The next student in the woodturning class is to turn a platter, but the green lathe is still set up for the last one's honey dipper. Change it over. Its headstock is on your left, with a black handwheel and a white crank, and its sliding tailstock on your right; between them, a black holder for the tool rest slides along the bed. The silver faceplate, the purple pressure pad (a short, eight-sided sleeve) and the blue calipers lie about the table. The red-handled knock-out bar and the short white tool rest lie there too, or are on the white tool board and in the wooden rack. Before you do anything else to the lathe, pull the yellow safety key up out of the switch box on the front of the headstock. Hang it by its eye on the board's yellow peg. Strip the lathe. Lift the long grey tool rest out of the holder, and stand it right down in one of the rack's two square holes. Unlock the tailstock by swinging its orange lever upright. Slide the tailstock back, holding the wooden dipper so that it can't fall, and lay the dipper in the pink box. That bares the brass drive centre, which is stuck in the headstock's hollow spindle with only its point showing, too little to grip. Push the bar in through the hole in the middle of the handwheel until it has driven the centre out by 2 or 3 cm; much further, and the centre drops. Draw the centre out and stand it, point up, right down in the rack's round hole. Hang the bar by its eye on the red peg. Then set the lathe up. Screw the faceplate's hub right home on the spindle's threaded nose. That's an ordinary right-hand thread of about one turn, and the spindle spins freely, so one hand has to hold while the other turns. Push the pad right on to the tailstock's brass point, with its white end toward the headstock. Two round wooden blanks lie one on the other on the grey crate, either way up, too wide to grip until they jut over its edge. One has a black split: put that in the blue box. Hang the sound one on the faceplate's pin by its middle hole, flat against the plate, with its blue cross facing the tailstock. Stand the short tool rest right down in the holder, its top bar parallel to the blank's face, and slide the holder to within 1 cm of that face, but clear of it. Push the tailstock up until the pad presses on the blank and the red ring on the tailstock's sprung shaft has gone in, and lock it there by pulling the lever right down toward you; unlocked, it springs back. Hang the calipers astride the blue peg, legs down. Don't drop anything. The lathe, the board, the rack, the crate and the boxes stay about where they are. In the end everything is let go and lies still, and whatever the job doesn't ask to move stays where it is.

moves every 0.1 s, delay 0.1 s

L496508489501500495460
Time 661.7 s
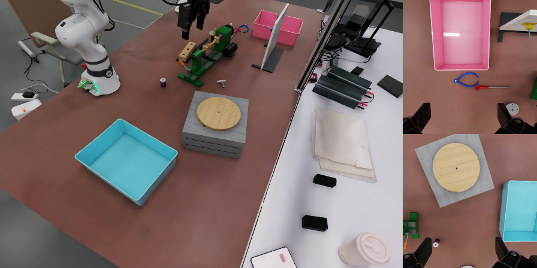C553 R500593418490599499452494412088e403546472 L619599656493600503461500408088e519544709

L491517477502501490460
L486525468503501486460
L483521476504500488475
L476520480505500486490
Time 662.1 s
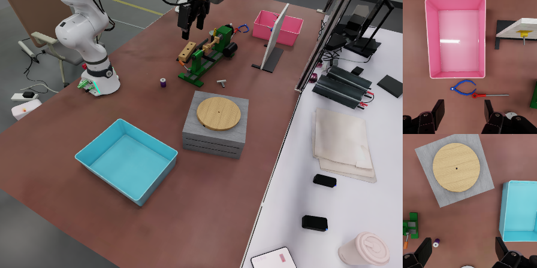C553 R500593418490599499452494412088e403546472 L619604648500600503460502408051e517544708

L475518484505500485500
L473520483505500483500
L476515489504500486500
L473516490504500486500
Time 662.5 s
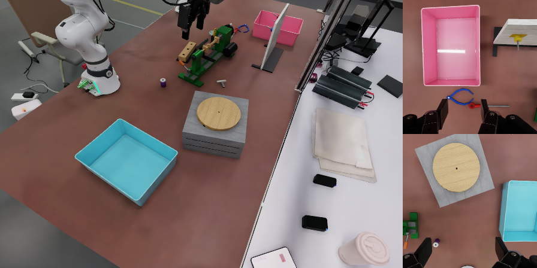C553 R500593418490599499452494412088e403546472 L614611638512599506461510409046e511542708

L472517490504500485500
L469519488504500484500
L473515492503500487500
L471515492502500488500
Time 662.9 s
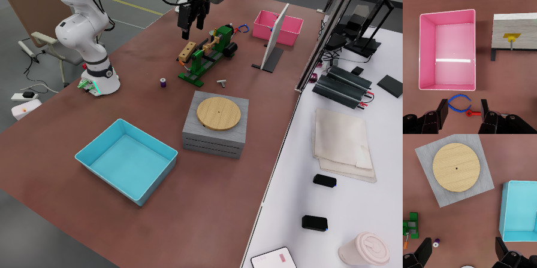C553 R500593418490599499452494412088e403546472 L607618632523597508462517409046e505541709

L471515492502500487500
L468517489502501486500
L473512493502501488500
L470513492501501489500
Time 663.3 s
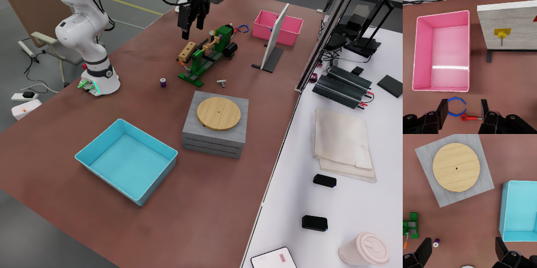C553 R500593418490599499452494412088e403546472 L599624625532594510463522410046e500540710

L471512492500501488500
L468515490500501487500
L473511494500501489500
L471512493499501490500
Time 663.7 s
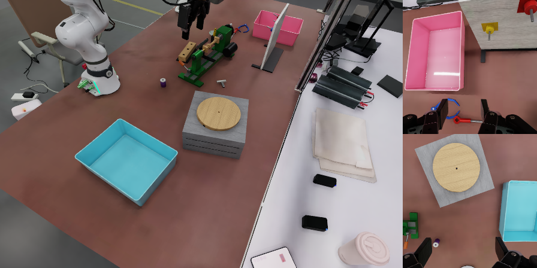C553 R500593418490599499452494412088e403546472 L591630620540591509463525410046e497540710

L471511492499501490500
L468513489498501490500
L474509493499501491500
L472510492498502492500
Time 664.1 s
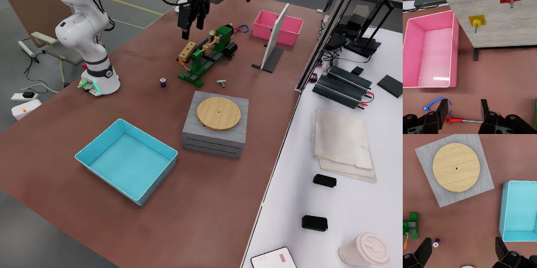C553 R500593418490599499452494412088e403546472 L582636614545589508464527411046e495540709

L472511491497502492500
L468514489496502492500
L474510493497502493500
L472511492497503493500
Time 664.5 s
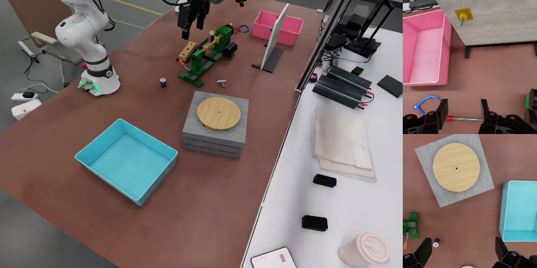C553 R500593418490599499452494412088e403546472 L573641610549587505463526411046e494540709

L472512490496503493500
L467514487495503493500
L473511490496503495500
L471513490495503496500
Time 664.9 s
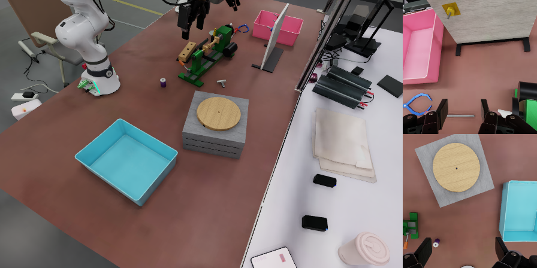C553 R500593418490599499452494412088e403546472 L563646605553585501462524411046e492540708

L471514489494504496500
L467517487493504496500
L472514490495503496500
L469515491494504497500
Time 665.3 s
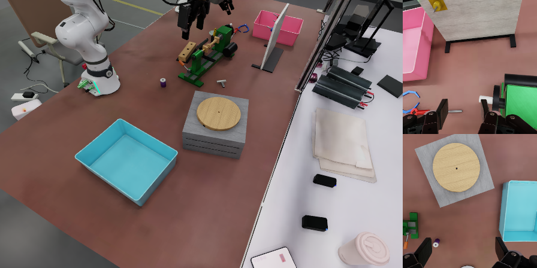C553 R500593418490599499452494412088e403546472 L554650601554584494459520411046e491540708

L467515490493505498500
L462518488492506498500
L470514492494504498500
L468515493493505499500
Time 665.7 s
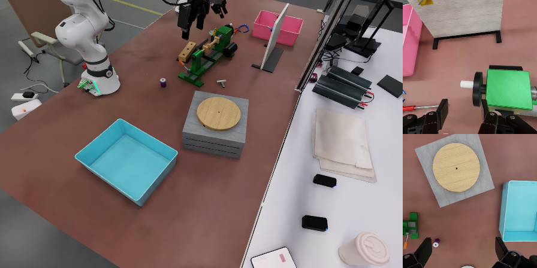C553 R500593418490599499452494412088e403546472 L544655598555583487456515412046e490540707

L466515492492505499500
L461518491491506500500
L468515494493505500500
L472522491492506500500
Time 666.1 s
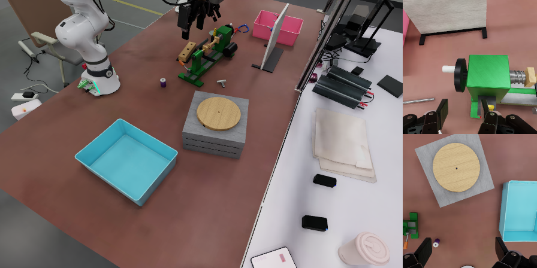C553 R500593418490599499452494412088e403546472 L534660595554581478451509413046e490540707

L478527487491507500500
L484524489492505501500
L495528489495504503500
L505526489497502502500
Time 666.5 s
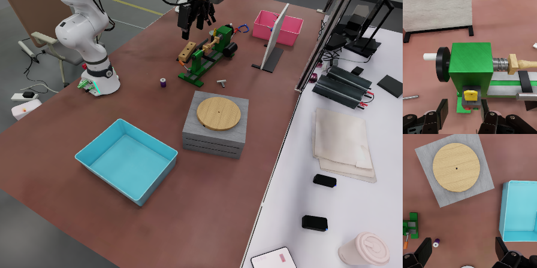C553 R500593418490599499452494412088e403546472 L527666592553579469446503416046e493541704

L512523486498502501500
L510516486
L510513485
L511511486
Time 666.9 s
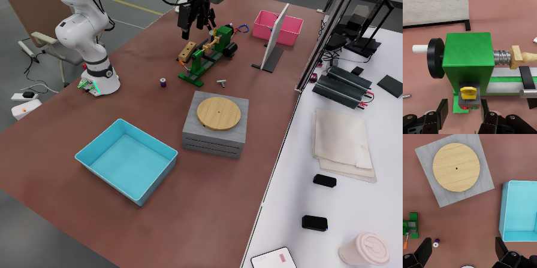C553 R500593418490599499452494412088e403546472 L528673591551579467445501417046e500543699

L511509487
L511508489
L510507489
L510506490
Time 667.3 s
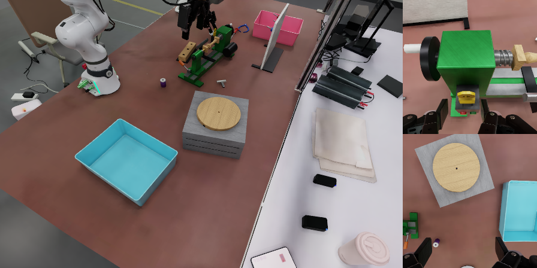C553 R500593418490599499452494412088e403546472 L530676589551580467444501417046e504544695

L510506490
L509506490
L507504491
L506502492
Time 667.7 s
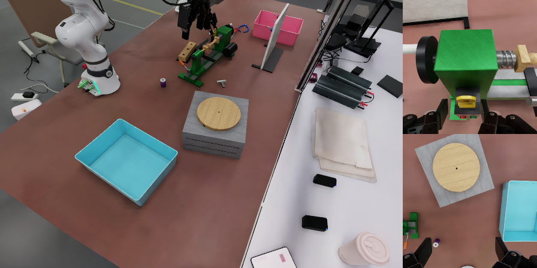C553 R500593418490599499452494412088e403546472 L532678588551580467444501417046e507545693

L505500493
L505498494
L503498495
L502499497
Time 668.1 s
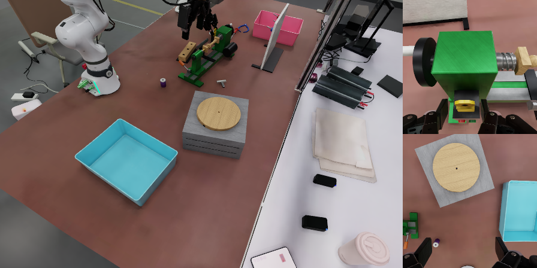C553 R500593418490599499452494412088e403546472 L533678587551579466444501417046e508546692

hold
hold
hold
hold
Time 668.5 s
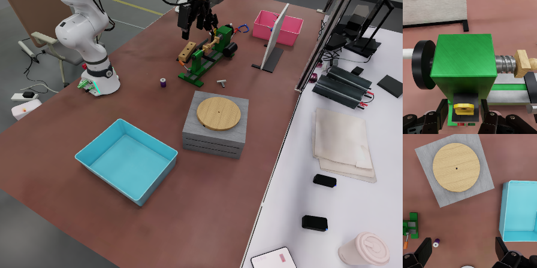C553 R500593418490599499452494412088e403546472 L534678586552579466445500417046e509546692

hold
R501507513500496500460 L499499500500499501500
R503513527501492499460
R504518538501489499460 L499498499
R503520546501487498463
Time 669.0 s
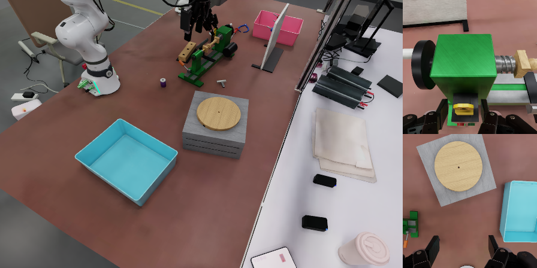C553 R501595421489599499455494411063e403546473 L534678586552579466445500417046e509546692

R501519549501486498479
R498518548501486497487
R497518547502486497500 L499500502
R497519547502486497500 L499500502
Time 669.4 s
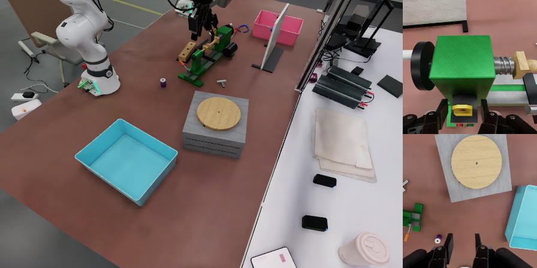C553 R503602434489599499467495406034e400545476 L534678586552579466445500417046e509546692

R498519546502486497500 L499500502
R499519547502486497500 L499500502501499501460
R500519548502486497500 L499500501501500501460
R500519547503486497500 L500500501501500500460
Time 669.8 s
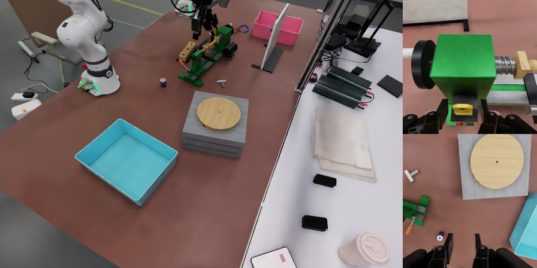C553 R503608447490599498480496402034e396543480 L533678586551579466446499416037e509546692

R500519547503486497500 L500499500501501500471
R499519547503486497500 L500499500501501500476
R499518546502486497500 L500499500501501500476
R499518546502486497500 L500499500501501500476
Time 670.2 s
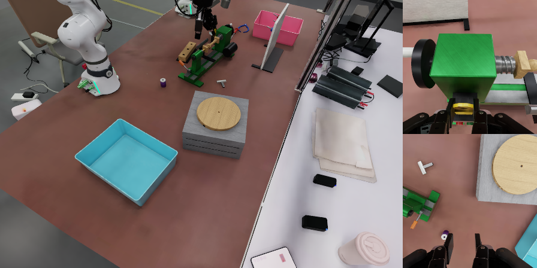C553 R505615460491600498493498400034e394543482 L533678586551579467446500416024e509546692

R500517547503486497500
R500517546503487497500
R500517546503486497500
R500518546502486496500
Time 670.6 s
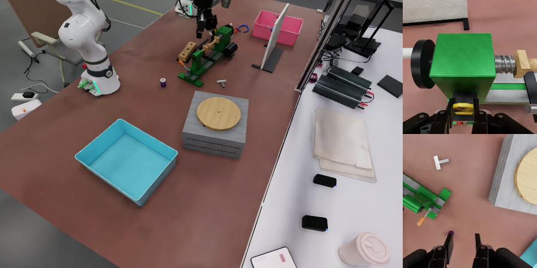C553 R506621473491600498507499400034e393543484 L533678586551580467445500416024e509546692

R500517545502486497500
R500517546502487497500 L500496500
R500517546503486497500 L500492500
R501517545503487497500 L500489500
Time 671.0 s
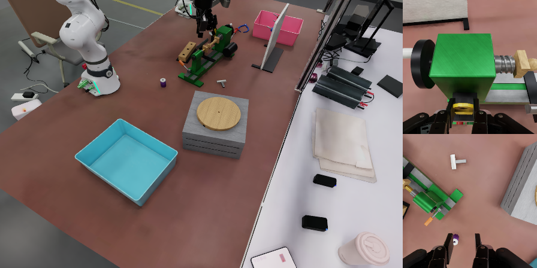C553 R506627486493600498520499402034e393543486 L533678586551580468446500416024e509546692

R502518545503486497500 L500485501
R502519545503486498500 L500482501
R504519545503487498500 L500480501
R505520546503487498500 L500469503500500501490
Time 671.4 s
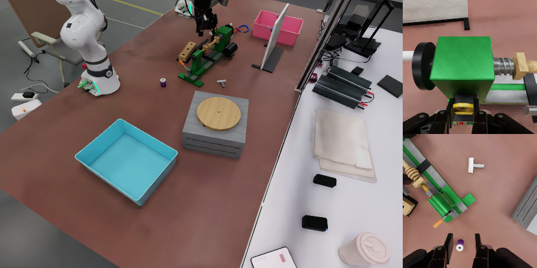C553 R506633498495600498533500406034e393543487 L533676586550581469446501416024e507545693

R507522546503486498500 L500459504501500504490
R507522545503486499500 L501451505502500505490
R507522546503486499500 L507452515503500505490
R507522546502486499500 L513458528505500505490
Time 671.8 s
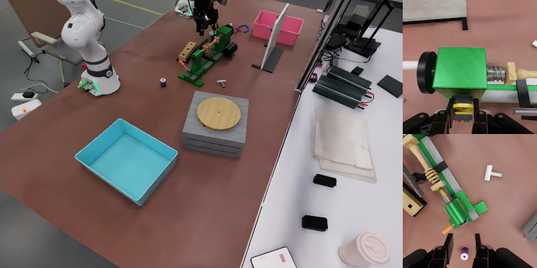C553 R507639511496600498546500411034e396543489 L533667584543585471446499416024e502543698

R507521545502487499500 L515467537506499505490
R507520545502486499500 L527477540505499505490
R508520544501486499500 L536484539505498504490
R510519543501486498500 L541489536505498505490
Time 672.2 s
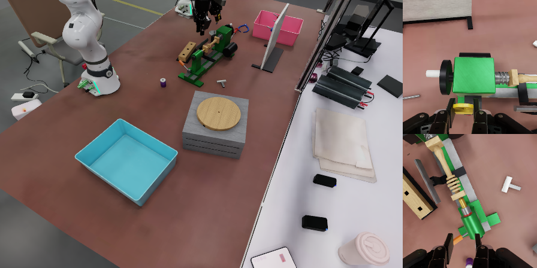C553 R508646525497600500557502418034e400545490 L537656590535590475446498416024e492540706

R511519542501486498500 L542495531505497505490
R513518541500486498500 L543499527506497504490
R514518540500486498500 L542501525506497504490
R513512531499489498500 L530501518505498503490
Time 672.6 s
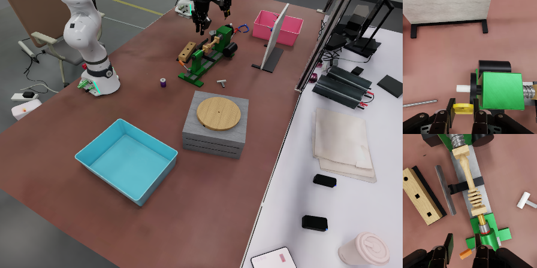C553 R508652537497600501566502425034e405546492 L551653598531593479448498415024e491540710

R513514529499489498500 L532502514505499503490
R513515529499489498500 L536503512504499503490
R513518532500488498500 L543505512504498503490
R512514527500490499500 L537507509504498503490
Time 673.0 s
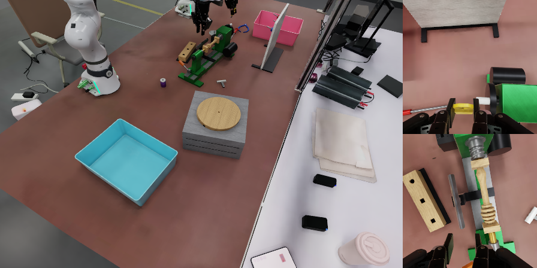C553 R508657545498600500574502432034e410548494 L561652602530593480449498414024e493540710

R512517524500490499500 L538510507504498503490
R512519520500490498500 L539512505504498503490
R512522520500490498500 L544512505503498502490
R510518516500492498500 L537511504503498502490
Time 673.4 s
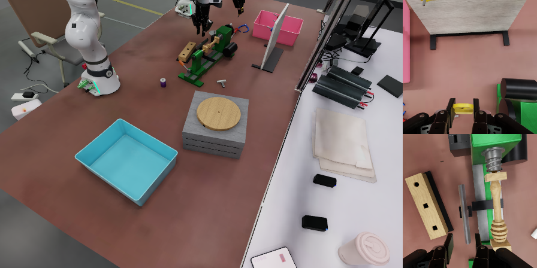C553 R509663552498600501579502439034e415551496 L573652605529594481450498413024e498540708

R509519513500494499500 L540512503503499501490
R509519509500495499500 L543513502502499500490
R509521506500496498500 L548514501502499499490
R509517505500496498500 L541514501
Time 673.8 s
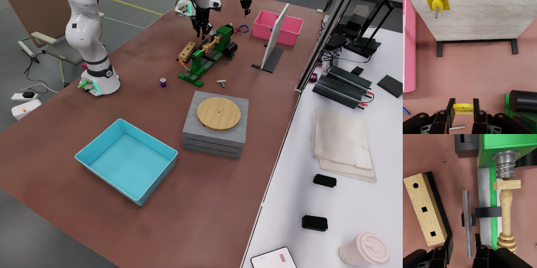C553 R510670554498600501582502442034e419553497 L584653606529594482452498412024e504541706

R508516505499497498500 L543516499501499497490
R506514504499497499500 L545518497501499495490
R505513503 L550519496500499494490
R506510503 L541518496500498496490
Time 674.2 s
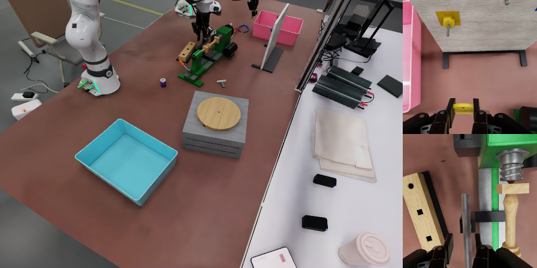C553 R510675555498600501583502444034e422555497 L596654606532593481452498412024e511543703

R506508502 L542519494499497495490
R506507502 L542518492499497494490
R506505502 L542517491498497493490
R506505502 L538517492498497493490
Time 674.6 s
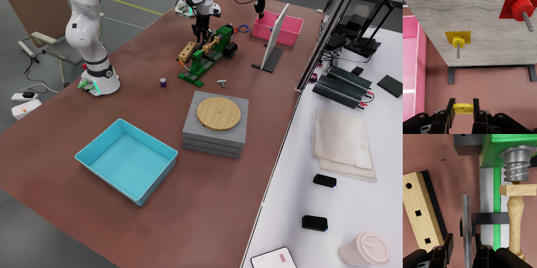C553 R510678555498600501583502444034e423556497 L607657606537591479453499412024e518546701

R506503501 L527516493499497495490
R506503501 L521515492500498497490
R506502501 L516513490500498498490
R506501501 L515512490
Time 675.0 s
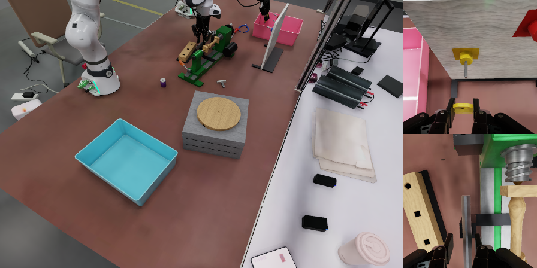C553 R510679555498600501583502445034e424556497 L616659604541588478454499411024e523548698

R506501501 L515512491500498498490
R506501501 L514513492500498498490
R505501501 L513513493500498498490
R503501502 L512513493
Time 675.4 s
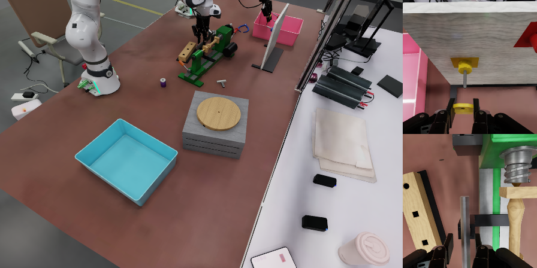C553 R511679555499600501584501445034e424556497 L619660602542588477454499411024e526550697

R502501502 L512513494
R502500501 L511512494
L508511496
L506511497
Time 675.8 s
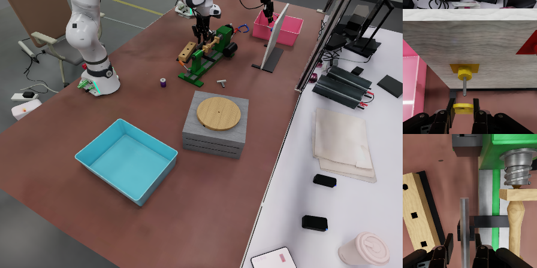C553 R511679556500600500584500446034e424556498 L622661601543587476454498411024e528551696

L504510499
L503510499
L503510500
L503510500
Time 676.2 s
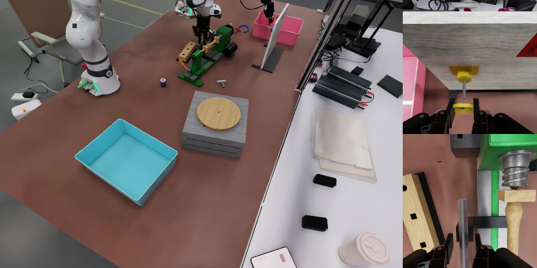C553 R512679556500600500584500445034e425557498 L622661600543587476454498411024e528552695

L502509500
L502507499
L501503499
hold
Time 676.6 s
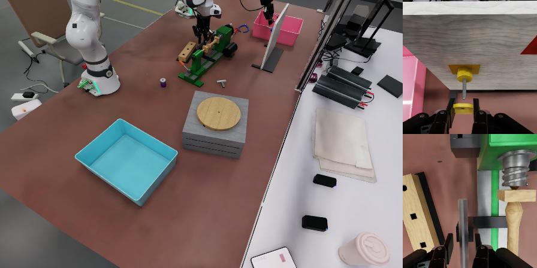C553 R512679556500600500584500445034e425557498 L623663600543587477455499411024e529553694

L500498501
L500498502
L499498502
L499499502
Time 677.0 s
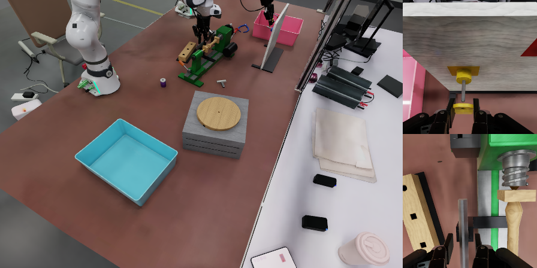C553 R512679556500600500584500445034e425557498 L623663600544587477455499411024e530553694

L499499502
L499499502
L499499502
L499499502
L499499502
R500502500 L499499502
R501504500 L499499502
R501504500 L499499502
R501503501 L499499502
R501502501 L499499501
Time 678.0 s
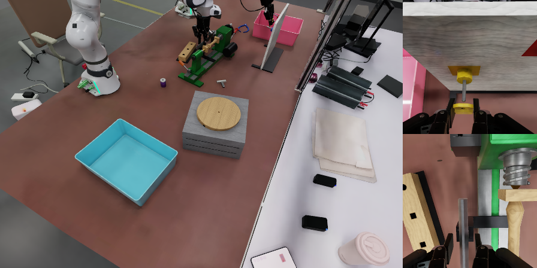C553 R512680556499600500584501445034e425557498 L623664600544587478455499410024e530553694

R502501501 L498499501
R502501501500501499466 L498499501
R502501501500501499466 L498499501
R502501501500500499467 L498499501
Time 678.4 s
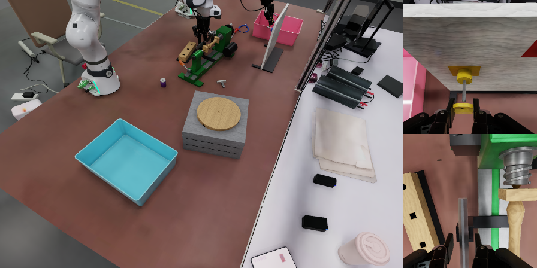C553 R512680555499600500584500445025e425557498 L623663600544587478455500410024e530553694

R501501502501500499483 L498500501
R501501502501500499488 L498501501
R501501502501500499488 L498501501
R501501501501500499488 L498501501
hold
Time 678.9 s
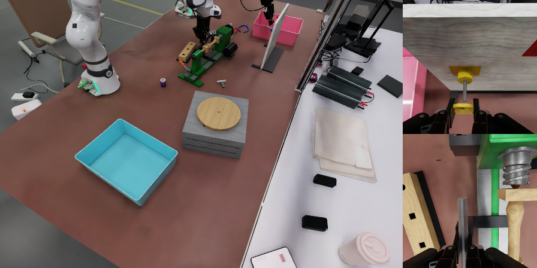C553 R512680555500600500583500445013e425557498 L623663600544587478455500410024e530553694

R501496501
R501492501
R500487500
R500483500
R500478500
R500474500
R500470500
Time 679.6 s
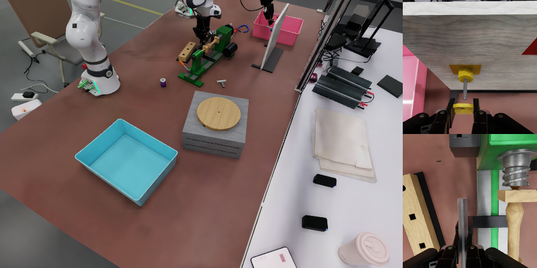C553 R512680556500600500584500445013e425557498 L623663601544587478455500410024e529553694

R500468499
R499457499500504501490
R499446498500507501490
R498449498501507501490
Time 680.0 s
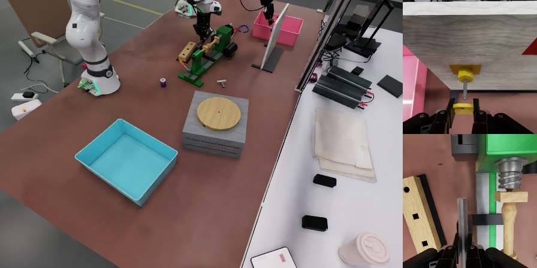C553 R513675556501600499583499444013e423555498 L623663601544587478455500410024e529553694

R493454498501513501490
R484464498501519502490
R474481498501524503490
R467493499501526504490
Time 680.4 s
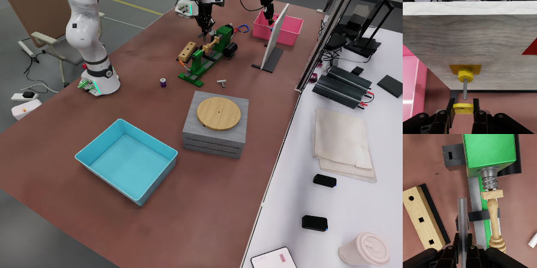C553 R514663557503600500575497433013e418553497 L623663601544587478455500410024e529553694

R461503499501527504490
R458508498501527503490
R459508497501527502490
R460507496501527501490
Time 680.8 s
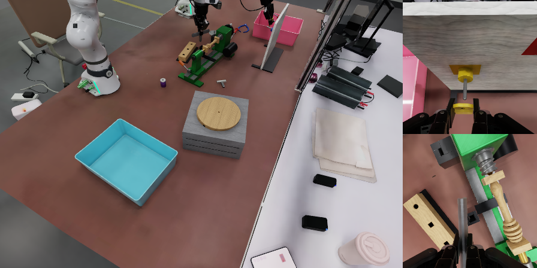C553 R508666558501600499554499416013e416551498 L623663601544587478455500410024e529553694

R460506495501527501490
R461506495501527501490
R461506495501528501490 L501500499
R462506495501528501490 L502500497
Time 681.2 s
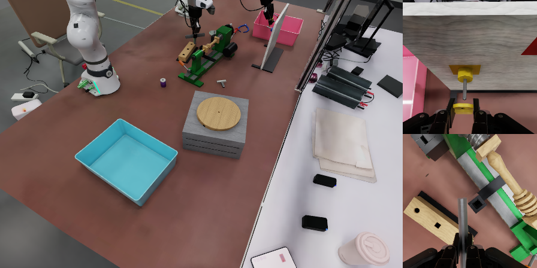C553 R499671559501600499530499405013e412550498 L623663600544587478455500411024e529553694

R462506496501528500490 L502500497
R463506495501528500490 L502500497
R464508495501528500490 L502500497
R465509494501527500490 L502500497
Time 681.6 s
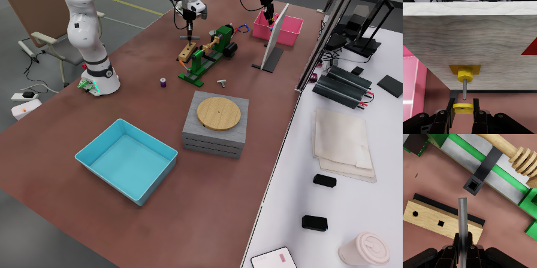C553 R491675560501600499503499400013e409549499 L623663600544587478455500411024e529553694

R472513493501527501490 L505501496
R479514492501525501490 L506501495
R485511492501520501490 L507501495
R490510493501513500490 L508502495
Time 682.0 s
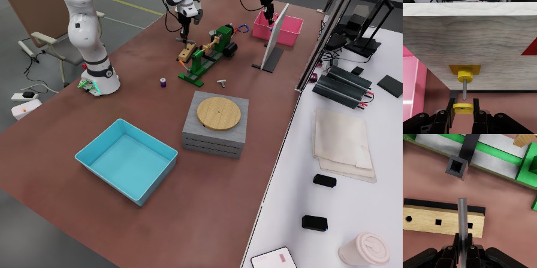C553 R486680560500600499477499403013e408548499 L623663600544587478455500411024e529553694

R492510494501508500490 L508503494
R493510495501505501490 L508504495
R494511495500504501490 L509504494
R494510495500503501490 L509505494
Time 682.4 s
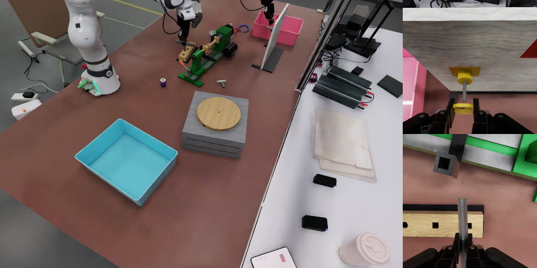C553 R485683560501600500469500405013e409549499 L623662600544587478455500411024e529553694

R495510495500503501490 L509505494
R495510495 L509505495
R495507494 L509505495
R495504494 L508505496
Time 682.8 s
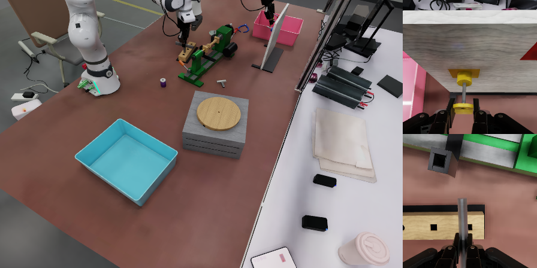C553 R484687560500600501467501406013e411549500 L624663600544587477455499410024e530553694

R496501494 L508505496
R496499494 L507505496
R496498494 L507505496
R496498494 L507504497
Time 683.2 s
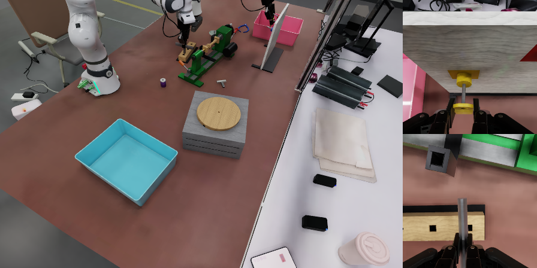C553 R484688560500600501466501406013e411550500 L624663599544587477456499410024e530554694

R496498495 L506503497
R497497496 L505502497
R498496497
R499496498
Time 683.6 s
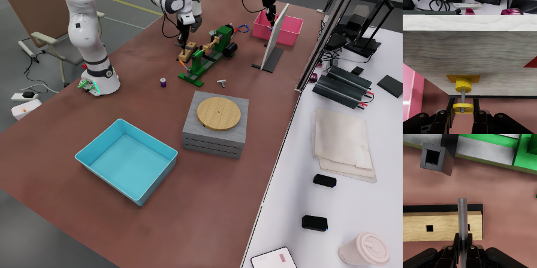C553 R484688559499600500466500406013e411550500 L626664598544587478456499410024e532555693

R499496498 L498498503
R499498499 L497498503
L497498503
L497498503
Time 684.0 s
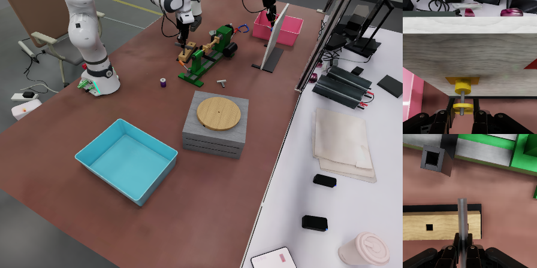C553 R483687558500600500466500406013e410549500 L627664598544587478455499411024e532555692

L497498503
L497498503
L497498503
R501504501499501500490 L497498503
R501507502497501501490 L497498503
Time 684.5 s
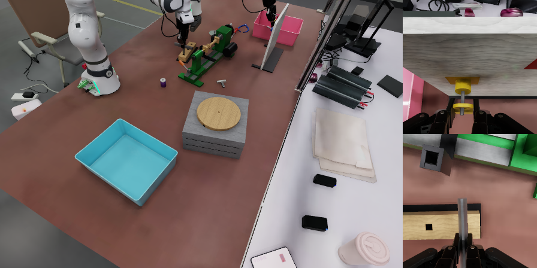C553 R483687558500600500466500406013e410549500 L627664598544587478455499411024e532555692

R501507502 L497498503
R500506503 L497499502
R501506503 L497499502
R502505502 L498500501
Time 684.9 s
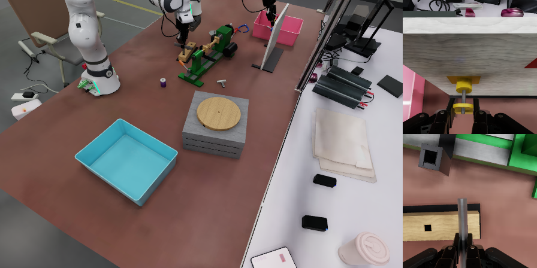C553 R483687558501600498465499406013e410549500 L626664598544587478455500410024e532555693

R503505502
R502505502
R503504503
R504503503
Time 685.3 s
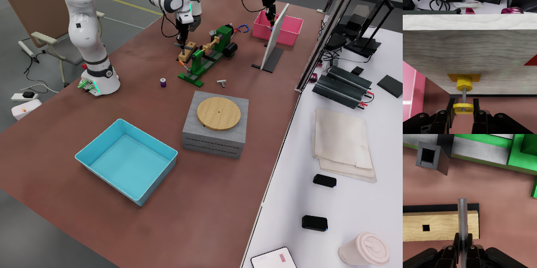C553 R482688558500600497465498406013e410549500 L626664599544587478455500410024e531554693

R504501503
R503500502
hold
hold
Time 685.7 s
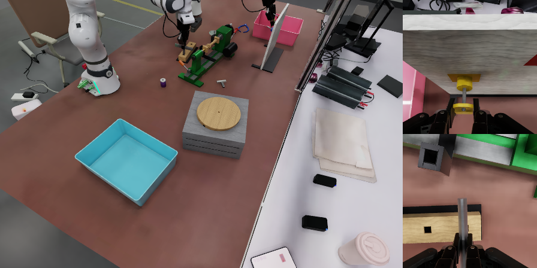C553 R484689559499600497465497406013e412550501 L626664599544587478455500410024e531554693

hold
R498499499
R498499499
R498499499
R498499499
R498499499
R498499499
R498499499
R498500499
R497502499
R497505499
R497508499
R498510499
R500509500
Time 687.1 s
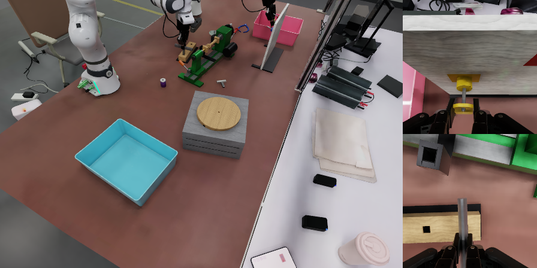C553 R483689559499600497466497406013e412550501 L626664599544587478455500411024e531554693

R500509500
R500509500
R500509500
R500509500
R500509500
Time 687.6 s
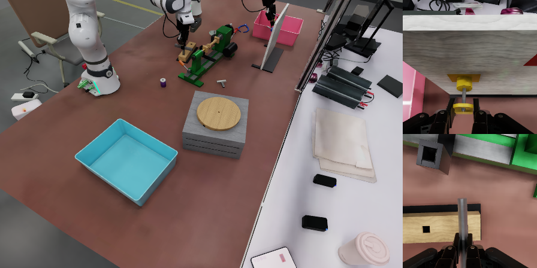C553 R483690559499600496466496406013e412550501 L626664599544587478455500411024e532554693

R500508500
R501505500
R501502500
hold
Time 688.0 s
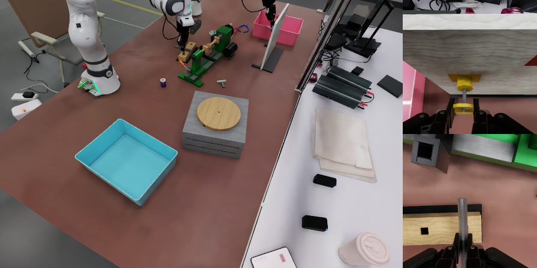C553 R483692559499600497465497406013e413551501 L626664599544587478455500410024e532555693

R501498500
R501497500
R501497500
R501497500
R501497500
R501497500
R501497500
R501497500
R501501500 L506501497
R500504500 L511503494
R500508500 L513504493498500496490
R500511500 L514504492496500493490
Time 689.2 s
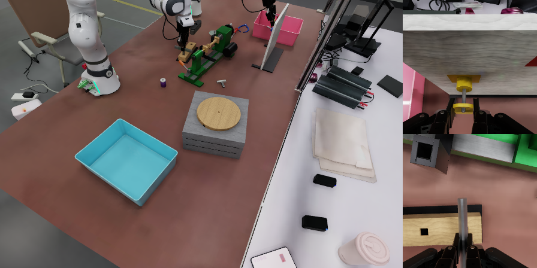C553 R483692559499600497465497406013e414551501 L626664598544587477455499410024e532555693

R500511500 L512504495497500493490
R500511500 L508502497498499495490
R500510500500500500520 L504500498500499496490
R500509500500500500520 L503499499501499497490
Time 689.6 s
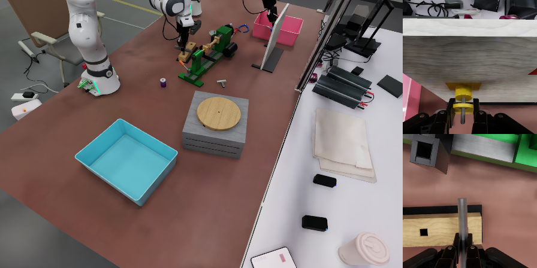C553 R483693559500600497466497406013e414551502 L629665597547585474455497411024e533556691

R500508500501500500520 L502499499501499497518
R499505501501500500511 L502499499501499497518
R498488501500500500500 L502499499501499498518
R498471502499500499500 L502499499501500498511
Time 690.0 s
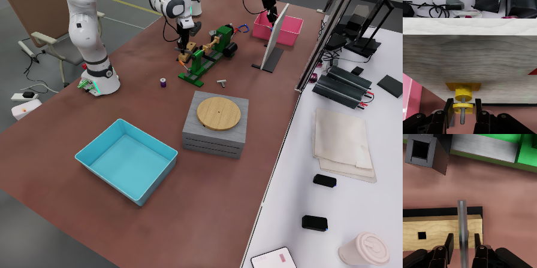C553 R483695558500600497465497406032e415552502 L629665597548584474456498410036e533556691

R498463500498501497500 L495486504501501499500
R496459498497502497500 L488474509502502500500
R493460497497502497500 L481464514503503500500
R490465492496503496500 L467463511507508501494
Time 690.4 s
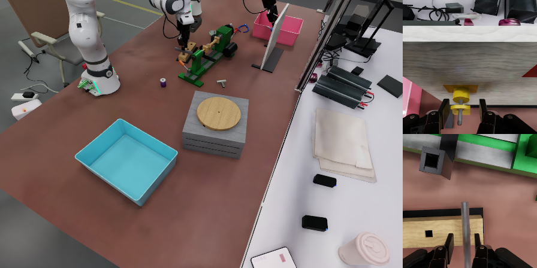C553 R485689559503600497464498407032e411550501 L629663596549583474455499411042e532556691

R488470488495503495500 L454467510512514502494
R488478487495502496500 L455478511511513503495
R485482479494503494500 L449489504512515504500
R483485471493504492500 L448498500513516504500
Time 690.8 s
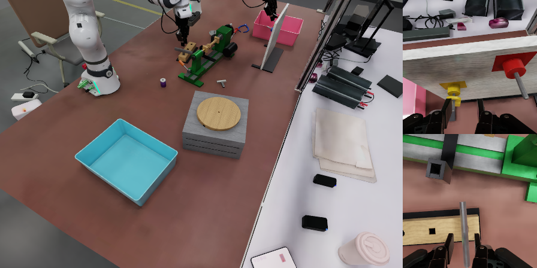C553 R484682557508599494462497408032e405547499 L622653594548584476446507416035e526551694

R483487469494504492500 L453502499512516505500
R482486466494505491500 L451503496512517505500
R484485464494505489500 L450502495512518505500
R486485466495504489500 L455500496511516504500
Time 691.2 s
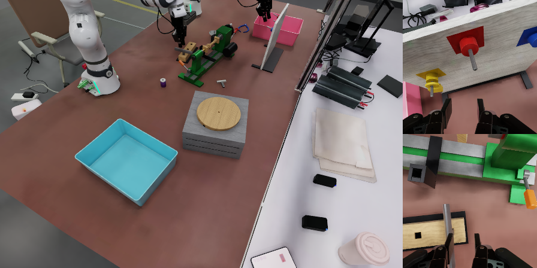C553 R481681550515598487458495409032e399545497 L610654590543588478434514426036e523550694

R486485465495504489500 L452499494512517504500
R486485462495504488500 L451498492512518504500
R488486465496504489500 L455497493511517505500
R488486463496505489500 L453497490511518505500
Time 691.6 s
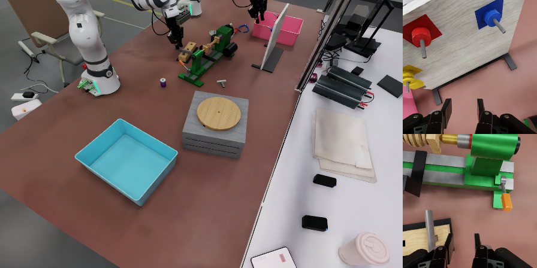C553 R478679542525595481454495411032e391543495 L598655585538590481423520439036e521549693

R488486462496505488500 L453497489511519505500
R490487466496504489500 L457497490510518505500
R491489468496504489500 L454498487510519506500
R493492470495504489500 L452499485510520506500
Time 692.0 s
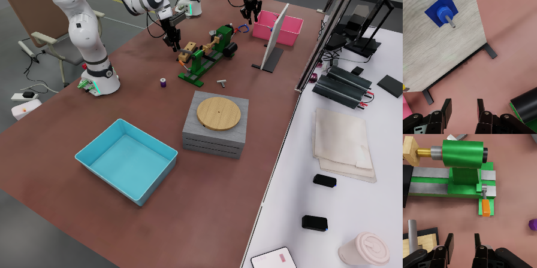C553 R475678533533592477450496414032e383542492 L587655581534593484414523455036e519549692

R496493474496504490500 L457500486509518507500
R499497476496503491500 L454502484509519507500
R502500478496503491500 L453504482510520508500
R504501481497503492500 L457505483509519508500
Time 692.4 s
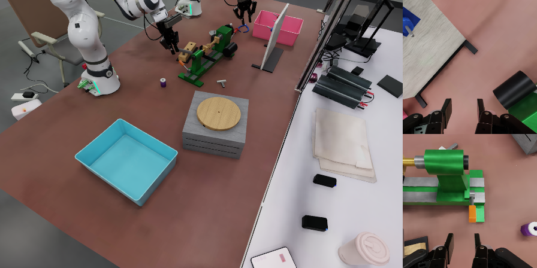C553 R474678527540588473447498415032e380542492 L576654576530594486407525472036e518550690

R506506484498502494500 L454505481509520509500
R509510487498502496500 L452505479509521509500
R510512490499501497500 L456505482508519509500
R511517492 L453504480508520510500
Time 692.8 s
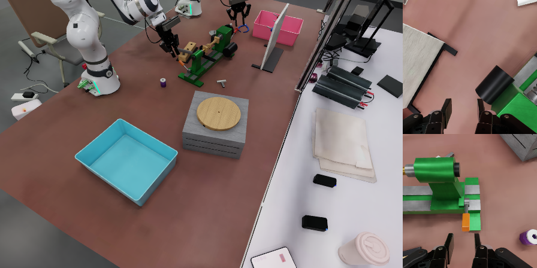C553 R476680522545584471446500416032e381542492 L565655571525596490403524490036e519551687

R513519493 L451504480508522510500
R514516495 L455503482507520510500
R515514497 L452503481507521510500
R516512499 L449503480507522511500
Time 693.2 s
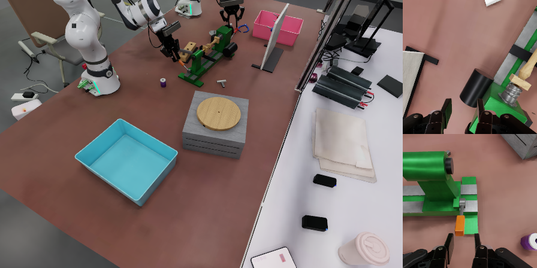C553 R477685520546584470446500416032e387542493 L554656565520598492403521509036e519554682

R515509499 L453502482507520511500
R513507499 L451502481507521511500
R513505499 L449502480507522512500
R512503499 L453502482506520511500
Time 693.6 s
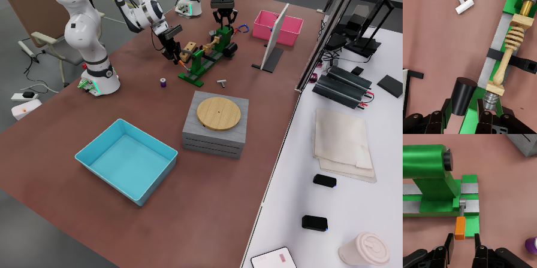C553 R478689519545584471446500416032e392543493 L544657559515599495405516527036e520558677

R511501498 L453510482506522512500
R511501498 L454517483506524513500
R510499498 L464515488505519512500
R510499498 L474522493504514510500
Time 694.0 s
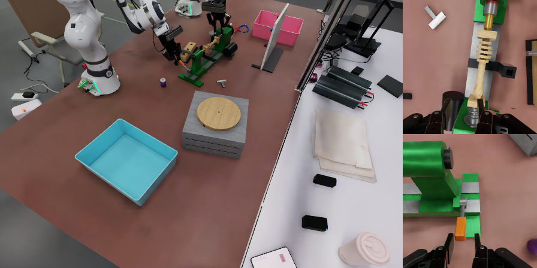C553 R479690519545584471446500416032e395544493 L533660554509600498411509545036e521562672

R510498498 L483523497503510509500
R510498498 L488523500502509508500
R510498498 L489516499501507506500
R509498498 L491513499500506505500
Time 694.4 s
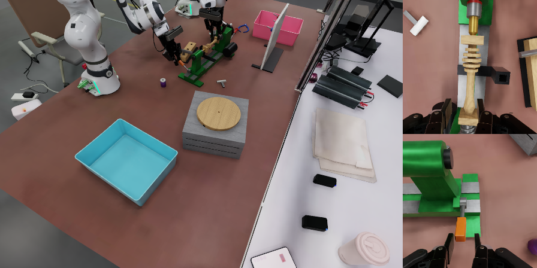C553 R479690519545584471446500416032e395544493 L530668553504600500414503551036e523567668

R508498499 L493510499500505504500
R505499499 L494509499500505504500
R502499500 L494509499499505503500
L494509499499505503500
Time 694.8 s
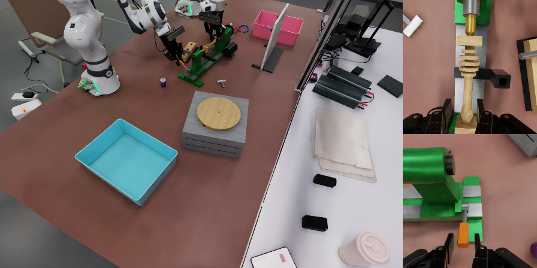C553 R481690519545584471445501417032e396544493 L529672553502600501414502551036e524569667

L494509500499506502500
L494509501500505502500
L494508502500505502500
L494505502500505502500
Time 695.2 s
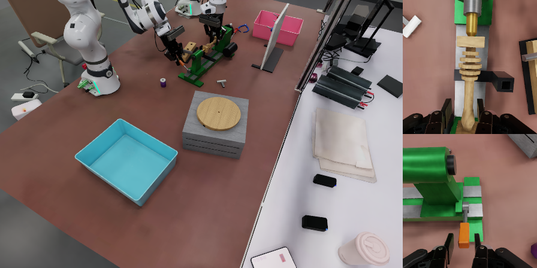C553 R481690519545584470445500416032e396544493 L529675552502600500414502551036e525570666

L494502502500505502500
L494500502500505502500
L494498502500505502500
L494498502500505502500
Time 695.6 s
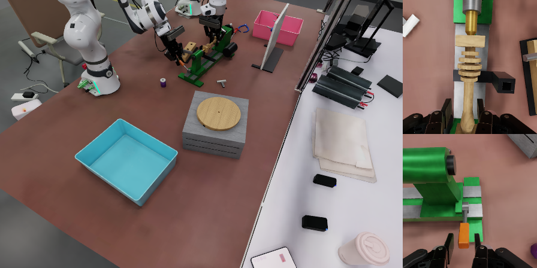C553 R481690519545584470445500416032e396544493 L529676552502600500414501552036e525571666

L494498502500505502500
L494498502500504502500
L494498502500503502500
L494498502
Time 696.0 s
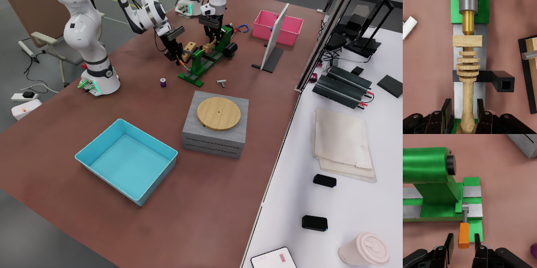C553 R481690519545584470445500416032e396544493 L529676552502600500416501555036e525571666

L495499502
L497499503
L498500503
L499500503
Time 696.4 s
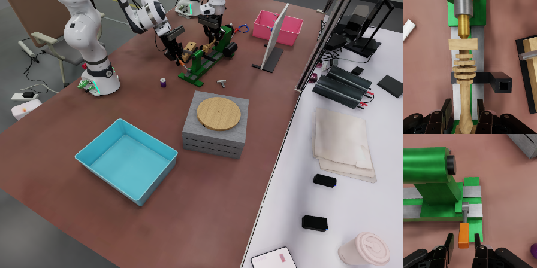C553 R481690519545584470445500416032e396544493 L528676552501600500417501556036e525571666

L499499503
L500499502
hold
hold
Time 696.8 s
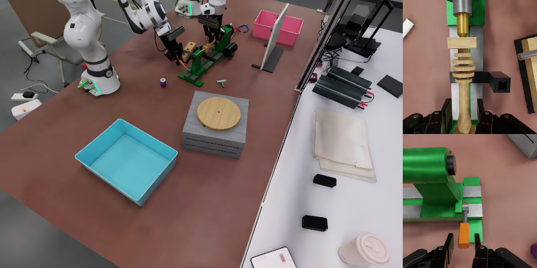C553 R481690519545584470445500416032e396544493 L528676552500600501417500556036e525570666

hold
hold
hold
L500499501500500499464
L500499501500500499464
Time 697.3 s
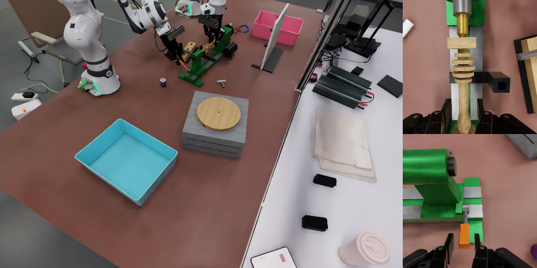C553 R482690519546584470445500416032e396544493 L528676552500600500417499555035e526570666

L500499501500500499465
L501499501500500499480
L501499501500499499486
L501499501500499499486
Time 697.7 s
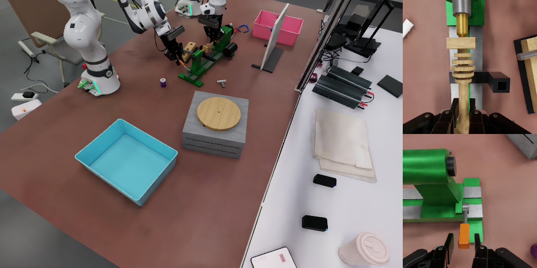C553 R481690519546584470445500417032e396544493 L528676552500600500417500556014e526570666

L501499501500499499486
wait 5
R500501500500500500468
R501501500500500500468
R501501500500500500469
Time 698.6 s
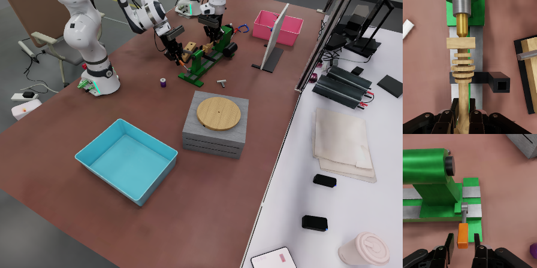C553 R481690519545584470445500417024e396544493 L528676552500600500417500556014e525570666

R500501500500500500484
R500501500500500500485
R500501500500500500485
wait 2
R502496499502500504490
R504492497505500508490
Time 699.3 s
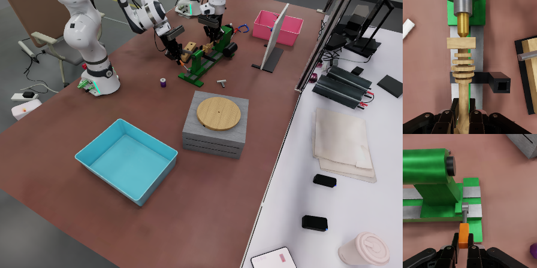C553 R481690519545584470445500417015e396544493 L528676552500600500416500555014e525570666

R507488495508500511490
R510484494509499512490
R513483492510499512490
R515482490510499511490
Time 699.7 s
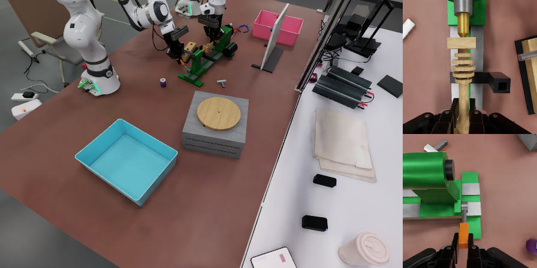C553 R482688518533591476444498417015e394543492 L528676552500600500416500555014e525570666

R517483489510499511490
R519483487509499510490
R521484486509499510490
R523486485508500511490
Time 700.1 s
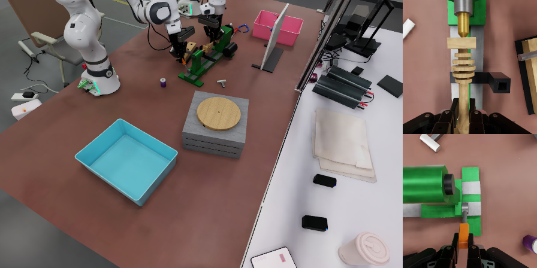C553 R484685517520597487445500417015e392543491 L528676552500600500416500555014e525570666

R524488485508500512490
R525491486508500513490
R522495492506500510490
R519498498503500506490
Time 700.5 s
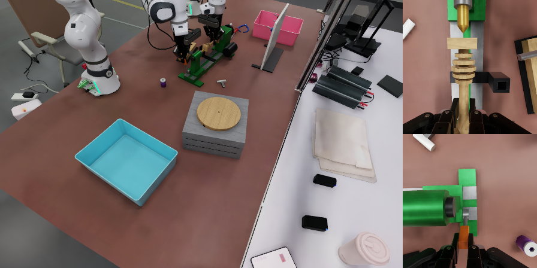C553 R487681512508600495445500417015e393543489 L528675552501600500416500555014e525570666

R513500499
R507501498
R504501496
R503501493
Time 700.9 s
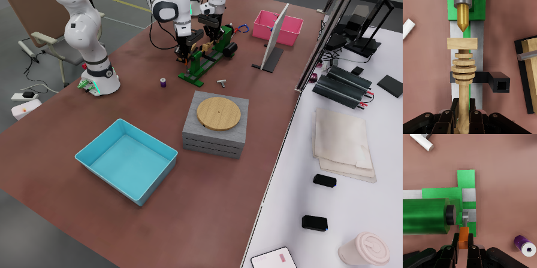C553 R488681511505600496444499417015e394543489 L528675552501600500416500555014e525570666

R501501490
R499501487
R497501485
R495501484
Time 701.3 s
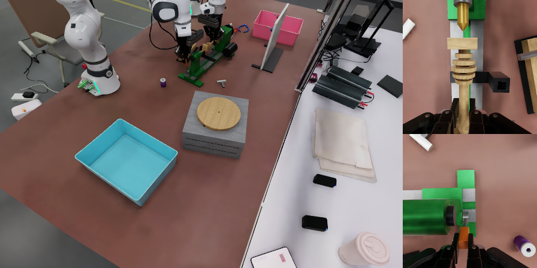C553 R488681511505600496445500417015e394543489 L528675552501600500416500555014e525570666

R496501485
R495501485
R495501485
R496502486
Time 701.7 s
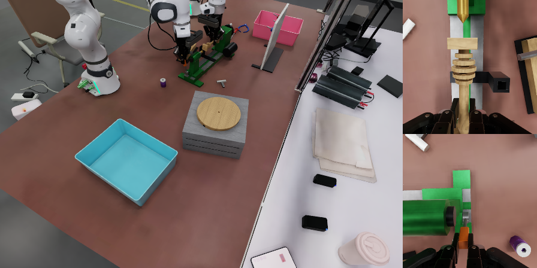C553 R487681509505600496445500417015e393543489 L528675552501600500416500555014e525570666

R497502488
R497502488
R497502488
R497502488
R497502488
R497502488
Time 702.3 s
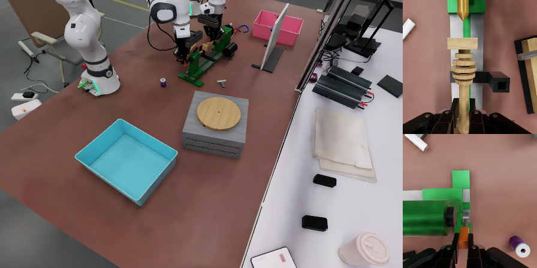C553 R486681508505600497445500417015e392543488 L528675552501600500416500555014e525570666

R497502488
R496502488
R496502488
R496502488
R496502488
R496502488
R496502488
R496502488 L499502498
R496502488 L497502495
R496502488 L495502493
R496502488 L494502491
R496502488 L494502491
R496502488 L494502491
R496502488 L494478490
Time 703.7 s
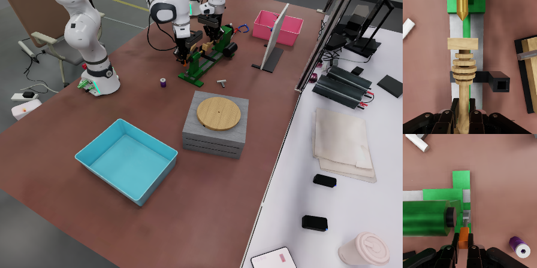C553 R487681508505600497445501417015e392543488 L528675552501600500416501555014e525570666

R496502488 L494454490500499502490
R496502488 L498436495500498503490
R496502488 L502423498500497505490
R496502488 L512433506498497506490
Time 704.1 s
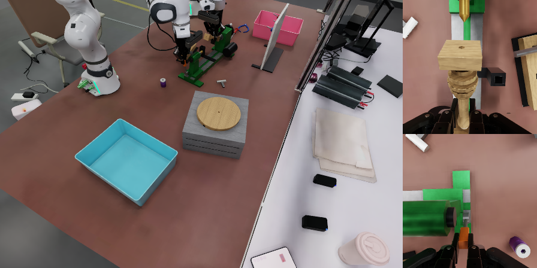C553 R487681508505600497445501417015e392543488 L528667554502600504416499554014e523568667

R496502488 L520453510497498507490
R496502488 L524476513496499508490
R496502488 L527493516497499509490
R496502488 L526501518497500509490
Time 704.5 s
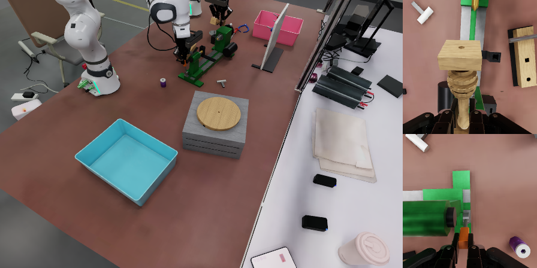C553 R487681508505600497445501417015e392543488 L536650561501600506413498549014e522561674

R496502488 L526502519497500509490
R496502488 L516500511496501508490
R496502488 L517498511495501507490
R496502488 L518498512495501507490
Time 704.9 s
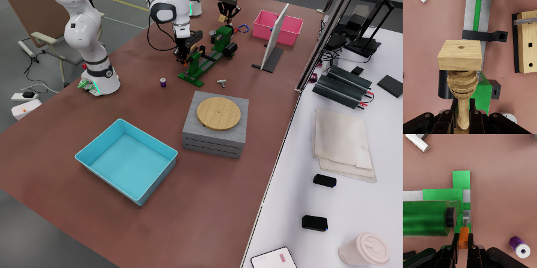C553 R487681508505600497445501417015e392543488 L546650570496600509411493545014e525558680

R496502488 L522498515495500507490
R496502488 L518499509494501506490
R496502488 L521500510494501506490
R496502488 L522501510494501506490
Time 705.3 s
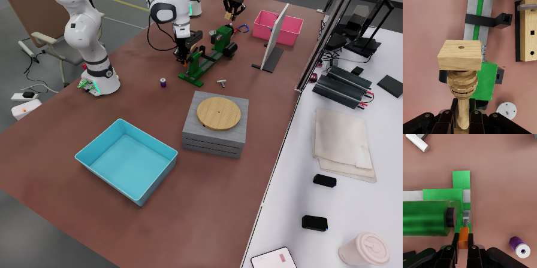C553 R487681508505600497445501417015e392543488 L554650579493599510410490543014e526555685

R496502488 L526501512494500506490
R496502488 L521501506494501505490
R496502488 L523501507494500505490
R496502488 L524501509494500505490
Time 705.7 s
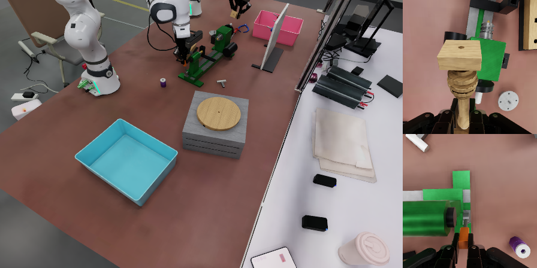C553 R487681508505600497445501417015e392543488 L562651588490599511409487540014e527554689

R496502488 L528502512494500505490
R496502488 L524501508494501505490
R496502488 L526501509494501504490
R496502488 L527502509494501504490
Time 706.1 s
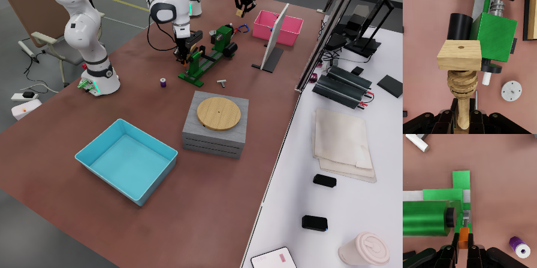C553 R487681508505600497445501417015e392543488 L570652596488599512409484537014e528553692

R496502488 L530502512494501504490
R496502488 L524502507494501504490
R496502488 L526502508494502504490
R496502488 L527503508493503503490
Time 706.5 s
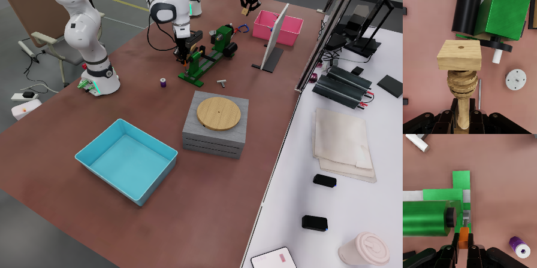C553 R487681508505600497445501417015e392543488 L579653604485598513408482535014e530553695

R496502488 L531503511493503502490
R496502488 L526503506492503502490
R496502488 L528503507492503502490
R496502488 L529504508492503501490
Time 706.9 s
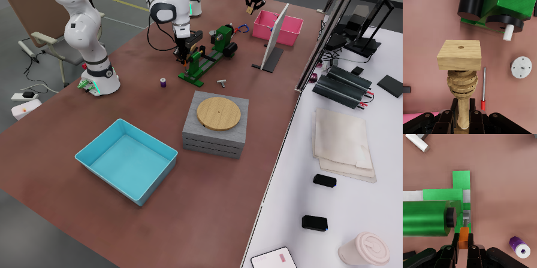C553 R487681508505600497445501417015e392543488 L587654612484598513408480534014e531553697

R496502488 L533505510492503501490
R496502488 L528504504492503501490
R496502488 L530505505492503500490
R496502488 L532506506492503500490
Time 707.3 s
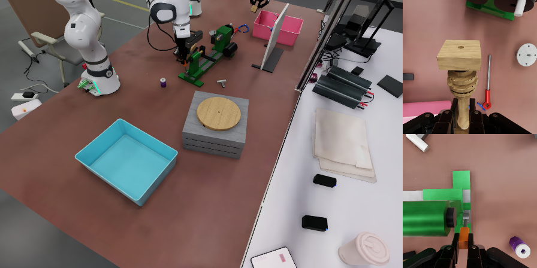C553 R487681508505600497445501417015e392543488 L595655621483598513408480534014e533552700

R496502488 L537508509492504500490
R496502488 L532508504492504500490
R496502488 L535509504492504499490
R496502488 L537511504492504499490
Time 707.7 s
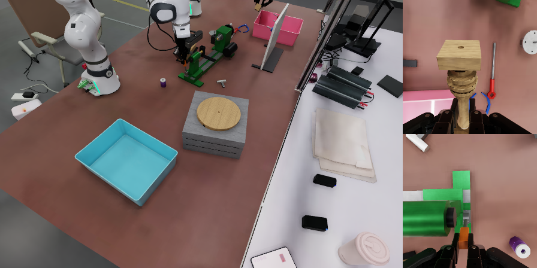C553 R487681508505600497445501417015e392543488 L602656630482598513408479534014e534553702

R496502488 L541513507492504499490
R496502488 L537513502492504499490
R496502488 L540515502492504499490
R496502488 L543517502493504499490
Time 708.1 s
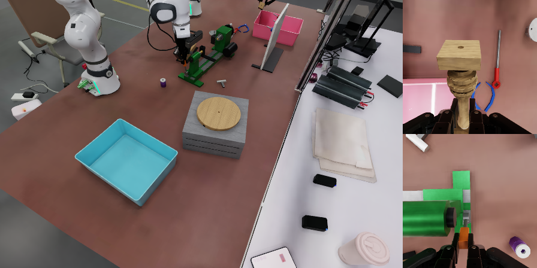C553 R487681508505600497445501417015e392543488 L609656638482598512408479534014e535553704

R496502489 L547519505493504499490
R496502489 L544517499493504498490
R496502488 L548519500493505498490
R496502489 L550521502494505498490
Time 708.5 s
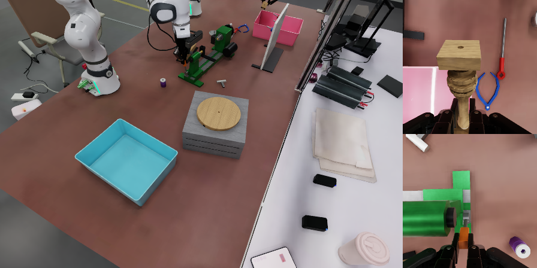C553 R487681508505600497445501417015e392543488 L616659646481598512408478533014e538554706

R496502489 L554523505494505498490
R496502489 L548521500494505498490
R496502489 L548525501494505498490
R496502489 L549529502494505497490
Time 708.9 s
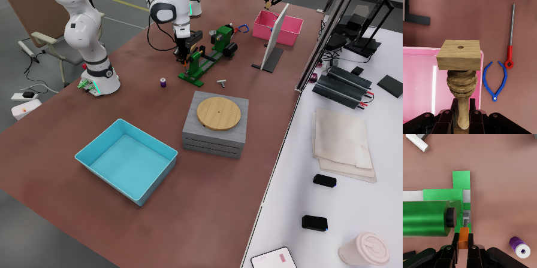C553 R487681508505600497445501417015e392543488 L624662653481597511408478533014e542557708

R496502489 L552533504494505497490
R496502489 L545528498494505497490
R496502489 L540537494494505497490
R496502489 L535542489494505497490
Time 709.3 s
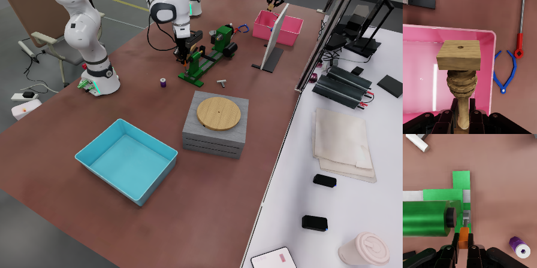C553 R487681508505600497445501417015e392543488 L631667660481598511408478534014e547560709

R496502489 L531545487495505497490
R496502489 L529542486495505497490
R496502489 L527539485495504497490
R496502489 L525534484495504497490
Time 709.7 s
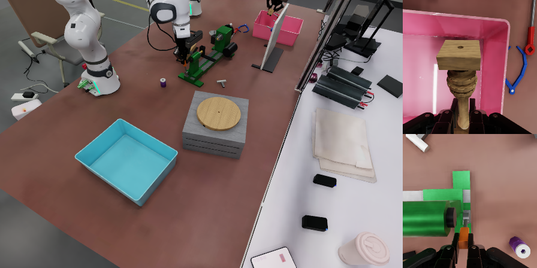C553 R487681508505600497445501417015e392543488 L634677662480597511409478534014e551564710

R496502489 L524529483495504497490
R496502489 L523526482495504496490
R496502489 L523524482495505496490
R496502489 L522523482495505496490
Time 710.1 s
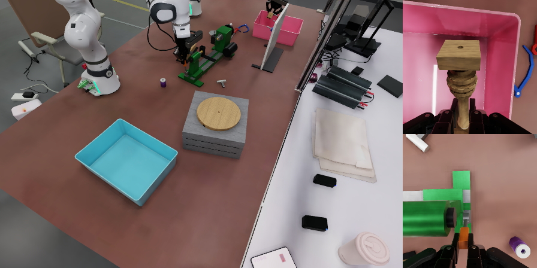C553 R487681508505600497445501417015e392543488 L635682662480597510409478534014e553566710

R496502489 L521524483496504496490
R496502489 L520524483496504497490
R496502489 L520523483496504497490
R496502489 L520520482496504496490
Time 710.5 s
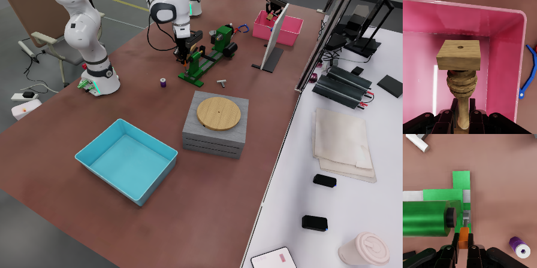C553 R487681508505600497445501417015e392543488 L635684662480597510409478534014e554568709

R496502489 L521518482496504496490
R496502489 L521515482496504496490
R496502489 L520514482496504496490
R496502489 L520514482496504496490
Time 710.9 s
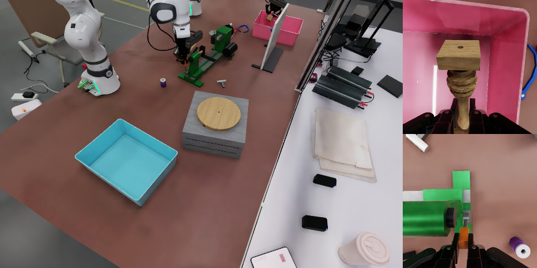C553 R487681508505600497445501417015e392543488 L635686662480597510409478534014e555568709

R496502489 L521514482496504496490
R496502489 L517514484496504497490
R496502489 L513512489497503499490
R496502489 L508508494
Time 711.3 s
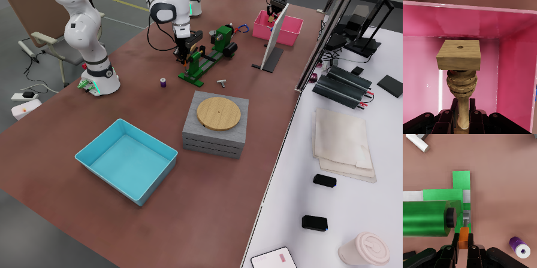C553 R487681508505600497445501417015e392543488 L639688658484598508409482537014e556570709

R496502489 L504503499
R496502489 L502499501
R496502489 L499496502
R496502489 L497496502
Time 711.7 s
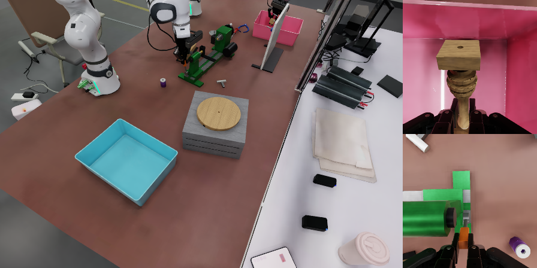C553 R487681508505600497445501417015e392543488 L641690657484598507409482539014e558573708

R496502489 L496496502
R496502489 L496497502
R496502489 L496497502
R496502489 L496497502
R496502489 L496497502
R496502489 L495497502
R496502489 L496498502
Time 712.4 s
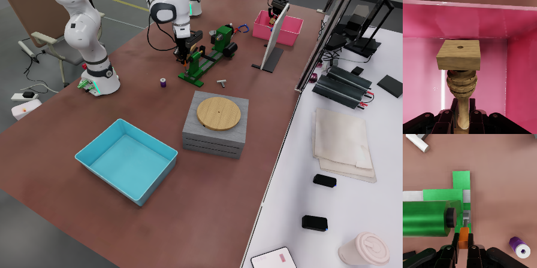C553 R487681508505600497445501417015e392543488 L641690657484598507409482539014e558573708

R496502489 L496499501
R496502489 L496500501
R496502489 L497501500
R496502489 L498501500
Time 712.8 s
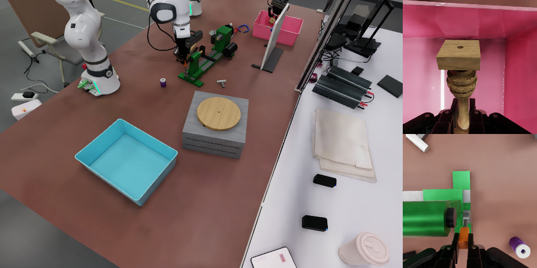C553 R487681508505600497445501417015e392543488 L641689658483598507410482539014e558572708

R496502489
R496502489
R496502489
R496502489
R496502489 L510503502506496498490
R496502489 L519507505513493496490
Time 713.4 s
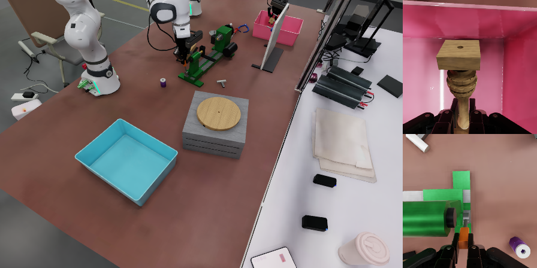C553 R487681508505600497445501417015e392543488 L640689658483598508410482539014e558572708

R496502489 L528510507519490494490
R496502489 L534513505521489494490
R496502489 L539517501522489493490
R496502489 L541522501522488492490
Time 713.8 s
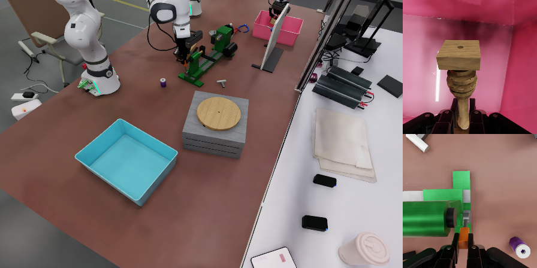C553 R487681508505600497445501417015e392543488 L644689662487597523406481529014e558576702

R496502489 L535530500520489492490
R496502489 L528534499517491493490
R496502489 L520532498513493494490
R496502489 L515529498508495496490
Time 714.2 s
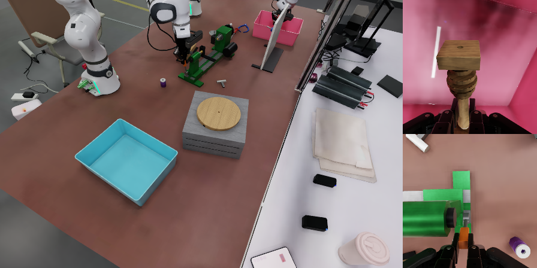C553 R487681508505600497445501417015e392543488 L651694663490591539403482517014e562587694

R496502489 L512523499505496497490
R496502489 L510518500503497498490
R496502489 L509516501503498499490
R496502489 L508516500503498499490
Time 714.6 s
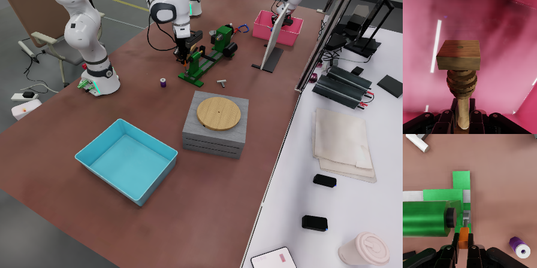C553 R487681508505600497445501417015e392543488 L652700663491590542402484514014e563593691

R496502489 L508517499502499499490
R496502489 L507518498
R496502489 L507516498
R496502489 L508514498502499498490
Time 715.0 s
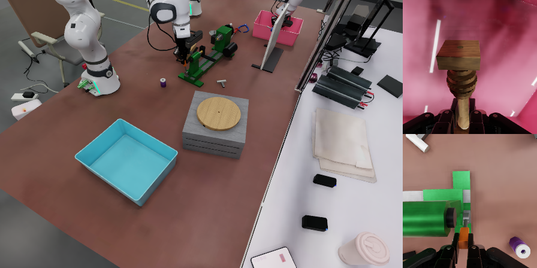C553 R487681508505600497445501417015e392543488 L652702663490590543402483514014e564594691

R496502489 L508511498502499498490
R496502489 L508510497502499498490
R496502489 L508510497502499498490
R496502489 L508510497502499498490
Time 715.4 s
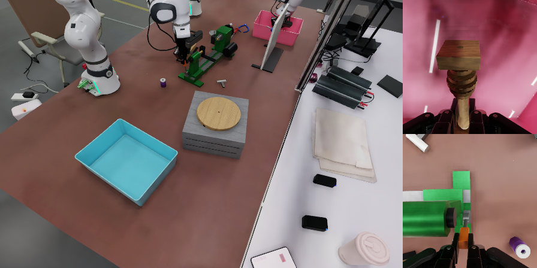C553 R487681508505600497445501417015e392543488 L652703663490590543402483513014e564595690

R496502489 L508509498
R496502489 L507505498
R496502489 L506500498
R496502489 L504499499
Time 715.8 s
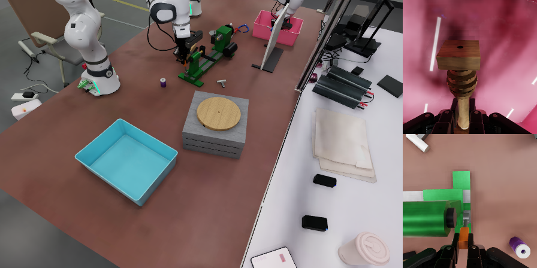C553 R487681508505600497445501417015e392543488 L653706663491589544402484513014e565598689

R496502489 L502499500
R496502489
R496502489
R496502489
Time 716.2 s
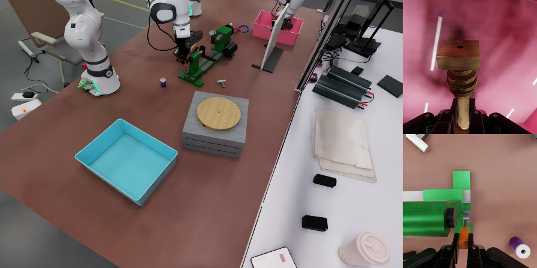C553 R487681508505600497445501417015e392543488 L654706662491589544402484512014e565600689

R497501494 L500499501500500500522
R499500500500500500490 L500499501500500500522
R499500500500500500515 L500499501500500500522
R499500500500500500515 L499499501500500500513
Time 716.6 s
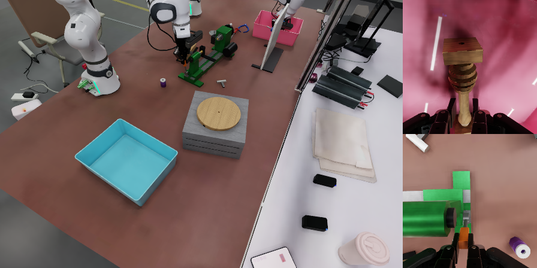C553 R487680508505600497445501417015e392543488 L654705663491589545402484512028e565600689

R499500500500500500515 L499485500
R499500501500500500508 L499470500
R502498504 L499465500
R502474506 L496453500498500501500
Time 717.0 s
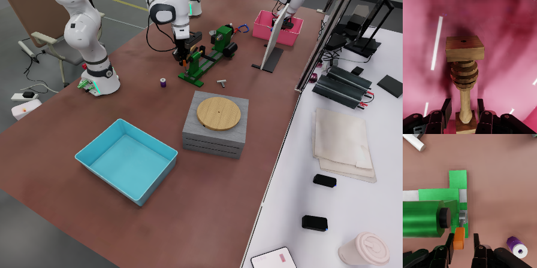C553 R486681507505600497445500417030e391543488 L655703663492589545402485512036e565599689

R501451507501499499500 L493446500496501502500
R501443508504492497500 L484444499493502503500
R503443510507484495500 L475445500490503505500
R508455515508480493500 L461451500487503507500
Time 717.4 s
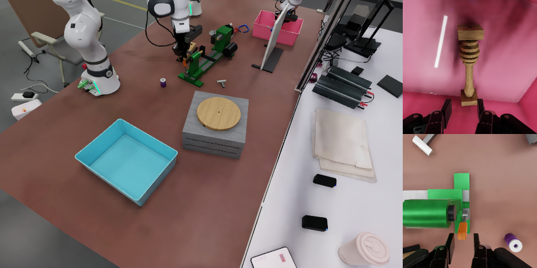C553 R486671507507600500448503415030e384542488 L658690662494590543401488512036e563592691

R511468518508479493500 L452456501485503508500
R510483517506484495500 L455468501487503506500
R513490520506484495500 L449473502486504506500
R518492522507483494500 L444477501486504505500
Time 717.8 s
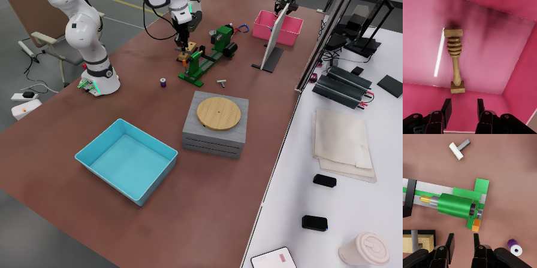C553 R489660511514599509467513407030e375542486 L651678662492594534402486514036e558578697

R519494520506485494500 L447482500487504505500
R523495522506485493500 L443483502487504504500
R527496524506484492500 L439485502486504504500
R526498523505486493500 L444488501487504504500
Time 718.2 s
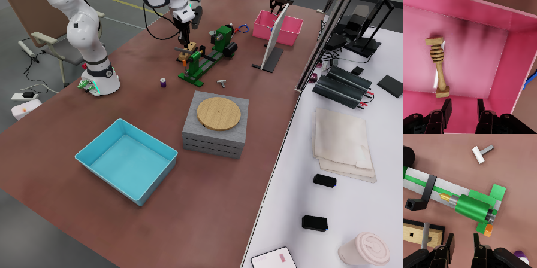C553 R492657516518597518484521404030e376542485 L641674661490597524403486518036e551566703

R529501523505485492500 L441490503487504503500
R532503525505484492500 L439491503486504503500
R531504523504486493500 L444492503487503502500
R533506523504485492500 L442493504487503502500
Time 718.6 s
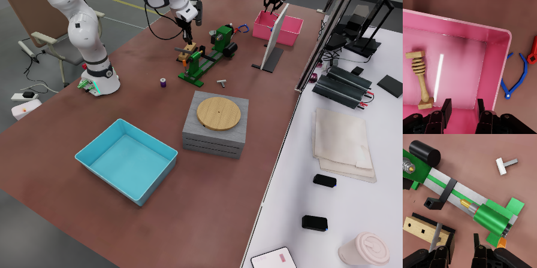C553 R496656521524593527502527404030e378542484 L629672660489599513403486522036e542557708

R535507525504484491500 L440494504487503501500
R532507522503486492500 L446494504488503501500
R533508523503486491500 L444496505488503501500
R535508525503486489500 L443498505487503500500
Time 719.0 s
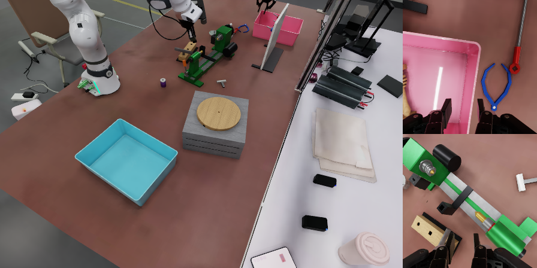C553 R501656526528589535520531407030e383542484 L616672659487599502404487525036e533550711

R532508523502487490500 L450498505489502500500
R533509523501487489500 L448502507488502499500
R535510524501486489500 L447504507488502499500
R533510521501488490500 L453504507489502499500
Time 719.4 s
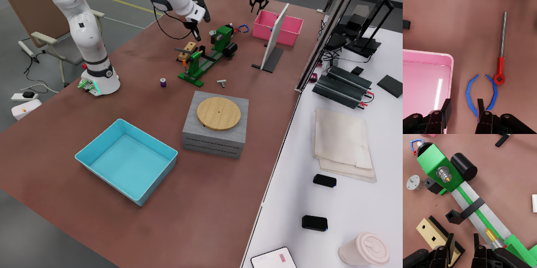C553 R506656532532584543537531412030e388542486 L604674658485599491405488529036e524545712

R534512522501488489500 L453510508489502498500
R536514523501487487500 L454514507488502498500
R532513521501489489500 L461513507490501498500
R534516522500488487500 L462519508490501497500
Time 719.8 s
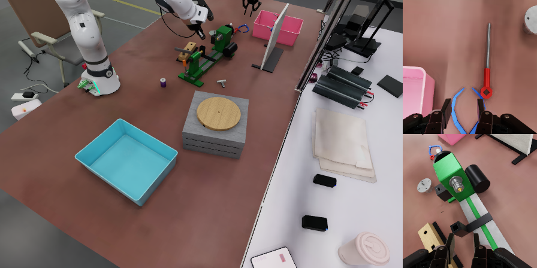C553 R512657537536578551552528420030e394543489 L592678657484597480406491532036e517543712

R535518525501486486500 L463522506489501497500
R530517522501489489500 L470518505491501497500
R531521524501488488500 L471522504491501497500
R532524525501487485500 L474525500491501497500
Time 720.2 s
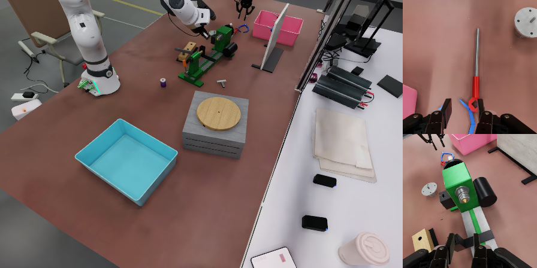C553 R517659542540572557565521427030e401545492 L583686657484594470406495534036e516543712

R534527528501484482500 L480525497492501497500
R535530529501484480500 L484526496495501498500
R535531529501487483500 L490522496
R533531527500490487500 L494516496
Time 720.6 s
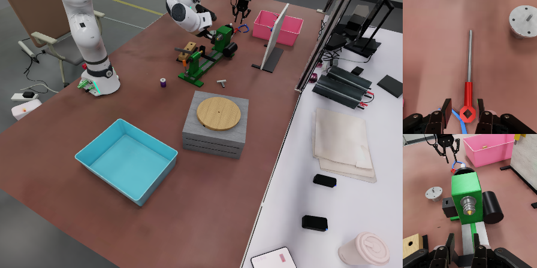C553 R523664549544562564578508438030e408548495 L578692656485592464407499535036e518543711

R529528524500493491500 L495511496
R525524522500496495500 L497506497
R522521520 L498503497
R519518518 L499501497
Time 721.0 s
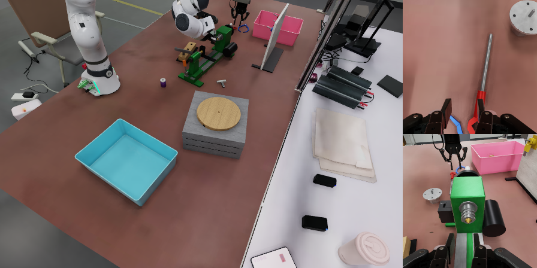C553 R528669554546558568583500444030e416552499 L577696656485592465407498536036e521545711

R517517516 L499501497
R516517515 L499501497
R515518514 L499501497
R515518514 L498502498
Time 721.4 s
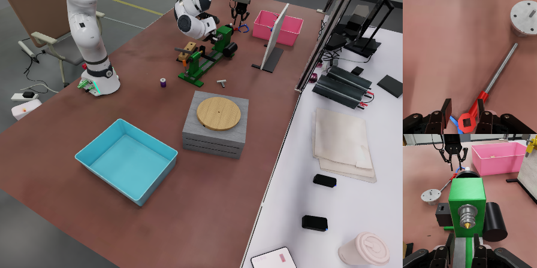C553 R530671557546557568583499445030e419553500 L577696655485592464407499536036e522545711

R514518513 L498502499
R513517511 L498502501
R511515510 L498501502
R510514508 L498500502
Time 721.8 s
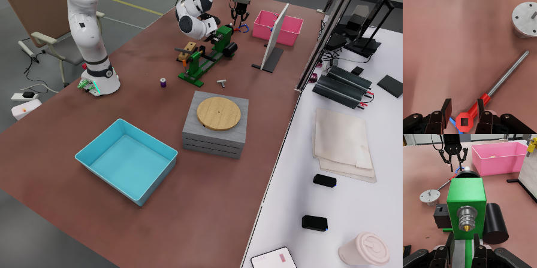C553 R531672558546557568583499445030e420555501 L577696654486592463406500535036e522545711

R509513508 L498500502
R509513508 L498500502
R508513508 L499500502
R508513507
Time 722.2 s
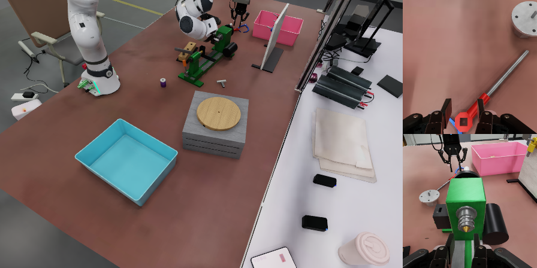C553 R532673559546557568583499445030e421555502 L577697655486592463406500535036e522545711

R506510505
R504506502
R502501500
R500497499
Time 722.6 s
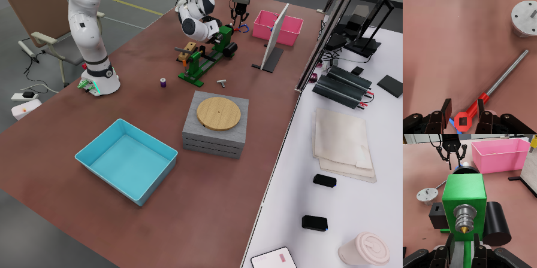C553 R534676561545557568584500445030e424558503 L577697655486592463406500535036e522545711

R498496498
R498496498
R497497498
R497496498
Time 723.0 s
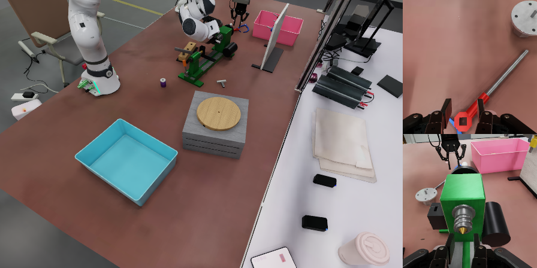C553 R534676561545557568583500445030e424558504 L577697655486592463406500535036e522545711

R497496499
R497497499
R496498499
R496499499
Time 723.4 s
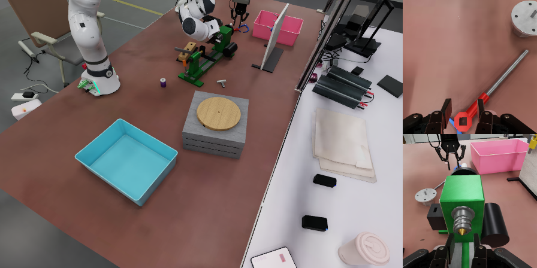C553 R535676561546557568583499445030e424558504 L577697655486592463406500535036e522545711

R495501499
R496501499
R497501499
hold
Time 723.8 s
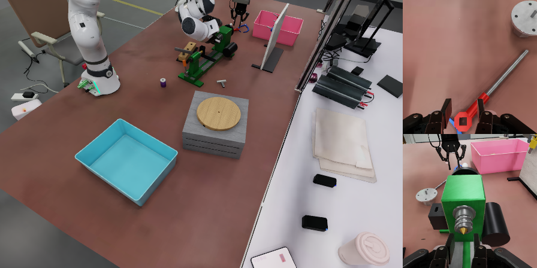C553 R534676561546557568583499445030e424557503 L577697655486592463406500535036e522545711

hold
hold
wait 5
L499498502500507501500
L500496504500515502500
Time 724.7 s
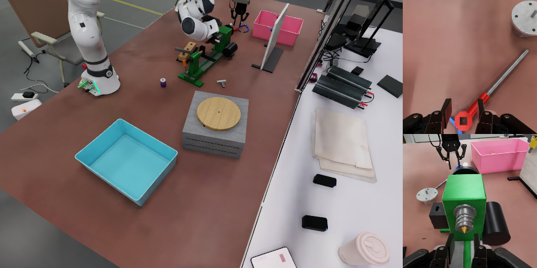C553 R533676560546558568583499445030e423557503 L577696655486592463407500536036e522545711

L501495506499521503500
L506493507499524504500
L510493508498525505500
L511494508497525505500
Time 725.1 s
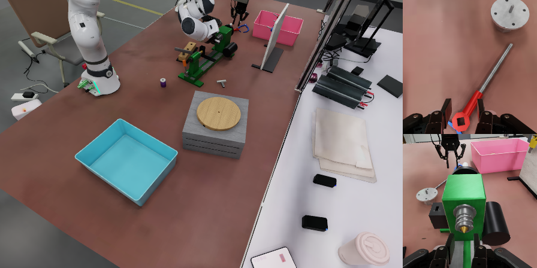C553 R533676560546558568583499445030e423557503 L575695656478591466415499553036e522545711

L511496507497526506500
L511499506496526506500
L512502506496526507500
L513505505495525507500
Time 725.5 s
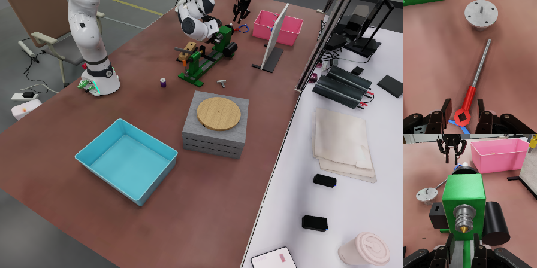C553 R533676560546558568583499445030e423557503 L575690658467590471432499573036e523545713

L512508505494525508500
L511511505494525508500
L508516503495518507500
L507519501497511506500
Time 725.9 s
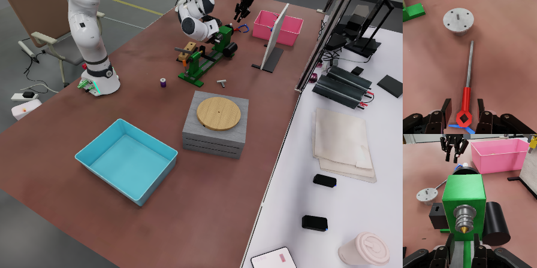C553 R533676560546557568583500445030e423557503 L575689659456586475452500587036e528547714

L505521500499507504500
L504520501500505504500
L504519501500504503500
L504519500500504502500
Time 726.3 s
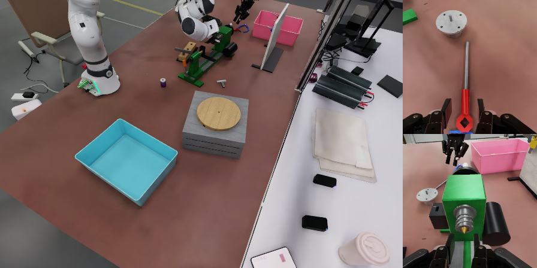C553 R534676560546557568583500445030e423557503 L574692659452584476457501590036e532549714

L505518500500503502500
L507516500501503501500
L508514499
L509513499
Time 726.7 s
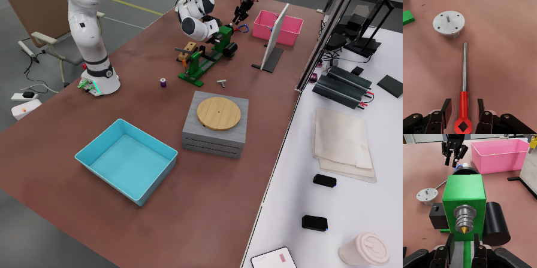C553 R533676560545557568583500445030e423557503 L573693659450584476458501591036e534550714

L509513499
L509513499
L508512499
L505510498
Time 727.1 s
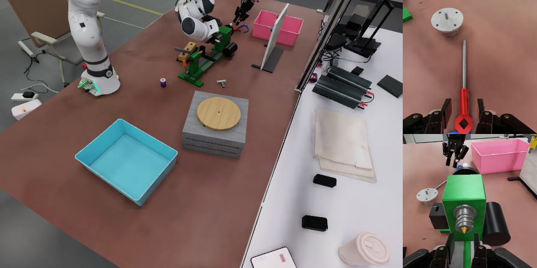C553 R533676560546557568583500445030e423557503 L575694659451584478460501592036e535551714

L502507499
L501504500
hold
L500497503
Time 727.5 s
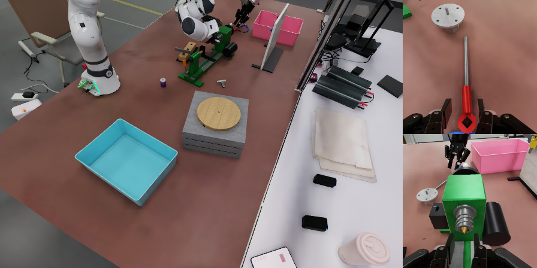C553 R533676560546557568583500445030e423557503 L576697658449583478461501592036e539553714

L499496503
L499496502
L498496502
L498496502
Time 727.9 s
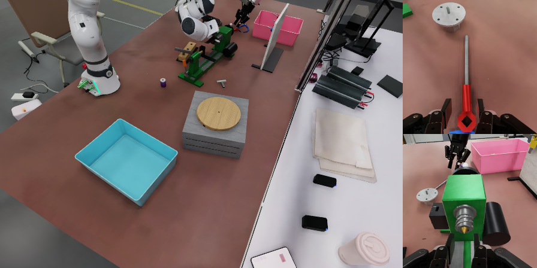C553 R533676560545557568583500445030e423557503 L576697658449583478460500592036e539554714

L498496502
L498496502
L498497502
L497498503
L496499503
L496500503
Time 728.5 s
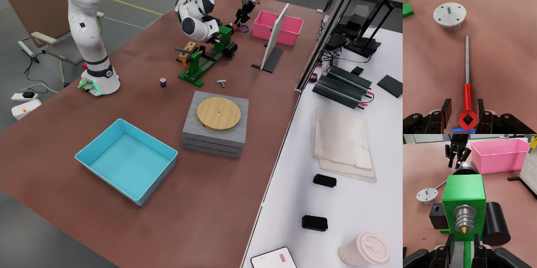C553 R533676560546557568583500445030e423557503 L576696658450584478460500592036e538553714

L496501502
L498501501
hold
hold
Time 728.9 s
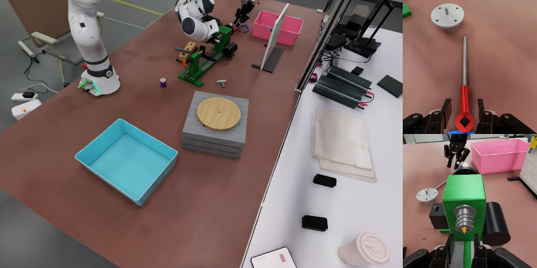C553 R533676560546557568583500445030e423557503 L575697659450584478460500592036e538553714

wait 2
L497506498
L493513496
L490518495
L489522493
L490523492
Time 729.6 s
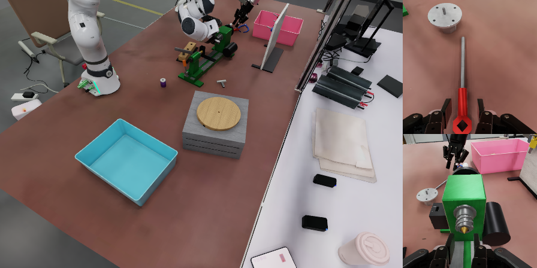C553 R533676560546557568583500445030e423557503 L573698659450584479460499592036e538553713

L492523490
L494521490
L496519490
L498516490
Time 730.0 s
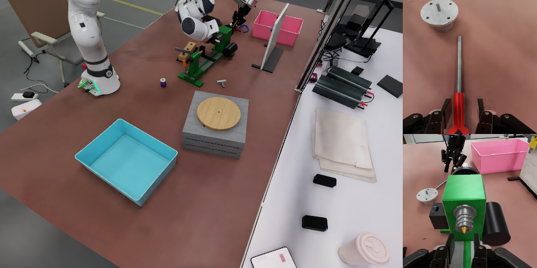C553 R533676560546557568583500445030e423557503 L570702659450584480461499592036e539553713

L499514490e516511505
L500512491e514510505
L500510491
L501509493
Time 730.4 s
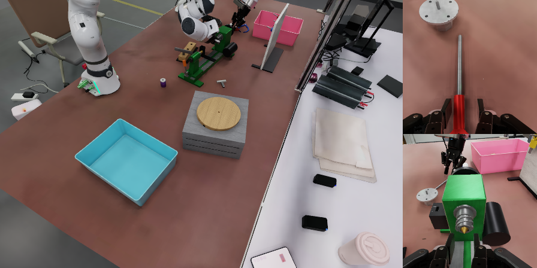C553 R533676560546557568583500445030e423557503 L570704658450584480461499592036e540554712

L501508493
L502508494498499501464
L501508495498499501464
L501506496499499501465
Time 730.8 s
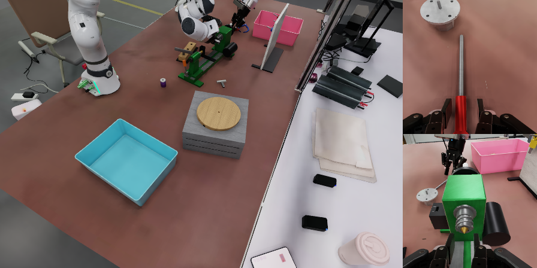C553 R534676560546557568583500445030e423557503 L569705657450584479461500592027e541555713

L502504497499500501481
L502503497500500500484
L502503497500500500485
L502503497500500500485
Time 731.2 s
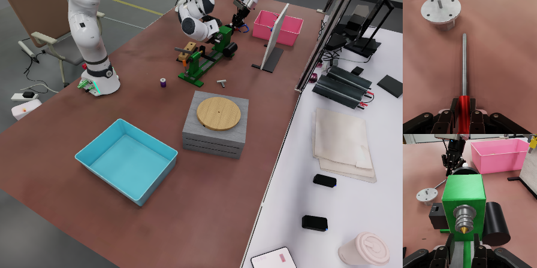C553 R534676560546557568583500445030e424557503 L569705657450584478460500592016e542555714

L502503497
L502495497
L502487497
L502473497
L501459498
L500460500
L500465503
L498473504
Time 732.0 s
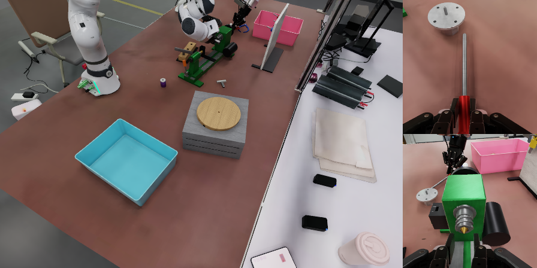C553 R534676560546557568583500445030e424557503 L571701656450584478461500592015e540554714

L496480503
L494483503
L494484502
L495485502
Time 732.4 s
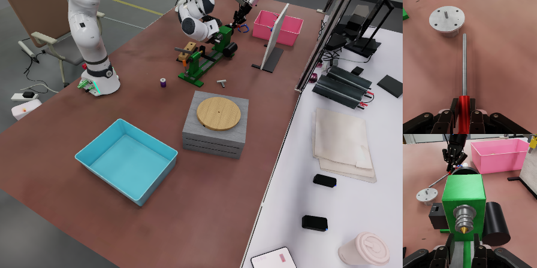C553 R534676560546557568583500445030e424557503 L571698656449584479461500592015e538553714

L497487501
L498491501
L498496501
hold
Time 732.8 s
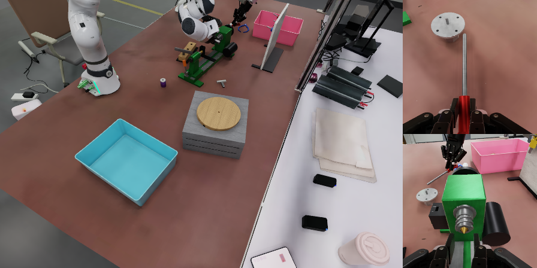C553 R534676560546557568583500445030e424557503 L570695656450584478460500592015e535551714

L499502500
L501503499
L502503498
L503503498
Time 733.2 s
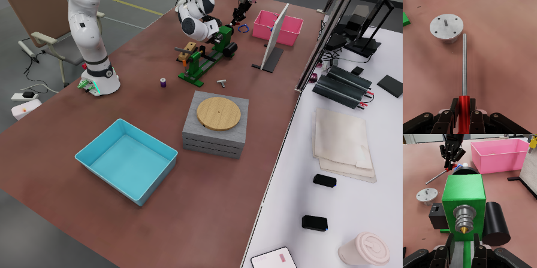C553 R534676560546557568583500445030e424557503 L569694657450584479460499592015e534550714

L503503498
L503503498
L503503498
L502503498
L502503498
L501503498
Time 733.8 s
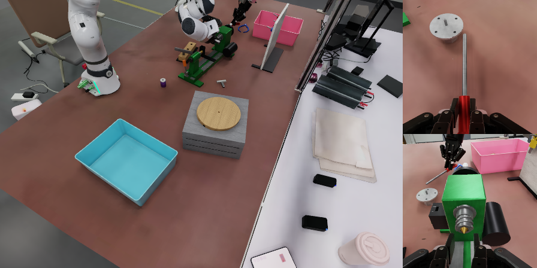C553 R534676560546557568583500445030e424557503 L570694657450584478460500592015e534550714

L501502499
L501501499
L502500499
L502499499
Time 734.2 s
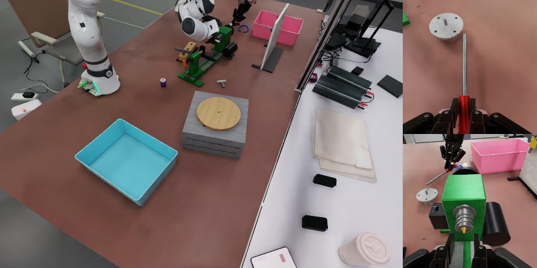C553 R534676560546557568583500445030e424557503 L569695657450584478460500592015e534550714

L502499499
hold
hold
hold
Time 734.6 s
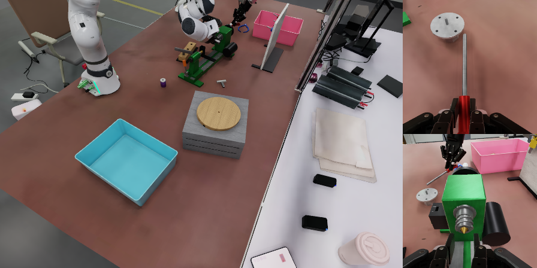C553 R534676560546557568583500445030e424557503 L570695656450584478460500592015e535551714

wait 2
L502486494503494504490
L504473488507489508490
L508462481511484511490
L510456476513482512490
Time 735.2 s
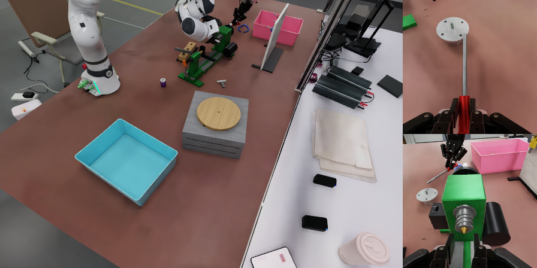C553 R534676560546557568583500445030e424557503 L570692655447582477455497589015e535551714

L511457471514481511490
L511459468515481512490
L511464465516482512490
L512468463516482513490
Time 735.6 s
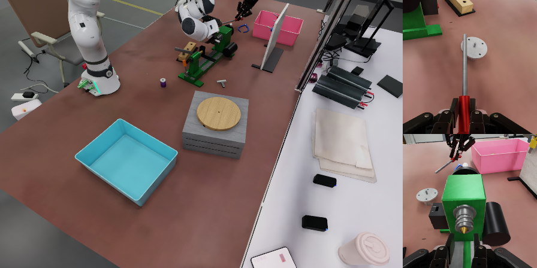C553 R534676560546557568583500445030e424557503 L574679646442578476441480579015e535551713

L514480461516483513490
L515490460515483513490
L508500461514485512490
L502506465513487511490
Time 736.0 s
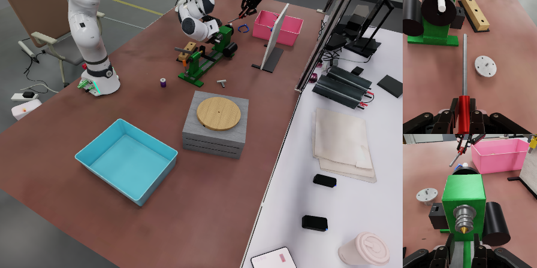C553 R534676560546557568583500445030e424557503 L578671636437574476433464564015e539554710

L496507470512489510490
L496504480509492507490
L495501485507494504490
L494498489505496502490
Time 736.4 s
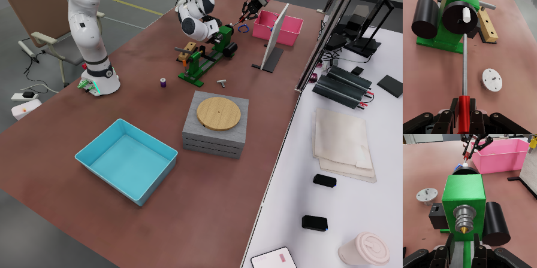C553 R534676560546557568583500445030e424557503 L578674627433570476431453555015e545559707

L493496490505497502490
L493496490505497501490
L493497490505498501490
L493497490504498501490
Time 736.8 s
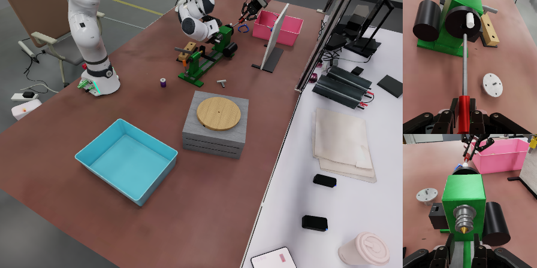C553 R534676560546557568583500445030e424557503 L576673624432570476431451553015e546560706

L493498490504498501490
L494498491504498501490
L495499494504498501490
L497499495503498500490
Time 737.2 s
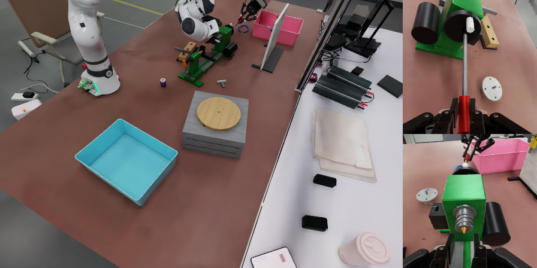C553 R534676560546557568583500445030e424557503 L575673622432569476431450552015e545560705

L498499496503498500490
L498499497503498500490
L499499497503498500490
L499499497503498500490
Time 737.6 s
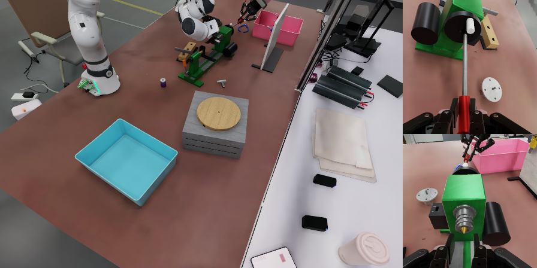C553 R534676560546557568583500445030e424557503 L574673622432569477431449551015e545560704

L499499498
hold
hold
hold
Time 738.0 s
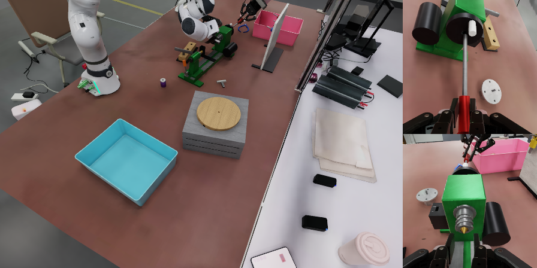C553 R534676560546557568583500445030e424557503 L574673621432570477430448549015e545560704

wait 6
L500500499500499499490
L499500497499497499490
L499500497
L497499498
L495499499
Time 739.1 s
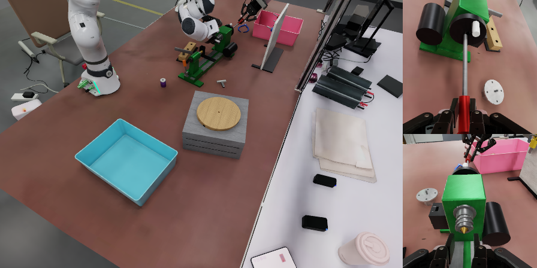C553 R534676560546557568583500445030e424557503 L575673620433570476429449548015e545560704

L495499500
L494499500
L494499500
L495499501
L495499501
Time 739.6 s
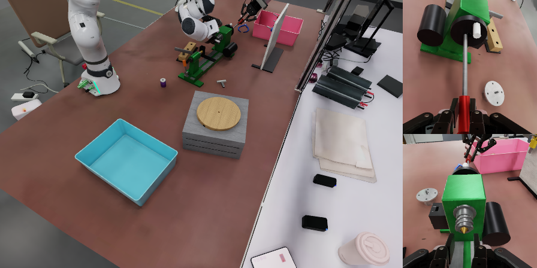C553 R534676560546557568583500445030e424557503 L575673620433570475429449548015e545560704

L497498502
L497498501
L498498501
L499499500
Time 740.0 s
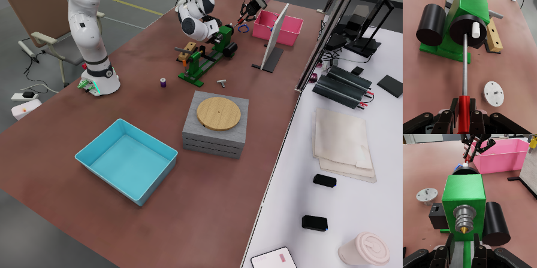C553 R534676560545557568583500445030e424557503 L574673620433570475428449547015e544559704

L500499500
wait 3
L500500500500502500490
L500499501501503501490
L500499501501503501490
L500500501501503501490
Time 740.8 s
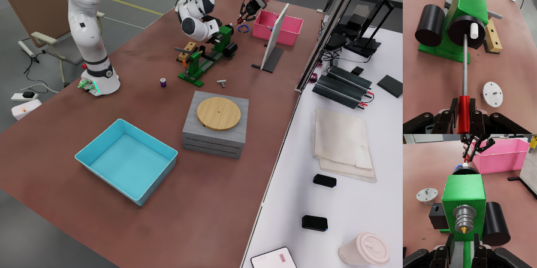C553 R534676560545557568583500445030e424557503 L573673620433570475428449547015e544559704

hold
L502500501
L503501501
L503501501
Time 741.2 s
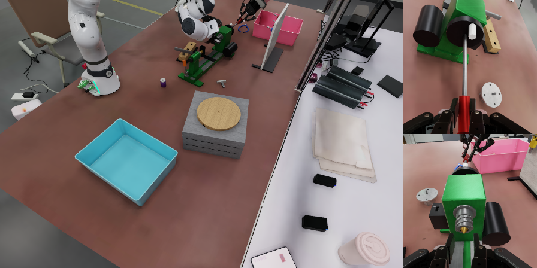C553 R534676560545557568583500445030e424557503 L573672620433570475429448548015e544559704

L502501501
L502502500
L501503499
L502504498
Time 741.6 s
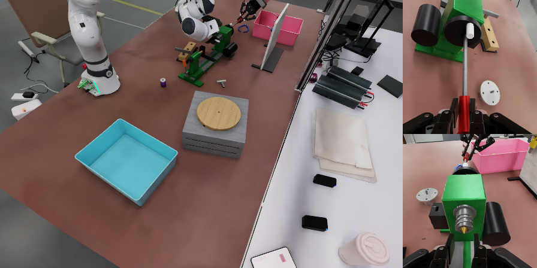C553 R534676560545557568583500445030e424557503 L573672621432570477430448549015e544559704

L501504498
L501502499
hold
hold
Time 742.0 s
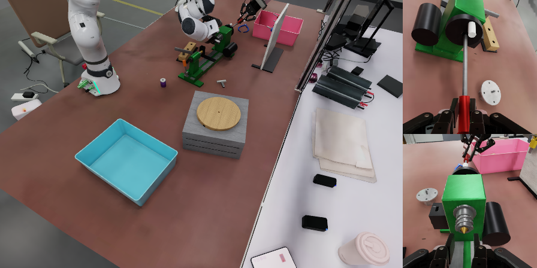C553 R534676560545557568583500445030e424557503 L573673621432569477430448549015e545560704

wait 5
L500500500500498499490
L501500500
hold
hold
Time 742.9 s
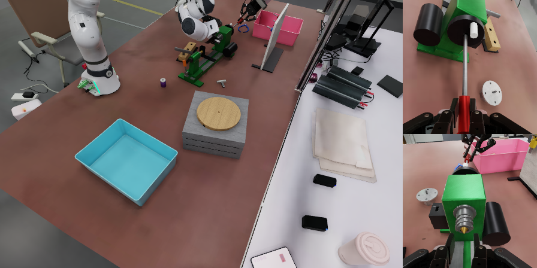C553 R534676560545557568583500445030e424557503 L574673620432570477430448549015e545560704

hold
L498500501
L498499501
L497499501
L497499501
L498499501
hold
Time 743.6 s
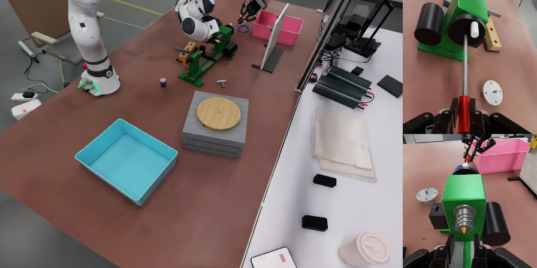C553 R534676560545557568583500445030e424557503 L574673620433570477429448548015e545560704

hold
hold
hold
hold
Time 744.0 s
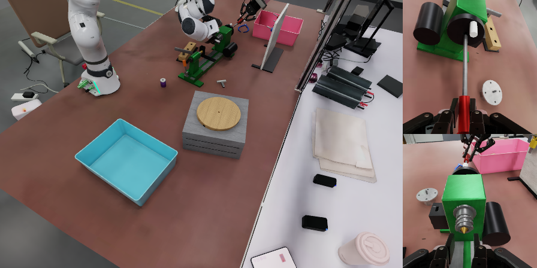C553 R534676560545557568583500445030e424557503 L573673620433570477429448548015e544559704

hold
hold
hold
hold
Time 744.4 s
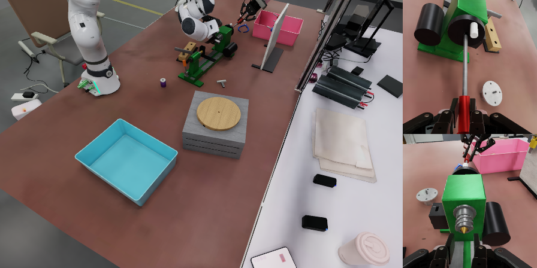C553 R534676560545557568583500445030e424557503 L574673620433570476429448548015e544559704

L499500498499500499490
L498500497
L496500495
L494500493
L492500491
L493500491
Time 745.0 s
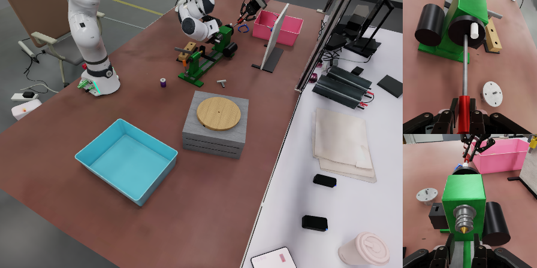C553 R534676560545557568583500445030e424557503 L573673620433570475429448547016e544559704

L493500491
L495501492
L496500494
L497500496
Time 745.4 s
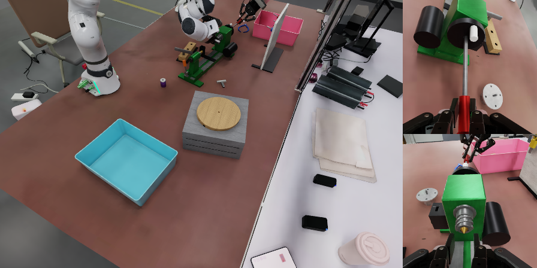C553 R534676560545557568583500445030e424557503 L572673619433570475428449547016e544559704

L498500496
L498500497
L499500498
hold
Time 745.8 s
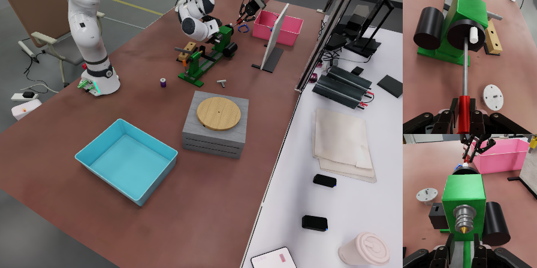C553 R534676560545557568583500445030e424557503 L572673618433570475428449548016e544559703

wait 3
L497500496
L494500492
L491500488
L490500486
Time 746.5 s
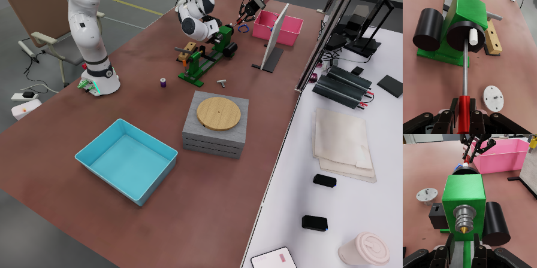C553 R534676560545557568583500445030e424557503 L571673617434571475428450548016e543559703

L489500485
L489501485
L489501485
L489501485
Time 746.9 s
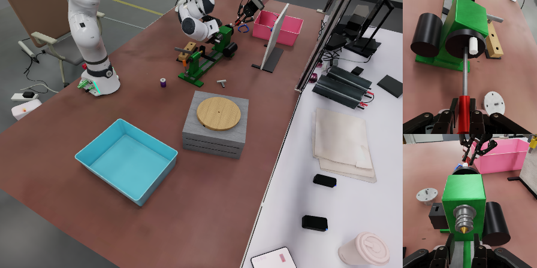C553 R534676560545557568583500445030e424557503 L568672613434571476428450549016e543559701

L490501485
L490501484
L490501484
L489501484
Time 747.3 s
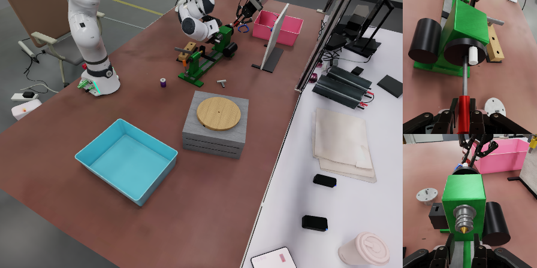C553 R534676560545557568583500445030e424557503 L565672609434571476428450548015e542559700

L490502484
L491502485
L491502486
L491502487
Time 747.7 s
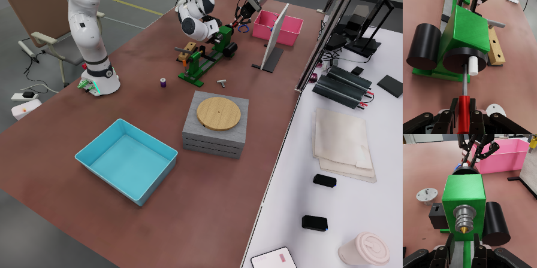C553 R534676560545557568583500445030e424557503 L563672605435572476428451548015e541559699

L492502487
L491502487
L492502487
L491502486
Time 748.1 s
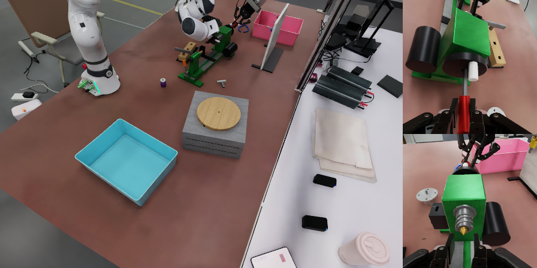C553 R534676560545557568583500445030e424557503 L562672603435572476427451548015e541559698

L490502485
L491502486500499503490
L492502487500499503490
L493502489500499503490
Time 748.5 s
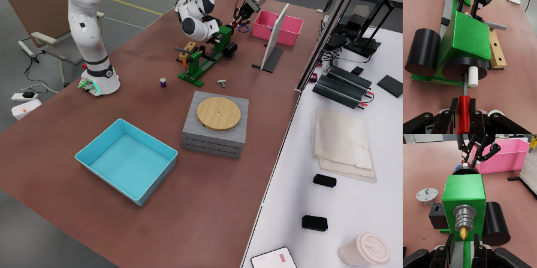C553 R534676560545557568583500445030e424557503 L561672602436573476427451548015e541559697

L494502490499499503490
L494502490499499503490
L494502491499499503490
L495502492500499503490
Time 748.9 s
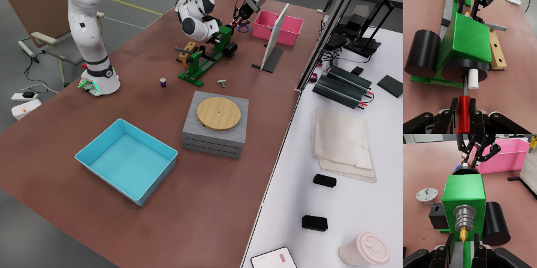C553 R534676560545557568583500445030e424557503 L560672601436572475427451547015e541559697

L497502495
L499501496
L499501496
L499501497
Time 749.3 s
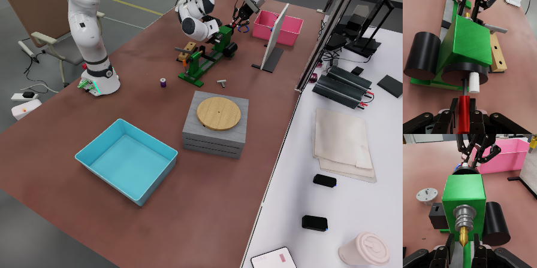C553 R534676560545557568583500445030e424557503 L560672600435572475427451547015e541559697

L499500497
L499500498
hold
hold
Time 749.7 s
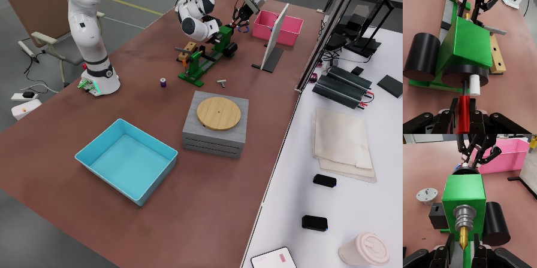C553 R534676560545557568583500445030e424557503 L559673599434571475428449547015e542560697

L502500501
L502500502
L503500503
R500499500 L505500506
R500499501 L508500510
R500499501 L511500514
R500499500 L513500518
R500499500 L516500522
R500499500 L518500525
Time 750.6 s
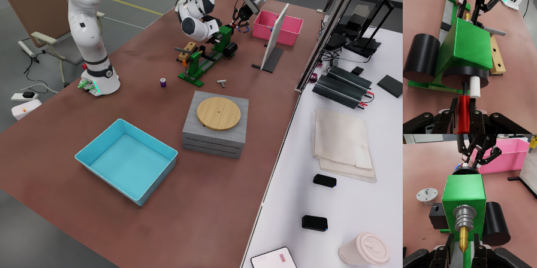C553 R534676560545557568583500445030e424557503 L559673599433570475428448546015e543561697

R500499500500500500470 L519500527
R500499501500500500470 L519500527
R500500501500500500471 L519500527499502498490
R500500500500500500487 L519500526499502497490
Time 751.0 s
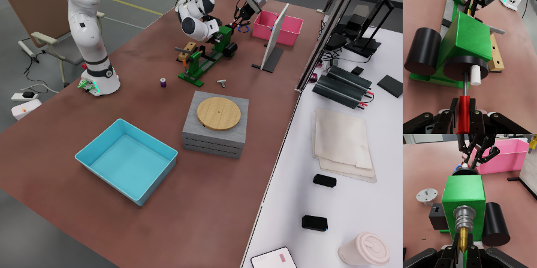C553 R534675560546557568583500445013e423557503 L562673603432569474429447546015e543561698

R500500501500500500488 L519500527499502497490
R500500501500500500488 L518499527499502497490
R500500501500500500488 L518499527499503497490
L518499528500503496490
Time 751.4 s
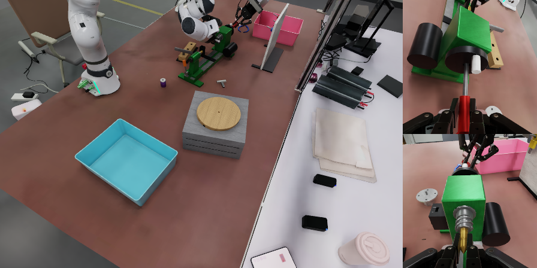C553 R534675560546557568583500444013e423557503 L564673606432568474429446546015e544561699

R497500496 L518499528500503496490
R494500492 L519499528500503496490
R491500487 L519499529500503495490
R488500483 L520499530500503495490
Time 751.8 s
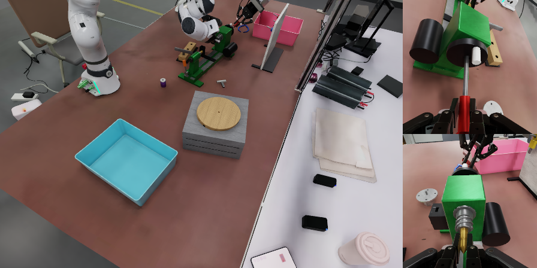C553 R534675560546557568583500444013e423557503 L567673610431567473429446546015e545561701

R486500480 L520499531501503495490
R484500478 L520499531501503495490
R480500473498497502490 L520498531501503495490
R476499469496494504490 L520498531501504495490
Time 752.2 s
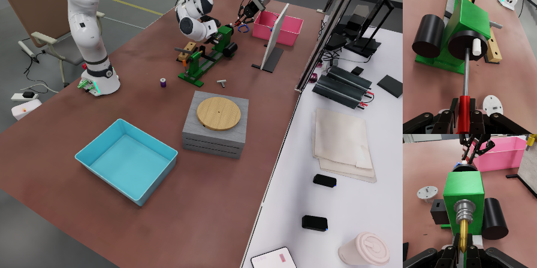C553 R531675557546559567583500444013e421556502 L569673613431567473429446546015e545561702

R474496473495493507490 L521498532501504495490
R473493481494492508490 L521497533501504495490
R474487496494492509490 L521497533501503495490
R475483507493491509490 L521497534501503495490
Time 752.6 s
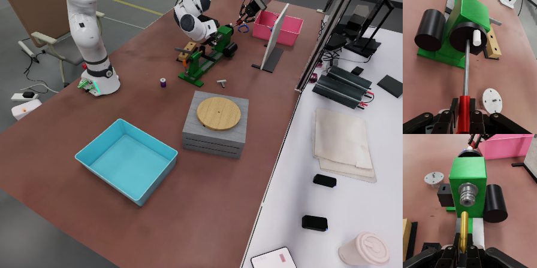C553 R525675550537567565587501450013e418553499 L572673618431567473430446546015e546561704

R478484515493492509490 L527497541500504493490
R479487520492492509490 L532497549500505491490
R482492519493494507490 L531495549500505491490
R483495520492494507490 L527493545499508485490
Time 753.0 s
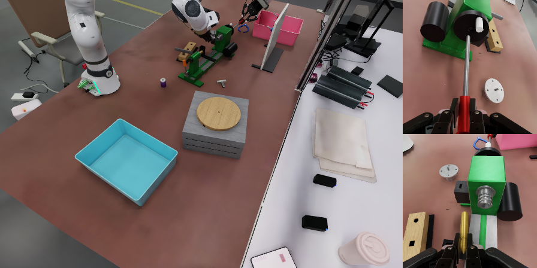C553 R519670553524575561590505458013e413550498 L578674624433569473428448546015e546561706

R483496522490493508490 L522493540497510479490
R483497524488493509490 L518490527497513474490
R484496528488493509490 L513489520498513470490
R485497530488493508490 L508487513499514469490
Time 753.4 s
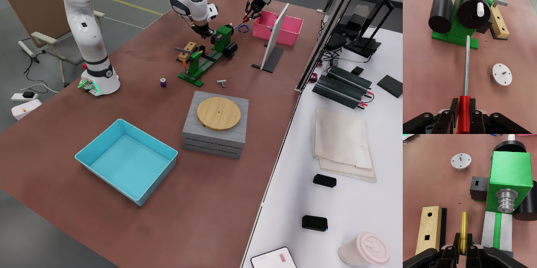C553 R514669560514584552593507463013e411550500 L585674629442577473424461553015e543557708

R485499528487493509490 L504487508500514468490
R486501525486494509490 L503487506501515469490
R487504523485494509490 L503488505502515469490
R489506521485495508490 L505488506503515469490
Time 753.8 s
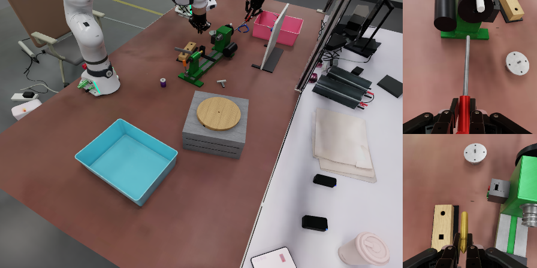C553 R508667569506592540594508468013e409550503 L587671625461589476423482561015e533551706

R491509520484495508490 L507488505503515469490
R493512518483496508490 L508487505503516470490
R494513517482496508490 L509486504503516470490
R496513516482496507490 L510485503504516470490
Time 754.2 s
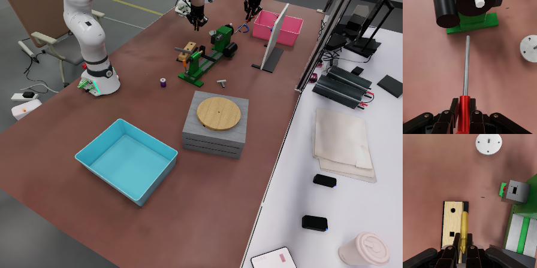C553 R503667575500597525595507471013e410551507 L588669620483596480429501570015e524547705

R497513516481496507490 L510484502505516470490
R498514514481496506490 L509483500505515471490
R498514513480497506490 L509481498505515472490
R498515512480497506490 L509480496505516473490
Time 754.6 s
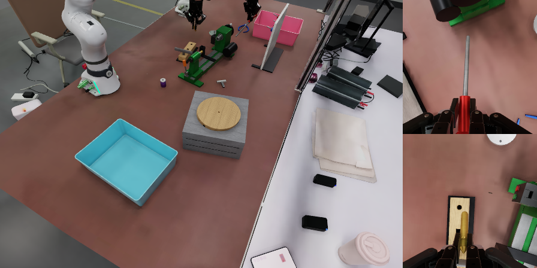C553 R499668581496600507596506474013e412554513 L590667615505599484443516581015e518545704

R498515511480497505490 L510479495505516473490
R499516511480497505490 L510478493505517474490
R500517510479497505490 L510477492505517475490
R501518509479497505490 L511477491506518476490
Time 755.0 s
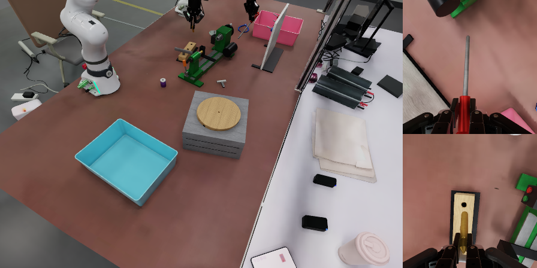C553 R496670585494599489597504476013e415560521 L592664609525596486462523589015e516545703

R502519508479497505490 L512476489506519476490
R502520507479497505490 L513475487506520477490
R502520506479497505490 L515473483505520477490
R503521504478497504490 L516473481505521478490
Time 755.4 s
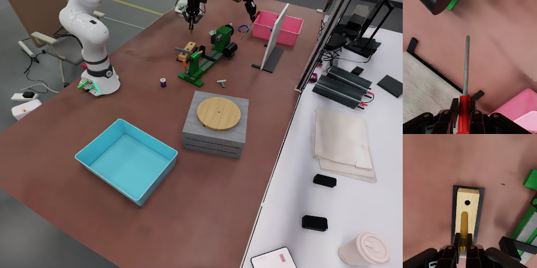C553 R494674588492595470598502478013e418568530 L593660603541590485484523596015e515545702

R504522502478497504490 L517473478505521479490
R505525501480497504490 L517475476506522480490
R506527500483497504490 L517477474506522480490
R506527498487498503490 L518480473506522481490
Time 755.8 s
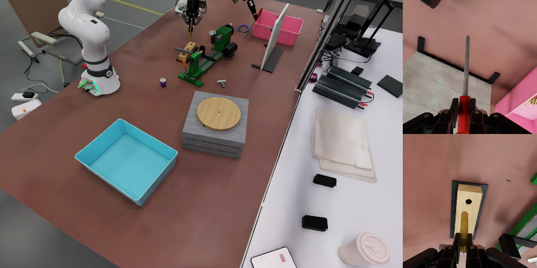C553 R493679589491588453598500481013e421580539 L595654597554582480508518598015e515545701

R506525497490499503490 L520483472506523481490
R504519495493499503490 L524488474506522482490
R503513495494500503490 L527493478505521483490
R502508494495500503490 L525496484504516486490
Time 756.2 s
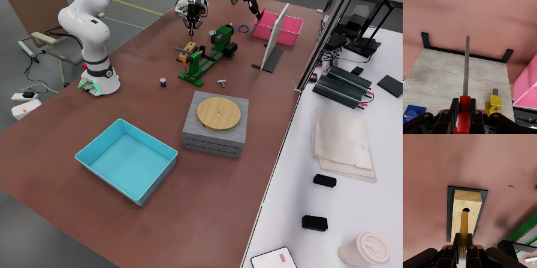C553 R494685590492584447599499483013e423589544 L599650589562574473531509595015e518546699

R501505494496500503490 L523498488502511490490
R500505494496500503490 L521498491502508493490
R499505493496500503490 L519496492501506494490
R499506493496500503490 L518495493501505495490
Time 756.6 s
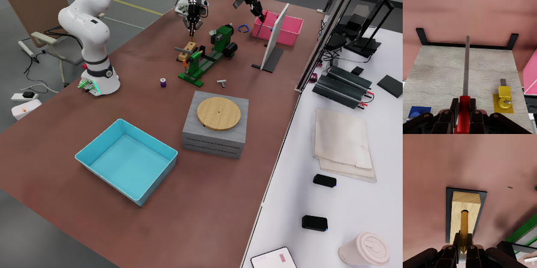C553 R495686590492584446598498483013e424591545 L604651586564570469540504591015e522548696

R499506493496500503490 L517495494501505495490
R499506493496500503490 L516495494501505495490
R500506495497499503490 L516496494501505495490
R501505497498499502490 L515496496501505495490
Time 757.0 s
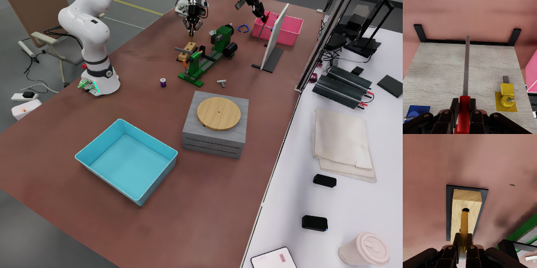C553 R494686589491583444598499482013e424592545 L606652584565569468541503591015e524550695

R502503499 L512495497501505496490
L510494498501504496490
R501498500 L509493499501504496490
R500497500 L508493500501504496490
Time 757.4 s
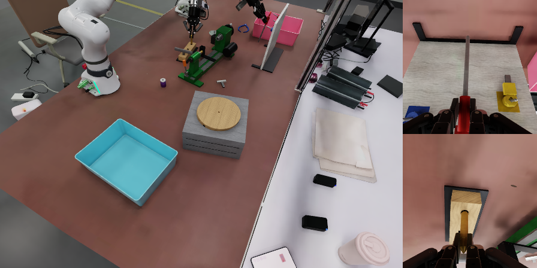C553 R495688589490581443598500483013e425595546 L608653583565569468542503591015e526551695

R499498500 L508493501501504496490
R498499499 L507494501501503496490
R498499499 L504495501501502497490
R498499499 L501497501
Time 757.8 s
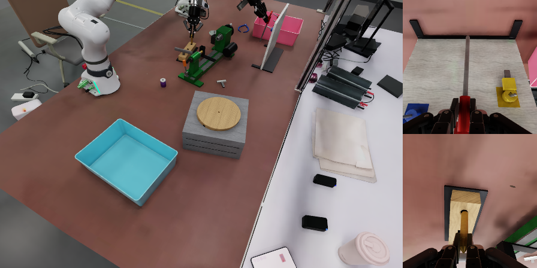C553 R495688589491582443599500483013e425595546 L610651583566567466545501590015e526551695

R498499499 L499498500
R498500499
R498500499 L500499501
R498500499 L500499502
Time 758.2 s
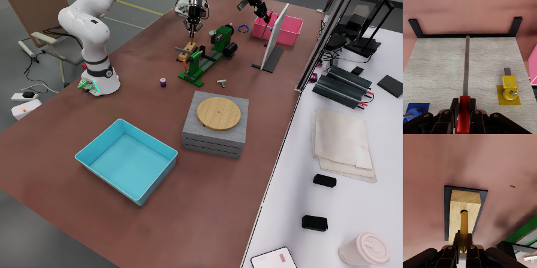C553 R495687589491582443599500483013e425595546 L610651583566567466545500589015e526551695

R498499499 L500499502
R498500499 L500499502
R498500499 L500499501
R498500499 L500498501
R498500500 L500499501
L500499501
L500499501
L500499501
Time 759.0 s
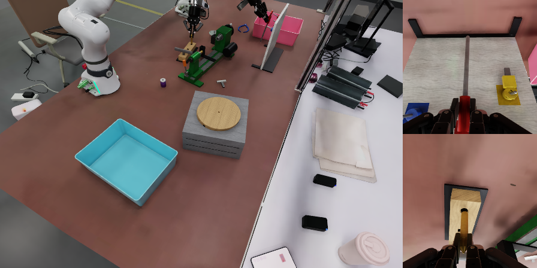C553 R495687589490581443599500483013e425595546 L610651583566567466545500589015e526551695

L500499501
L500499501
L500499501
hold
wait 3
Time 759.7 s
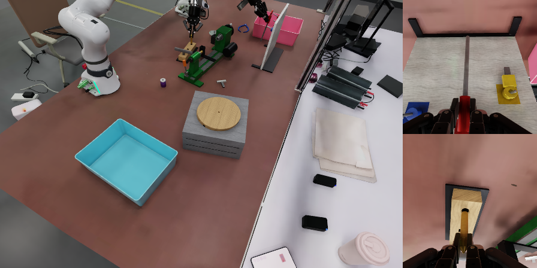C553 R494687589490581443599500483013e425595546 L610651583566567466545500589015e526551695

hold
R500503501498500501490 L502501500500500502490
R501504501495500501490 L504502499500500504490
R501504501495500501490 L504502498500500504490
R503504502496500501490 L503502498500500504490
R505505503497500500490 L502502497500501503490
R505503503 L501503497500501503490
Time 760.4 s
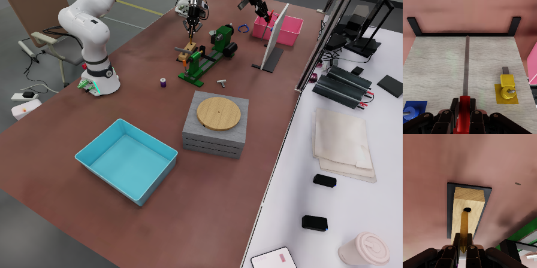C553 R493688588488580441598502483013e425597546 L611650583566567466545501590015e526551695

R505502504 L501503496500501503490
R506500505 L503504495500501503490
R506500505 L506504494
R506500505 L508505493
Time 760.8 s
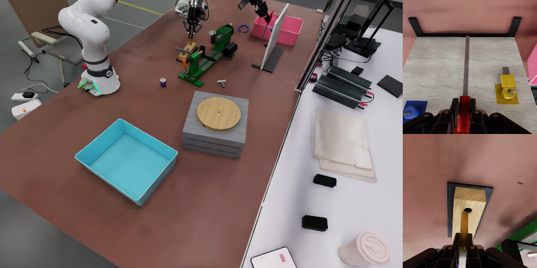C553 R493688588487578439598502482013e426600547 L611650583565568466545501589015e526551695

R506500504 L509507492
R504500503 L507509492
R503500501 L505510492
R502500500 L505509493
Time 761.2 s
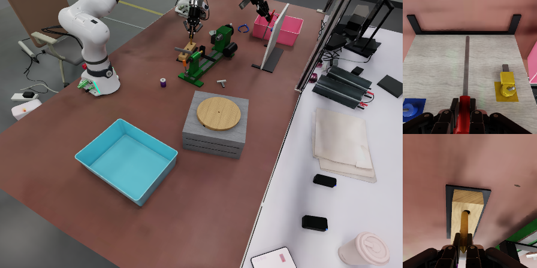C553 R494689589488579439598501482012e426602547 L612650583565568466545502589015e527551695

L505509493
R500497500 L505509493
R500497500 L505509493
R500497500 L505508493
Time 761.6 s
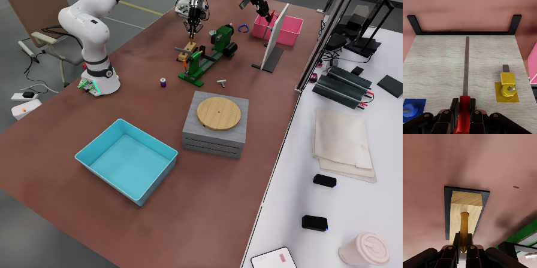C553 R495689589488579439598501483012e427602547 L612650583565568466545502589015e527551695

R500497500 L505507494
R500497500 L504504496
R499497500 L500500499
R499497500 L496497501
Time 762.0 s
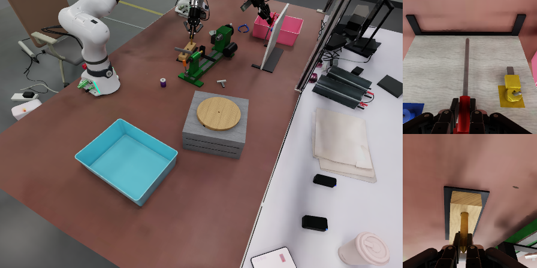C553 R495689589489579440598501483012e427602547 L615653581564569466545502589015e530554693

R499497500 L494495503
R499498500 L494494503
R499498499 L494495504
R498499499 L495495504
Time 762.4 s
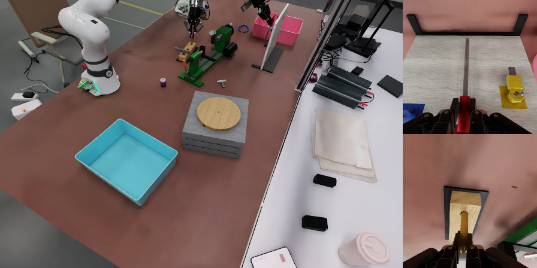C553 R495688589489579440598501483012e426602547 L615653580563569465546503589015e531554693

R498500498 L496496505
R498501498 L496498506
R498501498 L496500506
R498501497 L497501505
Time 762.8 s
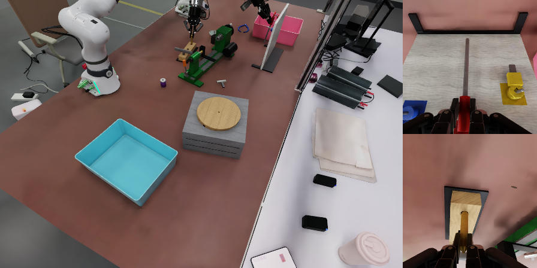C553 R495688590489579440599501483012e426602547 L614652580564569465546503589015e530553693

R498501497 L499501503
R499500498 L501501502
L502501501
L502501500
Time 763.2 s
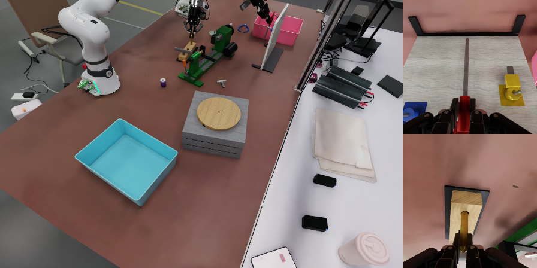C553 R495689589489579440598501483012e426601547 L613652581564569465546502589015e529553694

L502500500
hold
hold
hold
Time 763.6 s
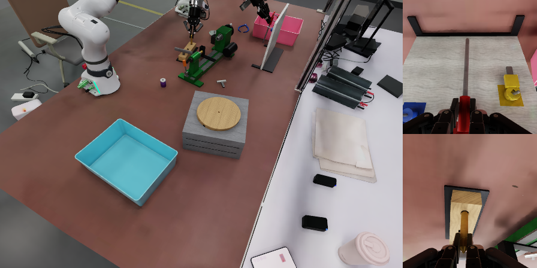C553 R495688589489579440599501483012e426601547 L613652581564569466545502589015e529553694

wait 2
L504501498500500501490
L507502496501500503490
L509502495502500504490
L512503493504502504490
L513504491502502500490
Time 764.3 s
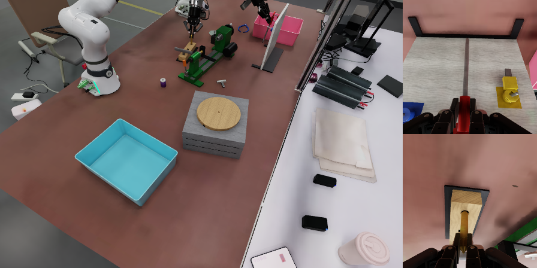C553 R495688589489579440599501483012e426601547 L614652582562571468543503590015e529553694

L513506489500503496490
R500502500 L514508488498502493490
R500504500 L515509487496502491490
R500507499 L513508488497501493490
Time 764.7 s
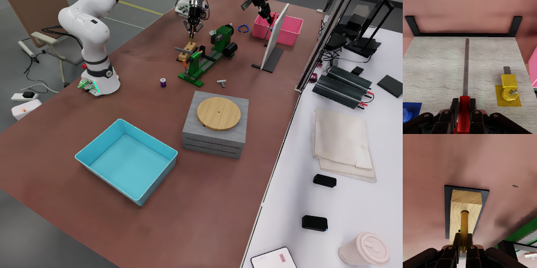C553 R495688589489579440598501483012e426601547 L615652582564570467544502590015e530553694

R500510499 L511508489498501496490
R500512500 L510507490499502498490
R500511501 L509507490
R500510500 L509507491500502498490
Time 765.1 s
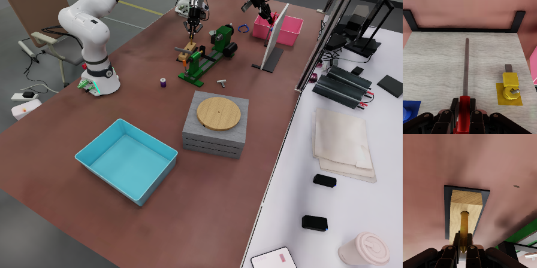C553 R495689589489579439599501483012e426601547 L616652581566567466544502590015e530554693

R500509500 L508507491500502498490
R500508500 L507507491
R500507500 L505506493
R500506500 L502504495
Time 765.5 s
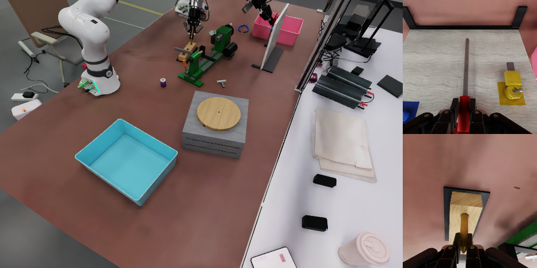C553 R495690589489579439599501483012e426601547 L618653580567566466545501589015e532555692

R500506501 L500502498
R500505501
R500504501
R500503501
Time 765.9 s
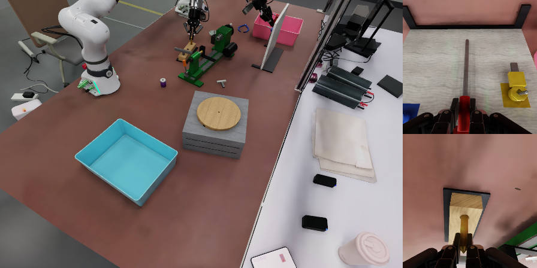C553 R495691588489579439599501483012e426601547 L618654579567566465545501589015e533556691

hold
hold
hold
hold
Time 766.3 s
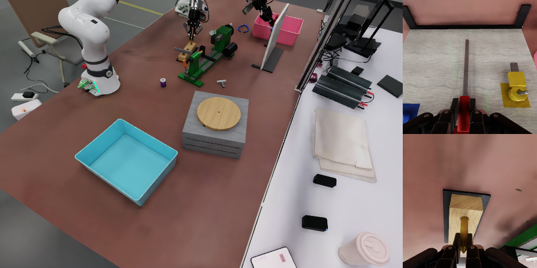C553 R495692588489579439599501483012e426602547 L618654579567566465545501589015e533556691

hold
hold
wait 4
R500502501 L499499501500500500521
R500505501 L499499501500500500521
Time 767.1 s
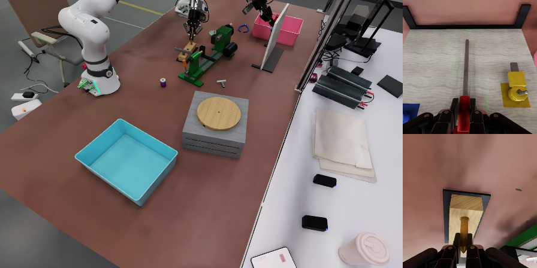C553 R494692588489579439599501483012e426602547 L618654579567566465545501589015e533556691

R500508501 L499499501500500500521
R500511500 L499499501500500500512
R500510500 L488489506
R500507500 L478479511
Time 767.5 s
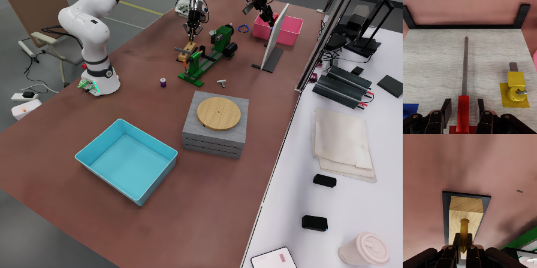C553 R494693588489579439598501483012e426602547 L619654579567566465545501589036e532556691

R501504500 L468470517
R501502500 L468471519
R501501501500500500516 L462476527
R501501501500500500516 L457482533
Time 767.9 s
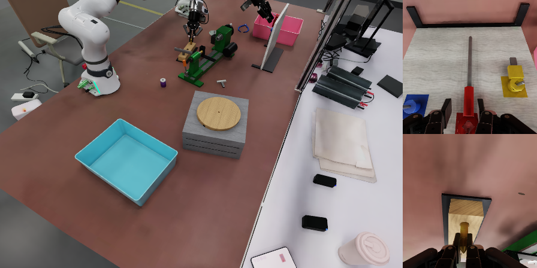C553 R494694588489579439598501483012e426603548 L614648580567565463547501588036e528552693

R501501501500500500516 L455489535
R501501501500500500508 L454494536500497508500
L455496536499496513500
R503488509502499500500 L464497532499495518500
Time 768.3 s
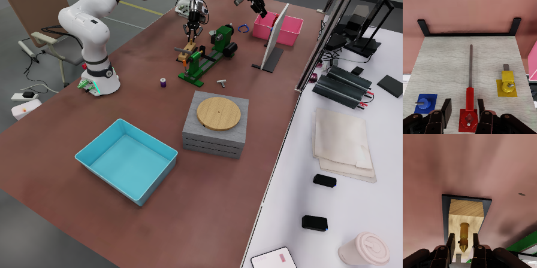C553 R494695588489579439598501483028e427603548 L603645585565566463546504589036e519547698

R505476518503498500500 L474498528499496520500
R504471521503498500500 L483498522500497517500
R504473520508492501500 L485499520499495518500
R504480517513487502500 L482501518498493521500
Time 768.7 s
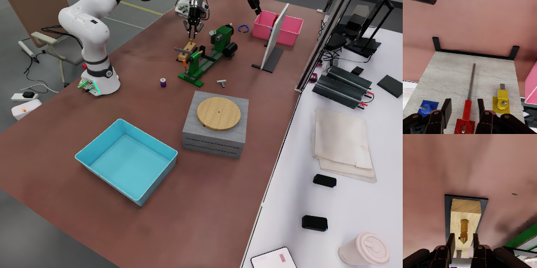C553 R495689593490581442599500483028e427603547 L596644590553577464539515591036e513544702

R504485514516482502500 L478501518497492523500
R502484509516479503500 L477500520498490523500
R500484506515477504540 L476500522498488522500
R499487505514476504540 L475499522498487522500
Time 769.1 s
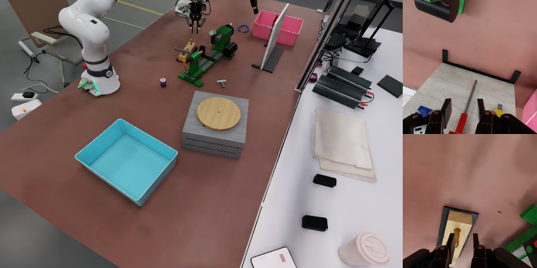C553 R500686601499589455600501499029e426596545 L592645592537586464525528593036e510543704

R501491506512475504540 L474498522498486521500
R504496507510474504540 L474499523498485521500
R506498508508472503533 L474500522497484521500
R509500510507472503521 L473500521497483521500
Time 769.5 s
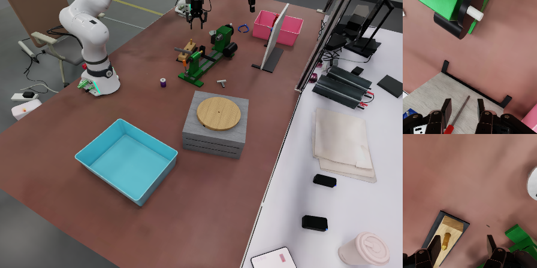C553 R503683606505594467597503523073e425587542 L586645596523591466503535594036e506542705

R510499512506471502508 L473502521497483520500
R510499513505471502500 L473503521496482520500
R511498514503471501500 L473504521496480520500
R512499515502471500500 L473504521496480520500
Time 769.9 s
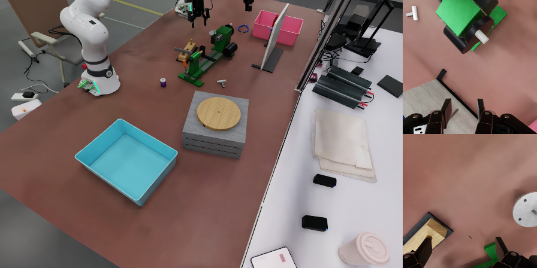C553 R508683612511596476588502548088e426586540 L580646600510593465479537591036e503541706

R513499516500471499500 L474505521495480520500
R515501518500470499500 L475506520495480521500
R517502520499470498500 L476508519494481521500
R519503522498471496500 L476509518494481522500
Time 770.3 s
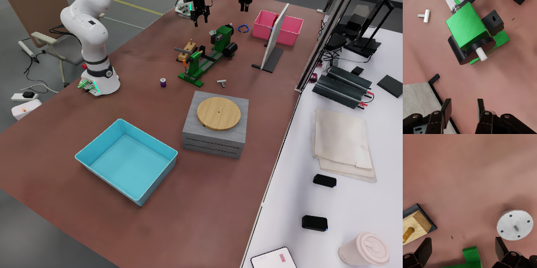C553 R512682617518597481571500570088e427587540 L574648603499592461455534582036e501540708

R520503523497471495500 L477510516494482523500
R519504523497471493500 L478510514493483524500
R519504523496472492500 L479509510492485524500
R518504522495473490500 L480509506491487525500
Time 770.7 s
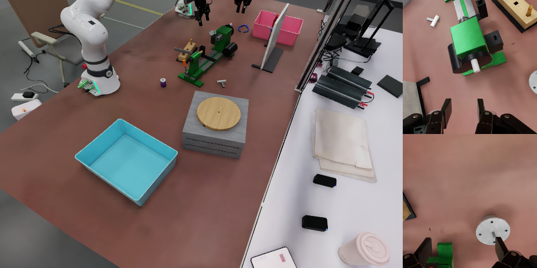C553 R518682623528595486549498587088e427590541 L569652607486588454434526571036e501540708

R517506518494474488500 L482509501491489526500
R516509516494474487500 L484510496490491526500
R513513510493475485500 L488510491489493527500
R510516503492476483500 L490510487488494527500
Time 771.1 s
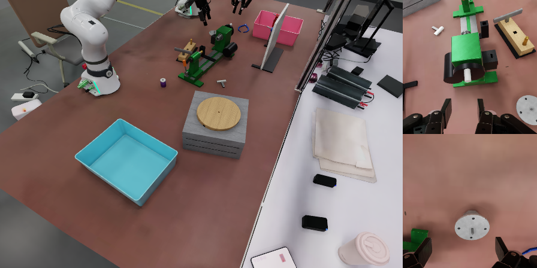C553 R524684630542590491527497596088e428592542 L564655608472580446421512560036e504541708

R504513497493483488500 L495505486489497520500
R500512494495489493500 L498503483490499513500
R500508492496494496500 L499501482491500507500
R502506493497495496500 L497500481492500505500
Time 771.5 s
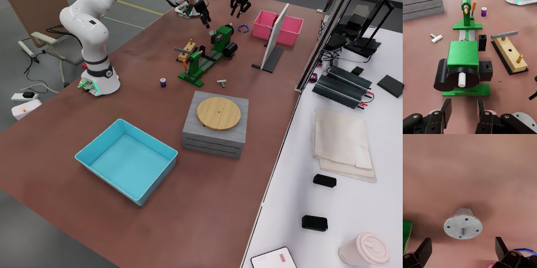C553 R527688631553584495512499599088e427593543 L562659608461571441417500556036e511542707

R503507494497496497500 L495499482493500504500
R503509495498496497500 L494499482493500504500
R502510495498496497500 L493500482493500503500
R503509496498496497500 L493501482493500503500
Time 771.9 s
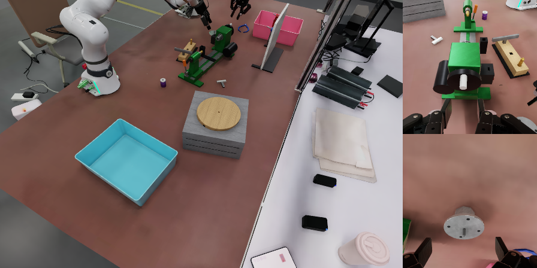C553 R529690630555583495510499600088e427594543 L562660606459569440417499555036e514543706

R501506496498497498500 L494500483493500502500
R500503497498498498500 L496498485494500502500
R499501497498498498500 L498497486494500501500
R499500498498498498500 L499496487494500501500
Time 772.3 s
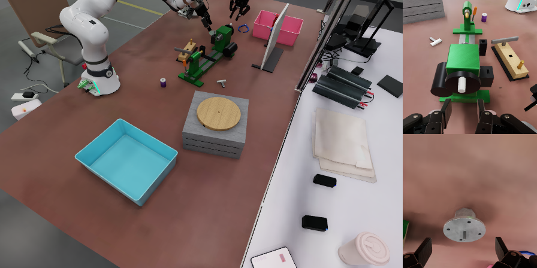C553 R530692630556583495509500600088e427595544 L560661605458567439417498555036e515544705

R499500498499498498500 L499496487494500501500
R499500498499498498500 L498496487494500501500
R499500498 L498497489495501501500
R497501497 L499499493497501501500
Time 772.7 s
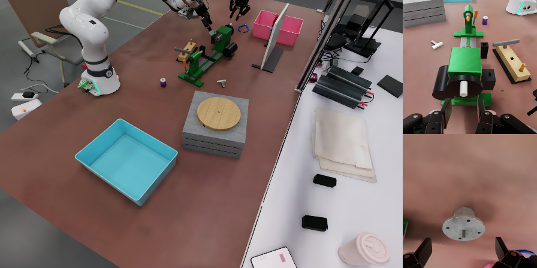C553 R530692630557582496508500600088e427595544 L560661603458566437417499555036e516544705

R497501497 L501499497
R498500497
R499498497
R499497498 L500498502
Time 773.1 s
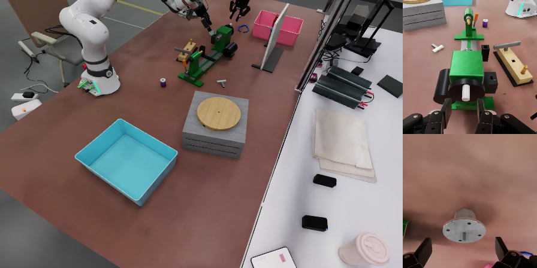C553 R530693630557582496507501600088e427595544 L560661601457564436417500556036e517544704

R499496498 L500499502
R498497499 L499499502
R498498499
hold
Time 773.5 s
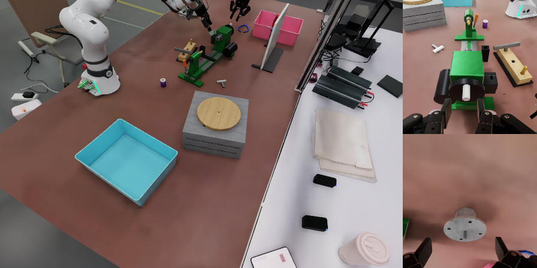C553 R530692629557582496507500600088e426594544 L560660601457564436417500556036e517544704

hold
hold
hold
hold
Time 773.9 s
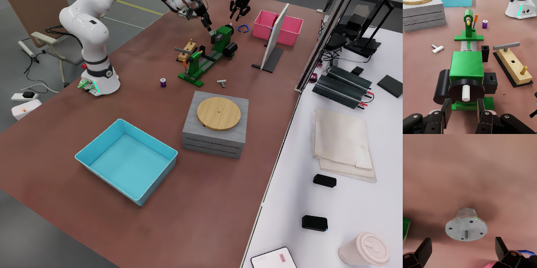C553 R529692629557582495507500600088e426594544 L560660601457564436417500556036e517545704

hold
R505507501 L496505497
R509513501 L493510492
R513519500 L491514488
R517523500 L490519486
R521524502 L491521486
R523522504 L492521487
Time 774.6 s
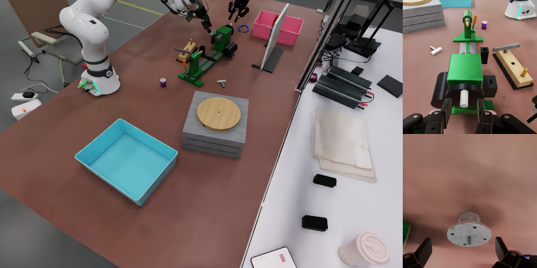C553 R530696627557582495508501600088e427595544 L558662599456563436417499556036e518545703

R522519506 L494519488
R521517507 L496516489
R518515508 L498513491
R517513508 L500510491
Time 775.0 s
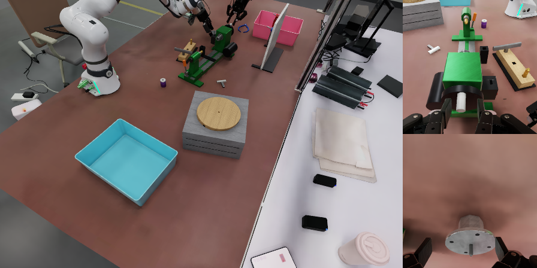C553 R533700627557582494509501600088e429600544 L555665596456563436417499556036e520546702

R515511507 L501508492
R514509506 L502507493
R512507505 L502507493
R511506505 L502507493
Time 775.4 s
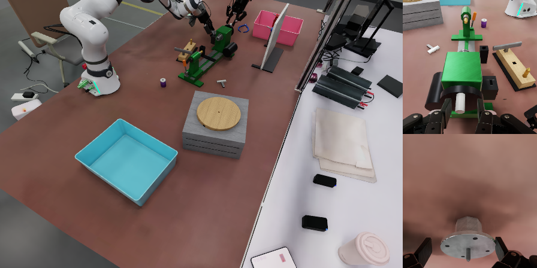C553 R535702627557582495509500600088e430603545 L555666596456564436417499556036e520546701

R510505505 L501506494
R509505505 L501504495
R509505505500498500460 L502502498
R508504506500499500460 L503500500
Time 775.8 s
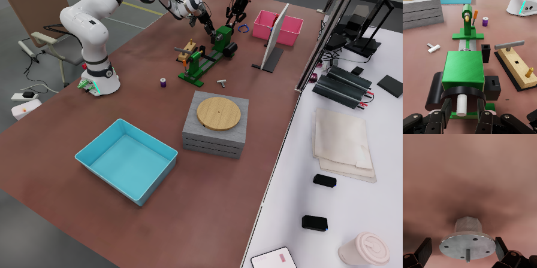C553 R536703627557582495508501600087e430604545 L555668594457564436417499556036e521547700

R507500506501499500460 L503499501
R505498506501500500460 L501499502
R501498504501500500460
R499498502501501501460 L498499501
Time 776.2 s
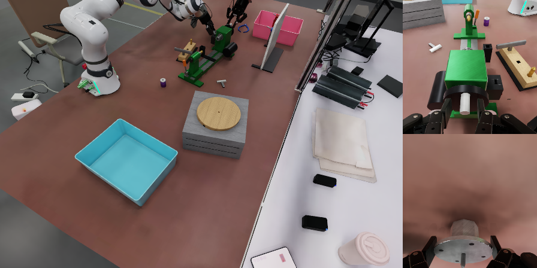C553 R538704628558581496506500600076e432607545 L556668594457564436417500555036e522547700

R498490501 L498499501
R497483500 L499499501
R498482500 L499499501
R498478498 L499499502
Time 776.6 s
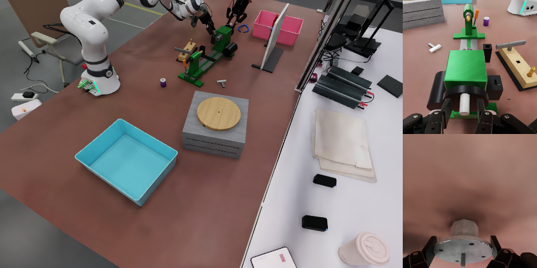C553 R538703629558582496507500600076e432608545 L556668594457564436417500556036e522547700

R497477497 L499499501
R496476496 L499499501
R496477496 L499499501
R495479495 L499499501
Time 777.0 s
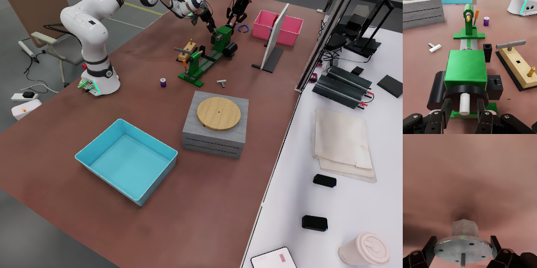C553 R539700630558581497507499600076e432606544 L556668594457564436417500556036e522547700

R494480494
R494481494
R493482494
R493485493
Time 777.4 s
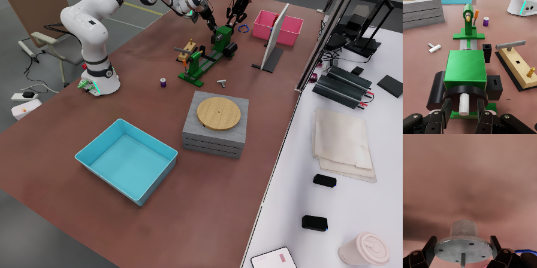C553 R539696630558581497507499600076e432605544 L555668594457564436417500556036e522547700

R493488493
R492490493
R492492493
R492492493
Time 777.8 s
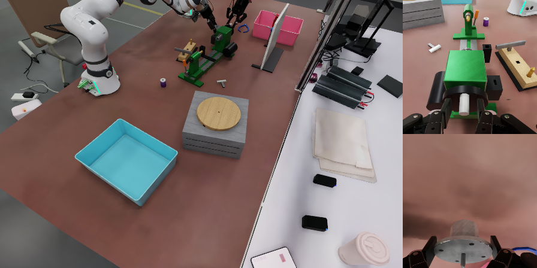C553 R539695631558581497507499600076e431604544 L555668594457564436417500556036e522547700

R492492493
R492493492
R492497492
R492502492
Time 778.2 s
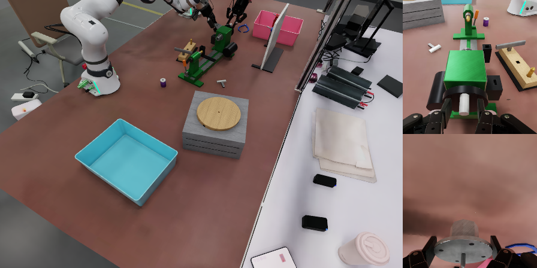C553 R539692630558581497507498600076e431602544 L555668594457564436417500556036e522547700

R494506494
R496508497
R499506500
R501503502
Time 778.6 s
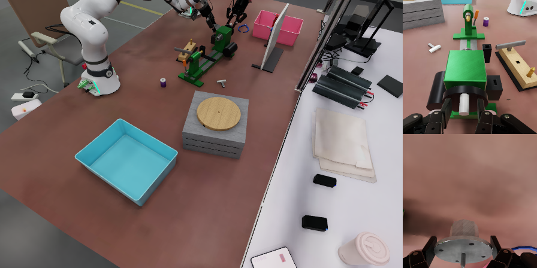C553 R537692628557582496507500600076e430599543 L555668594457564436417500556036e522547700

R502500503
R503499503
R503499503
R503499503
R503499503
R503499503
R503499503
R503500502
R503501502
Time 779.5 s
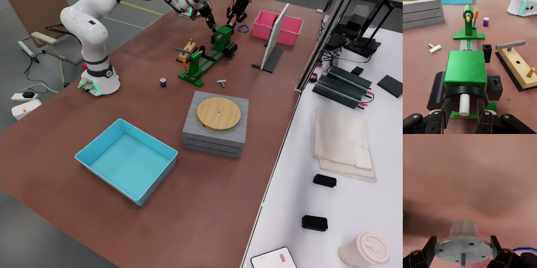C553 R537692628556582496507500600076e430599543 L556668594457564436417500556036e522547700

R502502501
R502502501
R502502501
R502502501
hold
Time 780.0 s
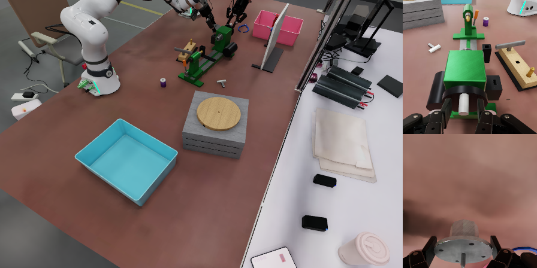C553 R537693629557582496507500600076e431600543 L555668594457564436417500556036e522547700

hold
hold
hold
hold
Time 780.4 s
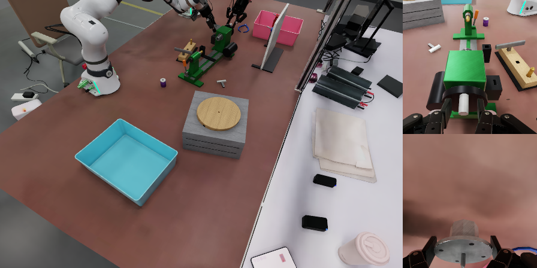C553 R538693629557582496507500600076e431600543 L555668594457564436417500556036e522547700

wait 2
R494490495505504503490
R488480491511509507490
R482470487516513510490
R476462481517515512490
R469459477518516513490
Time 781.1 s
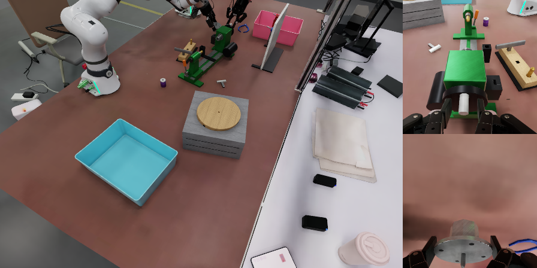C553 R537689629553584500517489598076e431597542 L555668594457564436417500556036e522547700

R464459475517517513490
R460461473516518513490
R458464470516518513490
R459467467515519512490
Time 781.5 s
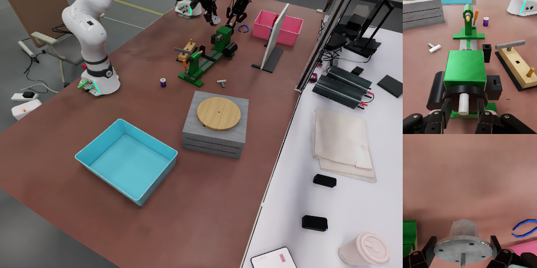C553 R533677625545589507537475590076e430583534 L555668594457564436417500556036e522547700

R461469463515520511490
R462472458514520510490
R463474455514520509490
R464477451514521509490
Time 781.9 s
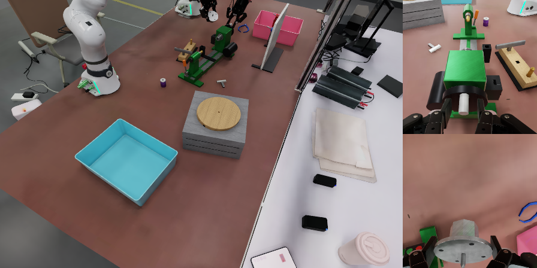C553 R528667616538592512558466574076e426571526 L555668594457564436417500556036e522547700

R465479449514521509490
R466482448514521508490
R467484447514521507490
R468487447514521507490
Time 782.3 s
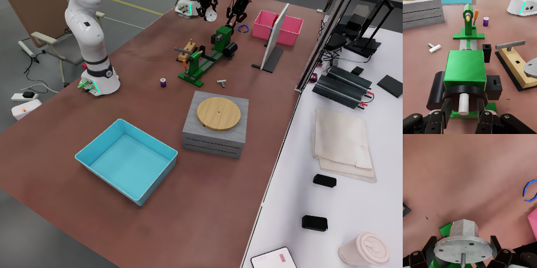C553 R525661604535592517575461553076e421561517 L555668594457564436417500556036e522547700

R469490447514521507490
R471492447514521507490
R472494447514520506490
R474497447515520506490
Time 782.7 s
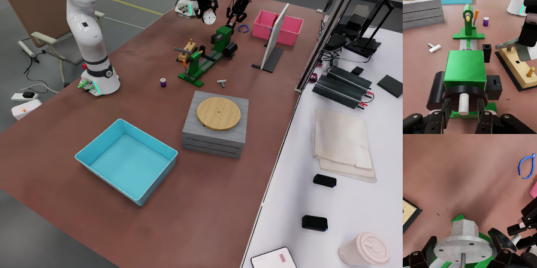C553 R523659590534591524588461528076e416554509 L555668594457564436417500556036e522547700

R476499448515520505490
R478503449515519505490
R481507451515517504490
R484511454516516504490
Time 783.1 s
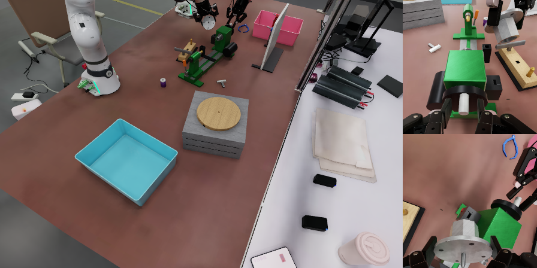C553 R522659576534588532593464499076e412550502 L555668594457564436417500556036e522547700

R488514456516516503490
R491518460517515503490
R494520463517514503490
R497521468518512502490
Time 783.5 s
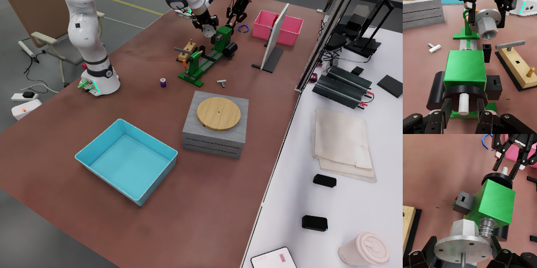C553 R523663563537583542592472474076e412550498 L555668594457564436417500556036e522547700

R502524471519511502490
R506525476520510502490
R510523483522508502490
R510515493516504501490
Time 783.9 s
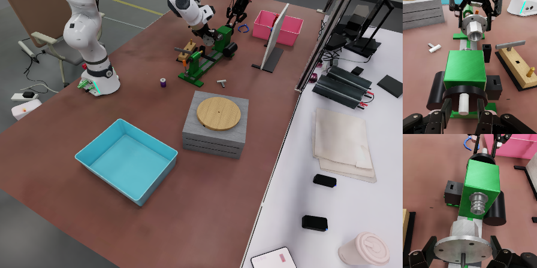C553 R524670553542574553588483455076e416551494 L555668594457564436417500556036e522547700

R512510502517504500490
R512506511519504500490
R507502515515502500490
R506501515510500499490
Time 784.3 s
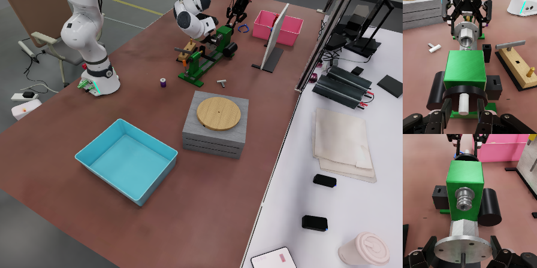C553 R528675551545564562584494446076e422554490 L555668594457564436417500556036e522547700

R505499514506499499490
R503497516504499498490
R502497516503498498490
R500497517502498498490
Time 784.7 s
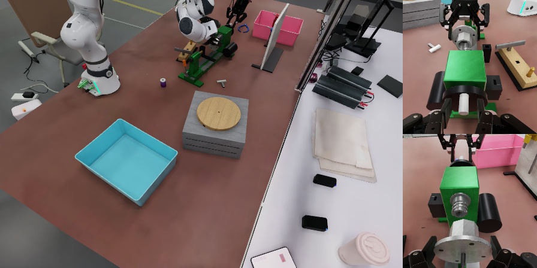C553 R531675553546560566583498444076e425556488 L555668594457564436417500556036e522547700

R500498517502498499490
R499499517502498499490
R498499515
R497500512
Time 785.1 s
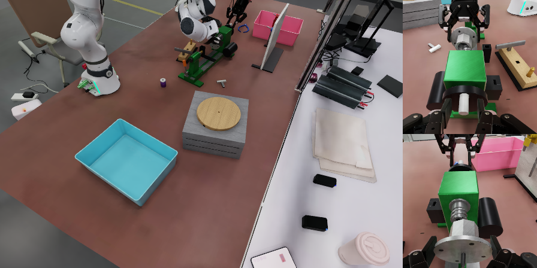C553 R533675556546558567583499444076e427557489 L555668594457564436417500556036e522547700

R495499510
R494499509
R494498508
R493498508
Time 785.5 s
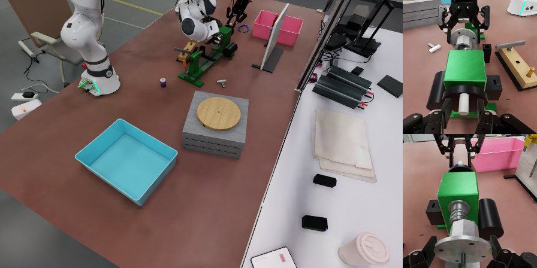C553 R534675556546558567583500444076e428558489 L555668594457564436417500556036e522547700

R494499507
R495499503
R496500500
R497501497
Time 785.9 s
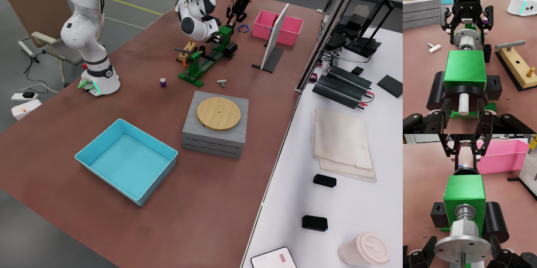C553 R533674559545557568584499445076e428558489 L555668594457564436417500556036e522547700

R498501496
R498501496
R497501497
R497500499
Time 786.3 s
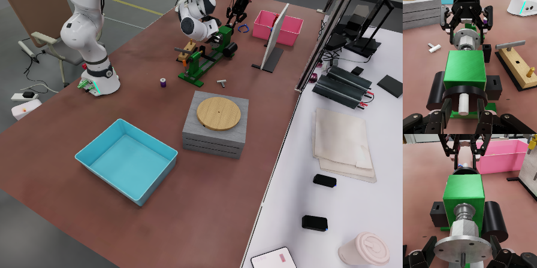C553 R533675558546557568584499445076e428558489 L555668594457564436417500556036e522547700

R498500500
hold
hold
hold
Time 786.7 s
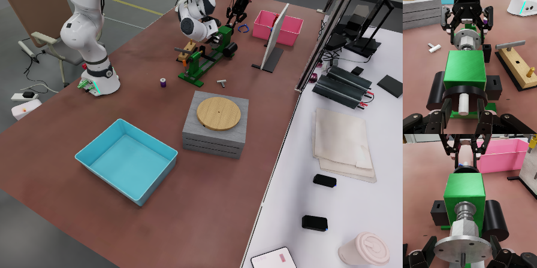C553 R532675558545558568584499445076e428558489 L555668594457564436417500556036e522547700

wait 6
R500499500
R501499501
hold
hold
hold
hold
R502500503
R504500506
R506500509
R509500512
R511500513
R512501513
R512503513
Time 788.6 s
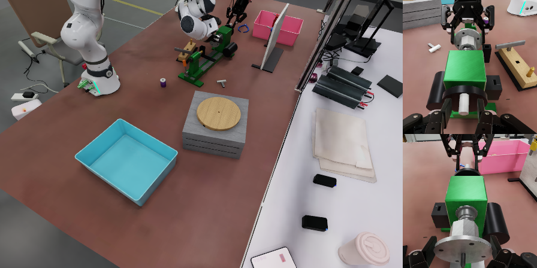C553 R533674560546558567584497445076e427557489 L555668594457564436417500556036e522547700

R513503516
R515503518503500502490
R515503520503500502490
R514503519503500501490
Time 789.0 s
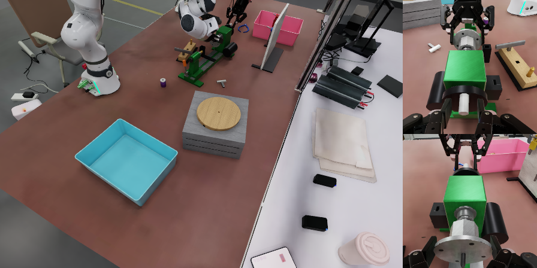C553 R533674560546559566583497445076e428558490 L555668594457564436417500556036e522547700

R514502519503499501490
R513501518503499501490
R511501515503499501490
R509501513
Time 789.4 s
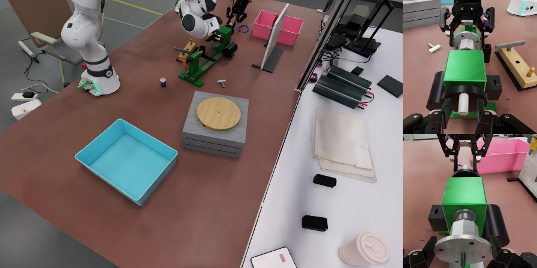C553 R534674562546559567583497445076e429559490 L555668594457564436417500556036e522547700

R508501511
R508501510
R508501510
R508501510
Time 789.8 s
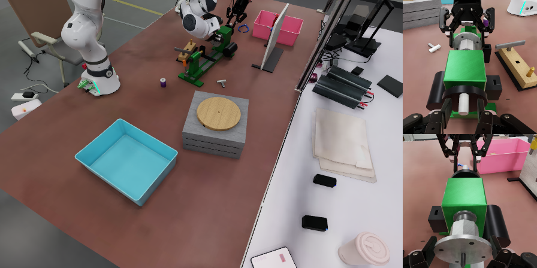C553 R535674562546559567583498445076e429559490 L555668594457564436417500556036e522547700

R508501510
R508501510
R508501510
R508501510
R508501510
R508501510
R508501510
R508501510 L500500500500500500464
R508501510 L500500500500500500464
R508501510 L500500500500500500465
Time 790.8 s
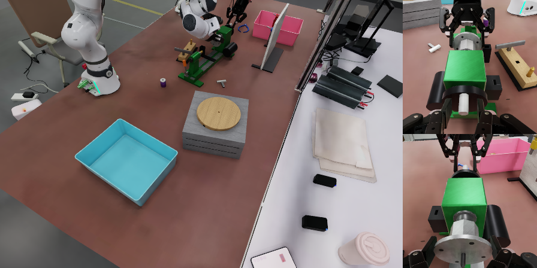C553 R535674562546559567583498445076e429559490 L555668594457564436417500556027e522547700

R508501510 L500500500500500500480
R508501510 L500500500500500500486
R508501510 L500500500500500500486
R504501505503499499490 L497501502500500499486
R500501500505499498490 L493502504
R500501501505499498490 L491504506
R501500501505499498490 L488505508
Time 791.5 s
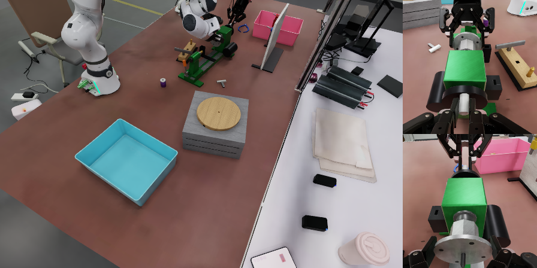C553 R535675562546559567583499445076e429559490 L555668594457564436417500556014e521547700

R501500501504500498490 L486508510
R501500501503500498490 L485510510
R501501502503500498490 L486513509
R501501502503500498490 L488515508
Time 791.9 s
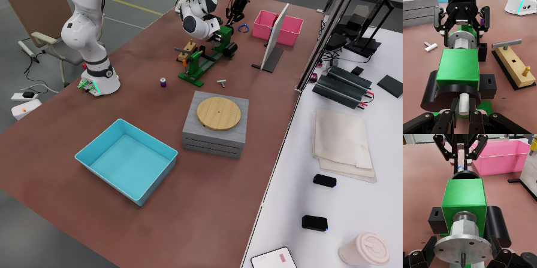C553 R535674563546557568583499445076e430559490 L553669596456565438417498556014e520546701

L492515505
L495514503498499498490
L496515502497499499490
R501501502 L497517501497499499490
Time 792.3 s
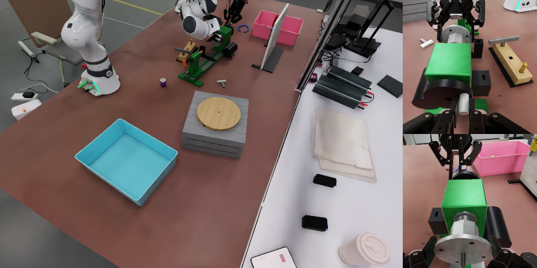C553 R535674563546557568583499445076e430559490 L550672598456566438417498556014e520546701

R501501502 L499519500497499499490
L500521499
L503521498
R501500501 L505520496
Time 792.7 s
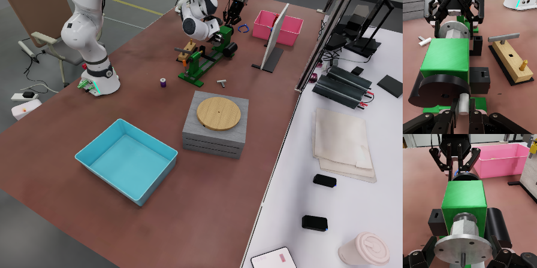C553 R535675563547555569583499445076e430560490 L550675598457565438417498556014e522547700

L507519495
R501500501 L509519493
R501500501 L511519492
R501500502 L514518490
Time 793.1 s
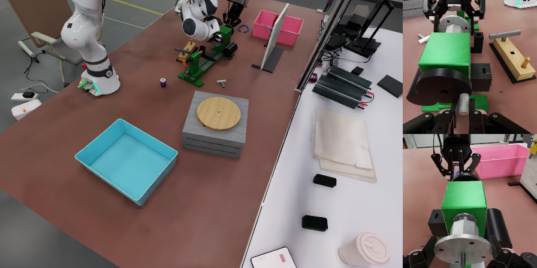C553 R535675563547554570583499445076e430560490 L550678598457565438417498556014e524549699

R501500502 L516516488
R501501502 L517514487
R501500502 L519511486
R501501502 L520508485
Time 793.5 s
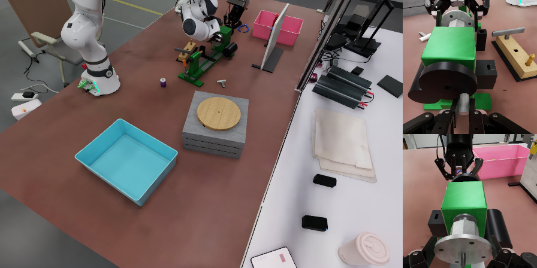C553 R536674564546554570583500445076e431560490 L552681597457565438417498556014e527550698

R501501502 L521505484
R501501502 L522502484
R501500502 L523498484
R501500502 L523495484
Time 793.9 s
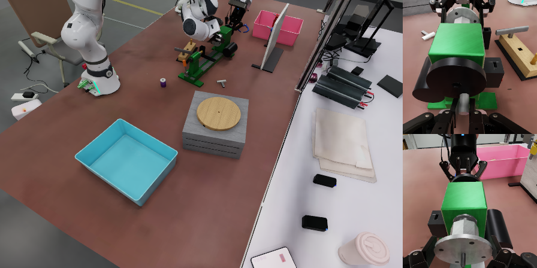C553 R536675564546554570583500445076e431560490 L554682595457565438417498556014e530552697

R501501502 L522491484
R501501502 L521487484
R501501502 L520484486
R501500502 L518481487
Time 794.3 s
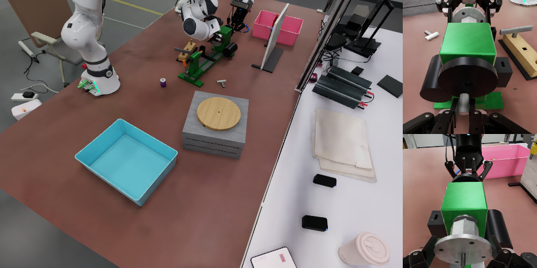C553 R536675564547555570583499445076e431560490 L557682593457565438417499556014e532553696

R501500502 L514478489
R501500502 L510477492
L505479496
L501481499
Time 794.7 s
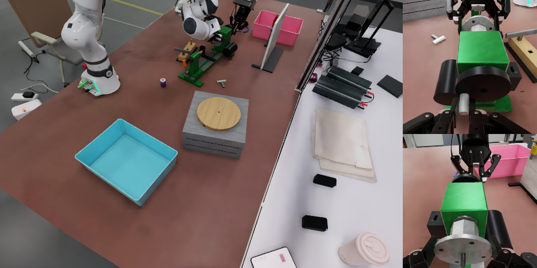C553 R536675565547555569583499445076e431560490 L561678591458565437417501556014e532553696

R501500501 L498482501
L496483502
R501500501 L494483503
L493484505
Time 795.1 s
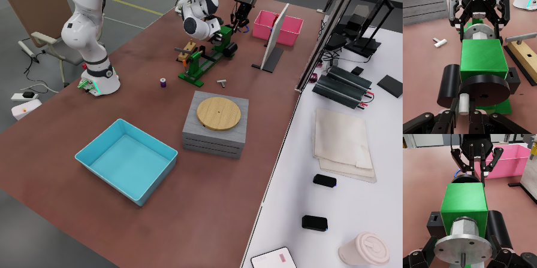C553 R536675565547555569583499445076e431561490 L562674590458565436417501556014e530552697

R501500501 L491484506
L489485507
R501500501 L487487509
R501500501 L485489510
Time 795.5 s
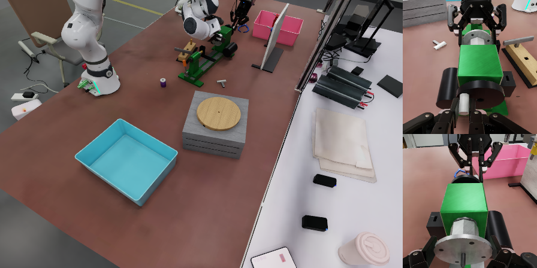C553 R537675565547555569583499445076e431561490 L560671591458565437417500556014e527550698

R501500501 L484491510
R501500501 L483493511
R501500501 L482496512
R501500502 L482499512
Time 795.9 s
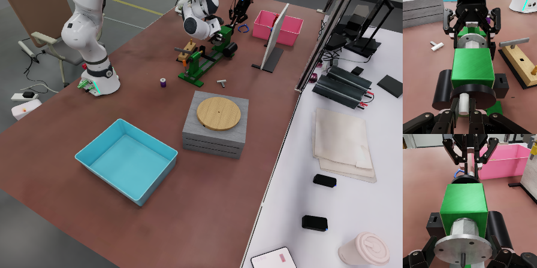C553 R537675565547555569583499445076e432561491 L558668593458565437417500556014e524548700

L482502512
L482505512
L485505510
L485507510
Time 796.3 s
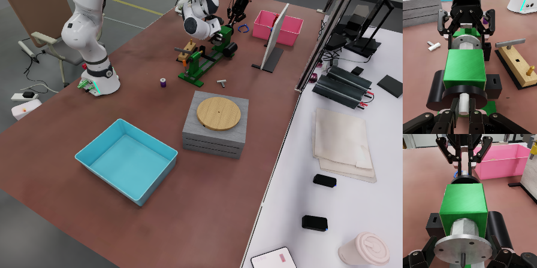C553 R537675566547555569583499444076e432561491 L555668595458566438417499556014e521547700

L486509509
L487510509
L486512509
L486514509
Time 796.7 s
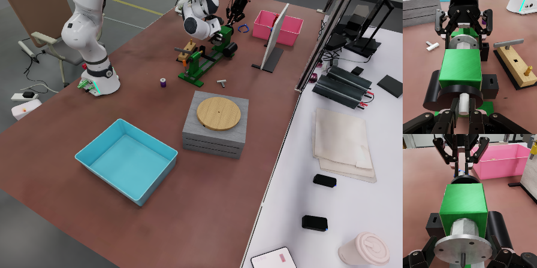C553 R537675566547555569583499444076e432561491 L554668596457565437417499556014e520546701

L487515509
L490513506
L492511505
L492511505
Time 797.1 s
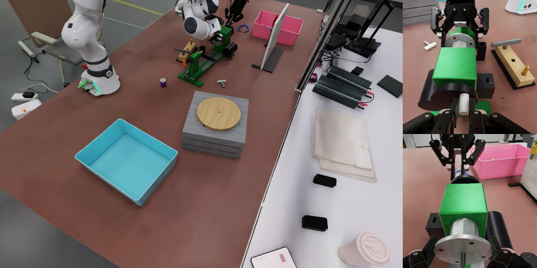C553 R537675566547555569583499444076e432561491 L552669597457565437417499556014e520546701

L492511505
L492511505
L492511505
L492511505
L492511505
L492511505
L492511505
L492511505
L493511505
L493511505
L493511505
L493511504
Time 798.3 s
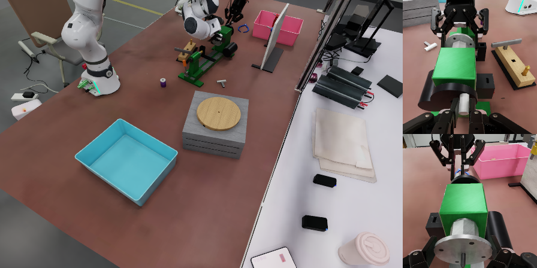C553 R537675566547555569583499445076e432561491 L552669597457564436417499555014e520546701

L493511504
R499500500 L496505502
L500500500501500500490
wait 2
R499500500500500500514 L500500500501500500520
R499500500500500500512 L500500500501500500520
R499500500500500500512 L500500500501500500520
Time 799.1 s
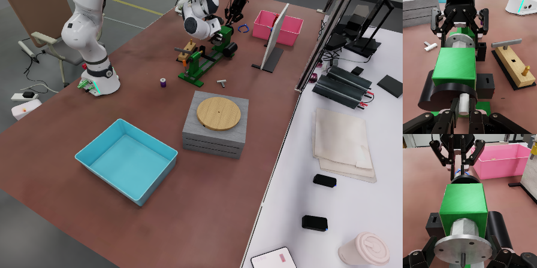C553 R537675566547555569583499445078e432561491 L552669597457564436417499555018e520546701

R499501498499500500508 L500500500500500500511
R499504491 L507489508
R499505489 L514479517
R499505489 L514478518
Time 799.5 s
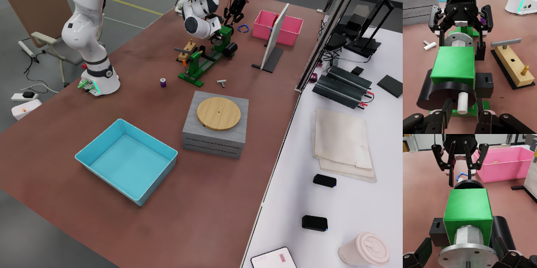C553 R537674568546553571584500446088e432561491 L552670598457565437417499555034e519546701

R492496480 L516476522
R484487472 L514478524
R476477465 L513480526
R481475458 L516483532
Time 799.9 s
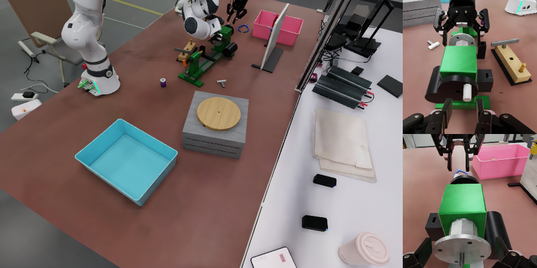C553 R537674564547555569583499444088e431560490 L557665603457565437417499555034e517544704

R488476456 L518485537
R501486457 L518491538500500500500
R512496460 L517496537
R519504463 L515500535500500499500
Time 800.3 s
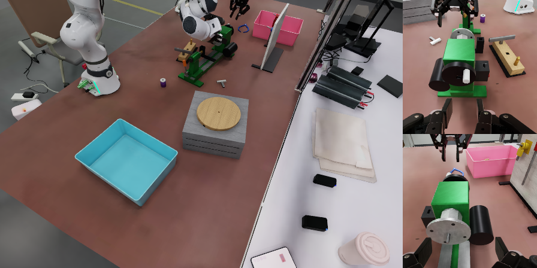C553 R538669551547556568583498444088e426556487 L562663612458565437416498555034e515543707

R515505475 L510499525
R518509476 L510500525500501498500
R520513475 L511500526501501497500
R523517469 L514501530503500496500
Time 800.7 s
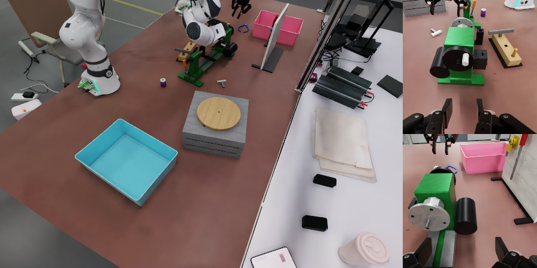C553 R542672541547557568583498444088e428558484 L566665620458567439415496553034e515543709

R519513475 L511499525502500496500
R516512478498495500500 L514501530504498495500
R512511481492491500500 L517503535507497494500
R509506488492492500500 L515502531507497495500
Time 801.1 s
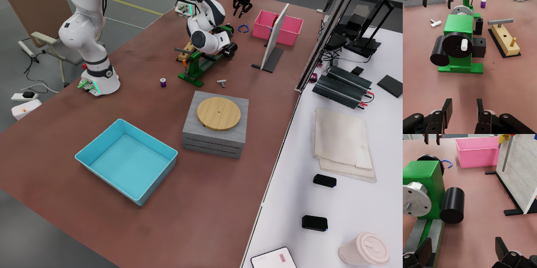C553 R547677533545558567584497446088e432561481 L569667628461571442415496553034e515543710

R508504490490490499500 L517503535508496495500
R506505490487488499500 L519504537509495494500
R505505493488490500500 L516503532507496495500
R504506492487490499500 L517504535508496494500
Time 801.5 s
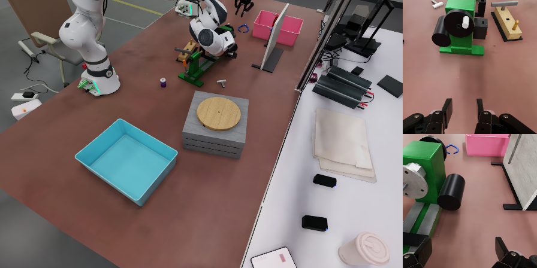C553 R548680528538566564590490457088e434562481 L574670637466578447413495549034e513542711

R504508491485489499500 L518505538509495494500
R503508491487491499500 L516504532508496494500
R503508490486492499500 L517504534508495494500
R502509489484491499500 L518505537509495493500
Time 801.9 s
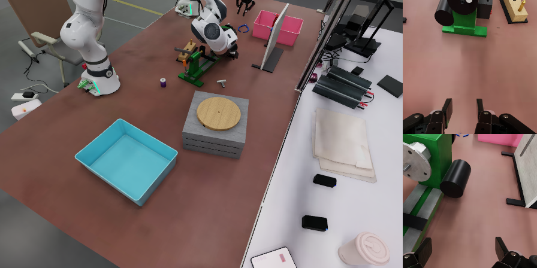C553 R548682525532575558594484469088e434563483 L579673647472584454411495545034e512542713

R501508491486493499500 L515503532507496494500
R500508492484493500500 L516504535508496494500
R498508492482493500500 L518505539509495494500
R498506493485494500500 L515504533507496495500
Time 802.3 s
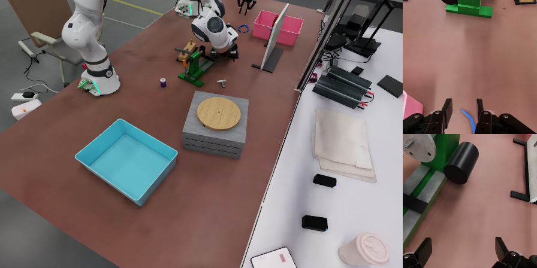C553 R548685522528583548596479480088e434563486 L584675657478589461409496541034e511541713

R495504495484495500500 L516505535508495494500
R492504494482494500500 L518506538509495493500
R492503494484496500500 L515504532507495494500
R489503495483496501500 L516504535506496495500
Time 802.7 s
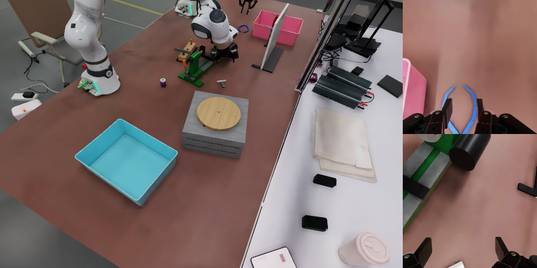C553 R548687520526590535597476490088e434563491 L589678666485594468407497536034e511541714

R486503495481496501500 L517505538506496495500
R486501494484497501500 L515504534505497496500
R485501494483498501500 L516507536504498497500
R484501493481497502500 L518509537503499498500
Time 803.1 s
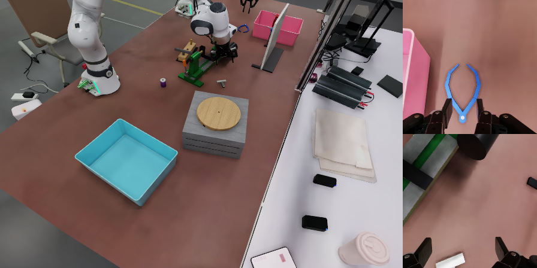C553 R546689520524595519597476499088e433563497 L594680676490596473405500532034e512541715

R485500492484498502500 L516509531
R485500493482498502500 L515515528
R484502491480498503500 L515521524
R484504489476498505500 L514527519
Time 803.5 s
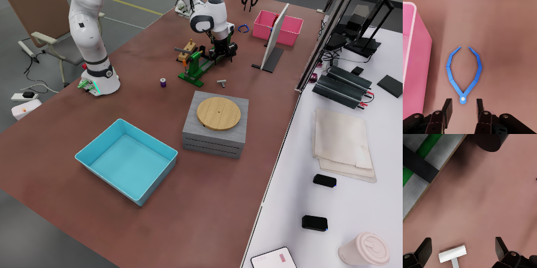C553 R544689519524597502597476507088e431563504 L597682685493597476404500529034e513542717

R485506489474498506500 L513532516
R489507489474498506500 L511532509
R496507488473498506500 L509530503
R501507487473498505500 L509524499
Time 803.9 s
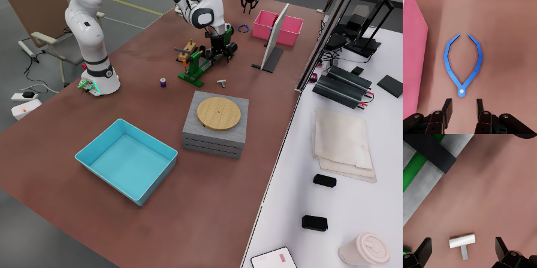C553 R539691518520596479597483516088e429565512 L598689689493597477404500529034e519543717

R504507485472499505500 L509519497498502500500
R506507485472499506500 L509513496498502500500
R506506485471499506500 L509510495497502499500
R507506485478500505500 L509507495497502499500
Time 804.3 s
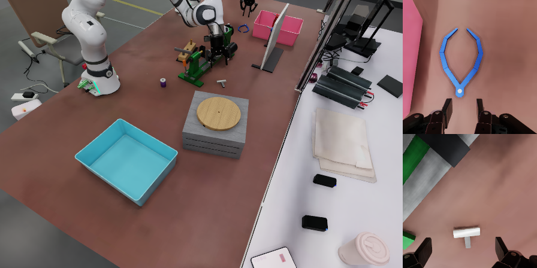C553 R538693516517588456597492522088e430571521 L598694690492597477404499529034e523545717

R500500500500500500500 L500500500500500500500
R500500500500500500500 L500500500
R498501505503500499500
R495501503
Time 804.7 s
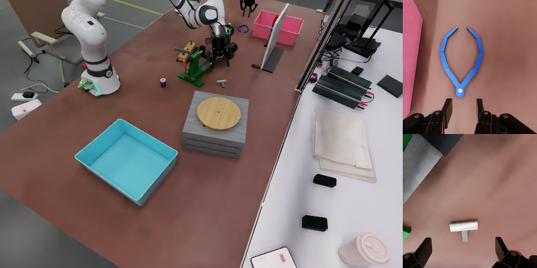C553 R541693513517585450597493522088e431574523 L598694690492597477404499530034e524545717

R494501503
R494501503
R494501503
R494501503
R494501502
R494501502
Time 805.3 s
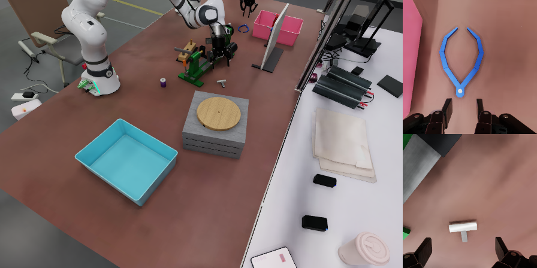C553 R541693514517585451597493522088e431574523 L598694690492597478404499530034e524545717

R494501502
R495500502
R495500501
R497500500
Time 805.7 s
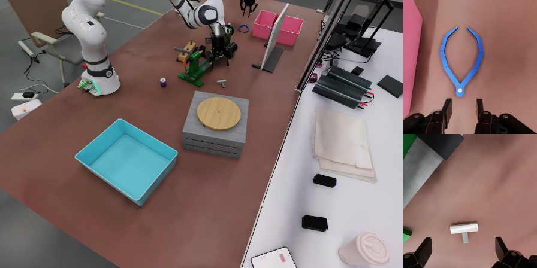C553 R540693514517586452597493521088e431573523 L598694690492597478404499529034e524545717

R498501499
hold
R500501498
R500501498
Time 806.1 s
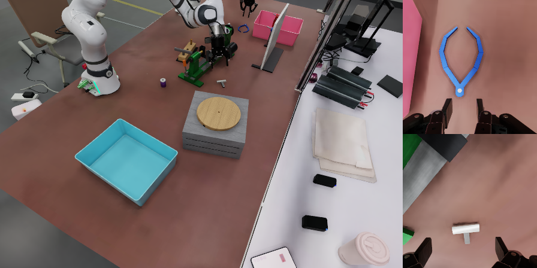C553 R539693514517586452597493521088e431572522 L598694690492597478404499529034e524545717

R502503491 L506503496498502500500
R503505485 L512507493497504500500
R505508479498499502500 L511515491497504499500
R509509476496498502500 L509524490497503500500
R512510476495498503500 L506530489497502500500
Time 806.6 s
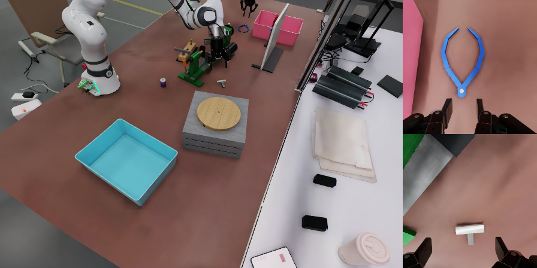C553 R538695512515586452598495521088e431573522 L599695689492597477405499531034e525545717

R514511477493498503500 L506532488497502499500
R515513480492498502500 L506530488497502499500
R516513483492498502500 L506526489498501499500
R517513487493498501500 L507521490
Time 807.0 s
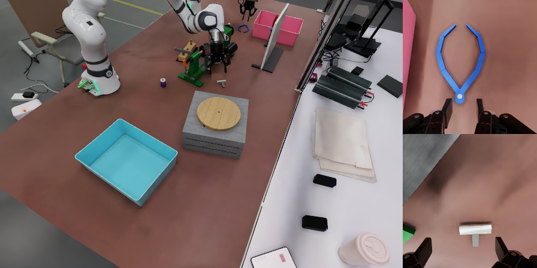C553 R537700507512585449597499522088e433575522 L598702688490597477405498532034e531548717

R518512488494499501500 L507518490498501498500
R518510489495499500500 L507514491498501498500
R518508490495499500500 L506512492498501498500
R518506491496499499500 L506509493497501498500
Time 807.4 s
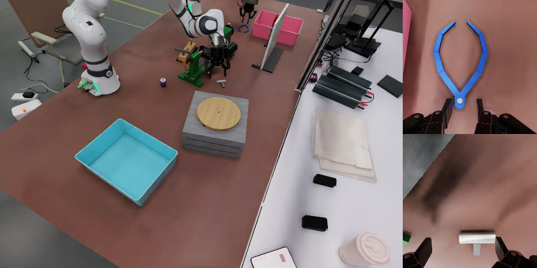C553 R537705505511584447597502523088e435579523 L599705687490597477405498532034e534550716

R517505492496499499500 L506508493497501498500
R517502493497499499500 L506507493498501498500
R517499493497499498500 L506507494498501498500
R517497493497499498500 L506507494
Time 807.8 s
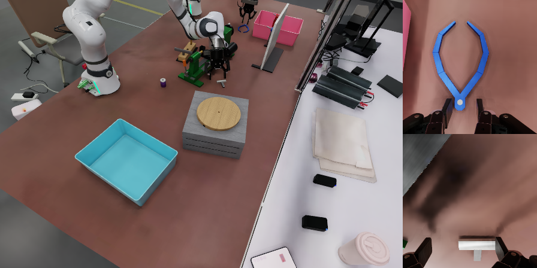C553 R537707505511584446597503523088e436581524 L599706687490597477405498532034e535550716

R517496493497499498500 L506507494
R517496494497499498460 L505506495
R517496493497500498460 L504505498
R515497494497500498460 L503503500
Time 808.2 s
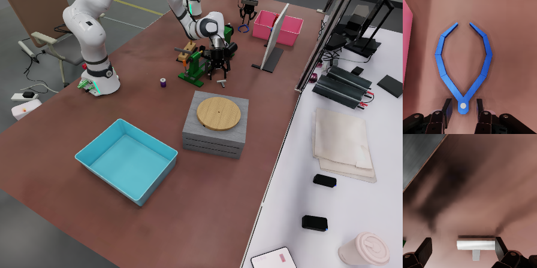C553 R538707505511583446597502524079e437581524 L600707685492597476405500532034e536551716

R511499495498500499460 L502500502
R504501496498501500460
R499503496498501501460
R498501499499501500466
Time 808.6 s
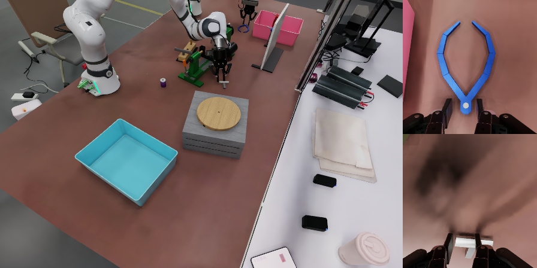C553 R542707504513582445597501524026e438583524 L600708685492597475405501532034e537552716

R498500500500501500482
R498491501500501500493
R498483501
R498483501
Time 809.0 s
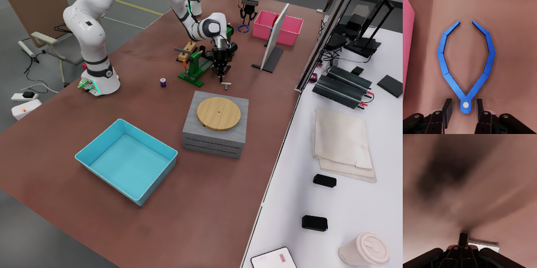C553 R542707503512582444597502524000e439583524 L601708685492597475405501532034e537552716

R498478501
R497477502
R496476502
R495476502
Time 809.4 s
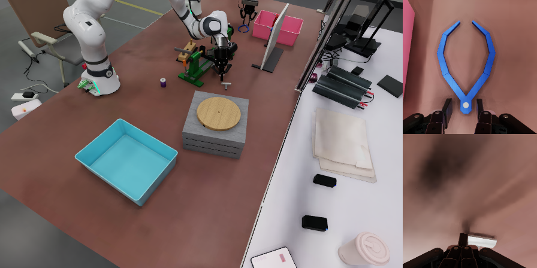C553 R543704503512581443597502523000e438582523 L601708685492597475405501532034e537552716

R495478502
R494479501
R494480501
R493481501
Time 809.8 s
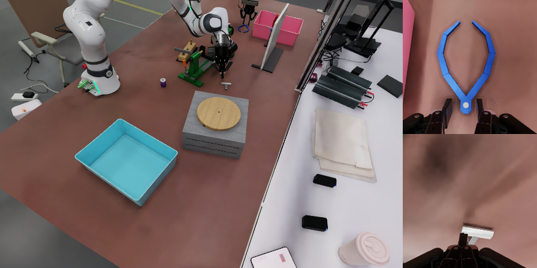C553 R543700503512581443597501522000e437581523 L601708685492597475405501532034e537552716

R493484501
R493487501
R492489501
R492490501
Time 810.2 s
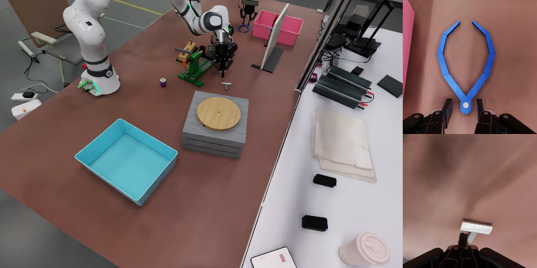C553 R543698503512581443598501522000e437579522 L600708685492597475405501532034e537552716

R492490501
R492491501
R492494500
R494497500
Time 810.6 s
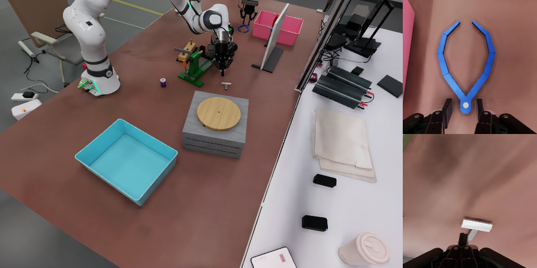C553 R543696504512582443597501523000e436578522 L600708685492597475405501532034e537552716

R496500499
hold
R502502500
R503502500
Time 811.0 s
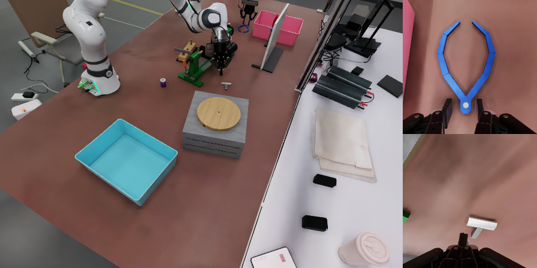C553 R541695503511582444597502523000e435576522 L600708685492597475405500532034e537552716

R504501501
R504501501
R504501501
R504501501
R504501501
R503501500
R503501500
R503501500
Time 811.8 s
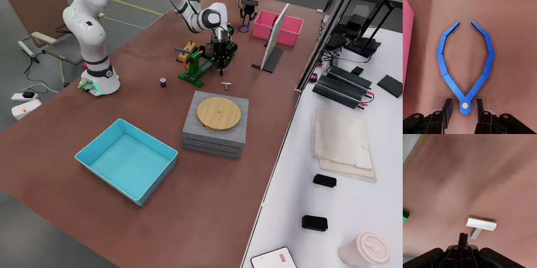C553 R541695503512582444597502524000e435576522 L600707685492596475405500532034e537552716

R502501500
R502501500
R502501500
R502501500
R502501500
R502501500
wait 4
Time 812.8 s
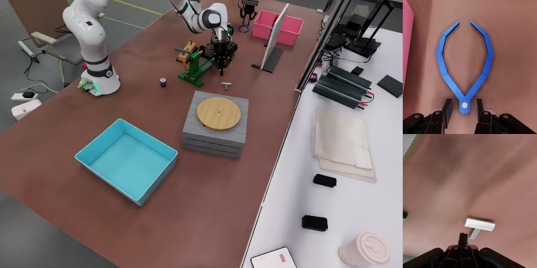C553 R542696504512582444597502524000e435577522 L600707685492596475405500532034e536551716

hold
R502500497500503500540
R505499495499505500540 L500500500
R507500492498509500540
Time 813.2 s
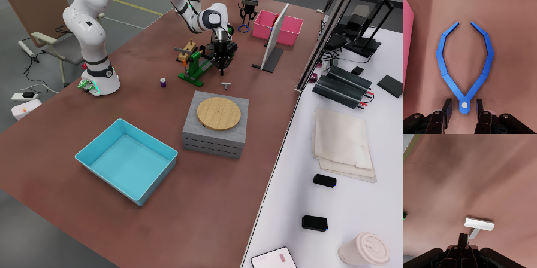C553 R542696503512582444597502524007e435577522 L600707685492596475405500532034e536551716

R508501490497512500540
R509505492497515500540 L500500500500500500466
R509508494498517500540 L500500500500500500466
R508512496498517500536 L500500500500500500467
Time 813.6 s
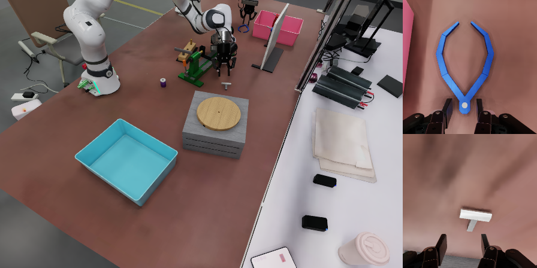C553 R545695499508579439599501515058e438581522 L600707685492596475405500532025e536551716

R507514498498517500523 L500500500500500500483
R505516499499517500510 L500500500500500500484
R504517501499516501500 L500500500500500500484
R503518502500512501500 L500492500500500500484
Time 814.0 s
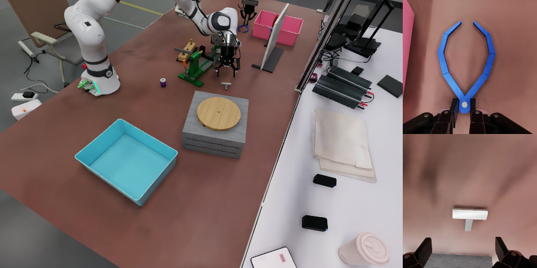C553 R547697496500577436600501500088e443590522 L600707685492596475405500532016e536551716

R503518504501508501500 L500484500
R500516506502506501500 L499477500
R497513507503505501500 L498474500
R496509508504505501500 L498474501
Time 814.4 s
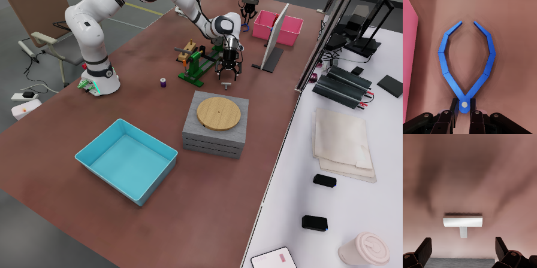C553 R549702495496575434600500495088e446597522 L601704685492596474405501533016e534550716

R495507508504504501500 L497478502
R495506507504504501500 L497483503
R494506507504504501500 L498487504
R494508507504504501500 L498492504
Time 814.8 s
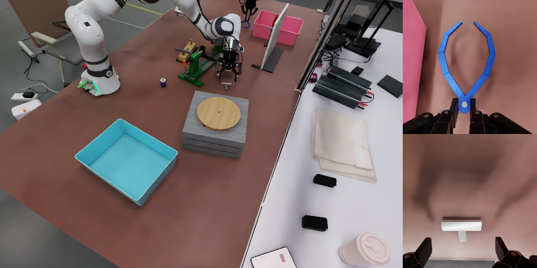C553 R550703495496575434600500495088e447598522 L601698684493596474405502532016e529547716

R495511507504504501500 L499496504
R495511508504504501500 L499498504
R496511508504504501500 L499499504
R496510508504504500500 L499499504
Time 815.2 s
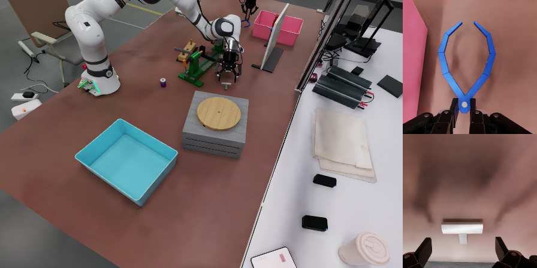C553 R549704495496575434600501495088e447599522 L600696684493596474405502532016e527547716

R496508508504504500500 L500499504
R496507508504504500500 L500499503
R496505508504503501500 L501498502
R496505508504503501500
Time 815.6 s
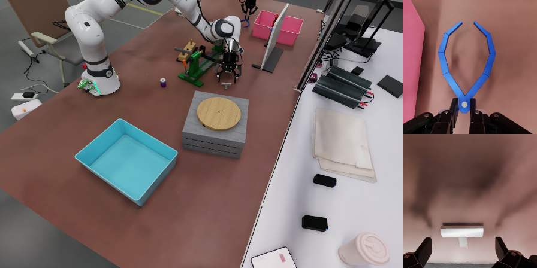C553 R549705495496575434600501494088e448600522 L600697685492596475405501532016e527547717

R496505508504503501500
R496505507504503501500
R496504506503503501500
R497502503502502501500
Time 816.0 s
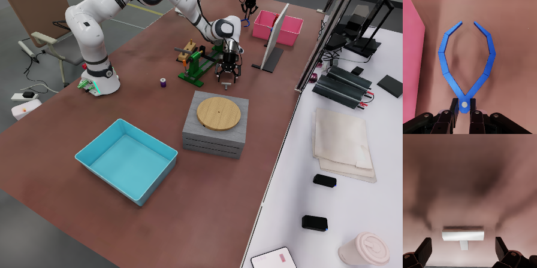C553 R549706496495576435600501493088e448600522 L600696686492597475405500532016e527546717

R498500502
hold
hold
hold
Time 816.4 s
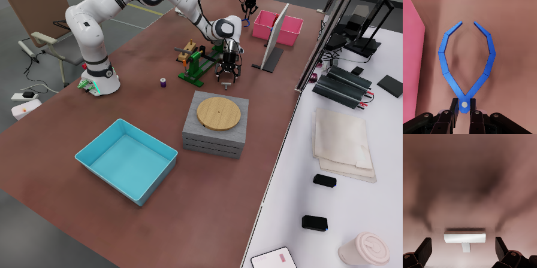C553 R549707497493577436600501491088e448600522 L600696686492597475405500532016e527546717

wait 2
R501500499
R502500498500499499500
R502500498
R502500498
R502500498
R502500498
R502500498500499499460
R502500498500499499460
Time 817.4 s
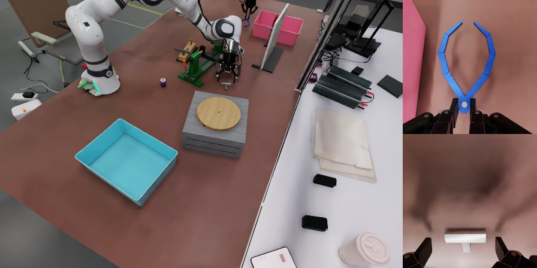C553 R549707497493577437600502491087e448600522 L600696685492597475405501532016e527546717

R501500498500499500460
R500500498500499500460
R499500498499499500460
R499500499499499500460
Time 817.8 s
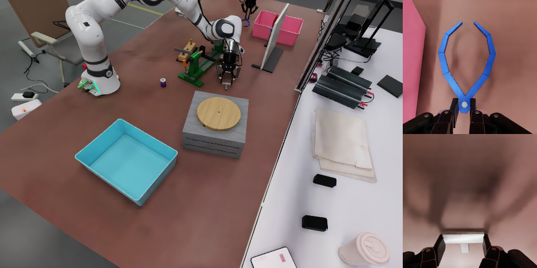C553 R549707497494577437600501492056e448600522 L600696685492597475405501532016e527546717

R499500499499499500460
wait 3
R499492499
R499484499
R498470499
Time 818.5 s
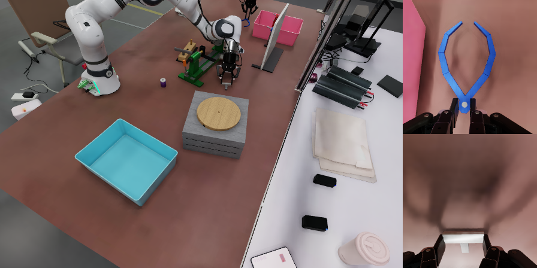C553 R549707497494577436600501492056e448600522 L600696685492597475405501532016e527546717

R498457499
R497460501
R494468501
R492479501
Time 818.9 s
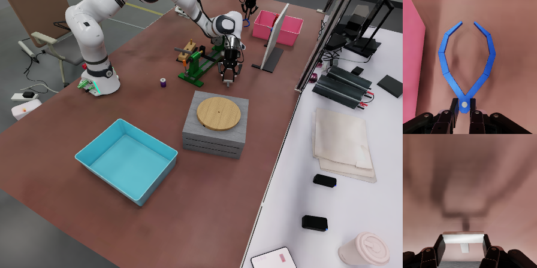C553 R551700497496577437600499493056e447596521 L600696685492596475405500532016e527546717

R491487500
R492491500499501502490
R493490500
R495490501
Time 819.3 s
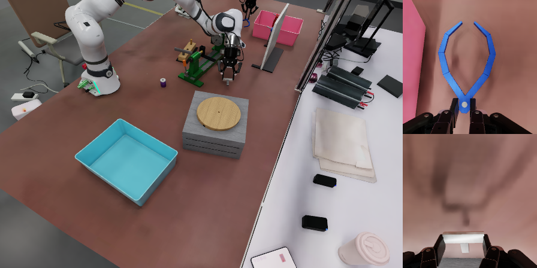C553 R550698496496577437600500493056e446594521 L600696685492596475405500532016e527546716

R497491501
R498494501
R499498501
hold
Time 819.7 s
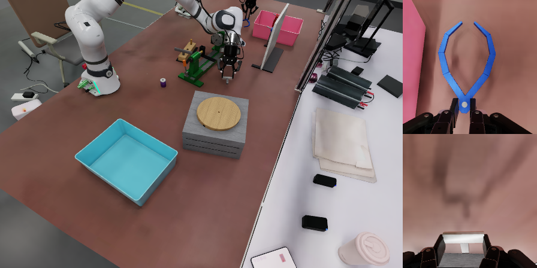C553 R549695497495577436600501492056e445593521 L600696685492596475405500532016e527546716

R500503500
R500503501
R501502501
R502502500
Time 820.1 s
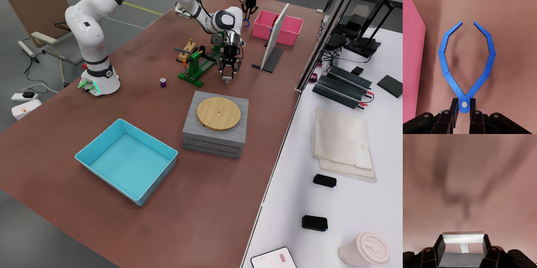C553 R548695497494577436600501492056e445592521 L600696685492596475405500532016e527546716

R502501500
R502501499
R502501500
R502501500
R497492508506501495490 L498489485501506494490
R492482517512502491490 L497477469501512489490
R487476522517503488490 L496468458501516486490
R480471525519505488490 L491462454501518485490
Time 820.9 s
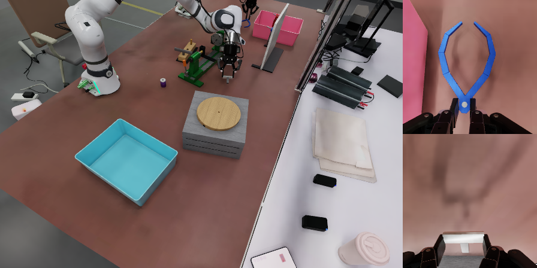C553 R550694498499580440600497494056e444589520 L601695681495597476407504537016e526546716

R475472524519505490490 L488462462502517486490
R473477526519506491490 L486464468503517486490
R473482527519506491490 L486466471503517487490
R475485526518506491490 L487469471503516488490
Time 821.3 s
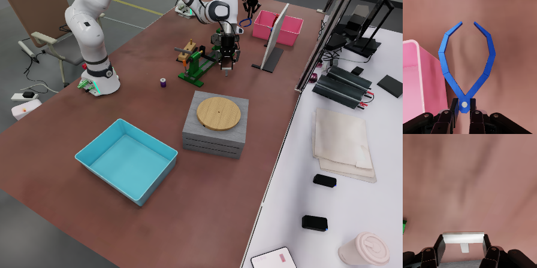C553 R547685504506588453599488491056e436575516 L602685667503597477415515551016e519544713

R476486526519506491490 L487470468503517488490
R476486527519507491490 L487471466503517488490
R477485526519507492490 L488472465503516489490
R477484527519507492490 L488472464503516489490
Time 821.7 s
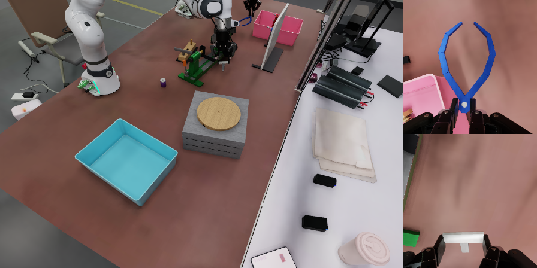C553 R542681511513594467597482486056e429565512 L600678656509597478427521565016e513542711

R478484527520507492490 L490471462502516489490
R479484526520507493490 L492470461502515489490
R479484526520508493490 L493470459502515489490
R479484525520508493490 L493470457502515490490
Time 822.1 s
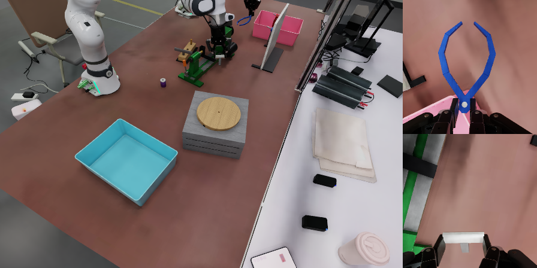C553 R537676519519597482595478480056e422558507 L598671644514597479441525577016e509541710

R481484524520507493490 L493472458502515490490
R481484523520507494490 L493472457502515490490
R481483523520506494490 L493473457502515490490
R482483521519506495490 L493474457501514490490
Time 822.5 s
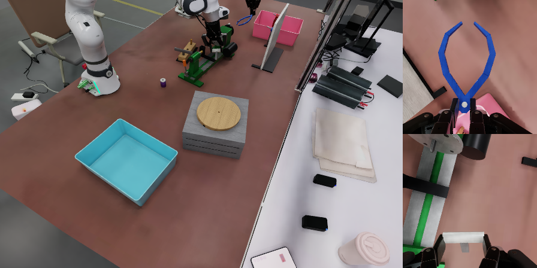C553 R532672527525597498593476472056e416553502 L597664632520596479457528586016e507541709

R482483521520506495490 L493474456501515490490
R482483521520506495490 L494475454501515489490
R484484520519505495490 L494477455501514490490
R483484520519505495490 L494478453501514489490
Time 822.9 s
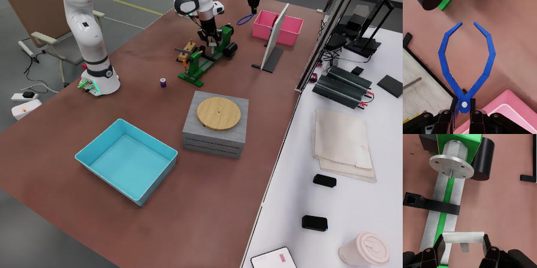C553 R527668534529595515591478464056e410549498 L596657620526594478474529592016e506541708

R483484520519506495490 L494480451501515489490
R485485518518506495490 L495483452501514490490
R484485519518506495490 L495484449500514490490
R484486520519506496490 L495484448500514489490
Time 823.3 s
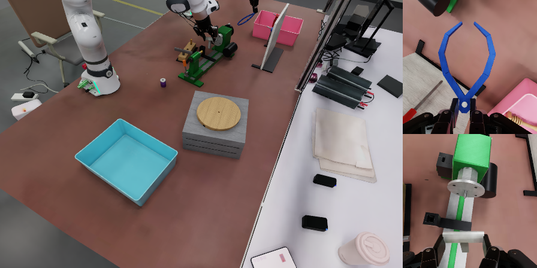C553 R522664542533589531589482458056e406547496 L595651609535591477492528596016e507542706

R485487518518505496490 L495486452499512489490
R485490519519505497490 L494485450499512488490
R484492521520506497490 L494485448500513486490
R487495517517505498490 L494487454499511489490
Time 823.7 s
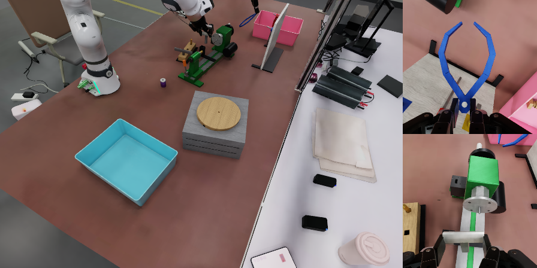C553 R517662550537581546587487453056e402546496 L595646597544586474508525596016e510543704

R488503516518505498490 L494487452499511487490
R490510516521505499490 L495488451500512485490
R494510510518504499490 L496491460500509487490
R500515503513504500490 L496492457500509486490
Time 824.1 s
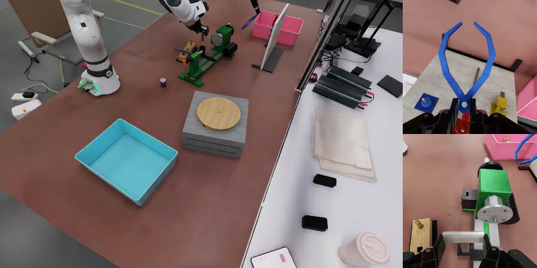C553 R511663556539571559586494450056e402546496 L594642585553579469523522595016e513544701

R505519499508504500490 L496492455500509483490
R507520500506504500490 L498492451500509479490
R508520500505503500490 L498493449500508478490
R509514500504503501490 L497496459499506484490
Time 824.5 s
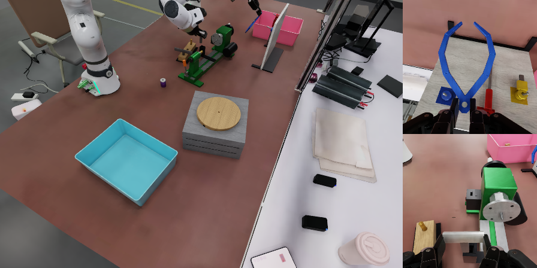C553 R509668557540567563586497449056e404546496 L594639575565567465535515593016e517547696

R510509499504504500490 L503499464499505485490
R512505499504504500490 L508500470499505485490
R512502500504504499490 L510501475499504486490
R512502499504504500490 L509503478499503490490
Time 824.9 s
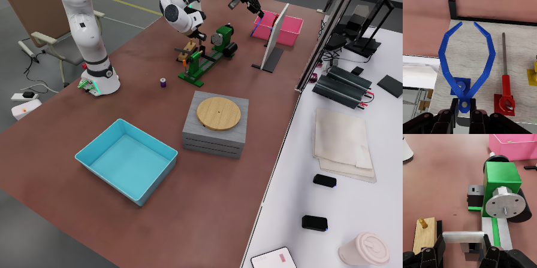C553 R509671557539566564587498450056e406547497 L596638566574555461541507591016e519550691

R512502499504504500490 L507504481499503494490
R512502499503505500490 L506503483499502497490
R512502499503505500490 L505503486
R512502499503504500490 L504502487499501499490
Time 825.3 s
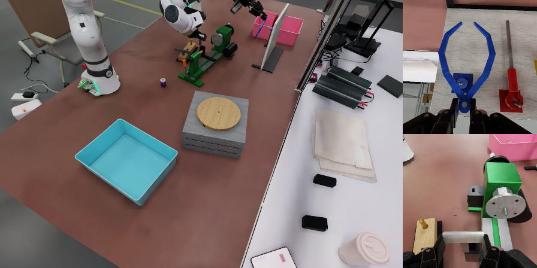C553 R509671557539566564586498450056e406547497 L600639563577549460543505590016e522552687

R511502499502503500490 L503503487500502498490
R510502499502503500490 L502503486
R507501500 L500504487
R503500500 L498503488
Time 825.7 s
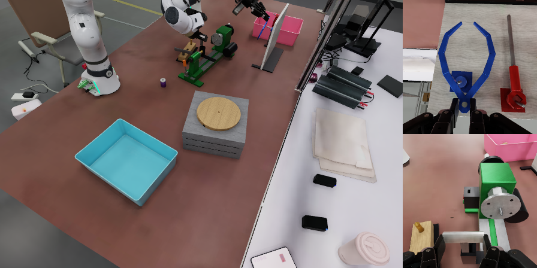C553 R511671556541565564585499447056e407548497 L603639562578548460544504590016e524554686

L496502490
R499498500 L495501491
R498498500 L494501492
R498498500 L494501492
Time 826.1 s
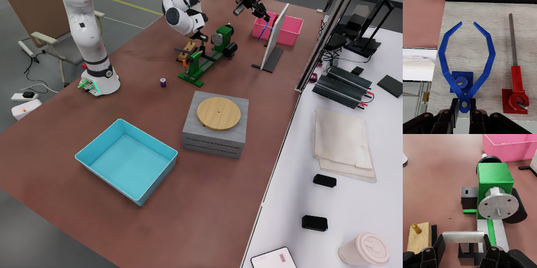C553 R512672557541564564584500446056e408548497 L604640561578548460544504590016e525555685

R498498500 L494501493
R498498500 L496501495
R498498500 L499501498
R498498500
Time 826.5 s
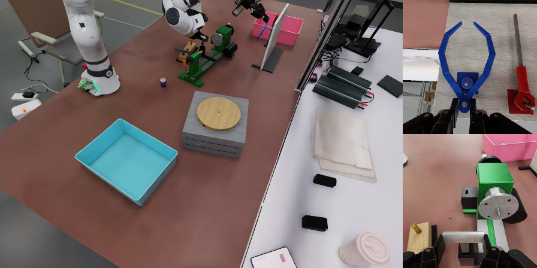C553 R512672557541564564584500446056e408548497 L602640559578548459545504589015e524555685

R498498500 L502500501
R498498500
R498498500
R498498500
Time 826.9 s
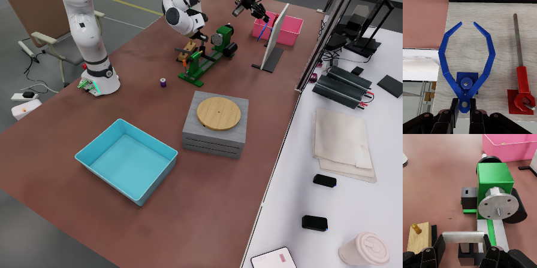C553 R512671557541564564584500446056e408548497 L603640559578548459545504589015e525555684

R498498500
R498499500
R498500500
R497501500
R497501500
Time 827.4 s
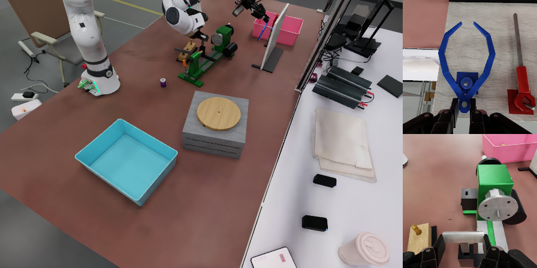C553 R512671557542564565584499446056e408548497 L603640559578548459545504589015e525555684

R497501499
R498501499
hold
hold
hold
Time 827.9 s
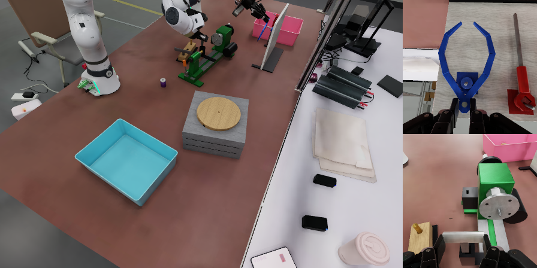C553 R512671557541564564584500446056e408548497 L603640559578548459545504589015e525555684

hold
R501503500
R502506501 L501500500500500502490
R502506501
R502506501
R503506501
R503505501 L503502499
R503505501 L505503498
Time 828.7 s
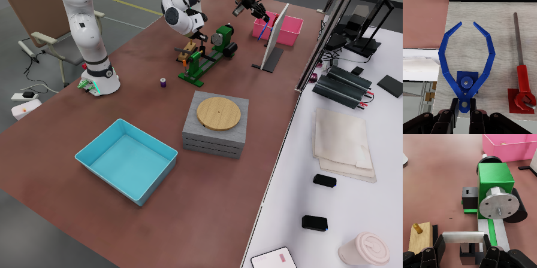C553 R512671556542564564584500446056e408548497 L603640559578548459545504589015e525555685

R503505501 L507504496
R503505501 L508505495
R503505501 L506506495
R503505500 L503505496
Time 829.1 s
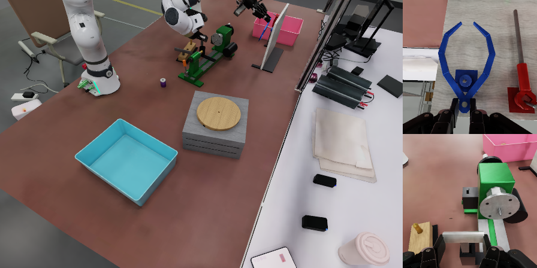C553 R511672557542564565584500446056e408548497 L605640558578548459545504589015e526556684

R503503500 L501505497
R504501501 L500503498
R504499501 L500503498
R504498501 L500503498
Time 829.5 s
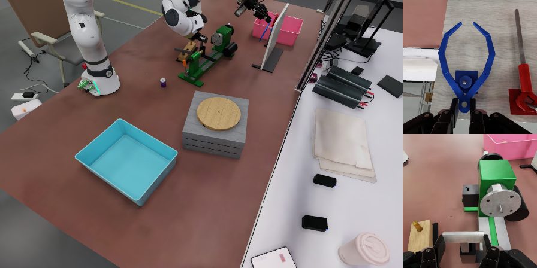C553 R511673556541564565584500446056e409548498 L605640558577548459545504589015e526556684

R503499501 L500503499
L500503499
hold
hold
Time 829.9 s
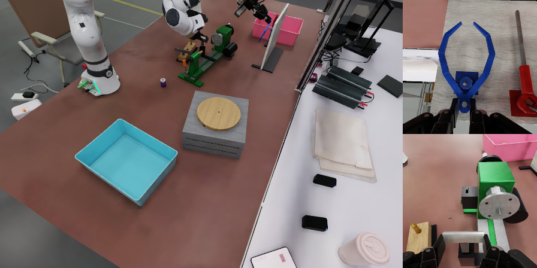C553 R512672557541564565584500446056e409548498 L606641557577549459545504589015e527557684

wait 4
R500501499
R501502499
R500505499
R500507499
R500509499
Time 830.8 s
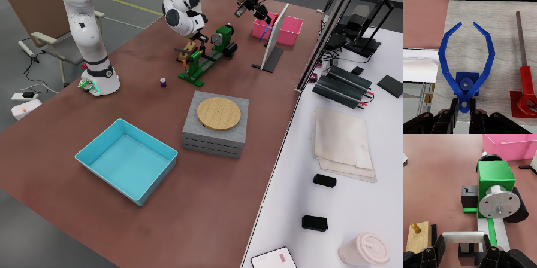C553 R512673557541564565584500446056e409549498 L605641557577549459545505589015e527557683

R500509500
R500508500
R499506500
R499503500
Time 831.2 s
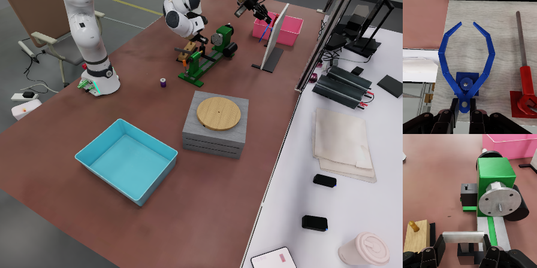C553 R512675557542564564584499446056e411549499 L605641557577549459545505589015e527557683

hold
hold
hold
R499505500 L503500499
R499509500 L507501497501500499490
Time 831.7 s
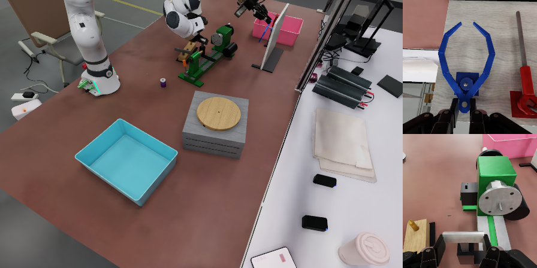C553 R512676557542564564584499446056e411550499 L605641557577549459545505589015e527557683

R499513500 L506504497499500495490
R499516500 L505508497496500491490
R499513500 L504511498494500487490
R499509500 L501513498491500485490
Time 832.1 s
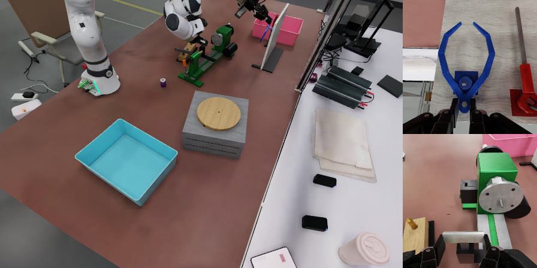C553 R512678557542564564584499446056e413550499 L607641557579546459545503589015e527557683

R499505500500499501519 L499511500493500489490
R499502500500499500519 L498506502495500493490
R499501500500499500519 L499501502496501496490
R499500500500499500514 L499499502497501498490
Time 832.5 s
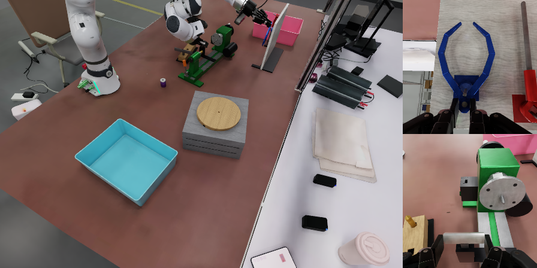C553 R512680557541564564584500446067e414551500 L607644556583536458544502590015e528559680

L498500502497501498521
L498500502497501498521
R499486499 L498500503497501498521
R499471499 L498500503498500499512
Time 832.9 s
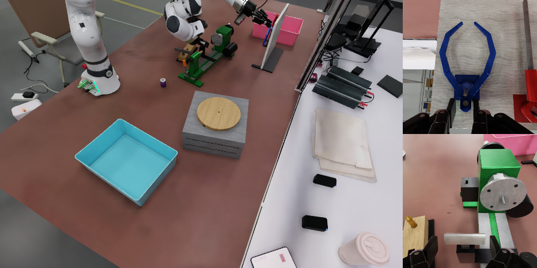C553 R512680557541564565584500446074e414551500 L607644556583535457545502589029e527559680

R499457498 L500498503
R495451493500501501490 L488492510
R490452486499502500490 L476486516
R483458480499502501490 L464481523
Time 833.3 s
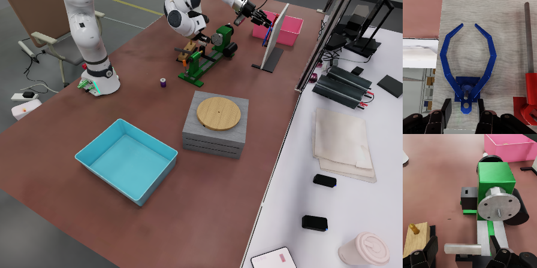C553 R514672557541563566585499448070e410549498 L606645556583534456545503589036e526559680

R480471481 L466482522
R474477473 L464481527
R470481465 L463482531
R467481458 L461483534
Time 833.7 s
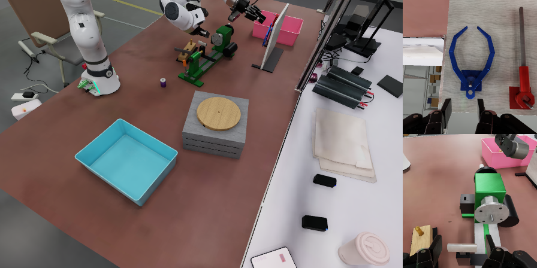C553 R512663552542563565585499447064e402545493 L596640560583532454547503588036e520553684

R470482466 L468486529
R468483466 L474489528500498505500
R465485465500500503500 L480492528500499508500
R463487461500500504500 L483495528499500511500
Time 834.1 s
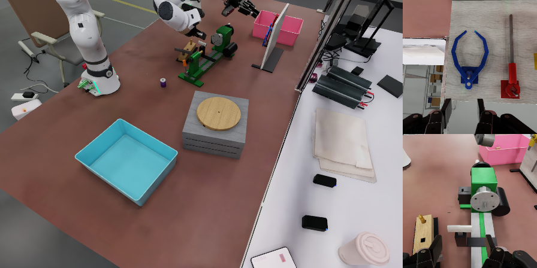C553 R507660541542565564584498446064e393543489 L587637567583533454547504588036e513548690

R464488462499503511500 L486497526498500518500
R466489465497506518500 L489499524498501523500
R469490471496509522500 L491499521497500527500
R472491476496511524500 L493499518497500528500
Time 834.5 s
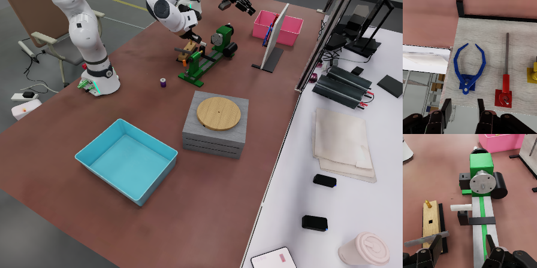C553 R500659529536571561583506444064e385542484 L583637573576544452547515587036e509545696

R474493477496513524500 L493500516497500527500
R474495475495514524500 L492501514497500527500
R475496473495515523500 L491502513496499527500
R475496473495516522500 L490501513496499526500
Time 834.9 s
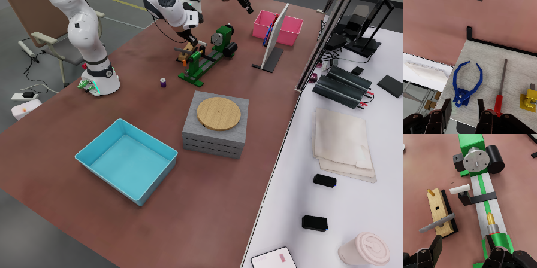C553 R494658522523581553572523434064e380542483 L581639578561562451538531587036e508543701

R477495472496518521500 L491500513495498525500
R478495472496519520500 L491498511495498521500
R484494481497514514500 L494496511495498516500
R485495481497515513500 L494495510495497514500
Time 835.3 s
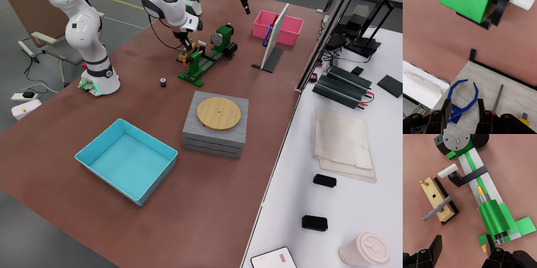C553 R488659513513587547554534423064e378542483 L578642581544574450525544586036e508543703

R489495488497510509500 L495494509496497511500
R486496483496513512500 L495493508496497511500
R489495488497510508500 L496493508496497510500
R487497483497513511500 L495495510495495513500
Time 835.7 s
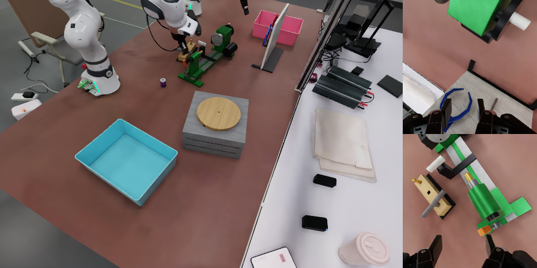C553 R485660508508589545541538417064e377542483 L576644584535579449513550586036e505542704

R485499479497516513500 L493497512494493517500
R482502474496520516500 L490499513494492520500
R481505471496521517500 L489500514494491521500
R481509472497522517500 L490499513494490521500
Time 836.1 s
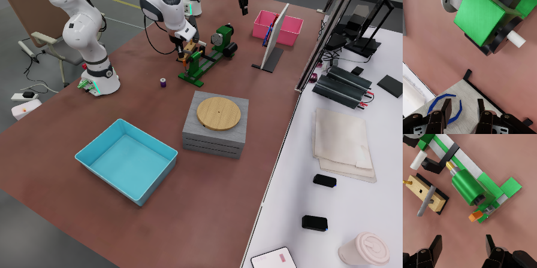C553 R481662502503590543522541411064e377542484 L574646588524582448495555584036e502541704

R481513473497522518500 L493499513493489521500
R482519474497522518500 L494499512492489522500
R483524475497522519500 L494500511492489522500
R484529477497522520500 L493500510492490522500
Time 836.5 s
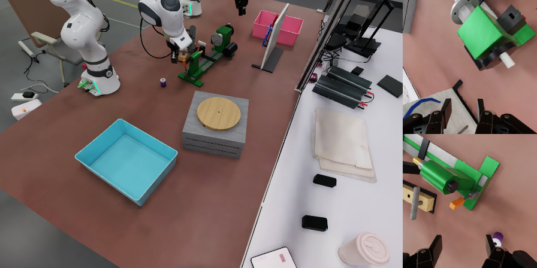C553 R477665494497591542495542409064e379542483 L571650593511583446471555579036e500541706

R485531479498522520500 L493500508491490522500
R487531481498521521500 L494500508491490522500
R489531481499520522500 L495501508490491522500
R491529482499519523500 L497502508490491522500
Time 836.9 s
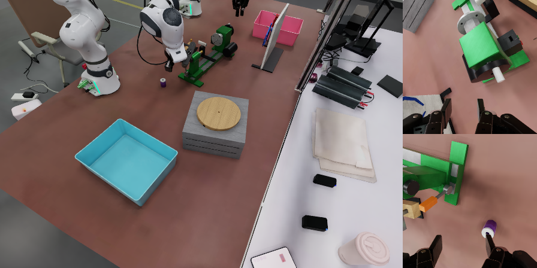C553 R472674489490590543468538413064e386542482 L567653597497581442448549570036e501541707

R494529482499519523500 L498503508490492522500
R495528483499518524500 L499503507489493522500
R495528484500517525500 L500504505489494523500
R494528486500515526500 L502506502488495523500
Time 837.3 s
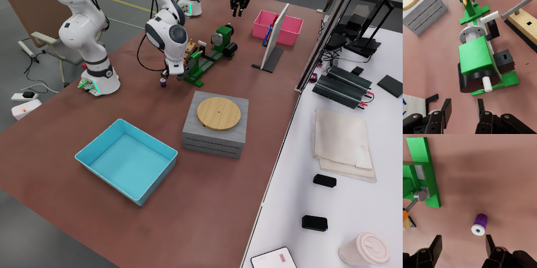C553 R469682485479586547444529422064e398544479 L564655601483575436431538562036e503541708

R494528487500513526500 L505508500488496523500
R493526493500511527500 L506509498488497524500
R492524498501510528500 L508509496487497524500
R493521503500507522500 L511506492488498520500
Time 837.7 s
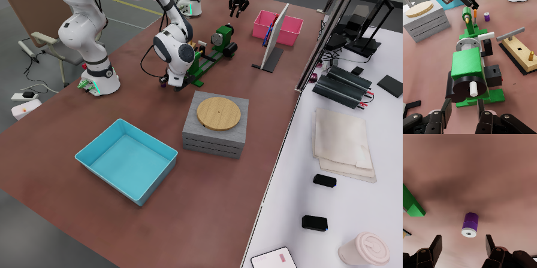C553 R465690483466577553428516432064e412549475 L560658605467563430421521557036e508542707

R494518504499504515500 L515503489488498515500
R495514504498502510500 L517500486489498511500
R495508505497501507500 L517497484490498508500
R496504506497501505500 L517496485491498506500
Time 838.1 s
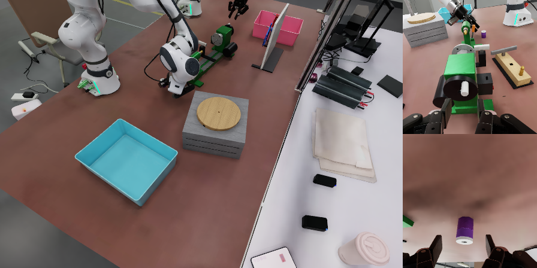C553 R463696484458571556424506436064e421554473 L559661607456552427417509556036e516544705

R498503507497500504500 L517495485491498504500
R499501506498500503500 L516496487490499509500
R499501505498500503500 L516498489489499513500
R499500504498500502500 L517500490489499514500
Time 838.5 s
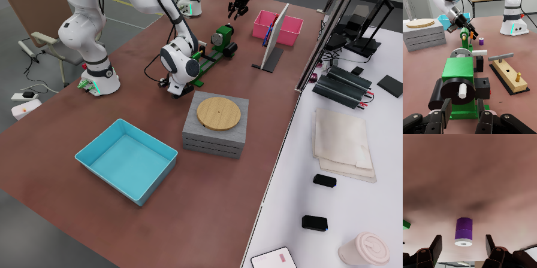C553 R462697485456570557423504436064e423555473 L558661607451546426418504557036e521546704

R500500503498500502500 L520501489491498510500
R500500503498500502500 L521500487493497505500
R500500503498500502500 L519498485494497501500
R500500503498500502500 L517494485494497499500
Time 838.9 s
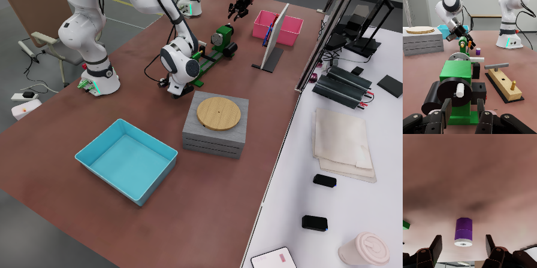C553 R462697485456570556423504436064e423555473 L558663608446537425418496557036e527549703

R500500502 L517493486494497499500
L516493487494497499500
L515495488495498499500
R500500497 L510498492496499499500
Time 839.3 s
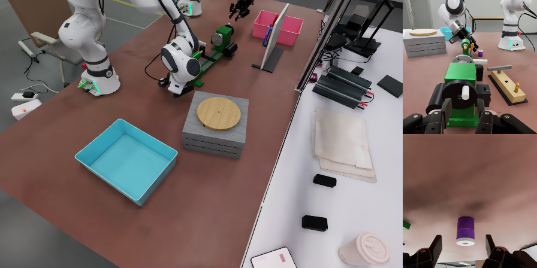C553 R462697487455570556423502436064e423555473 L560662606447536423417497556036e528549703

R500500497 L506501495497499499500
R500500498 L502502498
L499501500
L498500501
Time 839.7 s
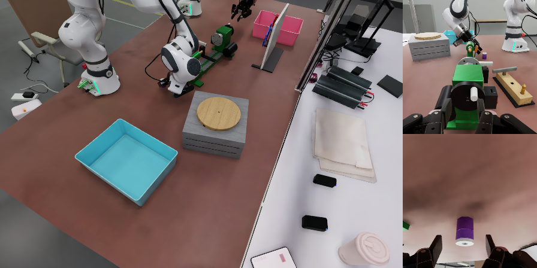C553 R462697486455570555423501436064e423555473 L563662604448533421416500555036e530550702

L498498501
L498498501
L499498501
L499498501
L499498501
L499498501
L499498501
L499498501
R497506503500500500490 L499499501
R494512507500499500490
R491517510500499500490
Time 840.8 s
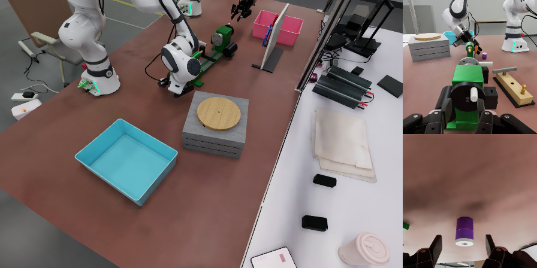C553 R462698486455570555423501436060e423555473 L563661604448533421417500555036e530551702

R489520514 L498501502
R489520515 L498501502
R489518516 L498501502
R491514515 L499501501
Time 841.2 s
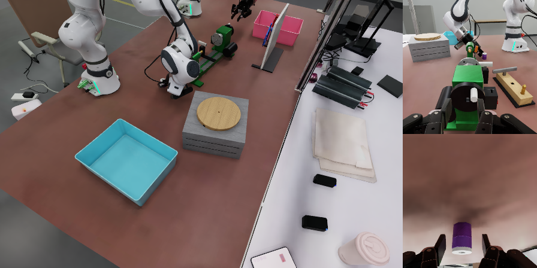C553 R459702488453570554424499435054e425557473 L563661604448533421417500555036e530550702

R493511514
R496508513501501497500
R497507512501501497500
R498505511501502497500
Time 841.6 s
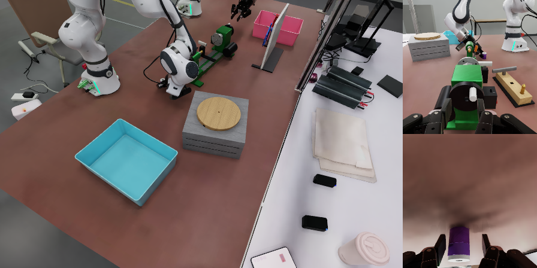C553 R457704489452570553425498434054e426557473 L562661605448534421417500555036e530550702

R499505511501502497500
R499504511501502497460
R499504511502502497460
R499504511502502497460
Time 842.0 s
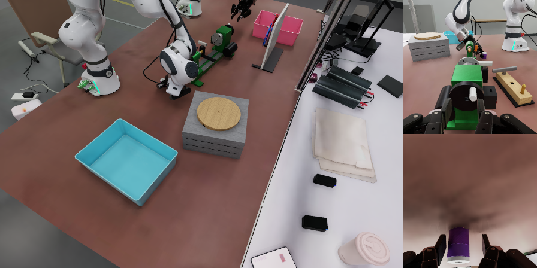C553 R457705489452570553425498434046e426557473 L562661605448534421416500555036e530550702

R499503511502502497463
R498503509501501497470
R498504506500500498470
R498504505500500498470
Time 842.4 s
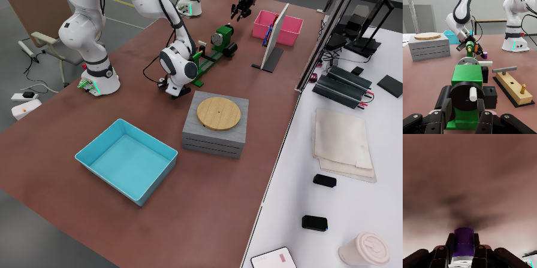C553 R457705491453569555424500435030e426557473 L562661605448534421416500555036e530550702

R498504504
R498496504
R498488503
R498474503
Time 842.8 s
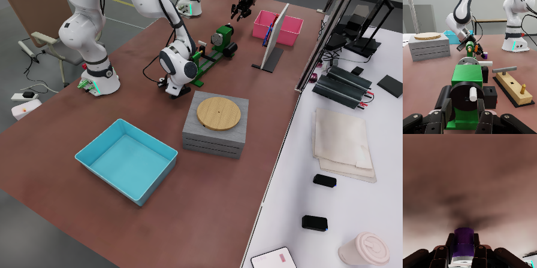C553 R457705491454570555424500435030e426557474 L562661605448534421416500555036e530550702

R499460502
R499461501
R498467500
R495478499
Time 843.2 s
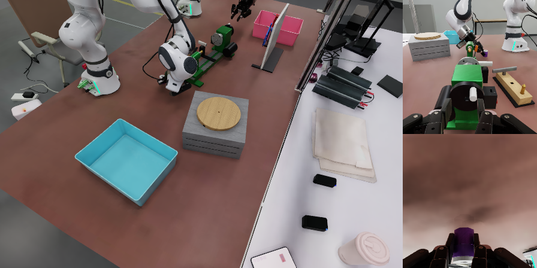C553 R458699492455570555424503435030e422554475 L562661605448534421416500555036e530550702

R493486498
R493490498
R494491497
R496491497
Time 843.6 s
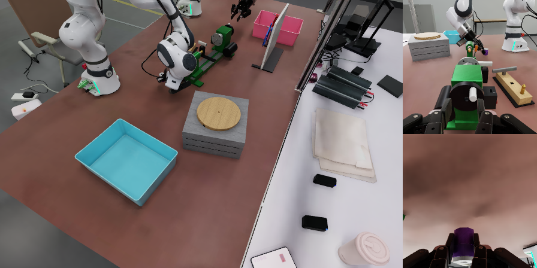C553 R458697493456570555424503435030e419552475 L562661605448534421416500555036e530550702

R498492496
R498494496
R499497498
hold
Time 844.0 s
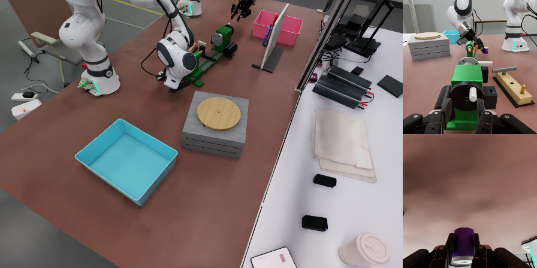C553 R457694492455570555423502436030e418552475 L562661605448534421416500555036e530550702

hold
R499502500
R500502500
R500502500
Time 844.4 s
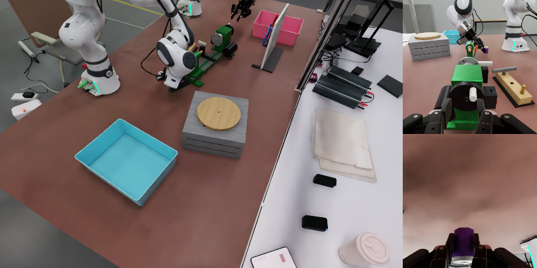C553 R457694492455570555424501435030e417551476 L562661605448534421416500555036e530550702

R501502500
R501502500
R501502500
R501502499
R501502499
R507492500492501499490
R514482501484503498490
R521470502477505496490
R525459505474506495490
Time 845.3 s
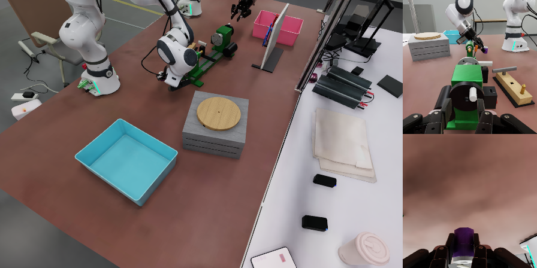C553 R458693491454574550423495437030e415550477 L562661605448534421416500555036e530550702

R525451507474507494490
R524449507475509494490
R526449506476511494490
R527449504477513495490
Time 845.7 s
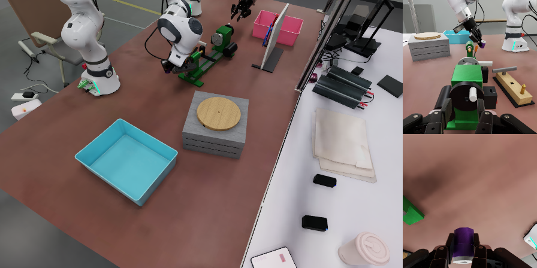C553 R467680493460586531418482445030e402545482 L562661605448534421416500555036e530550702

R531448506478514496490
R536446508478515497490
R543446513480517498490
R548447517481518499490
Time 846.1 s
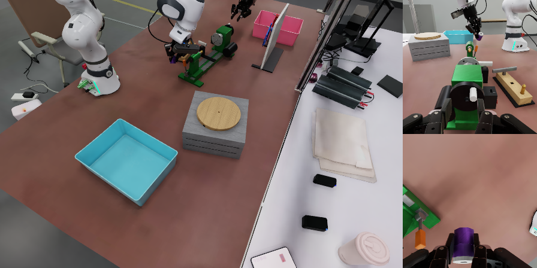C553 R475666495468594514410475464030e392543485 L562661605448534421416500555036e530550702

R548457520483516500490
R547466522485515501490
R546477522487513501490
R547487524488513502490
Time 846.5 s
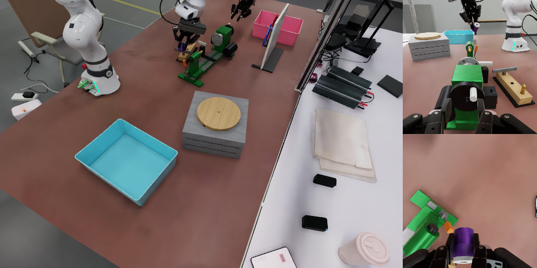C553 R487652501473596502405474485030e393543487 L562661605448534421416500555036e530550702

R549492526489513503490
R548495528489513503490
R549498530489513503490
R549501532488513502490
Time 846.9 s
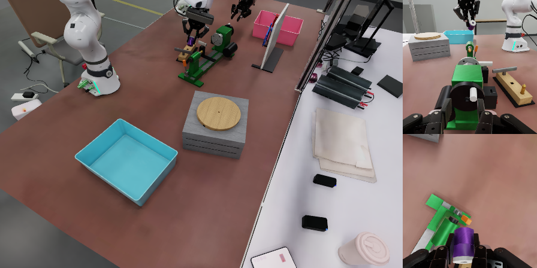C553 R497648508473596494404473502030e403545489 L562661605448534421416500555036e530550702

R547503532488512502490
R545507534487512502490
R544510536487512502490
R541512534488512502490
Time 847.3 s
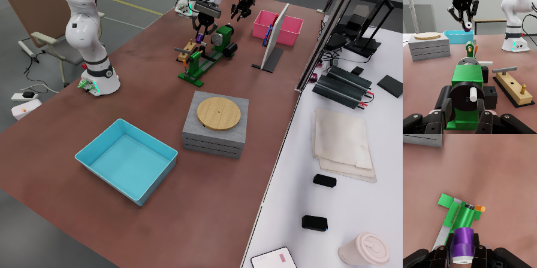C553 R508649517472595484405475518030e416551493 L562661605448534421416500555036e530550702

R538518535487512502490
R534523535485512502490
R529522531487510502490
R524528531485510502490
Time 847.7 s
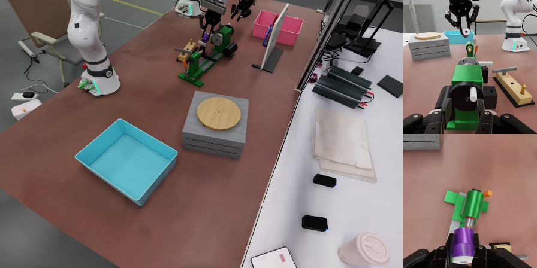C553 R516654526470592474408479533030e429560499 L562661605448534421416500555036e530550702

R520533529483510502490
R516528522485508502490
R513532522483507502490
R510532521483507502490
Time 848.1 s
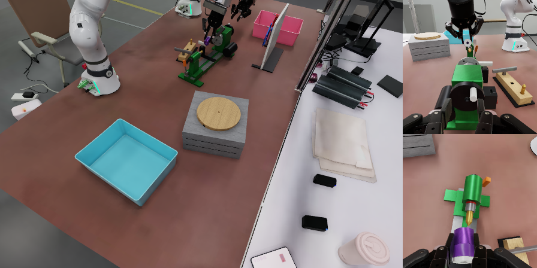C553 R519662534467586462411486544030e438572509 L562661605448534421416500555036e530550702

R509526516486506501490
R505525510483506501490
R501522503482505501490
R500516499485504502490
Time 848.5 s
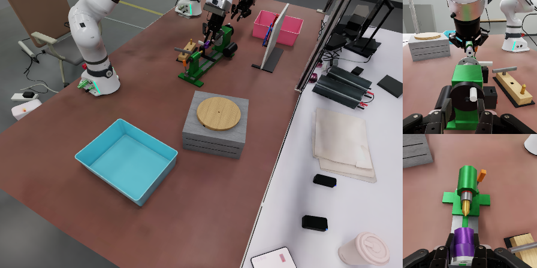C553 R519669538464578449414494551030e443585517 L562661605448534421416500555036e530550702

R499512496490503501490
R499507493495502501490
R498502490498502501490e497501506
R496499489e495495505
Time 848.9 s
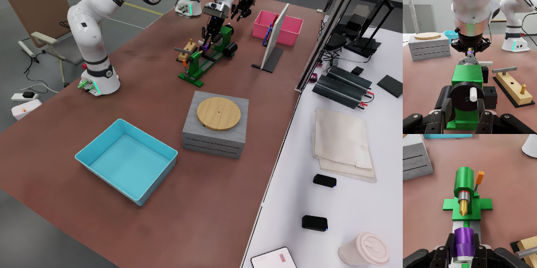C553 R518673537463572441416501554030e445592522 L562661605448534421416500555036e530550702

R493500491500501502490
R489502495501500503490
R488504496502499504490
R489505497503500504490
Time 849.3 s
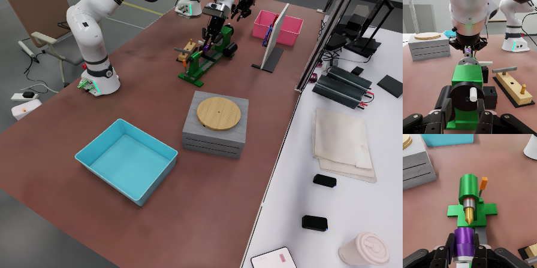C553 R518672534463570438416505555030e443591524 L562661605448534421416500555036e530550702

R491505498504500503490
R493504499504500503490e495491500
R494504501504500503490
R494504502504500503490
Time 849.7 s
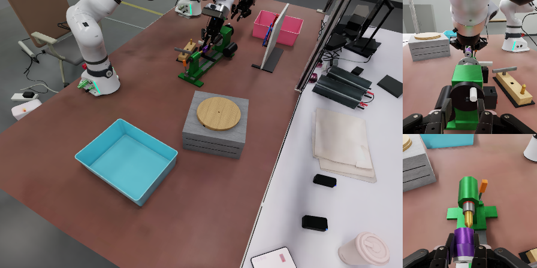C553 R517672532463569437417505555030e443590524 L562661605448534421416500555036e530550702

R494505504505499503490
R494505504505499503490
R495504502504500503490
R497502500503500502490
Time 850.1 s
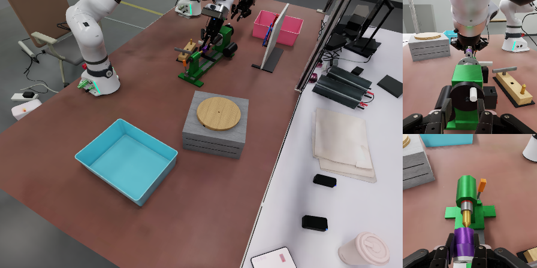C553 R516673533462569439416503555030e442589524 L562661605448534421416500555036e530550702

R498501500
R500500501
hold
hold
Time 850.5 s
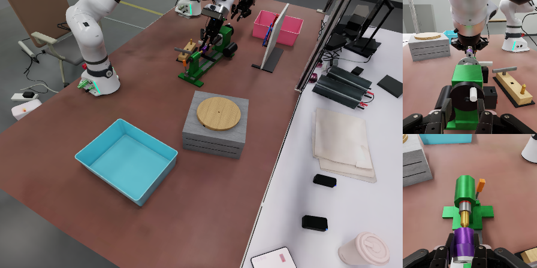C553 R515673533461570440416501555030e442588524 L562661605448534421416500555036e530550702

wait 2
R500501500
R499501499501500499490
R499501499
R498500499
R496499496
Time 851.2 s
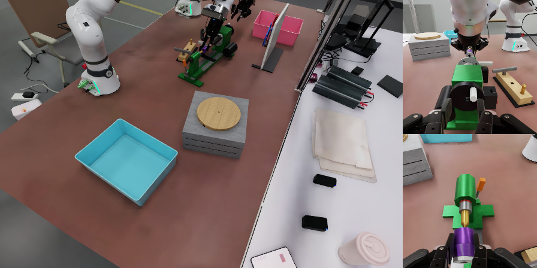C553 R515673533462571440416501554030e441588523 L562661605448534421416500555036e530550702

R495499494
R493499491
R491499488e489483500
R491499487e488482501
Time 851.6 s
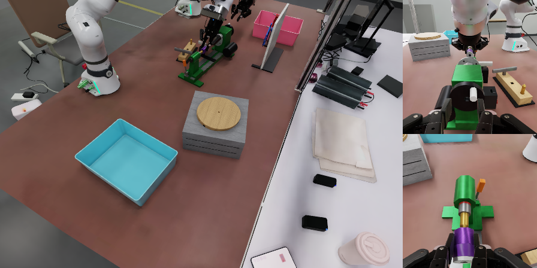C553 R514673532462571441416500554030e440586523 L562661605448534421416500555036e530550702

R491498486
R490498488
R489500486
R490501485
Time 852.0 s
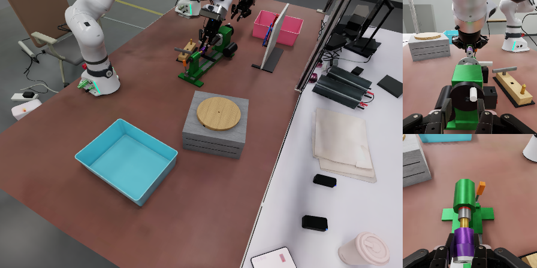C553 R513673529462572442416501555030e438582523 L562661605448534421416500555036e530550702

R491501487
R493501491e490491505
R495501494e492494506
R497501497
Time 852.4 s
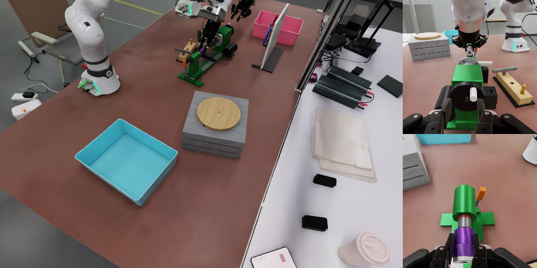C553 R511673526461572442417500555030e437579522 L562661605448534421416500555036e530550702

R498501498
R498501498
R498501498
R498501498
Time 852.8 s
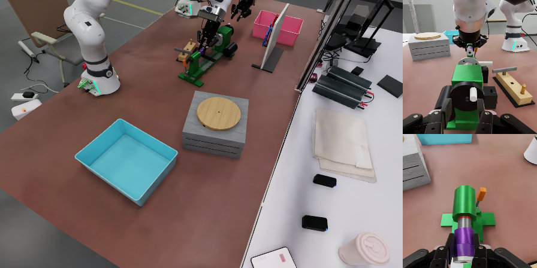C553 R511673526462571441416501555030e435579523 L562661605448534421416500555036e530550702

R498501498
R498501498
R498501498
R498501498
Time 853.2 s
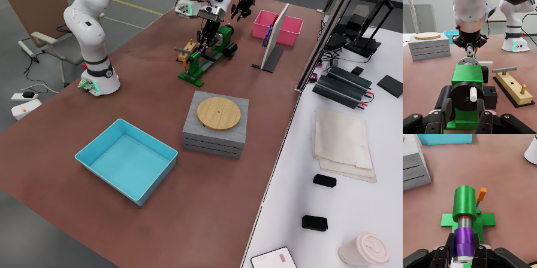C553 R511673526462571441416501555030e435579524 L562661605448534421416500555036e530550702

R499501499
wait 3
R499500500
R499500501
R499500501500500500520
R499500501500500500520
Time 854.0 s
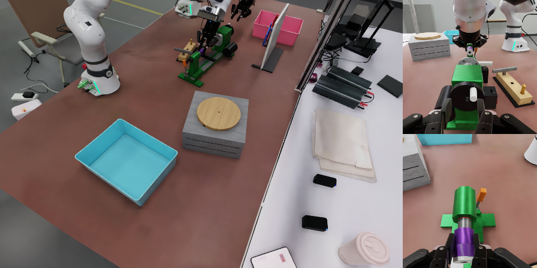C553 R510673526462571441416501555030e435578524 L562661605448534421416500555036e530550702

R499500501500500500520
R500499501500500500514
R511482515
R522466527502500498500
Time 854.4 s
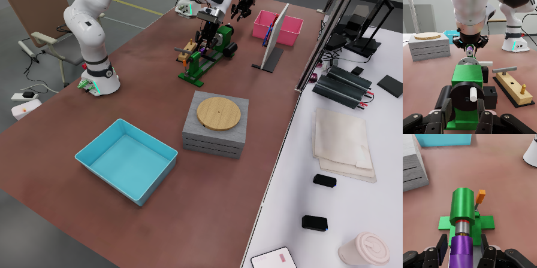C553 R509674525461570441416500555050e435578524 L562661605448534421416500555036e530550702

R528460520504500496500
R532461509506500495500e504505501
R530475487507500495488e500495493
R525485468507500495488
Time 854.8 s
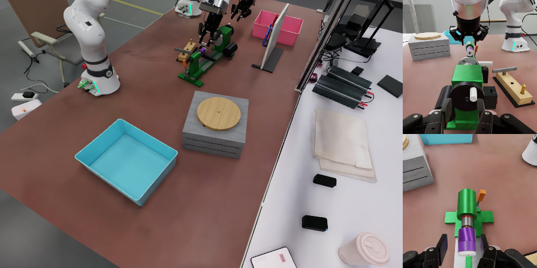C553 R515664529464574444416501555050e435578523 L562661605448534421416500555036e530550702

R522492460508500494488
R514496470507500495500
R509497469507500496500
R509496468508500495500
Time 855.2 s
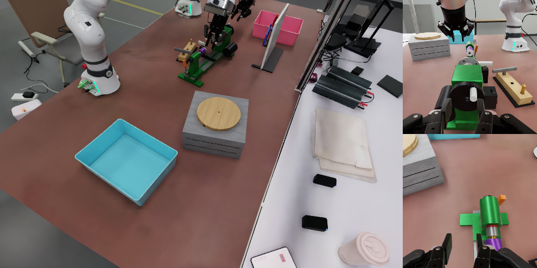C553 R521661517467579448417501555038e434574519 L562661605448534421416500555036e530550702

R511495463509500494500
R509495470507500495500
R509494468507500495500
R511495467508499495500
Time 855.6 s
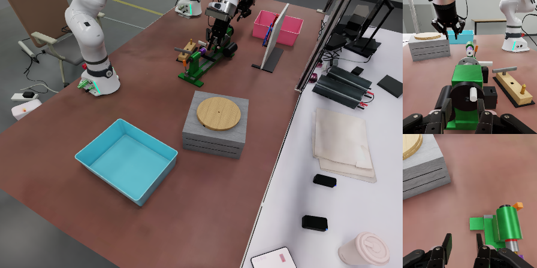C553 R524661506470584454417501556038e433569513 L562661605448534421416500555036e530550702

R514495463509499494500
R511496471507499495500
R512495469507499495500
R513494468508499494500
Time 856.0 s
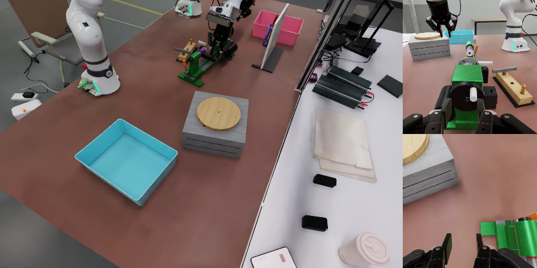C553 R527660495474588460417501556038e431565507 L562661605448534421416500555036e530550702

R515494464508499494500
R513494471507499495500
R513494469507499495500
R515494468507499494500
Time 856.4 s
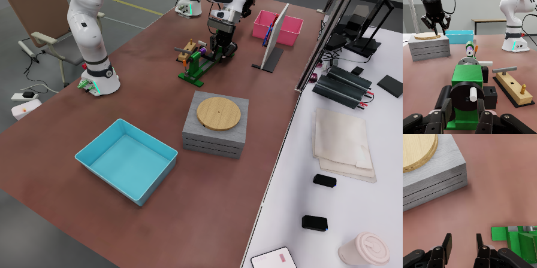C553 R530660484477591466417500556038e430562502 L562661605448534421416500555036e530550702

R517493463508499493500
R514494471507499494500
R514493468507499494500
R516493467507499494500
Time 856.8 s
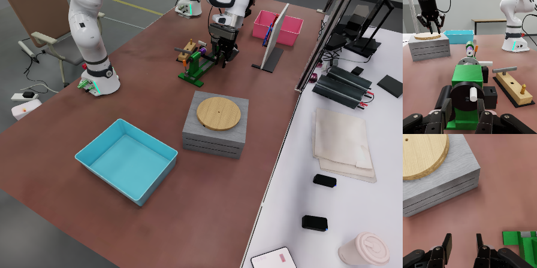C553 R533659473482594472417500556038e430561497 L562661605448534421416500555036e530550702

R518492463508499494500
R516493471506499495500
R517493468506499494500
R519492467506499494500
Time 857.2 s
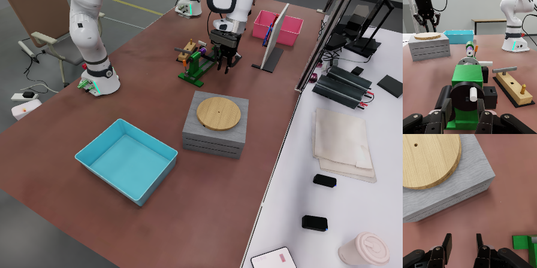C553 R536659462485597479417500556038e430560492 L562661604448534421416500555036e530550702

R521491462507499493500
R519491469505499495500
R521491466505499494500
R524491465506498494500
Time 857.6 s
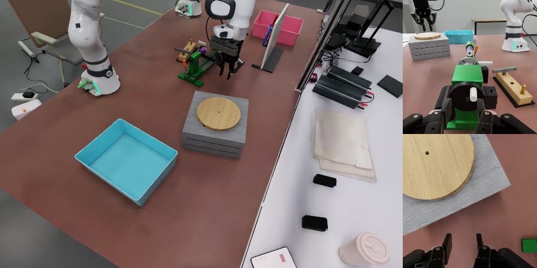C553 R538658451490598486418500557038e431560488 L562661604448534421416500555036e530550702

R528492460506498494500
R526494467505498495500
R526502468504499495500
R526509474504498495500
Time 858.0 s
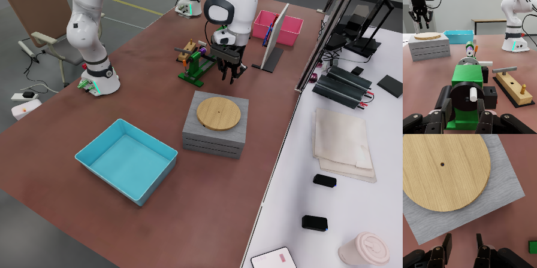C553 R540656440495600493418500557038e432561483 L562661604448534421416500555036e530550702

R526513478504498496500
R524511484503498497500
R522512490501498498500
R521512496
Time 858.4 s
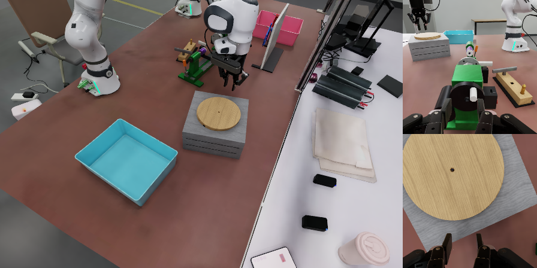C553 R542659434498600497418499557038e434563480 L562661604448534421416500555036e530550702

R520512500500498498500
R519511501
R517511499
R515510498
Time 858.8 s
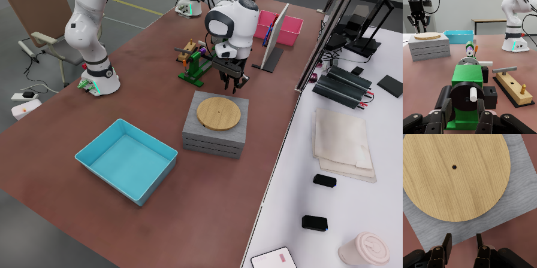C553 R543663434498600498417500556038e436565479 L562661604448534421416500555036e530550702

R515510498501498498500
R514510498
R514508499
R513505499
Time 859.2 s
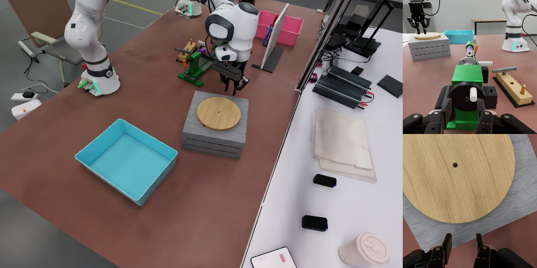C553 R544665433498600498417500556038e437566479 L562661604448534421416500555036e530550702

R513503500
R513501500
R513501500
R513501500
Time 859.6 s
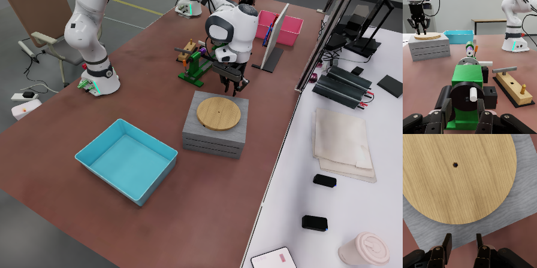C553 R544666433498600498417500556038e438566479 L562661604448534421416500555036e530550702

R512501500
R510500499
R507500498
R504500498
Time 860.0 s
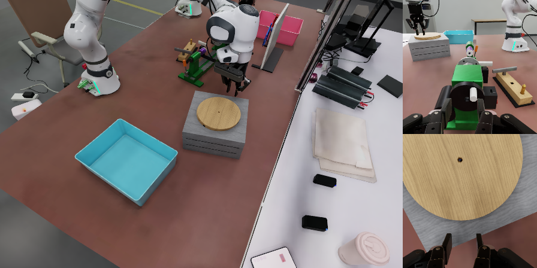C553 R547666434500600499417501555038e438567478 L562661604448534421416500555036e530550702

hold
hold
R498499501
R497499502
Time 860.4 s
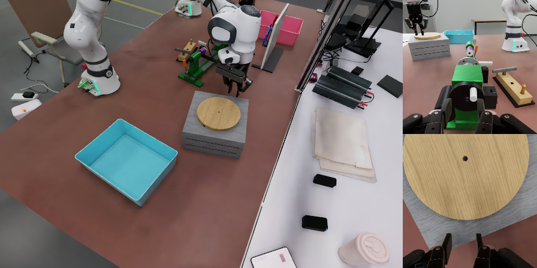C553 R548667433500600498416501555038e439568478 L562661604448534421416500555036e530550702

R497499502
R497499502
R497499502
R498499501
R498498501
R499498501
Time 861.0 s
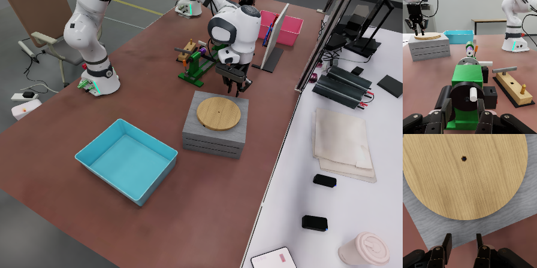C553 R548667433500600498416501555038e439568478 L562661604448534421416500555036e530550702

R499498501
R499501501500500500462
R498503501500500499462
R498510501500500499463
R498517501500500500479
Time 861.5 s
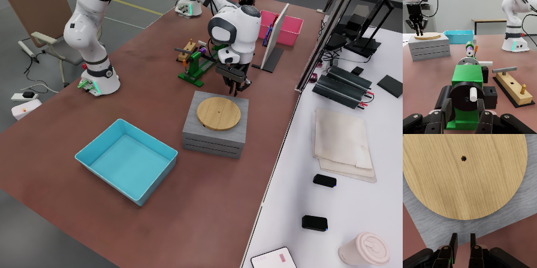C553 R548667433500600499416501555013e439568478 L562661604448534421416500555036e530550702

R498523500500500500495
R500527499
R501525498
R502522497
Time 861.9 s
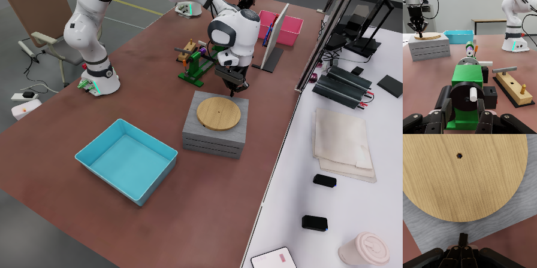C553 R547671434498600499417499555000e440569478 L562661604448534421416500555036e530550702

R502515497
R502510497
R498507493
R495506489
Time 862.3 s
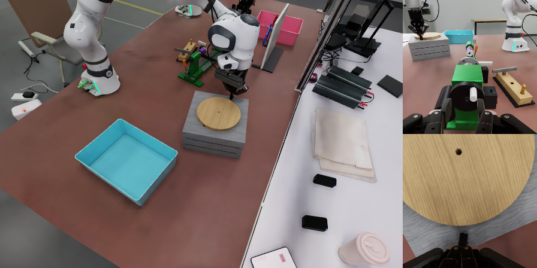C553 R547674434498600499417499555000e441570478 L562661604448534421416500555036e530550702

R491505486
R489504485
R488502485
R487501486
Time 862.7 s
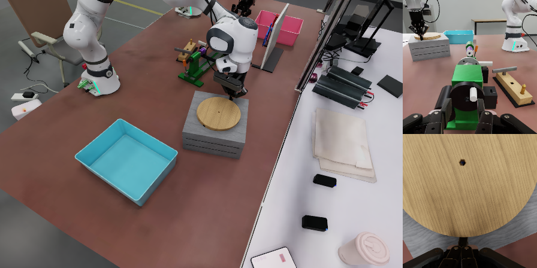C553 R546675430499600499417500555000e441570477 L562661604448534421416500555036e530550702

R485500485
R483500484
R482499483
R481500482
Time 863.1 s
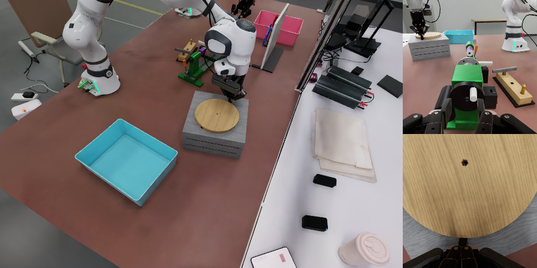C553 R544675426499600499416500555000e441570476 L562661605448534421416500555036e530550702

R481500482
R481500482
R481500482
R481500482
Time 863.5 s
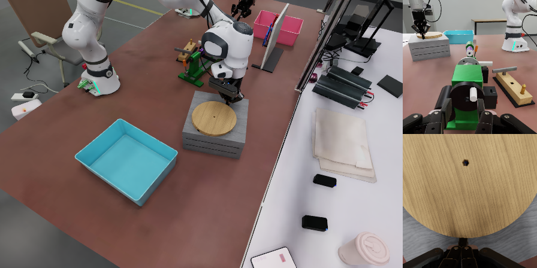C553 R541675422499600500417500555000e439569474 L562661605448534421416500555036e530550702

R482499483
R483499485
R484500486
R485500488
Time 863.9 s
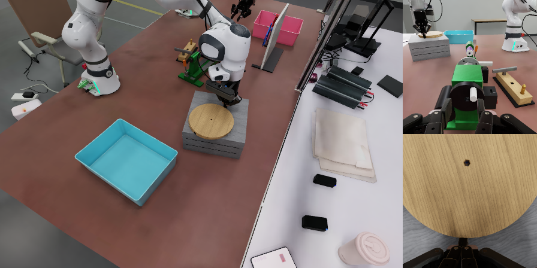C553 R538675418499600500417500555000e438568473 L562661605448534421416500555036e530550702

R485500488
R485500488
R486500489
R488500491
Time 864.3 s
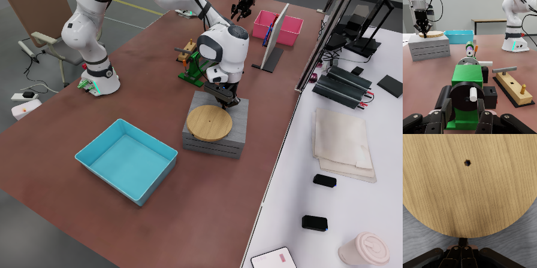C553 R536675416499600500417500555000e438568472 L562661605448534421416500555036e530550702

R490500493
R491500495
R491500496
R491500496
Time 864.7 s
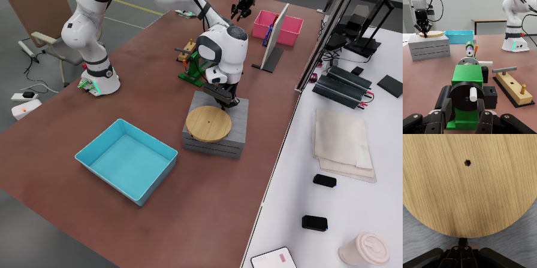C553 R536675415499600500417500555000e438567472 L562661605448534421416500555036e530550702

R491500496
R492500497
R493499498
R496499499
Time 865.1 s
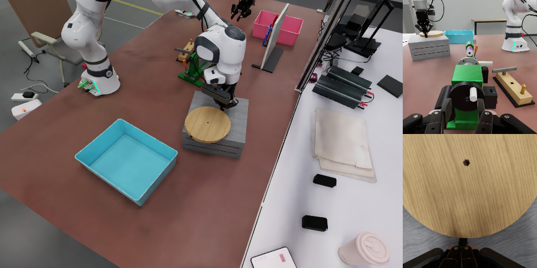C553 R534675414500600500417500555000e437567472 L562661605448534421416500555036e530550702

hold
hold
hold
R502500500
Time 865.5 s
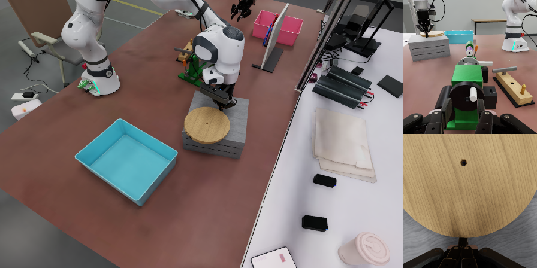C553 R533675414500600500417500555000e436566472 L562661605448534421416500555036e530550702

R502500500
hold
hold
hold
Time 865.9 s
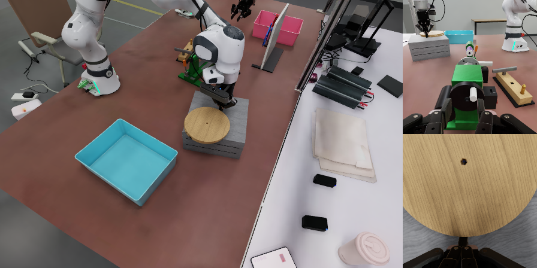C553 R533675414500600499416500555000e436566472 L562661605448534421416500555036e530550702

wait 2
R502493500
R503487500499501499500
R503487500
R502489501
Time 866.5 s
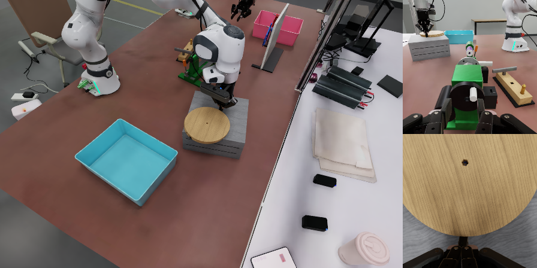C553 R533674414500600498416501554000e436565472 L562661605448534421416500555036e530550702

R499493499
R496497496
R494500493
R492502492
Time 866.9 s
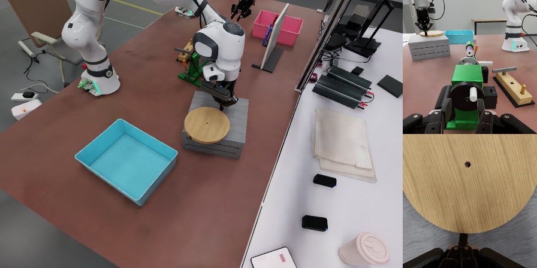C553 R534672413501600498416502554000e435565472 L562661605448534421416500555036e530550702

R490502490
R488502488
R487502486
R486502485
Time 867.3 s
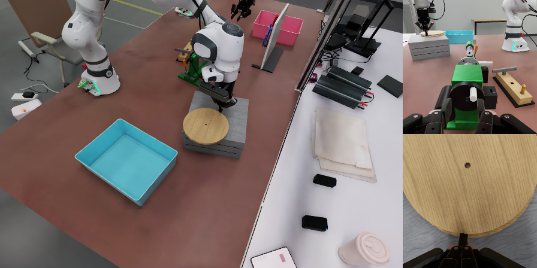C553 R532672410501600497417502556000e435565472 L562661605448534421416500555036e530550702

R489502489
R492501493
R494501497
R496501499
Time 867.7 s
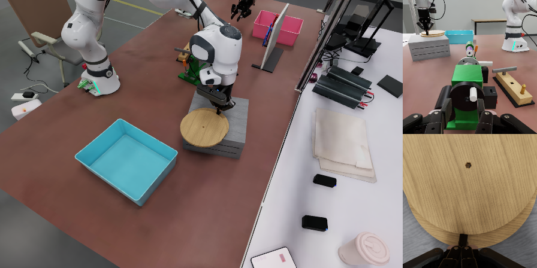C553 R530672407500600497417502556000e435565471 L562661605448534421416500555036e530550702

R498482502503497499500
R499463504504494498500
R496454501508489495500
R493451497511484493500
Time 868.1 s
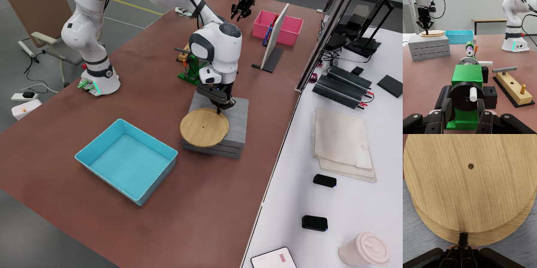C553 R530669407502600498415503553000e433563471 L562661605448534421416500555036e530550702

R488459489514480490540
R486470485516479488540
R484480481516478487540
R484486480515478486532
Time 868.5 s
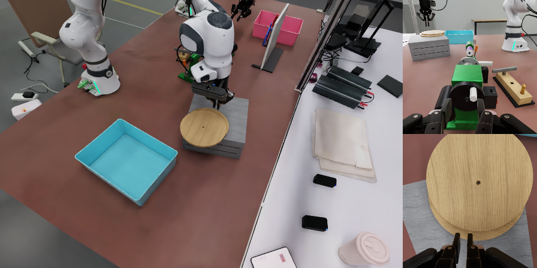C553 R525657402509599508407505536020e426559466 L562661605448534421416500555036e530550702

R486490480514478485519
R488491480513479485506
R489492480513479484500
R490492479513479483500
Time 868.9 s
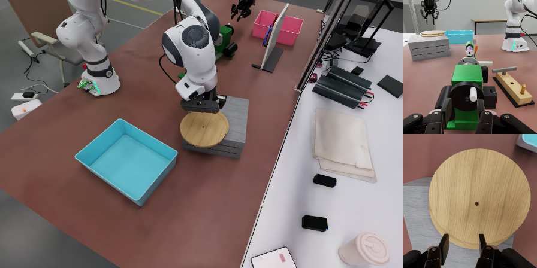C553 R517655393517596522402514515045e422559459 L562661605448534421416500555036e530550702

R491495476512479481500
R493498473511479481500
R493501472510480480500
R494502471510480479500
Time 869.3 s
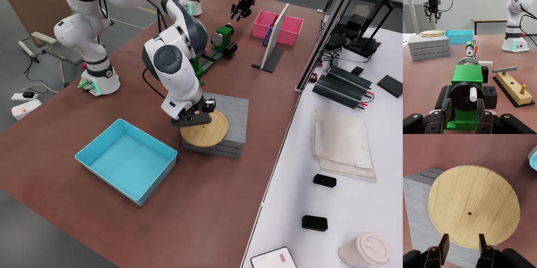C553 R510653385526590535404529497045e420560452 L562661605448534421416500555036e530550702

R495502471510481478500
R495501470509481477500
R495501469509482477500
R495501468508482476500
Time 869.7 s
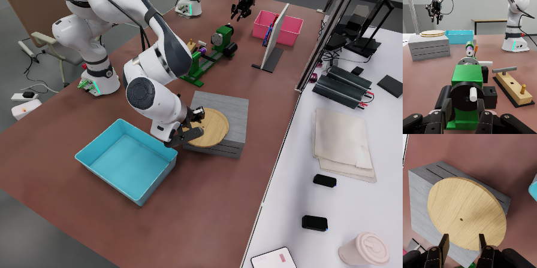C553 R503655377534581547413547482045e419566441 L562661605448534421416500555036e530550702

R495502468508482475500
R495503467507483474500
R495505467507484473500
R495507466506485472500
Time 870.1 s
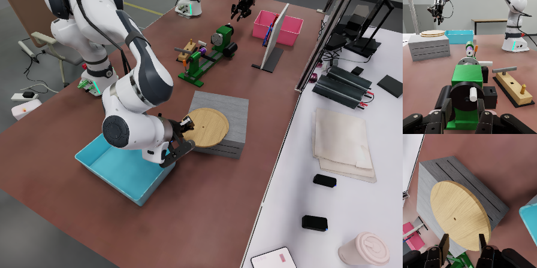C553 R497657368540571558429564471045e417576429 L562661605448534421416500555036e530550702

R495510467506485471500
R495512469505486472500
R500508476504490478500
R506511485503490477500
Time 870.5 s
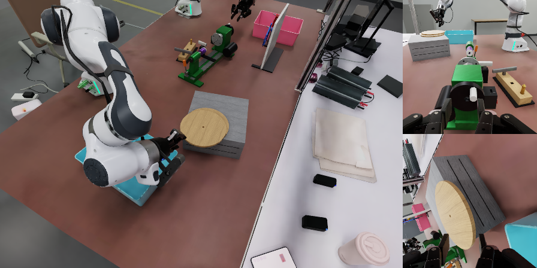C553 R492661360546558567450580466045e413591417 L562661605448534421416500555036e530550702

R510510493503490476500
R512505498503492479500
R513503502503495484500
R513499504502497488500
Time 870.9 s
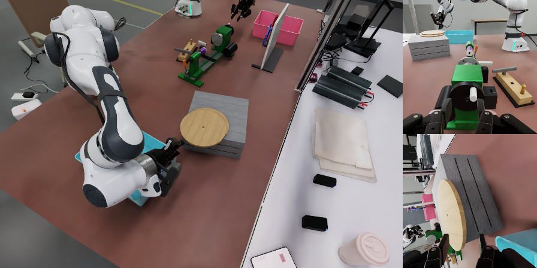C553 R492667358549549572466587464045e411604411 L562661605448534421416500555036e530550702

R513495507502498490500
R513492507502498491500
R513493508502499492500
R513495509502499492500
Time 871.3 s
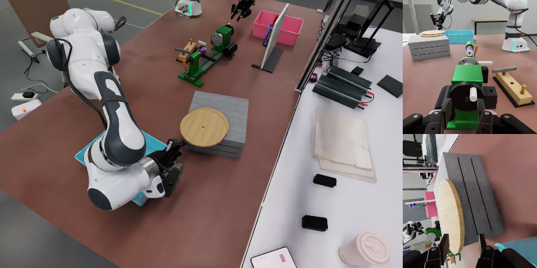C553 R493668359549547574471588463045e411607411 L562661605448534421416500555036e530550702

R513497510503500492500
R512497509503500493500
R511495507503501494500
R510493504502502494500
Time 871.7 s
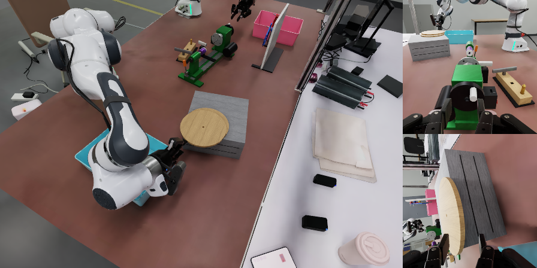C553 R494669361548545575474589463045e412607411 L562661605448534421416500555036e530550702

R510492502502502494500
R509491501502502494500
R509491501502502494500
R506492501502502495500
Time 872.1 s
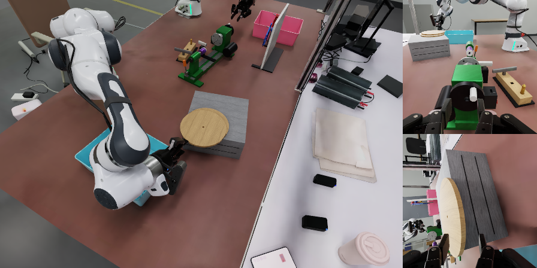C553 R496669362549544575475590464045e412606411 L562661605448534421416500555036e530550702

R503495501501501497500
R501497500
R500498500
hold
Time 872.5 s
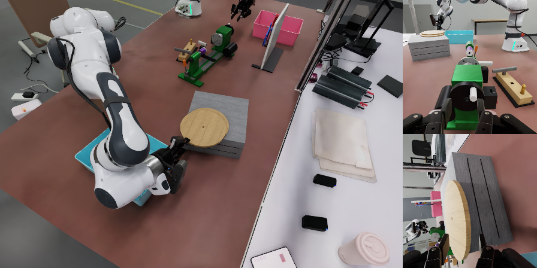C553 R497668362551542575477591465045e412606411 L562661605448534421416500555036e530550702

hold
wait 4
R504504507
R508507514
R511510519
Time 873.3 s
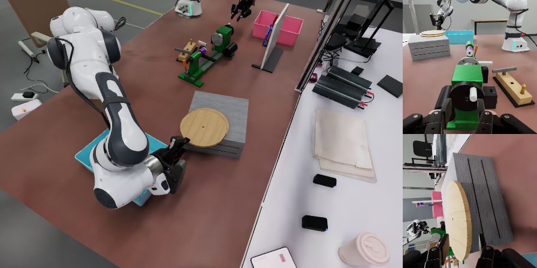C553 R497668363552541575478591465045e412605412 L562661605448534421416500555036e530550702

R513510522
R512509521
R511507519
R508505515
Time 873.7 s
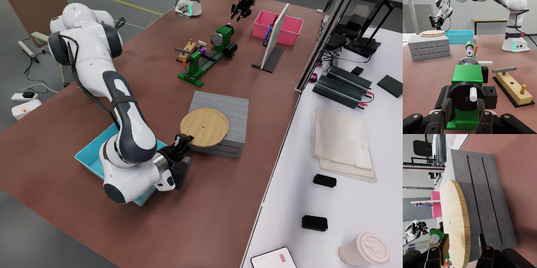C553 R501671368552541575478591466045e414601413 L562661605448534421416500555036e530550702

R506504511
R503502508
R502502505
R501501503
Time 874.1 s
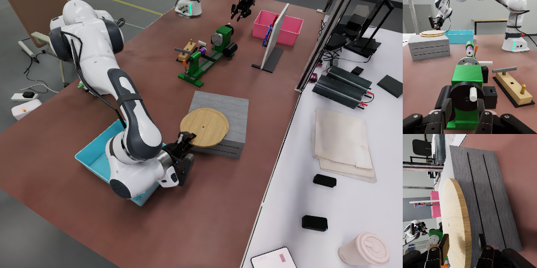C553 R503673371552541575478591466045e415599415 L562661605448534421416500555036e530550702

R501500502
R501500501499500501460
R502500501499500501460
R502500501499500501460
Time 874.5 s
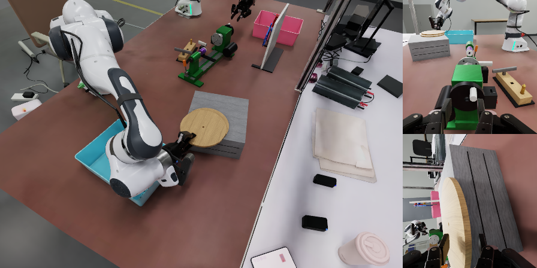C553 R503673372552541575478591466037e415598415 L562661605448534421416500555036e530550702

R501500501499500501471
R500501501499500501481
R500502500499500501481
R499503500499500501482
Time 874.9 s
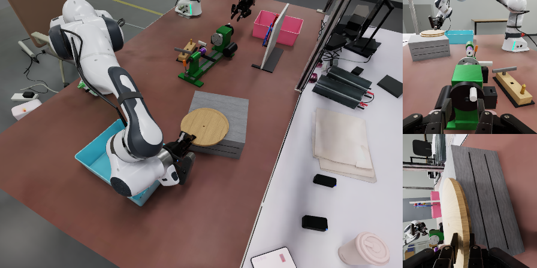C553 R503672372552541575478591466019e415597415 L562661605448534421416500555036e530550702

R499503499
R500495500
R500486500
R500477501
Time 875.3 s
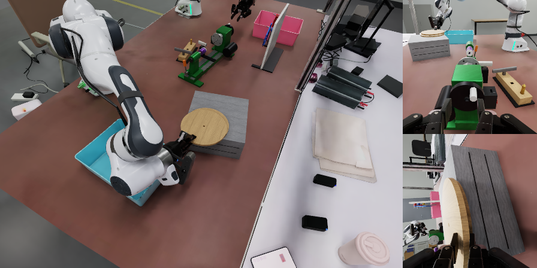C553 R503672372552541575478591465019e415596416 L562661605448534421416500555036e530550702

R501470502
R501467504
R501466506502500501483
R501466508502500501484
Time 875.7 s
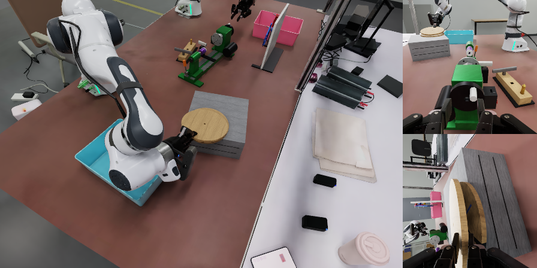C553 R505665372552543574478590463015e415592418 L562661605448534421416500555036e530550702

R501467509503500501485
R502468510503500501487
R502468511503500501488
R501470508503500501489
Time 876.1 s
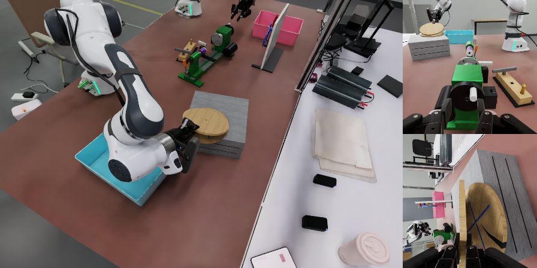C553 R506656375552543574479590462011e415587420 L562661605448534421416500555036e530550702

R499471506503500501490
R497471503503500501490
R497470503503500501490
R496475503504500501490
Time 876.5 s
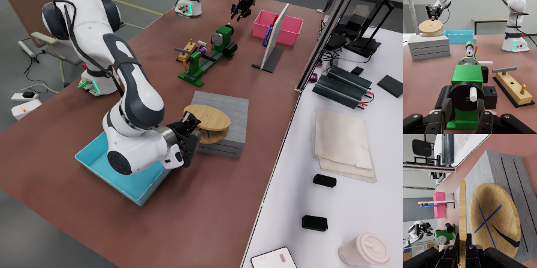C553 R507650376552544573478590462010e415584422 L562661605448534421416500555036e530550702

R496481503504500501490
R496486504504500500490
R496489504504499500490
R496490503504499500490
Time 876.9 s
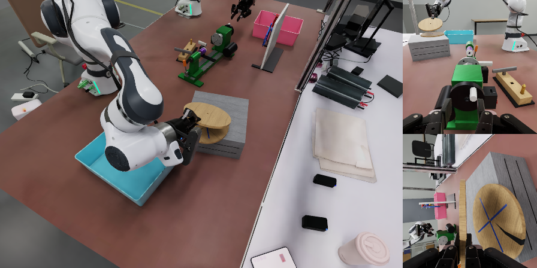C553 R507648376552544573477590462010e414582423 L562661605448534421416500555036e530550702

R497489503504499500490
R497490501504500500490
R498491499
R499494498
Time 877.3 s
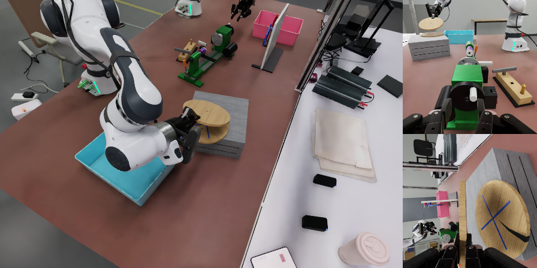C553 R506646377551543574477591464010e414582423 L562661605448534421416500555036e530550702

R500497498
R501499498
R502500499
R502500499
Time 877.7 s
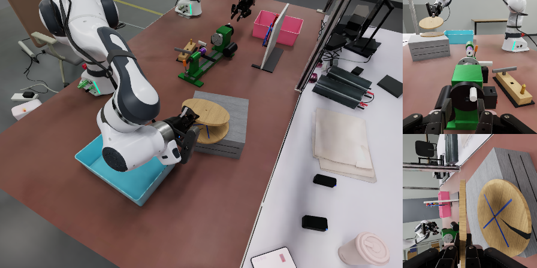C553 R506645376552542575477591465010e413582423 L562661605448534421416500555036e530550702

R502501499
R502501499
R501502499
R501502499
R500503499
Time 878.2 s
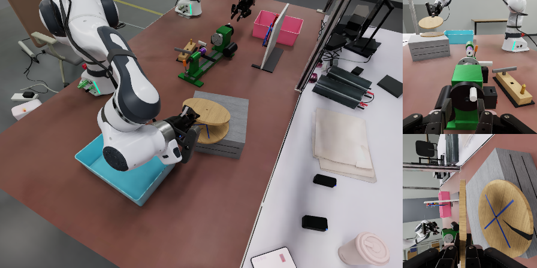C553 R506644377552541575477591465010e413582422 L562661605448534421416500555036e530550702

R500503499
R500502499
hold
hold
hold
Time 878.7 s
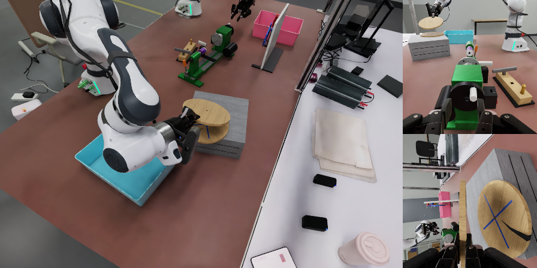C553 R506645376552541575477591465010e413582422 L562661605448534421416500555036e530550702

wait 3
R502498515
R504496530
R506494544
R504495542
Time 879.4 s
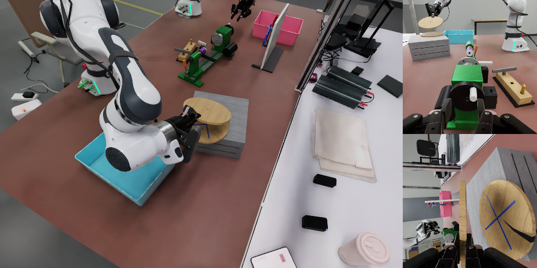C553 R507644379551540576478592466010e414581423 L562661605448534421416500555036e530550702

R504494546
R502494549497502500490
R502494553497502499490
R500496544497502499490
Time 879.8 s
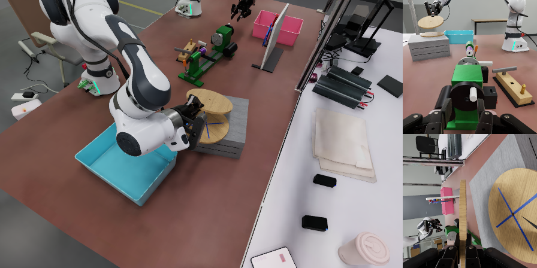C553 R510642390549540577477591467010e414574429 L562661605448534421416500555036e530550702

R500496546497503498490
R500496547497503498490
R500496551497503498490
R498497543497503498490
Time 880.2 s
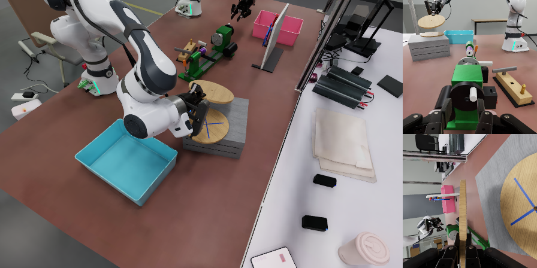C553 R512640402549541577477591466010e413566436 L562661605448534421416500555036e530550702

R498497545497503498490
R499496547497503498490
R499496551497503498490
R498498543497503499490
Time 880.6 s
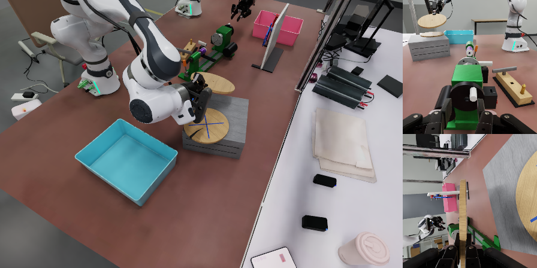C553 R513639414549540577477591467010e411560444 L562661605448534421416500555036e530550702

R497498544496503499490
R497497545495503500490
R498496549494503500490
R497497541495503500490
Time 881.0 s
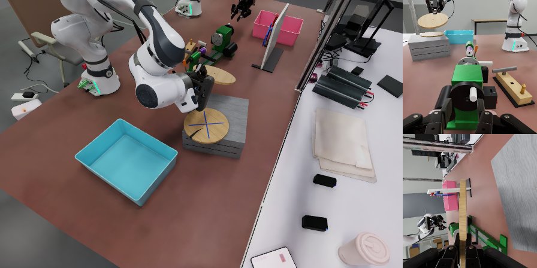C553 R515637426549542577477591465010e409555451 L562661605448534421416500555036e530550702

R497497544492503502490
R496497545490504504490
R497496549489504506490
R494497541490504505490
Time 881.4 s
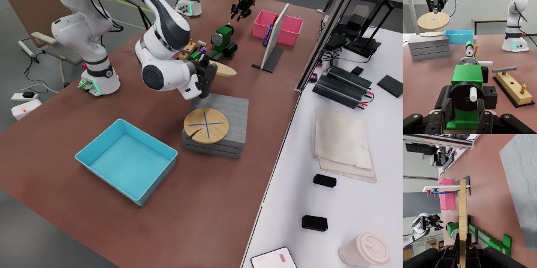C553 R518636437548547574475589461010e406551458 L562661605448534421416500555036e530550702

R492497542489503506490
R490499542488502507490
R490501544487502508490
R488503536488501506490
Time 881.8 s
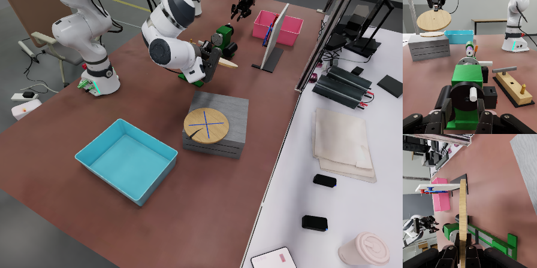C553 R520633450546554570470584455010e402547467 L562661605448534421416500555036e530550702

R489503537487501506490
R488503537486501507490
R489502540485502508490
R488502533487502506490
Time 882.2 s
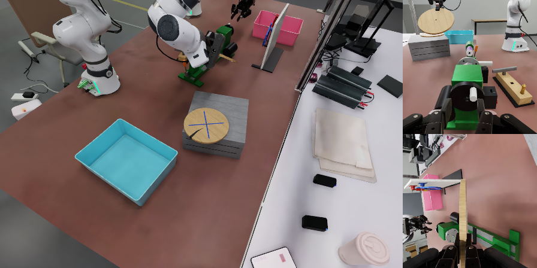C553 R522632462543563565465578448010e398544474 L562661605448534421416500555036e530550702

R489501534487501506490
R488501534486501506490
R490501536485501507490
R490502528487501505490
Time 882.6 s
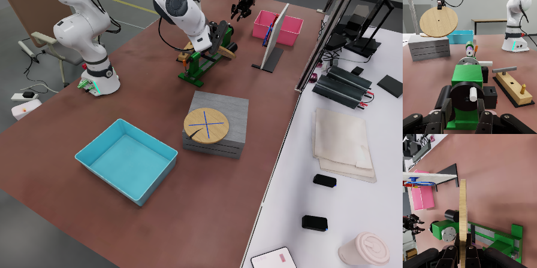C553 R523630475538571559460570441010e394543480 L562661605448534421416500555036e530550702

R491501530487501505490
R491501530486501505490
R492500534485501506490
R493500526487501504490
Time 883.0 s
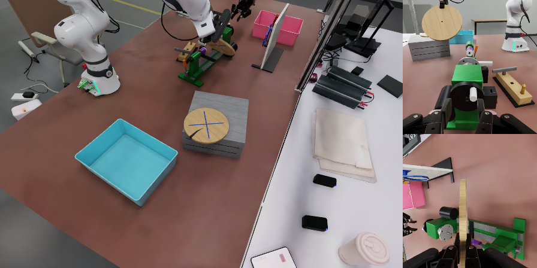C553 R523630487533578553456562435010e392543484 L562661605448534421416500555036e530550702

R495497528487501503490
R497496528487501503490
R499495531486501504490
R500495524488500503490
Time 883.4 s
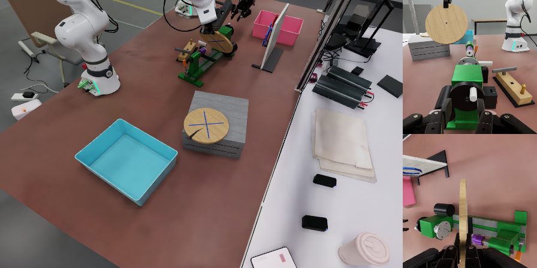C553 R523629499527585545452553430010e390542487 L562661605448534421416500555036e530550702

R502494527488500503490
R504495527487500503490
R506495532486499504490
R506497526489499503490
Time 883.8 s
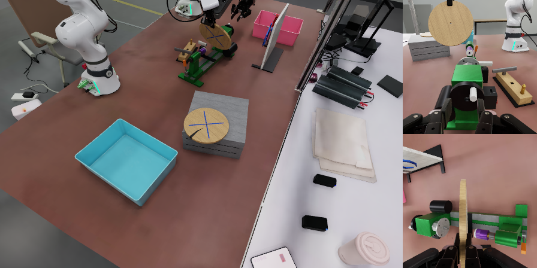C553 R523627510523591536449543425010e391542488 L562661605448534421416500555036e530550702

R508497529490498504490
R508498530489498505490
R509497534488498506490
R509498528491498505490
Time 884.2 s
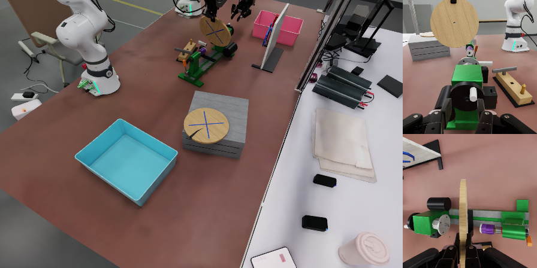C553 R524625521518595527447532422010e394543489 L562661605448534421416500555036e530550702

R510497531491498505490
R510497531490498505490
R511496535488498506490
R510497530490498504490
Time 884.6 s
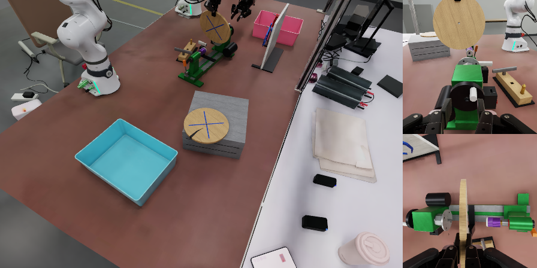C553 R525624532512597519445523420010e401545489 L562661605448534421416500555036e530550702

R512498533490498505490
R513499534489498505490e546519498
R513500537488498506490e552523501
R514510540488497507490
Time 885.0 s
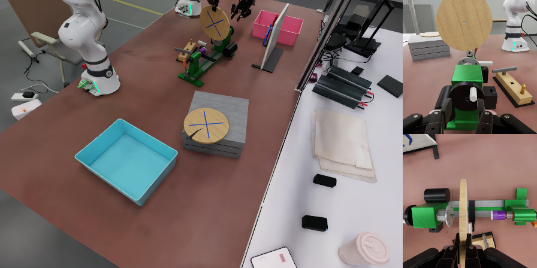C553 R526623543507599509444511418010e411548490 L562661605448534421416500555036e530550702

R516521537488497508490
R514522525491497505490
R513531517494497503490
R510536507497497500490
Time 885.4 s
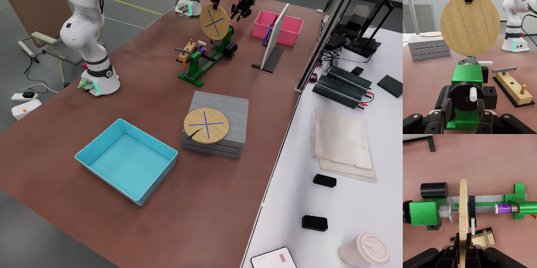C553 R528627553499600500444499417010e424555491 L562661605448534421416500555036e530550702

R506540500496497499490
R505543499496497498490
R503533499496497497490
R501533500496497496490
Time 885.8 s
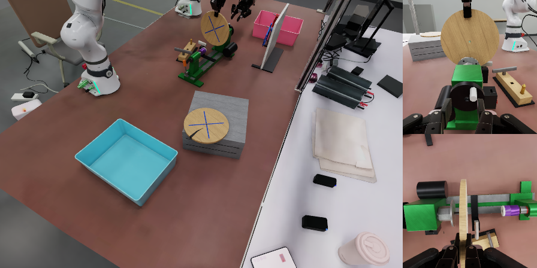C553 R530637554496600500443498418010e430559492 L562661605448534421416500555036e530550702

R500531500496497496490
R500530499496496496490
R499524499496496496490
R500522499496496496490
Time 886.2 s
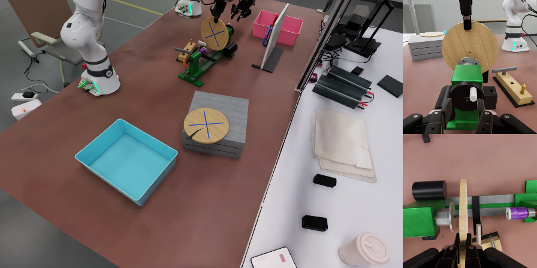C553 R530645555496600501443498418010e431561491 L562661605448534421416500555036e530550702

R500520499496496496490
R500519498496496496490
R500519498496496496490
R500518499496496496490
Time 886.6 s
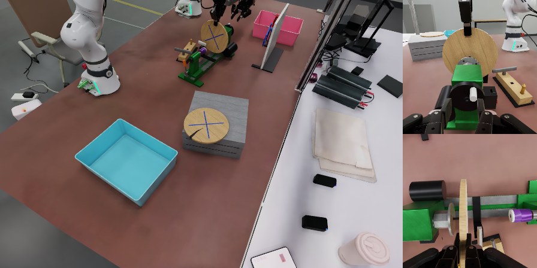C553 R530649555496600501443498418010e432561491 L562661605448534421416500555036e530550702

R499517499496496496490
R499517499496496496490
R499516499496496496490
R499513499495496496490
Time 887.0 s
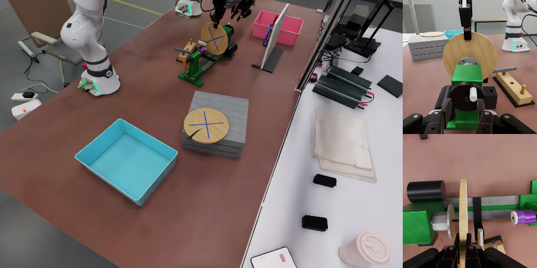C553 R530652555496600501443498418010e433562491 L562661605448534421416500555036e530550702

R499510498495496496490
R499508499496496496490
R499507499496496497490
R499507499496496497490
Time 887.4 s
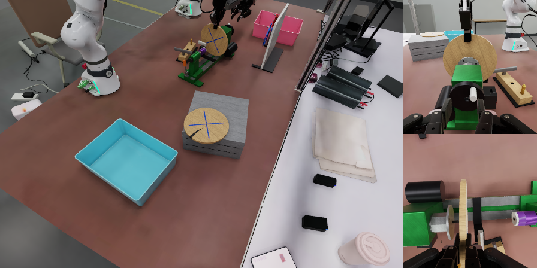C553 R530653555496600500443498418010e433562491 L562661605448534421416500555036e530550702

R499507499496496497490
R499506499497496497490
R498504499498497498490
R498500497
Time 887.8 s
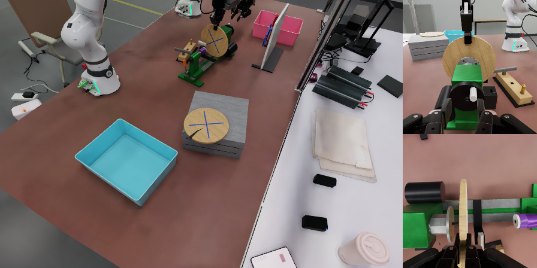C553 R530655556498600498444497417010e433562492 L562661605448534421416500555036e530550702

R499497496
R499495496
R499495497
R498497498
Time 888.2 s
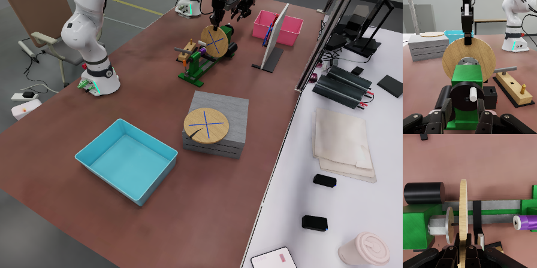C553 R531656555499600497445497417010e433562492 L562661605448534421416500555036e530550702

R498499499
hold
hold
hold
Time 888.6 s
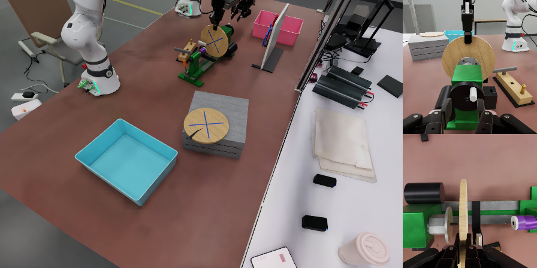C553 R530655555500600497446497416010e432561492 L562661605448534421416500555036e530550702

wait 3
R503500503
R505500506502500500490
R507499508
R507499508
R506500508
R506500508
R506500508
R506500508
R506500508
R506500508
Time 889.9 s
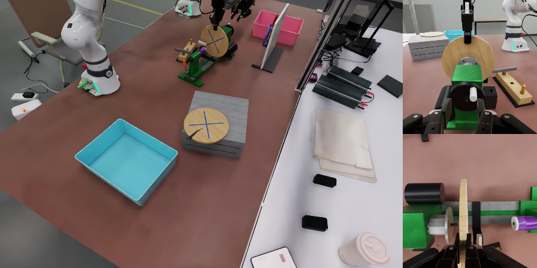C553 R531655555500600497446497416010e432561492 L562661605448534421416500555036e530550702

R504501507
R502502505
R500501502
hold
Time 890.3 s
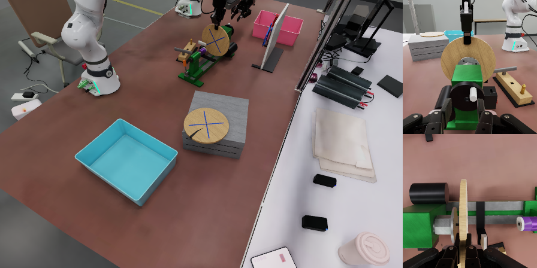C553 R532655557500600498446499416010e433563493 L562661605448534421416500555036e530550702

R498499499
R498498498
R498498498
R498498498
R498498499
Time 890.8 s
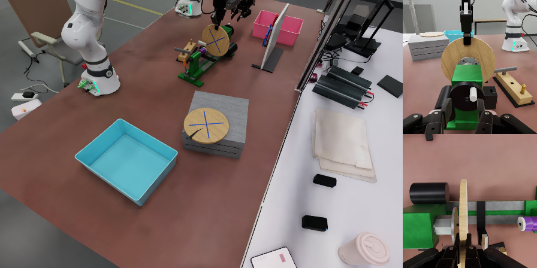C553 R532655557500600499446499416010e434563493 L562661605448534421416500555036e530550702

R498499499
R498499499
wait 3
R500500500
R501500502
R503500504
R504500507
R505501508
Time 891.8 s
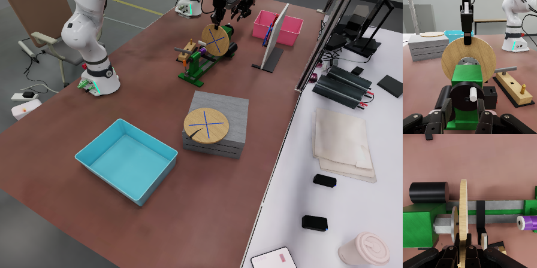C553 R532655557499600498446498416010e434563493 L562661605448534421416500555036e530550702

R507502510
R509503512
R511504512
R511504511
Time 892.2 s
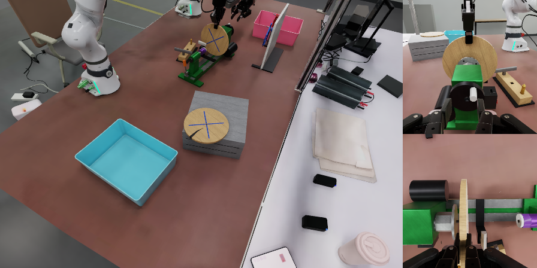C553 R531654558498600498446497416010e434563493 L562661605448534421416500555036e530550702

R511504510
R511504509501501497490
R511504508501501497490
R510504508501501497490
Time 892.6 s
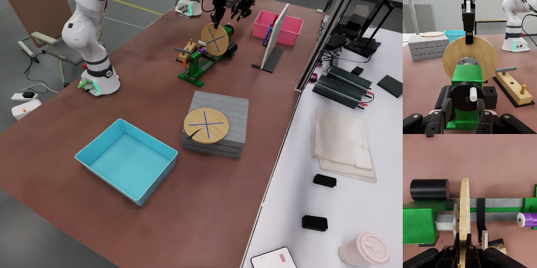C553 R531654559498600498446497416010e435564494 L562661605448534421416500555036e530550702

R510504507501501497490
R509504506501501497490
R509504506
R508502506
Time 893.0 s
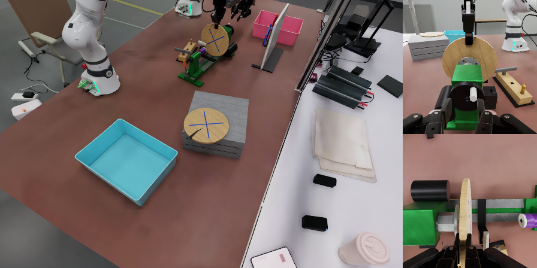C553 R532655559499600497446497416010e435564494 L562661605448534421416500555036e530550702

R506501506
hold
R498499498
R498499498
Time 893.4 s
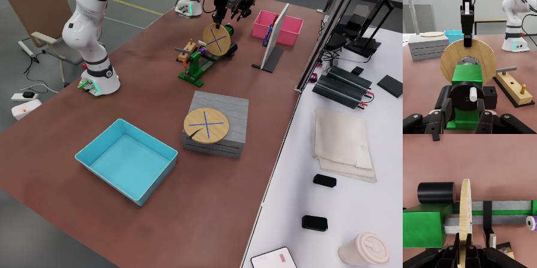C553 R534655561501600499446499416010e436565495 L562661605448534421416500555036e530550702

R498499498
R498499498
R498499498
R498499498
R498499498
R498499498
R498499498
R498500499
R498500501
R498500501500500501522
R498500501500500501522
R498500501500500501522
R497501500500500501512
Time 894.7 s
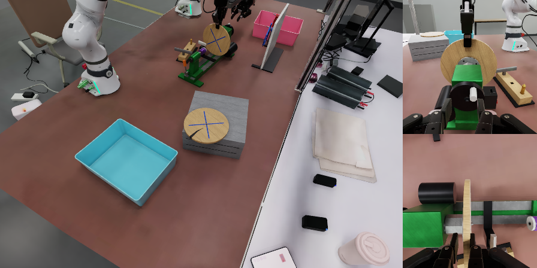C553 R535655561501600499446500416026e436565495 L562661605448534421416500555036e530550702

R496482499
R495462498
R492453484
R487450469
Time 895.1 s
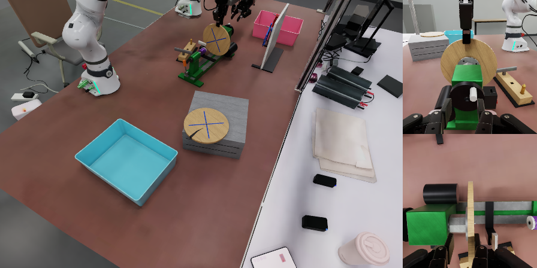C553 R536650562502600500445501416032e435565495 L562661605448534421416500555036e530550702

R482464456499499503513
R478478447499499503513
R475491443499499503513
R471500443499499503500
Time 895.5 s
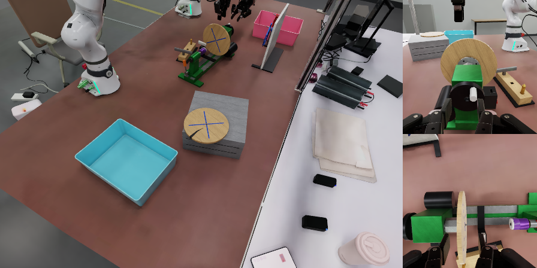C553 R536638552503600500444501417044e431560492 L562661605448534421416500555036e530550702

R471503444499499503500
R471503445
R474502457
R475502457
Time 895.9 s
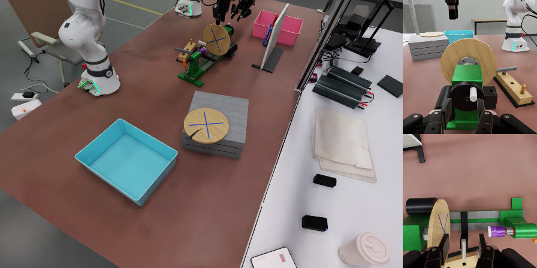C553 R533638537501600499444500417045e424555487 L562661605448534421416500555036e530550702

R475503456
R474504451
R477504458
R476505455
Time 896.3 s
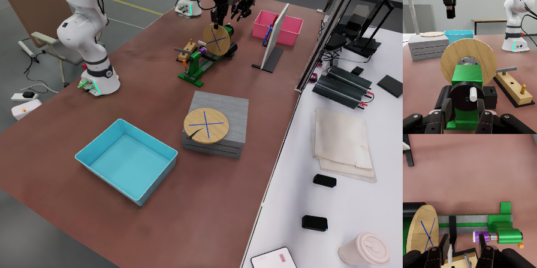C553 R531638526500600499445499417045e419552485 L562661605448534421416500555036e530550702

R476505453
R475506449
R477505456
R477505455
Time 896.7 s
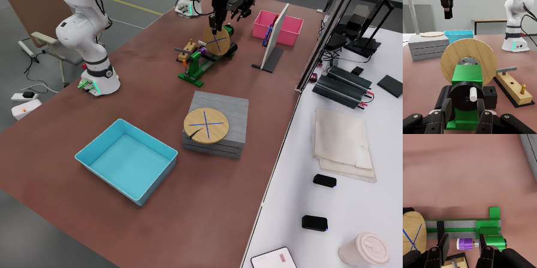C553 R528639514500600499445499416045e414549483 L562661605448534421416500555036e530550702

R476505455
R475506451
R477505458
R477505456
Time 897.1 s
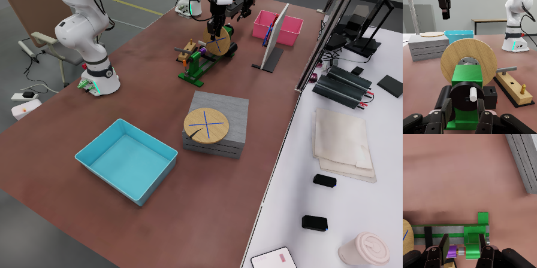C553 R526640502500600498445499416045e410548482 L562661605448534421416500555036e530550702

R476505456
R475506452
R477505460
R477505458
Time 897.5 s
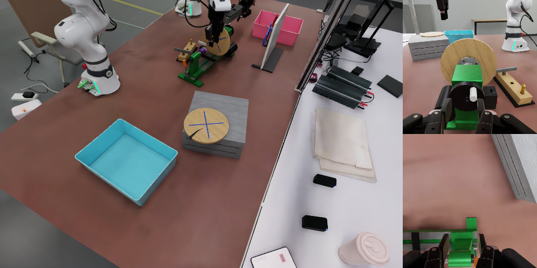C553 R524641490500600498445498416045e407546481 L562661605448534421416500555036e530550702

R476506457
R475506453
R477505461
R477505460
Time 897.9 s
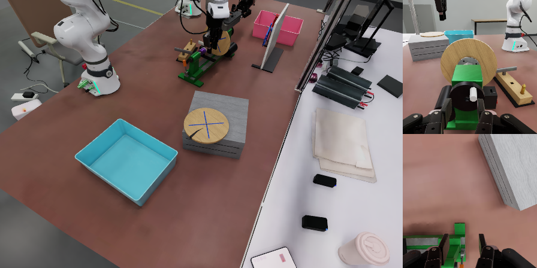C553 R521643478500600498445498416045e405546480 L562661605448534421416500555036e530550702

R477506459
R476506455
R477505463
R477506461502500499500
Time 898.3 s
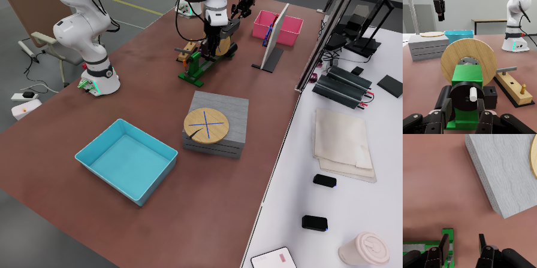C553 R519644466500600498445498416045e404546479 L562661605448534421416500555036e530550702

R477506460
R476506456503500498500
R477505464503500498500
R477505463506500496500
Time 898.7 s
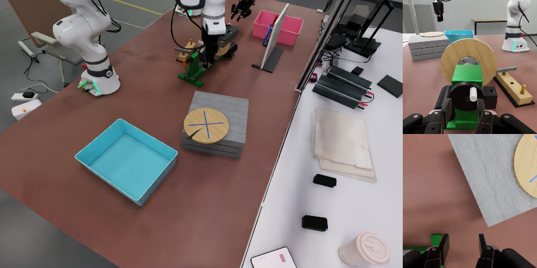C553 R517646454500600499446499416045e403546477 L562661605448534421416500555036e530550702

R477506463508500494500
R476506458510500493500
R477505465509501494500
R477505464510501493500
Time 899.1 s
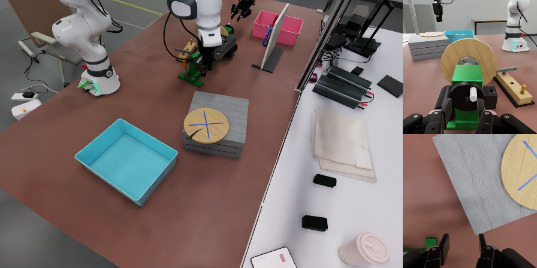C553 R515648442505600506446508416045e403546474 L562661605448534421416500555036e530550702

R479506464511501492500
R480508460513500490500
R482508466511500492500
R484510464511501492500
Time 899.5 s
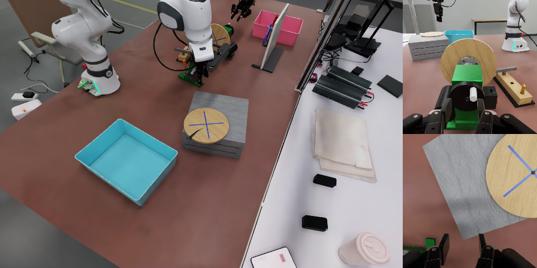C553 R511648431512598517447521418045e402546471 L562661605448534421416500555036e530550702

R486511464512501491500
R487510460514500490500
R489508466512500492500
R490507463513500492500
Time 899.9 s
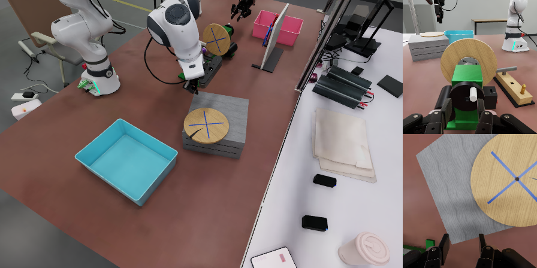C553 R507651419520594527449534421045e402547466 L562661605448534421416500555036e530550702

R491506463514500492500
R491506459516499490500
R492505466513499492500
R492506463514500491500
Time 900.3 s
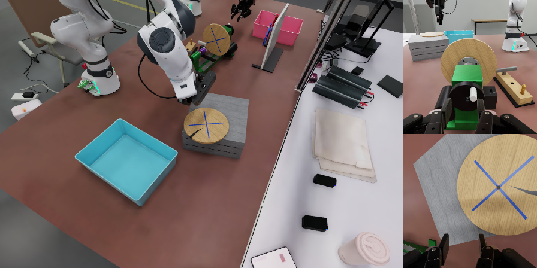C553 R505653408527589537451546426045e404550458 L562661605448534421416500555036e530550702

R493506462515500490500
R493506459516500489500e512526459
R494504465513499491500e511523466
R494506462513499491500
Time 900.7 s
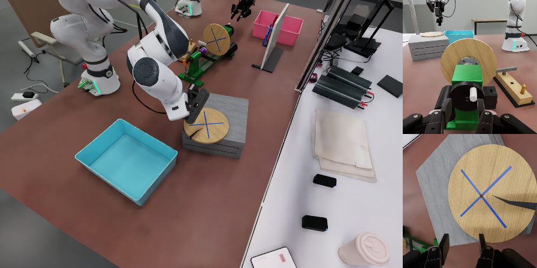C553 R502656397533581548455558432045e406555448 L562661605448534421416500555036e530550702

R495507462513499490500
R495507458515500488500
R494505463513500490500
R493507460513500490500
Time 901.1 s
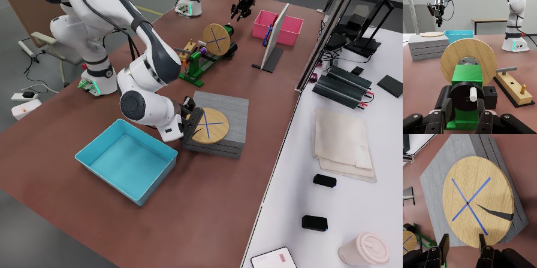C553 R501659387539573557460569440045e409564437 L562661605448534421416500555036e530550702

R494507458514500489500
R495507456514500488500
R496505464512500489500
R499508466512500489500
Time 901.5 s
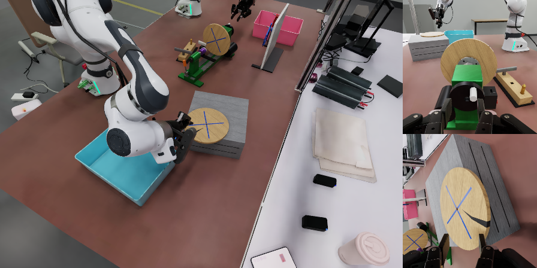C553 R498662376544562565465578449045e410575425 L562661605448534421416500555036e530550702

R502508471512500489500
R504507475512499489500
R504505478510500490500
R506504487508500492500
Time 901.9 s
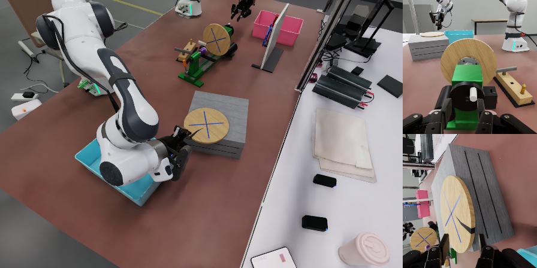C553 R498667368548552571471585457045e410589416 L562661605448534421416500555036e530550702

R507501494507501494500
R508498501506501495500
R508495503505501496500
R507494504504501497500
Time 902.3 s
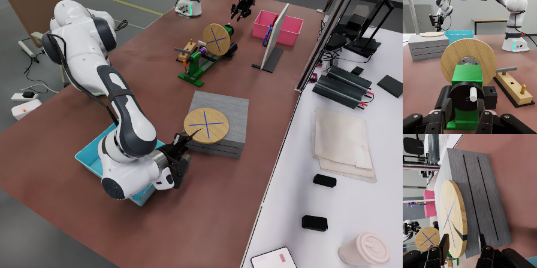C553 R499671367550546573475589461045e410598413 L562661605448534421416500555036e530550702

R506495504504501497500
R507497504504501497500
R506497503504501497500
R504497502504501498500
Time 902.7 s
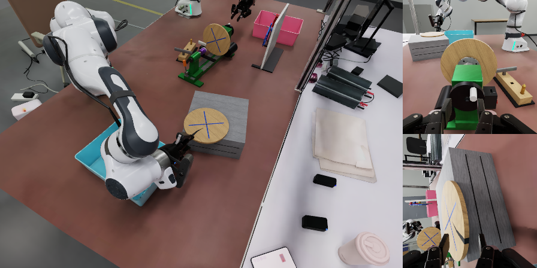C553 R501671368550545574476589462045e410599412 L562661605448534421416500555036e530550702

R503496500503501498500
R502494499503502498500
R502493499502502498500
R502493499502502498500
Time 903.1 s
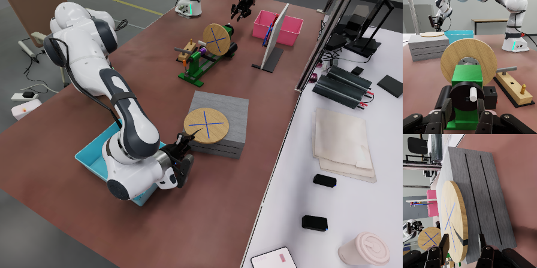C553 R501672369550544575477590463045e410600412 L562661605448534421416500555036e530550702

R500494499
R499496499
R498497500
R497498500
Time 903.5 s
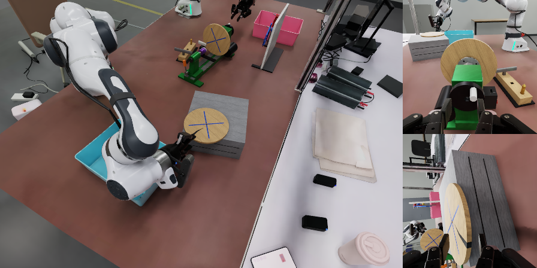C553 R502670368552542574478591464045e410600412 L562661605448534421416500555036e530550702

R498499501
R498499501
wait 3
R501504509
R503508517
R507510522
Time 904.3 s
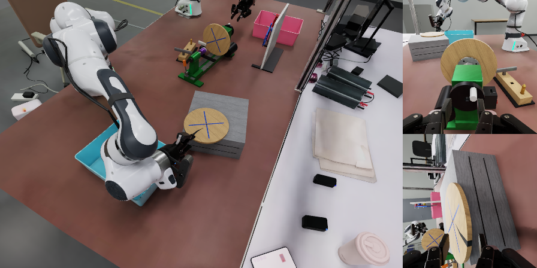C553 R502670369552541575478591466045e410600412 L562661605448534421416500555036e530550702

R511512523
R512511521
R512510518497500500500
R509508514497500499500
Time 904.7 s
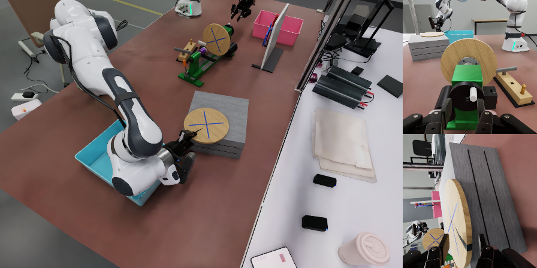C553 R504673374551540576477592467045e411597413 L562661605448534421416500555036e530550702

R508507511497500499500
R506506508497500499500
R505506506497500498500
R504505505497500498500
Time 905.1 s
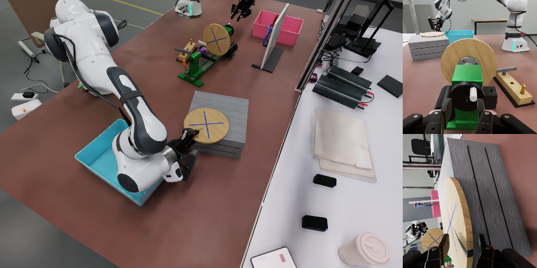C553 R506674377551540576476592467045e412596414 L562661605448534421416500555036e530550702

R504504503497501498500
R504504503496501498460
R503503502496501499460
R503503503496500499460
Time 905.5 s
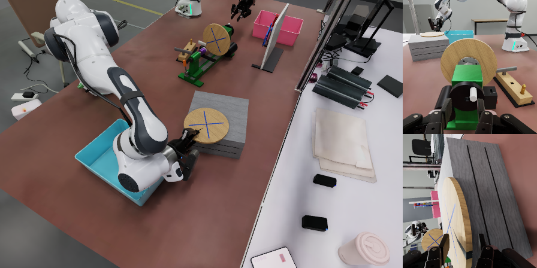C553 R506675377551540576477592467037e412595415 L562661605448534421416500555036e530550702

R502502503497500499472
R501502503498500500482
R501503502499500500482
R500504501499500500482
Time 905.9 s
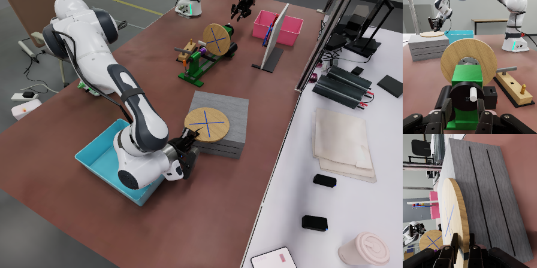C553 R506674378552541575477591465018e412593415 L562661605448534421416500555036e530550702

R500504500
R500496500
R500487500
R501478501
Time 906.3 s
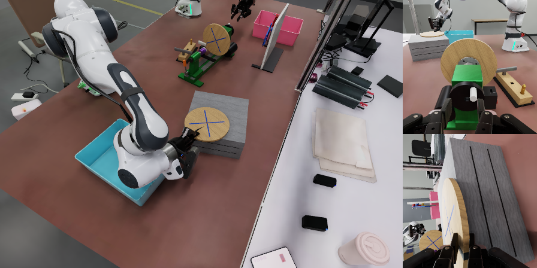C553 R507674378552541575478591465018e412592416 L562661605448534421416500555036e530550702

R502470502
R502465504
R502464505
R503464507502500502484
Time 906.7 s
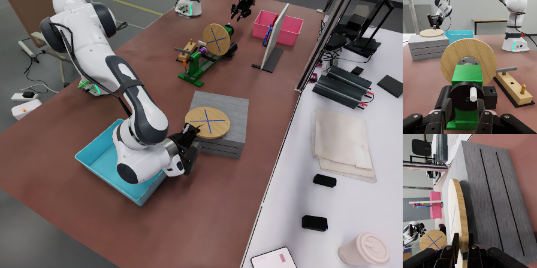C553 R507668379552543574479590463015e411589417 L562661605448534421416500555036e530550702

R503464508503500502485
R504465510503500502486
R504465511504500501487
R502467509504500501489
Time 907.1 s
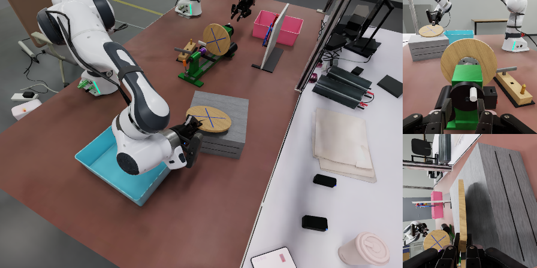C553 R509659381552544573479590462011e411584420 L562661605448534421416500555036e530550702

R500469506504500501490
R499469503504501501490
R498467501505501501490
R498471501505501501490
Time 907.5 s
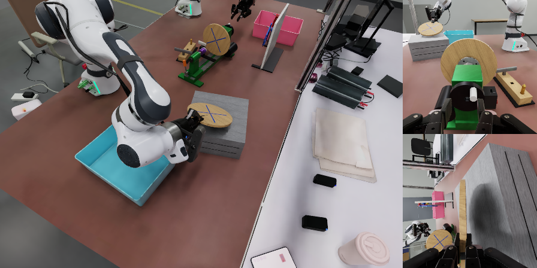C553 R510654382552545573478589461010e410580422 L562661605448534421416500555036e530550702

R497476502505500501490
R497481502505500500490
R497484502505500500490
R497485502505500500490
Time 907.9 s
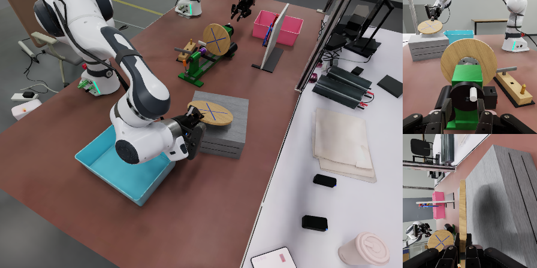C553 R510651382552545573478589461010e410579423 L562661605448534421416500555036e530550702

R497485501505500500490
R498486500504500500490
R498489498
R499493496
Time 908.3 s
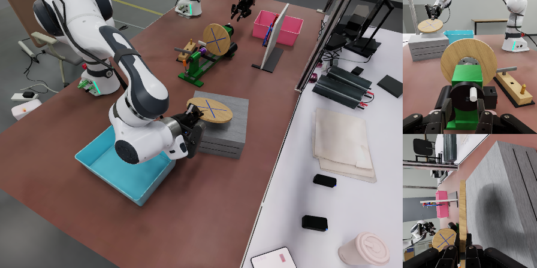C553 R509649383551543574477590464010e410578423 L562661605448534421416500555036e530550702

R501497496
R502500497
R503502498
R503503499
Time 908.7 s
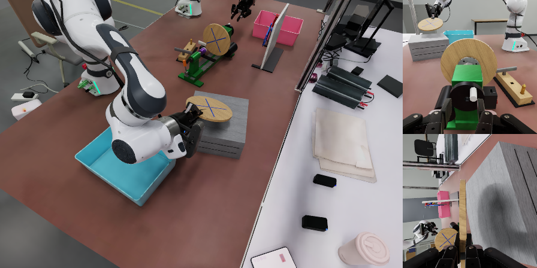C553 R509647383552542575477591465010e409578423 L562661605448534421416500555036e530550702

R503503499
R502503499
R502503499
R501502499
hold
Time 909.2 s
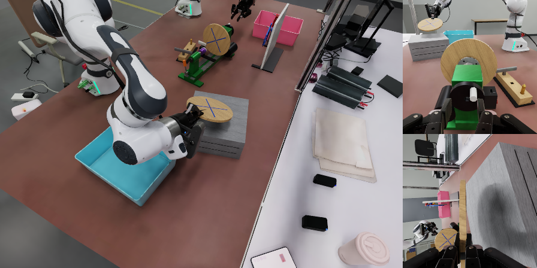C553 R509647382552542575478591465010e409579422 L562661605448534421416500555036e530550702

hold
hold
hold
hold
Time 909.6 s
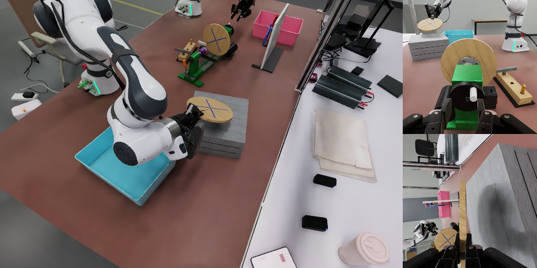C553 R510647382552542575478591465010e409579422 L562661605448534421416500555036e530550702

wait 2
R487494497498506505490
R475487493497513509490
R474487493496513508490
R464483493495517510490
R457482494494520511490
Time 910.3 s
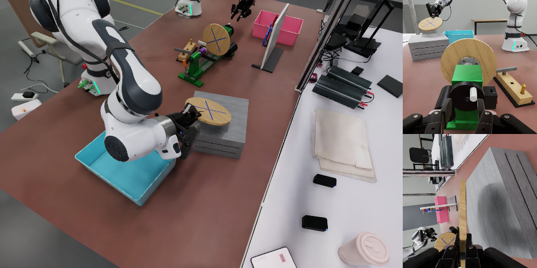C553 R506645379554546570470589466010e407575425 L562661605448534421416500555036e530550702

R465488498495516509490
R460490499495518509490
R456493498496521509490
R464498499496518507490
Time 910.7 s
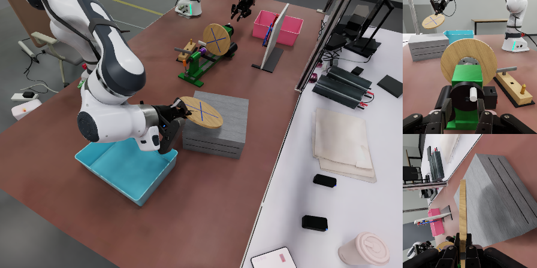C553 R498640375559554559456584467010e402564433 L562661605448534421416500555036e530550702

R459497498496519507490
R455496496496522508490
R464497497496518506490
R459497497496520506490
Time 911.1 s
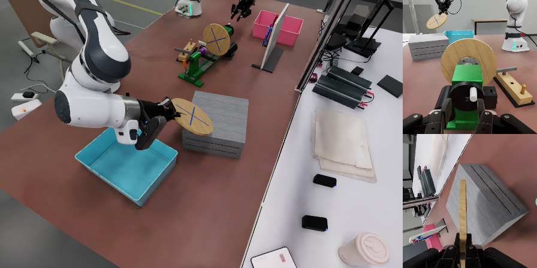C553 R488639372564561547444579474010e397556441 L562661605448534421416500555036e530550702

R455497496496522506490
R462498497496518505490
R457498497496520505490
R453498496496522505490
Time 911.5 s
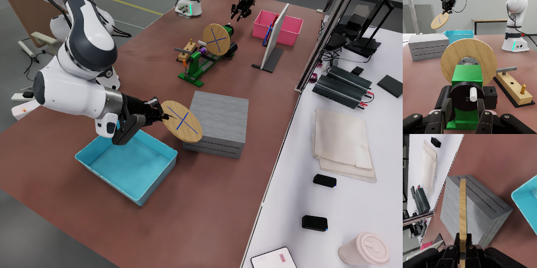C553 R479638369567566534436574482010e393551449 L562661605448534421416500555036e530550702

R462499498496518504490
R457499498496520503490
R454499496495522503490
R461500498496519503490
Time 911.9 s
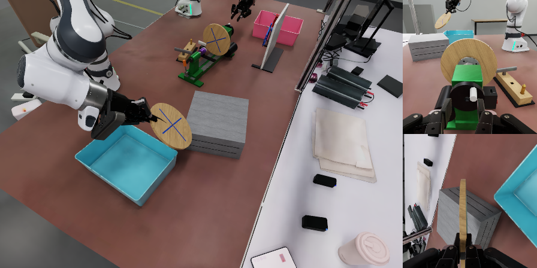C553 R470638365569570521430571493010e389547457 L562661605448534421416500555036e530550702

R456501498495520503490
R453502497495522502490
R461502498495518502490
R457507499496520501490
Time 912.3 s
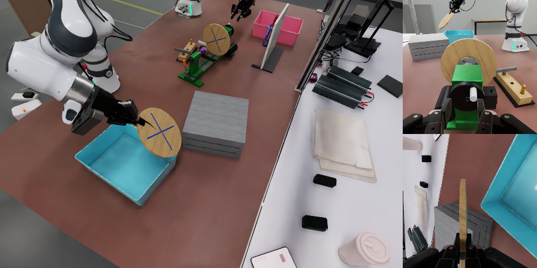C553 R460639361569572506428569504010e386545464 L562661605448534421416500555036e530550702

R454510498495523501490
R462509499496518501490
R461517501495520501490
R463523501495522500490
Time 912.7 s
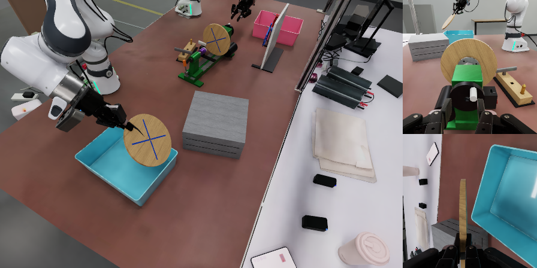C553 R451642358568573491429569516010e384543468 L562661605448534421416500555036e530550702

R468535502494525500490
R474543506494525501490
R481535510495518502490
R486533511495513503490
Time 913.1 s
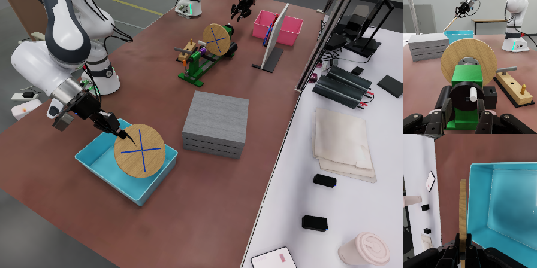C553 R445651355566570473438571531010e384543470 L562661605448534421416500555036e530550702

R488530508496509503490
R487530504495508503490
R486526504496506504490
R486525504497503505490
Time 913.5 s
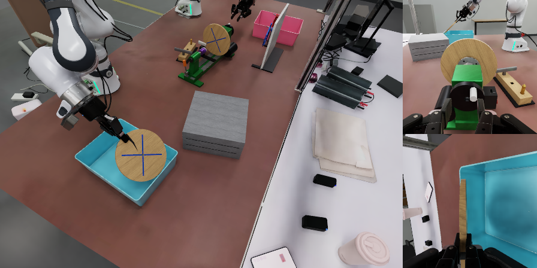C553 R445658357564568464443573537010e385543468 L562661605448534421416500555036e530550702

R487521504498502505490
R488518504497501505490
R488516503497501505490
R488515502497500505490
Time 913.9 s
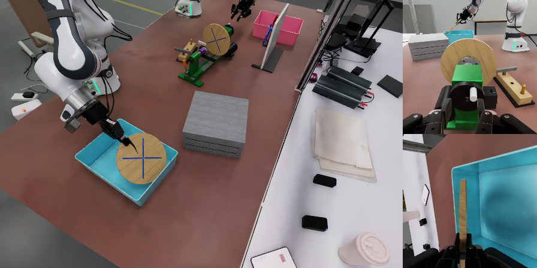C553 R445663357563568463444573538010e387544465 L562661605448534421416500555036e530550702

R488515502497500505490
R489515501497500505490
R489513501497500505490
R489510500497500505490
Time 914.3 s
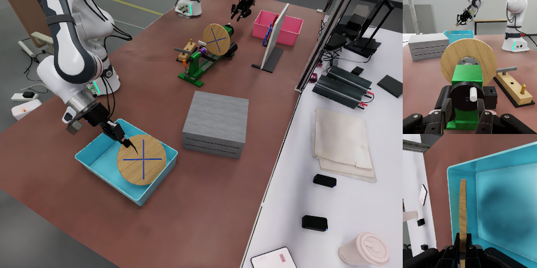C553 R444666358563568463443573538010e387545463 L562661605448534421416500555036e530550702

R489507500497500505490
R489505500497500505490
R489504500497500505490
R489504500497500505490
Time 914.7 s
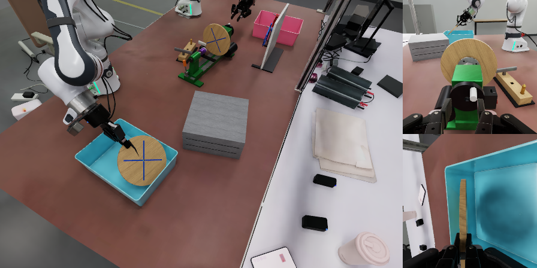C553 R444668357563569463443573538010e388545462 L562661605448534421416500555036e530550702

R491504501497501504490
R493503502498500502490
R496502503
R497502504
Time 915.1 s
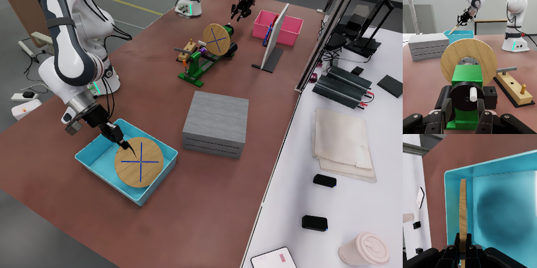C553 R442668357561569461441572536010e388545462 L562661605448534421416500555036e530550702

R497501503
R498500503
R499499502
R500498502
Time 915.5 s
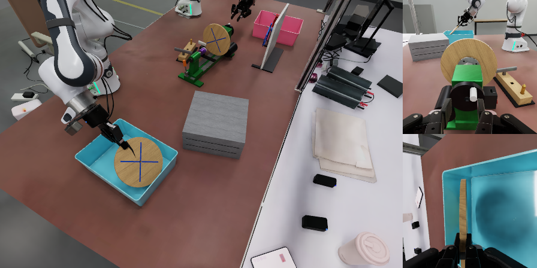C553 R442669357560570461440572536010e388545462 L562661605448534421416500555036e530550702

R501498501
R501498501
R501498501
R501498501
R500498501
R500498501
R500498501
R501505501
R501513501
R501520500
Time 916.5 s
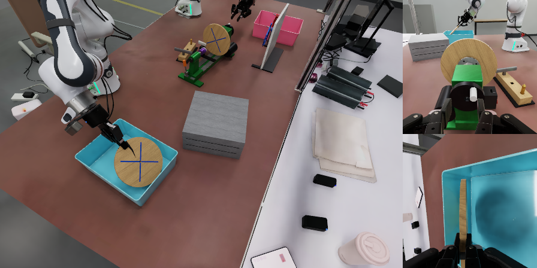C553 R442669358560570461440572536010e388545462 L562661605448534421416500555036e530550702

R501527499
R498528499502501502514
R495526499504501504500
R492525500505501506508
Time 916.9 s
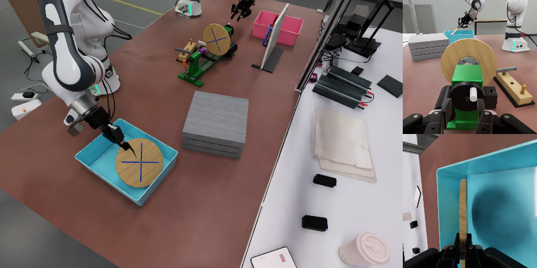C553 R441674359561569461440572535014e389546460 L562661605448534421416500555036e530550702

R490524501505501508500
R487528503506500510500
R486533505508500511500
R486536507509500512507
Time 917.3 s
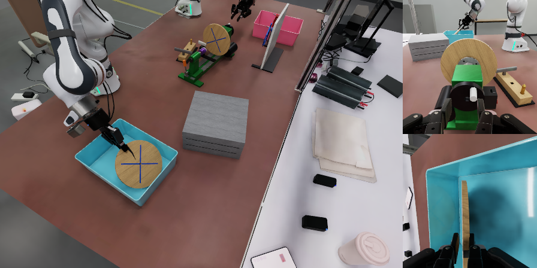C553 R438678360557573462437568537018e389546458 L562661605448534421416500555036e530550702

R486538507510500512507
R488539506509500512511
R489540505509501512505
R490539503508501512509
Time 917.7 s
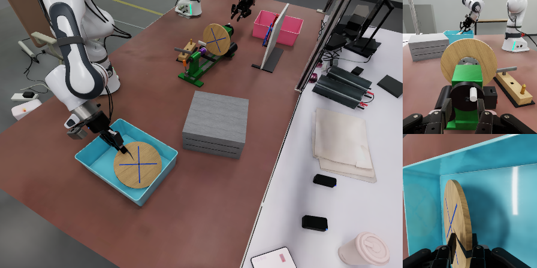C553 R435686363550580468431560541027e391548455 L562661605448534421416500555036e530550702

R492539501508501512506
R495537497507501512510
R498535494507501511506
R500532491506501510511
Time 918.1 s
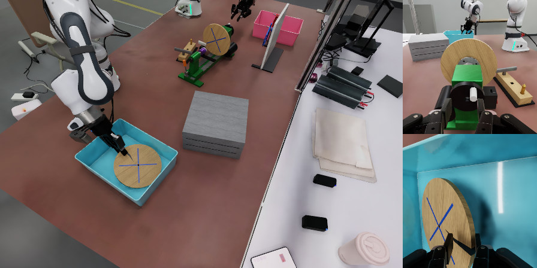C553 R432694366542587473426550545037e394550451 L562661605448534421416500555036e530550702

R501530490505501509506
R501528489504501508511
R501526489504501508505
R499517490503501507505
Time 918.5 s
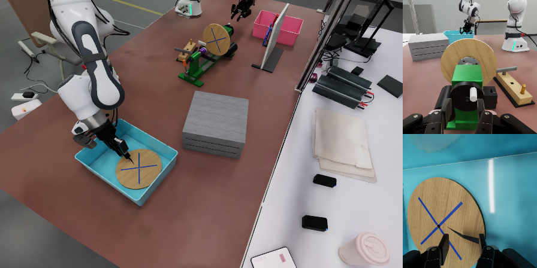C553 R433699366537590477423544546048e397553447 L562661605448534421416500555036e530550702

R496508492502501505500
R495500494501501504500
R493495496501501503500
R494495497500501503500
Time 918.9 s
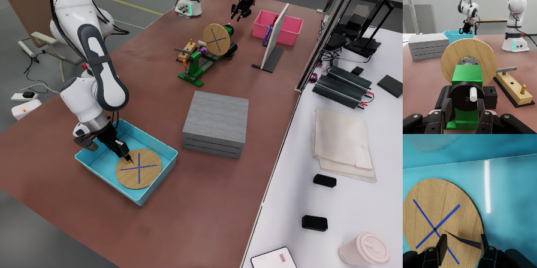C553 R432701365534592479421540547051e398553446 L562661605448534421416500555036e530550702

R497497499
R498500501
R498502503
R497503503
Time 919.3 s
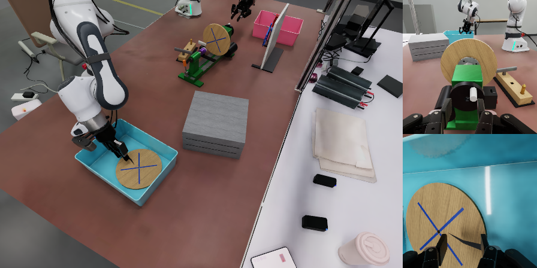C553 R432699363534591478422541547051e398553447 L562661605448534421416500555036e530550702

R496503503
R497503502
R498502501
hold
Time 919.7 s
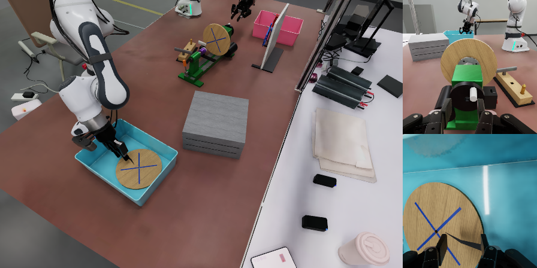C553 R431699364532592478421539547051e398553447 L562661605448534421416500555036e530550702

hold
hold
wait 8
R500476500
R500452500
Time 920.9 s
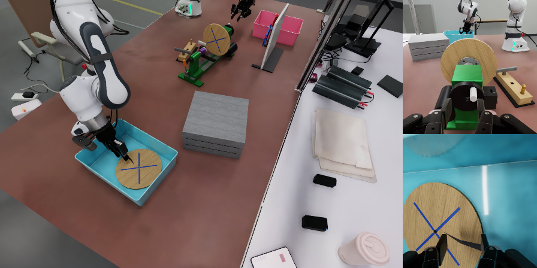C553 R431699364532592479421538548051e397552448 L562661605448534421416500555036e530550702

R503434505500497501500
R508423513501492500500
R517429529502485502529
R522439539502480504529
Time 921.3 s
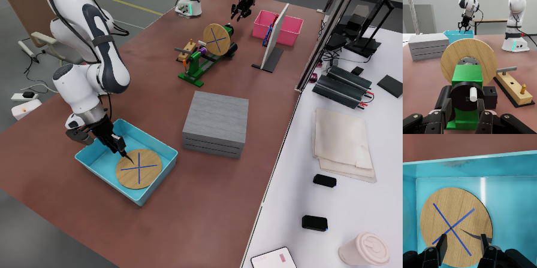C553 R432684362528594479417535543051e392547457 L562661605448534421416500555036e530550702

R529451546502476505529
R533459549502474506516
R533467547501476505500
R531471543501478504500
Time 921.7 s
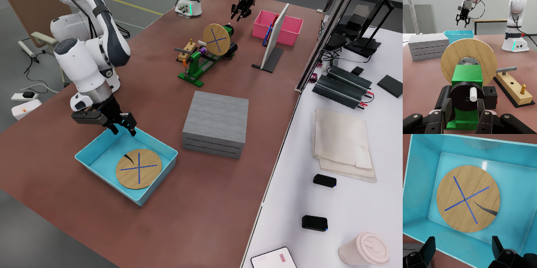C553 R441668373527595487407529522080e384543472 L562661605448534421416500555036e530550702

R526476537501481504500
R524479537501481503500
R524480537500480503500
R523481536500481503500
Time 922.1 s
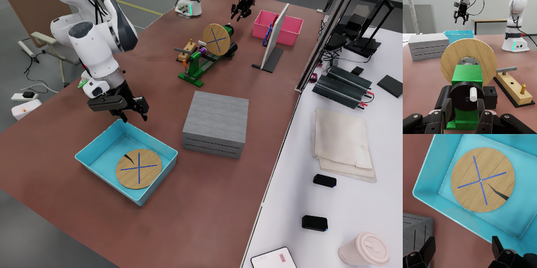C553 R449662384525597492403525504080e381542479 L562661605448534421416500555036e530550702

R522482539500479502500
R522482542500479502500
R520484541500479502500
R520485543499479502500
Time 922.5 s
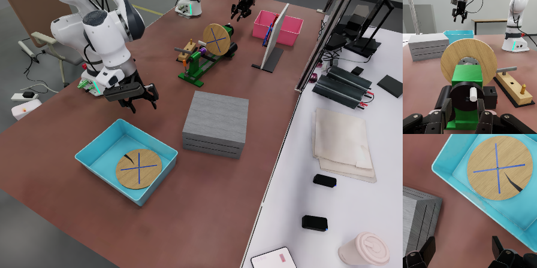C553 R457657395523597495404522486080e379542484 L562661605448534421416500555036e530550702

R520486544499478501500
R518488543499479501500
R518489544499479501500
R518489545499478501500
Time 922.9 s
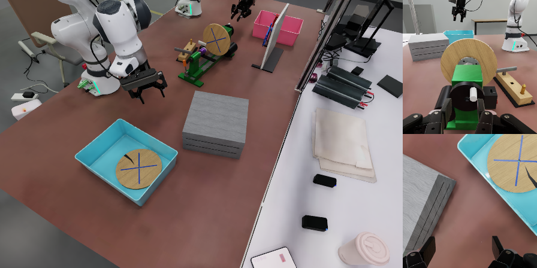C553 R464654406522598498408520467080e376542488 L562661605448534421416500555036e530550702

R518490544500479501500
R518490545500478500500
R518491546500478500500e485502508
R518492545500479499500
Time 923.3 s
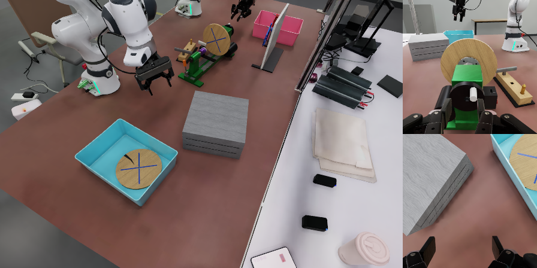C553 R470652419521598501415518450080e374542491 L562661605448534421416500555036e530550702

R518492547500479499500
R517493547500478499500
R515493545500479499500
R516493546500479499500
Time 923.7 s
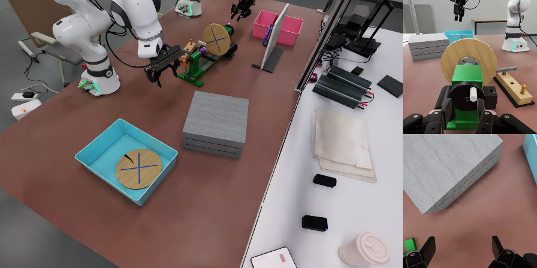C553 R476652431520598503427517434080e371542492 L562661605448534421416500555036e530550702

R517494548501478498500
R517494547501479498500
R517495549502479498500
R518495551502479497500
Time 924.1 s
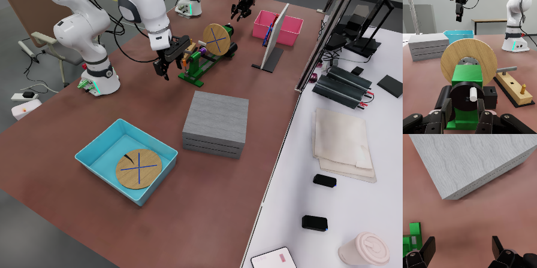C553 R481651443519598504441515421080e370543492 L562661605448534421416500555036e530550702

R518495549503479497500
R518495550503479496500
R519495550503479496500
R519495548502480496500
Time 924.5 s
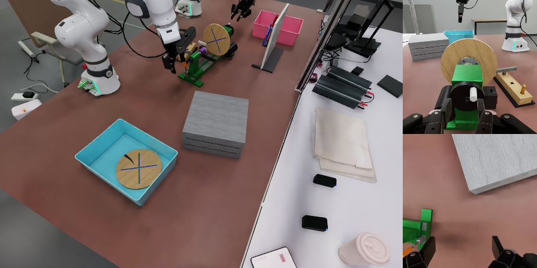C553 R485651457519598507458515411080e369543492 L562661605448534421416500555036e530550702

R521496549502480496500
R523496550502479495500
R524497548503480495500
R525498548503480495500
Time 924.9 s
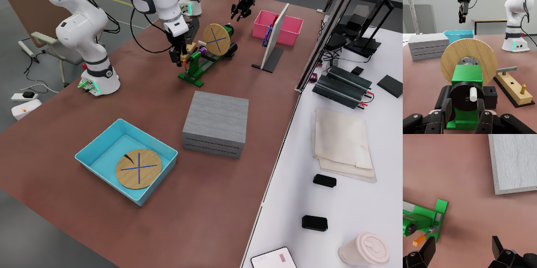C553 R489651470520598510476514404080e369543492 L562661605448534421416500555036e530550702

R526499549503479495500
R527500547503480495500
R528502549504479495500
R529502550504479495500
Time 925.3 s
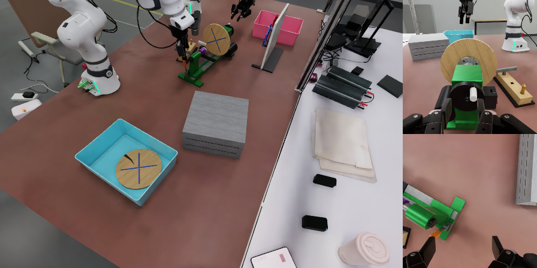C553 R492651483521597513495514401080e370542491 L562661605448534421416500555036e530550702

R528503548504480495500
R528503550504480495500
R527504552504480495500
R526504550504481495500
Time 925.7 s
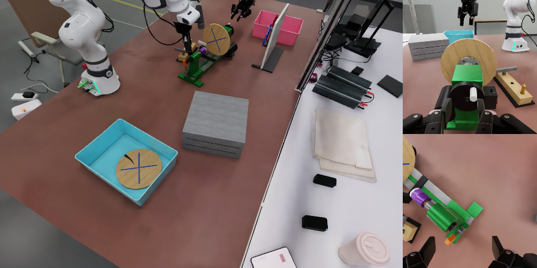C553 R496652495523596517515513402080e373542490 L562661605448534421416500555036e530550702

R525505551504480494500
R524506552505480494500
R523506549505481494500
R521508551505481493500
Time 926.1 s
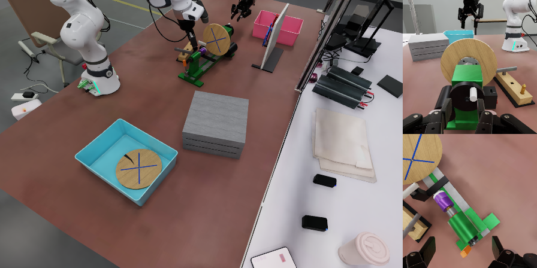C553 R500654509524595521534513407080e378542490 L562661605448534421416500555036e530550702

R521510552505480493500
R519510549505481493500
R518512550505481492500
R517513551505481491500
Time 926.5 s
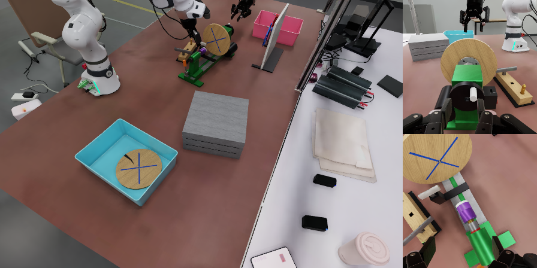C553 R502657522526593528551511415080e383542490 L562661605448534421416500555036e530550702

R516512548505483492500
R515514549505482491500
R516515550505482490500
R516514545505484490500
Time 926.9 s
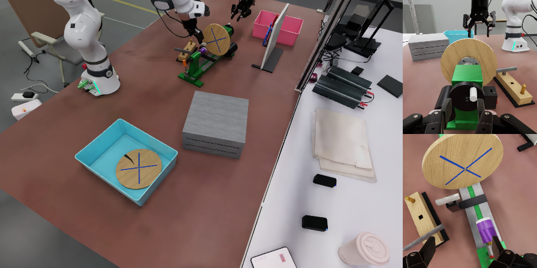C553 R503661534528590534566508426080e389542491 L562661605448534421416500555036e530550702

R518519545506483489500
R520523545506483488500
R520521538506485490500
R522524533504490493500
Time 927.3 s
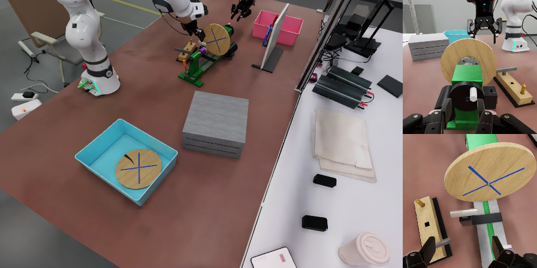C553 R505666545531585543579503439080e396544493 L562661605448534421416500555036e530550702

R523524528504494495500
R523523526504496496500
R519518521503497497500
R518516519503499498500
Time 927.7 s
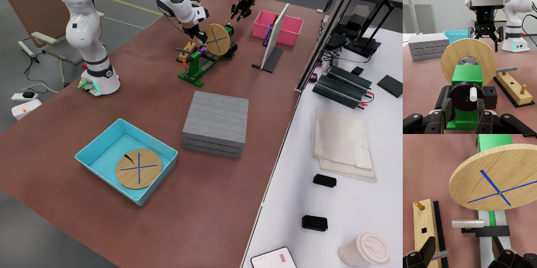C553 R507672551531583547583500445080e405546495 L562661605448534421416500555036e530550702

R517513517503500498500
R515512516503500498500
R514511515503500498500
R514510515
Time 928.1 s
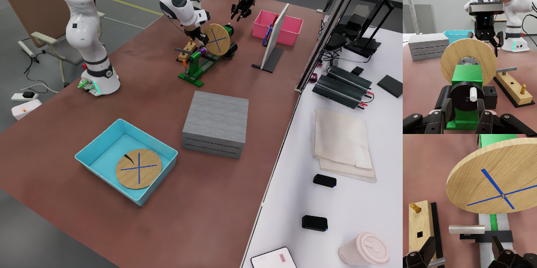C553 R509676554531583547584500446080e410548496 L562661605448534421416500555036e530550702

R513510514
R513510514
R513510514
R512508512
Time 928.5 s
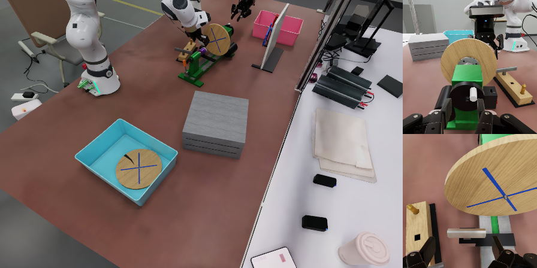C553 R510678555531582548584500446080e413550496 L562661605448534421416500555036e530550702

R511505511
R510503509
R509502509
R509501508
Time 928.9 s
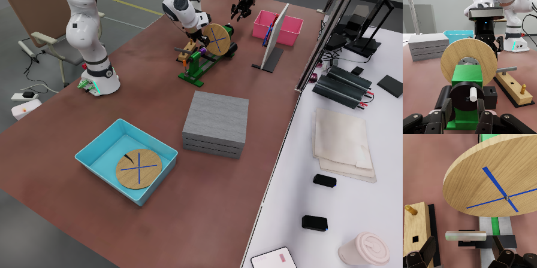C553 R511680556531582548584500446080e414551497 L562661605448534421416500555036e530550702

R508502508
R508502507
R506503505
R504502503
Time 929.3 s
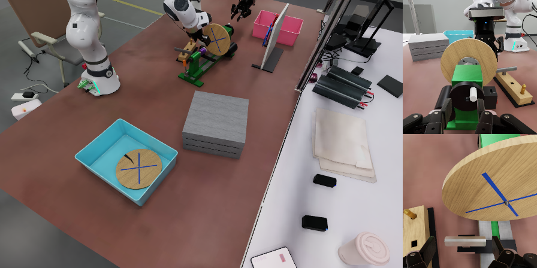C553 R513680558532581549584500446080e416551497 L562661605448534421416500555036e530550702

hold
hold
R499498499
R498498499
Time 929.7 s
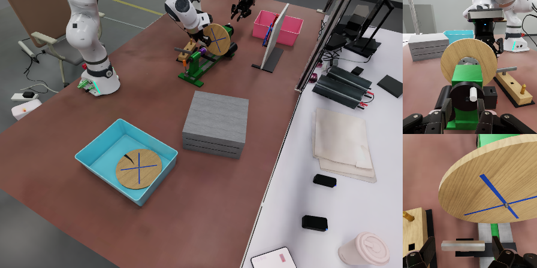C553 R514680558532581549584500445080e417552497 L562661605448534421416500555036e530550702

R498498499
R498498499
R498498499
R498498498
R498498498
R498498498
R497499498
R497499498
R497499498
R497500498
R497500498
R497501498
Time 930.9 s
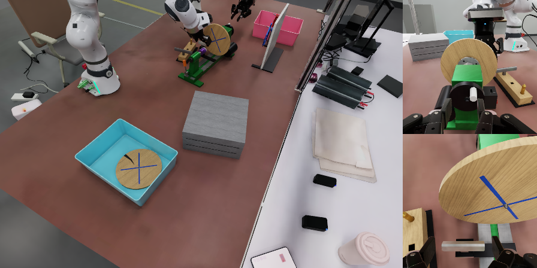C553 R514680558532581549584500445080e417552497 L562661605448534421416500555036e530550702

R497501498499501501460
R499501499499501501460
R500500500500501500460
R500500501500501500460
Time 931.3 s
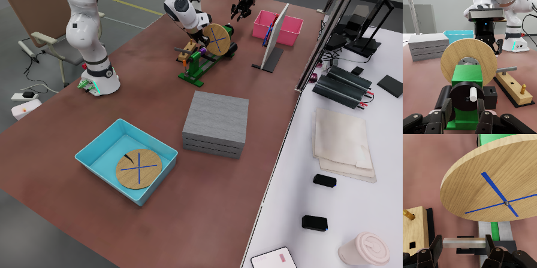C553 R513680558532581549584500445060e416552497 L562661605448534421416500555036e530550702

R500500501500501501460
R500500501500501501460
R500500501500500501460
hold
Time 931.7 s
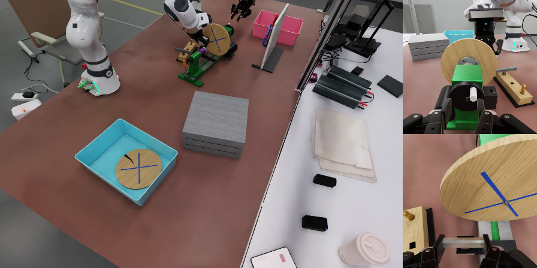C553 R513680558532581549583500445056e416552497 L562661605448534421416500555036e530550702

R504500507
R508500512
R509500513
R511501516
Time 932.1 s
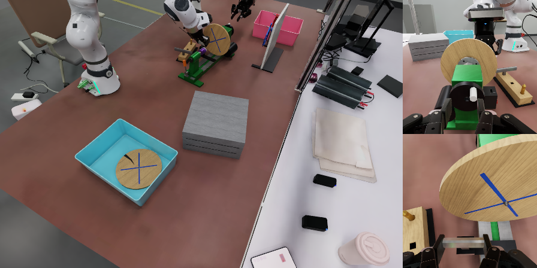C553 R513680558532582548583500444056e416552497 L562661605448534421416500555036e530550702

R512501518
R514501520
R515502522
R515503522
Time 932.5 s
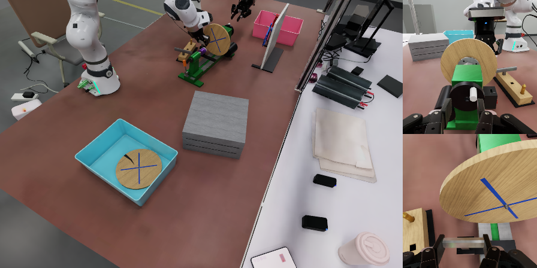C553 R514679559532582547583500444056e417552498 L562661605448534421416500555036e530550702

R514504520
R513504519
R513504518
R512504518
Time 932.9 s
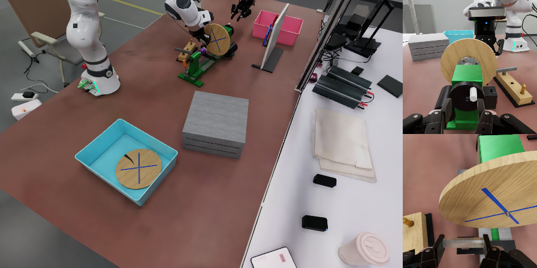C553 R515679561532582548583500444056e418553498 L562661605448534421416500555036e530550702

R511504517
R511504515
R510504514
R509504514
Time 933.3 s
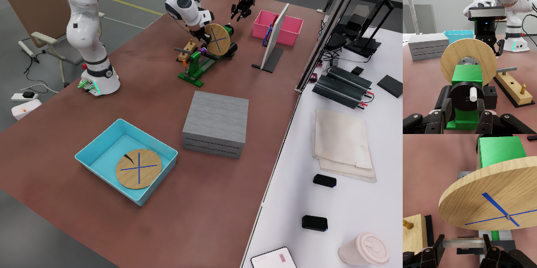C553 R516679562532582548583500444056e418553499 L562661605448534421416500555036e530550702

R508504512
R506504508
R503504504
R500504500
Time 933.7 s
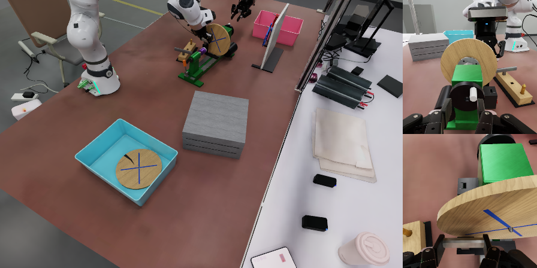C553 R518679566532581549584500445056e420554500 L562661605448534421416500555036e530550702

R498503497
R498501497
R497500497
R497500497
R497500497
R497500497
R497500497
R497500497
R497500497
R496500496
R495500494
R495500494
R495500495
R495500495
R495500495
R495500495
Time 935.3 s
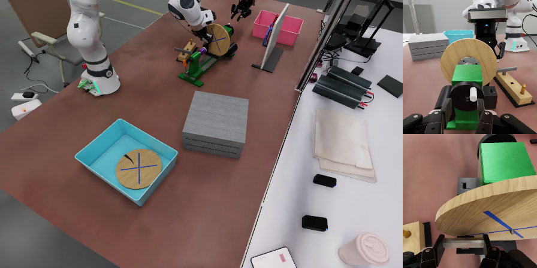C553 R518680566532581549584500445056e421555500 L562661605448534421416500555036e530550702

R496500496
R497500498
hold
hold
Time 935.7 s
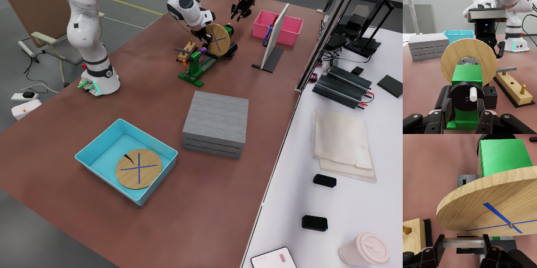C553 R517680565532582548583500445056e420554500 L562661605448534421416500555036e530550702

hold
R500500502
R500500502
R500500502
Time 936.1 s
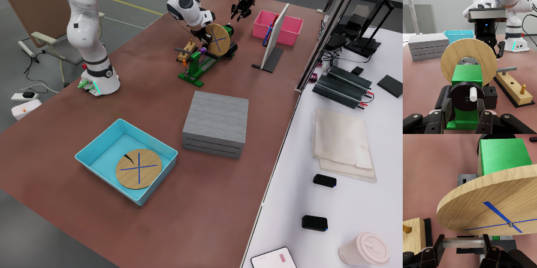C553 R517680564532582548584500445056e420554500 L562661605448534421416500555036e530550702

R500500502
R500500502
R500500502
R500500502
R501500503
R501500504
R501500504
R501500504
R501500504
R501500504
R501500504
R501500504
R501500504
R501500504
R501500504
R501500504
R501500504
R501500504
R501500504
R501500504
R501500504
R501500504
R501500503
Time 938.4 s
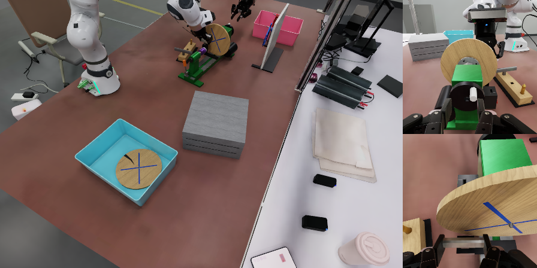C553 R517680565532582548584500445056e420554500 L562661605448534421416500555036e530550702

R500500503
R500500502
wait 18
R499499501
R499499501500500500518
R499499501500500500518
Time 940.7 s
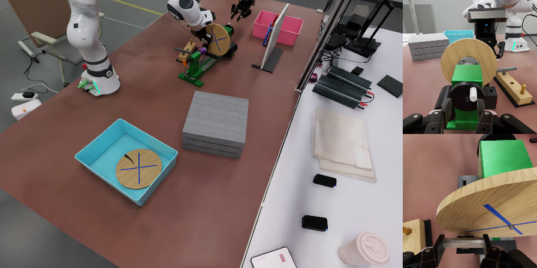C553 R518680565532581549584500445056e421555500 L562661605448534421416500555036e530550702

R499499501500500500518
R500499499500501500514
R504498493
R504498493
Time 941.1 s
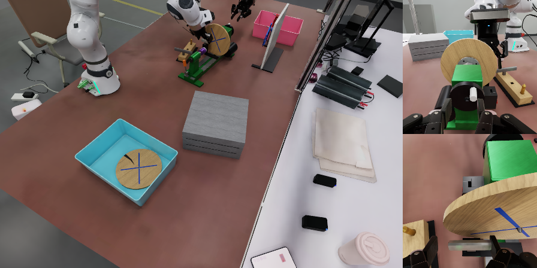C553 R516681567531581549584501446074e421555500 L562661605448534421416500555036e530550702

R497481483499503500500
R490464473499505501500
R485456467499510506500
R479454462498515510500
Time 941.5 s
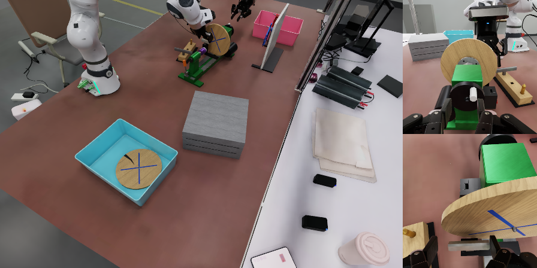C553 R517677566531582549582503443074e418553499 L562661605448534421416500555036e530550702

R474459460497519513490
R471466459497521514490
R471474459497522514490
R472478457497523514500
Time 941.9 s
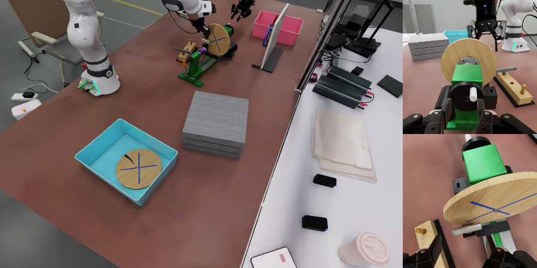C553 R513665558529586542569512429064e406547496 L562661605448534421416500555036e530550702

R473482455496523513500
R473485454496523513500
R472487453496524512500
R473489451496524511500
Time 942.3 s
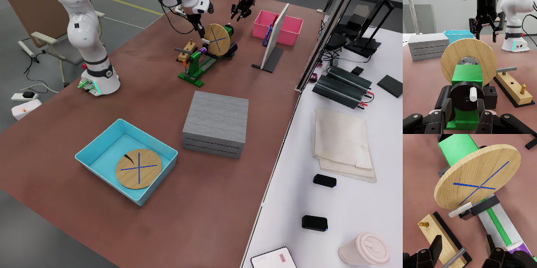C553 R507661549525591534548519414064e396544493 L562661605448534421416500555036e530550702

R473490450495525511500
R473491449495525510500
R473492450495525510500
R472493451494525509500
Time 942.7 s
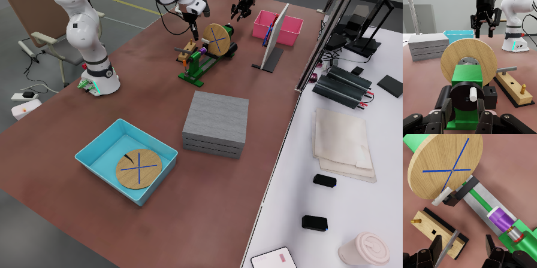C553 R501659538521595525522520405064e388542491 L562661605448534421416500555036e530550702

R472495452494525508500
R472496453493525508500
R472499454493525507500
R473501454492526507500
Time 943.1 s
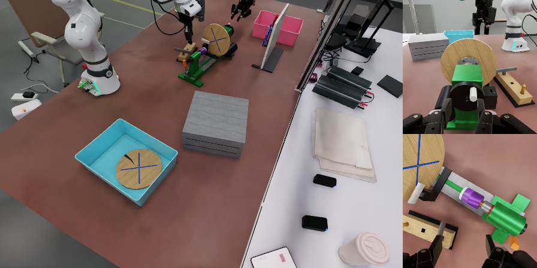C553 R495658528517597516495517402064e382542490 L562661605448534421416500555036e530550702

R474507454492526506500
R475511455492526505500
R478517461492525504500
R482519466492522504500
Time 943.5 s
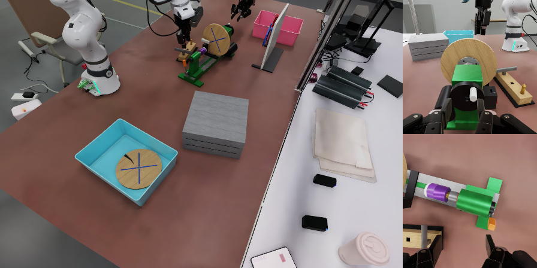C553 R489661518513599507468510406064e377542491 L562661605448534421416500555036e530550702

R486517473493518503500
R491516479494513502500
R496515484495509501500
R499514487496506500500
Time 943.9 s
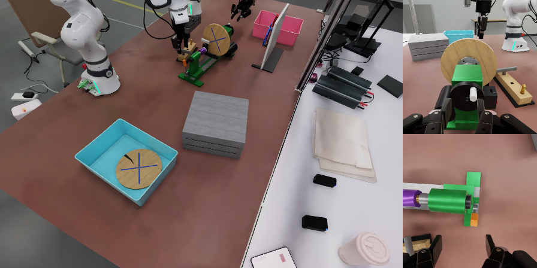C553 R485666512510600499451504413064e378542492 L562661605448534421416500555036e530550702

R501514489497504500500
R503514490498503500500
R503514490498503500500
R504514490497503499500
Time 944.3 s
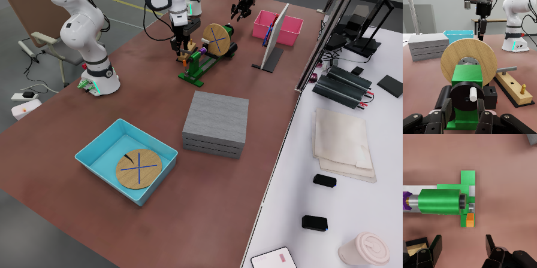C553 R485669512508600497447502415064e379542492 L562661605448534421416500555036e530550702

R504512490497502499500
R503509491
R503506491
R503504491
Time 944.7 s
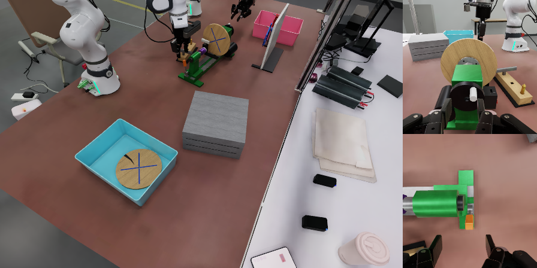C553 R485671512508600496445501416064e382542492 L562661605448534421416500555036e530550702

R503503491
R503502491
R502503493
R500502495
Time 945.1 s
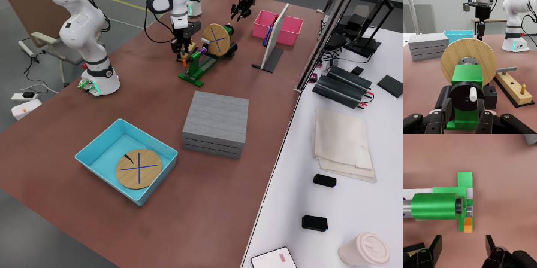C553 R486672510509600495445501416064e382542492 L562661605448534421416500555036e530550702

R499502498
hold
hold
hold
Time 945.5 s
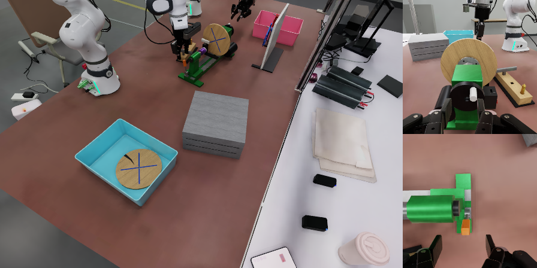C553 R486672509509599495445500416064e383542492 L562661605448534421416500555036e530550702

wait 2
R500502499500500500468
R500505498500500500468
R500510498501500500468
R501515498501500500485
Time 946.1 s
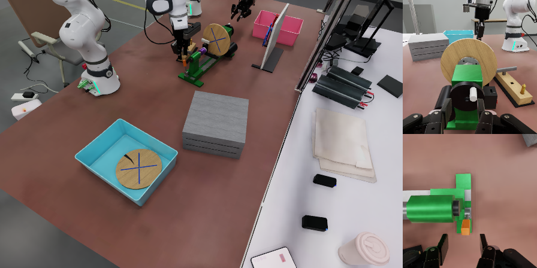C553 R486673509509599495446500416040e383542492 L562661605448534421416500555036e530550702

R501518498
R502518498
R502517499
R502514500
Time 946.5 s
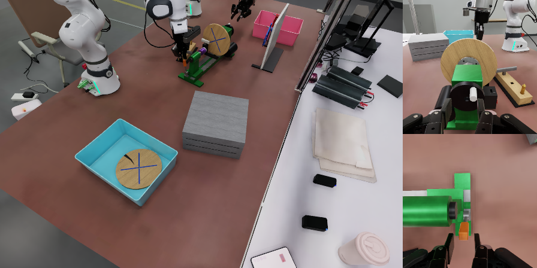C553 R486677509509599495446501416032e386542492 L562661605448534421416500555036e530550702

R501511500
R501509500
R501507500
R501505499
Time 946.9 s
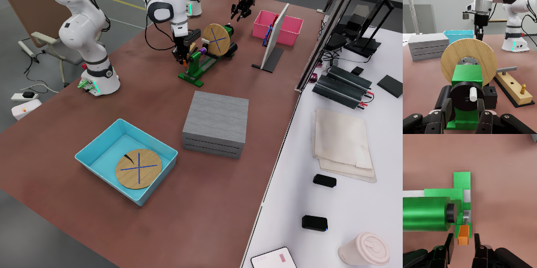C553 R486680509509599495446501416032e390543491 L562661605448534421416500555036e530550702

R500504499
R500502499
hold
hold
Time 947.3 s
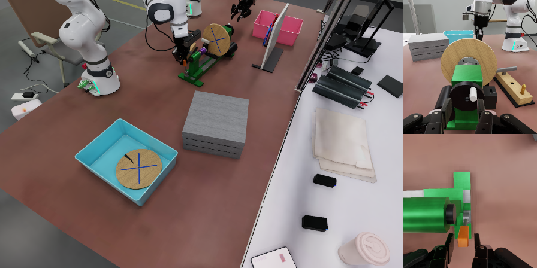C553 R486681509509599495446501416032e390543491 L562661605448534421416500555036e530550702

R500501500500500501468
R500501500500500501468
R500501500500500501469
R500501500500500500484
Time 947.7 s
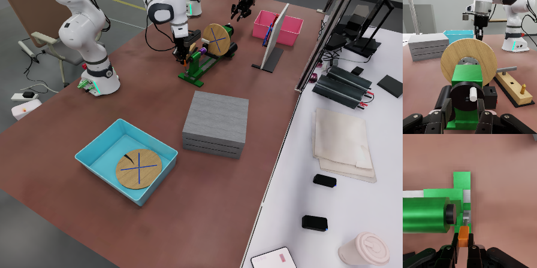C553 R486681509509599495446501416015e391543491 L562661605448534421416500555036e530550702

R500501499500500501485
R500501499500500501485
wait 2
R507500509
R513498519
R520498529
R526498537
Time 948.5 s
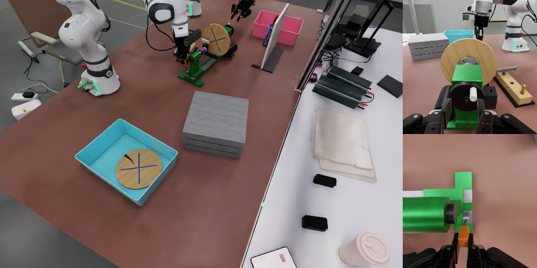C553 R487681510510599495446501416015e392543491 L562661605448534421416500555036e530550702

R529498541
R530498542
R530498542
R530498542
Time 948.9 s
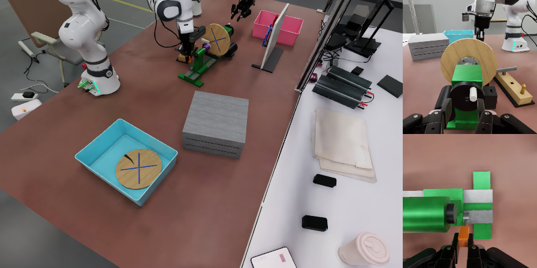C553 R493681520510599495446501416015e399544491 L562661605448534421416500555036e530550702

R529499542
R528499539
R523499532
R518499526
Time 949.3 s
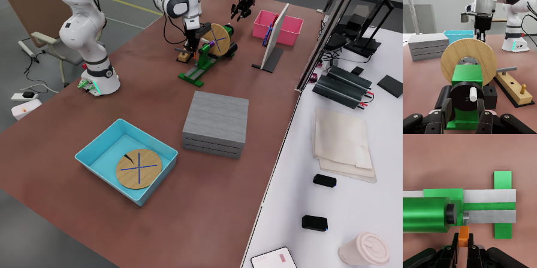C553 R500681530509599495446501416015e407547490 L562661605448534421416500555036e530550702

R515499521
R513499519
R512499518
R512499518
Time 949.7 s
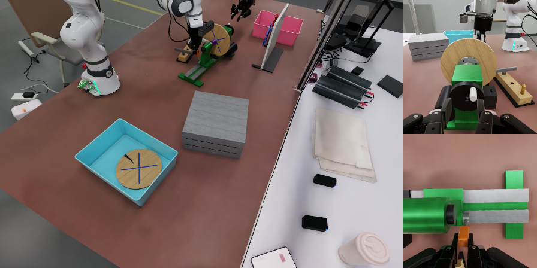C553 R503681534509600495446501416015e412549490 L562661605448534421416500555036e530550702

R512499517
R511499516
R510499515
R511499516
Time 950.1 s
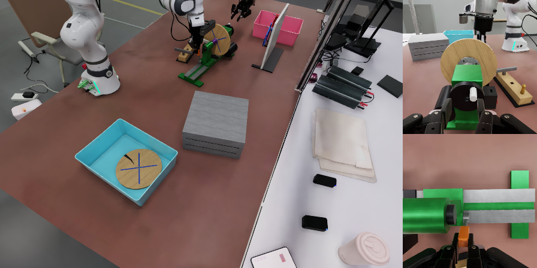C553 R505681537509600495445501416015e414550491 L562661605448534421416500555036e530550702

R512499518
R511499517
R510499516
R509499515
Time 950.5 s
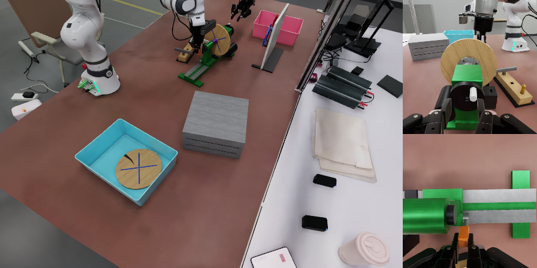C553 R506681538508600495445500416015e415550491 L562661605448534421416500555036e530550702

R509499514
R509499514
R509499514
R509499514
R509499514
R509499514
R509499514
R509499514
R509499514
R509499514
R507499512
R505499509500500499490
R502500509499500497490
R500501509498500495490
R497502510497499493490
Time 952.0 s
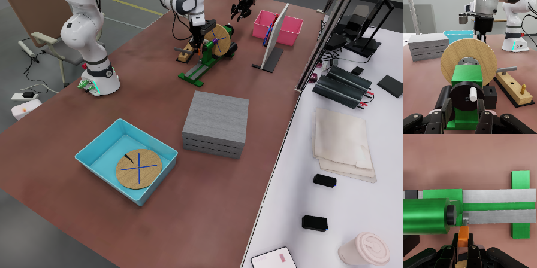C553 R506681538509599493445499416015e415550491 L562661605448534421416500555036e530550702

R494503511496499492490
R492504512496499491490
R490505512496499491490
R489507513497499491490
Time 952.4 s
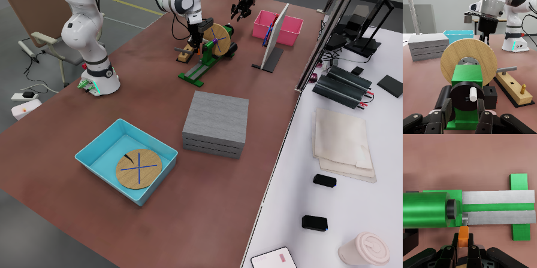C553 R505682539516598488445498417015e414550492 L562661605448534421416500555036e530550702

R488508513497499491490
R488509513497499491490
R487510513497499492490
R487511513497499492490
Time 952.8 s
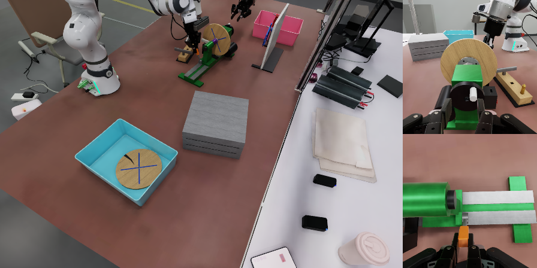C553 R503683540525595482445498417015e412549494 L562661605448534421416500555036e530550702

R487512513497498492490
R489511511498498494490
R491511511499499495490
R493509510499499496490
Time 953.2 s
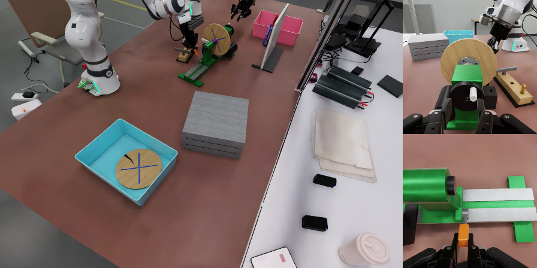C553 R500685541533592477445499417015e411549496 L562661605448534421416500555036e530550702

R495509511499499496490
R495509510499499496490
R495510510498499496490
R495511510498499496490
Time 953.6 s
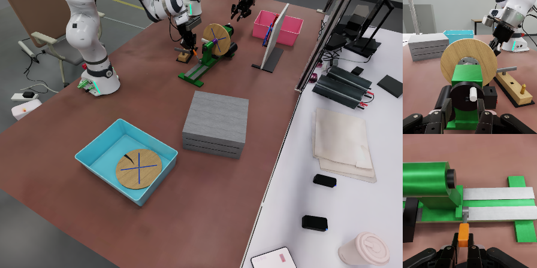C553 R499687542538589475445500416015e412549497 L562661605448534421416500555036e530550702

R494512510498500497490
R494513511498500497490
R494514511498500497490
R494514510498500497490
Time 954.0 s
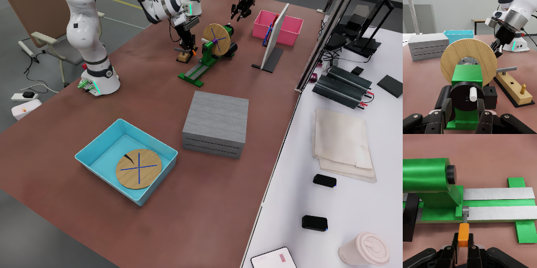C553 R499688542542586473445500416015e412550498 L562661605448534421416500555036e530550702

R495515510498499497490
R495515510498499497490
R496515509497499497490
R497514509497500497490
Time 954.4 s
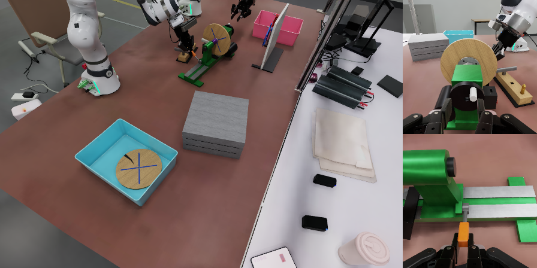C553 R497690543546584470445500416015e413551500 L562661605448534421416500555036e530550702

R497513508497500497490
R498511508498500498490
R498511508
R498511508
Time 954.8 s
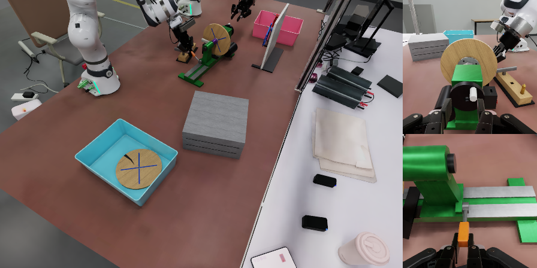C553 R497691543549581468445500416015e414551501 L562661605448534421416500555036e530550702

R498511508
R498511508
R498511508
R498511508
R498511508
R498511508
R498511508
R498511508
R498511508
R498511508
R498505504500499500490
R499499501500499499490
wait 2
R499499501500499499515
R499499501500499499515
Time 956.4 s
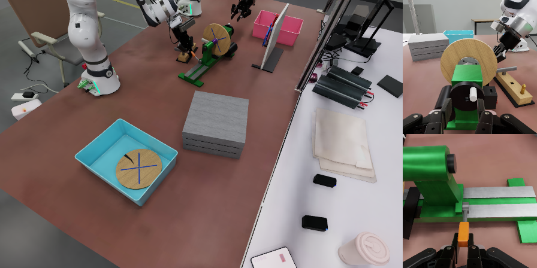C553 R497691543550581468446501416015e414551501 L562661605448534421416500555036e530550702

R499499501500499499515
R498499500500499500508
R490486505
R482472510
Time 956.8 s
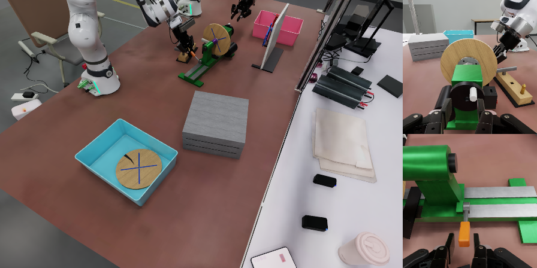C553 R497691543550581469446501416030e413551501 L562661605448534421416500555036e530550702

R475459514
R469448515
R474455507
R481467499497500499500
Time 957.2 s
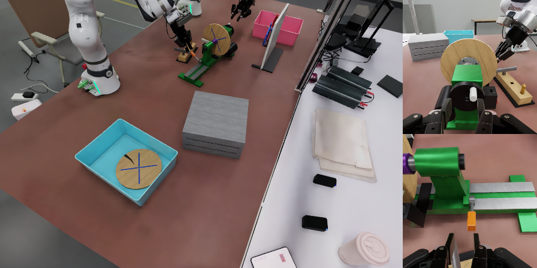C553 R493684550550582471447503415030e408549501 L562661605448534421416500555036e530550702

R487481492496501500500
R491491489496501501500
R493495491497501502500
R494495493497501502500
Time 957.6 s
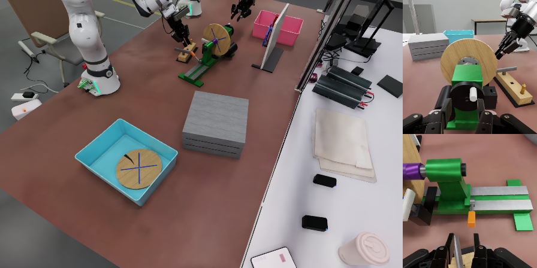C553 R490679550552580471447503415030e401546500 L562661605448534421416500555036e530550702

R495494495
R496494496
R498495498
R499497498
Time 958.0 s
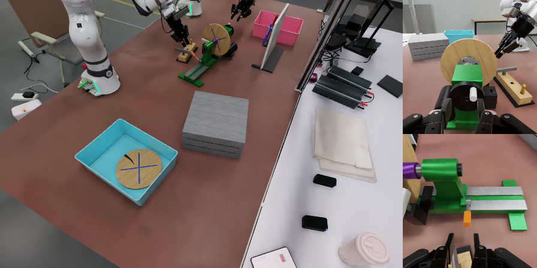C553 R489678549551580469447500415030e400546500 L562661605448534421416500555036e530550702

R500499498
hold
hold
hold
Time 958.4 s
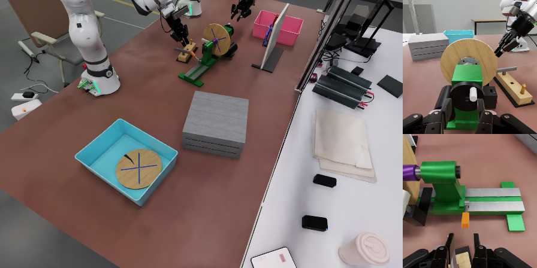C553 R489677548551580468447500415030e399546500 L562661605448534421416500555036e530550702

R500501502
R500501502
R500501502
R500501502
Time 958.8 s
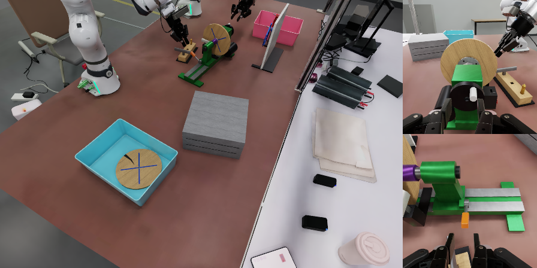C553 R489677548551580468447500415030e399546500 L562661605448534421416500555036e530550702

R501501502
R501501501
hold
hold
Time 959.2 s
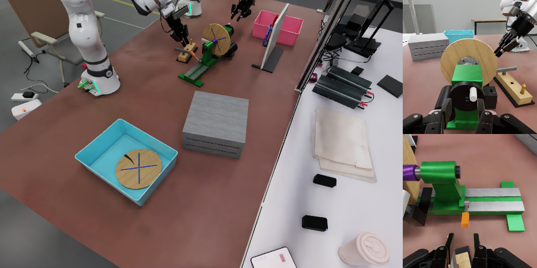C553 R489677548551580468447500415030e399546500 L562661605448534421416500555036e530550702

hold
hold
hold
hold
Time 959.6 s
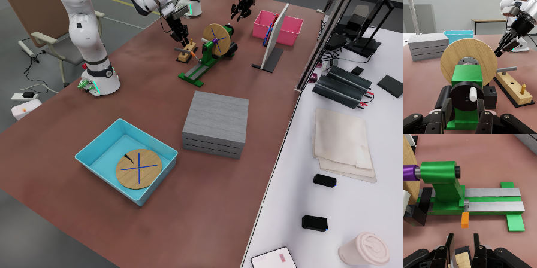C553 R489677548551580468447500415030e399546500 L562661605448534421416500555036e530550702

done
